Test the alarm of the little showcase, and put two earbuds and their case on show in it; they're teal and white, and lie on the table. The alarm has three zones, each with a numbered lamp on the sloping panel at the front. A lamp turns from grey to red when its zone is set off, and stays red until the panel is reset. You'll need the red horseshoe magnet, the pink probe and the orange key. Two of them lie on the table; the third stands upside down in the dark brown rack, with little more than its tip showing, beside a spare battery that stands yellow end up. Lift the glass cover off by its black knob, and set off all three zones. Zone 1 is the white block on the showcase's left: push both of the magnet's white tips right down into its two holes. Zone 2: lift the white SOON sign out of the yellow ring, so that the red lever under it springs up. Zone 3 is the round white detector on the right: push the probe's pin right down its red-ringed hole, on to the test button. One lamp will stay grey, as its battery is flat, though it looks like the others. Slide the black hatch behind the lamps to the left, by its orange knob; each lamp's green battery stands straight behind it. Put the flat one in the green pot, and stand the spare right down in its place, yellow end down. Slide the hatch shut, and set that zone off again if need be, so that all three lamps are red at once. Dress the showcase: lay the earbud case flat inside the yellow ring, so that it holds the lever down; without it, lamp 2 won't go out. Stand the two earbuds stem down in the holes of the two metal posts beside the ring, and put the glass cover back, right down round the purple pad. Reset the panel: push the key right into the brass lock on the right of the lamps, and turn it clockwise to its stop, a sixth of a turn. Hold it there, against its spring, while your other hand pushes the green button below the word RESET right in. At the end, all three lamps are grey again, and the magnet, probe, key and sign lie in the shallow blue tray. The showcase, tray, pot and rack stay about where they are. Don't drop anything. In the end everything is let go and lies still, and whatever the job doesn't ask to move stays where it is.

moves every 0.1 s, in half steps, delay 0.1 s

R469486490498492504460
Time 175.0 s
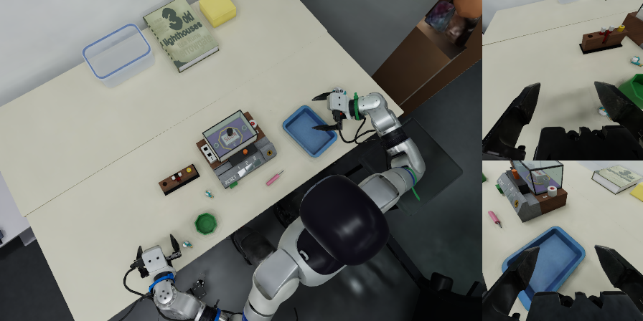C575 R556727347419558506500490600082e611701301 L441730250463553576592510538081e501704197

R438470481495484509460
R397452468490476515467
R380446458486472517486
R370446453486472515495
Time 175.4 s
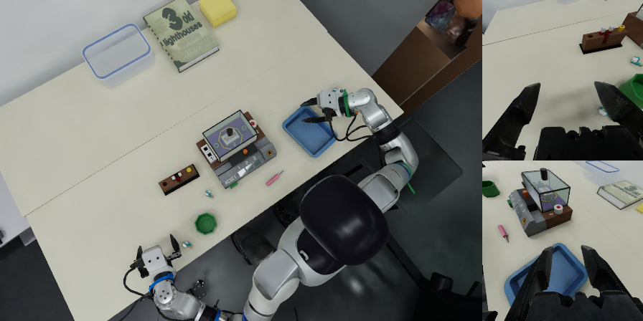C575 R544720344415552497491492599038e606701306 L441730250463553576592510538081e501704197

R369452449485474512500
R367464447487478509500
R365474447487480505500
R380494454490484501500
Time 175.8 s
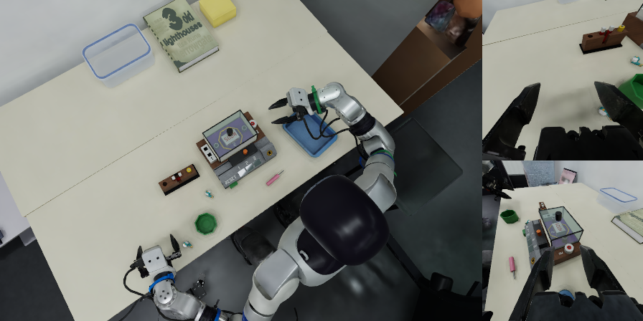C575 R519710336412542480476496597035e592702315 L441730250463553576592510538081e501704197

R397508464492490497500
R428520478496496496500
R447520484
R471512493
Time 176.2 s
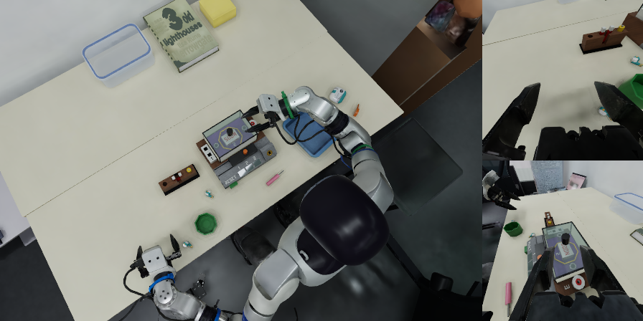C575 R502711330413541472470501595035e579702319 L441730250463553576592510538081e501704197

R484500496
R492492497
R492490495
R492490495
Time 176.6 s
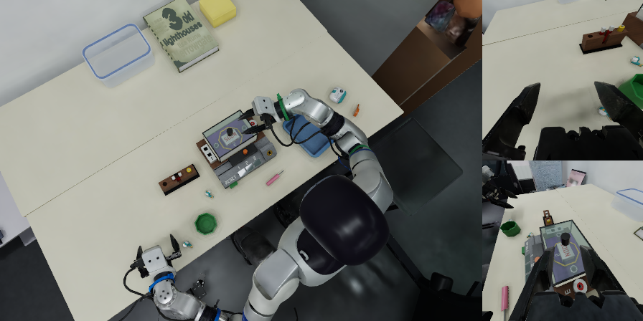C575 R501713330414542473471502596035e577703318 L441730250463553576592510538081e501704197

R492490495
R494492497
R496496498
R496498498
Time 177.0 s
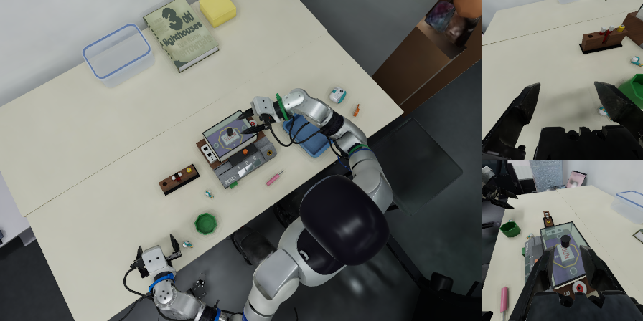C575 R500712330413542473470501595035e576703319 L441730250463553576592510538081e501704197

hold
hold
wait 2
R492506497
R483514494
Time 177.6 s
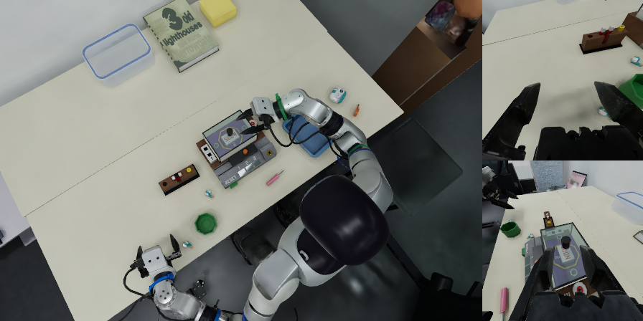C575 R499712329413542473470500595035e576703318 L441730250463553576592510538081e501704197

R473522493
R469526492500498500500
R470524495
R476524495
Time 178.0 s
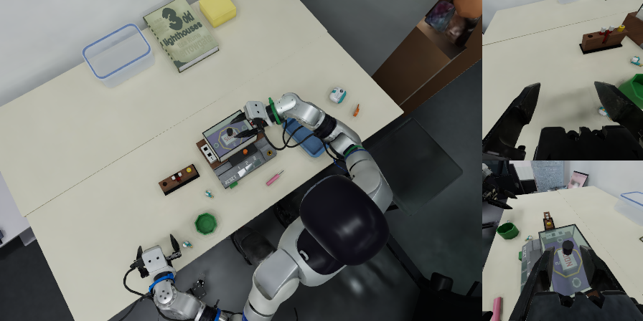C575 R494715327413541472469500595035e572704317 L441730250463553576592510538081e501704197

R484520498
R488514499
R492508499
R496504500
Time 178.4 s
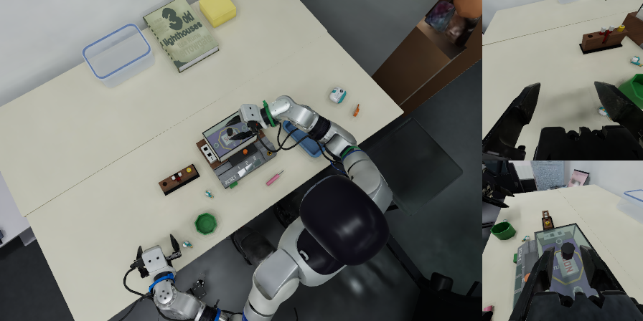C575 R491718327414541472469500595035e570705317 L441730250463553576592510538081e501704197

hold
hold
hold
R500500498500500500473
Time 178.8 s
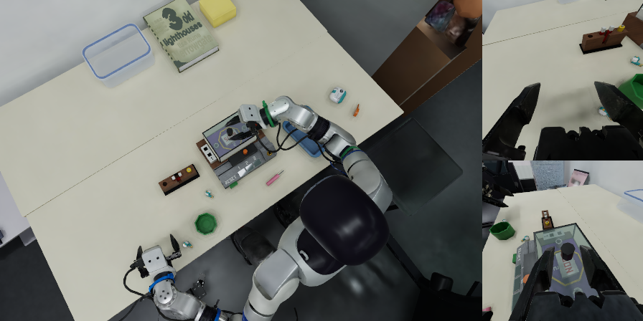C575 R491718327414541472469500595035e569705317 L441730250463553576592510538081e501704197

R500500498500500500473
R500500498500500500485
R500500498500500500489
R500500498500500500489
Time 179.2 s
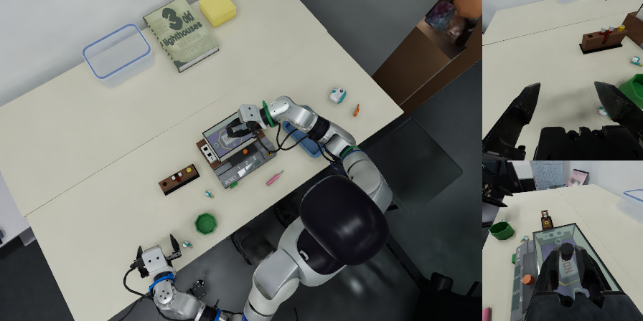C575 R491718327413542472469500595019e569705317 L441730250463553576592510538081e501704197

R500500498500500500489
R500482500
R500462500
R500430500
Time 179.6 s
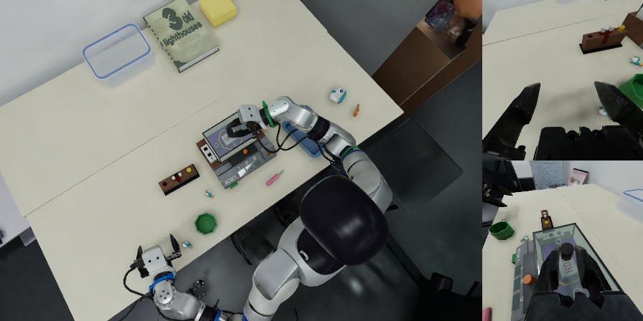C575 R491718327414543473470500595020e569704317 L441730250463553576592510538081e501704197

R500404500
R509404541500518504490
R521418581498538504490
R532462626498558504490
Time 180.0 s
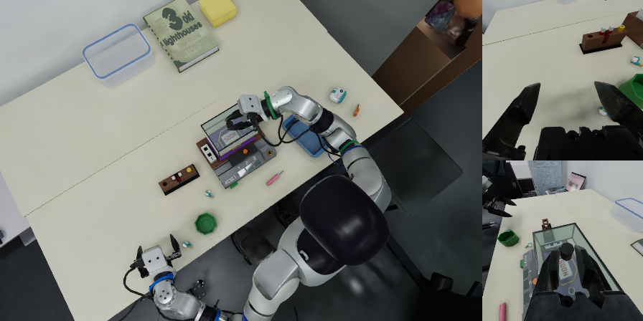C575 R492704330413543477475500597019e568699320 L441730250463553576592510538081e501704197

R536494647498566504490
R538526649500566504490
R540544645502564504490
R530544612504550504490
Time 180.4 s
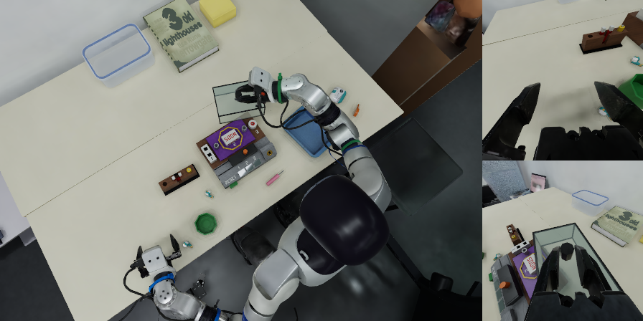C575 R498706353410543510512502599019e569698321 L441730250463553576592510538081e501704197

R522536587504540504490
R518536568504530504490
R518540558504524502490
R513546544506518503490
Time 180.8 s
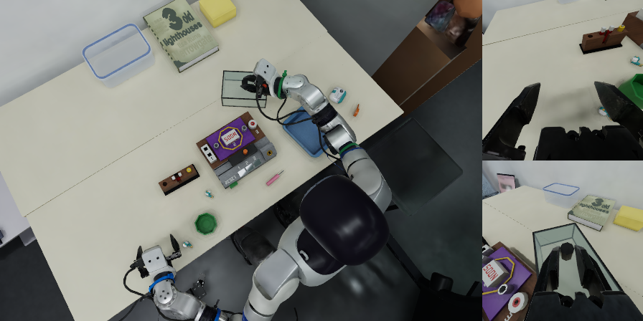C575 R502715367415543530534502594019e569701319 L441730250463553576592510538081e501704197

R507548531506512503490
R502546518506506503490
R501538512506502503490
R501528508506500503490
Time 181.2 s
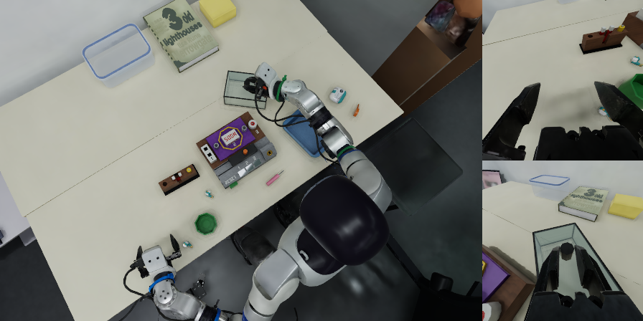C575 R503726371417543536541502591019e567703317 L441730250463553576592510538081e501704197

R497520506
R496506504
hold
hold
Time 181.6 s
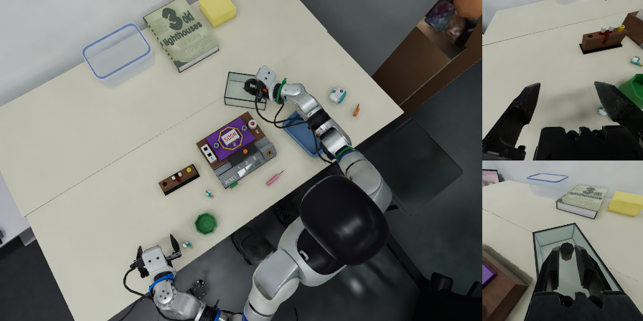C575 R503730372417541538542501591020e566704317 L441730250463553576592510538081e501704197

hold
hold
hold
hold
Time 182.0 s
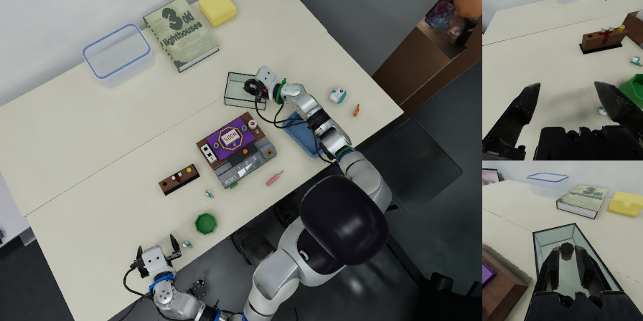C575 R503730372417541537541501591020e566704317 L441730250463553576592510538081e501704197

hold
R500498500500500500530
R500498500500500500530
R500498500500500500521
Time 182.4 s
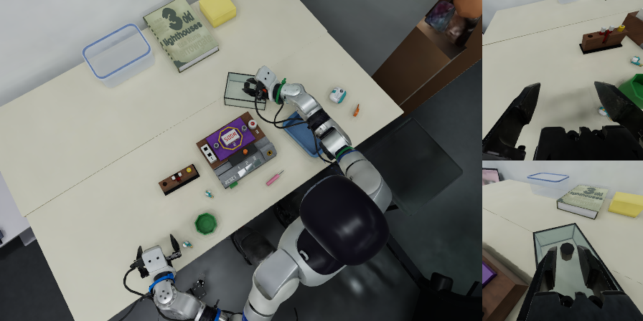C575 R503730372417541537541500591036e566704317 L441730250463553576592510538081e501704197

hold
hold
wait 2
R519490496
R533478494498502502500
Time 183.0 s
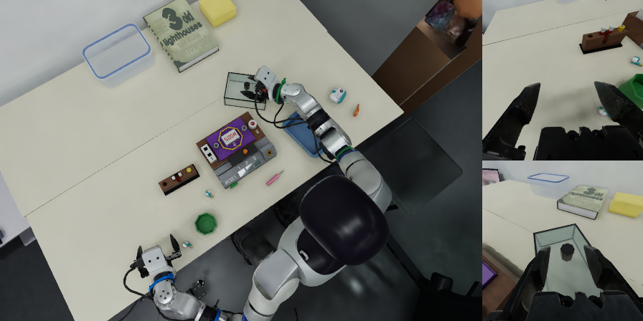C575 R503729372417541537541500591048e567704317 L441730250463553576592510538081e501704197

R546462471498496500500
R548452451498490498500
R524450408502458484500
R498454375503428474500
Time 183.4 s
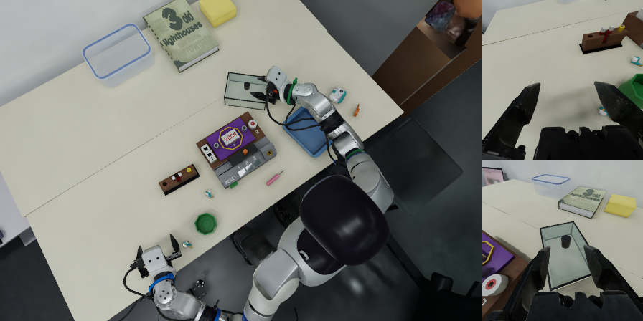C575 R511723367416543533536499593048e576706316 L441730250463553576592510538081e501704197

R472480354502410468500
R455498348496406467500
R448520369493418473500
R453536396495434475500
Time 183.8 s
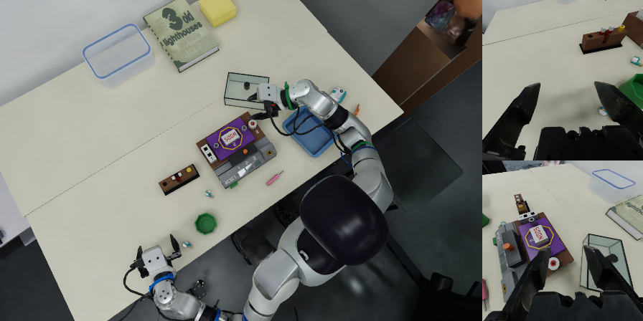C575 R505716342418556488483496598048e577699320 L441730250463553576592510538081e501704197

R465542436496460483500
R474536461499478490500
R487522487500492496500
R494510499
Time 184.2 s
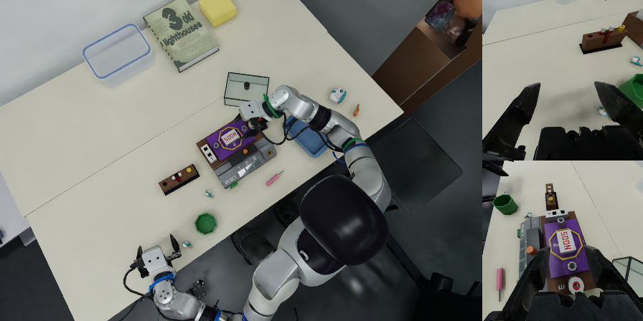C575 R499722330430563467458501591048e569697321 L441730250463553576592510538081e501704197

R499502506
R499500506
R500498504
R500498504
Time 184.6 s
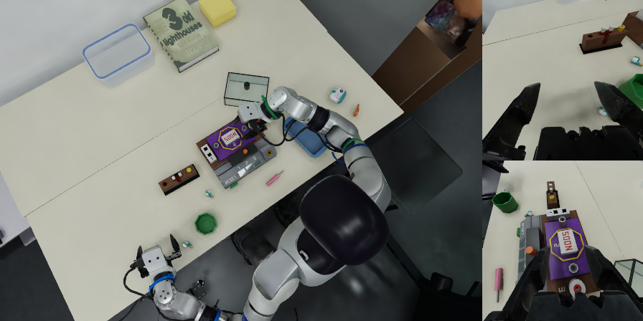C575 R498722329431564466457500590048e569697321 L441730250463553576592510538081e501704197

R500498504
R500498504
hold
hold
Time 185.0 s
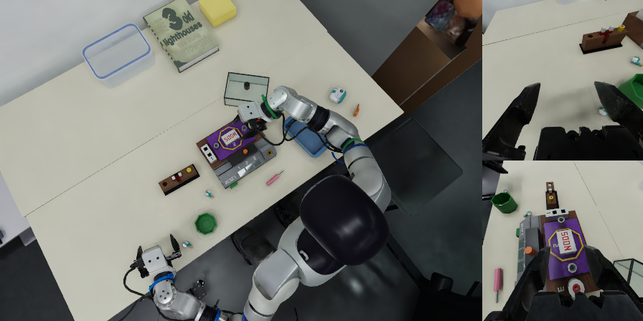C575 R498722330430563467457500590048e568697321 L441730250463553576592510538081e501704197

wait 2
R494510497
R489520495
R483532492
R481540490500500496500
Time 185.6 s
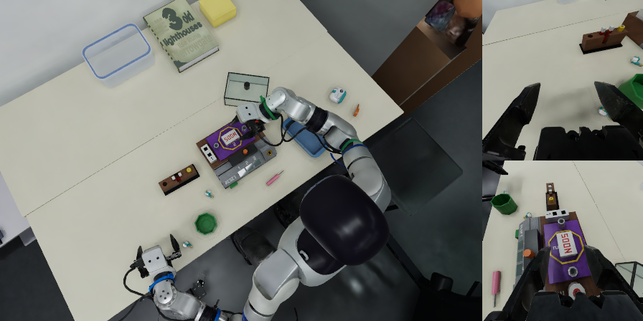C575 R497723329430562466457500590048e567698320 L441730250463553576592510538081e501704197

R481538492
R483534494
R486522496
R488514497
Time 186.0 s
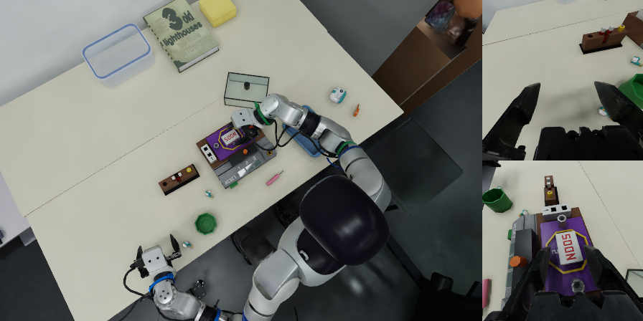C575 R493730327430563466457502590048e564700319 L441730250463553576592510538081e501704197

R492506499
R496502500
hold
hold
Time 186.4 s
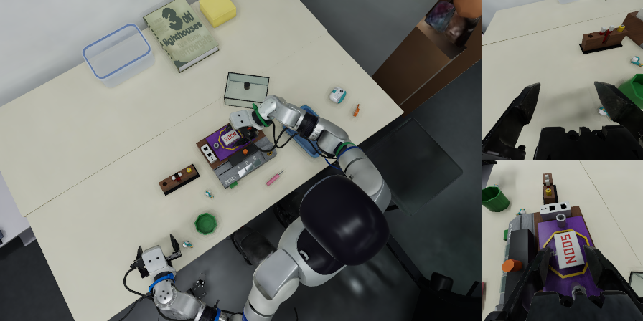C575 R492731327431563466458502591048e563700318 L441730250463553576592510538081e501704197

hold
R498500498502500500472 L500500500500500500463
R498498500502500500472 L500500500500500500463
R498498498500500500483 L500500500500500500477
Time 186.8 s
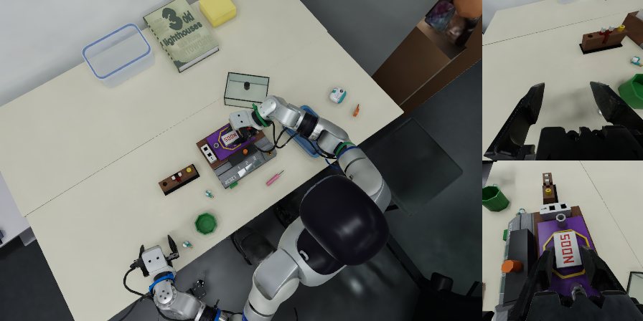C575 R492731327430564467457501590034e563700318 L441730250463553576592510538059e501704197

R500502500500500498488 L500500500500500500495
R500500500500500500488
R500500500500500500488
hold
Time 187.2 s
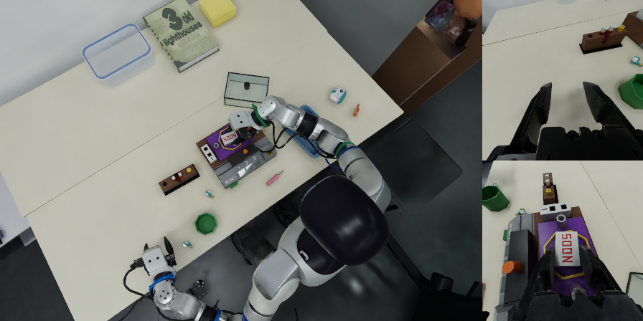C575 R492731327431564467457501590032e563700318 L441730250463553576592510538045e501704197

R502472500 L513494530504496498500
R504444502498500500490 L528486557507492495500
R538418502498498502490 L550478596511490491500
R572410500500496504490 L559474615511488491500
R615440499504494504490 L566480628509488491500
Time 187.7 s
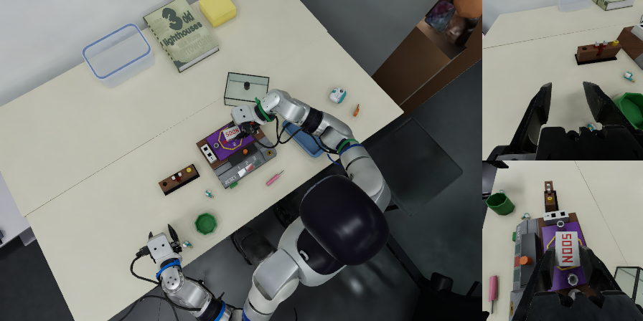C575 R496722329431565468458500591032e567697320 L445727261459549577590506544045e501708201

R636474493504494500490 L566488630505490492500
R645498496507496495490 L556506613499494492500
R643502500511498493490 L543518597495498493500
R641512502514500485490 L526526569493500493500
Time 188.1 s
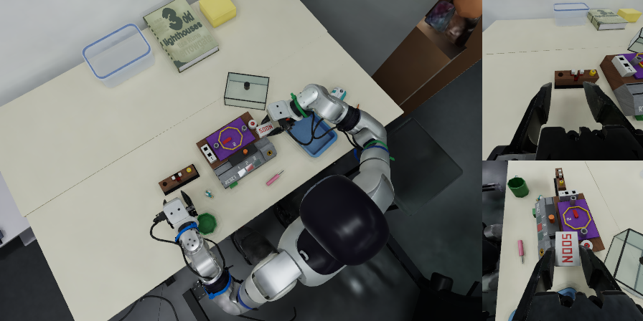C575 R522719330434569470457499590032e589695320 L453723283455546576586501551045e497716215

R638518503514502479490 L514528554492500495500
R632530505511504473490 L505522527494500497500
R628542506509504471490 L506512517
R592548508509502477490 L507502509
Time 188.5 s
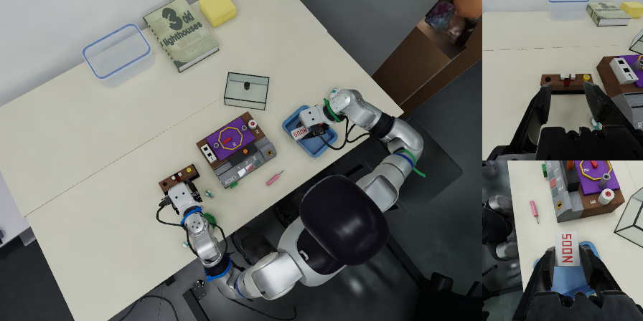C575 R548726330446580475459502591032e607691312 L455727291455550574586500552045e496718223

R561552511510502485490 L505498509
R529546511505502492490 L505498509
R517542508 L507498509
R509532505 L505498509
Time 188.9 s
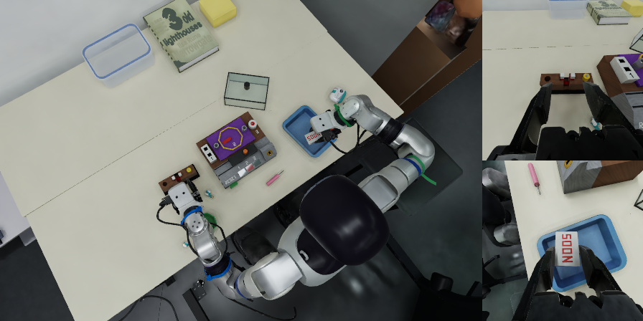C575 R558734330453585478459502591032e612690307 L455727291455550574586500552045e496718224

R510526501 L503496506
R510522501 L502496504
R510520501
R510520503
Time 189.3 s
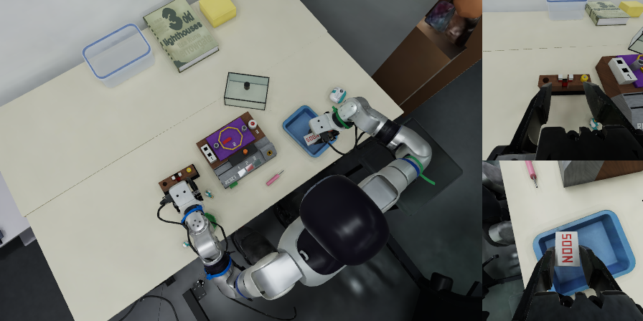C575 R558738330453586478459502591032e611692307 L456727292456550575586500551045e496719224

R508516503
R508514501
R508510501
R510508501
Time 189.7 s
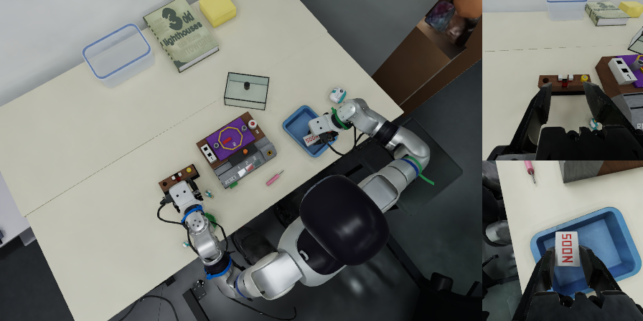C575 R558740330453586478459502591032e611693307 L456727292456549575586500551045e496719224

R510506501
R508506501
R508506501
R510506501
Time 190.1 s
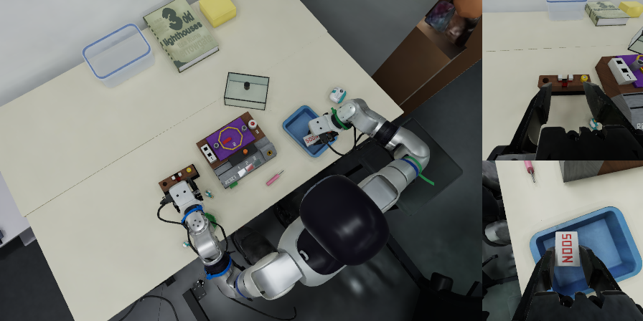C575 R558740331453586478459502591032e611693307 L456727292456549575586500551045e496719224

R508504501
R506502501
hold
hold
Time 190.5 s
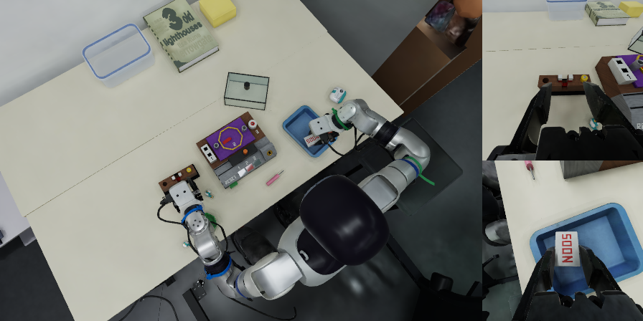C575 R559741330454586477460503592032e611693307 L456727292456549575586500551045e496719224

hold
hold
hold
R500500500500500500514
R500500500500500500512
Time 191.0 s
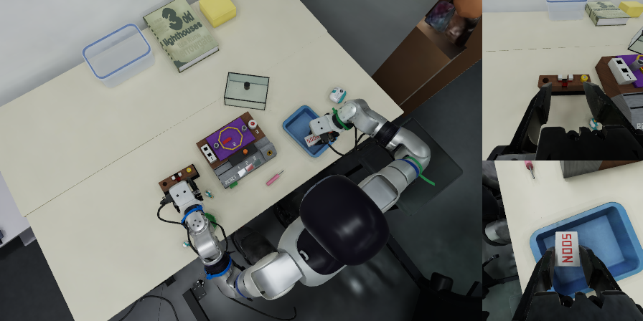C575 R559741331454586478460502592033e611693307 L456727292456549575586500551045e496719224

R500500500500500500508
hold
hold
hold
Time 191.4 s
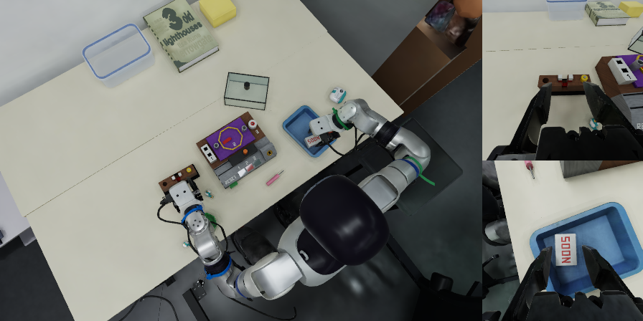C575 R559741331454586478460502592043e611693307 L456727292456549575586500551045e496719224

R502490500 L495510506500500502500
R506480503 L490518513499500506500
R510468503 L483526522499498508500
R510462503 L481532524497498508500
R510464503 L483530524
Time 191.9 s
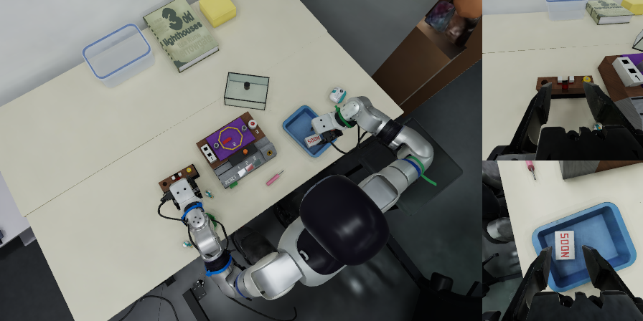C575 R561737332455587479460502592043e612691307 L454730295454548574586503551045e496719225

R508468503 L484526520
R504476502 L488520517
R502482502 L489514511
R500490500 L495506508
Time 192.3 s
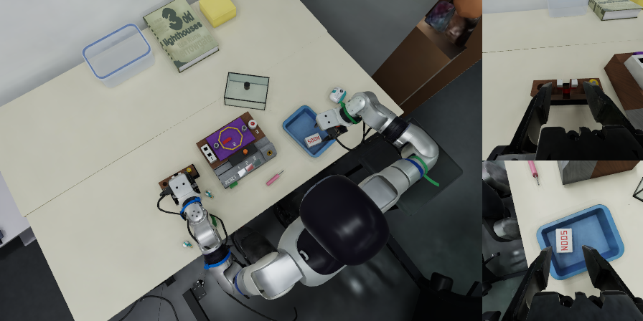C575 R562733332454586479460502592043e613688307 L452734298453549574586504552045e496719227

R500494500e502486502 L496502504
Re502488502
hold
R500504496
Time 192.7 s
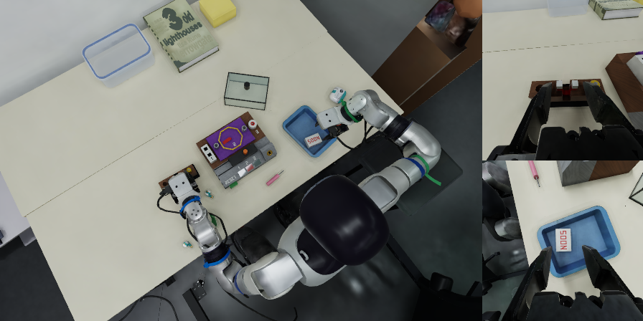C575 R562731333455587479460501592043e613686307 L452735299453549574586504552045e496719227

R500504496
hold
hold
hold
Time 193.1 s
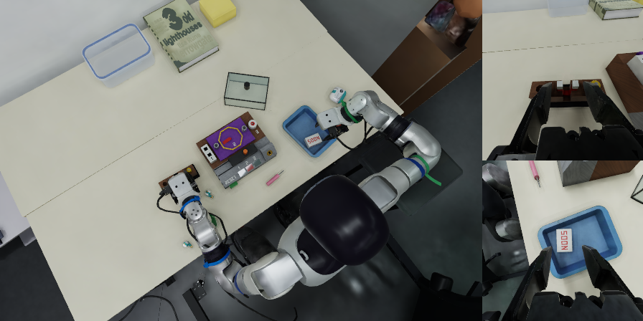C575 R562731332454586478460502592043e613686307 L452735299453548574586504552045e496719227

R500500500500500500481 L500498500500500500472
R500500500500500500481 L500500500500500500472
R500500500500500500489 L500500500500500500484
L502500500500502498488
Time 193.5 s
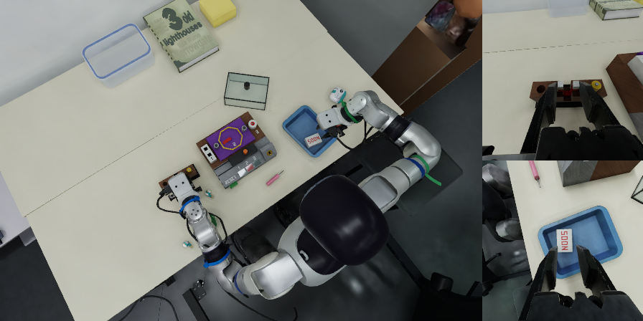C575 R562732332454586478460502592025e613686307 L451735299453548574585505552030e496719227

L500500500500502498488
L500500500500500500488
hold
R477488489508490519500 L500488500
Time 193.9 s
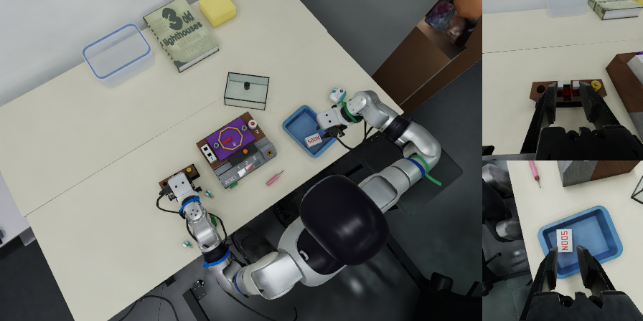C575 R562732332454586478460502592024e613687306 L451735299453548574586505551030e495719227

R454474479514482538500 L502474500
R425452465527476565500 L502456500
R410434462535476580500 L500444500
R404422455540484589500 L500436498
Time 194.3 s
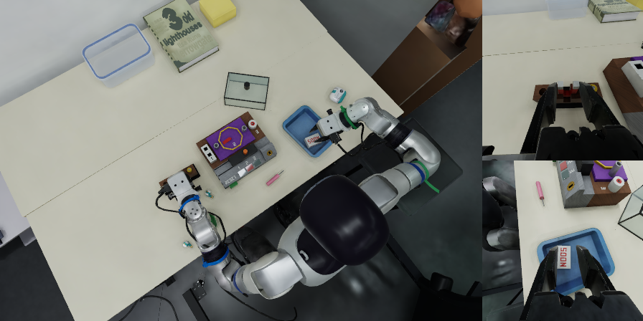C575 R554728328435573480455484588024e615692302 L452730299453549574586504551030e494718229

R404416455542492591500 L500432496
R401414449536502593500 L516412502510508499490
R399412446530508592500 L531400508520516498490
R401424447518506576500 L570406520541536491490
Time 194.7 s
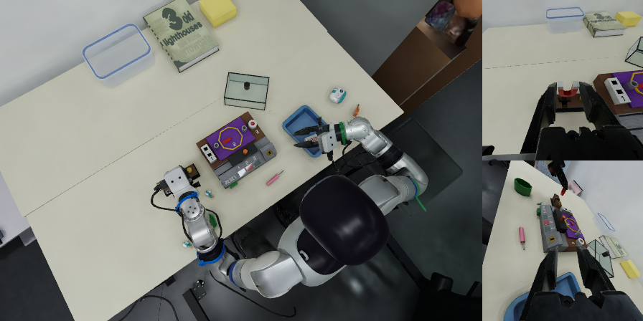C575 R537715321405529492476444580024e613706292 L453716300456545577587502549030e491716233

R405436451511504562500 L603418532554552484490e515510477
R424460463506502537500 L627440538561564473490e532522467
R439476471502500520500 L634446539562566467490
R464490480501496508500 L639460534559566458490
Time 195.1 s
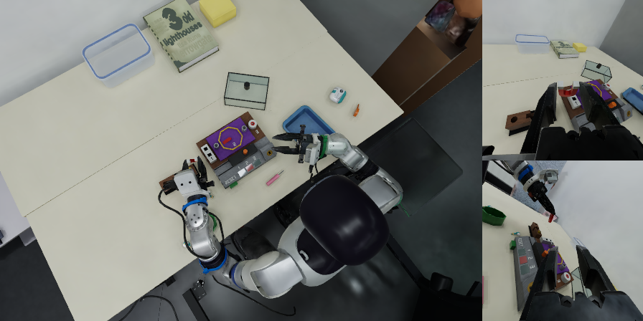C575 R522705316400495499502435576024e603717287 L471704306486522597596480518030e493718232

R482496484 L642470530555566456490
R493498487 L624476522547558459490
R495496487 L605482514540550464490
R495496487 L578490509527536473490
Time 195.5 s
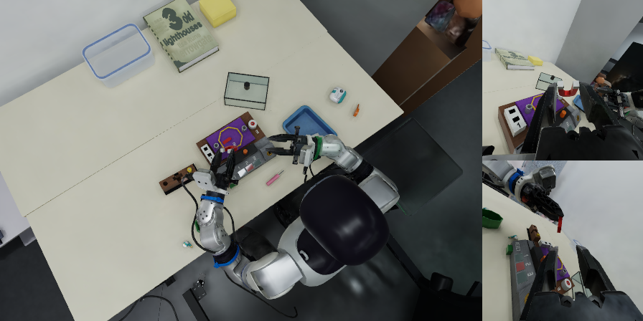C575 R519705315400494499503435576024e600718287 L494699311525489596586457473030e503723232

R495494487 L560494505520528480490
R497494490 L536498502511516489490
R499496494 L520500500505508494490
L510502501
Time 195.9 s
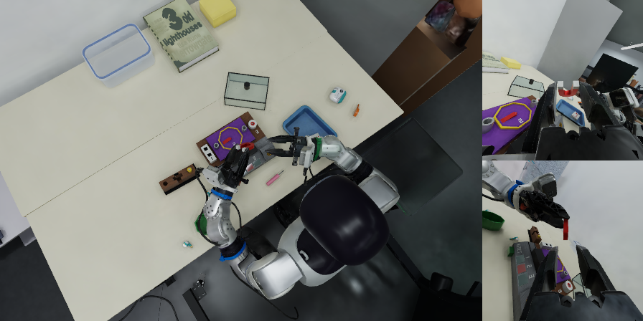C575 R518705314400493497502435576024e600718287 L502698312536475590577453456030e507724233

L508500501
L508500501
L508500501
L506500499
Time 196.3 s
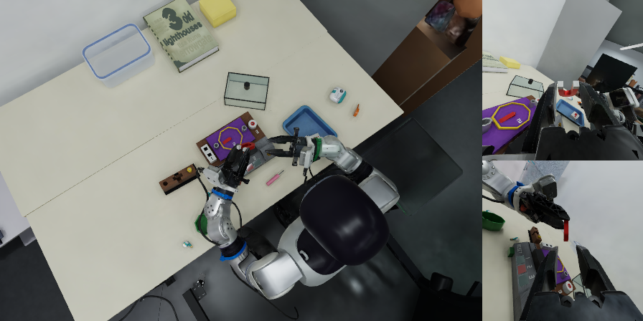C575 R518705313400493497502435576024e600718287 L503698312536475590576452456030e507724233

L504500498
hold
hold
hold
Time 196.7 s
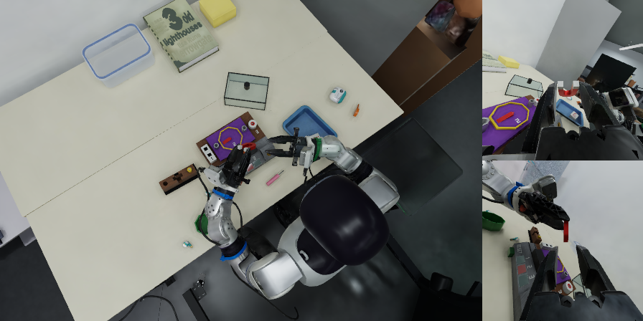C575 R518705313400493497502435576024e600718287 L503698312537475590576452455030e507724233

hold
R488500501498502500500
R478500502
R466502502498504500500
R458502501
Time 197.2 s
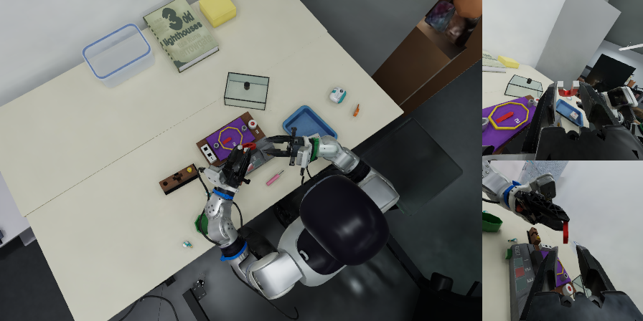C575 R516704313400492498504435576024e598719288 L503698312537475589575452455030e507724233

R460504501
R466506502
R476506501
R482504502
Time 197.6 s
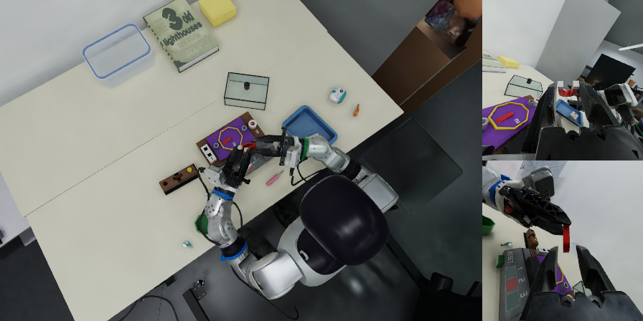C575 R509704314400491498504435576024e593721290 L503698312537474589575452455030e507724233

R490504501
R496502502
hold
hold
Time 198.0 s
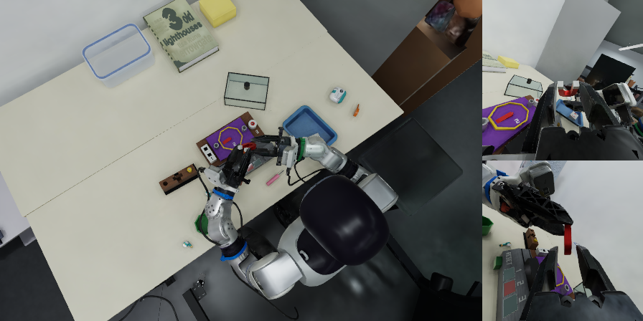C575 R508704314400492499504436576024e591721291 L503698312537474589575452455030e507724233

hold
R498500500498500500476
R498500500498500502476
R500500500498500502490
R500500498500500500492
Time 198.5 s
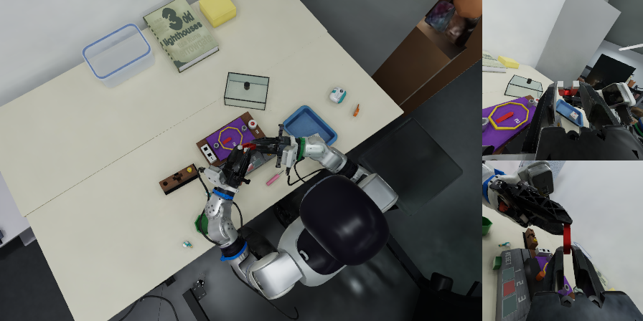C575 R507704314400492499504436577009e591721291 L503698312537474589576452455030e507724233

R500500498500500500492
R500500498500500500492
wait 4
L500500500500500500514
L500500500500500500514
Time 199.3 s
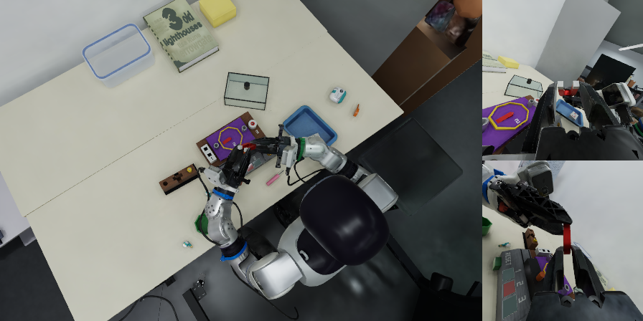C575 R507704314400492499505436577009e591721291 L503698312537474589575452455031e507724233

L500500502500500500510
hold
hold
hold
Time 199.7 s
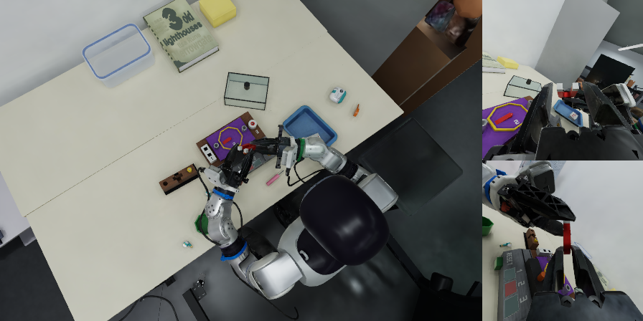C575 R507705314400492499504436577009e591721291 L504698312537474589575452455042e507724232

hold
L486512466
L471522432
R484502500513490487492 L435530402491494523500
R470504501525482473492 L405528393487492545500
R452512501542474452492 L379528398474490568500
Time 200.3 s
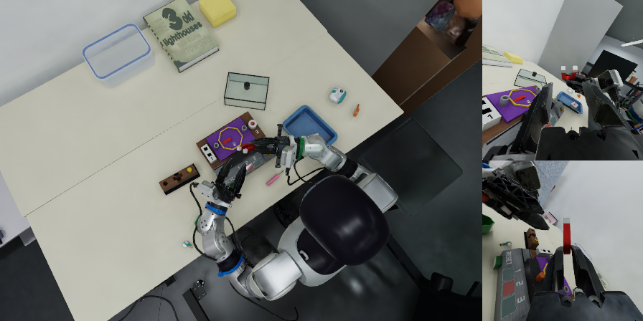C575 R506704314400496495499432573009e590720294 L497703300538481590579456457042e505722222

R443522502549472441492 L363530408465488579500
R443526506556474436492 L374524425463488574500
R447530510558480436492 L388518437465488562500
R450528515563484439492 L415512454473490545500
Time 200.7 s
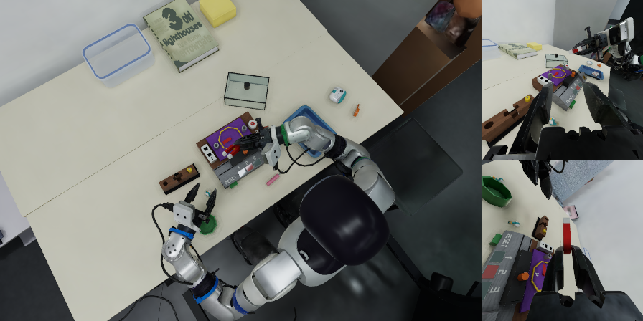C575 R496704313407531481463418544009e579711311 L477708285537517591593486465042e493710211

R452526519567486441492 L432508462478492534500
R457522523573488446492 L458502477488494519500
R461518526576490450492 L473494487495494511500
R463514526580490455492 L483492494499494506500
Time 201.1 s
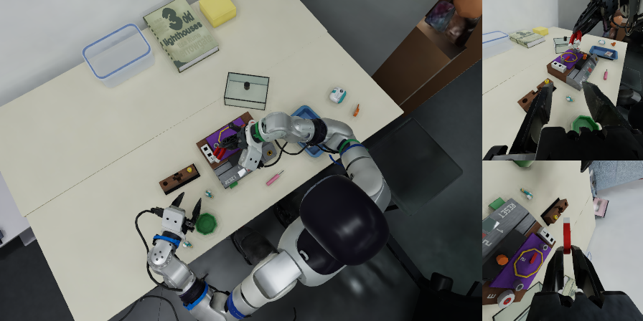C575 R488706313423563488436423508009e565698320 L469710280531534589595498468042e489705209

R465510528581488457492 L485492494501494506500
R468508531581488459492 L485492494502496504500
R470506531583488461492 L487492494502496504500
R474506531583490461492 L489496495
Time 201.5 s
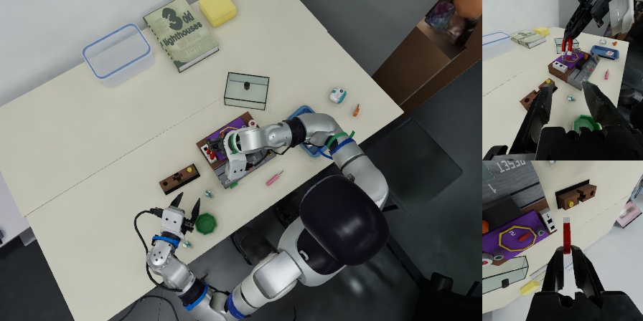C575 R480708314444581519420453462009e550684318 L468710280530534589595499469042e488705209

R476506534585492461492 L494496497
R484518534570498468492 L496498498
R488528533557502476492
R494528532533506490492e481494476
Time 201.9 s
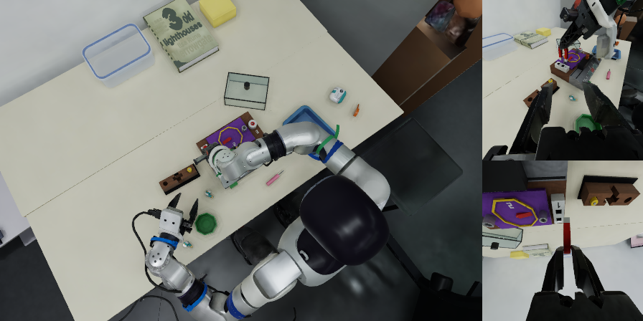C575 R476712314459576549419494441009e539678311 L467709279528534590595500470042e488704209

R495520528518508500492e491496489 Le499490494
R497504526508508505492 Le499490494
R496492520504508504492
R496486516502506504492
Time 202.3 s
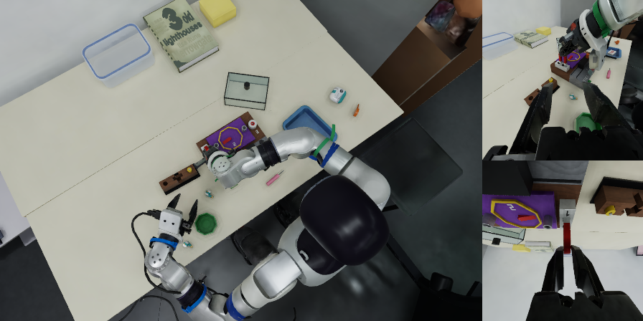C575 R476718316462573557419504441009e537679308 L467709279528534589595501470042e488703208

R496484516502506504492
R496484514501506506492
R496484516503506506492
R495484511504506504492
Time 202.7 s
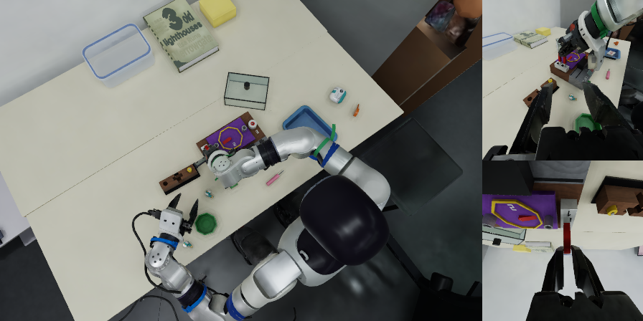C575 R476718317462573557419503442009e537679308 L467709279529534590595500469042e488703208

R495486508
R497492506
hold
hold
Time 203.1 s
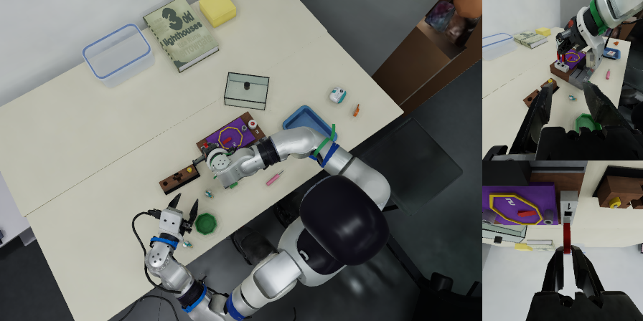C575 R476717318462571559417503444009e537678308 L467709279529534590595500469042e488703208

hold
R498504500
R498510500500500502492
R498512500
R498514500
R500512500
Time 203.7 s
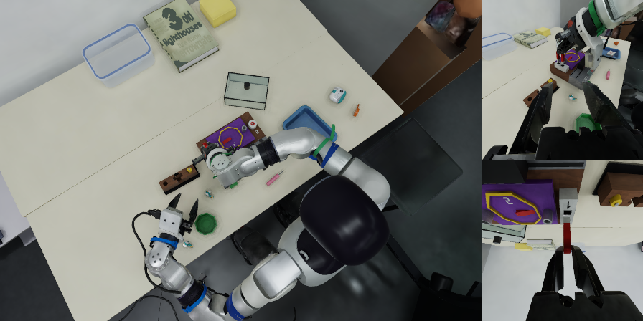C575 R475717318461571559417502444009e537678307 L467709279529534590595500469042e488703208

R502510498
R504510498
R502510498
R502508500
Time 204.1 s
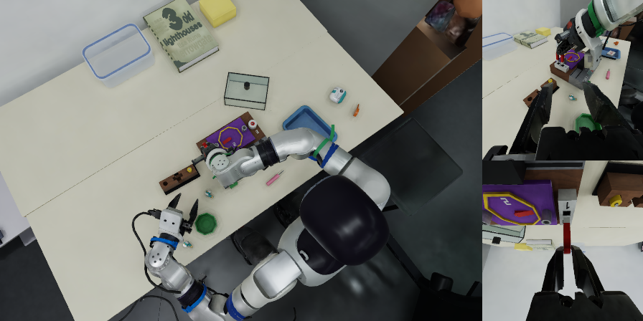C575 R475717318461571559417502444009e537679307 L467709279529534590595500469042e488703208

R502506500
R502504500
hold
hold
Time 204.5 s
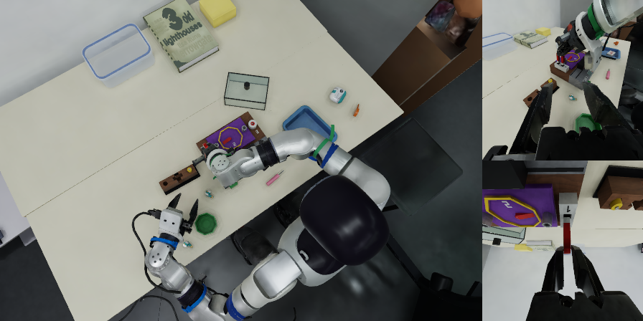C575 R475718318462571559417502444009e537679307 L467709279529534590595500469042e488703208

hold
R500500500
R500500498500498500492
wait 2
R498504498
R498508498
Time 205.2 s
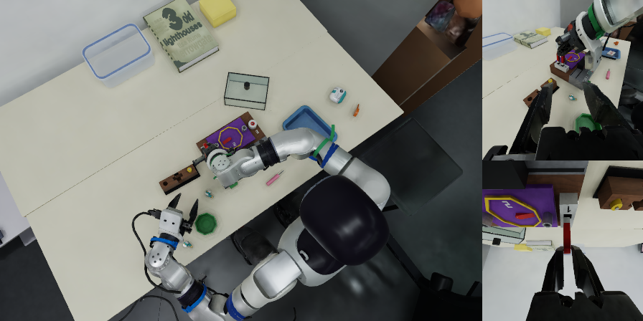C575 R475718318461571559417502444009e537679307 L467709279529534590595500469042e488703208

R500512500
R500514500
R500512500
R500514500
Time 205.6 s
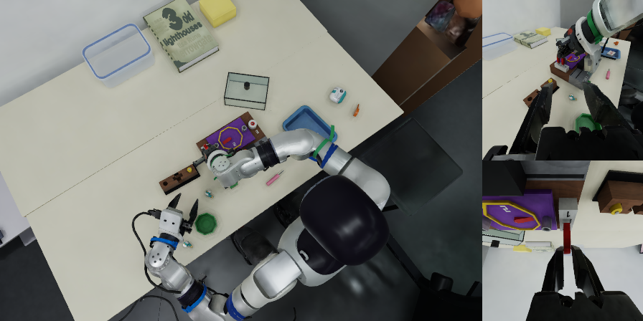C575 R475720318461571559418502443009e537680307 L467709279529534590595500469042e488703208

R498516500
R500514500
R500514500
R500514500
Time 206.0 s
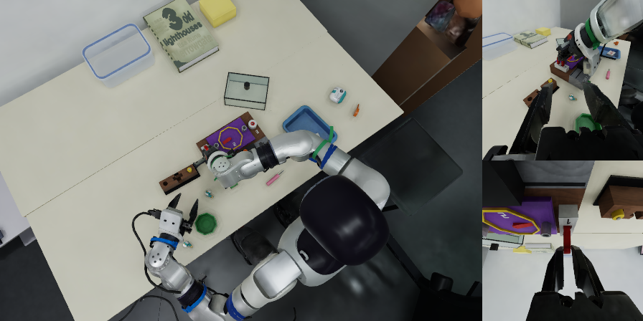C575 R475723318461571559418502443009e537682307 L467709279529534590595500469042e488703208

R500512500
R500512500
R500500500
R500500500500500500492
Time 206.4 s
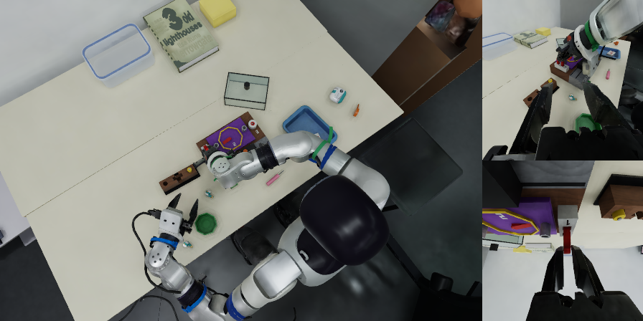C575 R475723318461570560417502444009e536682306 L467709279529534590595500469042e488703208

hold
hold
R500482500
R502462500
R510426503505490494492
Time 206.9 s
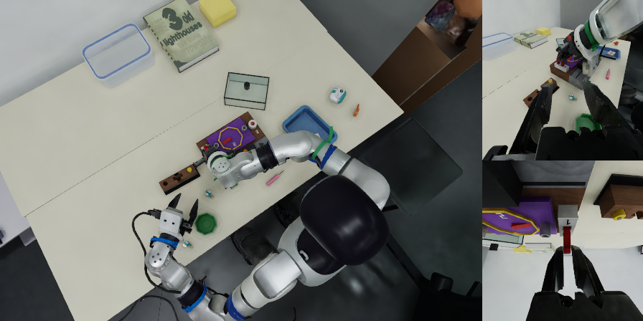C575 R475722318461570559418502443009e537681307 L467709279529534590595500469042e488703208

R517404506509482489492
R545426515521460470492
R567460514531442453492
R594494525539434440492
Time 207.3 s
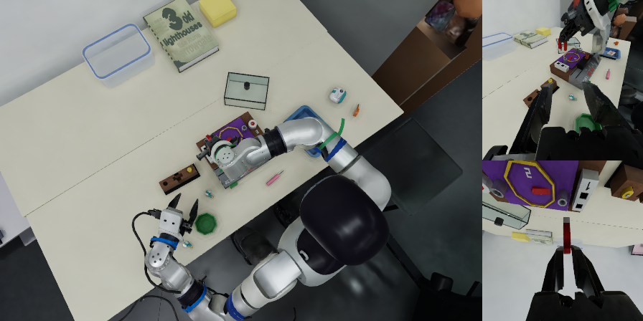C575 R480708322460568561427515434009e541671312 L467709279529534590595500469042e488703208

R606514524540434432492
R619530530537442426492e554454524
R627536534535450421492e547462515
R627542536529462425492
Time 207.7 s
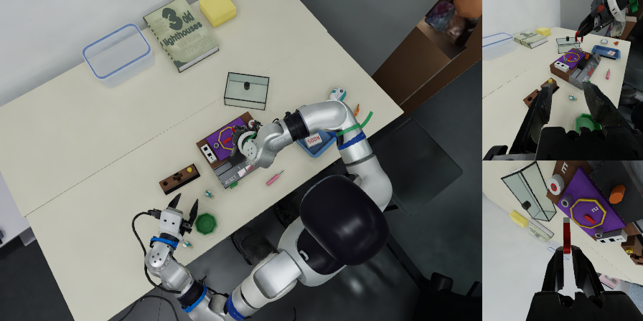C575 R499709328465570562467553422009e552663319 L467709279529534590595500469042e488703208

R623542536524470428492
R615538537520476434492
R615538537517480436492
R616548539513484435492
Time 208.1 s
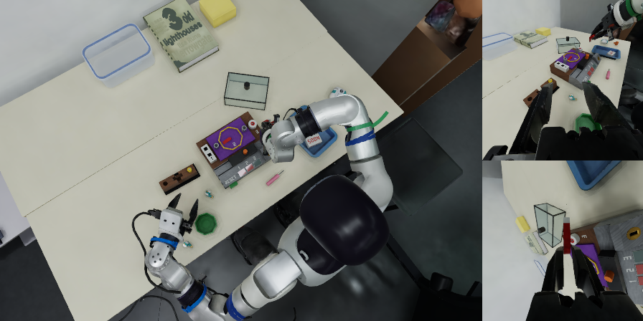C575 R520717335483572567507569428009e558661322 L467709279529534590595500469042e488703208

R623560538510488433492
R601568531508492445492
R577570527507494456492
R542558517505496474492
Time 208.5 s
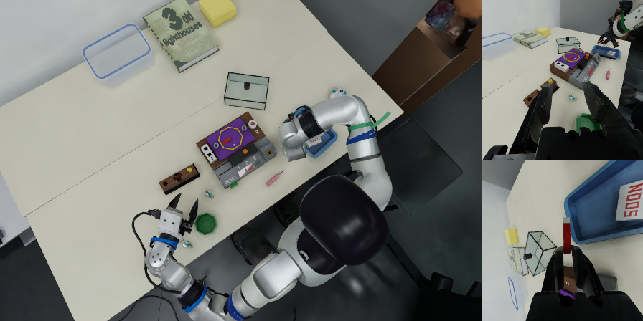C575 R538728340504571570535564432009e560666323 L467709279529534590595500469042e488703208

R519542512503498488492
R505526507
R504520504
R502516504
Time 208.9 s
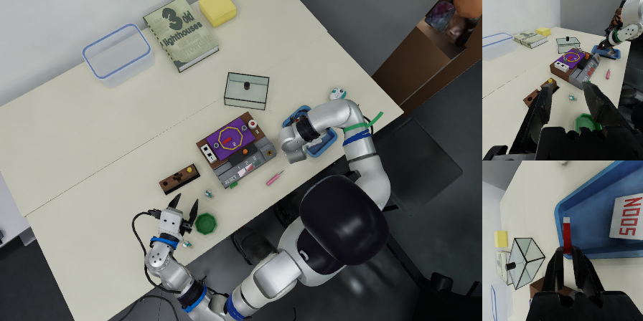C575 R541735341509570571541562433009e559672324 L467709279529534590595500469042e488703208

R504516502
R504514502
R504512502
R504508502
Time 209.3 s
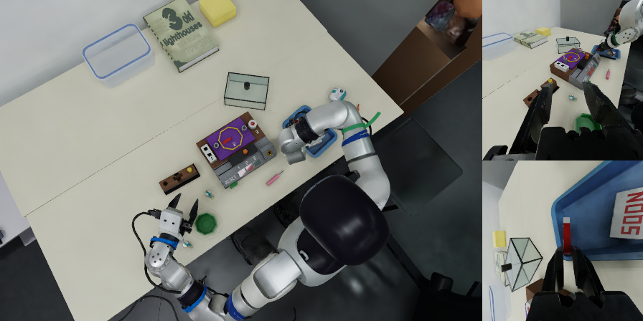C575 R541738342508570571541562433009e559674324 L467709279529534590595500469042e488703208

R504506502
R506506501
R504504500
R504502500
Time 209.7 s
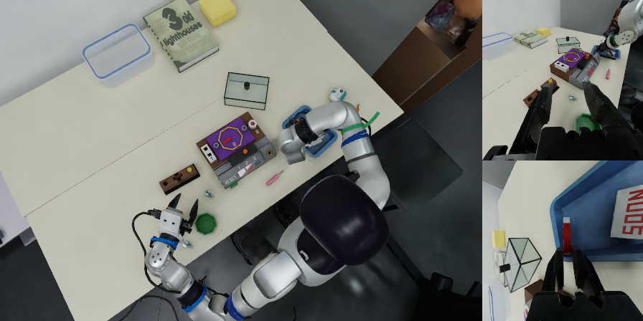C575 R541739342508570571541563433009e558675324 L467709279529534590595500469042e488703208

R504502502
R504502502
R504502500
hold
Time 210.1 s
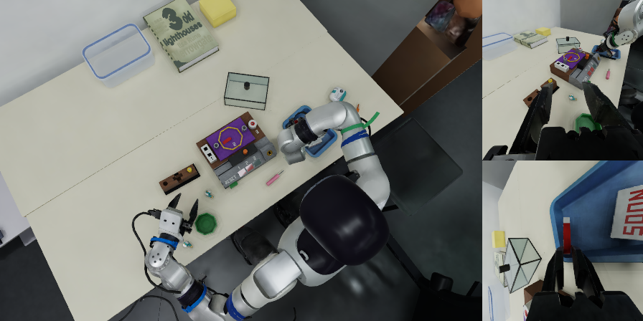C575 R541739342509570571541563434009e558675324 L467709279529534590595500469042e488703208

hold
hold
hold
R502500500500500500514
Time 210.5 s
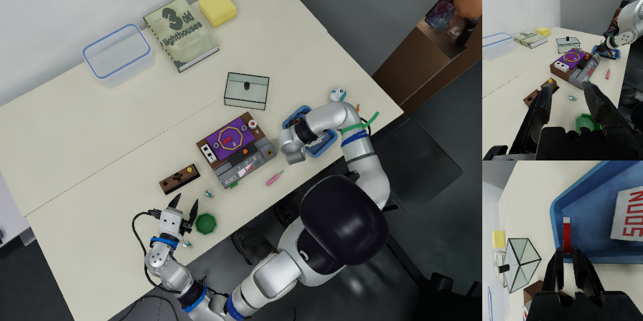C575 R542739342509569571541563434009e558675324 L467709279529534590595500469042e488703208

R500500500500500500512
R500500500500500500509
hold
hold
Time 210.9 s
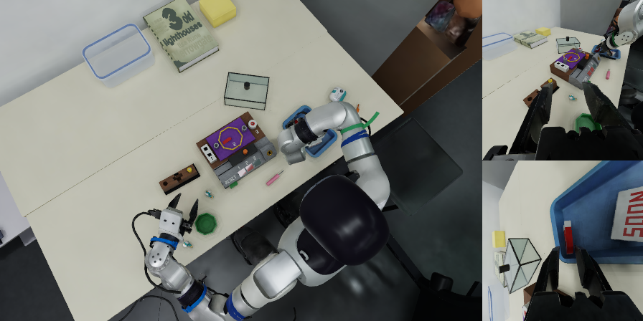C575 R542739342509569572541563434020e558675324 L467709279529534590595500469042e488703208

hold
R502482484
R502466468
R489448440490500517500
R474440423482498532500
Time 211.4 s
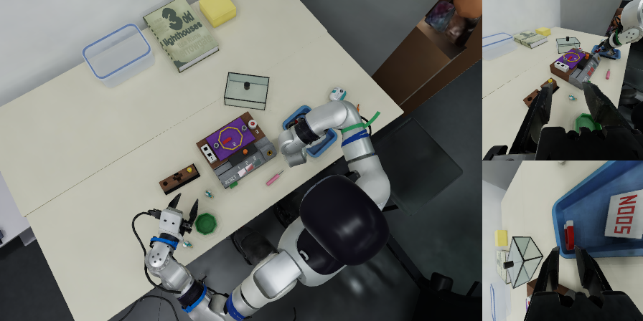C575 R541735339508569572541563434020e559673324 L467709279529534590595500469042e488703208

R454450408464488550500
R437462402451476559500
R435476412449468545500e548482505
R434482422457460527500
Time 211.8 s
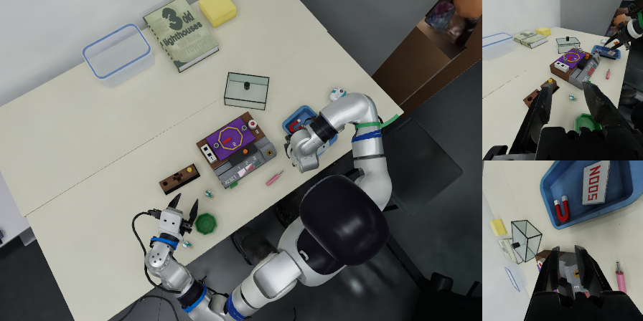C575 R536727325484582554529557423020e566666325 L467709279529534590595500469042e488703208

R449488438467462508500
R459490449476466501500
R469494454479468490500
R469494456484470482500
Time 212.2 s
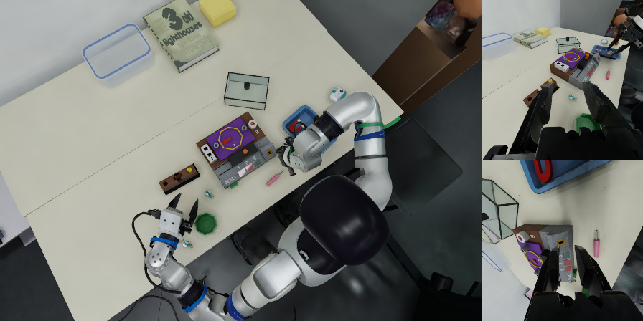C575 R528726313471591530544540420020e566665325 L467709279529534590595500469042e488703208

R473496457487474470500
R477498455490478461500
R483506454496486449500
R487512456503494440500
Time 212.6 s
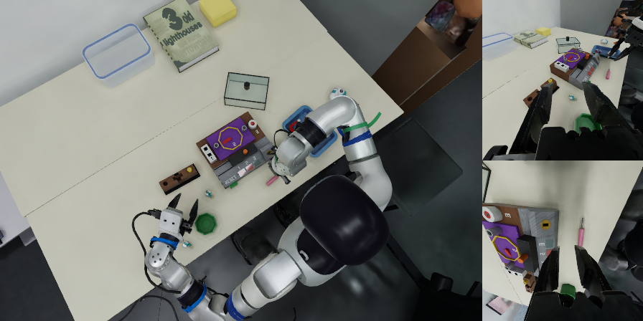C575 R524727303487598518565522427020e554664320 L467709279529534590595500469042e488703208

R497518470510504445500e401492414
R503520488518512452500e423496415
R504524500518514468500
R502530500514512479500
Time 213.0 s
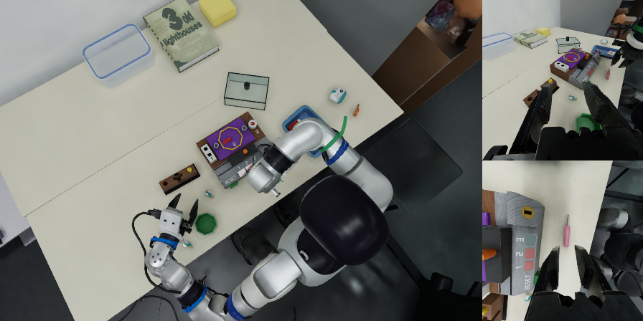C575 R524731296520595523571503430020e537663306 L467709279529534590595500469042e488703208

R501516508509508491500
R499508506504504496500e493498487
R497500506e498490496
R496500502
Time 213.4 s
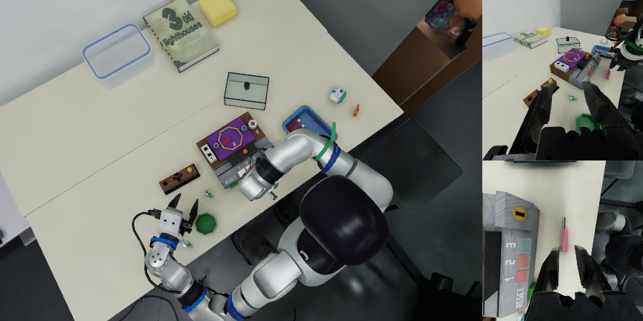C575 R524734297527592528569501427020e533666301 L467709279529534590595500469042e488703208

hold
hold
hold
hold
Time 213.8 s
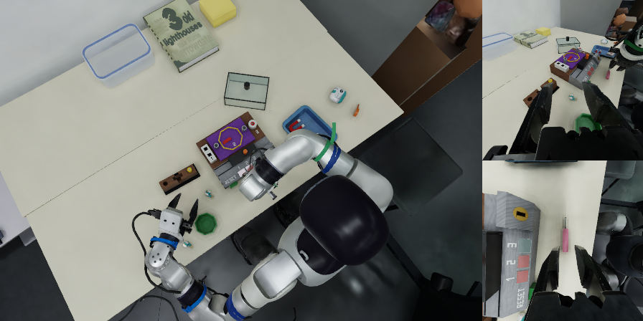C575 R524734297527592527568502427020e533665301 L467709279529534590595500469042e488703208

hold
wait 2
R504512504500502500507
R508522505500504500507
R511536507
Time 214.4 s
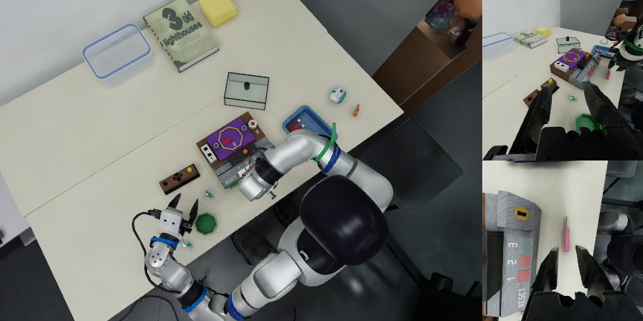C575 R524735297527592528568502427024e533666301 L467709279529534590595500469042e488703208

R513542508e498510500
R511540507e496506496
R511534507
R509526505
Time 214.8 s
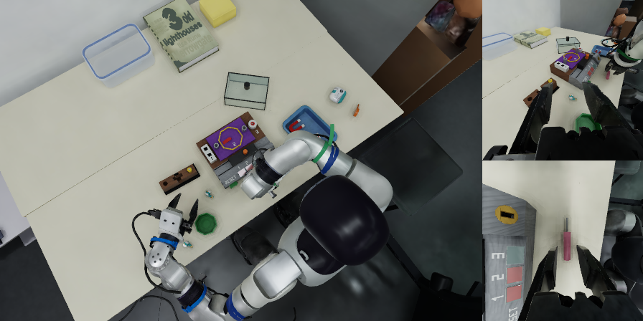C575 R526741298527592528567503426026e533668301 L467709279529534590595500469042e488703208

R508520503
R504512502
R502506504
R502504502
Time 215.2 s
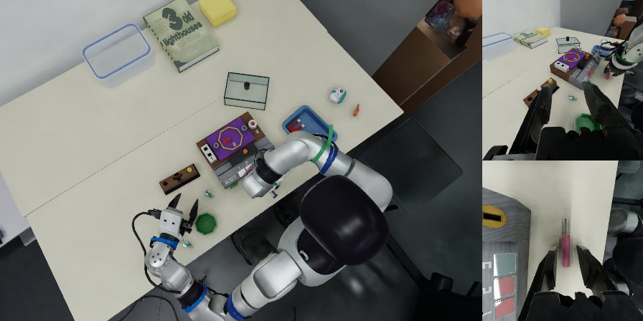C575 R527744299527592527567502426026e533670301 L467709279529534590595500469042e488703208

R502504500
R504504500
R504504500
Re498494496
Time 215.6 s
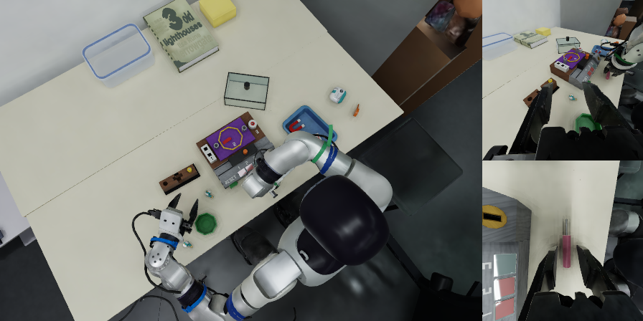C575 R527744299527592527567502426026e533670301 L467709279529534590595500469042e488703208

Re498492496
hold
hold
hold
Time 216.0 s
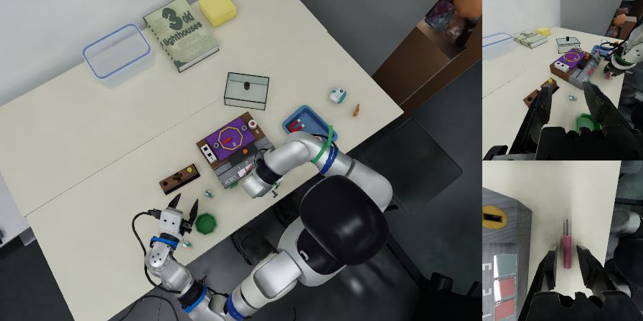C575 R527745299527592527567502426026e532669301 L467709279529534590595500469042e488703208

R502500500498502500474
R500500500498502500474
R500500496498500500487
R498500498500500500490
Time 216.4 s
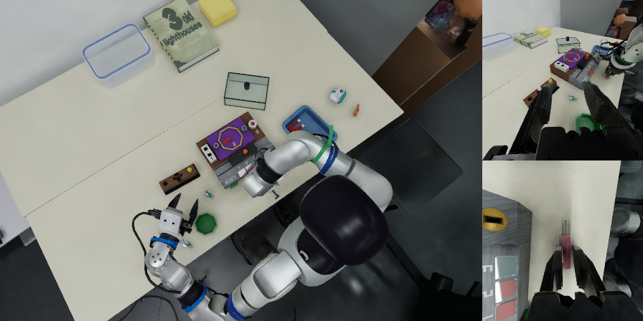C575 R527745299527592527566502425011e533669301 L467709279529534590595500469042e488703208

R498500498500500500490
R498500498500500500490
R498468498500500502490
R496436500498502504490
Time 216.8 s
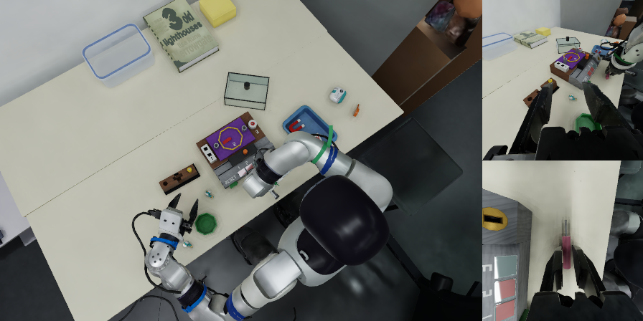C575 R527744299527592527567502426011e533668302 L467709279529534590595500469042e488703208

R486412521489512523490
R475406540481522542490
R466418551475528562490
R456430551476528572490
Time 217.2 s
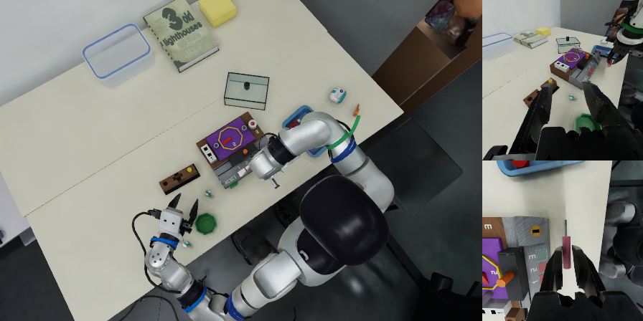C575 R524729305513598516556506417011e543657310 L467709279529534590595500469042e488703208

R454442555482526570490
R456450553486526569490
R461462542490520557490
R466466536492518549490
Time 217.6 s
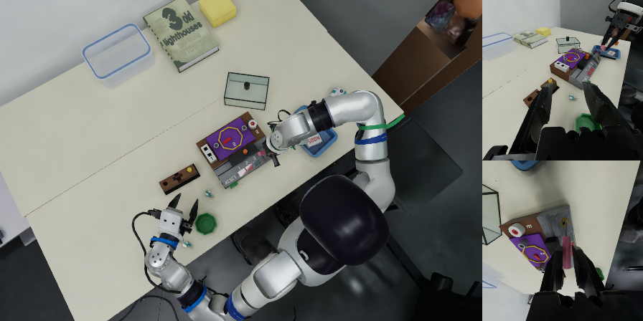C575 R519720315475597505533513406011e565653321 L467709279529534590595500469042e488703208

R468470535495516544490
R470468537495518544490
R471470539495516544490
R471468539495516544490
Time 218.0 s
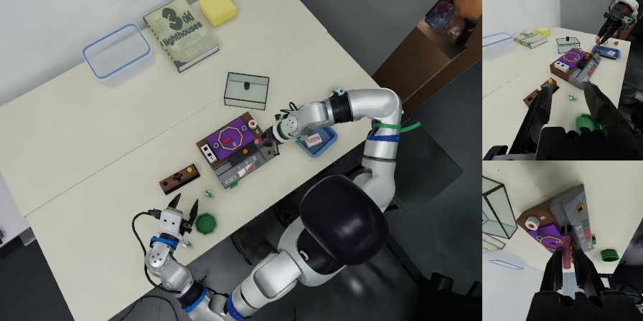C575 R515716322452588504517514402011e577657323 L467709279529534590595500469042e488703208

R471464547494520552490
R470460553493524560490
R469458561494528568490
R467456565496528574490
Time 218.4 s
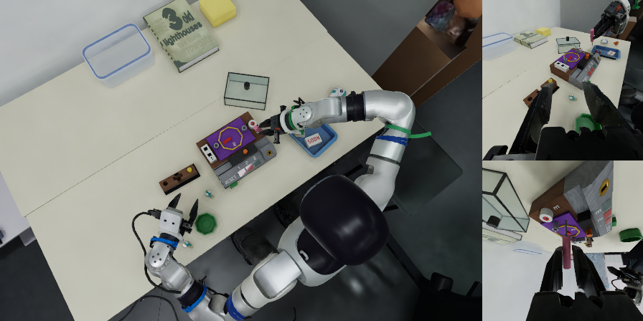C575 R513714330430571508497509400011e587662323 L467709279529534590595500469042e488703208

R473462557499522564490
R478468550502518553490
R484486534504510535490
R489506523505506523490
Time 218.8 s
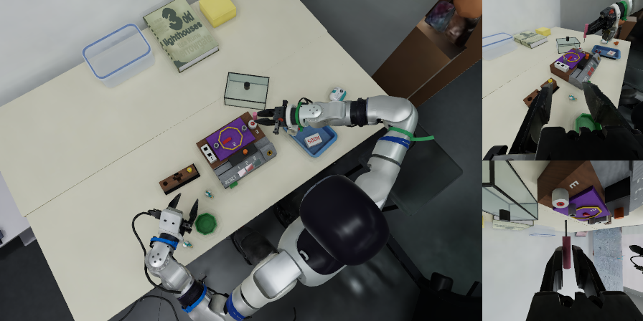C575 R510712339412545516482501402011e591670323 L467709279529534590595500469042e488703208

R492512513505502513490
R495512509505502507490
R497502508506502505490
R497496506
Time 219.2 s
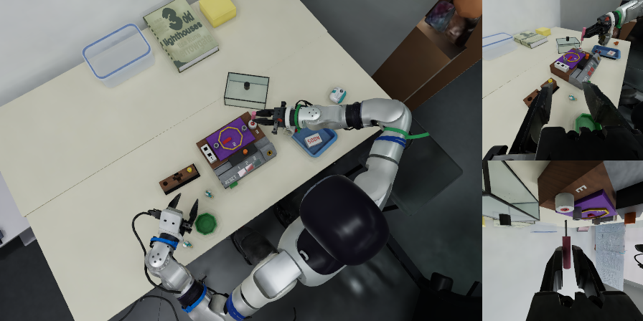C575 R509716340410539518480500402011e590674324 L467709279529534590595500469042e488703208

R497492506
R497492506
R497492506
R498492504
R498494504
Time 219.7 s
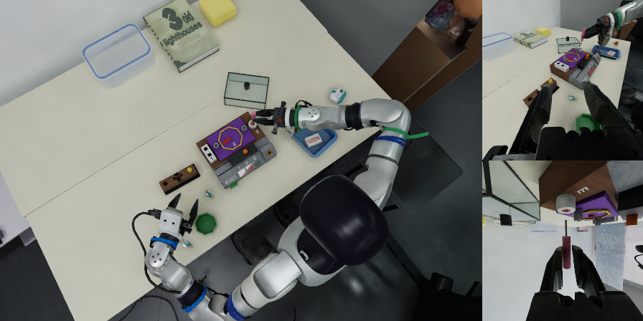C575 R509716340410538519480501402011e590674324 L467709279529534590595500469042e488703208

R500496502
hold
hold
hold
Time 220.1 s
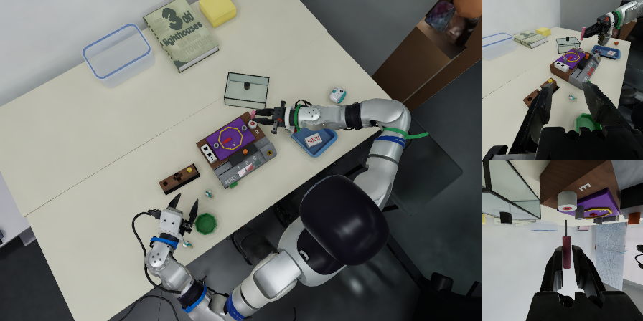C575 R509715341409538519480501402011e590674324 L467709279529534590595500469042e488703208

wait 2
R500508500498500498490
R502516498496500498490
R502518498
R500516496496500500490
R498508496
R498504496
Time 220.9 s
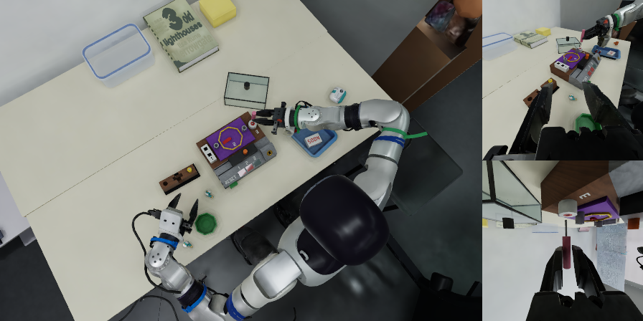C575 R510718341410539519479500402011e590675324 L467709279529534590595500469042e488703208

hold
hold
hold
hold
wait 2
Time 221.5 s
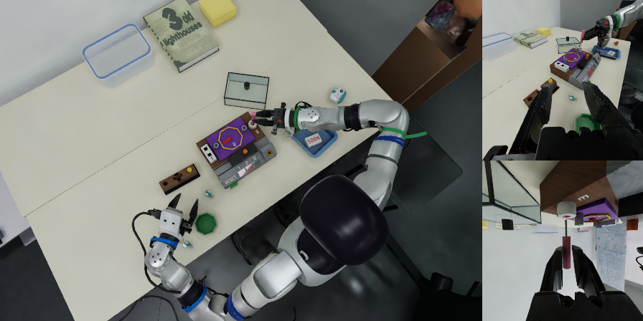C575 R510718341410539519479500402011e589676324 L467709279529534590595500469042e488703208

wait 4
R500504500
R500506500
R500510500
R502516500
R500518500
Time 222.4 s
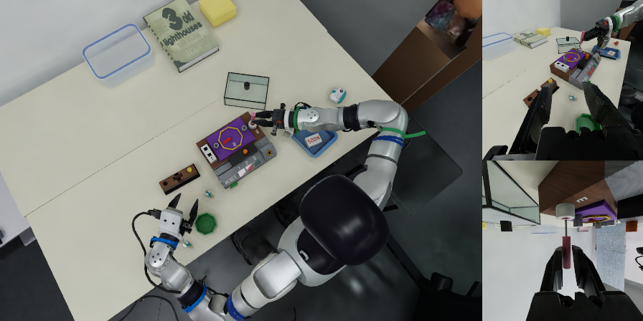C575 R509719340410539519480499402011e589676324 L467709279529534590595500469042e488703208

R502518502
R502518502
R502518502
R502518502
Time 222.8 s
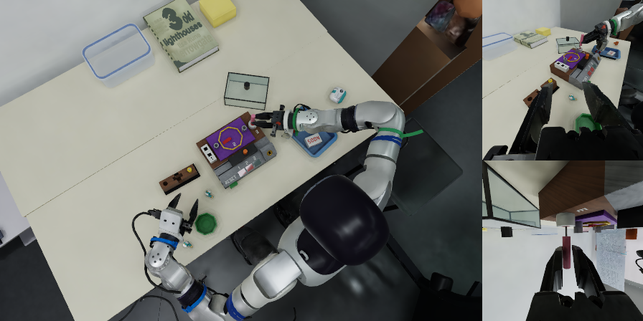C575 R509722340410539519479499402011e588678325 L467709279529534590595500469042e488703208

R502518502
R502514500
R502512500
R502512498
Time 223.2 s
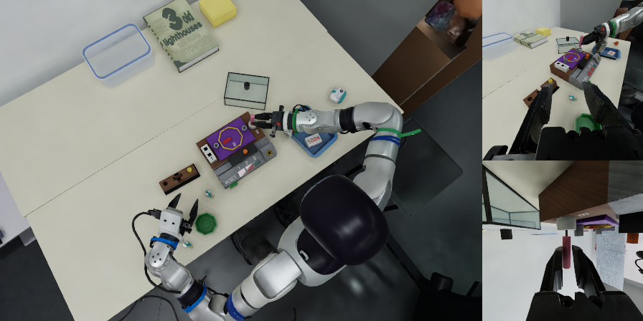C575 R509723341409537519480500402011e588679325 L467709279529534590595500469042e488703208

R502512498
R500500500500500500490
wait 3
R500502500500500500516 L500500500500500500482
R500502500500500500516 L500500500500500500482
R500500500500500500512 L500500500500500500490
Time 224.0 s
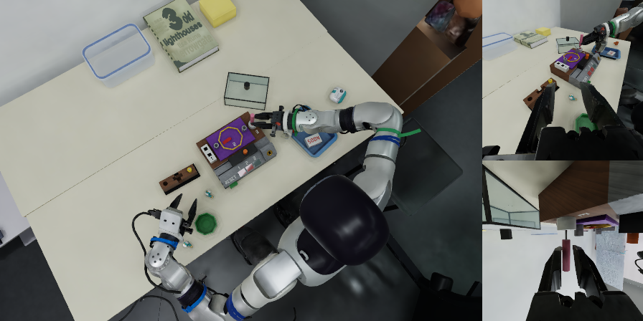C575 R509723341409537518480499402019e587679325 L467709279529534590595500469030e488703208

hold
hold
hold
hold
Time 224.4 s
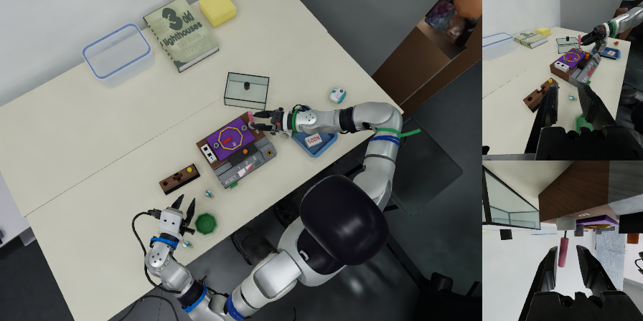C575 R509723341409537519480500402026e588679324 L467709279529534590595500469025e488703208

R523486496 L525502525496512502500
R541472493 L551506548492524501500
R566454485484510500500 L584512576488536503500
R577446476468518502500 L601520590483540504500
R569458480443534506500 L610532595481540508500
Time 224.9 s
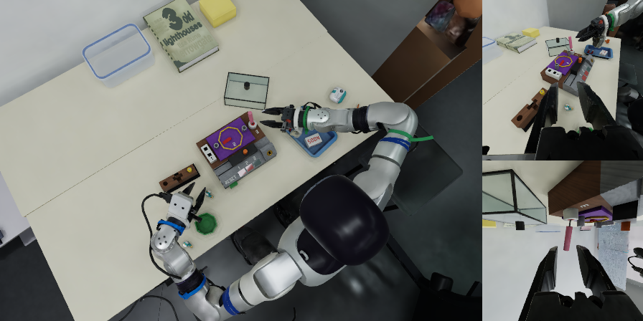C575 R518717342410537523474497403026e595674321 L476709289541537583589501455025e484703215

R546474481428542510500 L610544595479536508500
R529488489420548511500 L596554579481526508500
R525492497418550513500 L577556567485518506500
R520500498418550513500 L551548548489510505500
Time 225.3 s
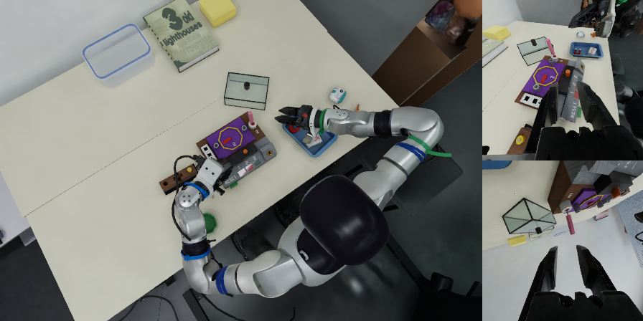C575 R528711341415543531452460422026e604667315 L494714306555545570578500438025e480704230

R520504498418550511500 L534536536493506505500
R519506496418550511500 L516520520
R519508494416550511500 L507508511
R517510492416548513500 L501500506
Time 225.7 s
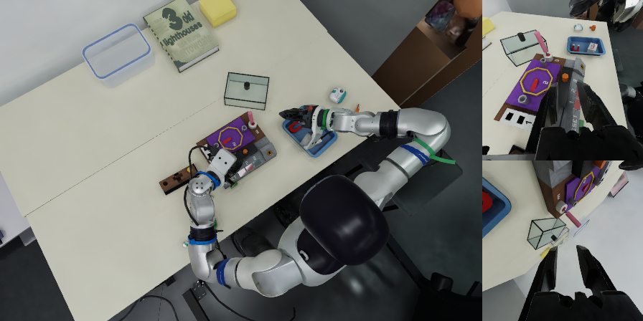C575 R531711341422552534438429466026e606664313 L500720311557549566576499435025e481706236

R517510490416548513500 L501496506
R515508488414548512500 L503496506
R515506488414548514500 L502498504
R514504485414546514500
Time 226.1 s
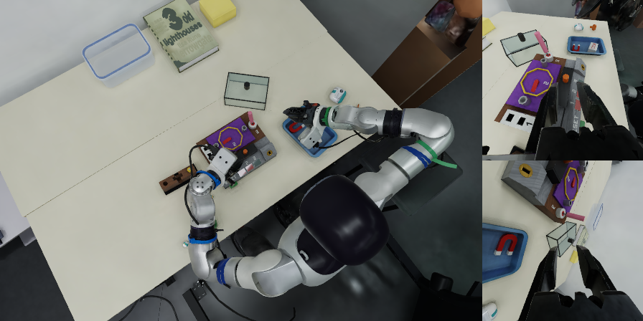C575 R534712340427562528442422522026e607663311 L500720311557549566576500435025e481706237

R514504483414546514500
R512500481414544516500
R510498479411542518500
R510494479411540520500
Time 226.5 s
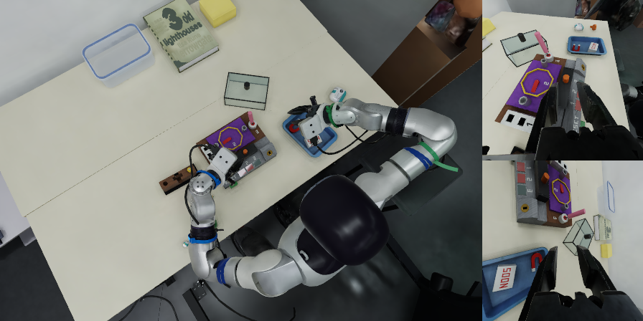C575 R537712337427567515461441571026e608662310 L500720311557549566576500435025e481706237

R509494477411540520500
R508492481421536519500
R506492483432530516500
R505494489448522512500
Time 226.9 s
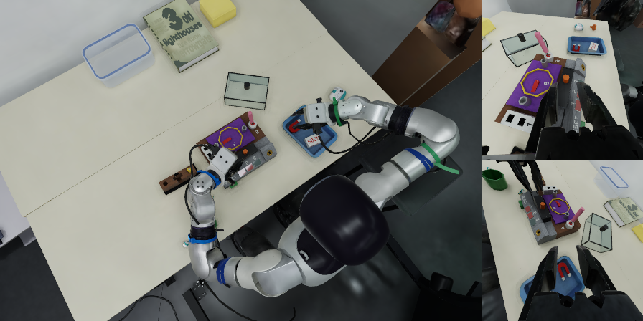C575 R538710333422562500484480597026e609662309 L500720311557549566576500435025e481706237

R505498491461516510500
R503500494477510505500
R502502498488506503500
R502504498494502499500
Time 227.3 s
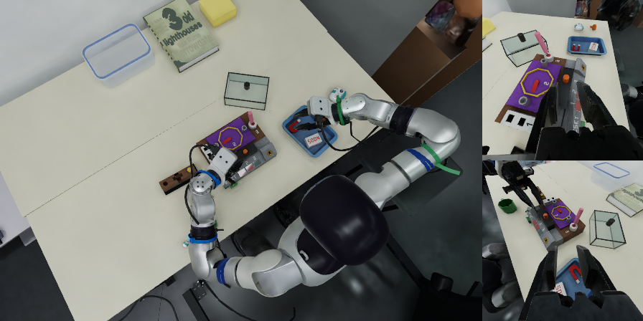C575 R538709332418557495493498600026e609662308 L500720311557549566576500435025e481706237

R504506498
R504506500
R502504500
R502504500
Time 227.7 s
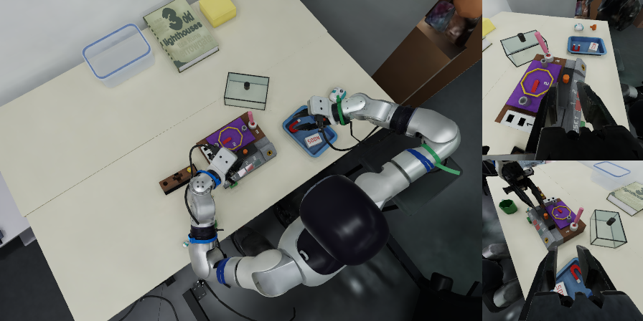C575 R539709332418557495493499600026e609662308 L500720311557549566576500435025e481706237

hold
hold
hold
hold
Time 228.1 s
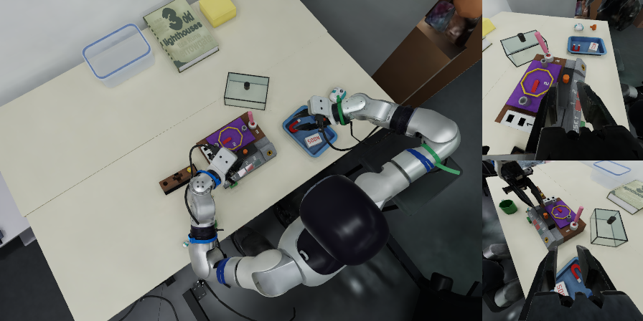C575 R539710332418557495494500600026e609662308 L500720311557549566576500435025e481706237

hold
L505506507
L511516513
L518524520
L519528524
L518526522
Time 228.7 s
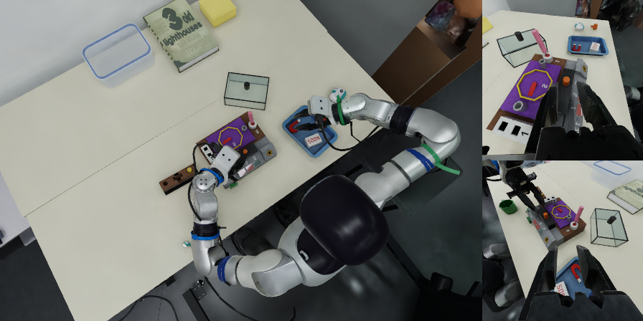C575 R539710332418557495494501600026e609662308 L503723314557549566576499435025e482707239

L514524518
L511518513
L509512511
L503506506
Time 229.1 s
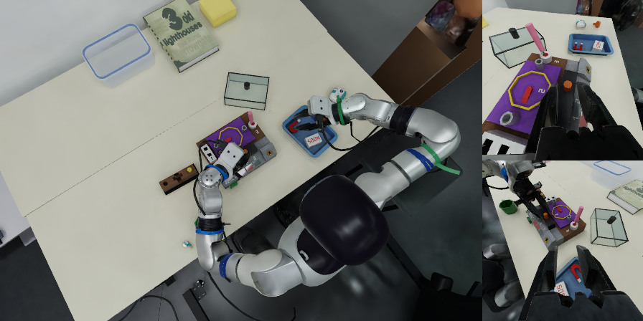C575 R539710332418557495494501600026e609662308 L505727317557550566576499435025e484709241

L502502502
hold
hold
hold
L502500500500500500475
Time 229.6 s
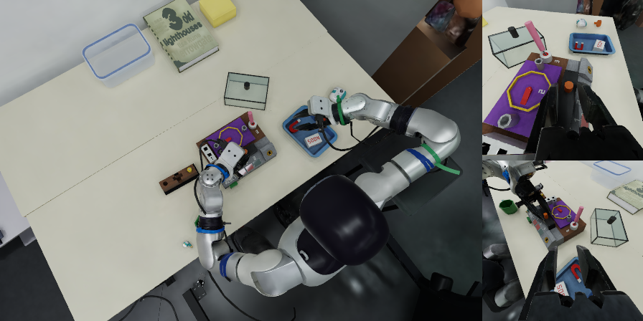C575 R539710332418557495494501600026e609662308 L505727318556550566576500435025e484709242

L502500500500500500475
L502500500500500500489
L502500500500500500488
L502500500500500500488
L491500495
L481500488
L466500478
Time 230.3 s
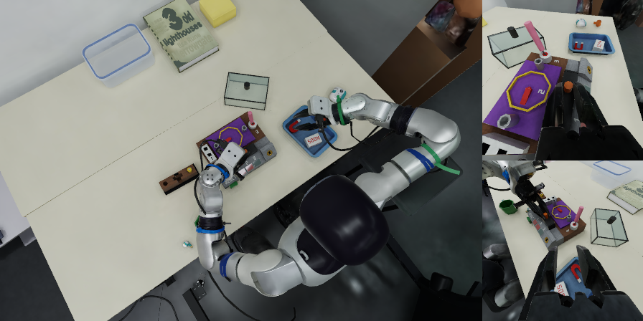C575 R539710332418557495494501600026e609662308 L505727317557550566576500435013e484709241

L457500473
L451500468
L447500466
L444500463
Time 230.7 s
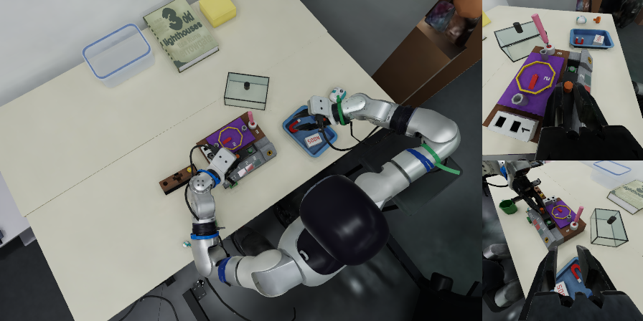C575 R539710332418557495494501600026e609662308 L498727313557550565575500434013e482708237

L444498463
L449498468
L457500473
L466500478
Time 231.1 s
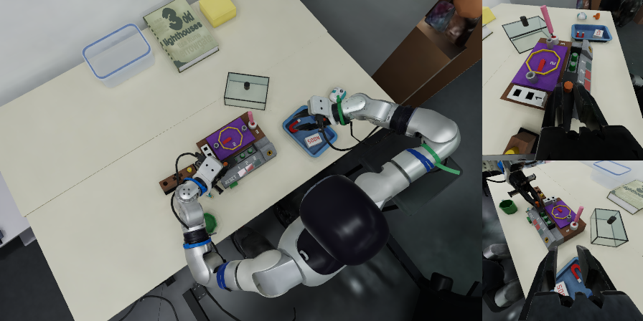C575 R539710332418557495494501600026e609662308 L490727307557550565575500434013e481706233

L472498483
L481500490
L487498494
L490500497
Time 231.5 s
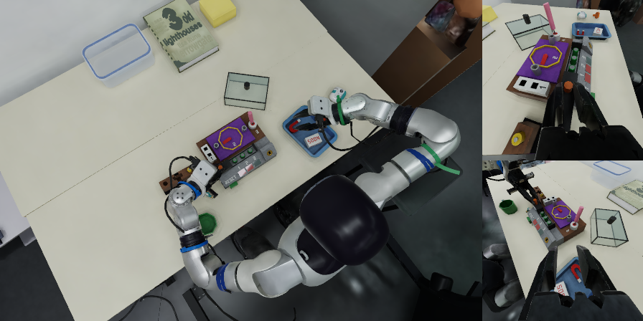C575 R539710332418557495494501600026e609662308 L487727305557550565575500434012e480705232

L490500497
L490500497
L492500497
L492500497
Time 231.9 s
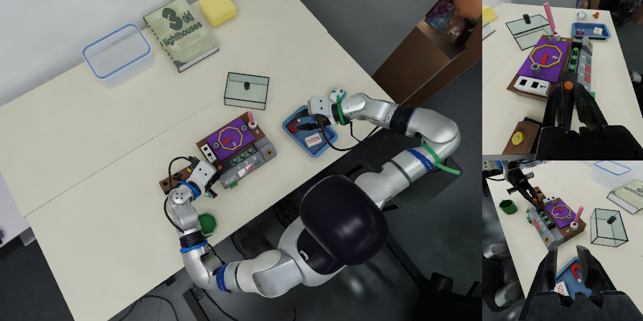C575 R539710332418557495494501600026e609662308 L487727305558550565575500434012e480705232

L494500497
L496498500
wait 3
L498500500500498500514
L498500500500498500514
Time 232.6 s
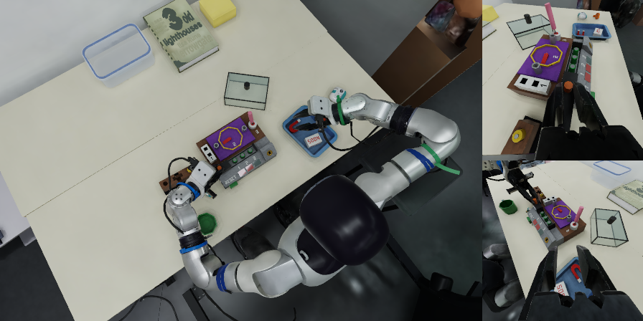C575 R539710332418557495494501600026e609662308 L486727304557549566576499435013e480705231

L498500500500500502511
L510500499
L510502499
L508500499
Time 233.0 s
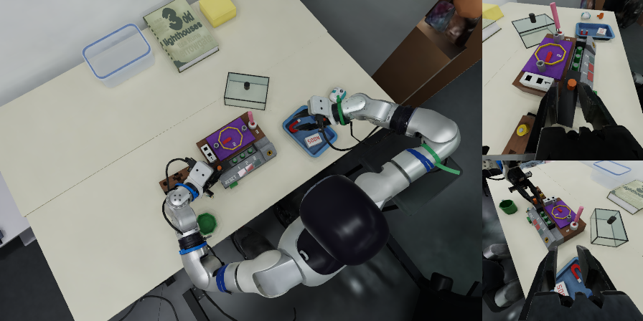C575 R539710332418557495494501600026e609662308 L485727304555550567577500437025e480705231

L506500501
L493486487
L481472474500504500500
L496452483496512504500
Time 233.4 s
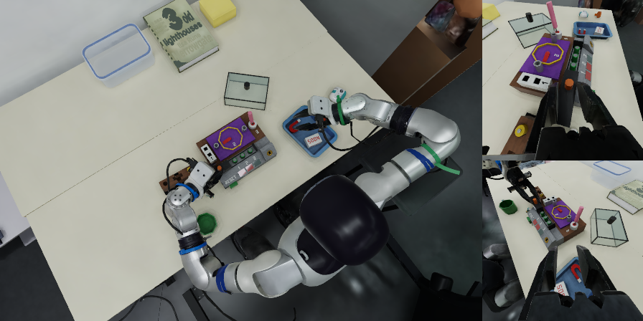C575 R539710332418557495494501600026e609662308 L485726303556551565576500435025e480704231

L518442500489520509500
L557464533482526516500
L583498554478528518500
L584528558478524520500
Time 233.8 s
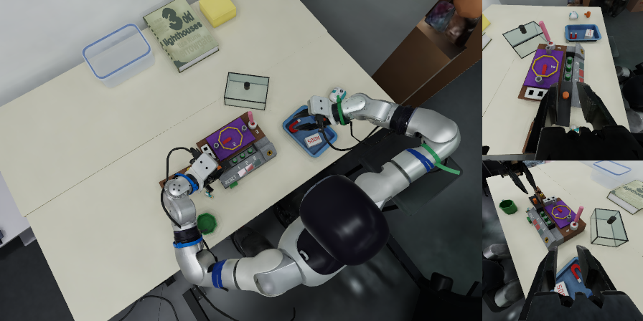C575 R539710332418557495494501600026e609662308 L490717306560558555566502425025e477698237

L571540552480518520500
L544542537484508516500
L527534527489502511500
L509520513493498507500
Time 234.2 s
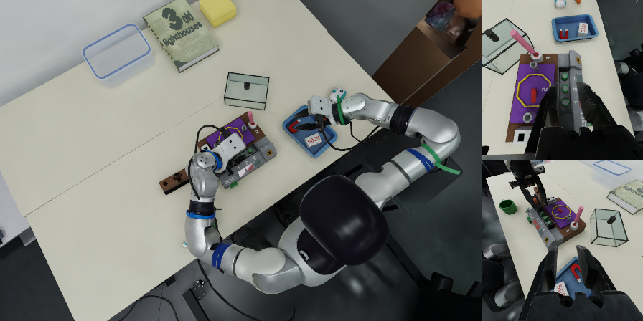C575 R539710332418557495494501600026e609662308 L503722315561568541556500417025e478697250

L501508508
L496502504
L498500504
L498498504
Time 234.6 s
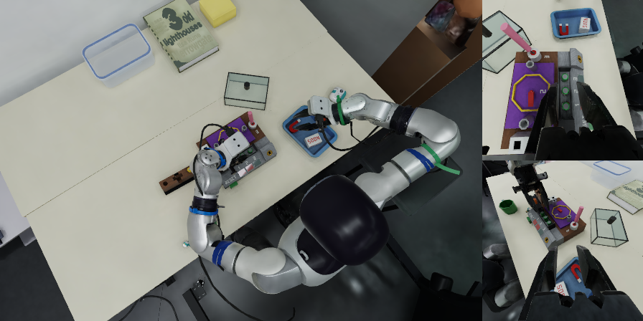C575 R539710332418557495494501600026e609662308 L504724315559570540556499417025e479698252

L498498504
L498498504
hold
hold
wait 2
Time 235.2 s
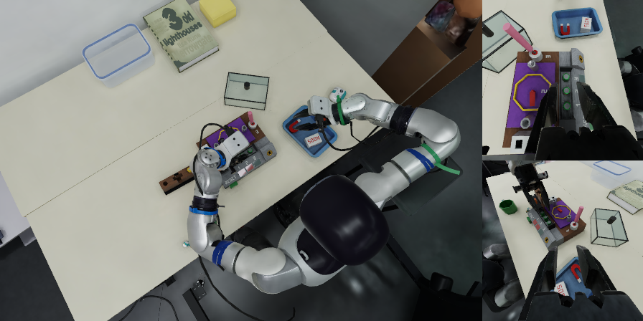C575 R539710332418557495494501600026e609662308 L504724316558571540557500418025e479698252

L506510505
L511518509
L517532512
L519540512
L519540510
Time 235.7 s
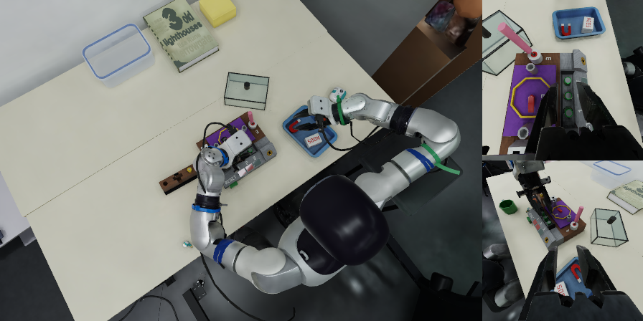C575 R539710332418557495494501600026e609662308 L506727318558570541557500418025e481699254

L515534510
L511526505
L508522503
L504514498
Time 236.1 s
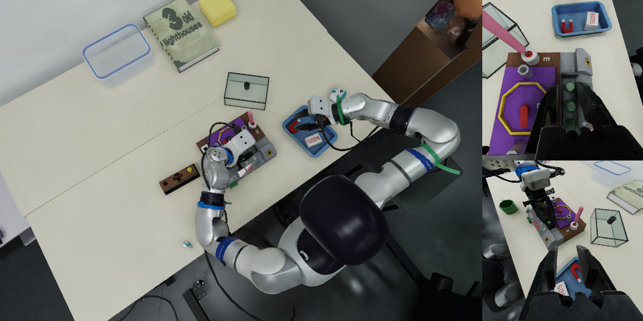C575 R539710332418557495494501600026e609662308 L508732320558570541557500418025e483701255

L504510498
L504506496
L502506496
L502504496
L502504496
L502504496
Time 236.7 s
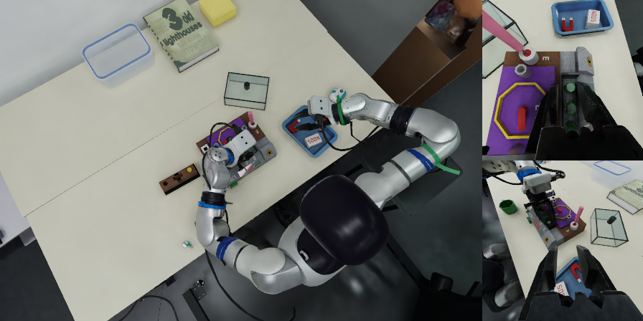C575 R539710332418557495494501600026e609662308 L509733320558571541557500418025e483702255

hold
hold
hold
hold
L500498500500500502480
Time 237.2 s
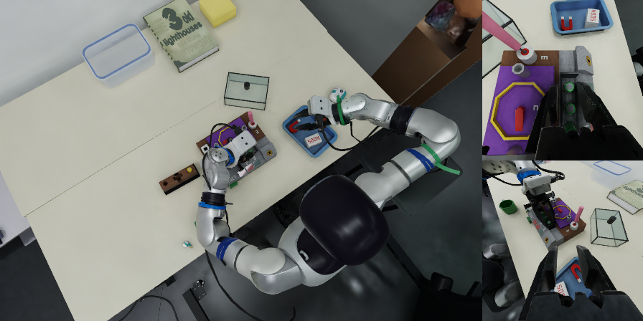C575 R539710332418557495494501600026e609662308 L509733320558571540557500418025e483702255

L500500500500500502480
L500500500500500500491
L498500502500500500493
L498500502500500500493
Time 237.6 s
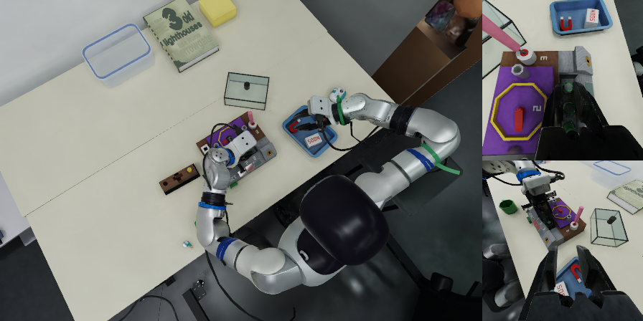C575 R539710332418557495494501600026e609662308 L509733320558571540557500418013e483702255

L498500502500500500493
L500478500
L500456500
L500422500
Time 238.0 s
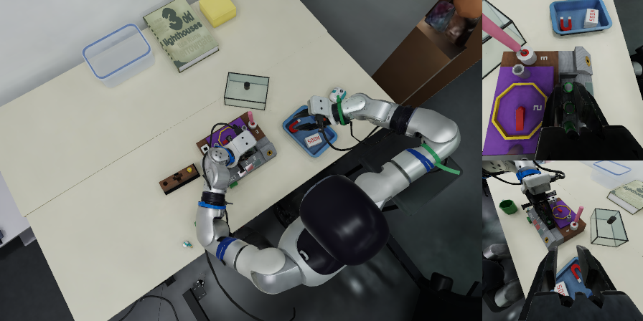C575 R539710332418557495494501600026e609662308 L509732320558571540557500418013e483701255

L500398500500498496490
L483388470507490489490
L471388438514484481490
L448412404520476480490
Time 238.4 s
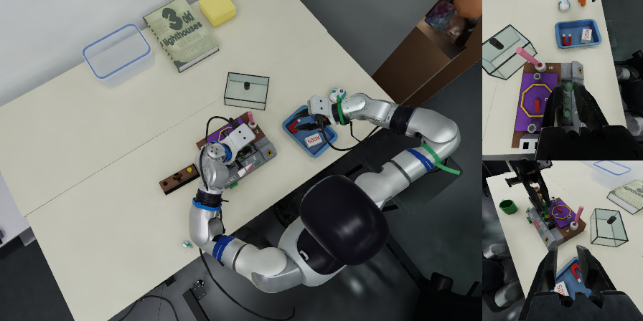C575 R539710332418557495494501600026e609662308 L506716317557569544560501420013e479695253

L442432389522470480490
L433456380517464488490
L431466382515462496490
L429484383506460503490
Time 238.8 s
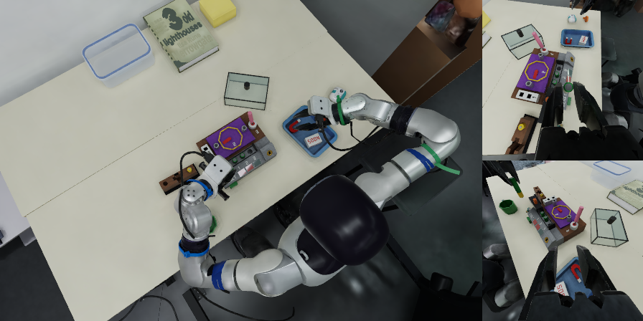C575 R539710332418557495494501600026e609662308 L494708296552561560576499435013e477698230

L428496385499458508490
L428518389493458511490
L428540389488458513490
L441564417488468513490e563498423
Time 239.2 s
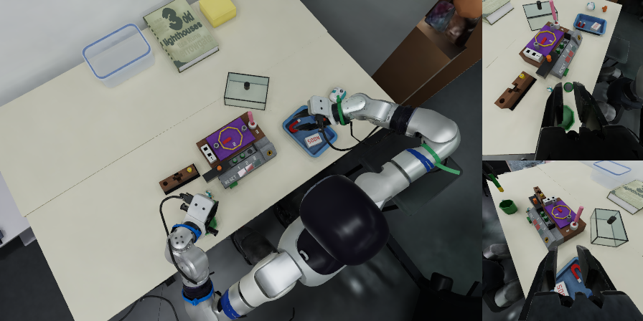C575 R539710332418557495494501600026e609662308 L482712275535565568590497457013e485698209

L456580441491480511490e554504448
L473574473495492508490
L487566488
L496546496
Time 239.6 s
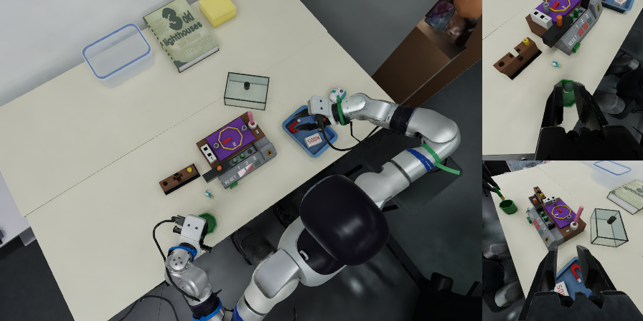C575 R539710332418557495494501600026e609662308 L476724266523569568595499468013e494700200

L501534492
L501524492
L501524492
L501524492
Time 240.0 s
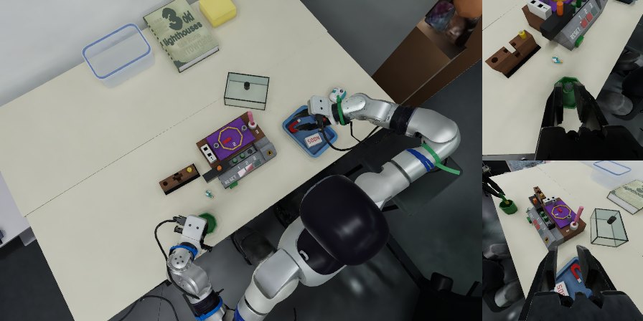C575 R539710332418557495494501600026e609662308 L475729266523569568595500468013e495702200

L503522492
L503522492
L503522492
L501524492
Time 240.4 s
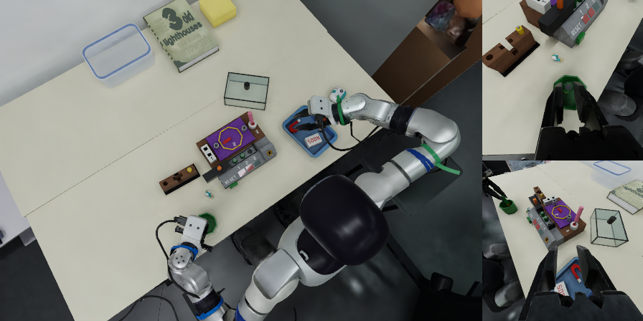C575 R539710332418557495494501600026e609662308 L475732266523569568595500468013e496703200

L503524492
L503522492
L503518492
L503514492
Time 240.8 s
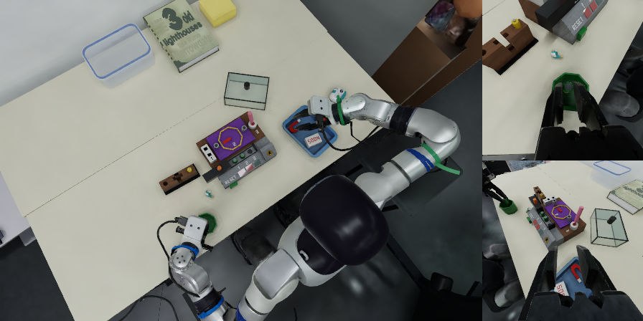C575 R539710332418557495494501600026e609662308 L475735266523570568595500468013e496704200

L503512492
L503510492
L503508492
L503506492
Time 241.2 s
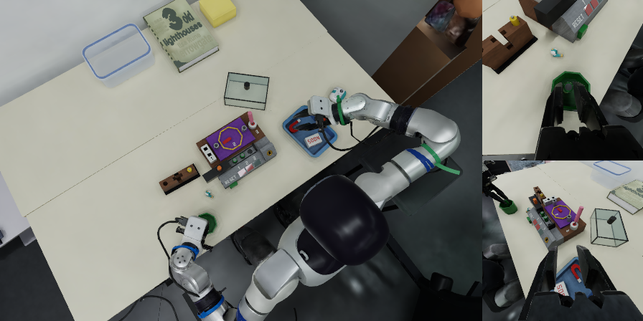C575 R539710332418557495494501600026e609662308 L475736266523570568595500468013e497704200

L503506492
L503506492
L503504494
L500502496
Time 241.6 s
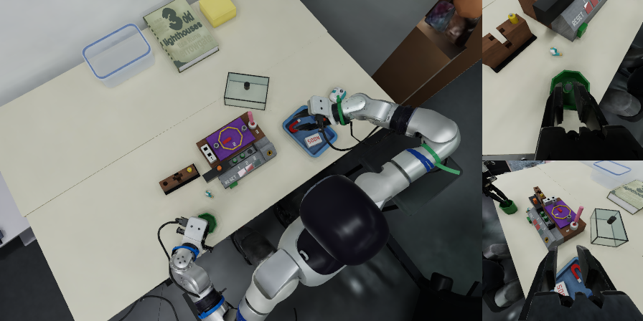C575 R539710332418557495494501600026e609662308 L475737265523570568595500468013e497704200

hold
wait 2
L500500500500500500514
L500500500500500500514
L500500500500500500510
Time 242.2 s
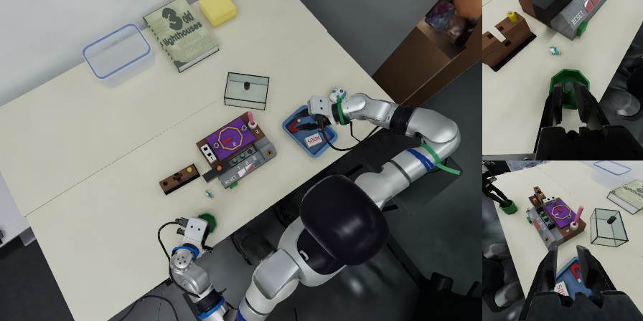C575 R539710332418557495494501600026e609662308 L475737265523570567595499468020e497704200

hold
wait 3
R480494484484494516500 L496482485
R459490467470486533500 L493462471
R437480449455480557500 L477426489500502500500
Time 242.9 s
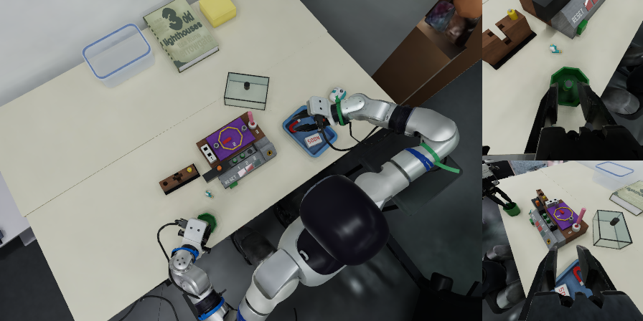C575 R537710330416553489491506599026e608664310 L475736263523571567595499468025e496702200

R428470442450478573500 L464400516498504500500
R435464450456482573500 L458416556494500497500
R448462464464490566500 L463446578491496495500
R466468480476496550500 L470480585487492492500e429456579
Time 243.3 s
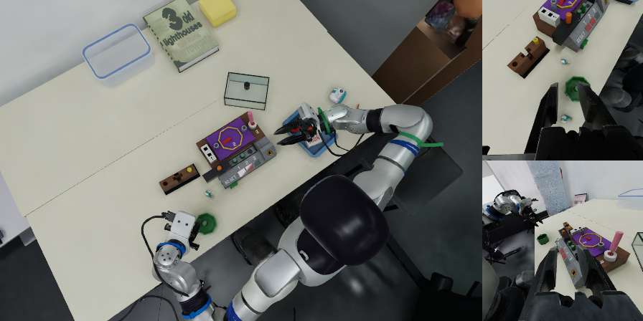C575 R525707319407511466470528591026e600672319 L468720269523572565594502465025e487695204

R476472485484498536500 L473500579481490494500e443462580
R486478498494500521500e496528502 L477514578478486496500
R494486499499500510500e504516496 L477522580476484499500
R498492502 L478534572473484505500
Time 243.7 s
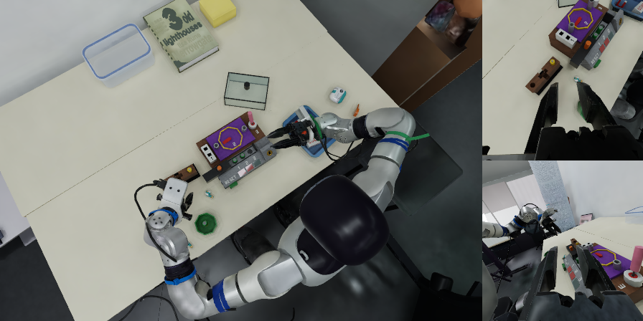C575 R521704316407489465464531588026e595680322 L464716286521576561595500468025e476689220

R498492498 L477540564471484509500
R500496498 L481544548477488507500
L482538536483490508500
L486522519491494505500
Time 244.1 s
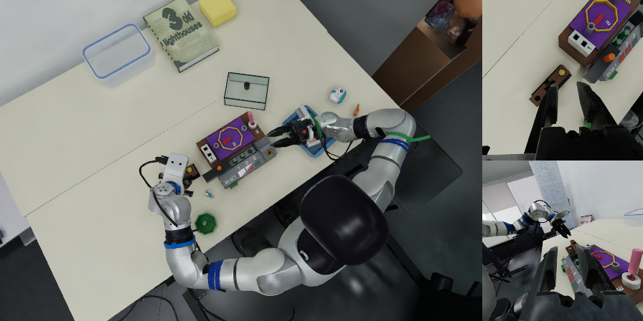C575 R520704316407488465463530588026e596681321 L462723297515585551597498475025e473689235

L491504511497496506500
L491494505
L495490508
L497488508
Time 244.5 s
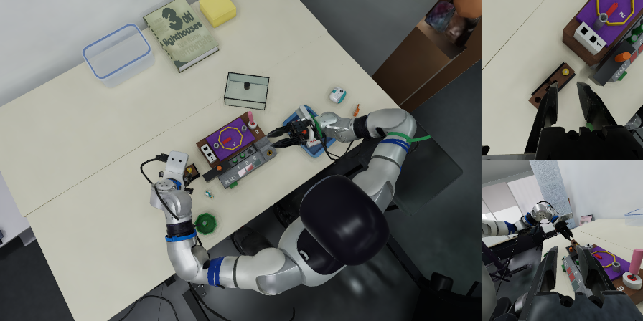C575 R520704316407488465463530588026e596680321 L460726298513587548597499477025e473690238

L497488508
L499490508
L500494504
L500496504
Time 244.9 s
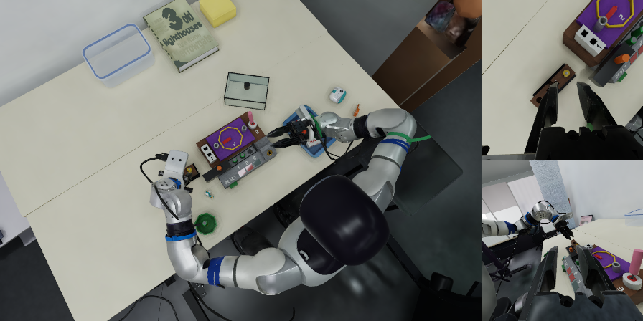C575 R520703316407488465463530588026e596680321 L460725299512586549597500477025e473689238

L500496502
hold
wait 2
L501512506
L505522511
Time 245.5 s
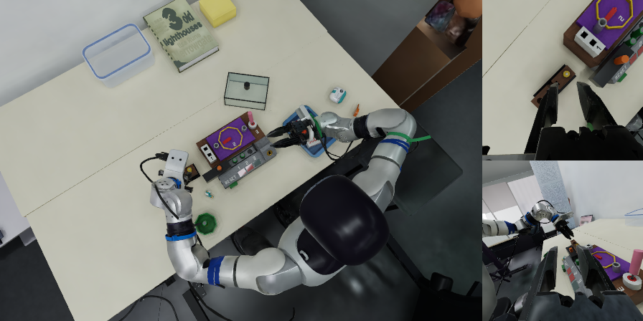C575 R520703316407488465463530588026e596680321 L460725299512586549597500477025e473690238

L504536515
L504544515
L503542512
L501538510
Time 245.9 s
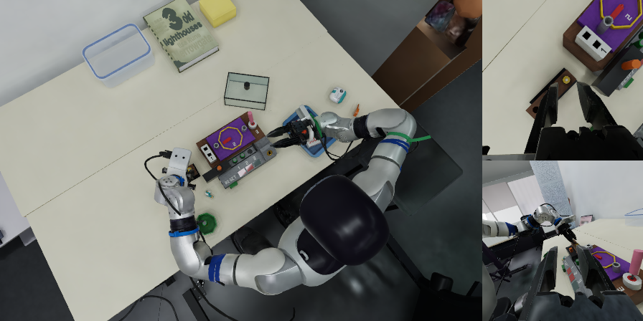C575 R520703316407488465463530588026e596680321 L461730302512586550597500477025e474693240

L499530506
L502524504
L500516500
L500510498
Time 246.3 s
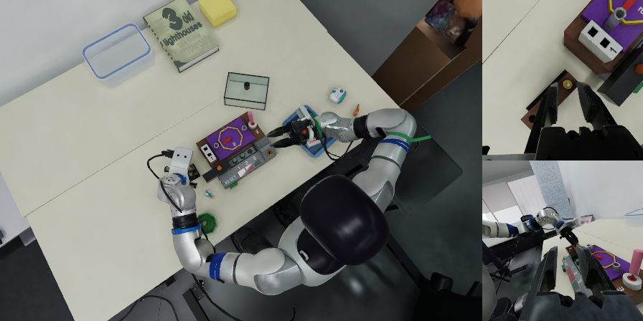C575 R520703316407488465463530588026e596680321 L461734304511586550597500477025e475695242

L500508498
L502508498
L502506498
L502506498
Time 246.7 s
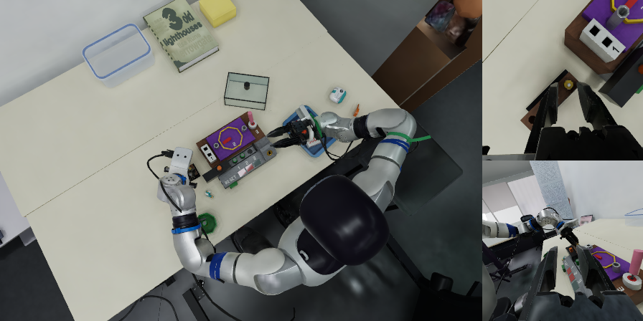C575 R520703316407488465463530588026e596680321 L461734304511586550597500477025e475695242

L502506498
L502504498
hold
hold
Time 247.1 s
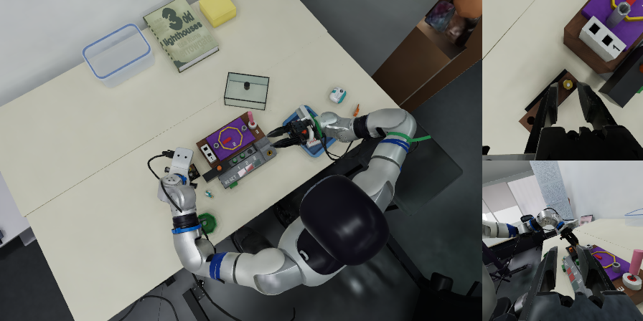C575 R520703316407488465463530588026e596680321 L461735303511586550597500477025e475695242

hold
L500500500500500500480
L500500500500500500480
L500500500500500500491
L500500500500500500493
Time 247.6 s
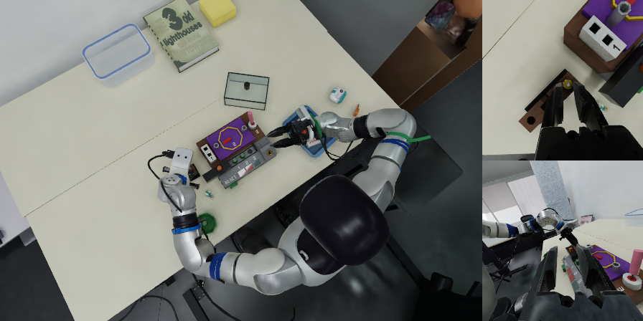C575 R520703316407488465463530588026e596681321 L461735303511586549597500477013e475695242

L500500500500500500493
L500500500500500500493
R509506507519500514500 L502476500
R521512512537500526500 L502454500
R505508509537502528500 L504414500
R486500500530502521500 L504390500502500496490
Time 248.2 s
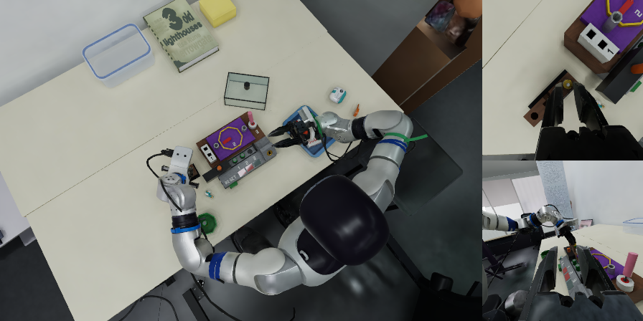C575 R522705317408484463461517590026e595684321 L461730304511586549597501477013e475693242

R484496498515500512500 L544382507517508472490
R494498499508500505500 L583388513530516447490
L612408523542526428490
L620424526549530421490
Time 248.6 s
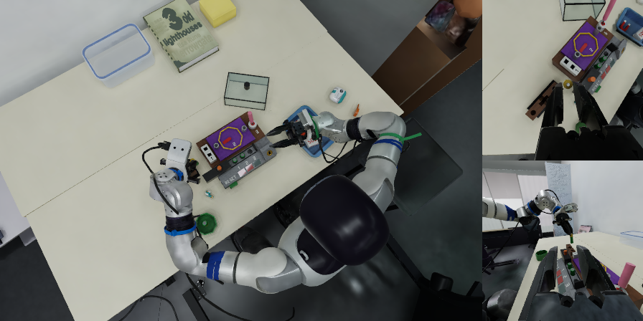C575 R520705317410482461460505591026e593687322 L470711305529577557595486471013e473687242

L624442524554534417490
L620442522556534418490
L599448517552528429490
L583454511545522439490
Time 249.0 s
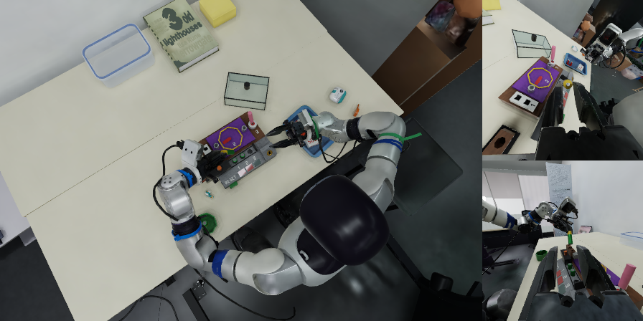C575 R520705317410481461460505591026e593687322 L492704310569534564572455447013e478699243

L558464506533514455490
L544470505526510467490
L522480500516506484490
L512486499509504493490
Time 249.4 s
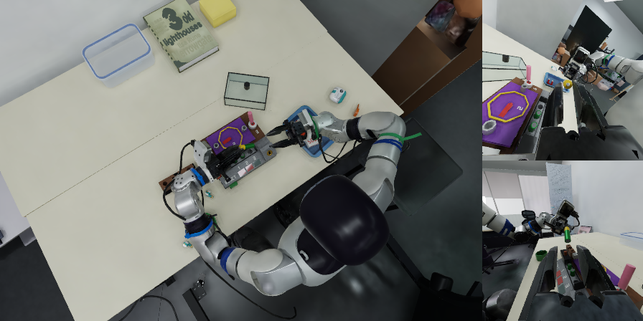C575 R520705317410481461460505591026e593687322 L502700312579503562554449433013e484708245

L504490496
L504492496
L504492496
L504492496
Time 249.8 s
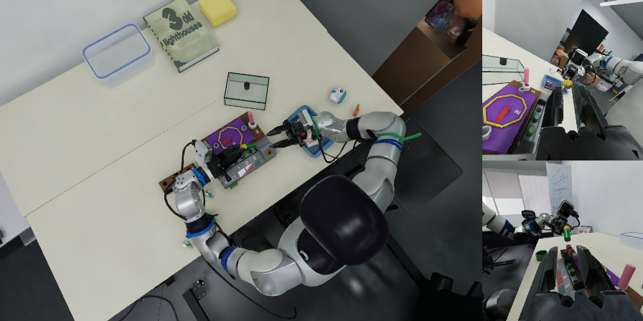C575 R520705317410481461460505591026e593687322 L502699312579501561553450432013e484709245

L504494498
L502496498
hold
hold
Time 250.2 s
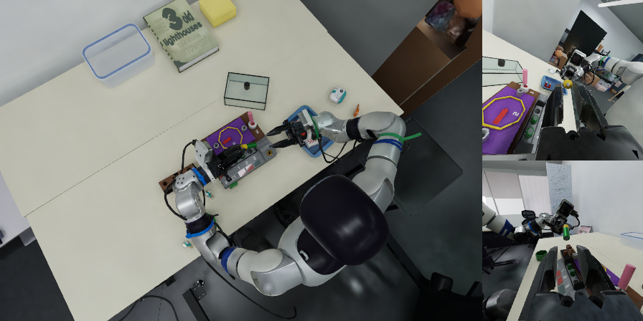C575 R520705317410481461460505591026e593687322 L503699311579500561553450431013e484709245

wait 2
R488500497
R479498492
R467496486498500502500
R462496484
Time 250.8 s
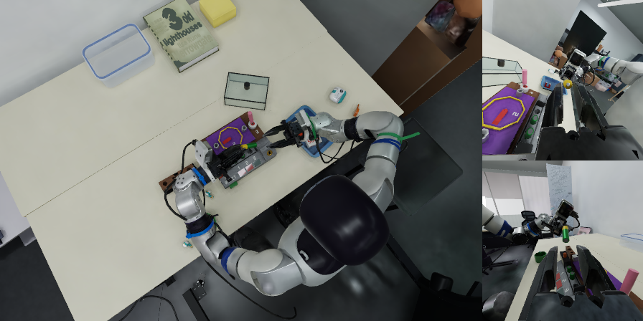C575 R517704316410480461460504592026e591687322 L503698311579500561552450431013e484709245

R464496482
R472496485
R479500488
R483502490
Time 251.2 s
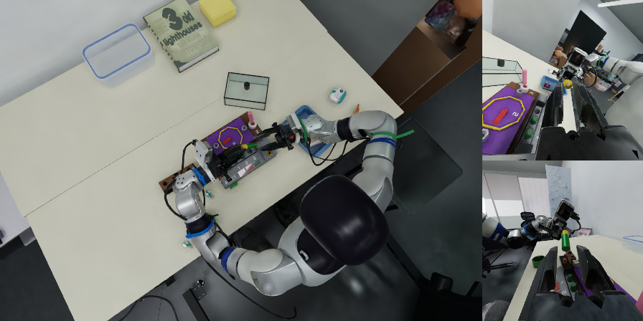C575 R511702314410479462460504592026e588688323 L503698311580500561552450431013e484709245

R491502493
R496502496
R500504498
hold
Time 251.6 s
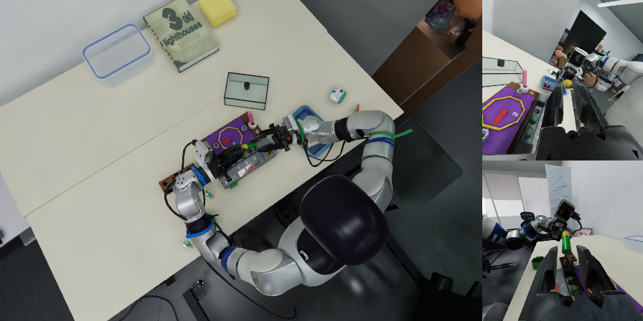C575 R509702313410479462460504592026e587688323 L503698311580500561552450431013e484709245

hold
R500502498500500498480
R500500498500500500480
R500500498500500500491
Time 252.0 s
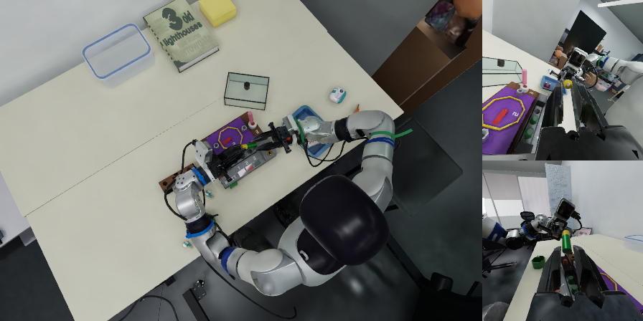C575 R509703313410480462460505592014e587688323 L503698311580499561552450431013e484709245

R500500498500500500493
R500500500500500500493
R500500498500500500493
hold
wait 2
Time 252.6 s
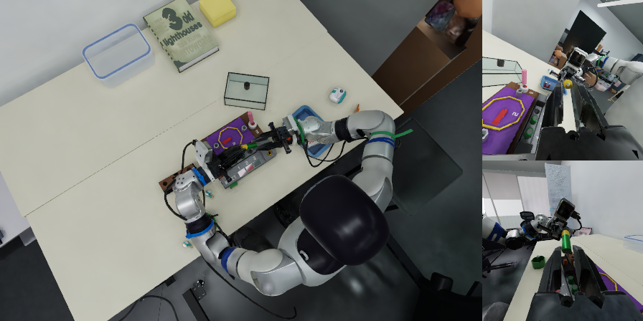C575 R509703313410480462460505592014e587688323 L503698311580499560552450431013e484709245

hold
L500500502500500500514
L500500502500500500514
L500500502500500500511
hold
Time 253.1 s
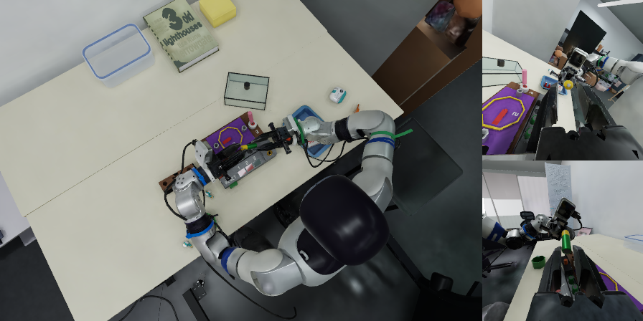C575 R509703312410480462460505592014e587688323 L503698311580500561552450431025e484709245

hold
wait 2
L472502477
L445500456
R498506500517490488490 L419516433504482521500
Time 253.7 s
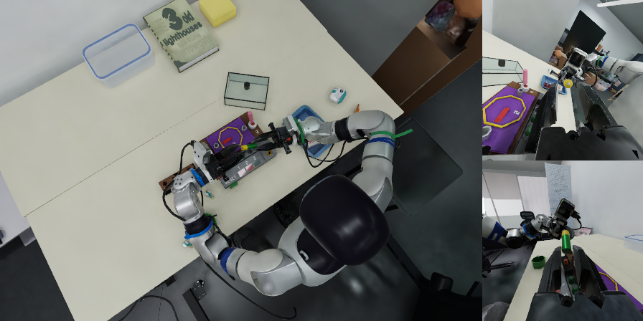C575 R509703312410480462460505592014e586687324 L500698309580500560552450431026e484708243

R494514499533480476490 L410528423508462539500
R492524501553468458490 L420534425509450559500
R494534501560464446490 L429528434510444572500e525502382
R497538508563464437490 L444520445507450567500e530498399
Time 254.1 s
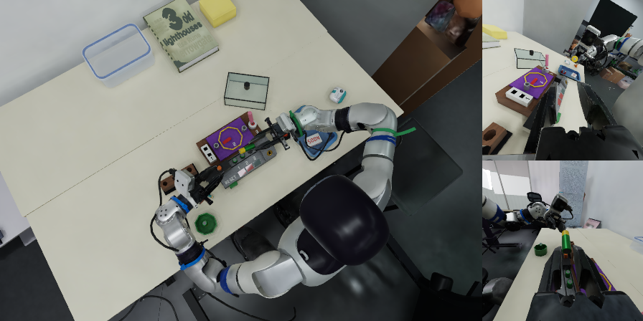C575 R508703312415504447447491584014e584680325 L486706296562517576576466445026e483708227

R501542510562466431490 L453510454505458559500
R502538516561472426490 L467502470505470543500
R506536519561476422490 L469504474500474534500
R509530527561488420490e429442486 L479500486500484520500
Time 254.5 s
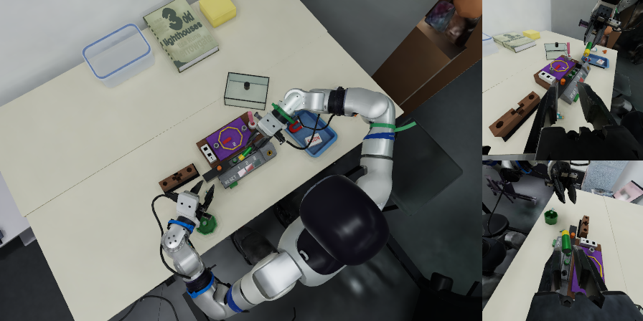C575 R507707312442556441424487563014e576666325 L479709288536531588593493465026e488708213

R509524531563494423490e418448475 L489500491499492510500
R508514535567506427490 L492502495500496504500
R504506535570510431490 L494504495
R510512539576520436490 L494504495
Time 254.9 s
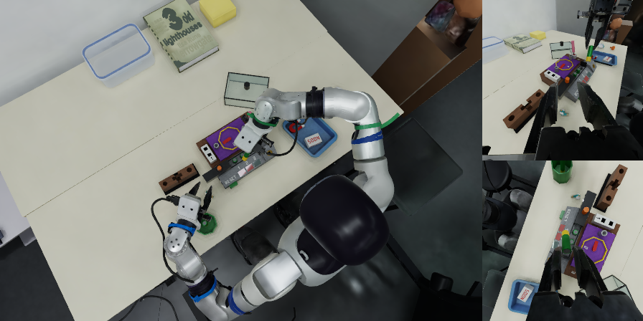C575 R507711313482593467416502554014e560656320 L478708288531532590595499468026e489708212

R510514539581524441490 L495504493
R508526539569522459490 L494504495
R504536537553518476490 L496502498
R502532534529514491490
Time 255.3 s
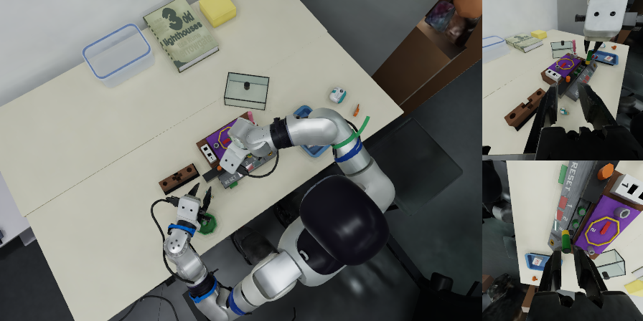C575 R508716314515599508420507560014e542653308 L477709287529533590595499469026e490708211

R499528528516510498490
R497512524510508503490
R498502520508504503490e501510508
R498494516506504503490e503506508
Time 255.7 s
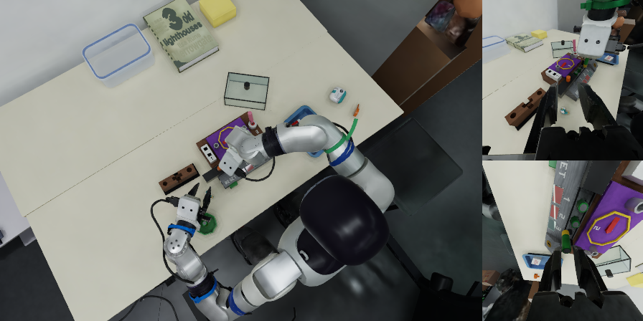C575 R509721316518597515423505563014e539657306 L477709287529533590595500469026e490708211

R496494514
R497492512506502503490
R496494514504504502490
R499496512
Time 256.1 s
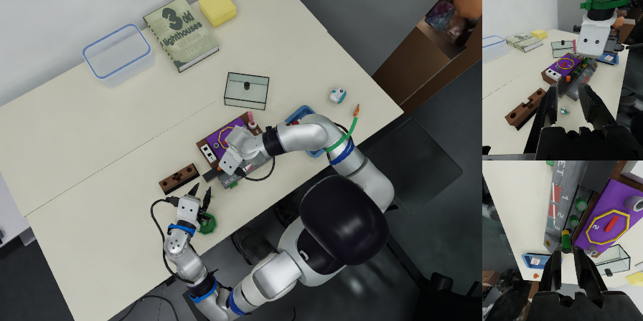C575 R509721317518597516423504564014e539658307 L477709287529533590595500469026e490708211

R497496510
R500498504
hold
hold
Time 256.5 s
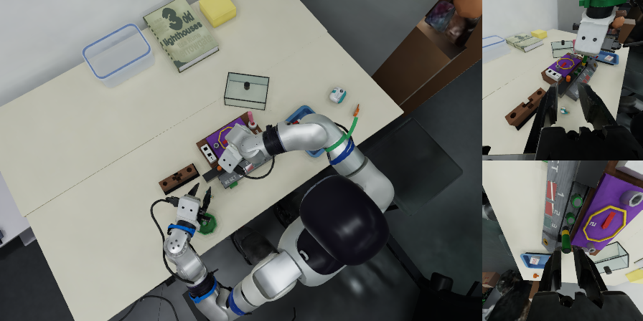C575 R508721318517597517424502565014e539658307 L477709287529533590595500469026e490708211

hold
R500506502502500500490
R502514502
R502516502504500498490
R502516500
R500510498
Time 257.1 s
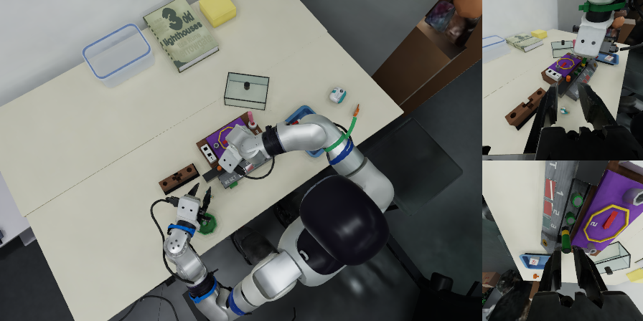C575 R509722318518597518424502565014e539659307 L477709287529533590595500469026e490708211

R500504500
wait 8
R500504500
R500506500
R500508502
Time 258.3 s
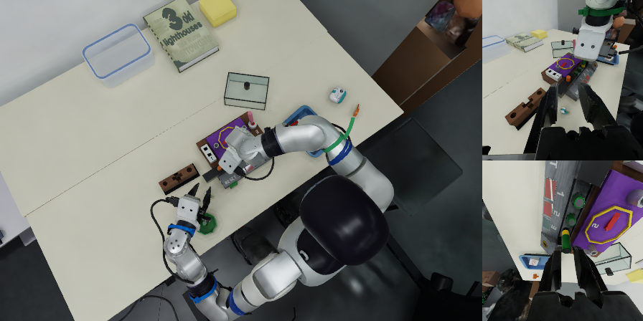C575 R509723318518596519424502565014e538659307 L477709287529533590595500469026e490708211

R500508502
R500510502
R498512502
R500510502
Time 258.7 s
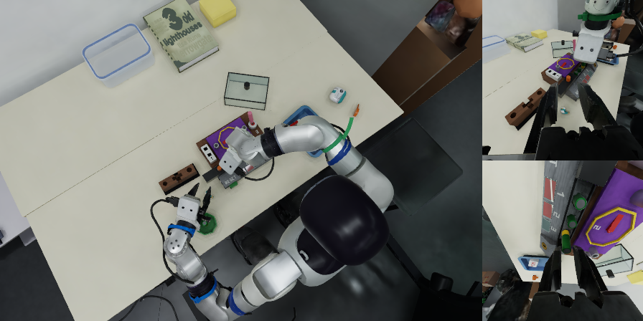C575 R509725318518596519424502565014e538661307 L477709287529533590595500469026e490708211

R500512500
R500514500
R500512500
R500512500
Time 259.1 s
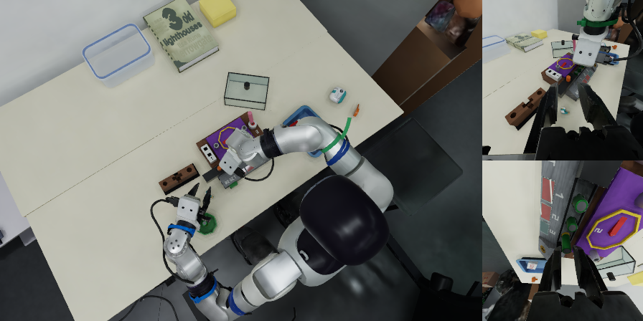C575 R509727318518596519424501565014e538662307 L477709287529533590595500469026e490708211

R500514500
R500512500
R500512500
R500512500
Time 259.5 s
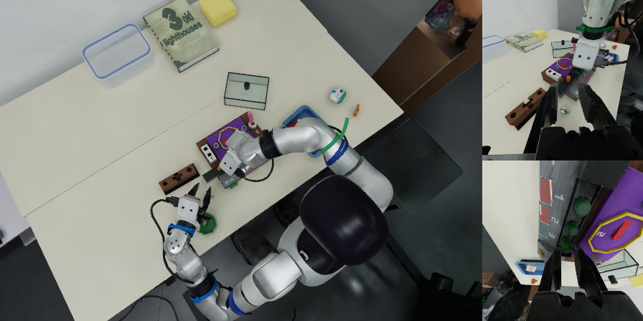C575 R509730318518597519424501565014e537664307 L477709287529533590595500469026e490708211

R500510500
R500512500
R500514500
R498512500
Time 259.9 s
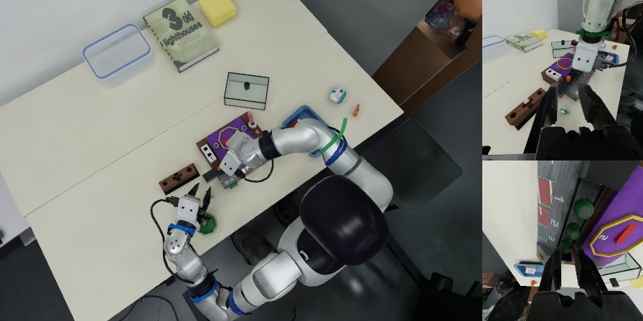C575 R509732318518596519424501565014e537665307 L477709287529533590595500469026e490708211

R500508500
R500500500
R500500500500500500490
hold
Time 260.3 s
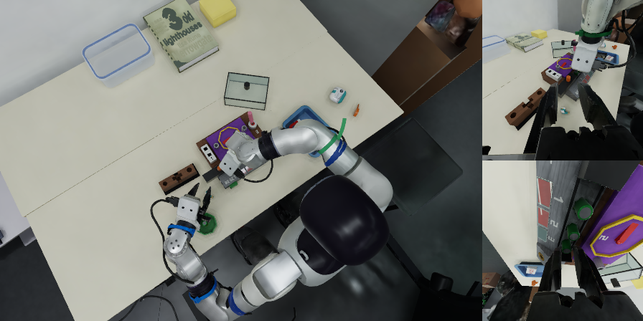C575 R509732318519596519425502566014e537666307 L477709287529533590595500469026e490708211

hold
R500500500500500500514
R500500500500500500513
R500500498500500500510
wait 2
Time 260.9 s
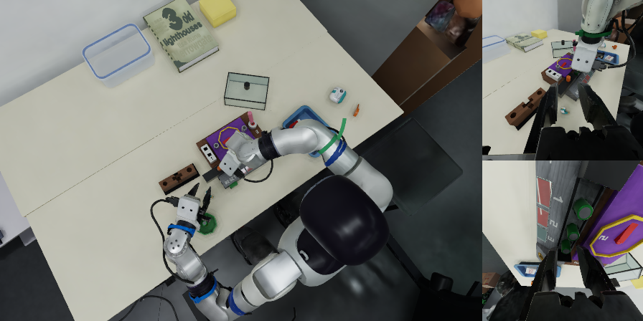C575 R509732318518596519424501565025e537665307 L477709287529533590595500469026e490708211

hold
R497476494
R491450489
R498414500487514513500 L508516515489508505500
R508396515473526523500 L519532530479516510500
R522410533460540538500 L525546543475520509500
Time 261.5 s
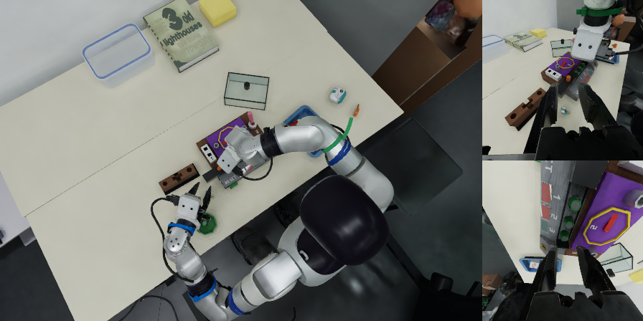C575 R508721319515598515428500570025e541660308 L477710289531536588594501467026e488707212

R524436535454542547500 L527556545475518507500
R522458539456544553500 L524550539481512504500
R516472536462540552500 L519542530488506503500
R505480529469534547500 L512526517
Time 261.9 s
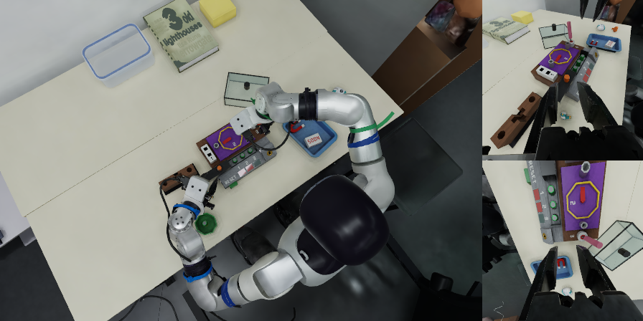C575 R515710329488599490453503588025e559654319 L481717296537548580591500458026e484706219

R499482528475530543500 L505510509
R494488521480522536500e550530518 L502500504
R492488517484516530500e539528512 L502498504
R487488513489512527500 L502496504
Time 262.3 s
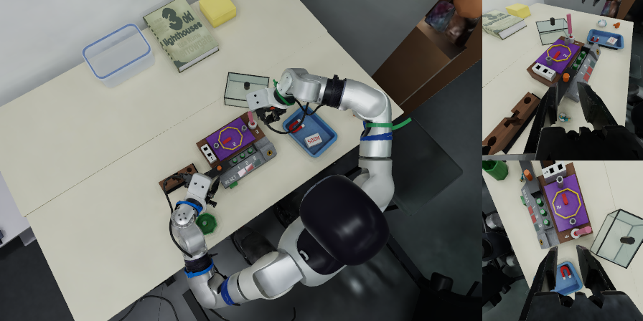C575 R517710335464591481471509595025e571658324 L482720297537550578591499458026e484706220

R488486517493512525500 L502496504
R488492513491514523500 L502498502
R487494513491514523500
R485498510491514523500
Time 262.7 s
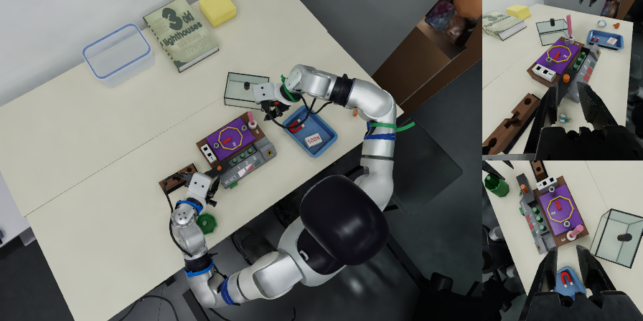C575 R517710338452585480479511597025e576662325 L482720297537550579591500458026e484706221

R483498510491514523500
R481498510492512521500
R481498508492510519500
R481504510494510517500
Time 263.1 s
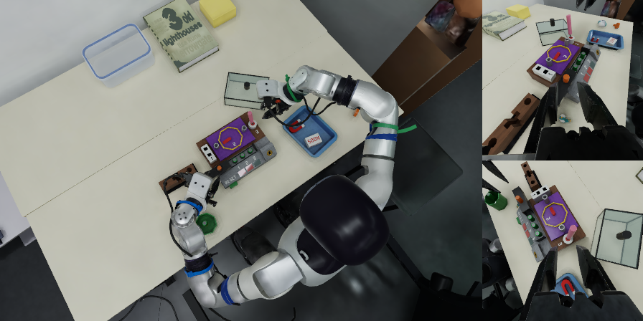C575 R516713341442579481487514598025e579665325 L482720297537550579591500458026e484706221

R481508510494510517500
R483500506496506514500
R486490500499500510500
R488486499499498506500
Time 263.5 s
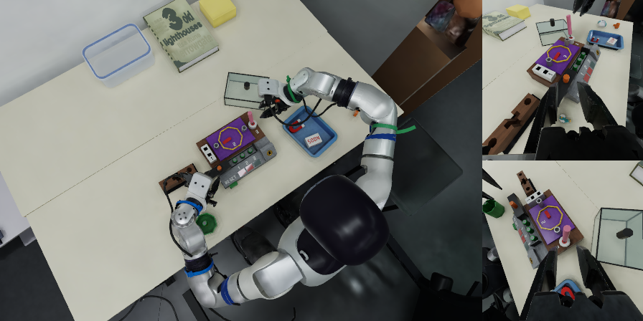C575 R515716342437575482491516598025e579668326 L482720297537549579591500458026e484706221

R490488497
R490488497
R492488497
R492490499
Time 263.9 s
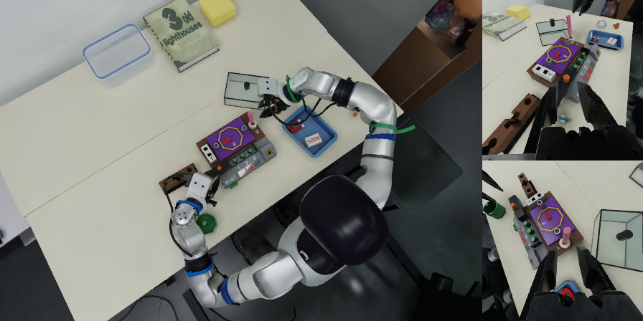C575 R514715342436575482491516598025e579668326 L482720297537549579591500458026e484706221

R494492497
R496494500
R498496500
hold
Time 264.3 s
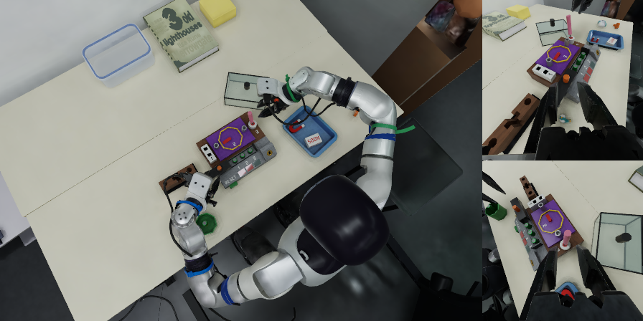C575 R514714342435574481490516598025e579668326 L482720297537549579591500458026e484707221

hold
L503508508
L508516515
L511524525
L511528529
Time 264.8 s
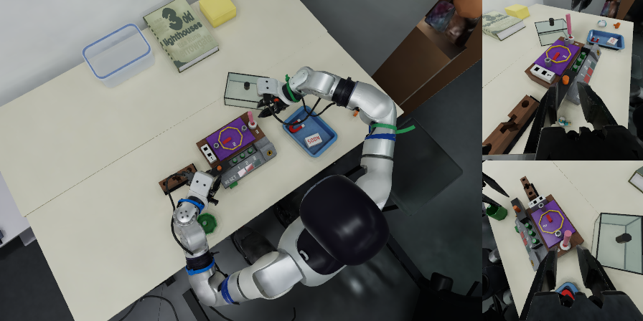C575 R514714342435574481490516598025e579668326 L484721299537549579590500457026e484708222

L511528527
L509526523
L506518517
L504514515
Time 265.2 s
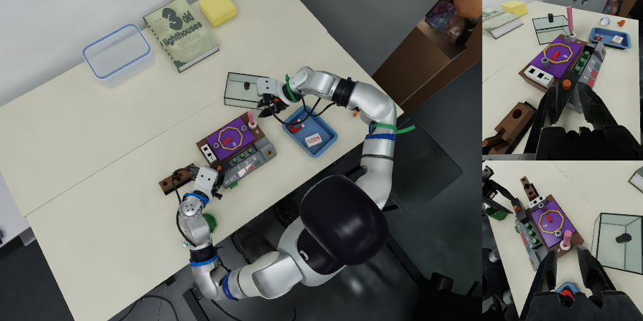C575 R514714342435574481490516598025e579668326 L486726303537549579591499458026e485710225

L501506508
L499502506
hold
hold
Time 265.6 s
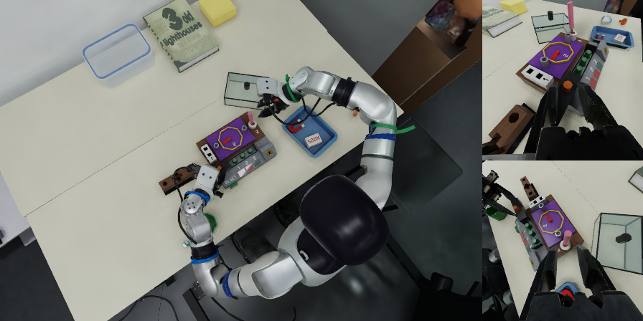C575 R514714342435574481490516598025e579668326 L486728305537550579591499458026e486710226

hold
hold
hold
L500498500502502500474
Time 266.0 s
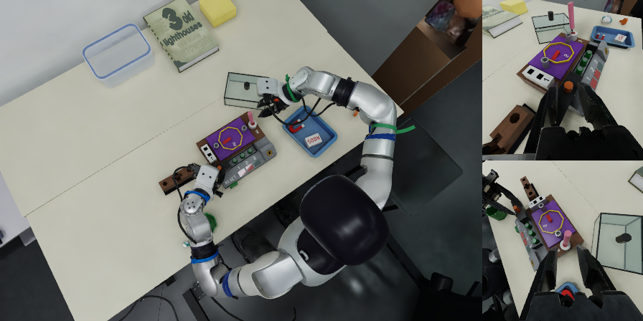C575 R514714342435574481490516598025e579668326 L486727305537550579591500458026e485710226

L502498500500502500474
L500500500500500500487
L500500500500500500488
L500500500500500500488
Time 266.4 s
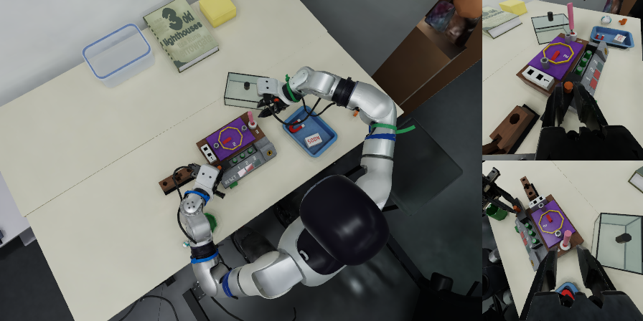C575 R514714342435574481490516598025e579668326 L486727305537549579590500457013e485710226

L500500500500500500488
L509500505
L519502512
L532502520
L539502527
L545502529
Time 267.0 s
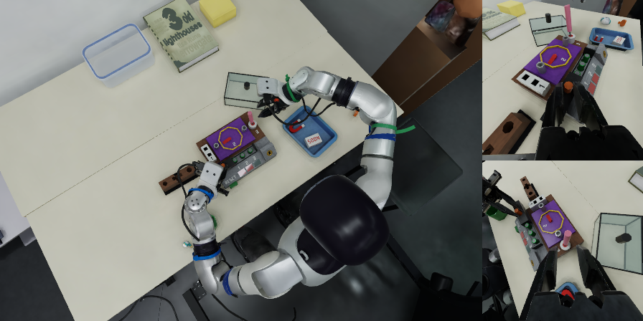C575 R514714342435574481490516598025e579668326 L489727307538549579590500457013e486712228

L549502532
L551502534
L553504534
L545502529
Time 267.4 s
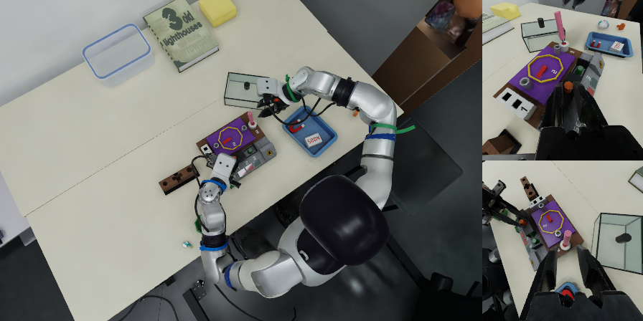C575 R514714342435574481490516598025e579668326 L498727313538549579590499457013e488714234

L538502524
L526504517
L521504512
L511502507
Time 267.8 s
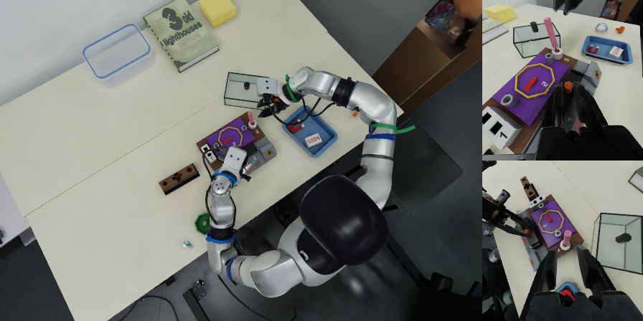C575 R514714342435574481490516598025e579668326 L504727317538549579590499457013e490715238

L506502503
L504502502
L504502502
L504502502
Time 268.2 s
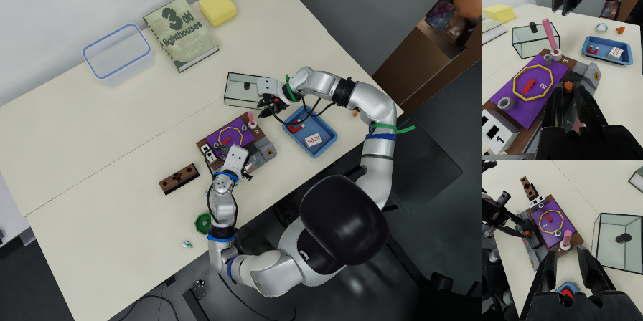C575 R514714342435574481490516598025e579668326 L505727318538549579590499457013e490716239

L504502502
L504502502
L504502502
L504502502500498500514
L504502502498498500513
L504502500498500500510
L504502498
L506500499
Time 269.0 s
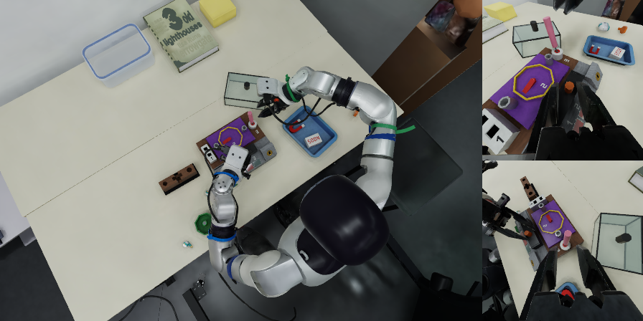C575 R514714342435574481490516598025e579668326 L505728318536550579591499458024e491716240

hold
hold
R492510499498500496500 L497492492
R484520498497500494500 L490484485502502500500
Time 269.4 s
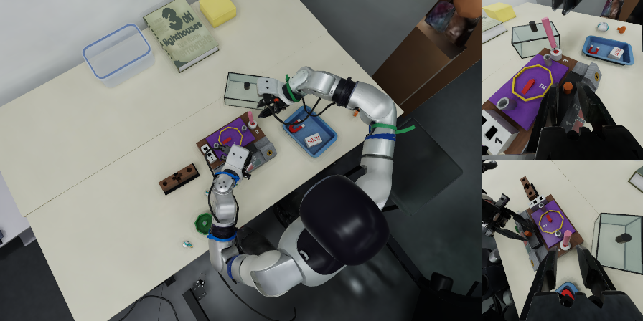C575 R513714342435574481490516598025e578668326 L505727318537550579591500458024e490715239

R480532496497500490500 L485474476
R482540498499500490500 L485472472
R486540498499502492500 L489474475
R490538501501502494500 L491478477
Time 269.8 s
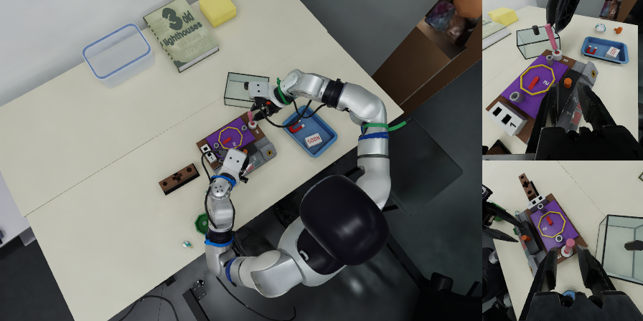C575 R509718341438576479489519598025e573670326 L503724314537549579590501457024e489714237

R494528499 L492484483
R496522500 L493488487
R500516500 L495494491
R502514500 L495498493
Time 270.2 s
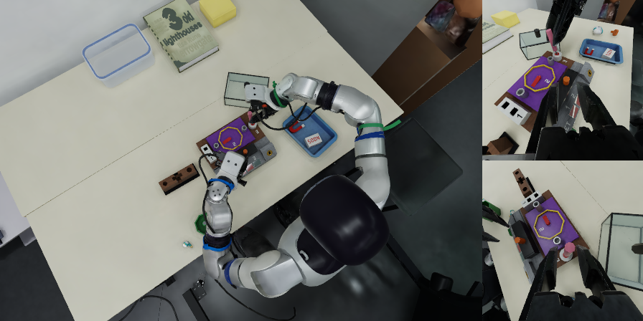C575 R507722341439576480490518598025e571672326 L502721312537549579590501457024e488713236

R504510500 L496502498
R504510498 L496502498
R504510498 L496502498
R504510498 L496502498
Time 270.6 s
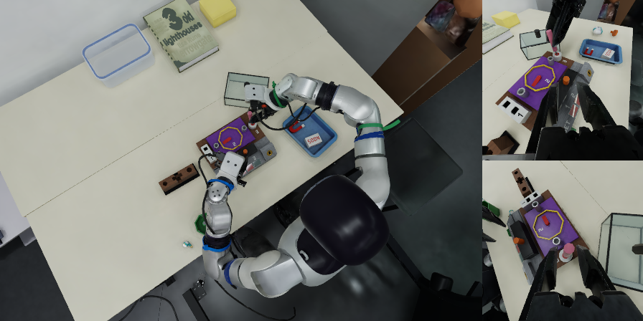C575 R507722341439576480490518598025e570672326 L502720312537549579590501457024e488713236

R504508498 L496502498
R502504498
hold
hold
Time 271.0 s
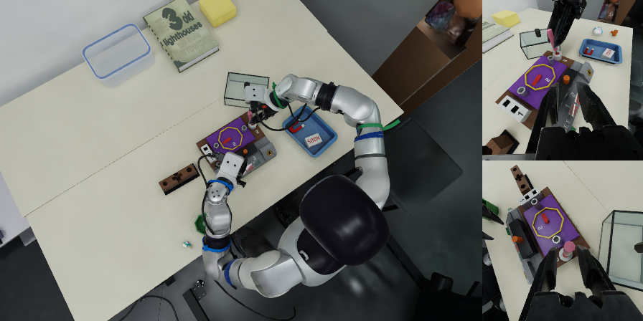C575 R507723341439577480490518598025e570673326 L502720311537549579590500457024e488713235

hold
R500500500500500500475
R500500500500500500475
R500500500500500500488
R500500498498500500489
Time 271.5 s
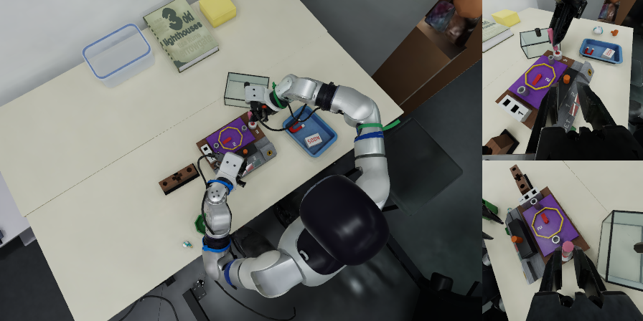C575 R507723341439577480491518598012e570673326 L501721311537549579590500457024e488713235

R500500498498500500489
R498504502493500491490
R496506504486498480490
R495508506483498474490
R500500500500500500490
R500500500500500500490
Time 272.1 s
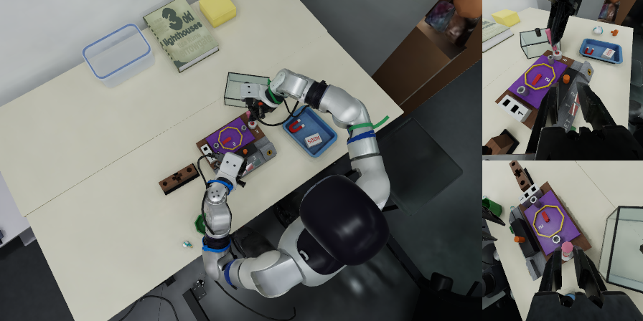C575 R507723341446580474491526596013e563672325 L501721311537549579590500457024e488713235

R499500492
R498502498495500493490
R497502494
R497502494
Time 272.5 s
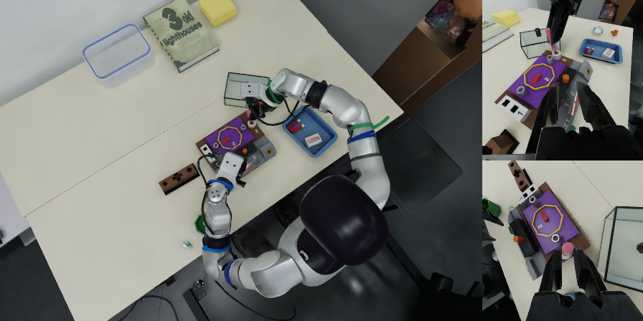C575 R507723342446580474491525596013e563672325 L501721311537549579590500457024e488713235

R497502492
R497502492
R497508494
R497514494
R497518494
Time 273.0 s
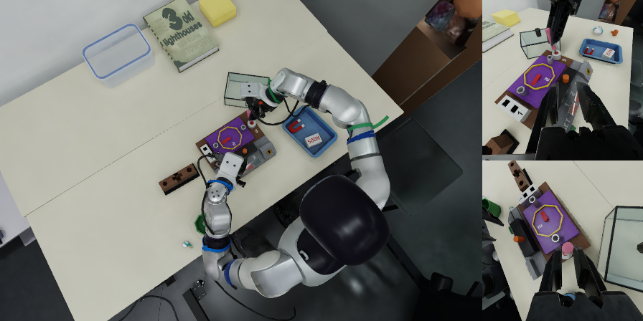C575 R507723342446580474492525596013e563673325 L501721311537549579590500457024e488713235

R499522494
R499528494
R499532494
R499530494
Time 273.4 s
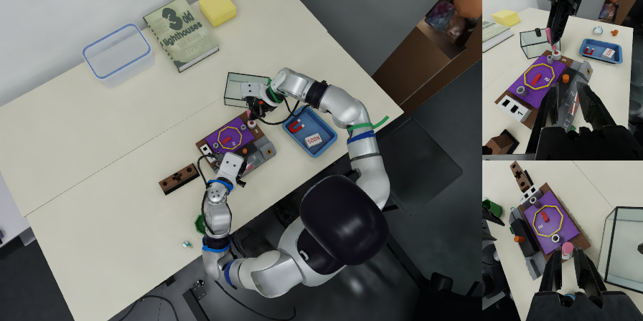C575 R507723342445579473491526596013e563673325 L501721311537549579590500457024e488713235

R500500500500500500490
hold
R498504498
hold
R498502496506500505490
R501502494511500509490
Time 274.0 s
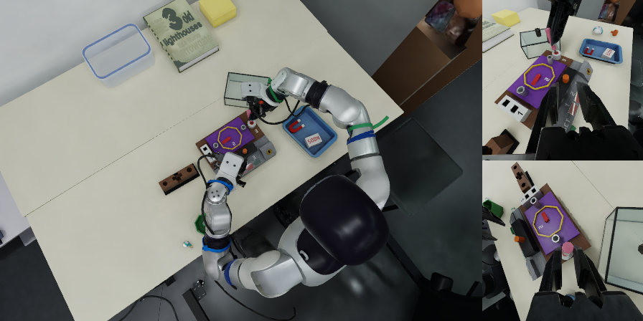C575 R507723342445579473490526596013e564673325 L501721311537549579590500457024e488713235

R501502490517500514490
R501502490518500516490
R499500488520498516490
R499498488520498516490
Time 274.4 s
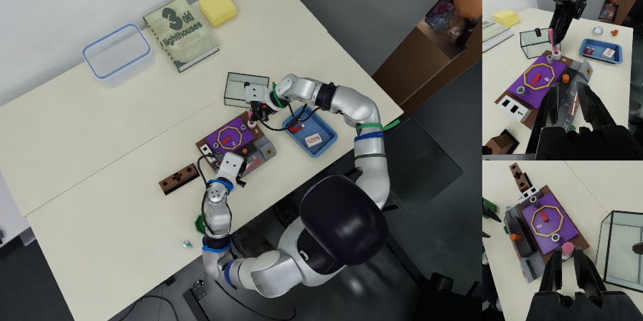C575 R508724341438577481489515598012e571673326 L501721311537549579590500457024e488713235

R499496490517500514490
R499496492513500513490
R497496494507500509490
R496496496
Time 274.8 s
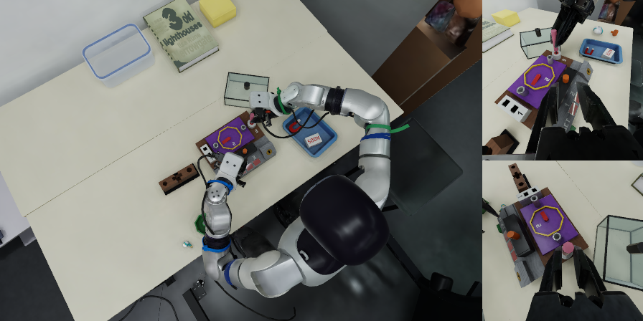C575 R508724340433573489488505599012e577673326 L501721311537549579590500457024e488713235

R496496498
R496498498
R496498498
R496498498
R498498498
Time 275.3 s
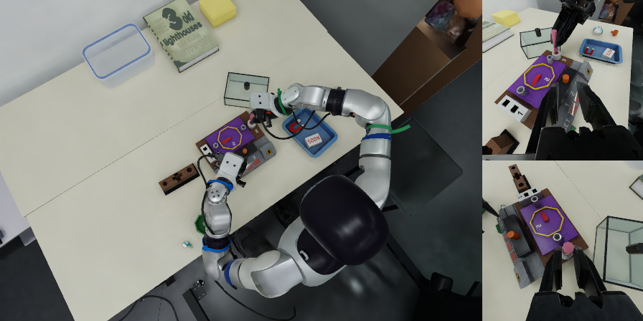C575 R508724340432573490488503599012e578674326 L501721311537549579590500457024e487713235

R498498498
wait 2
R498474498 L476490477498498500500
R498450498 L451478452
R525432497502498480490 L422462423496492502500
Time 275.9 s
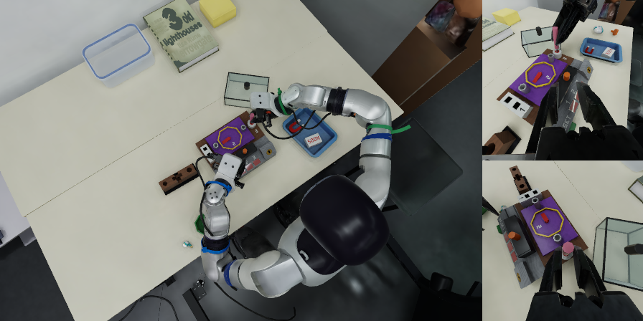C575 R508722340432572490488503599012e578672326 L499720309536550578591500458024e487712233

R553430498504500460490 L408448407496488502500
R598478503508504432490 L413448414496486502500
R630528507510508413490 L424452425496486502500
R646558510511510403490 L444464447498488502500
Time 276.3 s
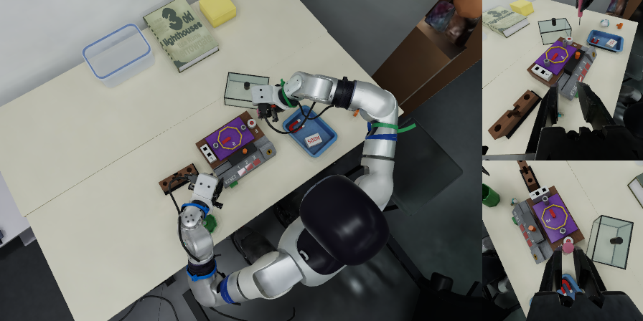C575 R516711338451587490486503599012e576662325 L484714293530555578593499464024e483705220

R646560512513508401490 L454474461498488502500
R647566517515508401490 L474484479500492500500
R645564518517506401490 L487492490
R635576519518502407490 L494496497
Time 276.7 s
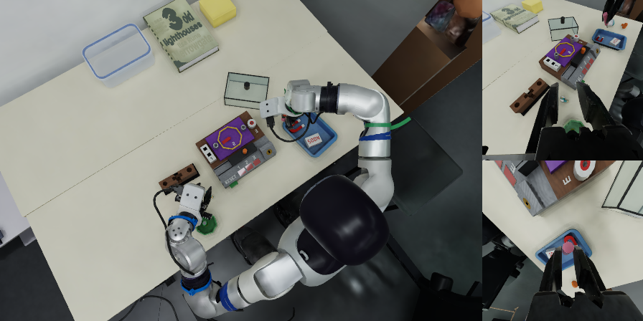C575 R539722337507600496487505599012e569660324 L477710287525556579595500469024e482701216

R627586520518498413490 L496500498
R586578522514500445490 L496500498
R545562525513502475490 L494500497
R519540524511504493490 L496500498
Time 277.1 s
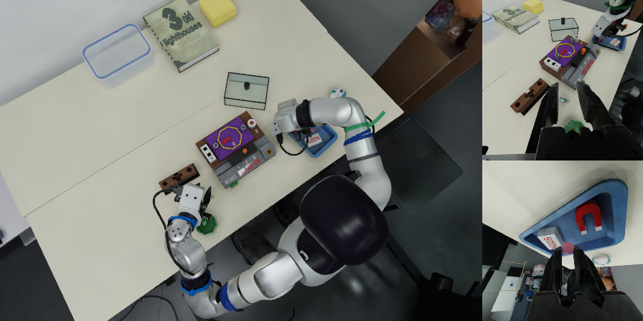C575 R555737337547588501486506599012e559670324 L477709287525556579595500470024e482701215

R508528519508502497490
R506510519508502497490
R508502517508502497490
R508500515506500497490
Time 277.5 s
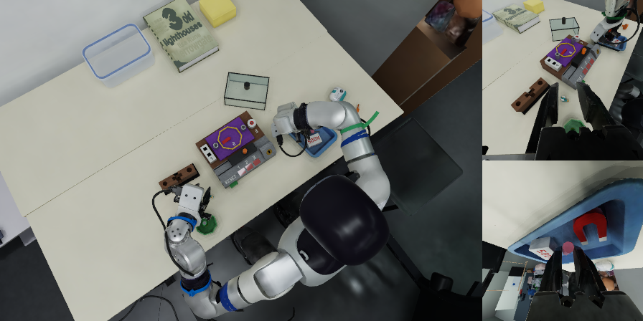C575 R556742338548587502488505599012e558674324 L477709287525556579595500470024e482701215

R509500513506500497490
R509498513506500497490
R509498513506498497490
R509498511
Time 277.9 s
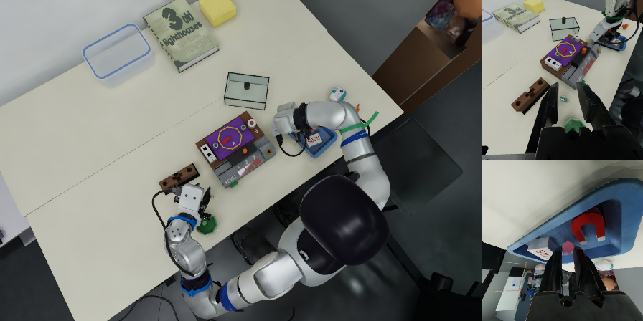C575 R556742339548587503488504599012e558674324 L477709287525556579595500470024e482701215

R507500507
R506498503
R504498502
hold
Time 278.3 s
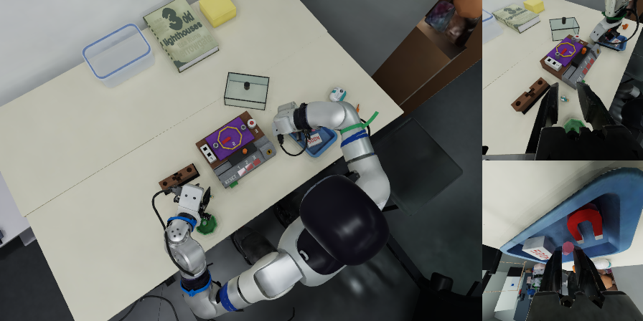C575 R557742340549587505487502599012e558675324 L477709287525556579595500470024e482701215

hold
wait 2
R500500500500500500514
R500500500500500500512
R500500500500500500509
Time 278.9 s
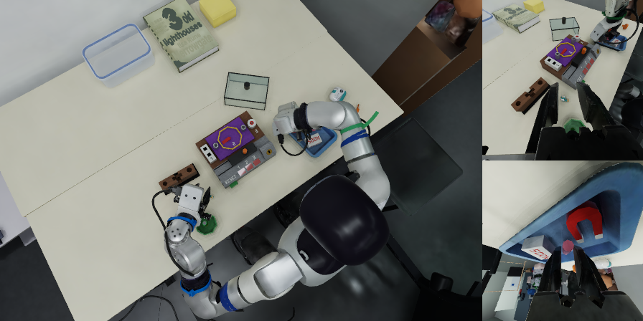C575 R557742340550587505487502599018e558675324 L477709287525556579595500470024e482701215

hold
hold
hold
R490484499
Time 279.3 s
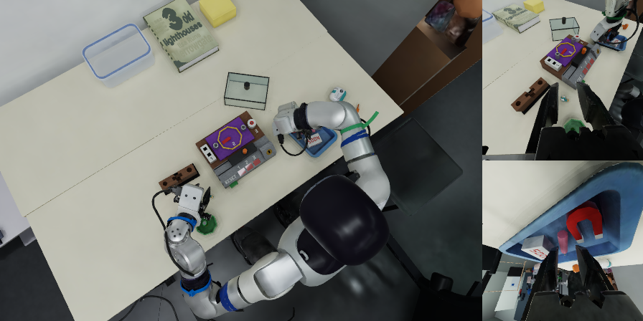C575 R557742340550587505487502599023e558674324 L477709287525556579595500470024e482701215

R482470496
R482446500497504506500
R488430503495508509500
R518440520490528531500
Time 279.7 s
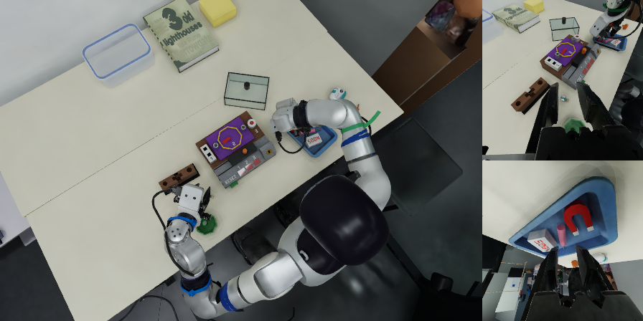C575 R554735340548588504489502599023e559670323 L477709287525556579595500470024e482701215

R544458535486544549500
R561480545489552565500
R551488550496546574500
R556496561507544577500
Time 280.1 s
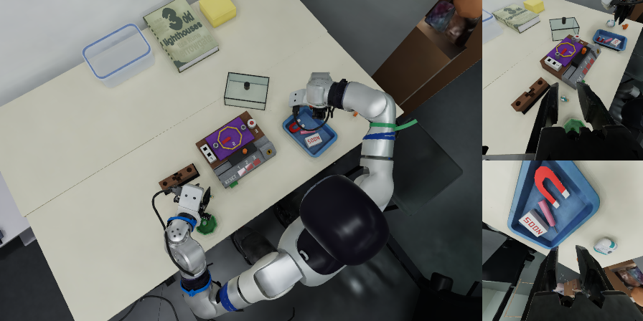C575 R565728348519598490517507598023e578663324 L477709287525556579595500470024e482701215

R559500567518542576500
R549500568529534568500
R541500569533530560500
R520500557529520544500
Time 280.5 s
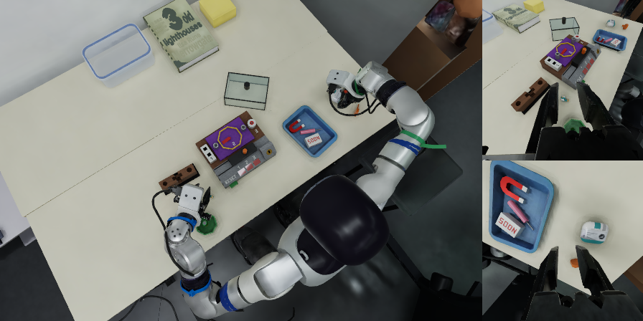C575 R580729358477597501541509591023e598665319 L477709287525556579595500470024e482701215

R511498547524514533500
R506498537521512525500
R510502533520512520500
R509504527516510516500
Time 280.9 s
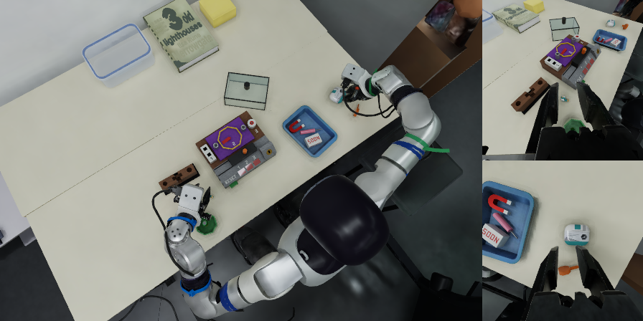C575 R584731364462591516548505588023e602667317 L477709287525556579595500470024e482701215

R507506525513508512500
R504506519509508509500
R504504517507506507500
R503500510506504505500
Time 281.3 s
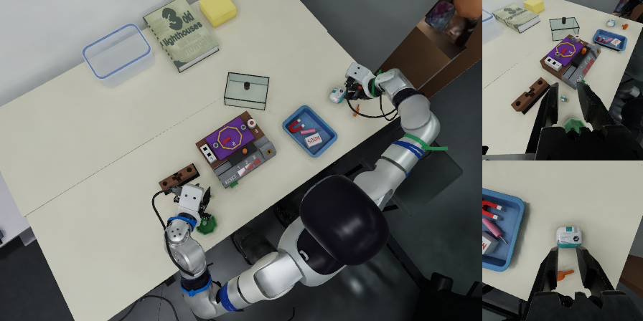C575 R585733367457587523551502586023e603668317 L477709287525556579595500470024e482701215

R501500506
R502498504
hold
hold
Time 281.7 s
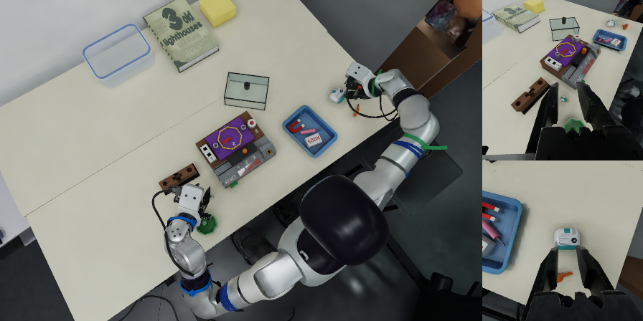C575 R585733368457587525551501586023e603669317 L477709287525556579595500470024e482701215

hold
hold
hold
hold
hold
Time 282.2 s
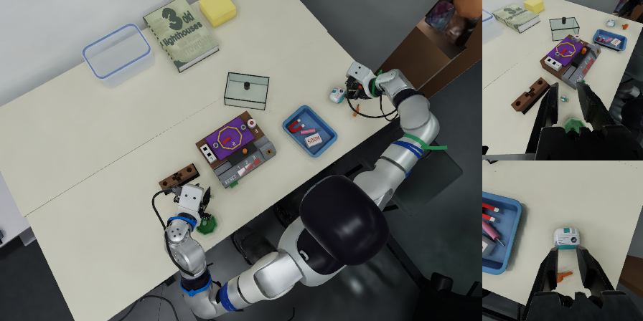C575 R585733368456586525552501585023e603669317 L477709287525556579595500470024e482701215

hold
hold
R500502500500502500540
R500500500500502500540
R500500498498500500529
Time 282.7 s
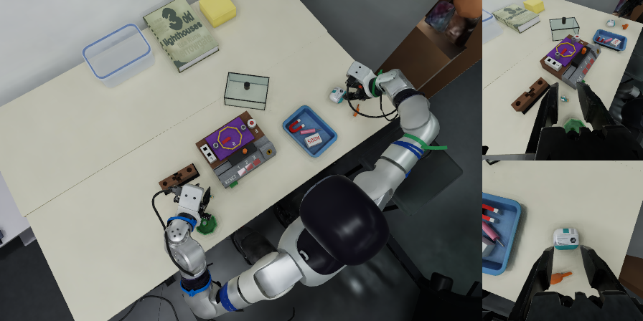C575 R585732369456586526552501585047e603669317 L477709287525556579595500470024e482701215

R500502498498500500510
hold
hold
hold
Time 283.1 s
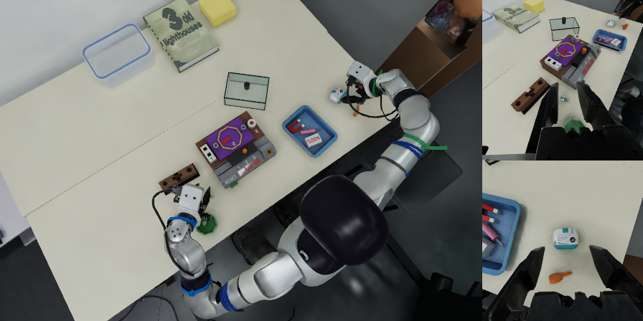C575 R585733369457586526553501585065e602669317 L477709287525556579595500470024e482701215

hold
R498512502500498500500
R493522507500494500500
R490532513
R492534515
R494530515
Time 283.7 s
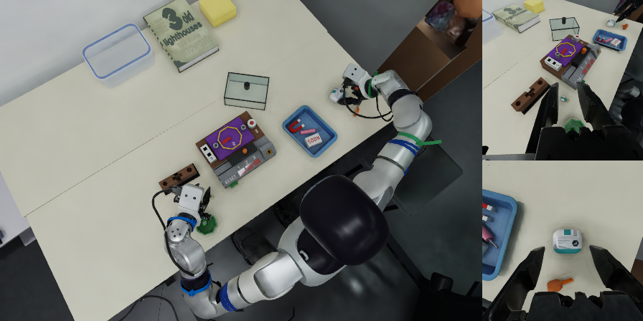C575 R583738369456587523550502586065e600673319 L477709287525556579595500470024e482701215

R492524513
R495514511
R497510510
R501504506
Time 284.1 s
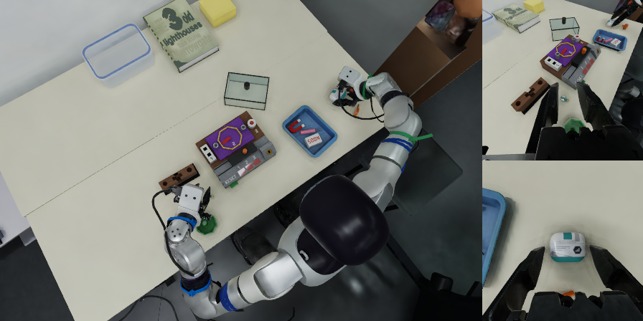C575 R582743371456587524550502586065e597677321 L477709287525556579595500470024e482701215

R502500504
R502496502
R502496502
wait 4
R500498502500498500476 L500500500500500500506
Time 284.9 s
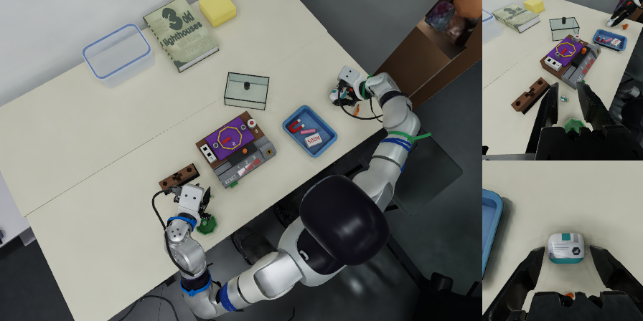C575 R582743371456586524551502586065e597678321 L477709287525556579595500470024e482701215

R500500500500498500476 L500500500500500502506
R502500502500500500486
R500500500500500500488
R502500500500500500488
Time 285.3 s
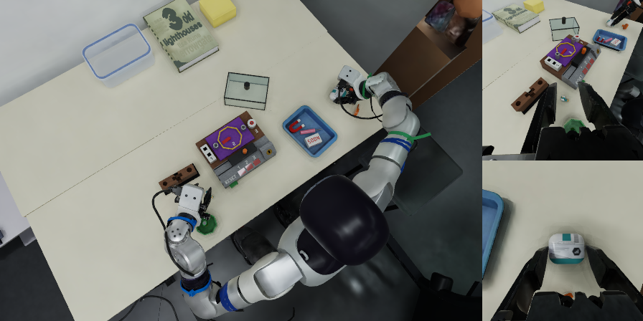C575 R582743372456586524550502587054e597677321 L477709287525556579595500470029e482700216

R500502498500500500488
R498472498 L497506506484504514500
R498442498 L493514511471506529500
R455426473489486505490 L490522515459508546500
R413434446479472508490 L490532515454508553500
R377450428473460509490 L487532513456510555500
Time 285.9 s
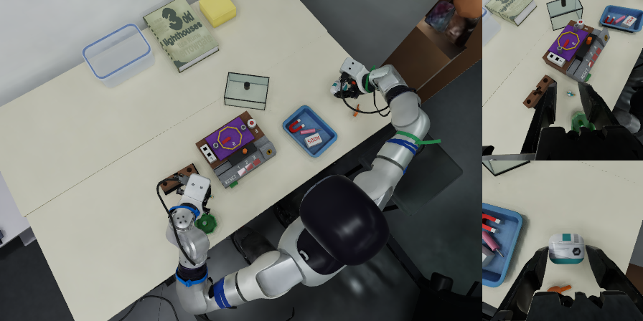C575 R577731371451585522547504588054e598671320 L476709289515572568592515464029e476692220

R370462423473454507490 L485536508458512554500
R362470422479452506490 L483536506462514552500
R360470424483450506490 L481528506466518553500
R358470424490452503490 L479526506466524553500
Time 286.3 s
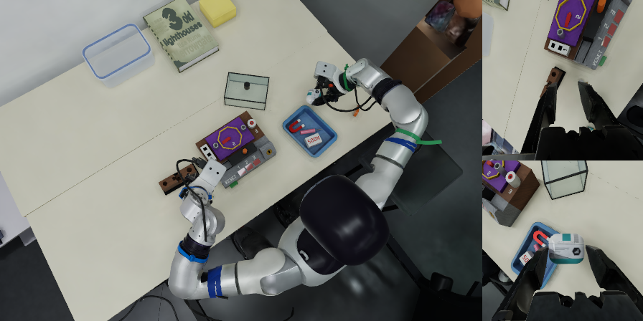C575 R554724359445583496522519596054e594666321 L474713292493586550580535450029e472681231

R359468426494452501490 L481522506464528552500
R359468426502456500490e432502518 L481518510464540554500
R361470428506458501490e422506515 L481518510460546554500
R357468430514460504490 L479516510456558551500
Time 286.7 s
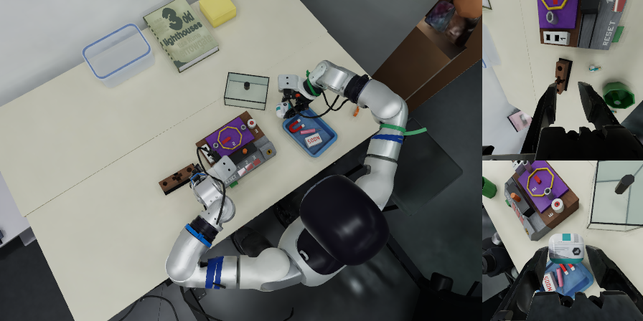C575 R530720345449583477494523597054e581665325 L472715294474590535554544428029e472672239

R357466432520462504490 L481514512452564547500
R362470440525468507490 L481512510453568539500
R370480443527474507490 L485510512454568531500
R396494456525482509490 L489510511458562517500
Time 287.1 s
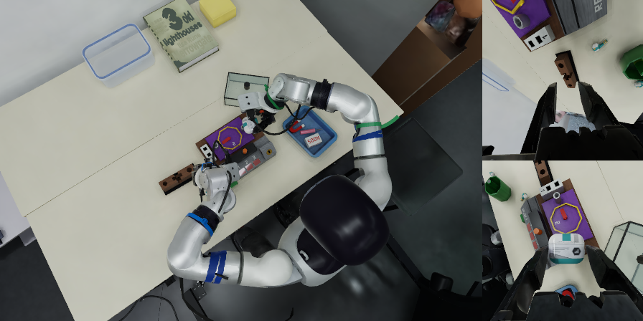C575 R508718334454585473473515595054e566666325 L470717296463590525516532407029e473666243

R417504469523488509490 L493506511461558510500
R451514486515494508490 L495506508466552498500
R472522495508496505490 L497504508469550492500
R488520501504498504490 L502506502470540481500
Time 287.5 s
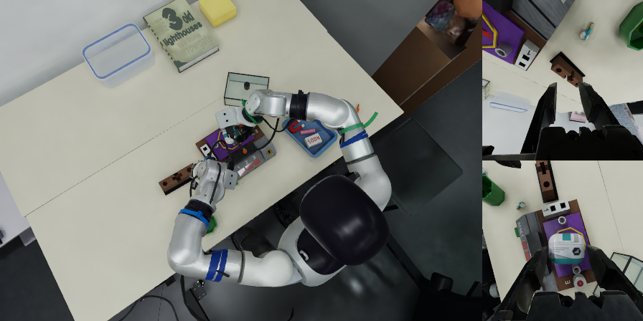C575 R494721327455587480465504593054e554668322 L469720296466593514476506403029e473665245

R488512497504496504490 L504508500471534473500
R490502497504496504490 L509510495472522461500
R491496495502496502490 L511514493473514453500
R491492493 L515518490474500449500
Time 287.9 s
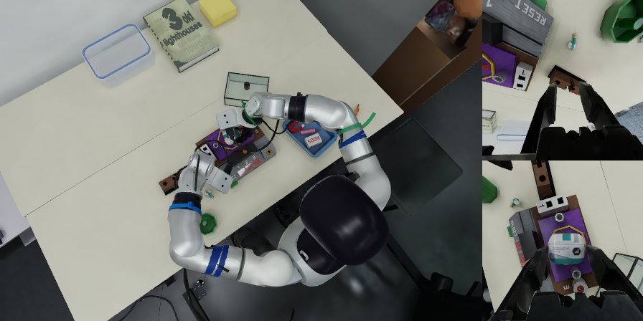C575 R493725328454586480465503594054e554670322 L470724294486599499459493409029e474667249

R491492495 L513520489476492449500e514532552
R493492493e500506500 L511520489478488459500e517530548
R492492495e500506500 L505520489481486470500
R493492493 L503524488484486480500
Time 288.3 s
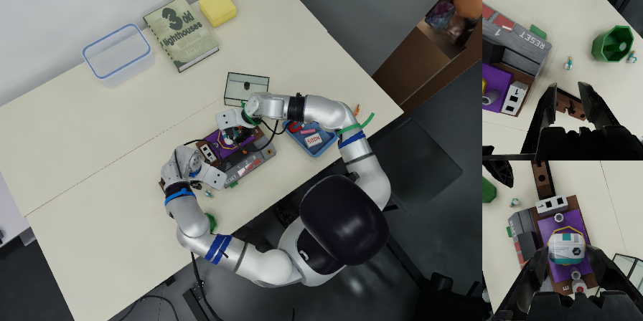C575 R493725328454587480464502593054e554671322 L473729291515597482459489409029e476673257

R494494495 L503524492489488487500
R496496498 L498512500496492496500
R496496498 L495500506
L497492508
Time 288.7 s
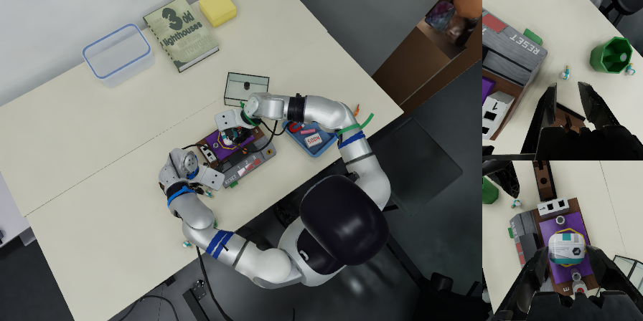C575 R492724327454586480464502593054e554671322 L474734288524594475464485408029e478679260

L499494508
L499494508
L497492508
L497492508
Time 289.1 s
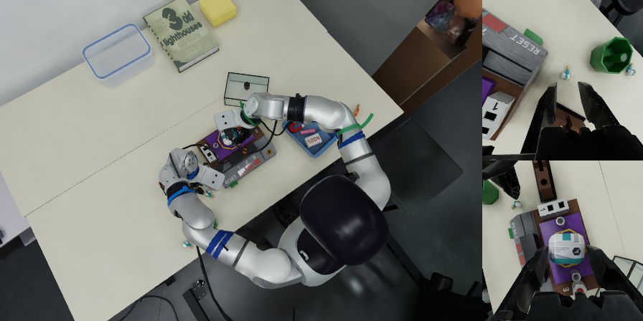C575 R492724327453586480464502593054e554671322 L475734289524594475464485408029e478679260

L497496506
hold
hold
hold
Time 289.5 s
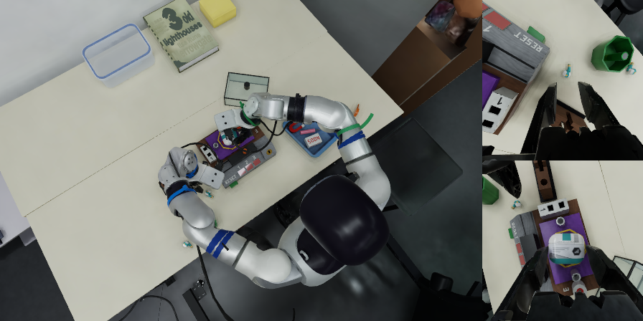C575 R492724327453586480464502593054e554671322 L474734290524594477465486408029e478679261

hold
R500502502500500504490
R500504504499500508490
R498510502499500508490
R500516502
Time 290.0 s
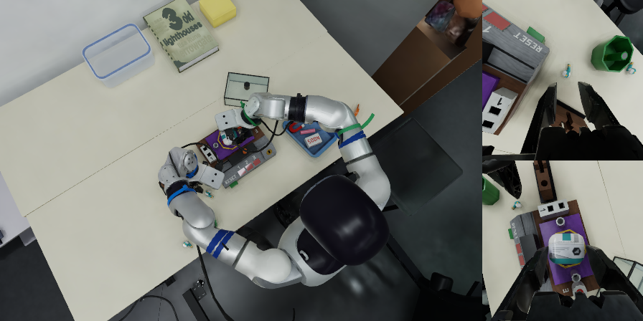C575 R492724327452585480463501593054e555672322 L474734289523594476464486408029e478679261

R500512502
R500512500
R500516502
R500514502
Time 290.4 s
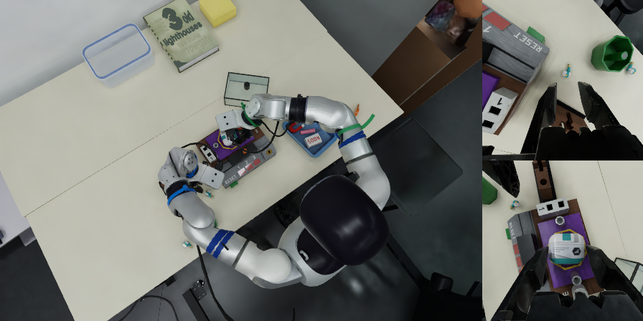C575 R492726327451584480463501593054e555673322 L474734289523594476464486408029e478679261

R500516502
R502518502
R502516502
R504516504
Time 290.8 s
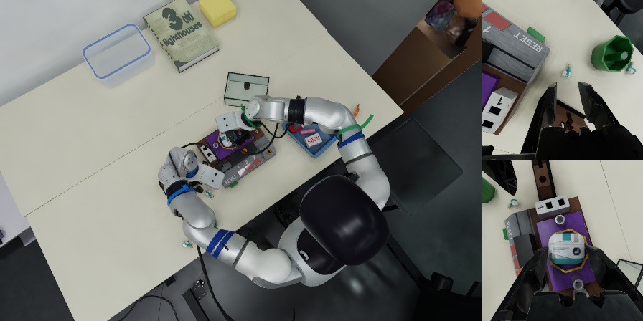C575 R492728327450584479463501593054e555674322 L474734289523594476464486408029e478679261

R504518504
R504518502
R504512502
R506512501
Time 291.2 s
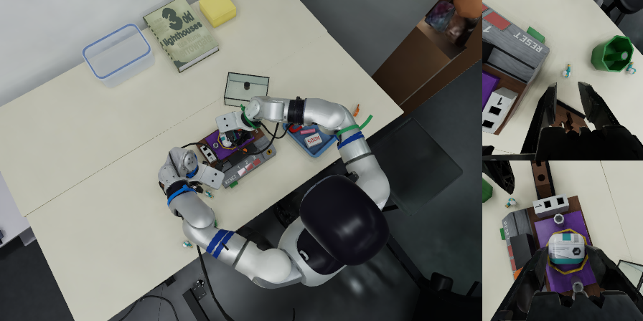C575 R491729327450584479463500593054e555675322 L474734289523594476464486408029e478679261

R506512501
R506512501
R500500500500500500490
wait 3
R500500500500500500514
R500500500500500500513
R500500500500500500510
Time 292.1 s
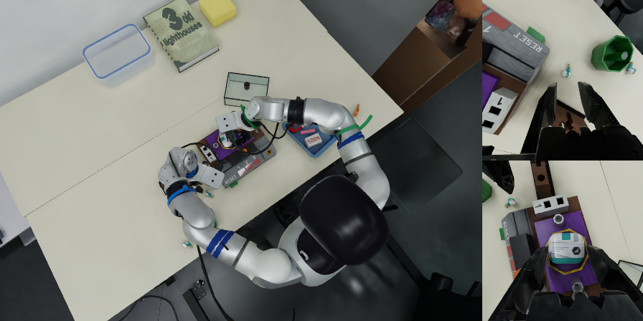C575 R491729327449584480463500593060e555675322 L474734289523594476464486408029e478679261

hold
hold
hold
R504490500 L502512496
R508482503 L503524494
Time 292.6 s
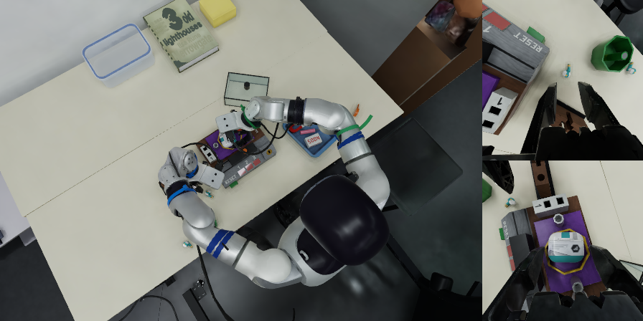C575 R491729327449584480463500593066e555675322 L474734289523594477464486408029e478679261

R514468504 L505538489
R514458504 L504546484
R512460501 L506542487
R508466499 L503538488
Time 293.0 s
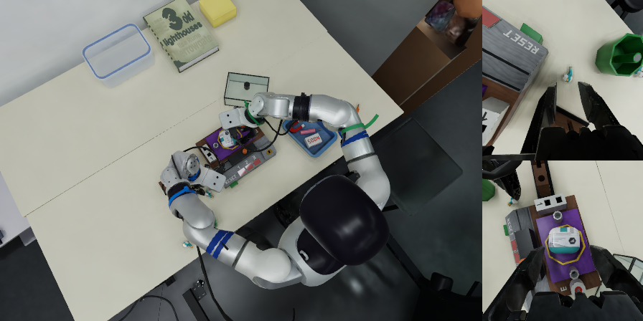C575 R494725329450584481463499593066e557672323 L475739288524594477464487408029e478681260

R506474499 L505530492
R504478500 L503524492
R500484498 L499514494
R498486500 L499508494e502496504
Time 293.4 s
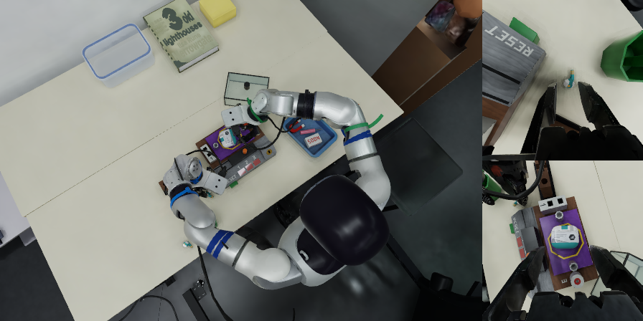C575 R496722329450584480463500593066e559670324 L476743287524594477464487408029e478682260

R496490500 L499506494e502494504
R496490502 L500504496
R496490502 L502504498
R496490502
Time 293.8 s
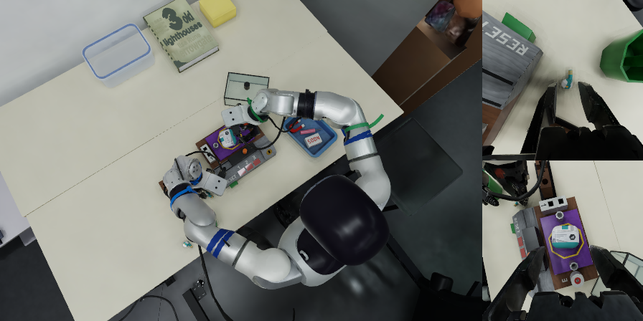C575 R496721329450584480463500593066e559670324 L476744287523594476464486408029e478682261

R496492500
R498494500
hold
hold
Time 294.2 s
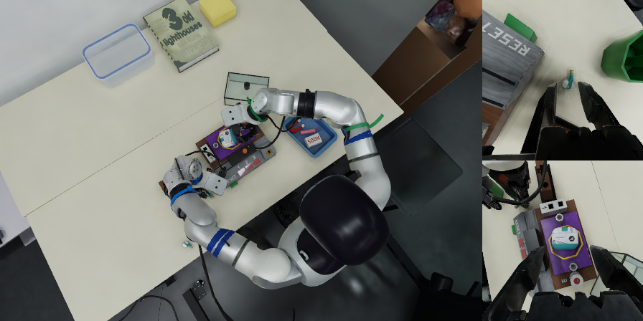C575 R495720329449584480463500593066e559669324 L476744287523594477464486408029e478682260

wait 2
L500502500513500495500
L500504502527500491500
L500504498521502492500
L506502501509506495500
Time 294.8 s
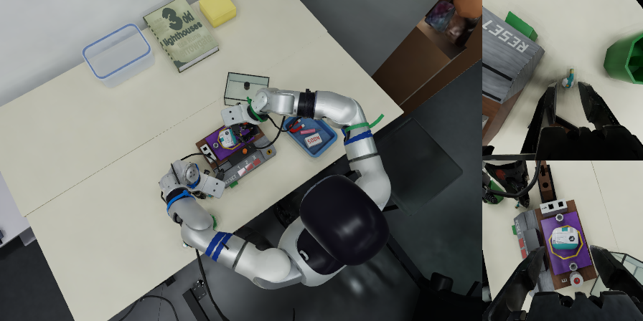C575 R495720329449584480463500593066e559669324 L475745287527595486466495406029e477681258

L506500503
hold
hold
hold
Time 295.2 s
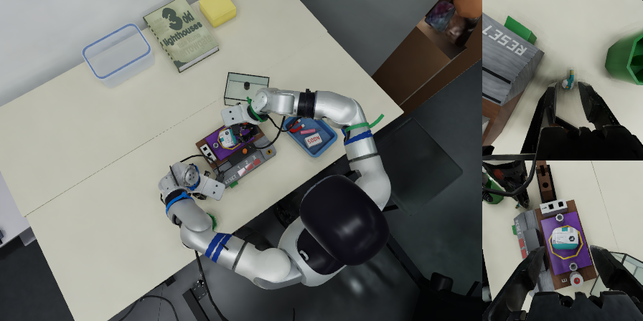C575 R495720329449584480463500593066e559669324 L476745287528595487463498407029e477681257

hold
hold
hold
L500500500500500500480
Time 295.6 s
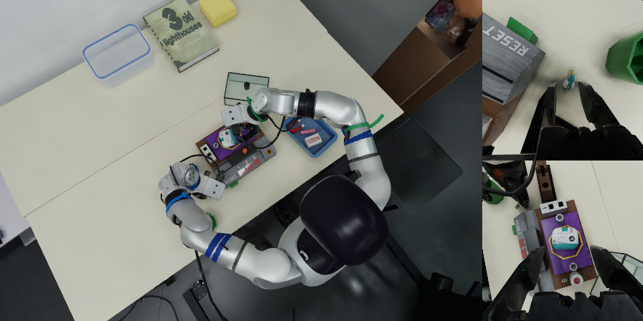C575 R495720329449584480463500593066e559669324 L476745287528595487463498407029e477681257

L500502500500500500480
L500502500500500500489
L500500500500500500493
L500500500500498502493
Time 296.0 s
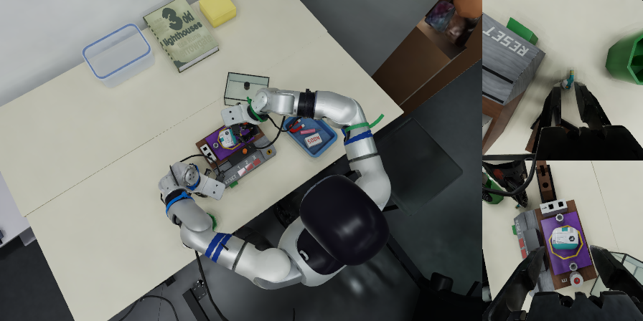C575 R495720329449584480463500593066e559669324 L476745287528595487463498407017e477681257

L500500500500498502493
R501500508510512487500 L500470498
R502496516521522474500 L498438498500502500490
R511496525530544463500 L500418520525502507490
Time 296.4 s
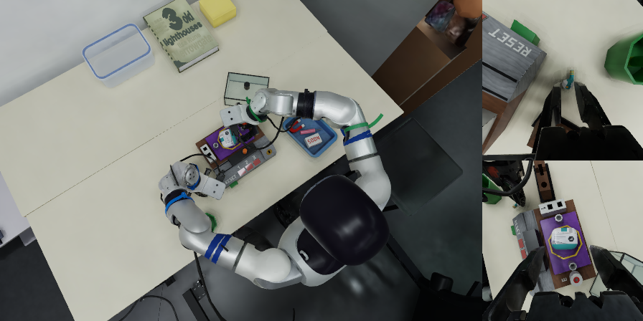C575 R495719329452586484466498594066e557668323 L476742287527595488464498407017e476678255

R524498535535560458500 L507416545551502514490
R533498530522566468500 L507430563574512522490
R535494526510566481500 L514444574583522527490
R543492513483558504500 L509448578589532532490
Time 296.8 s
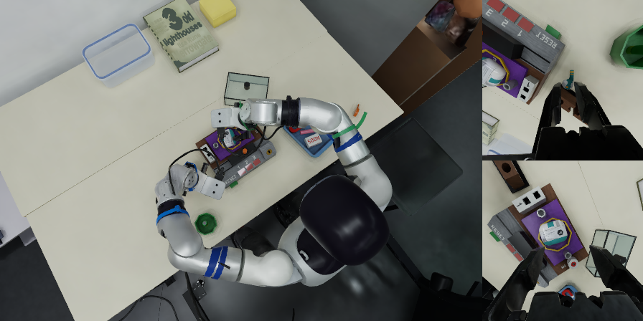C575 R496717333469594513495485599066e550665318 L474728295518597518462524411017e473667245

R545496493461548524500 L511446580591540536490
R552490482446532546500 L514446576586548542490e495516455
R544480463445516562500 L516448570582552543490e496526465
R545468461458504572500e663572516 L518442568581558547490
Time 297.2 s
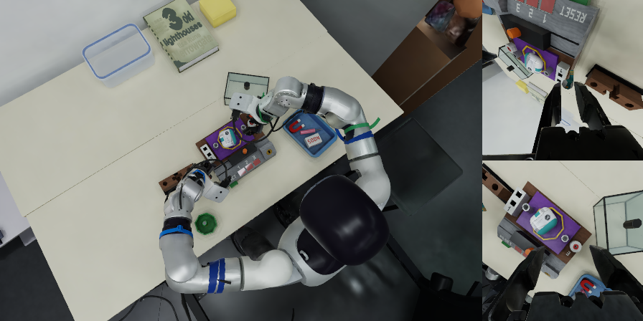C575 R507717335458591503527509596066e564670324 L476722306510579560437552442017e472666236

R545462461471498575500e661568486 L517438564581560551490
R551454472496494572500 L520446553574562557490
R555444490517496566500 L523452545570564558490
R558452488531484550500 L528460539566566562490
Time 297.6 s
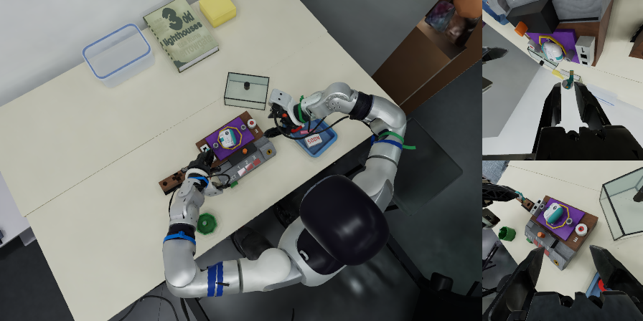C575 R521716331427568493524535591066e593679322 L478715315518551584411545491017e472671234

R559458491538476538500 L527470531563566563490
R555464496544468521500 L520494520550552554490
R553472498547462509500 L515516512539540545490
R536480500540466502500 L507524507525522527490
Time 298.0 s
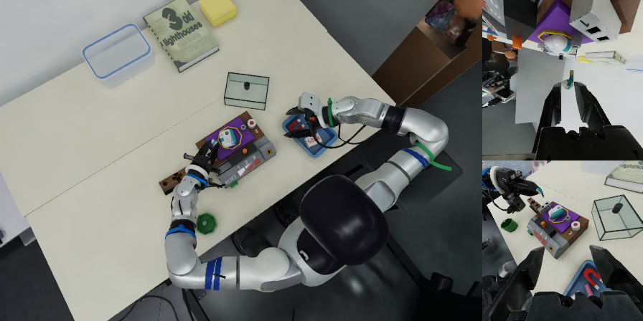C575 R534711332417556497508518598066e608669311 L483714320535531588406512533017e471677237

R530492499530474497500 L502522504515512514490
R516500500516486498500 L500508502508504505490
R512508499504496496500 L502498500506502503490
R508512497 L504492500
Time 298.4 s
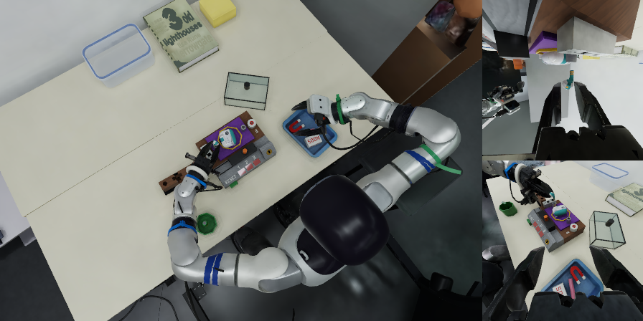C575 R538708332418557495494499600066e608661308 L483719320539528588408502540017e472683240

R508512499 L504492500
R508512499 L504492500
R508512499 L504492500
R506510499 L502492500
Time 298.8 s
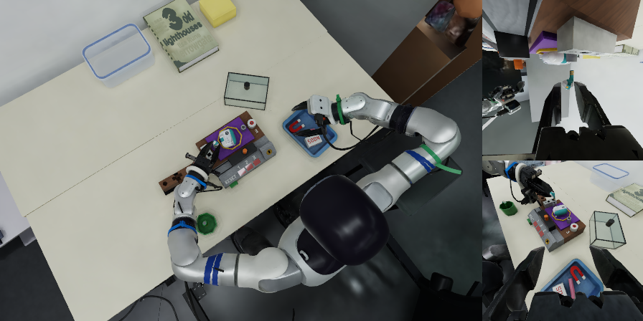C575 R538709332418557495494500600066e608661308 L483719320539528588409501540017e472683240

R504506500 L502492500
L502494500
L502496500
hold
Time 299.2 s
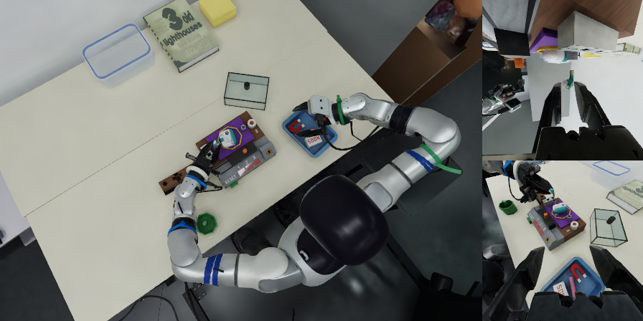C575 R539709332418557495494501600066e608661308 L483718320539527588409500541017e472683240

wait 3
L498510500
L498518498496500500490
L498518498
L498516498
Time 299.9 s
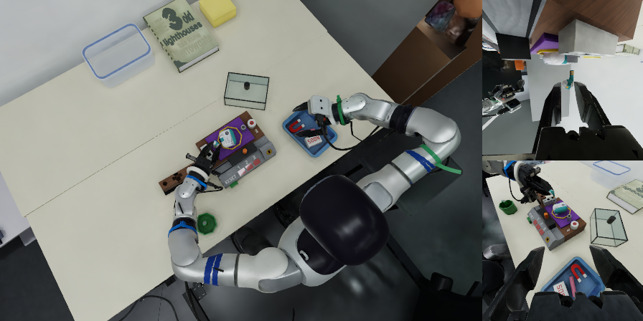C575 R539710332418557495494501600066e608661308 L483720320539527588409501541017e472683240

L500514498
L500508500
L500506500
L500506498
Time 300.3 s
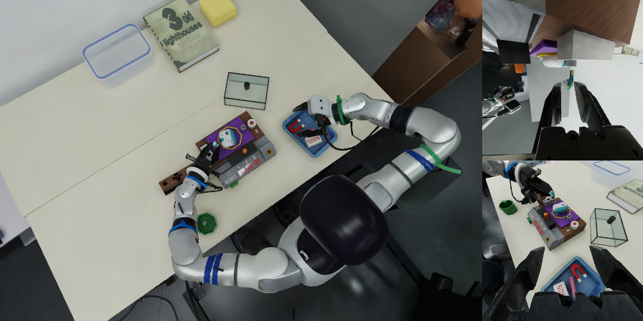C575 R539710332418557495494501600066e608661308 L483721320539527588409501540017e472684240

L500506498
L500506498
L500504498
hold
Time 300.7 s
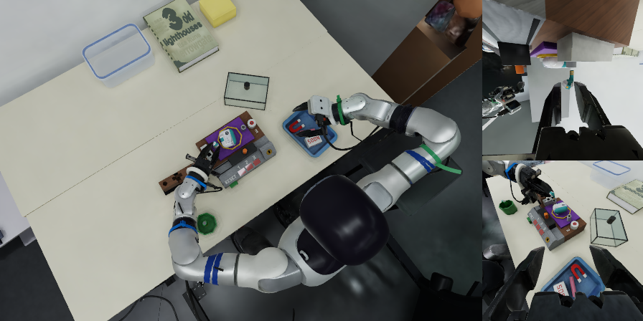C575 R539710332418557495494501600066e608661308 L483721320539528588409501541017e472684240

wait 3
L502500500
L502498502
L502498502
hold
L502502500
L502506502
L500512502
L498516500
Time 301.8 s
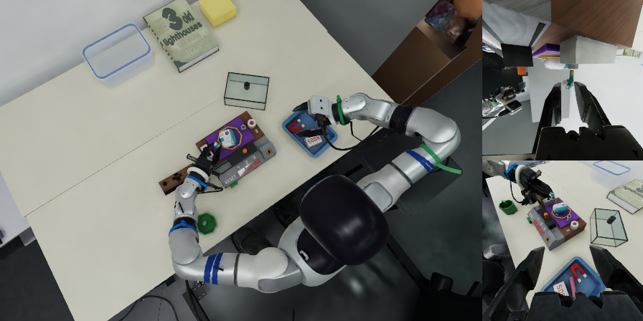C575 R539710332418557495494501600066e608661308 L484722320540528587409501541017e472684241

L496512500
L496518498
L496524498e503502512
L496524496e501498512
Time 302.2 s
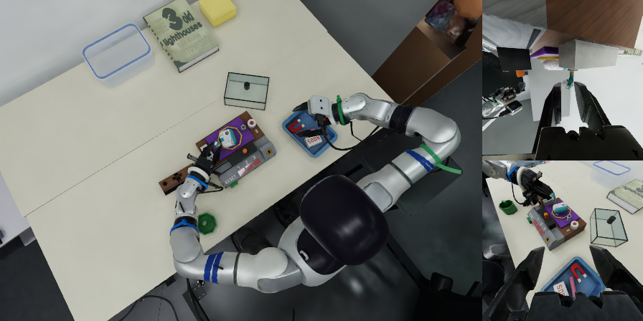C575 R539710332418557495494501600066e608661308 L484722321540526588409500542017e473686241

L497530494494498499490
L497536492492498499490
L500500500500500500490
L500500500
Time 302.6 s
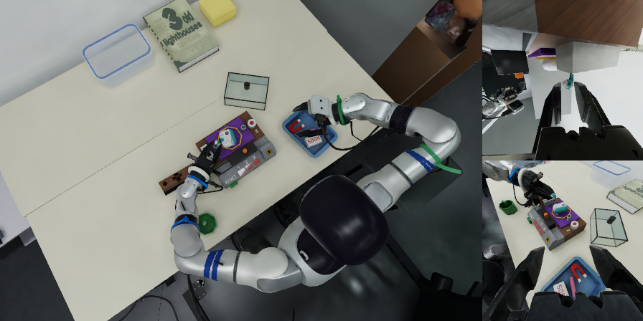C575 R539710332418557495494501600066e608661308 L484722322541523588409498542017e473686243

L500506498
L498504500
L498504498
L500502498
L500498498
L500496498
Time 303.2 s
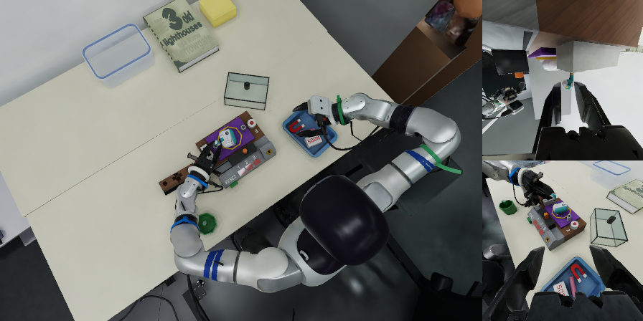C575 R539710332418557495494501600066e608661308 L484722321541524588409498542017e473685243

L500494498
L498494500
L498494502
L498496502
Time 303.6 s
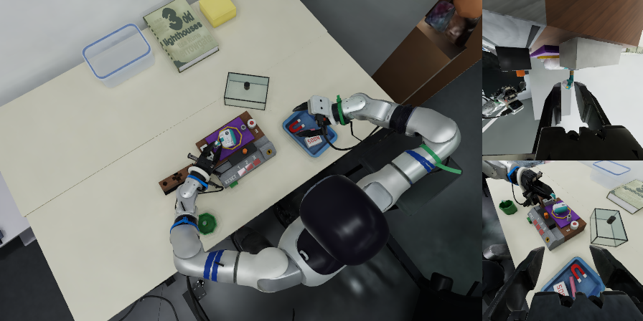C575 R539710332418557495494501600066e608661308 L484722321541525588409499542017e473685243

L498496502
L498498500
L498498500
L498496502
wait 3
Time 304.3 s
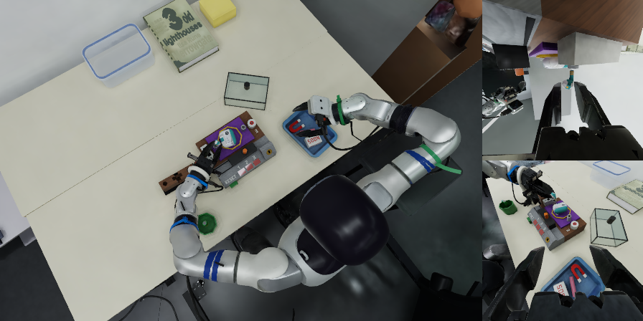C575 R539710332418557495494501600066e608661308 L484721321541524588409499542017e472684243

hold
L496502496
L493504491498500496490
L495506491
L495504491496500496490
L496502496
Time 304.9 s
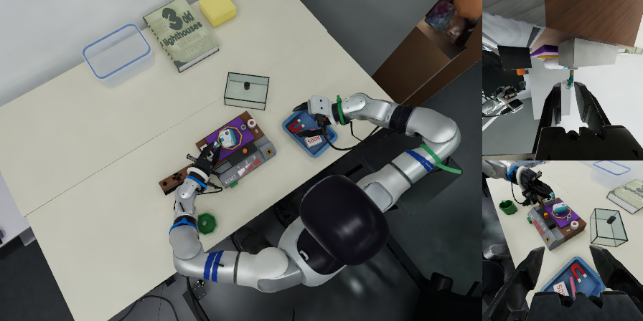C575 R539710332418557495494501600066e608661308 L483722320541525588409500542017e472684242

hold
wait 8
L500498500
L502498500
L502500500
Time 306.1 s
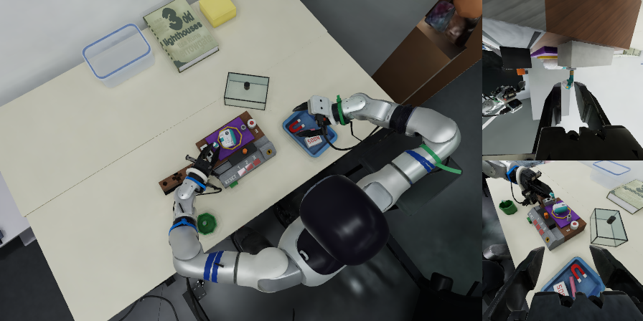C575 R539710332418557495494501600066e608661308 L483722320541525588409502542017e472684242

L498504500
L498510500
L498516500
L496512500
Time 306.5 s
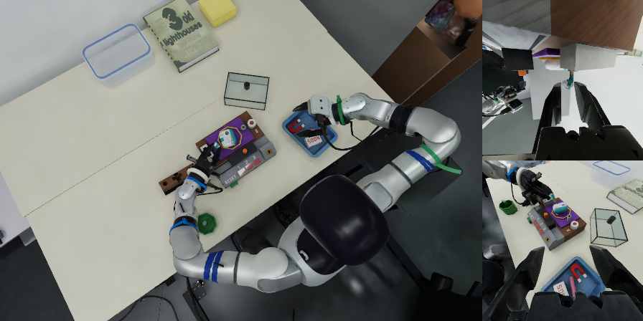C575 R539710332418557495494501600066e608661308 L483722320541525588409502542017e473685242

L498516498
L500518498
L500514500
L500512500
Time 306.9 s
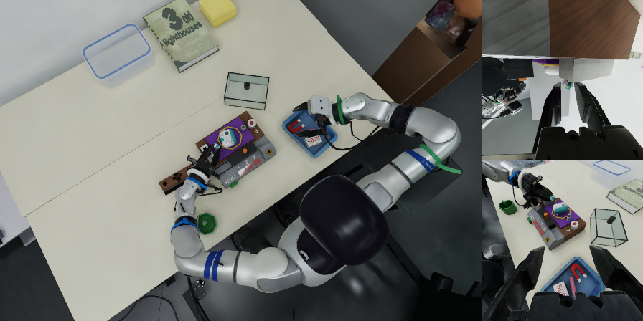C575 R539710332418557495494501600066e608661308 L483725320541525588409502542017e473686243

L500514500
L500514498
L500514498
L500500500500500500490
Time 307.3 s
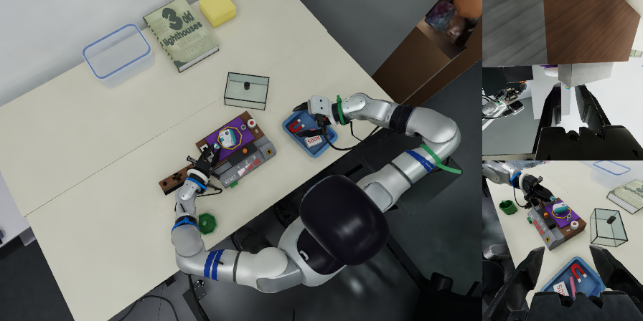C575 R539710332418557495494501600066e608661308 L483725320541524588409501542017e473688243

hold
hold
hold
L498502500500500500514
L500502500500500500514
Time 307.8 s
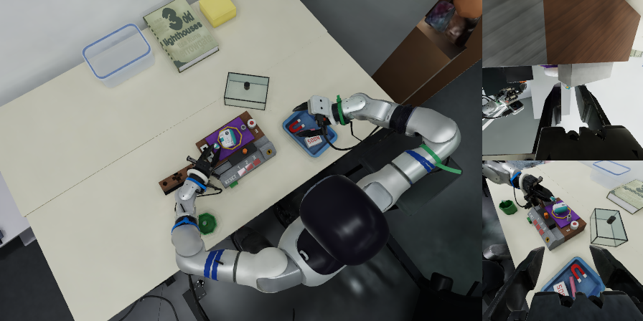C575 R539710332418557495494501600066e608661308 L483725320542524588410501543018e473688243

L500500500500500500510
hold
hold
hold
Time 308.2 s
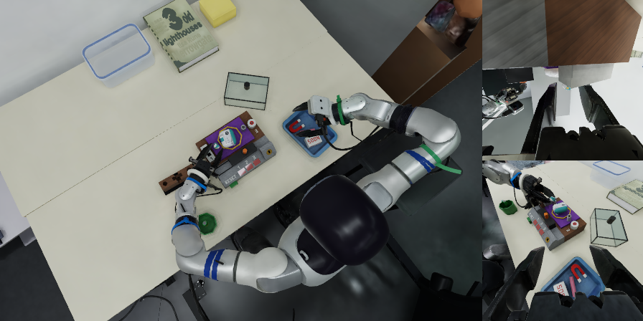C575 R539710332418557495494501600066e608661308 L483726320542524588410501543029e473687242

hold
L490486479
L481474458
L467466436486488484500
L466466428469478468500
L467484438455462449500
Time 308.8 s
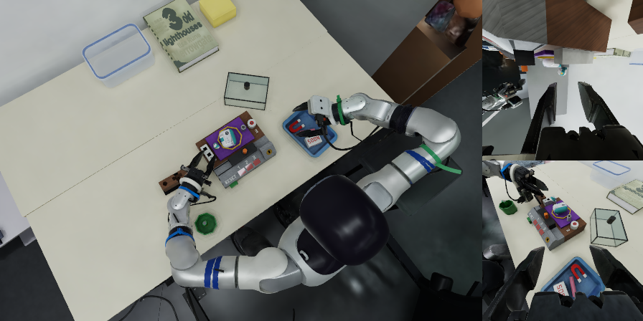C575 R539710332418557495494501600066e608661308 L476720312536527589407505536029e472682236

L477506453449456436500
L482518464448448430500
L476520463448442430500
L480524462452440430500
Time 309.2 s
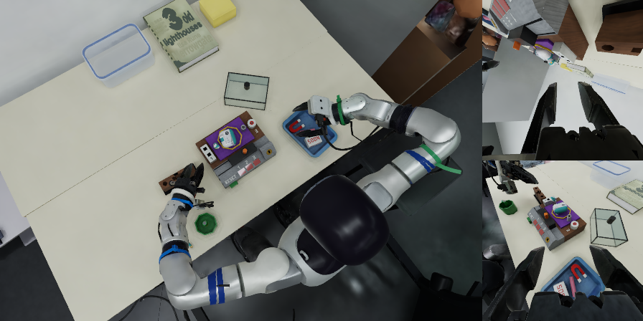C575 R539710332418557495494501600066e608661308 L469719304521542588409542501029e473672227

L482524462453440430500
L484522462457438431500
L484520462459436433500
L480520460461434435500
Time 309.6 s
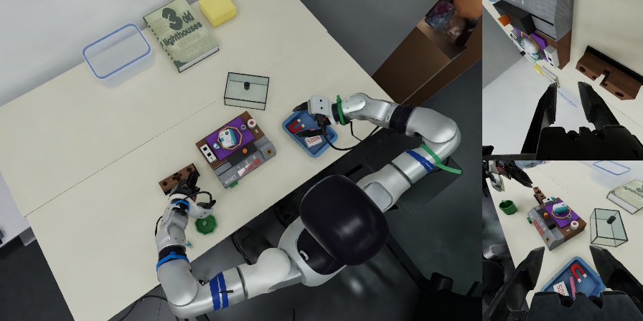C575 R539710332418557495494501600066e608661308 L465723297508560579440567456029e474668224

L482520460461432435500
L483520458461432433500
L485520456461430433500
L485518454463430435500e501508492
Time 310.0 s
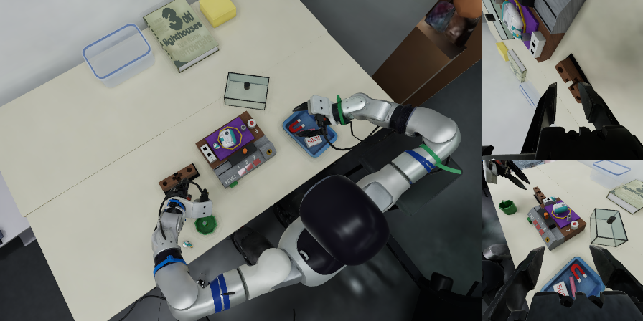C575 R539710332418557495494501600066e608661308 L461726290504576565491565424029e474668222

L487516454463428437500e501508494
L487510458463428439500
L488502462462428441500
L493508457458426441500
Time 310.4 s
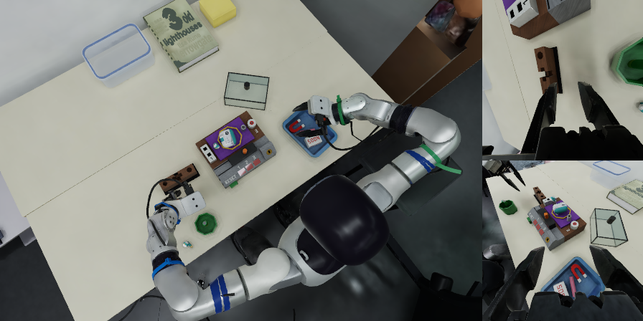C575 R539710332418557495494501600066e608661308 L458729281510588546545538419029e474668222

L495506457458426443500
L497506455456424447500
L495504453453424450500
L498504449449422456500
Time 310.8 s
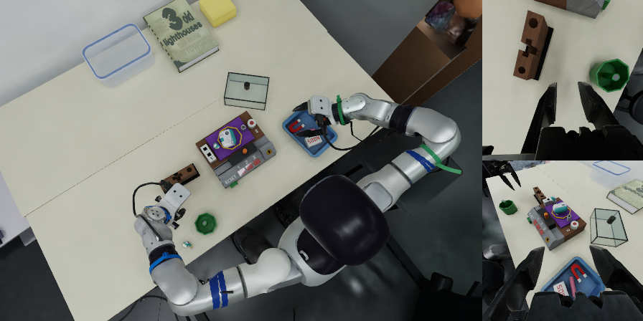C575 R539710332418557495494501600066e608661308 L457730274522593530582499443029e473668226

L496502447446420462500
L498498447443418467500
L496498447441418473500
L498498447438418481500
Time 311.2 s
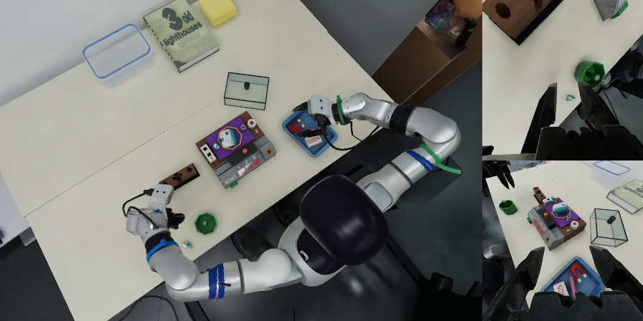C575 R539710332418557495494501600066e608661308 L457730266533593512594468490029e472669233

L496498445435418489500e498516554
L494502443432418498500
L490506443429422508500
L492512447434432515500
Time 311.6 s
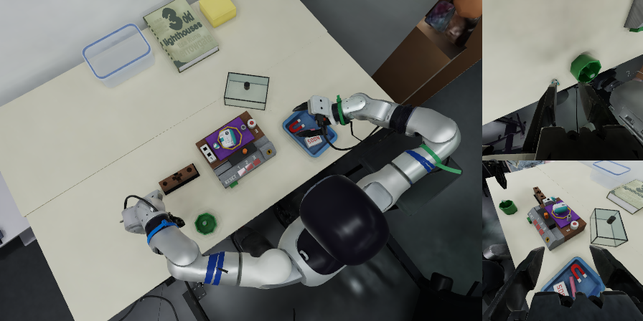C575 R539710332418557495494501600066e608661308 L458730259539592494583467544029e472671243

L490516447439444519500
L493520453454458517500
L493522459464470516500
L491514471479482512500
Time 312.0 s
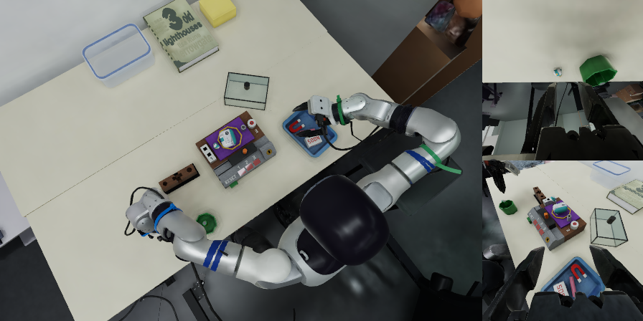C575 R539710332418557495494501600066e608661308 L459734253539590478567490574029e474677251

L490504481487492509500
L488498485491498507500
L491498487491500505500
L491498487491500505500
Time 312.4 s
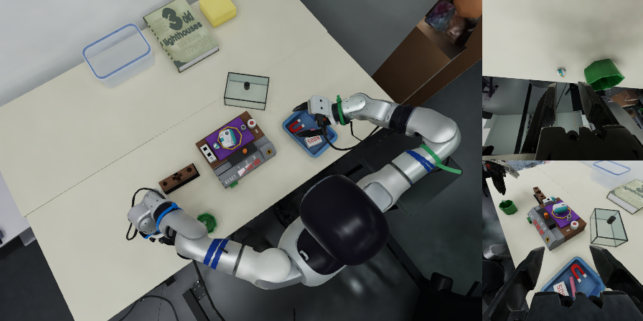C575 R539710332418557495494501600066e608661308 L459735251538589475563495578029e474679252

L491498489493500505500
L493498493
L494498495
L496498498
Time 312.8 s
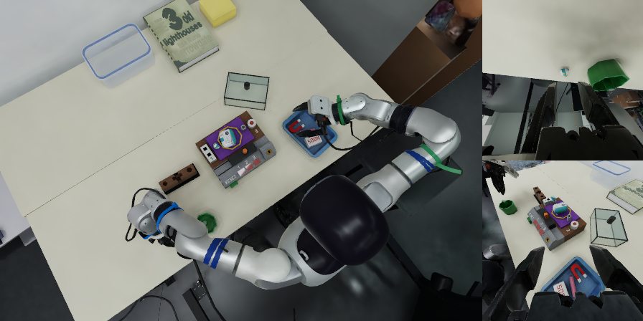C575 R539710332418557495494501600066e608661308 L458735250537589473563498578029e474680252

hold
hold
hold
hold
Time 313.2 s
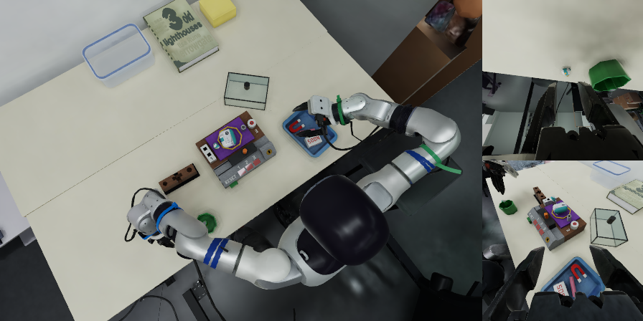C575 R539710332418557495494501600066e608661308 L458735250536589473563499578029e474680252

L504512496500504500500
L509524491500508500500
L515536490500510498500
L519544488500508498500
L517540490
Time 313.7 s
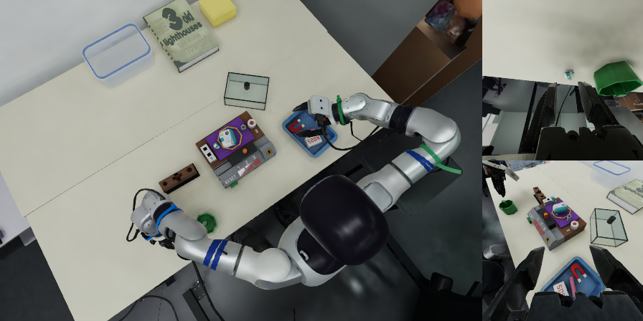C575 R539710332418557495494501600066e608661308 L458739248533589470567501575029e474680251

L517534496
L512526497
L508520499
L504510498
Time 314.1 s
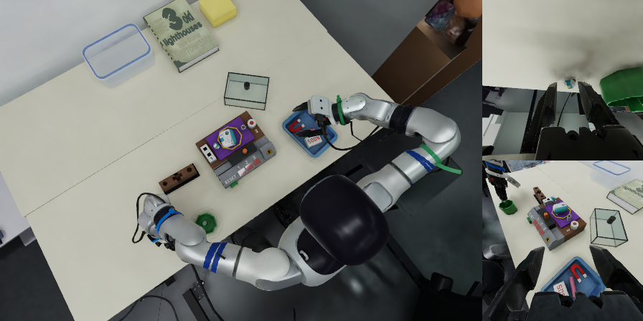C575 R539710332418557495494501600066e608661308 L460745247533589470568500574029e474682250

L504506498
L504504500
L504504498
L504502498
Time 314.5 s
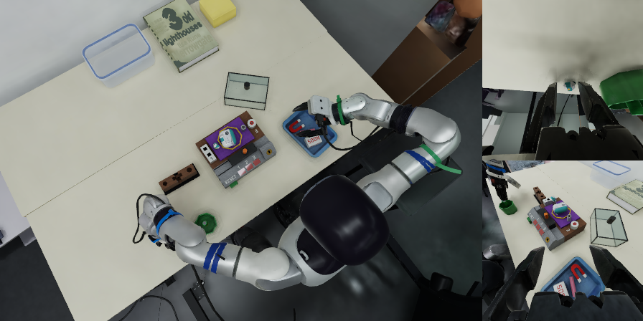C575 R539710332418557495494501600066e608661308 L460745247532590470567500574029e474683249

L504502496
L502502498
hold
hold
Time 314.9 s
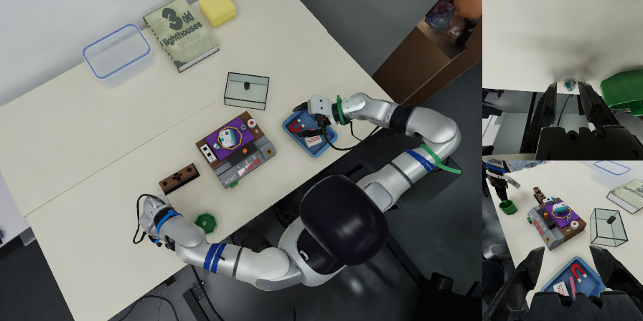C575 R539710332418557495494501600066e608661308 L461745247533590470568500574029e474683249

hold
L500502498500500500480
L500502498500500498480
L500502500500500498490
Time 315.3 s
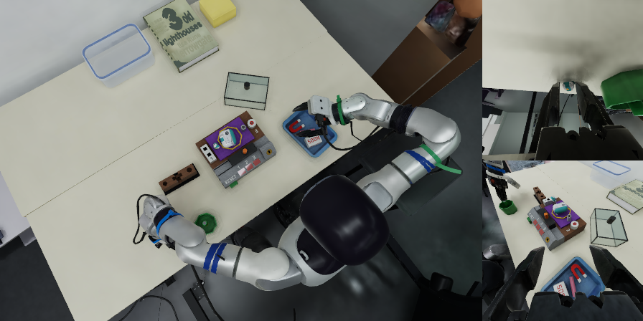C575 R539710332418557495494501600066e608661308 L461745246533589470567500574019e474683249

L500500502500502500493
L500500502500502500493
L500502502502502500493
L500478502
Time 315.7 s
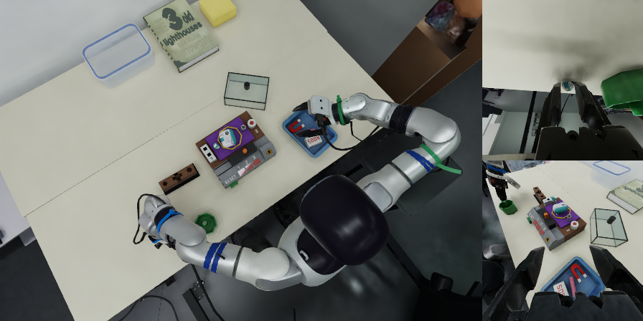C575 R539710332418557495494501600066e608661308 L461745246533589469567500574017e474682249

L500456502502500502490
L509434507515512496490
L521428510525524489490
L522444535543548493490
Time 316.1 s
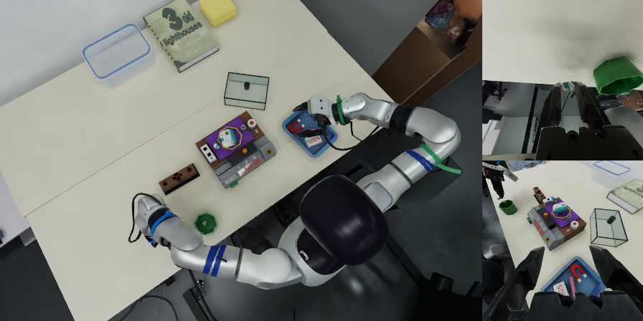C575 R539710332418557495494501600066e608661308 L460737248532591475570495571017e473674246

L521460563554568502490
L520470587560576517490
L520470605564580525490
L530468624564576535490e510474467
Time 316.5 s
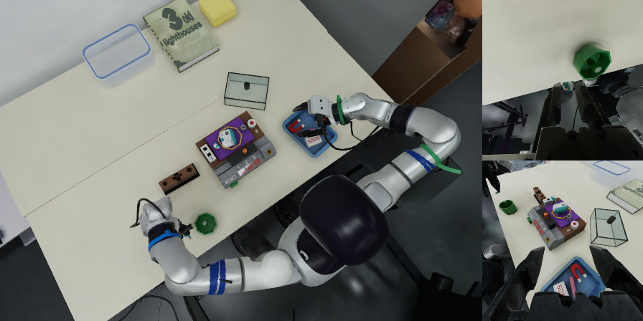C575 R539710332418557495494501600066e608661308 L463730256523597493591481538017e473664234

L535464637564574543490e508480479
L548462646567564548490
L554460649569558552490
L559450656575544551490
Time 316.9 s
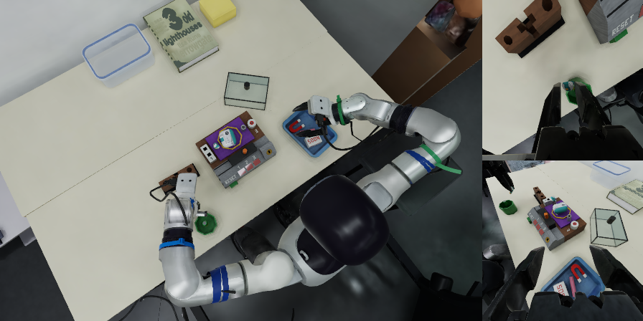C575 R539710332418557495494501600066e608661308 L468726278501597524600501493017e474662231

L563444654575532547490
L566442644576514537490
L567440634576502527490
L556444611565490513490e492546553
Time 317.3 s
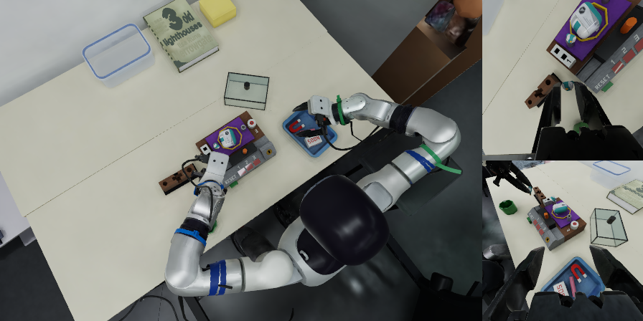C575 R539710332418557495494501600066e608661308 L479721302484577561593533483017e473664236

L548446592556484504490e496550554
L529450566542484501490
L517452548532486500490
L508464535525488497490
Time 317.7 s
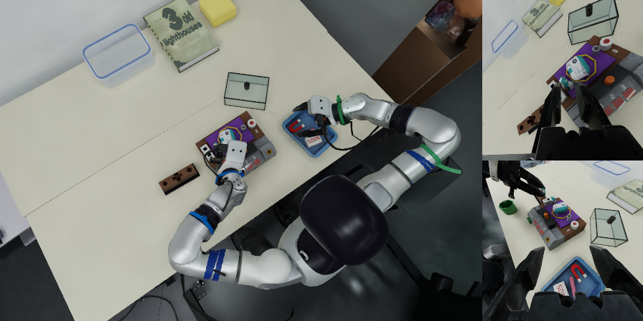C575 R539710332418557495494501600066e608661308 L487716316477558578592538498017e472672245

L513470532523490496490
L515472530521490494490
L515470532521488494490
L515470532523486495490
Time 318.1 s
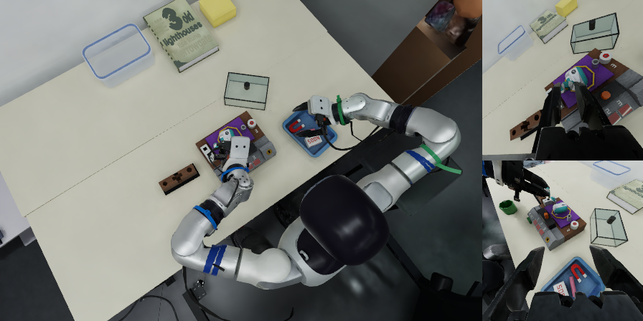C575 R539710332418557495494501600066e608661308 L489715320474552581593535507017e473675249

L517472532521484492490
L518470534523482489490
L518470538526478485490e519542532
L531474550531460473490e538566555
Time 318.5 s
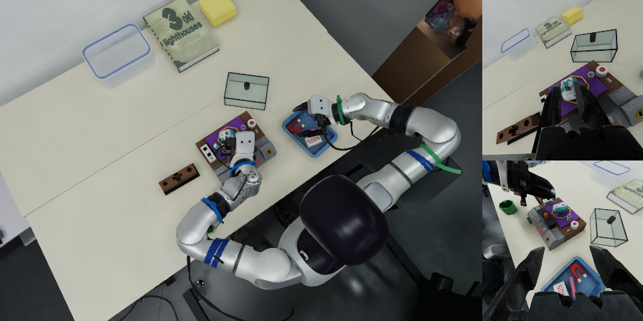C575 R539710332418557495494501600066e608661308 L493715325469547583594529519017e476680255

L539470563536444466490
L532480556534440466490
L508500539525440473490
L494514519516460484490
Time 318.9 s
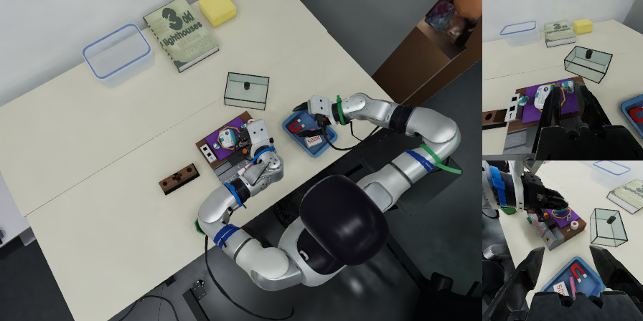C575 R539710332418557495494501600066e608661308 L502716333455543578588507547017e486692266

L491516511511480493490
L487504505508492499490
L499492506506500501490
L503484506506502499490
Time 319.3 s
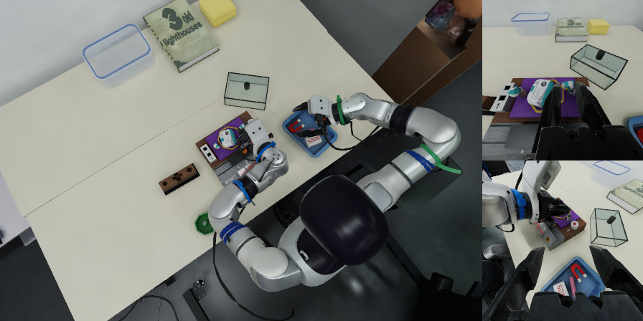C575 R539710332418557495494501600066e608661308 L500721334446542573581502559017e491697268

L504484504
L502484504
L504484504
L504484504
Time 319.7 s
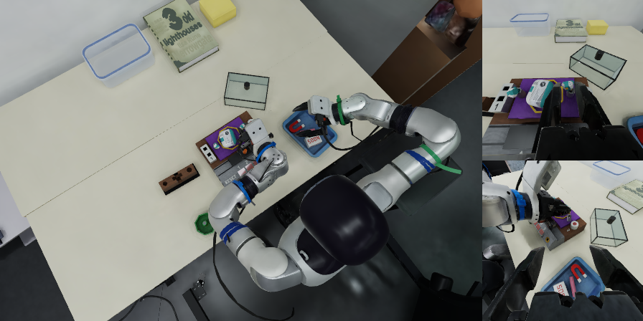C575 R539710332418557495494501600066e608661308 L500721335446542573581501558017e491697268

L502488502
L502492502
L502496502
hold
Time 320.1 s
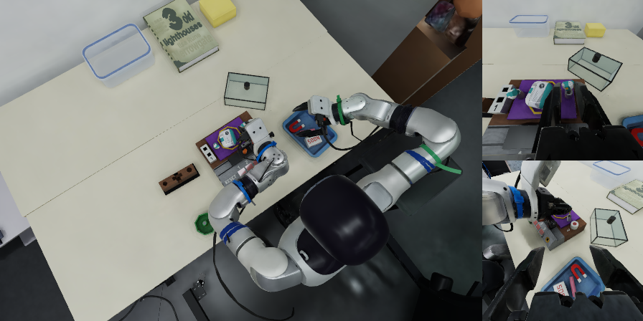C575 R539710332418557495494501600066e608661308 L501719335447541574581499558017e491697268

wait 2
L498508500
L498516498
L498518498
L500520496
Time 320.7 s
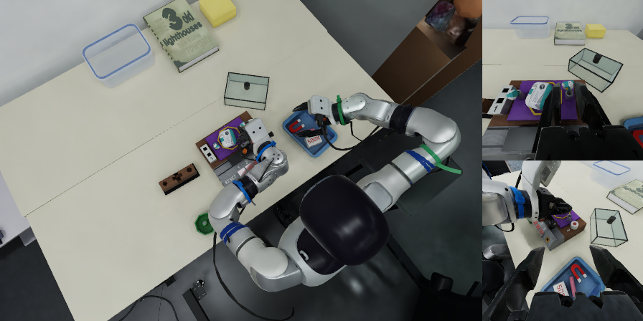C575 R539710332418557495494501600066e608661308 L500720335447540574581499558017e491698268

L500514498
L500510498
L500508498
L502508496
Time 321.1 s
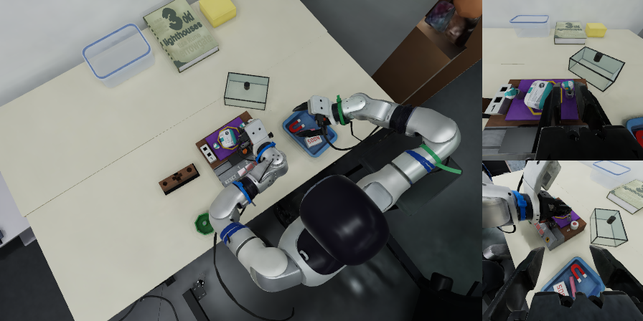C575 R539710332418557495494501600066e608661308 L500721335447540574581499558017e491698268

L500508496
L500506498
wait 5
L500502500
L500504500
L500506500
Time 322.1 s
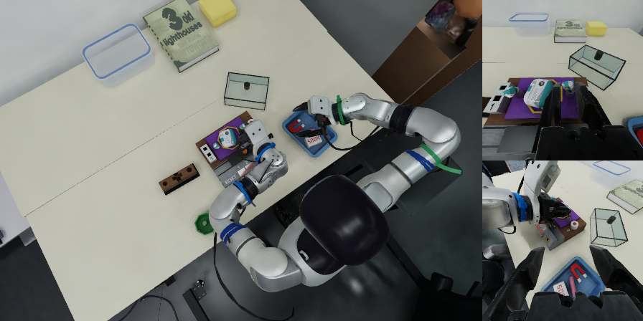C575 R539710332418557495494501600066e608661308 L500722335447541574581500558017e491699268

L502508500
L502510500
L502512500
L500514500
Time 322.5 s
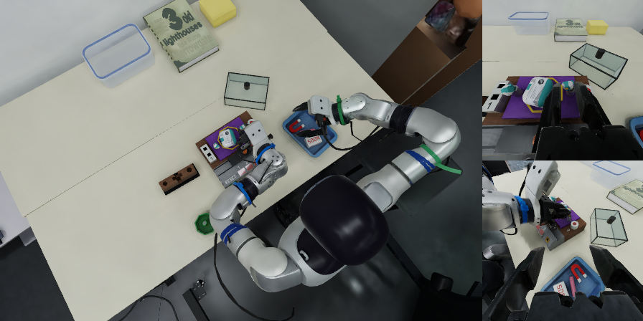C575 R539710332418557495494501600066e608661308 L500724335447541574581500559017e491699267

L500514502
L500514502
L500516500
L500510500
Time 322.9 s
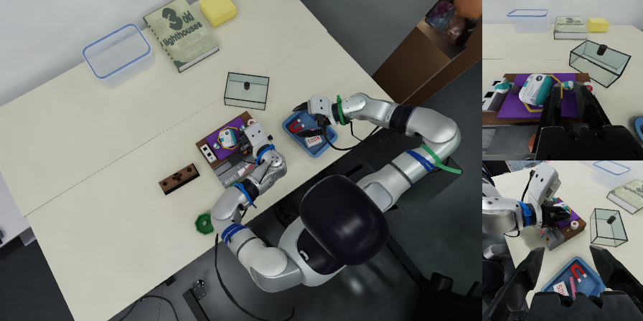C575 R539710332418557495494501600066e608661308 L500726335447540574581499559017e492701267

L500508498
L500500500500500500490
hold
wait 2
R500500500500500500469 L500500500500500500514
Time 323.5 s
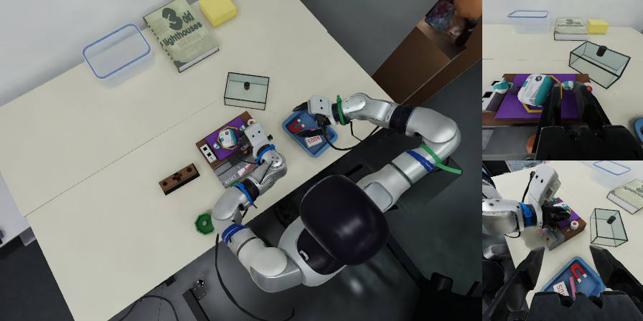C575 R539710332418557495494501600066e608661308 L500726335446540575581499559017e492701267

R500500500500500500469 L500502500500500500514
R500500500500500500481 L500500500500500500510
hold
hold
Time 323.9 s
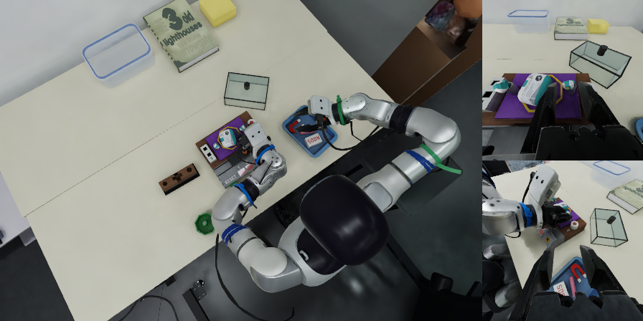C575 R539710332418557495494501600036e609662309 L500726335446540574581499559030e492701267

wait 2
R483502526501512506500 L512486485
R468506553502524514500 L523472470
R443510596506540517500 L532454451504512496500
R430514623509550513500 L531444441511522493500
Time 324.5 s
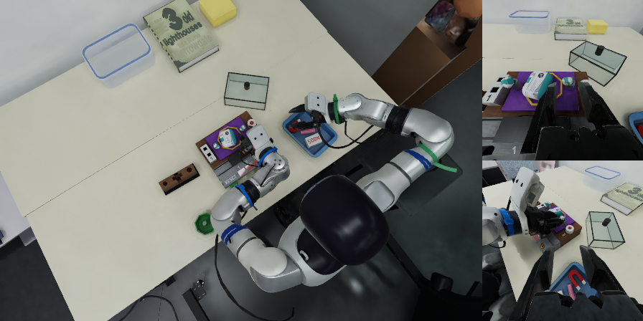C575 R534710337414551502503502600035e608670311 L502724332447540575581498558030e491701265

R423532634506552503500 L513446435517538488500
R426550637501552492500 L501458434522550484500e426490387
R437558610497540488500 L485468434522550486500e431480363
R450556585497528488500 L483466440521548490500
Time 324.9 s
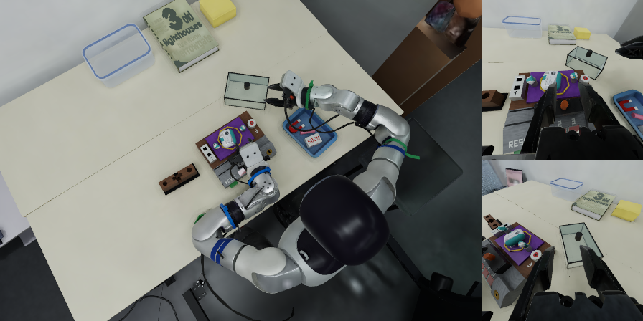C575 R517715358415546527531501595035e595688320 L501717320465536586590489541030e480697251

R467542557501516492500 L472466443519542496500
R474524537502508496500 L466472442514538500500
R486504519 L461476437510534503500
R489492507 L455478435505530507500
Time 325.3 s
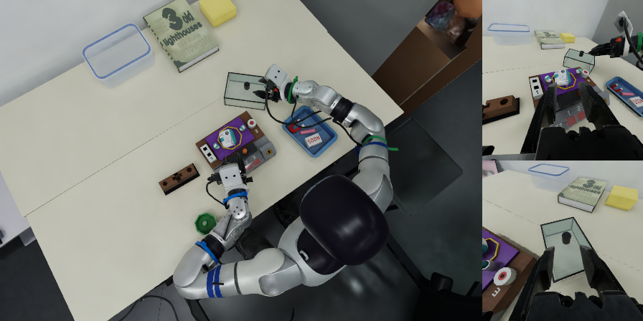C575 R512724368421551535541502591035e583692323 L493714308486529595597487518030e474687228

R490484501 L450480430501526510500
R490484501 L446482429497526512500
R488484499 L445488433495520511500
R488482497 L449492438493514509500
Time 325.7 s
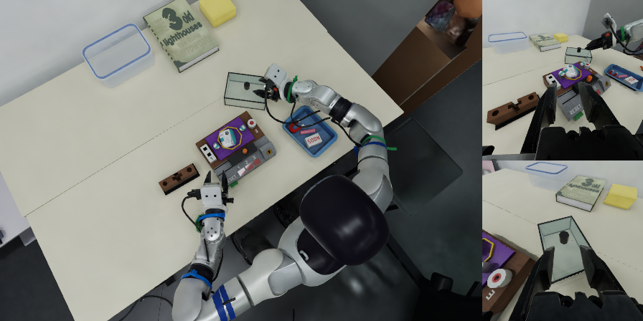C575 R512724369422551536542501591035e582693323 L483710296500529596600496502030e478671213

R490486497 L461498451493508505500
R492492497 L466500460494504503500
R496494500 L476502477
L481504486
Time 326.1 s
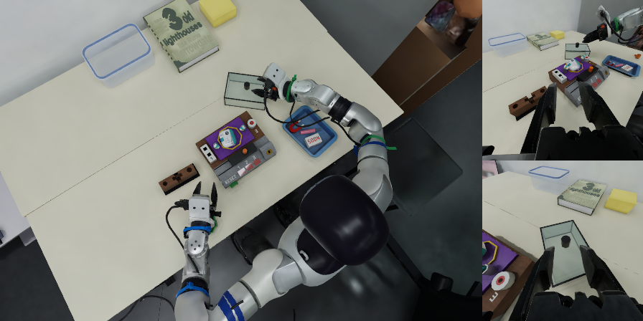C575 R511722368421550535541500591035e582692323 L478708289506532595600501493030e482664209

L487506492496496498500
L489506493496494500500
L487506492496494500500
L487506492496494500500
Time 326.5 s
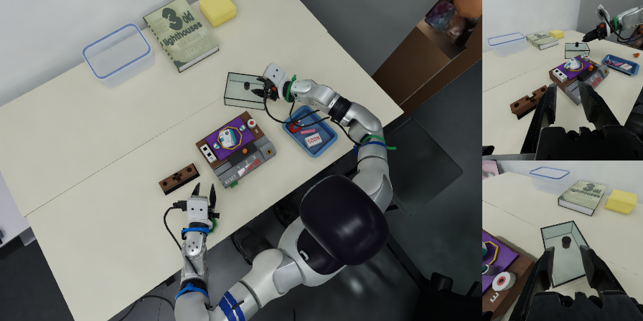C575 R511722368420549535540500591035e582692323 L478708288507532594600500493030e482664209

L491506495
L494504495
L496502498
hold
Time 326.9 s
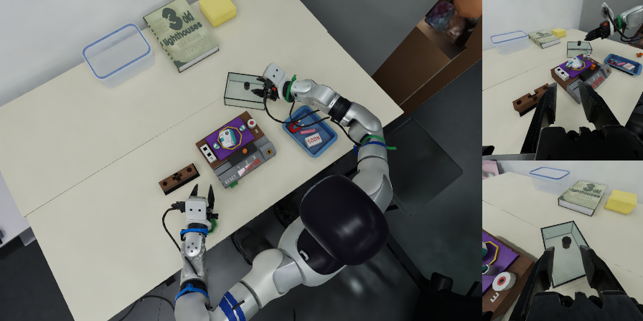C575 R510722368420549535540500592035e582692323 L476709287505534594600500495030e482663209

hold
hold
hold
R493510505
R485518508
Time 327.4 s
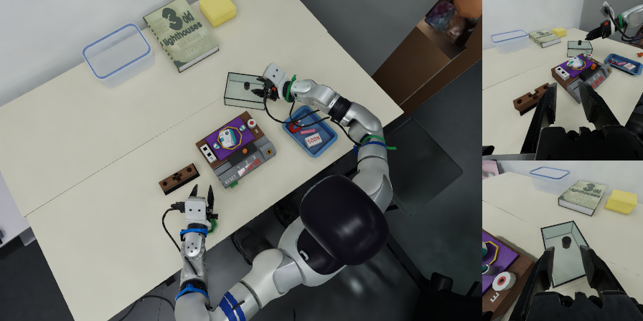C575 R510722368420550535540500592035e581692323 L476709287505534594600500495030e482663209

R478526516
R478530518
R480530518
R484528518
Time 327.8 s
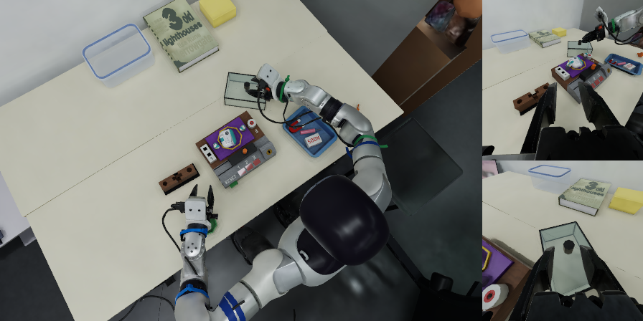C575 R506726370420549534540501592035e575694323 L476709287505534594600500495030e482663209

R490520515
R495516511
R497510506
R498506502
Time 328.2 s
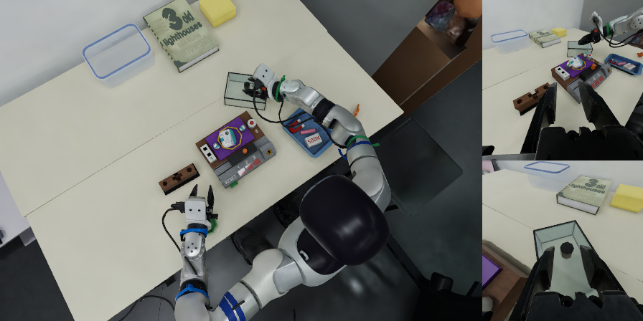C575 R504729372421549535541501591035e570695322 L476709287505534594600500495030e482663209

hold
hold
hold
hold
hold
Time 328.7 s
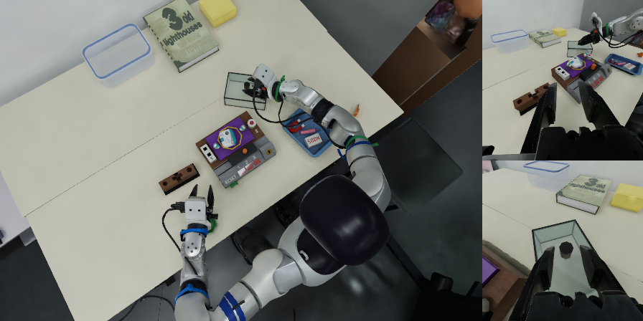C575 R504730372421549535541501591035e570695322 L476709287505534594600500495030e482663209

hold
hold
R500500498500500500473
R500500498500502500473
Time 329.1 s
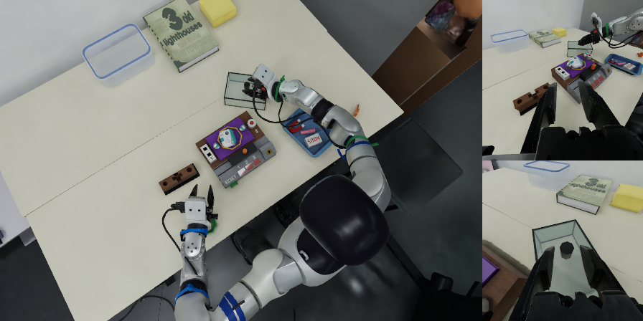C575 R504730372421550535541500591029e570695322 L476709287505534594600500495030e482663209

R500500498500500500485
R502500500500500500489
R504500502500502500489
R504500502500502500489
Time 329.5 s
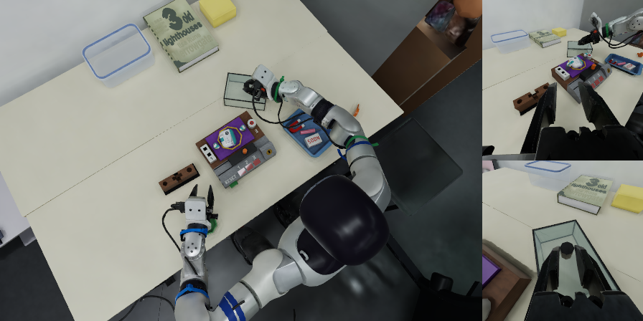C575 R503730371421550535540500592019e570694322 L476709287505534594600500495030e482663209

R502470502
R502438502
R485404468500482502490
R461380433501464506490
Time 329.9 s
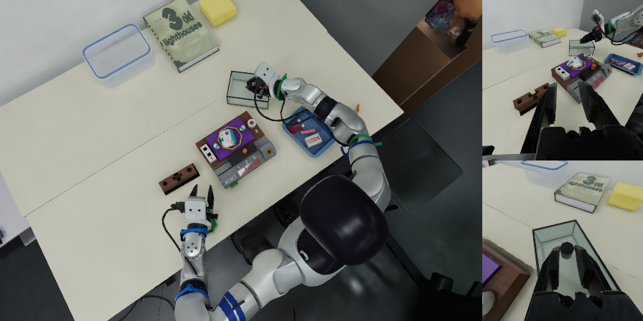C575 R505726372422552535541499591019e572692324 L476709287505534594600500495030e482663209

R451386396500448504490
R451398380498442504490
R458418376498442502490
R463432383500446502490
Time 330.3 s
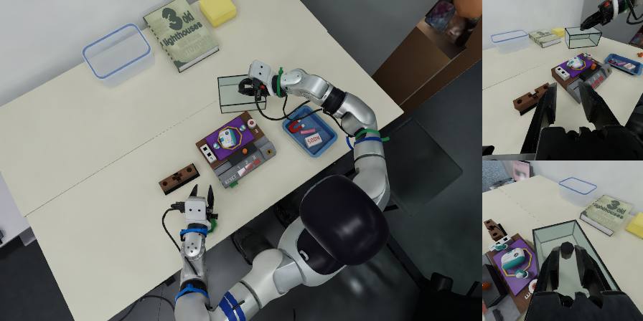C575 R499707356415551512513499599019e575684326 L476709287505534594600500495030e482663209

R467446382500448502490
R469452380500446502490
R474476392500452504490
R478498407500460504490e480514498
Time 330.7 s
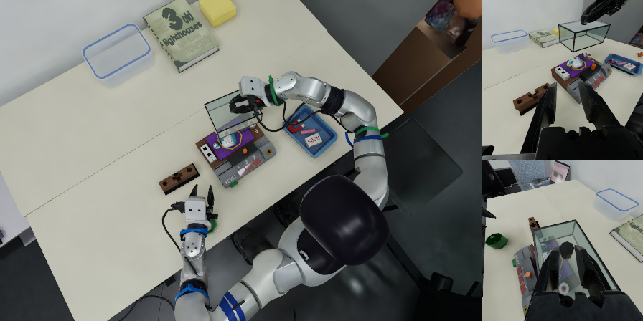C575 R493699336416552484481500598019e573680326 L476709287505534594600500495030e482663209

R486518448500478504490
R490524479501490506490
R494508501503498506490
R492492501501498506490
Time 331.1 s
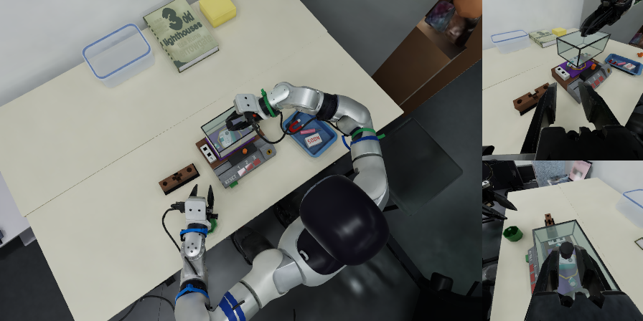C575 R492705327419552472468502595019e571683326 L476709287505534594600500495030e482663209

R494486499
R494486499
R494484499501500506490
R494486499501500506490
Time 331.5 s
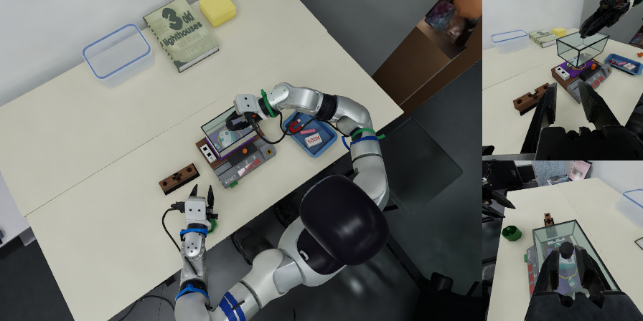C575 R492705327419552472468502595019e571684326 L476709287505534594600500495030e482663209

R494486499
R496490500
R498494500
R498496500
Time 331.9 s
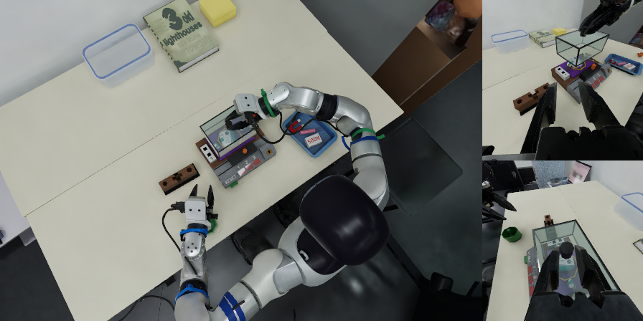C575 R491704327418550472468501595019e571684326 L476709287505534594600500495030e482663209

hold
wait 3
R500510500
R500518500
R500532500
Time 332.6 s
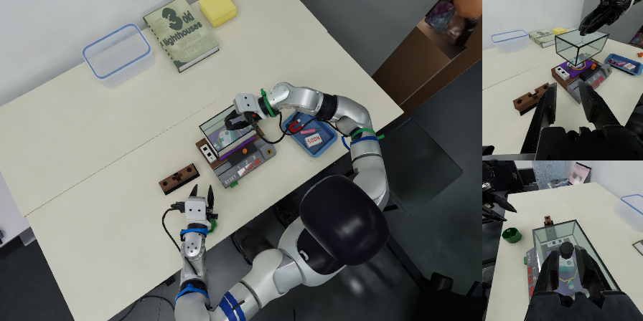C575 R491704327418549472468500595019e571684326 L476709287505534594600500495030e482663209

R500544502
R500546502
R500540504502500498490
R502532504
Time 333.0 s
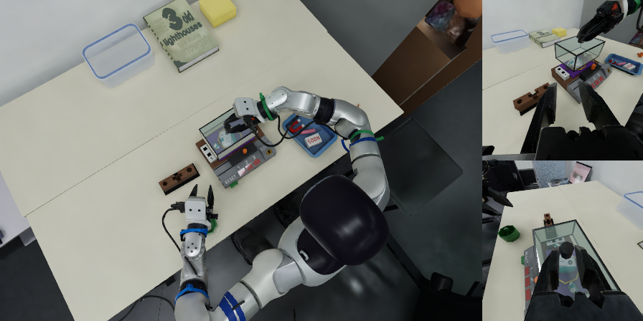C575 R490709327418549472468500595019e571687325 L476709287505534594600500495030e482663209

R504526502
R504520500
R504514500
R504512500
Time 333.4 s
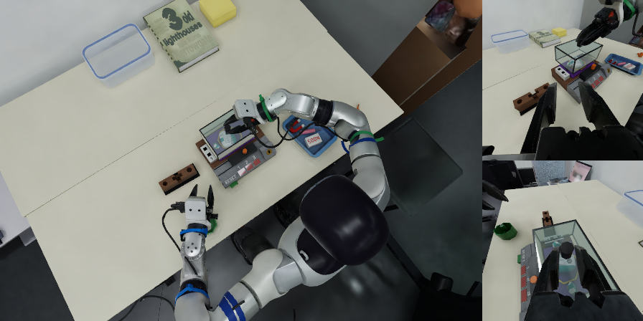C575 R490711327417549472468499595019e571688325 L476709287505534594600500495030e482663209

R504512500
R504512500
R504512500
R502510498
R502506498
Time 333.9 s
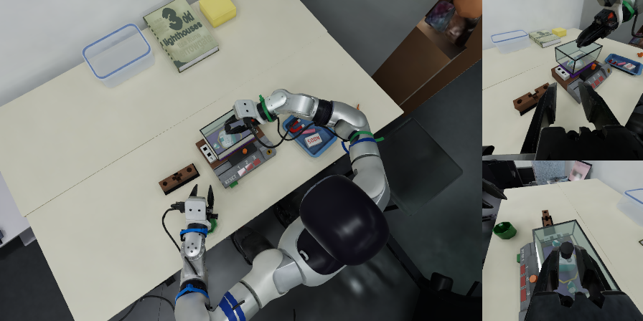C575 R491712327418549472468499595019e571688325 L476709287505534594600500495030e482663209

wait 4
R502500502
R502502502
R502508502
R500514502
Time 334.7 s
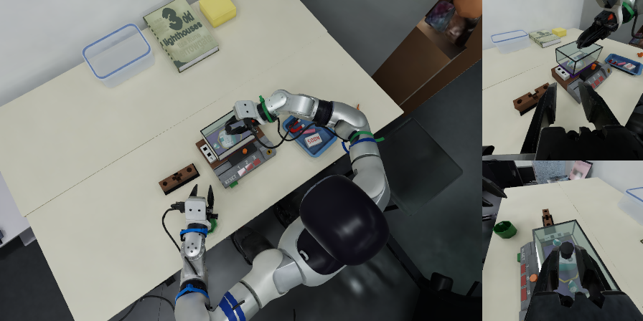C575 R491713327418550472468500595019e571689325 L476709287505534594600500495030e482663209

R500510502
R498510502
R498512500
R500510500
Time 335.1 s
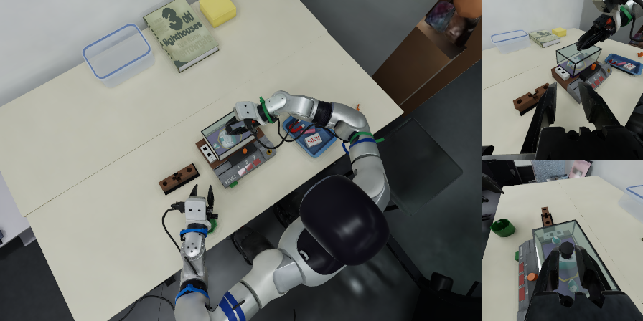C575 R491715328418550473468499595019e572690324 L476709287505534594600500495030e482663209

R500512500
R498512500
R498510500
R500512500
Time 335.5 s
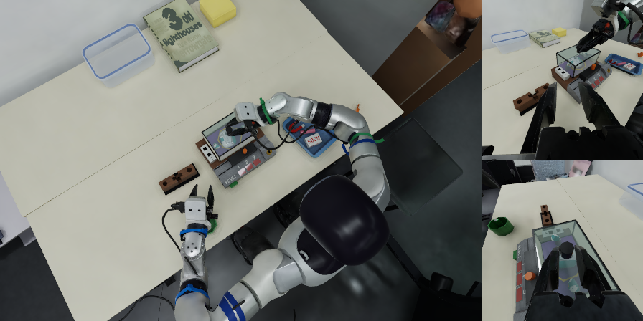C575 R491717328418550473468499595019e572691324 L476709287505534594600500495030e482663209

R500514500
R500512500
R500508500
R500508498
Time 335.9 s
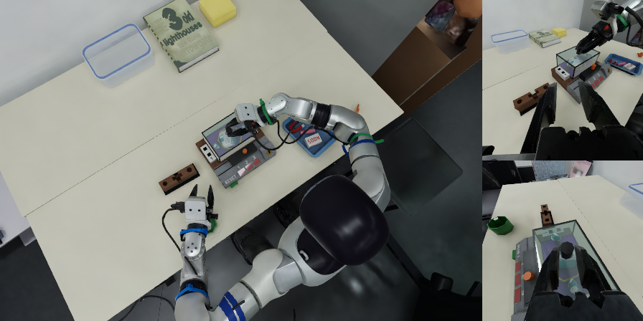C575 R491718328418549472467499595020e572692324 L476709287505534594600500495030e482663209

R500508498
R500508498
R500508498
R500508498
R500500500500500500490
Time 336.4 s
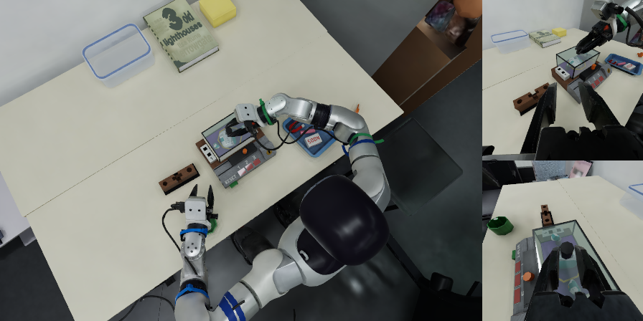C575 R491718328417549472467499595020e571692324 L476709287505534594600500495030e482663209

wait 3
R500500500500500500516
R500500500500500500516
R500500500500500500511
hold
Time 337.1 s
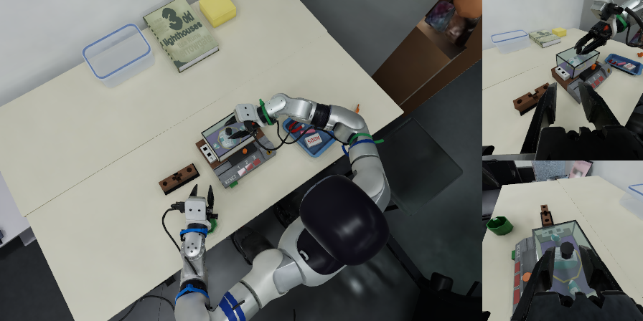C575 R491718328417549472467499595033e572692324 L476709287505534594600500495030e482663209

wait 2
R518482504
R533464510
R570452518507496493500
R598448523515492488500
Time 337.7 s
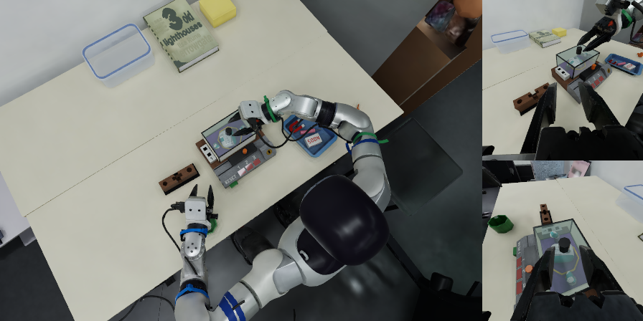C575 R495715330418550474468497595034e576689324 L476709287505534594600500495030e482663209

R626468528533486472500
R636490525547478459500
R644516528556474446500
R647530531557470438500
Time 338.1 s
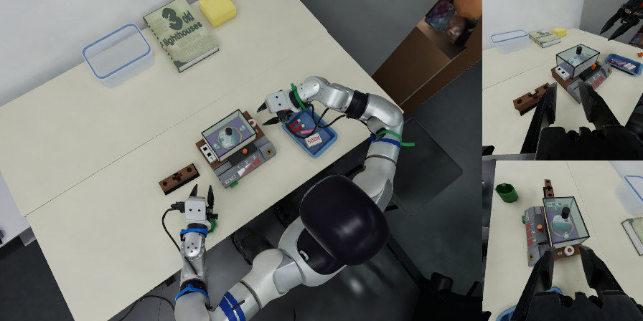C575 R518710336431570481459484590034e590678324 L476709287505534594600500495030e482663209

R647536531554468434500
R651538535552470429500
R653540535548470427500
R655538536545470425500
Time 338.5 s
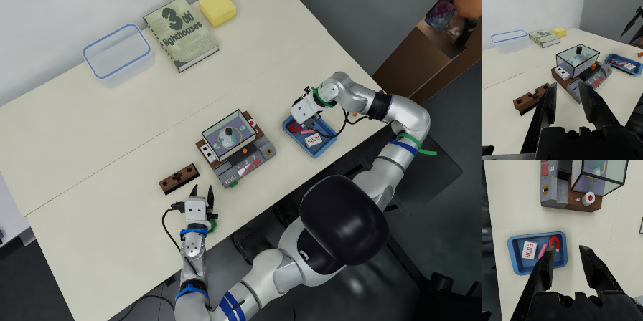C575 R545716342467594498435479573034e600670319 L476709287505534594600500495030e482663209

R657538534537470424500
R661540532533472423500
R659542532532472433500
R655546532533470441500
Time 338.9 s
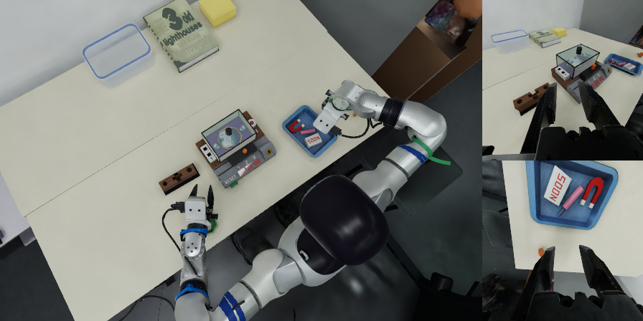C575 R572722347509598519417497556034e606665313 L476709287505534594600500495030e482663209

R620544526526472465500
R586542522520476484500
R557536516513484495500
R545532515508492499500
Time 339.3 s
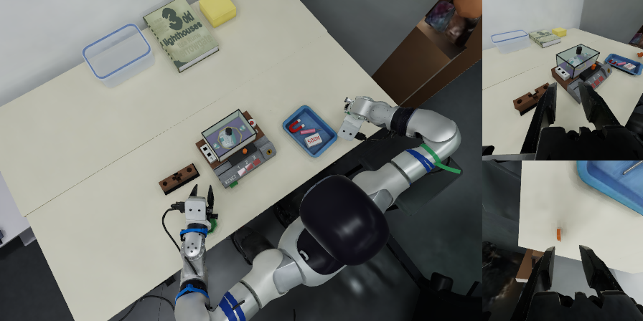C575 R590729351522591536409505542034e609662308 L476709287505534594600500495030e482663209

R531520512
R523510507
R518504502
R518502500
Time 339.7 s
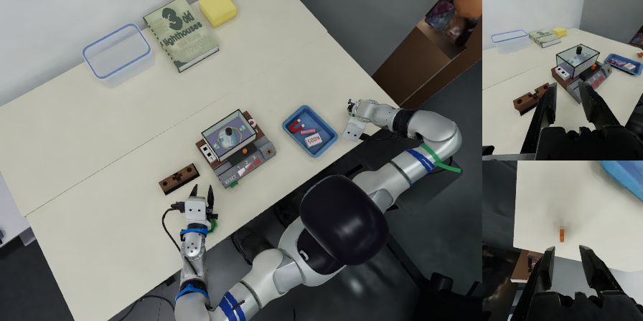C575 R593732353519590539408503538034e610662308 L476709287505534594600500495030e482663209

R518502500
R518502500501502494500
R514500502
R510500501
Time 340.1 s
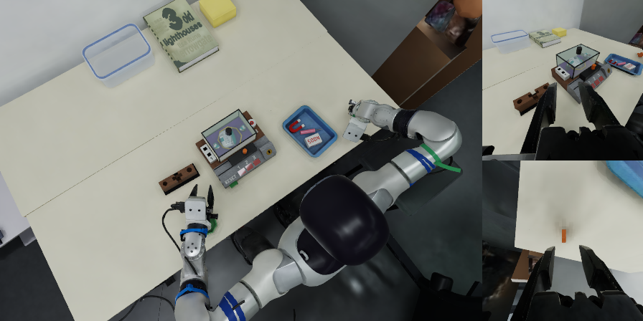C575 R594732353520590539408504538034e610662308 L476709287505534594600500495030e482663209

R506500501
hold
hold
hold
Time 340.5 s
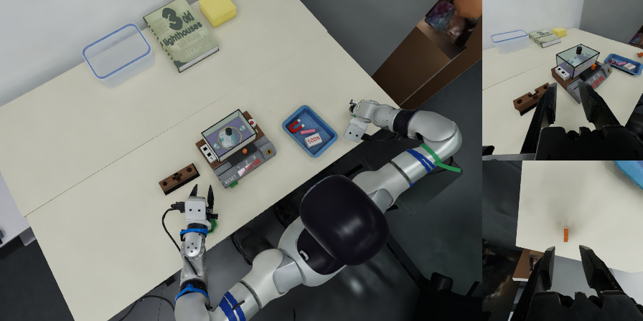C575 R595732353521589540408505539034e610662308 L476709287505534594600500495030e482663209

hold
R504512504502500502489
R505522509504498502489
R506534515506498503493
R506540519506498503500
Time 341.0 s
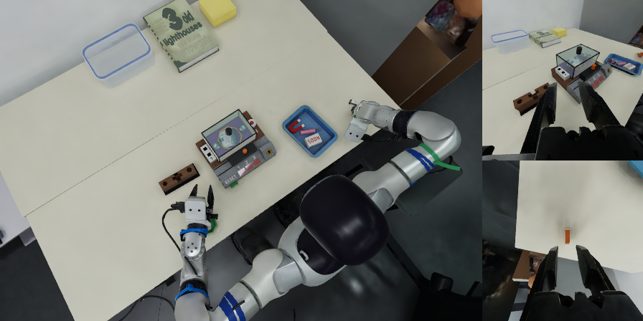C575 R596735353521589541408504539024e610663308 L476709287505534594600500495030e482663209

R508538519
R508532517
R507524513
R505518511
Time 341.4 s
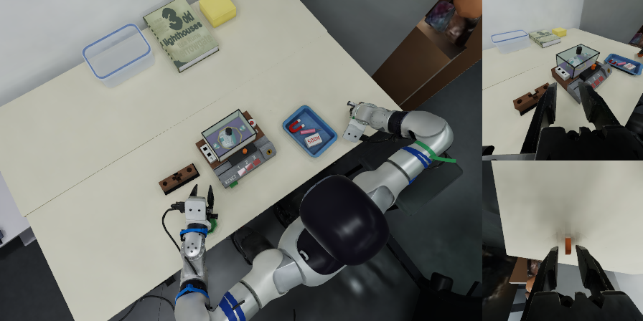C575 R597741356520588542408502538023e609667311 L476709287505534594600500495030e482663209

R501508506
R500504502
hold
hold
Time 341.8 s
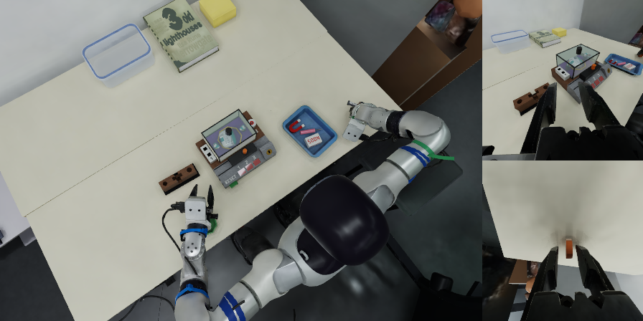C575 R597743357520588543408502539023e608669312 L476709287505534594600500495030e482663209

R498502500500498502477 L500500500500500500470
R498502500500498502477 L500500500500500500470
R500502498500500500491 L500500500500500500484
R500502498500500500493
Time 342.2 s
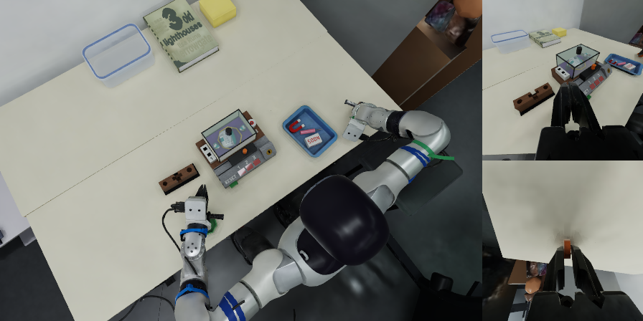C575 R597743357519588543408502538008e608669312 L476709287505534594600500495000e482663209

R500500498500500500493
R498500498500500500493
R500470498 L512512501500494502500
R502438498 L524522503500490504500
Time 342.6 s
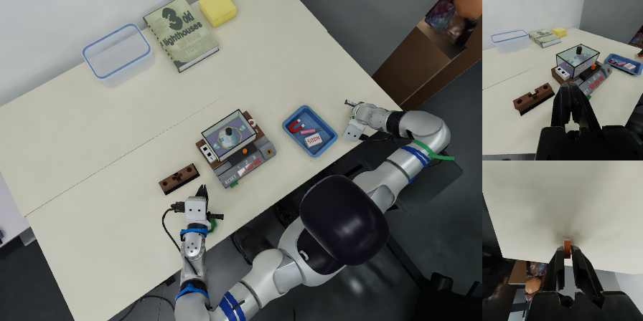C575 R598743357520588543408502538008e608668312 L476709287504534594600500496000e482664209

R456432479481486492493 L546538501500484502500
R412446456463474486493 L556546500502480500500
R377464430455452493493 L564552499502478496500
R373468415456442501493 L565552497502478496500
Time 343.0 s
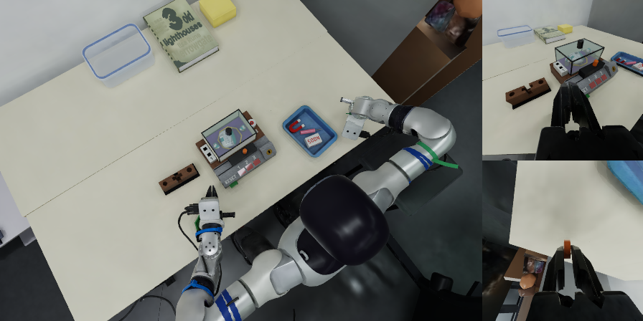C575 R592733354522591536406510532008e609665310 L481715288494534594600502506000e480668210

R368472405460436516493 L569566496501476494500
R366472400461436524493 L571580496501476494500
R371470395465442528493 L558582501500486496500
R371468391464444530493 L540580502498494502500
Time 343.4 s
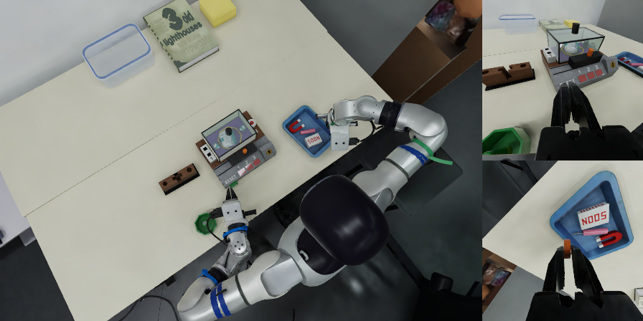C575 R567729337505599515401507490008e605667314 L494728288481533592597495522000e478688215

R376464389469448523493 L524562501
R378462390474448517493 L520546498e520542500
R385466398488452503493e397546553 L515524496e513520493
R393472410501458490493e366538545 L512506499
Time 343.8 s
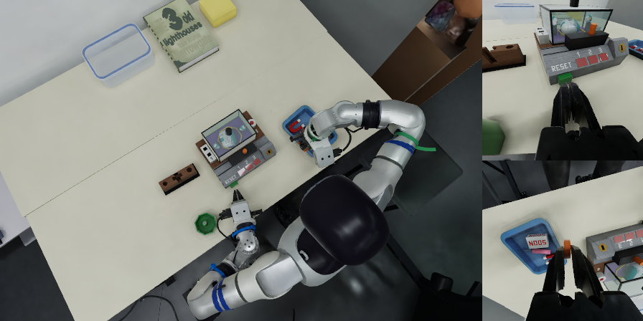C575 R545724318492600496410491457008e594672321 L497739289477534591597497526000e481699217

R413490450510470487493 L512496503
R441508491516484484493 L514498502
R466522518512496487493 L514498500
R473518523508500497493e470484501 L514496500
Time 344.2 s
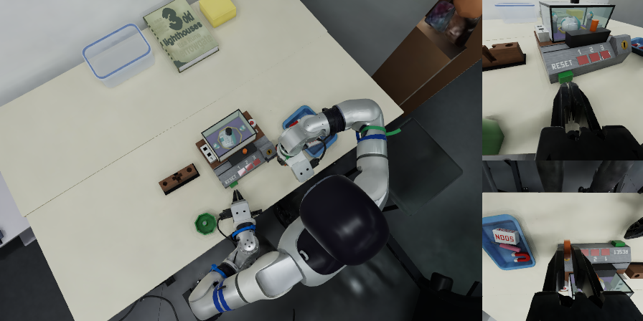C575 R531724309501600498419500441008e575678326 L497739289477534591597498526000e481700216

R486508519e490478501 L512498499
R491500505 L510500499
R494496497 L506502499
R492492499 L504500498
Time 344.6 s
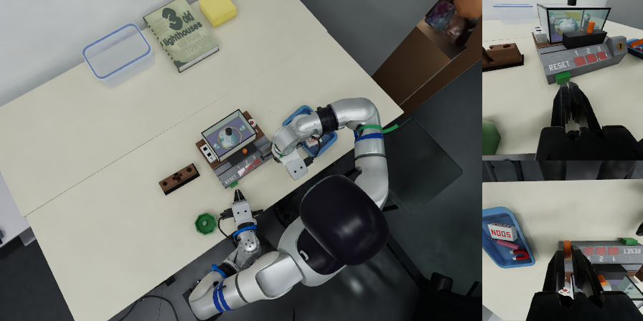C575 R530727311503600501419503442008e572677326 L498739289478533592597497524000e481700217

R490490499
R490490499
R492492499
R494494497
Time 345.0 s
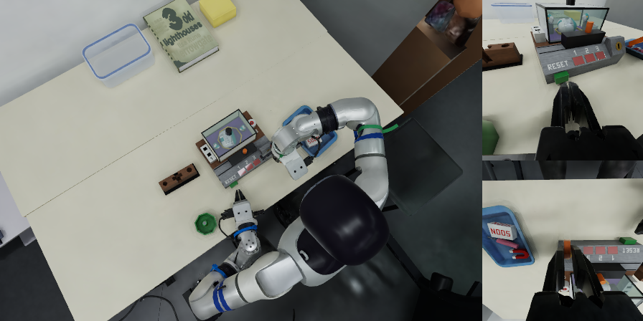C575 R529727312502600501419503442008e572676326 L499739289479534592597496524000e481700217

R496496498
hold
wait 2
R496506504
R491512509
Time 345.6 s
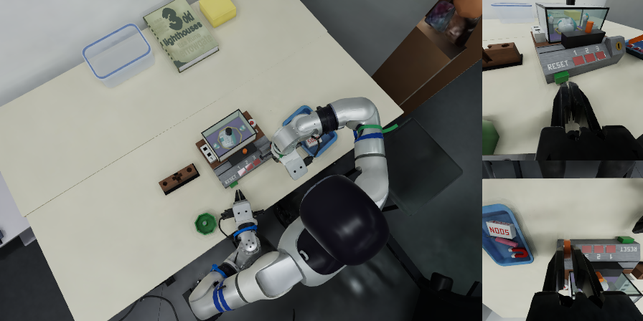C575 R529726311501600501419502441008e572676326 L499739289479534592597497524000e481700216

R490514515
R496514514502502498493e492482499
R501512508e496482500
R506510505
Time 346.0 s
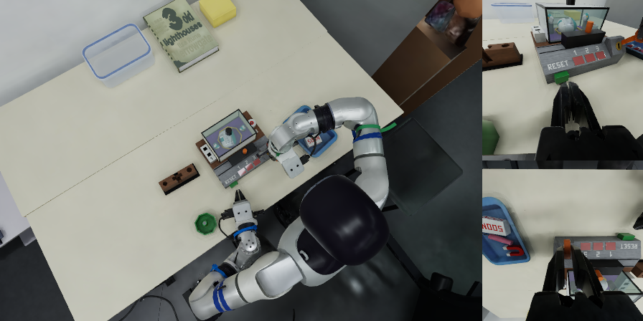C575 R526727313500600502420501441008e570676326 L499739289479534592597497524000e481700216

R508510501
R506506501
R506504501
R506504501
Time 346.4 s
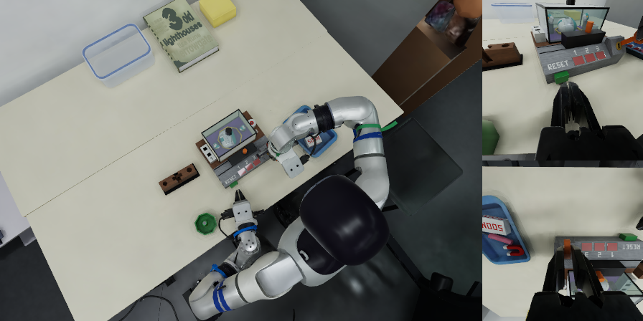C575 R526728313500600503420502441008e570674326 L499739289478534592597497524000e481700216

R504504500
R502504500
hold
hold
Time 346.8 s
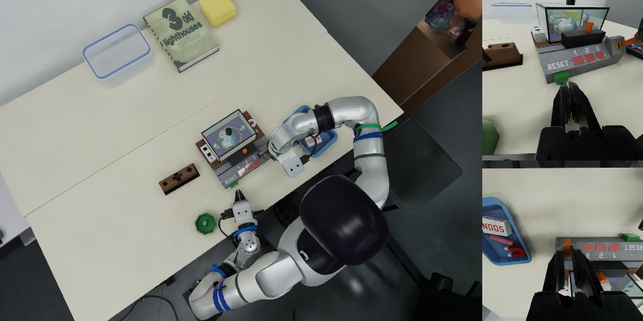C575 R527728313501600502419502441008e570674326 L499739289478534592597497524000e481700216

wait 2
R500500500
R502500502
R500504504
R497506506
R495508508e492484499
R493508507e490484499
R495510509
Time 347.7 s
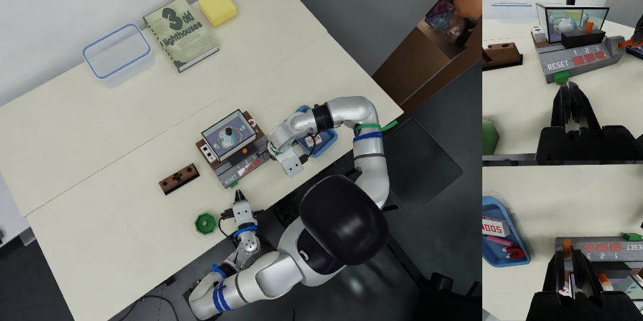C575 R526729314501600501419502442008e570674326 L499739289478534592597497524000e481700216

R495512509
R493510511
R493512511
R493512511
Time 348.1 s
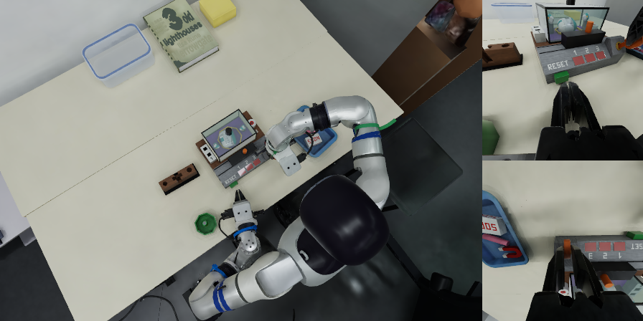C575 R525731315501600501419502442008e568674326 L499739289478534592597497524000e481700216

R493512511
R497506508
R500500500
R500500500500500500493
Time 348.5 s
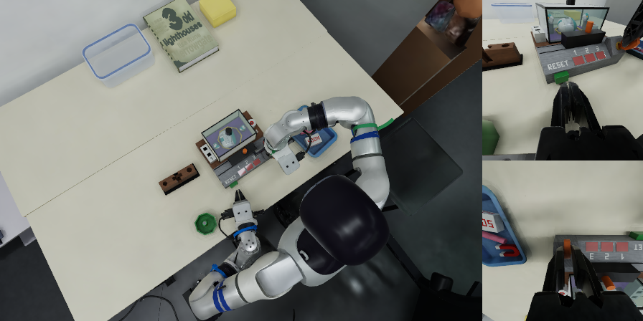C575 R525732316502600501420502440008e567674326 L499739289479534592597497524000e481700216

R500498500
hold
hold
hold
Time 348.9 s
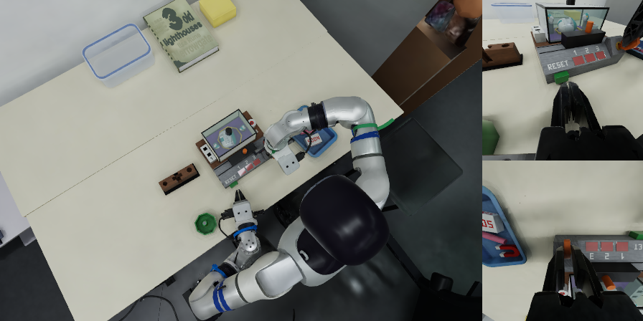C575 R525732316502600501420502441008e568674326 L499739289479534592597497524000e481700216

R500500500493512511493
R498500500486524521493
R496500498476542534493
R494498497471550541493
R494498497467556547493
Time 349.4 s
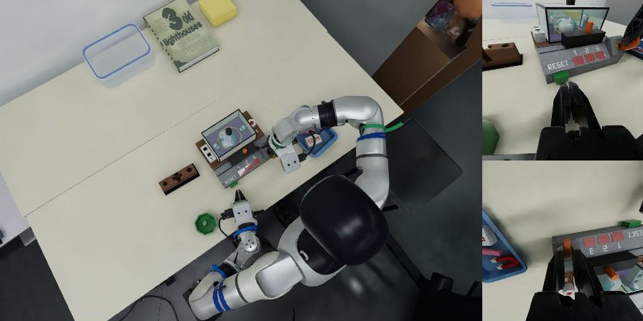C575 R525732316487599491412484456008e575675326 L499739289479534592597497524000e481700216

R494498497467558547493
R494498497467558547493
R494498499467558547493
R496498500469554543493 L498504502
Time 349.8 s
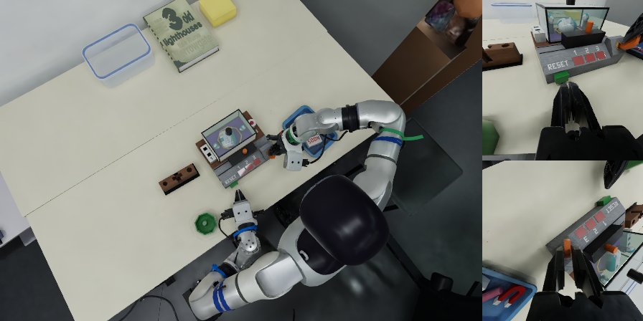C575 R524732316454587482412452495008e589677324 L499739289479534592597497524000e481700217

R496498500471548539493 L495506506
R496498500479538530493 L493512509
R498498500483530524493 L490514513
R498500500490518513493 L488510515
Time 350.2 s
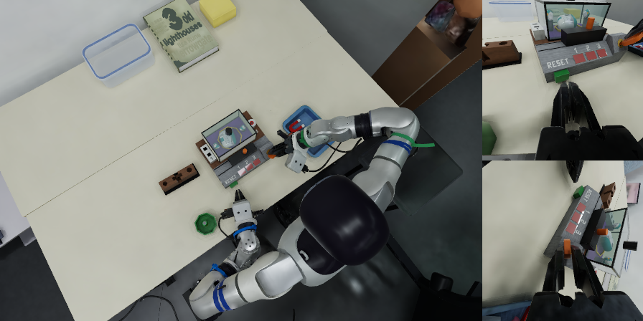C575 R524732316432571485428436527008e597678321 L498741289479534592597497524000e481701217

R500500500495508506493 L486508515
L486504515
L486500517
L486498517
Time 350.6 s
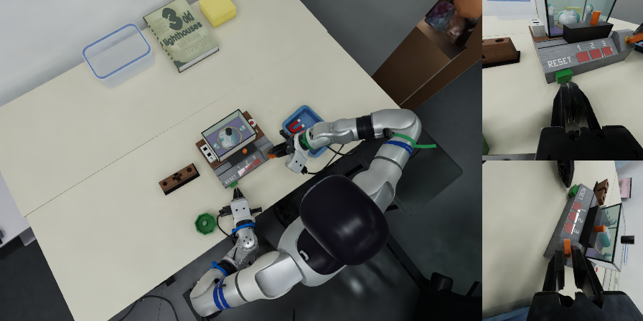C575 R524732316428569487431435532008e598679320 L497742291479535591597497524000e482702218

L486498517
L488498515
L486496515
L489496511
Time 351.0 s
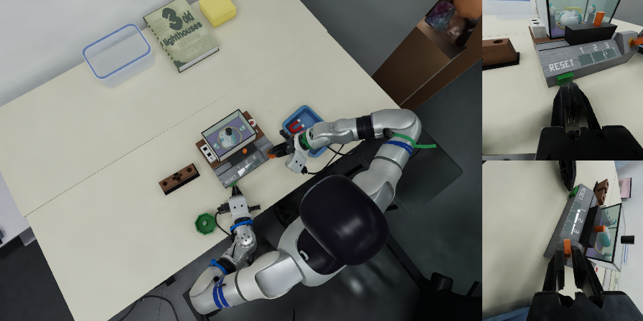C575 R524732316428569487431435532008e598679320 L496743293479535592597496523000e481702219

L491496507
L493496507
L493496507
L493496505
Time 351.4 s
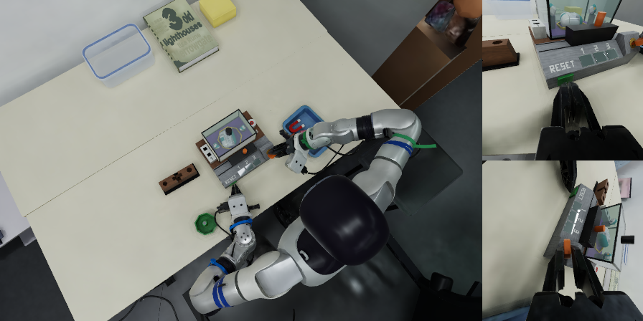C575 R524732316428568487432435532008e598679320 L496743294479535592597496523000e481702220

L496496504
L496496504
L496496504
L496496504
L496496504
R500502500507490491493 L505498492
R502502500514476479493 L512500483500500500500
R502504500526460467493 L519482476
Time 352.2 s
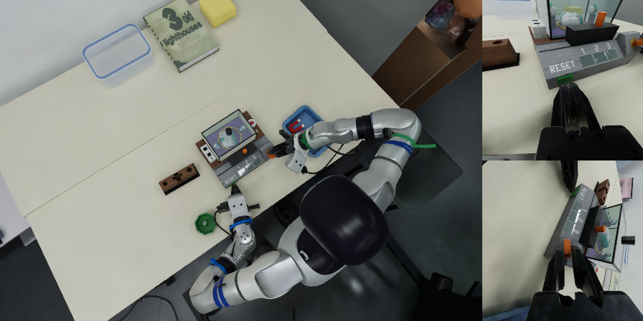C575 R524732316431571486429436529008e597678321 L496743293479535591597496524000e481701219

R504504500531450459493 L523464470
R504504500535444456493 L517424472500508498500
R504504502535442454493 L509398471502514496500
R506504503536440452493 L491396469503524494500
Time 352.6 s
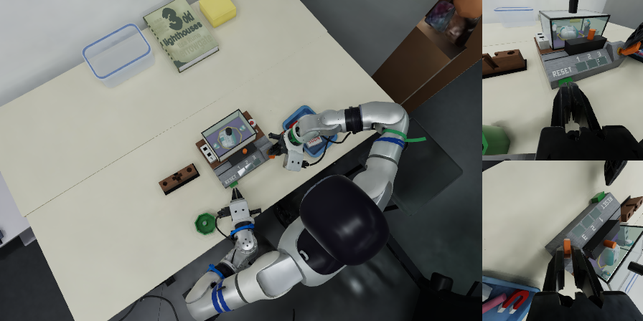C575 R524732316452586482413452499008e590677324 L496736290479533592597498523000e480697216

R506504503536440452493 L482410466503530492500
R506502505533446457493 L468422466503528494500
R504502504531452461493 L466430466503528494500
R504502504523462470493 L465442470502522496500
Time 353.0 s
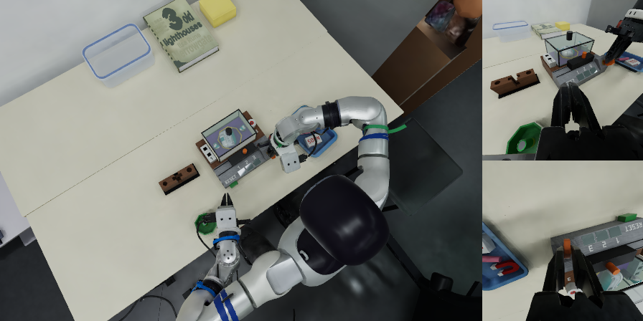C575 R524732316488599493412486455008e575676326 L490718283495534594600500506000e480671209

R504500504519470476493 L463454472502516500500
R511486489510484487493 L472468479500510500500
R521472476505492494493 L476478481500506502500
R544446471508488501493 L483490488
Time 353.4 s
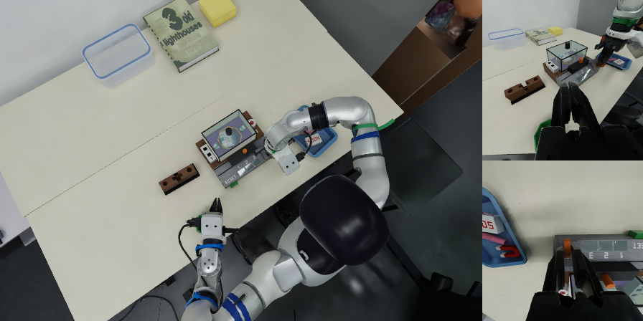C575 R525731315501600501419502442008e569674326 L485710278505533594600500495000e485659208

R561430473516480504493 L489498493
R572446522536462502493 L492504495
R577470565553446498493 L492504495
R575494607564436485493 L492504495
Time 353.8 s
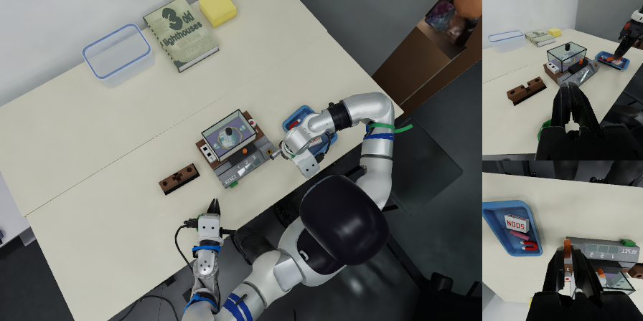C575 R536721316499599514427509432008e578668326 L485709278506533594600500494000e486657208

R573508619568434471493 L492504495
R569522620563440457493 L494504495
R569528622562446449493e502510500 L496504496
R560544611554454448493 L498504498
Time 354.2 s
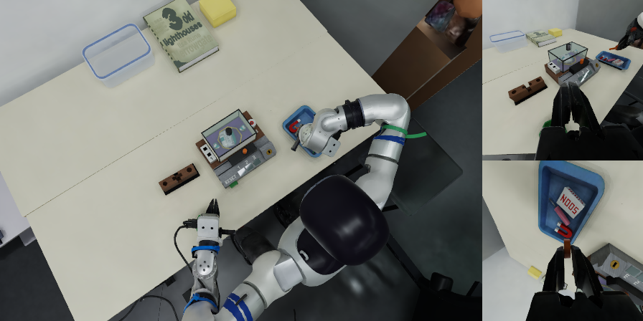C575 R548723334503587549460546421008e586667325 L484709278505533594600501494000e486657208

R555558601550460447493
R535564564532476467493
R516558536518488484493
R504542519508496497493
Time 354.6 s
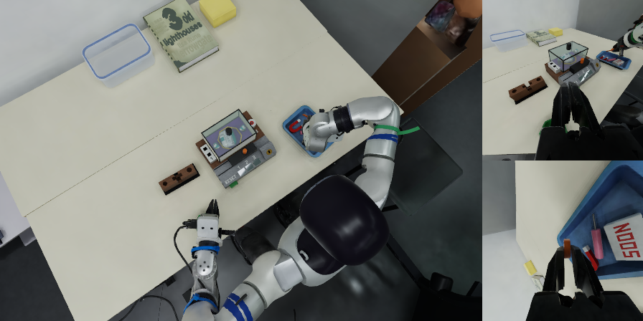C575 R556734347510572569490569429008e583674326 L484709277505533594600500495000e486657208

R501530512506498499493
R503512510
R501504506
R504500504
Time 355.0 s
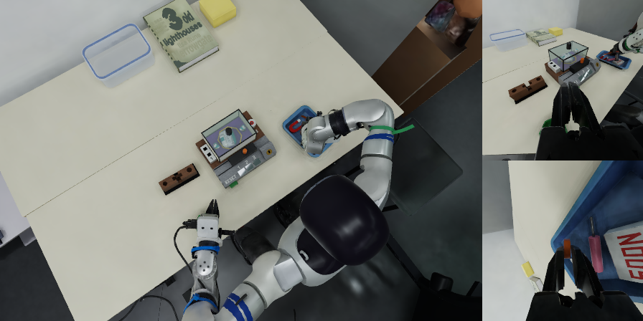C575 R556740349510571570491571430008e581677326 L484709277505533594600500495000e486657208

R502500504
R502500504
R504500504
hold
hold
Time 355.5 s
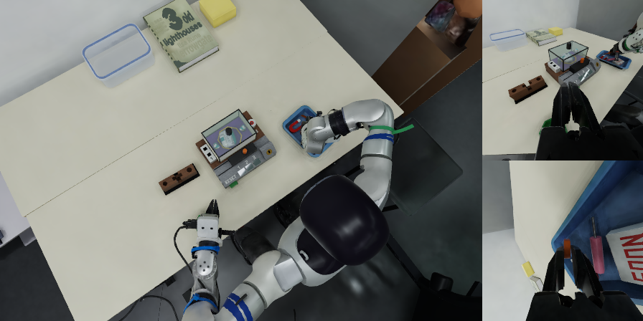C575 R556740349510570571492571431008e581678326 L484709277505533594600500495000e486657208

hold
hold
R500500500502500500514
R500500500500500500512
R500500500500500500509
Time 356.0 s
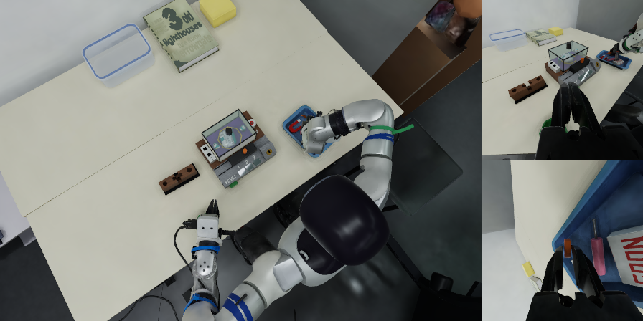C575 R556740349510569571492572431014e581678326 L484709277505533594600500495000e486657208

hold
hold
hold
R495484487
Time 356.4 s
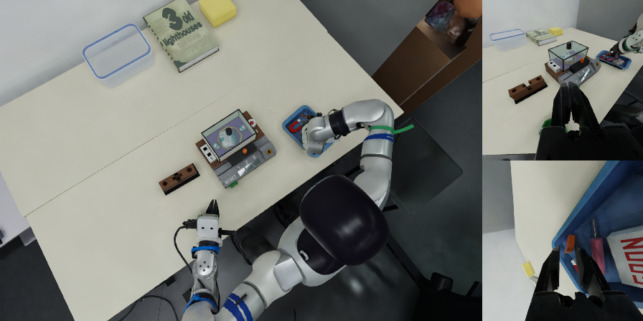C575 R556740349510569571492572431019e581677326 L484709277505533594600500495000e486657208

R493472473
R493454457
R492442449
R493436455
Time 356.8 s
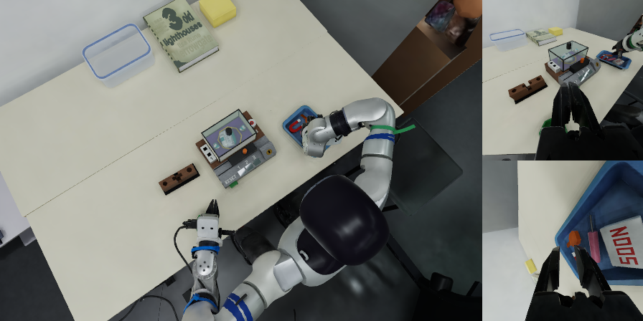C575 R555734345510568572492573432019e581675326 L484709277505533594600500495000e486657208

R496438461
R499450474e497450494
R500462478e495452493
R506486485
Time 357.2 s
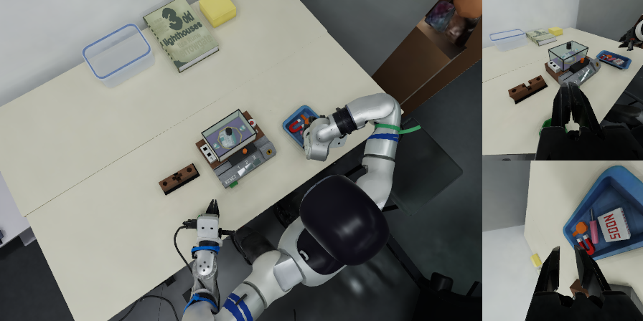C575 R553722341509568573491574433019e581668326 L484709277505533594600500495000e486657208

R510502487492502497500
R505504492
R502502496
hold
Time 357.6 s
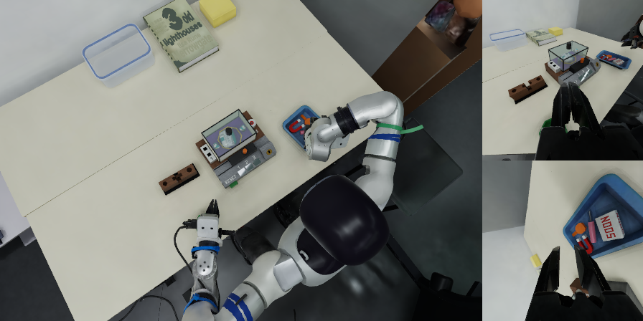C575 R554721339510569571491572431019e581665325 L484709277505533594600500495000e486657208

hold
hold
R498500498500498498540 L500500500500500500540
R498500498500498498540 L500500500500500500540
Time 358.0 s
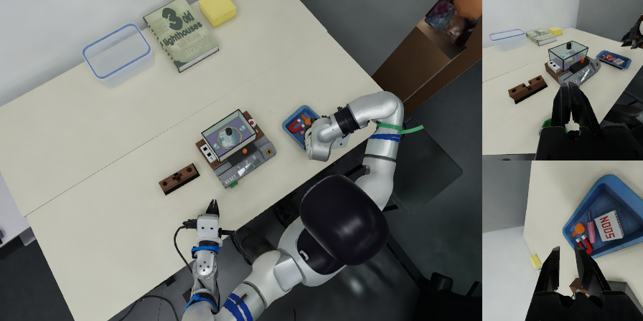C575 R555721339510570571491572431026e581665325 L484709277505533594600500495005e486657208

R500500498500500500527 L500498500500500500540
R502500500500500500508 L500500500500500500530
L500500500500500500516
L500500500500500500506
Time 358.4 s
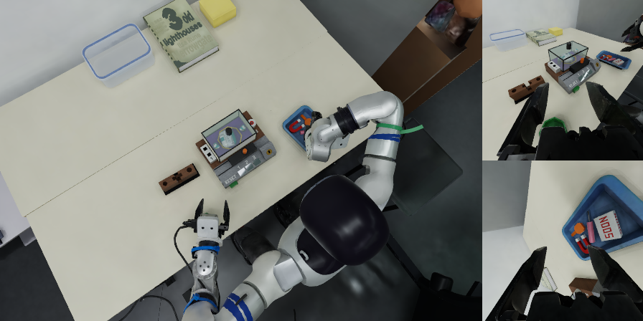C575 R554721339510570571492572431059e581665325 L484709277505533594600500495056e486657208

hold
hold
hold
hold
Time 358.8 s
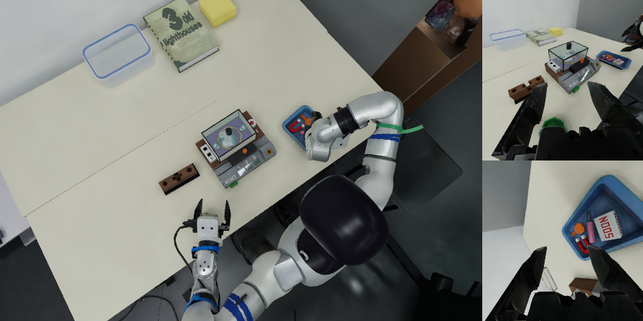C575 R554721339510570571492572431059e581665325 L484709277505533594600500495059e486657208

hold
hold
hold
hold
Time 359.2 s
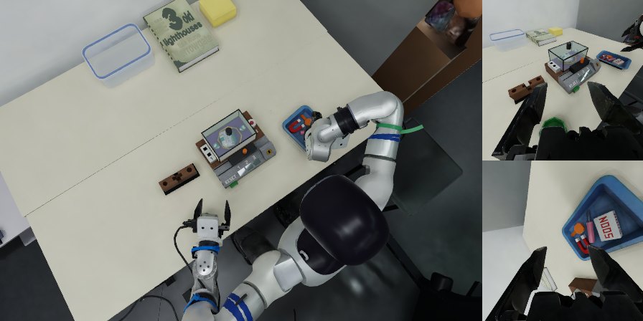C575 R554721339510570571492572431059e581665325 L484709277505533594600500495059e486657208

hold
hold
hold
hold
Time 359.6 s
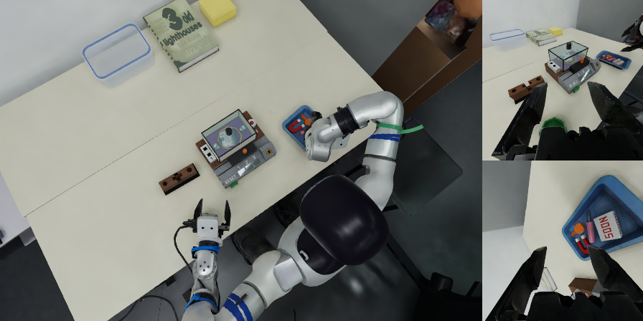C575 R554721339510570571492572431059e581665325 L484709277505533594600500495059e486657208

done
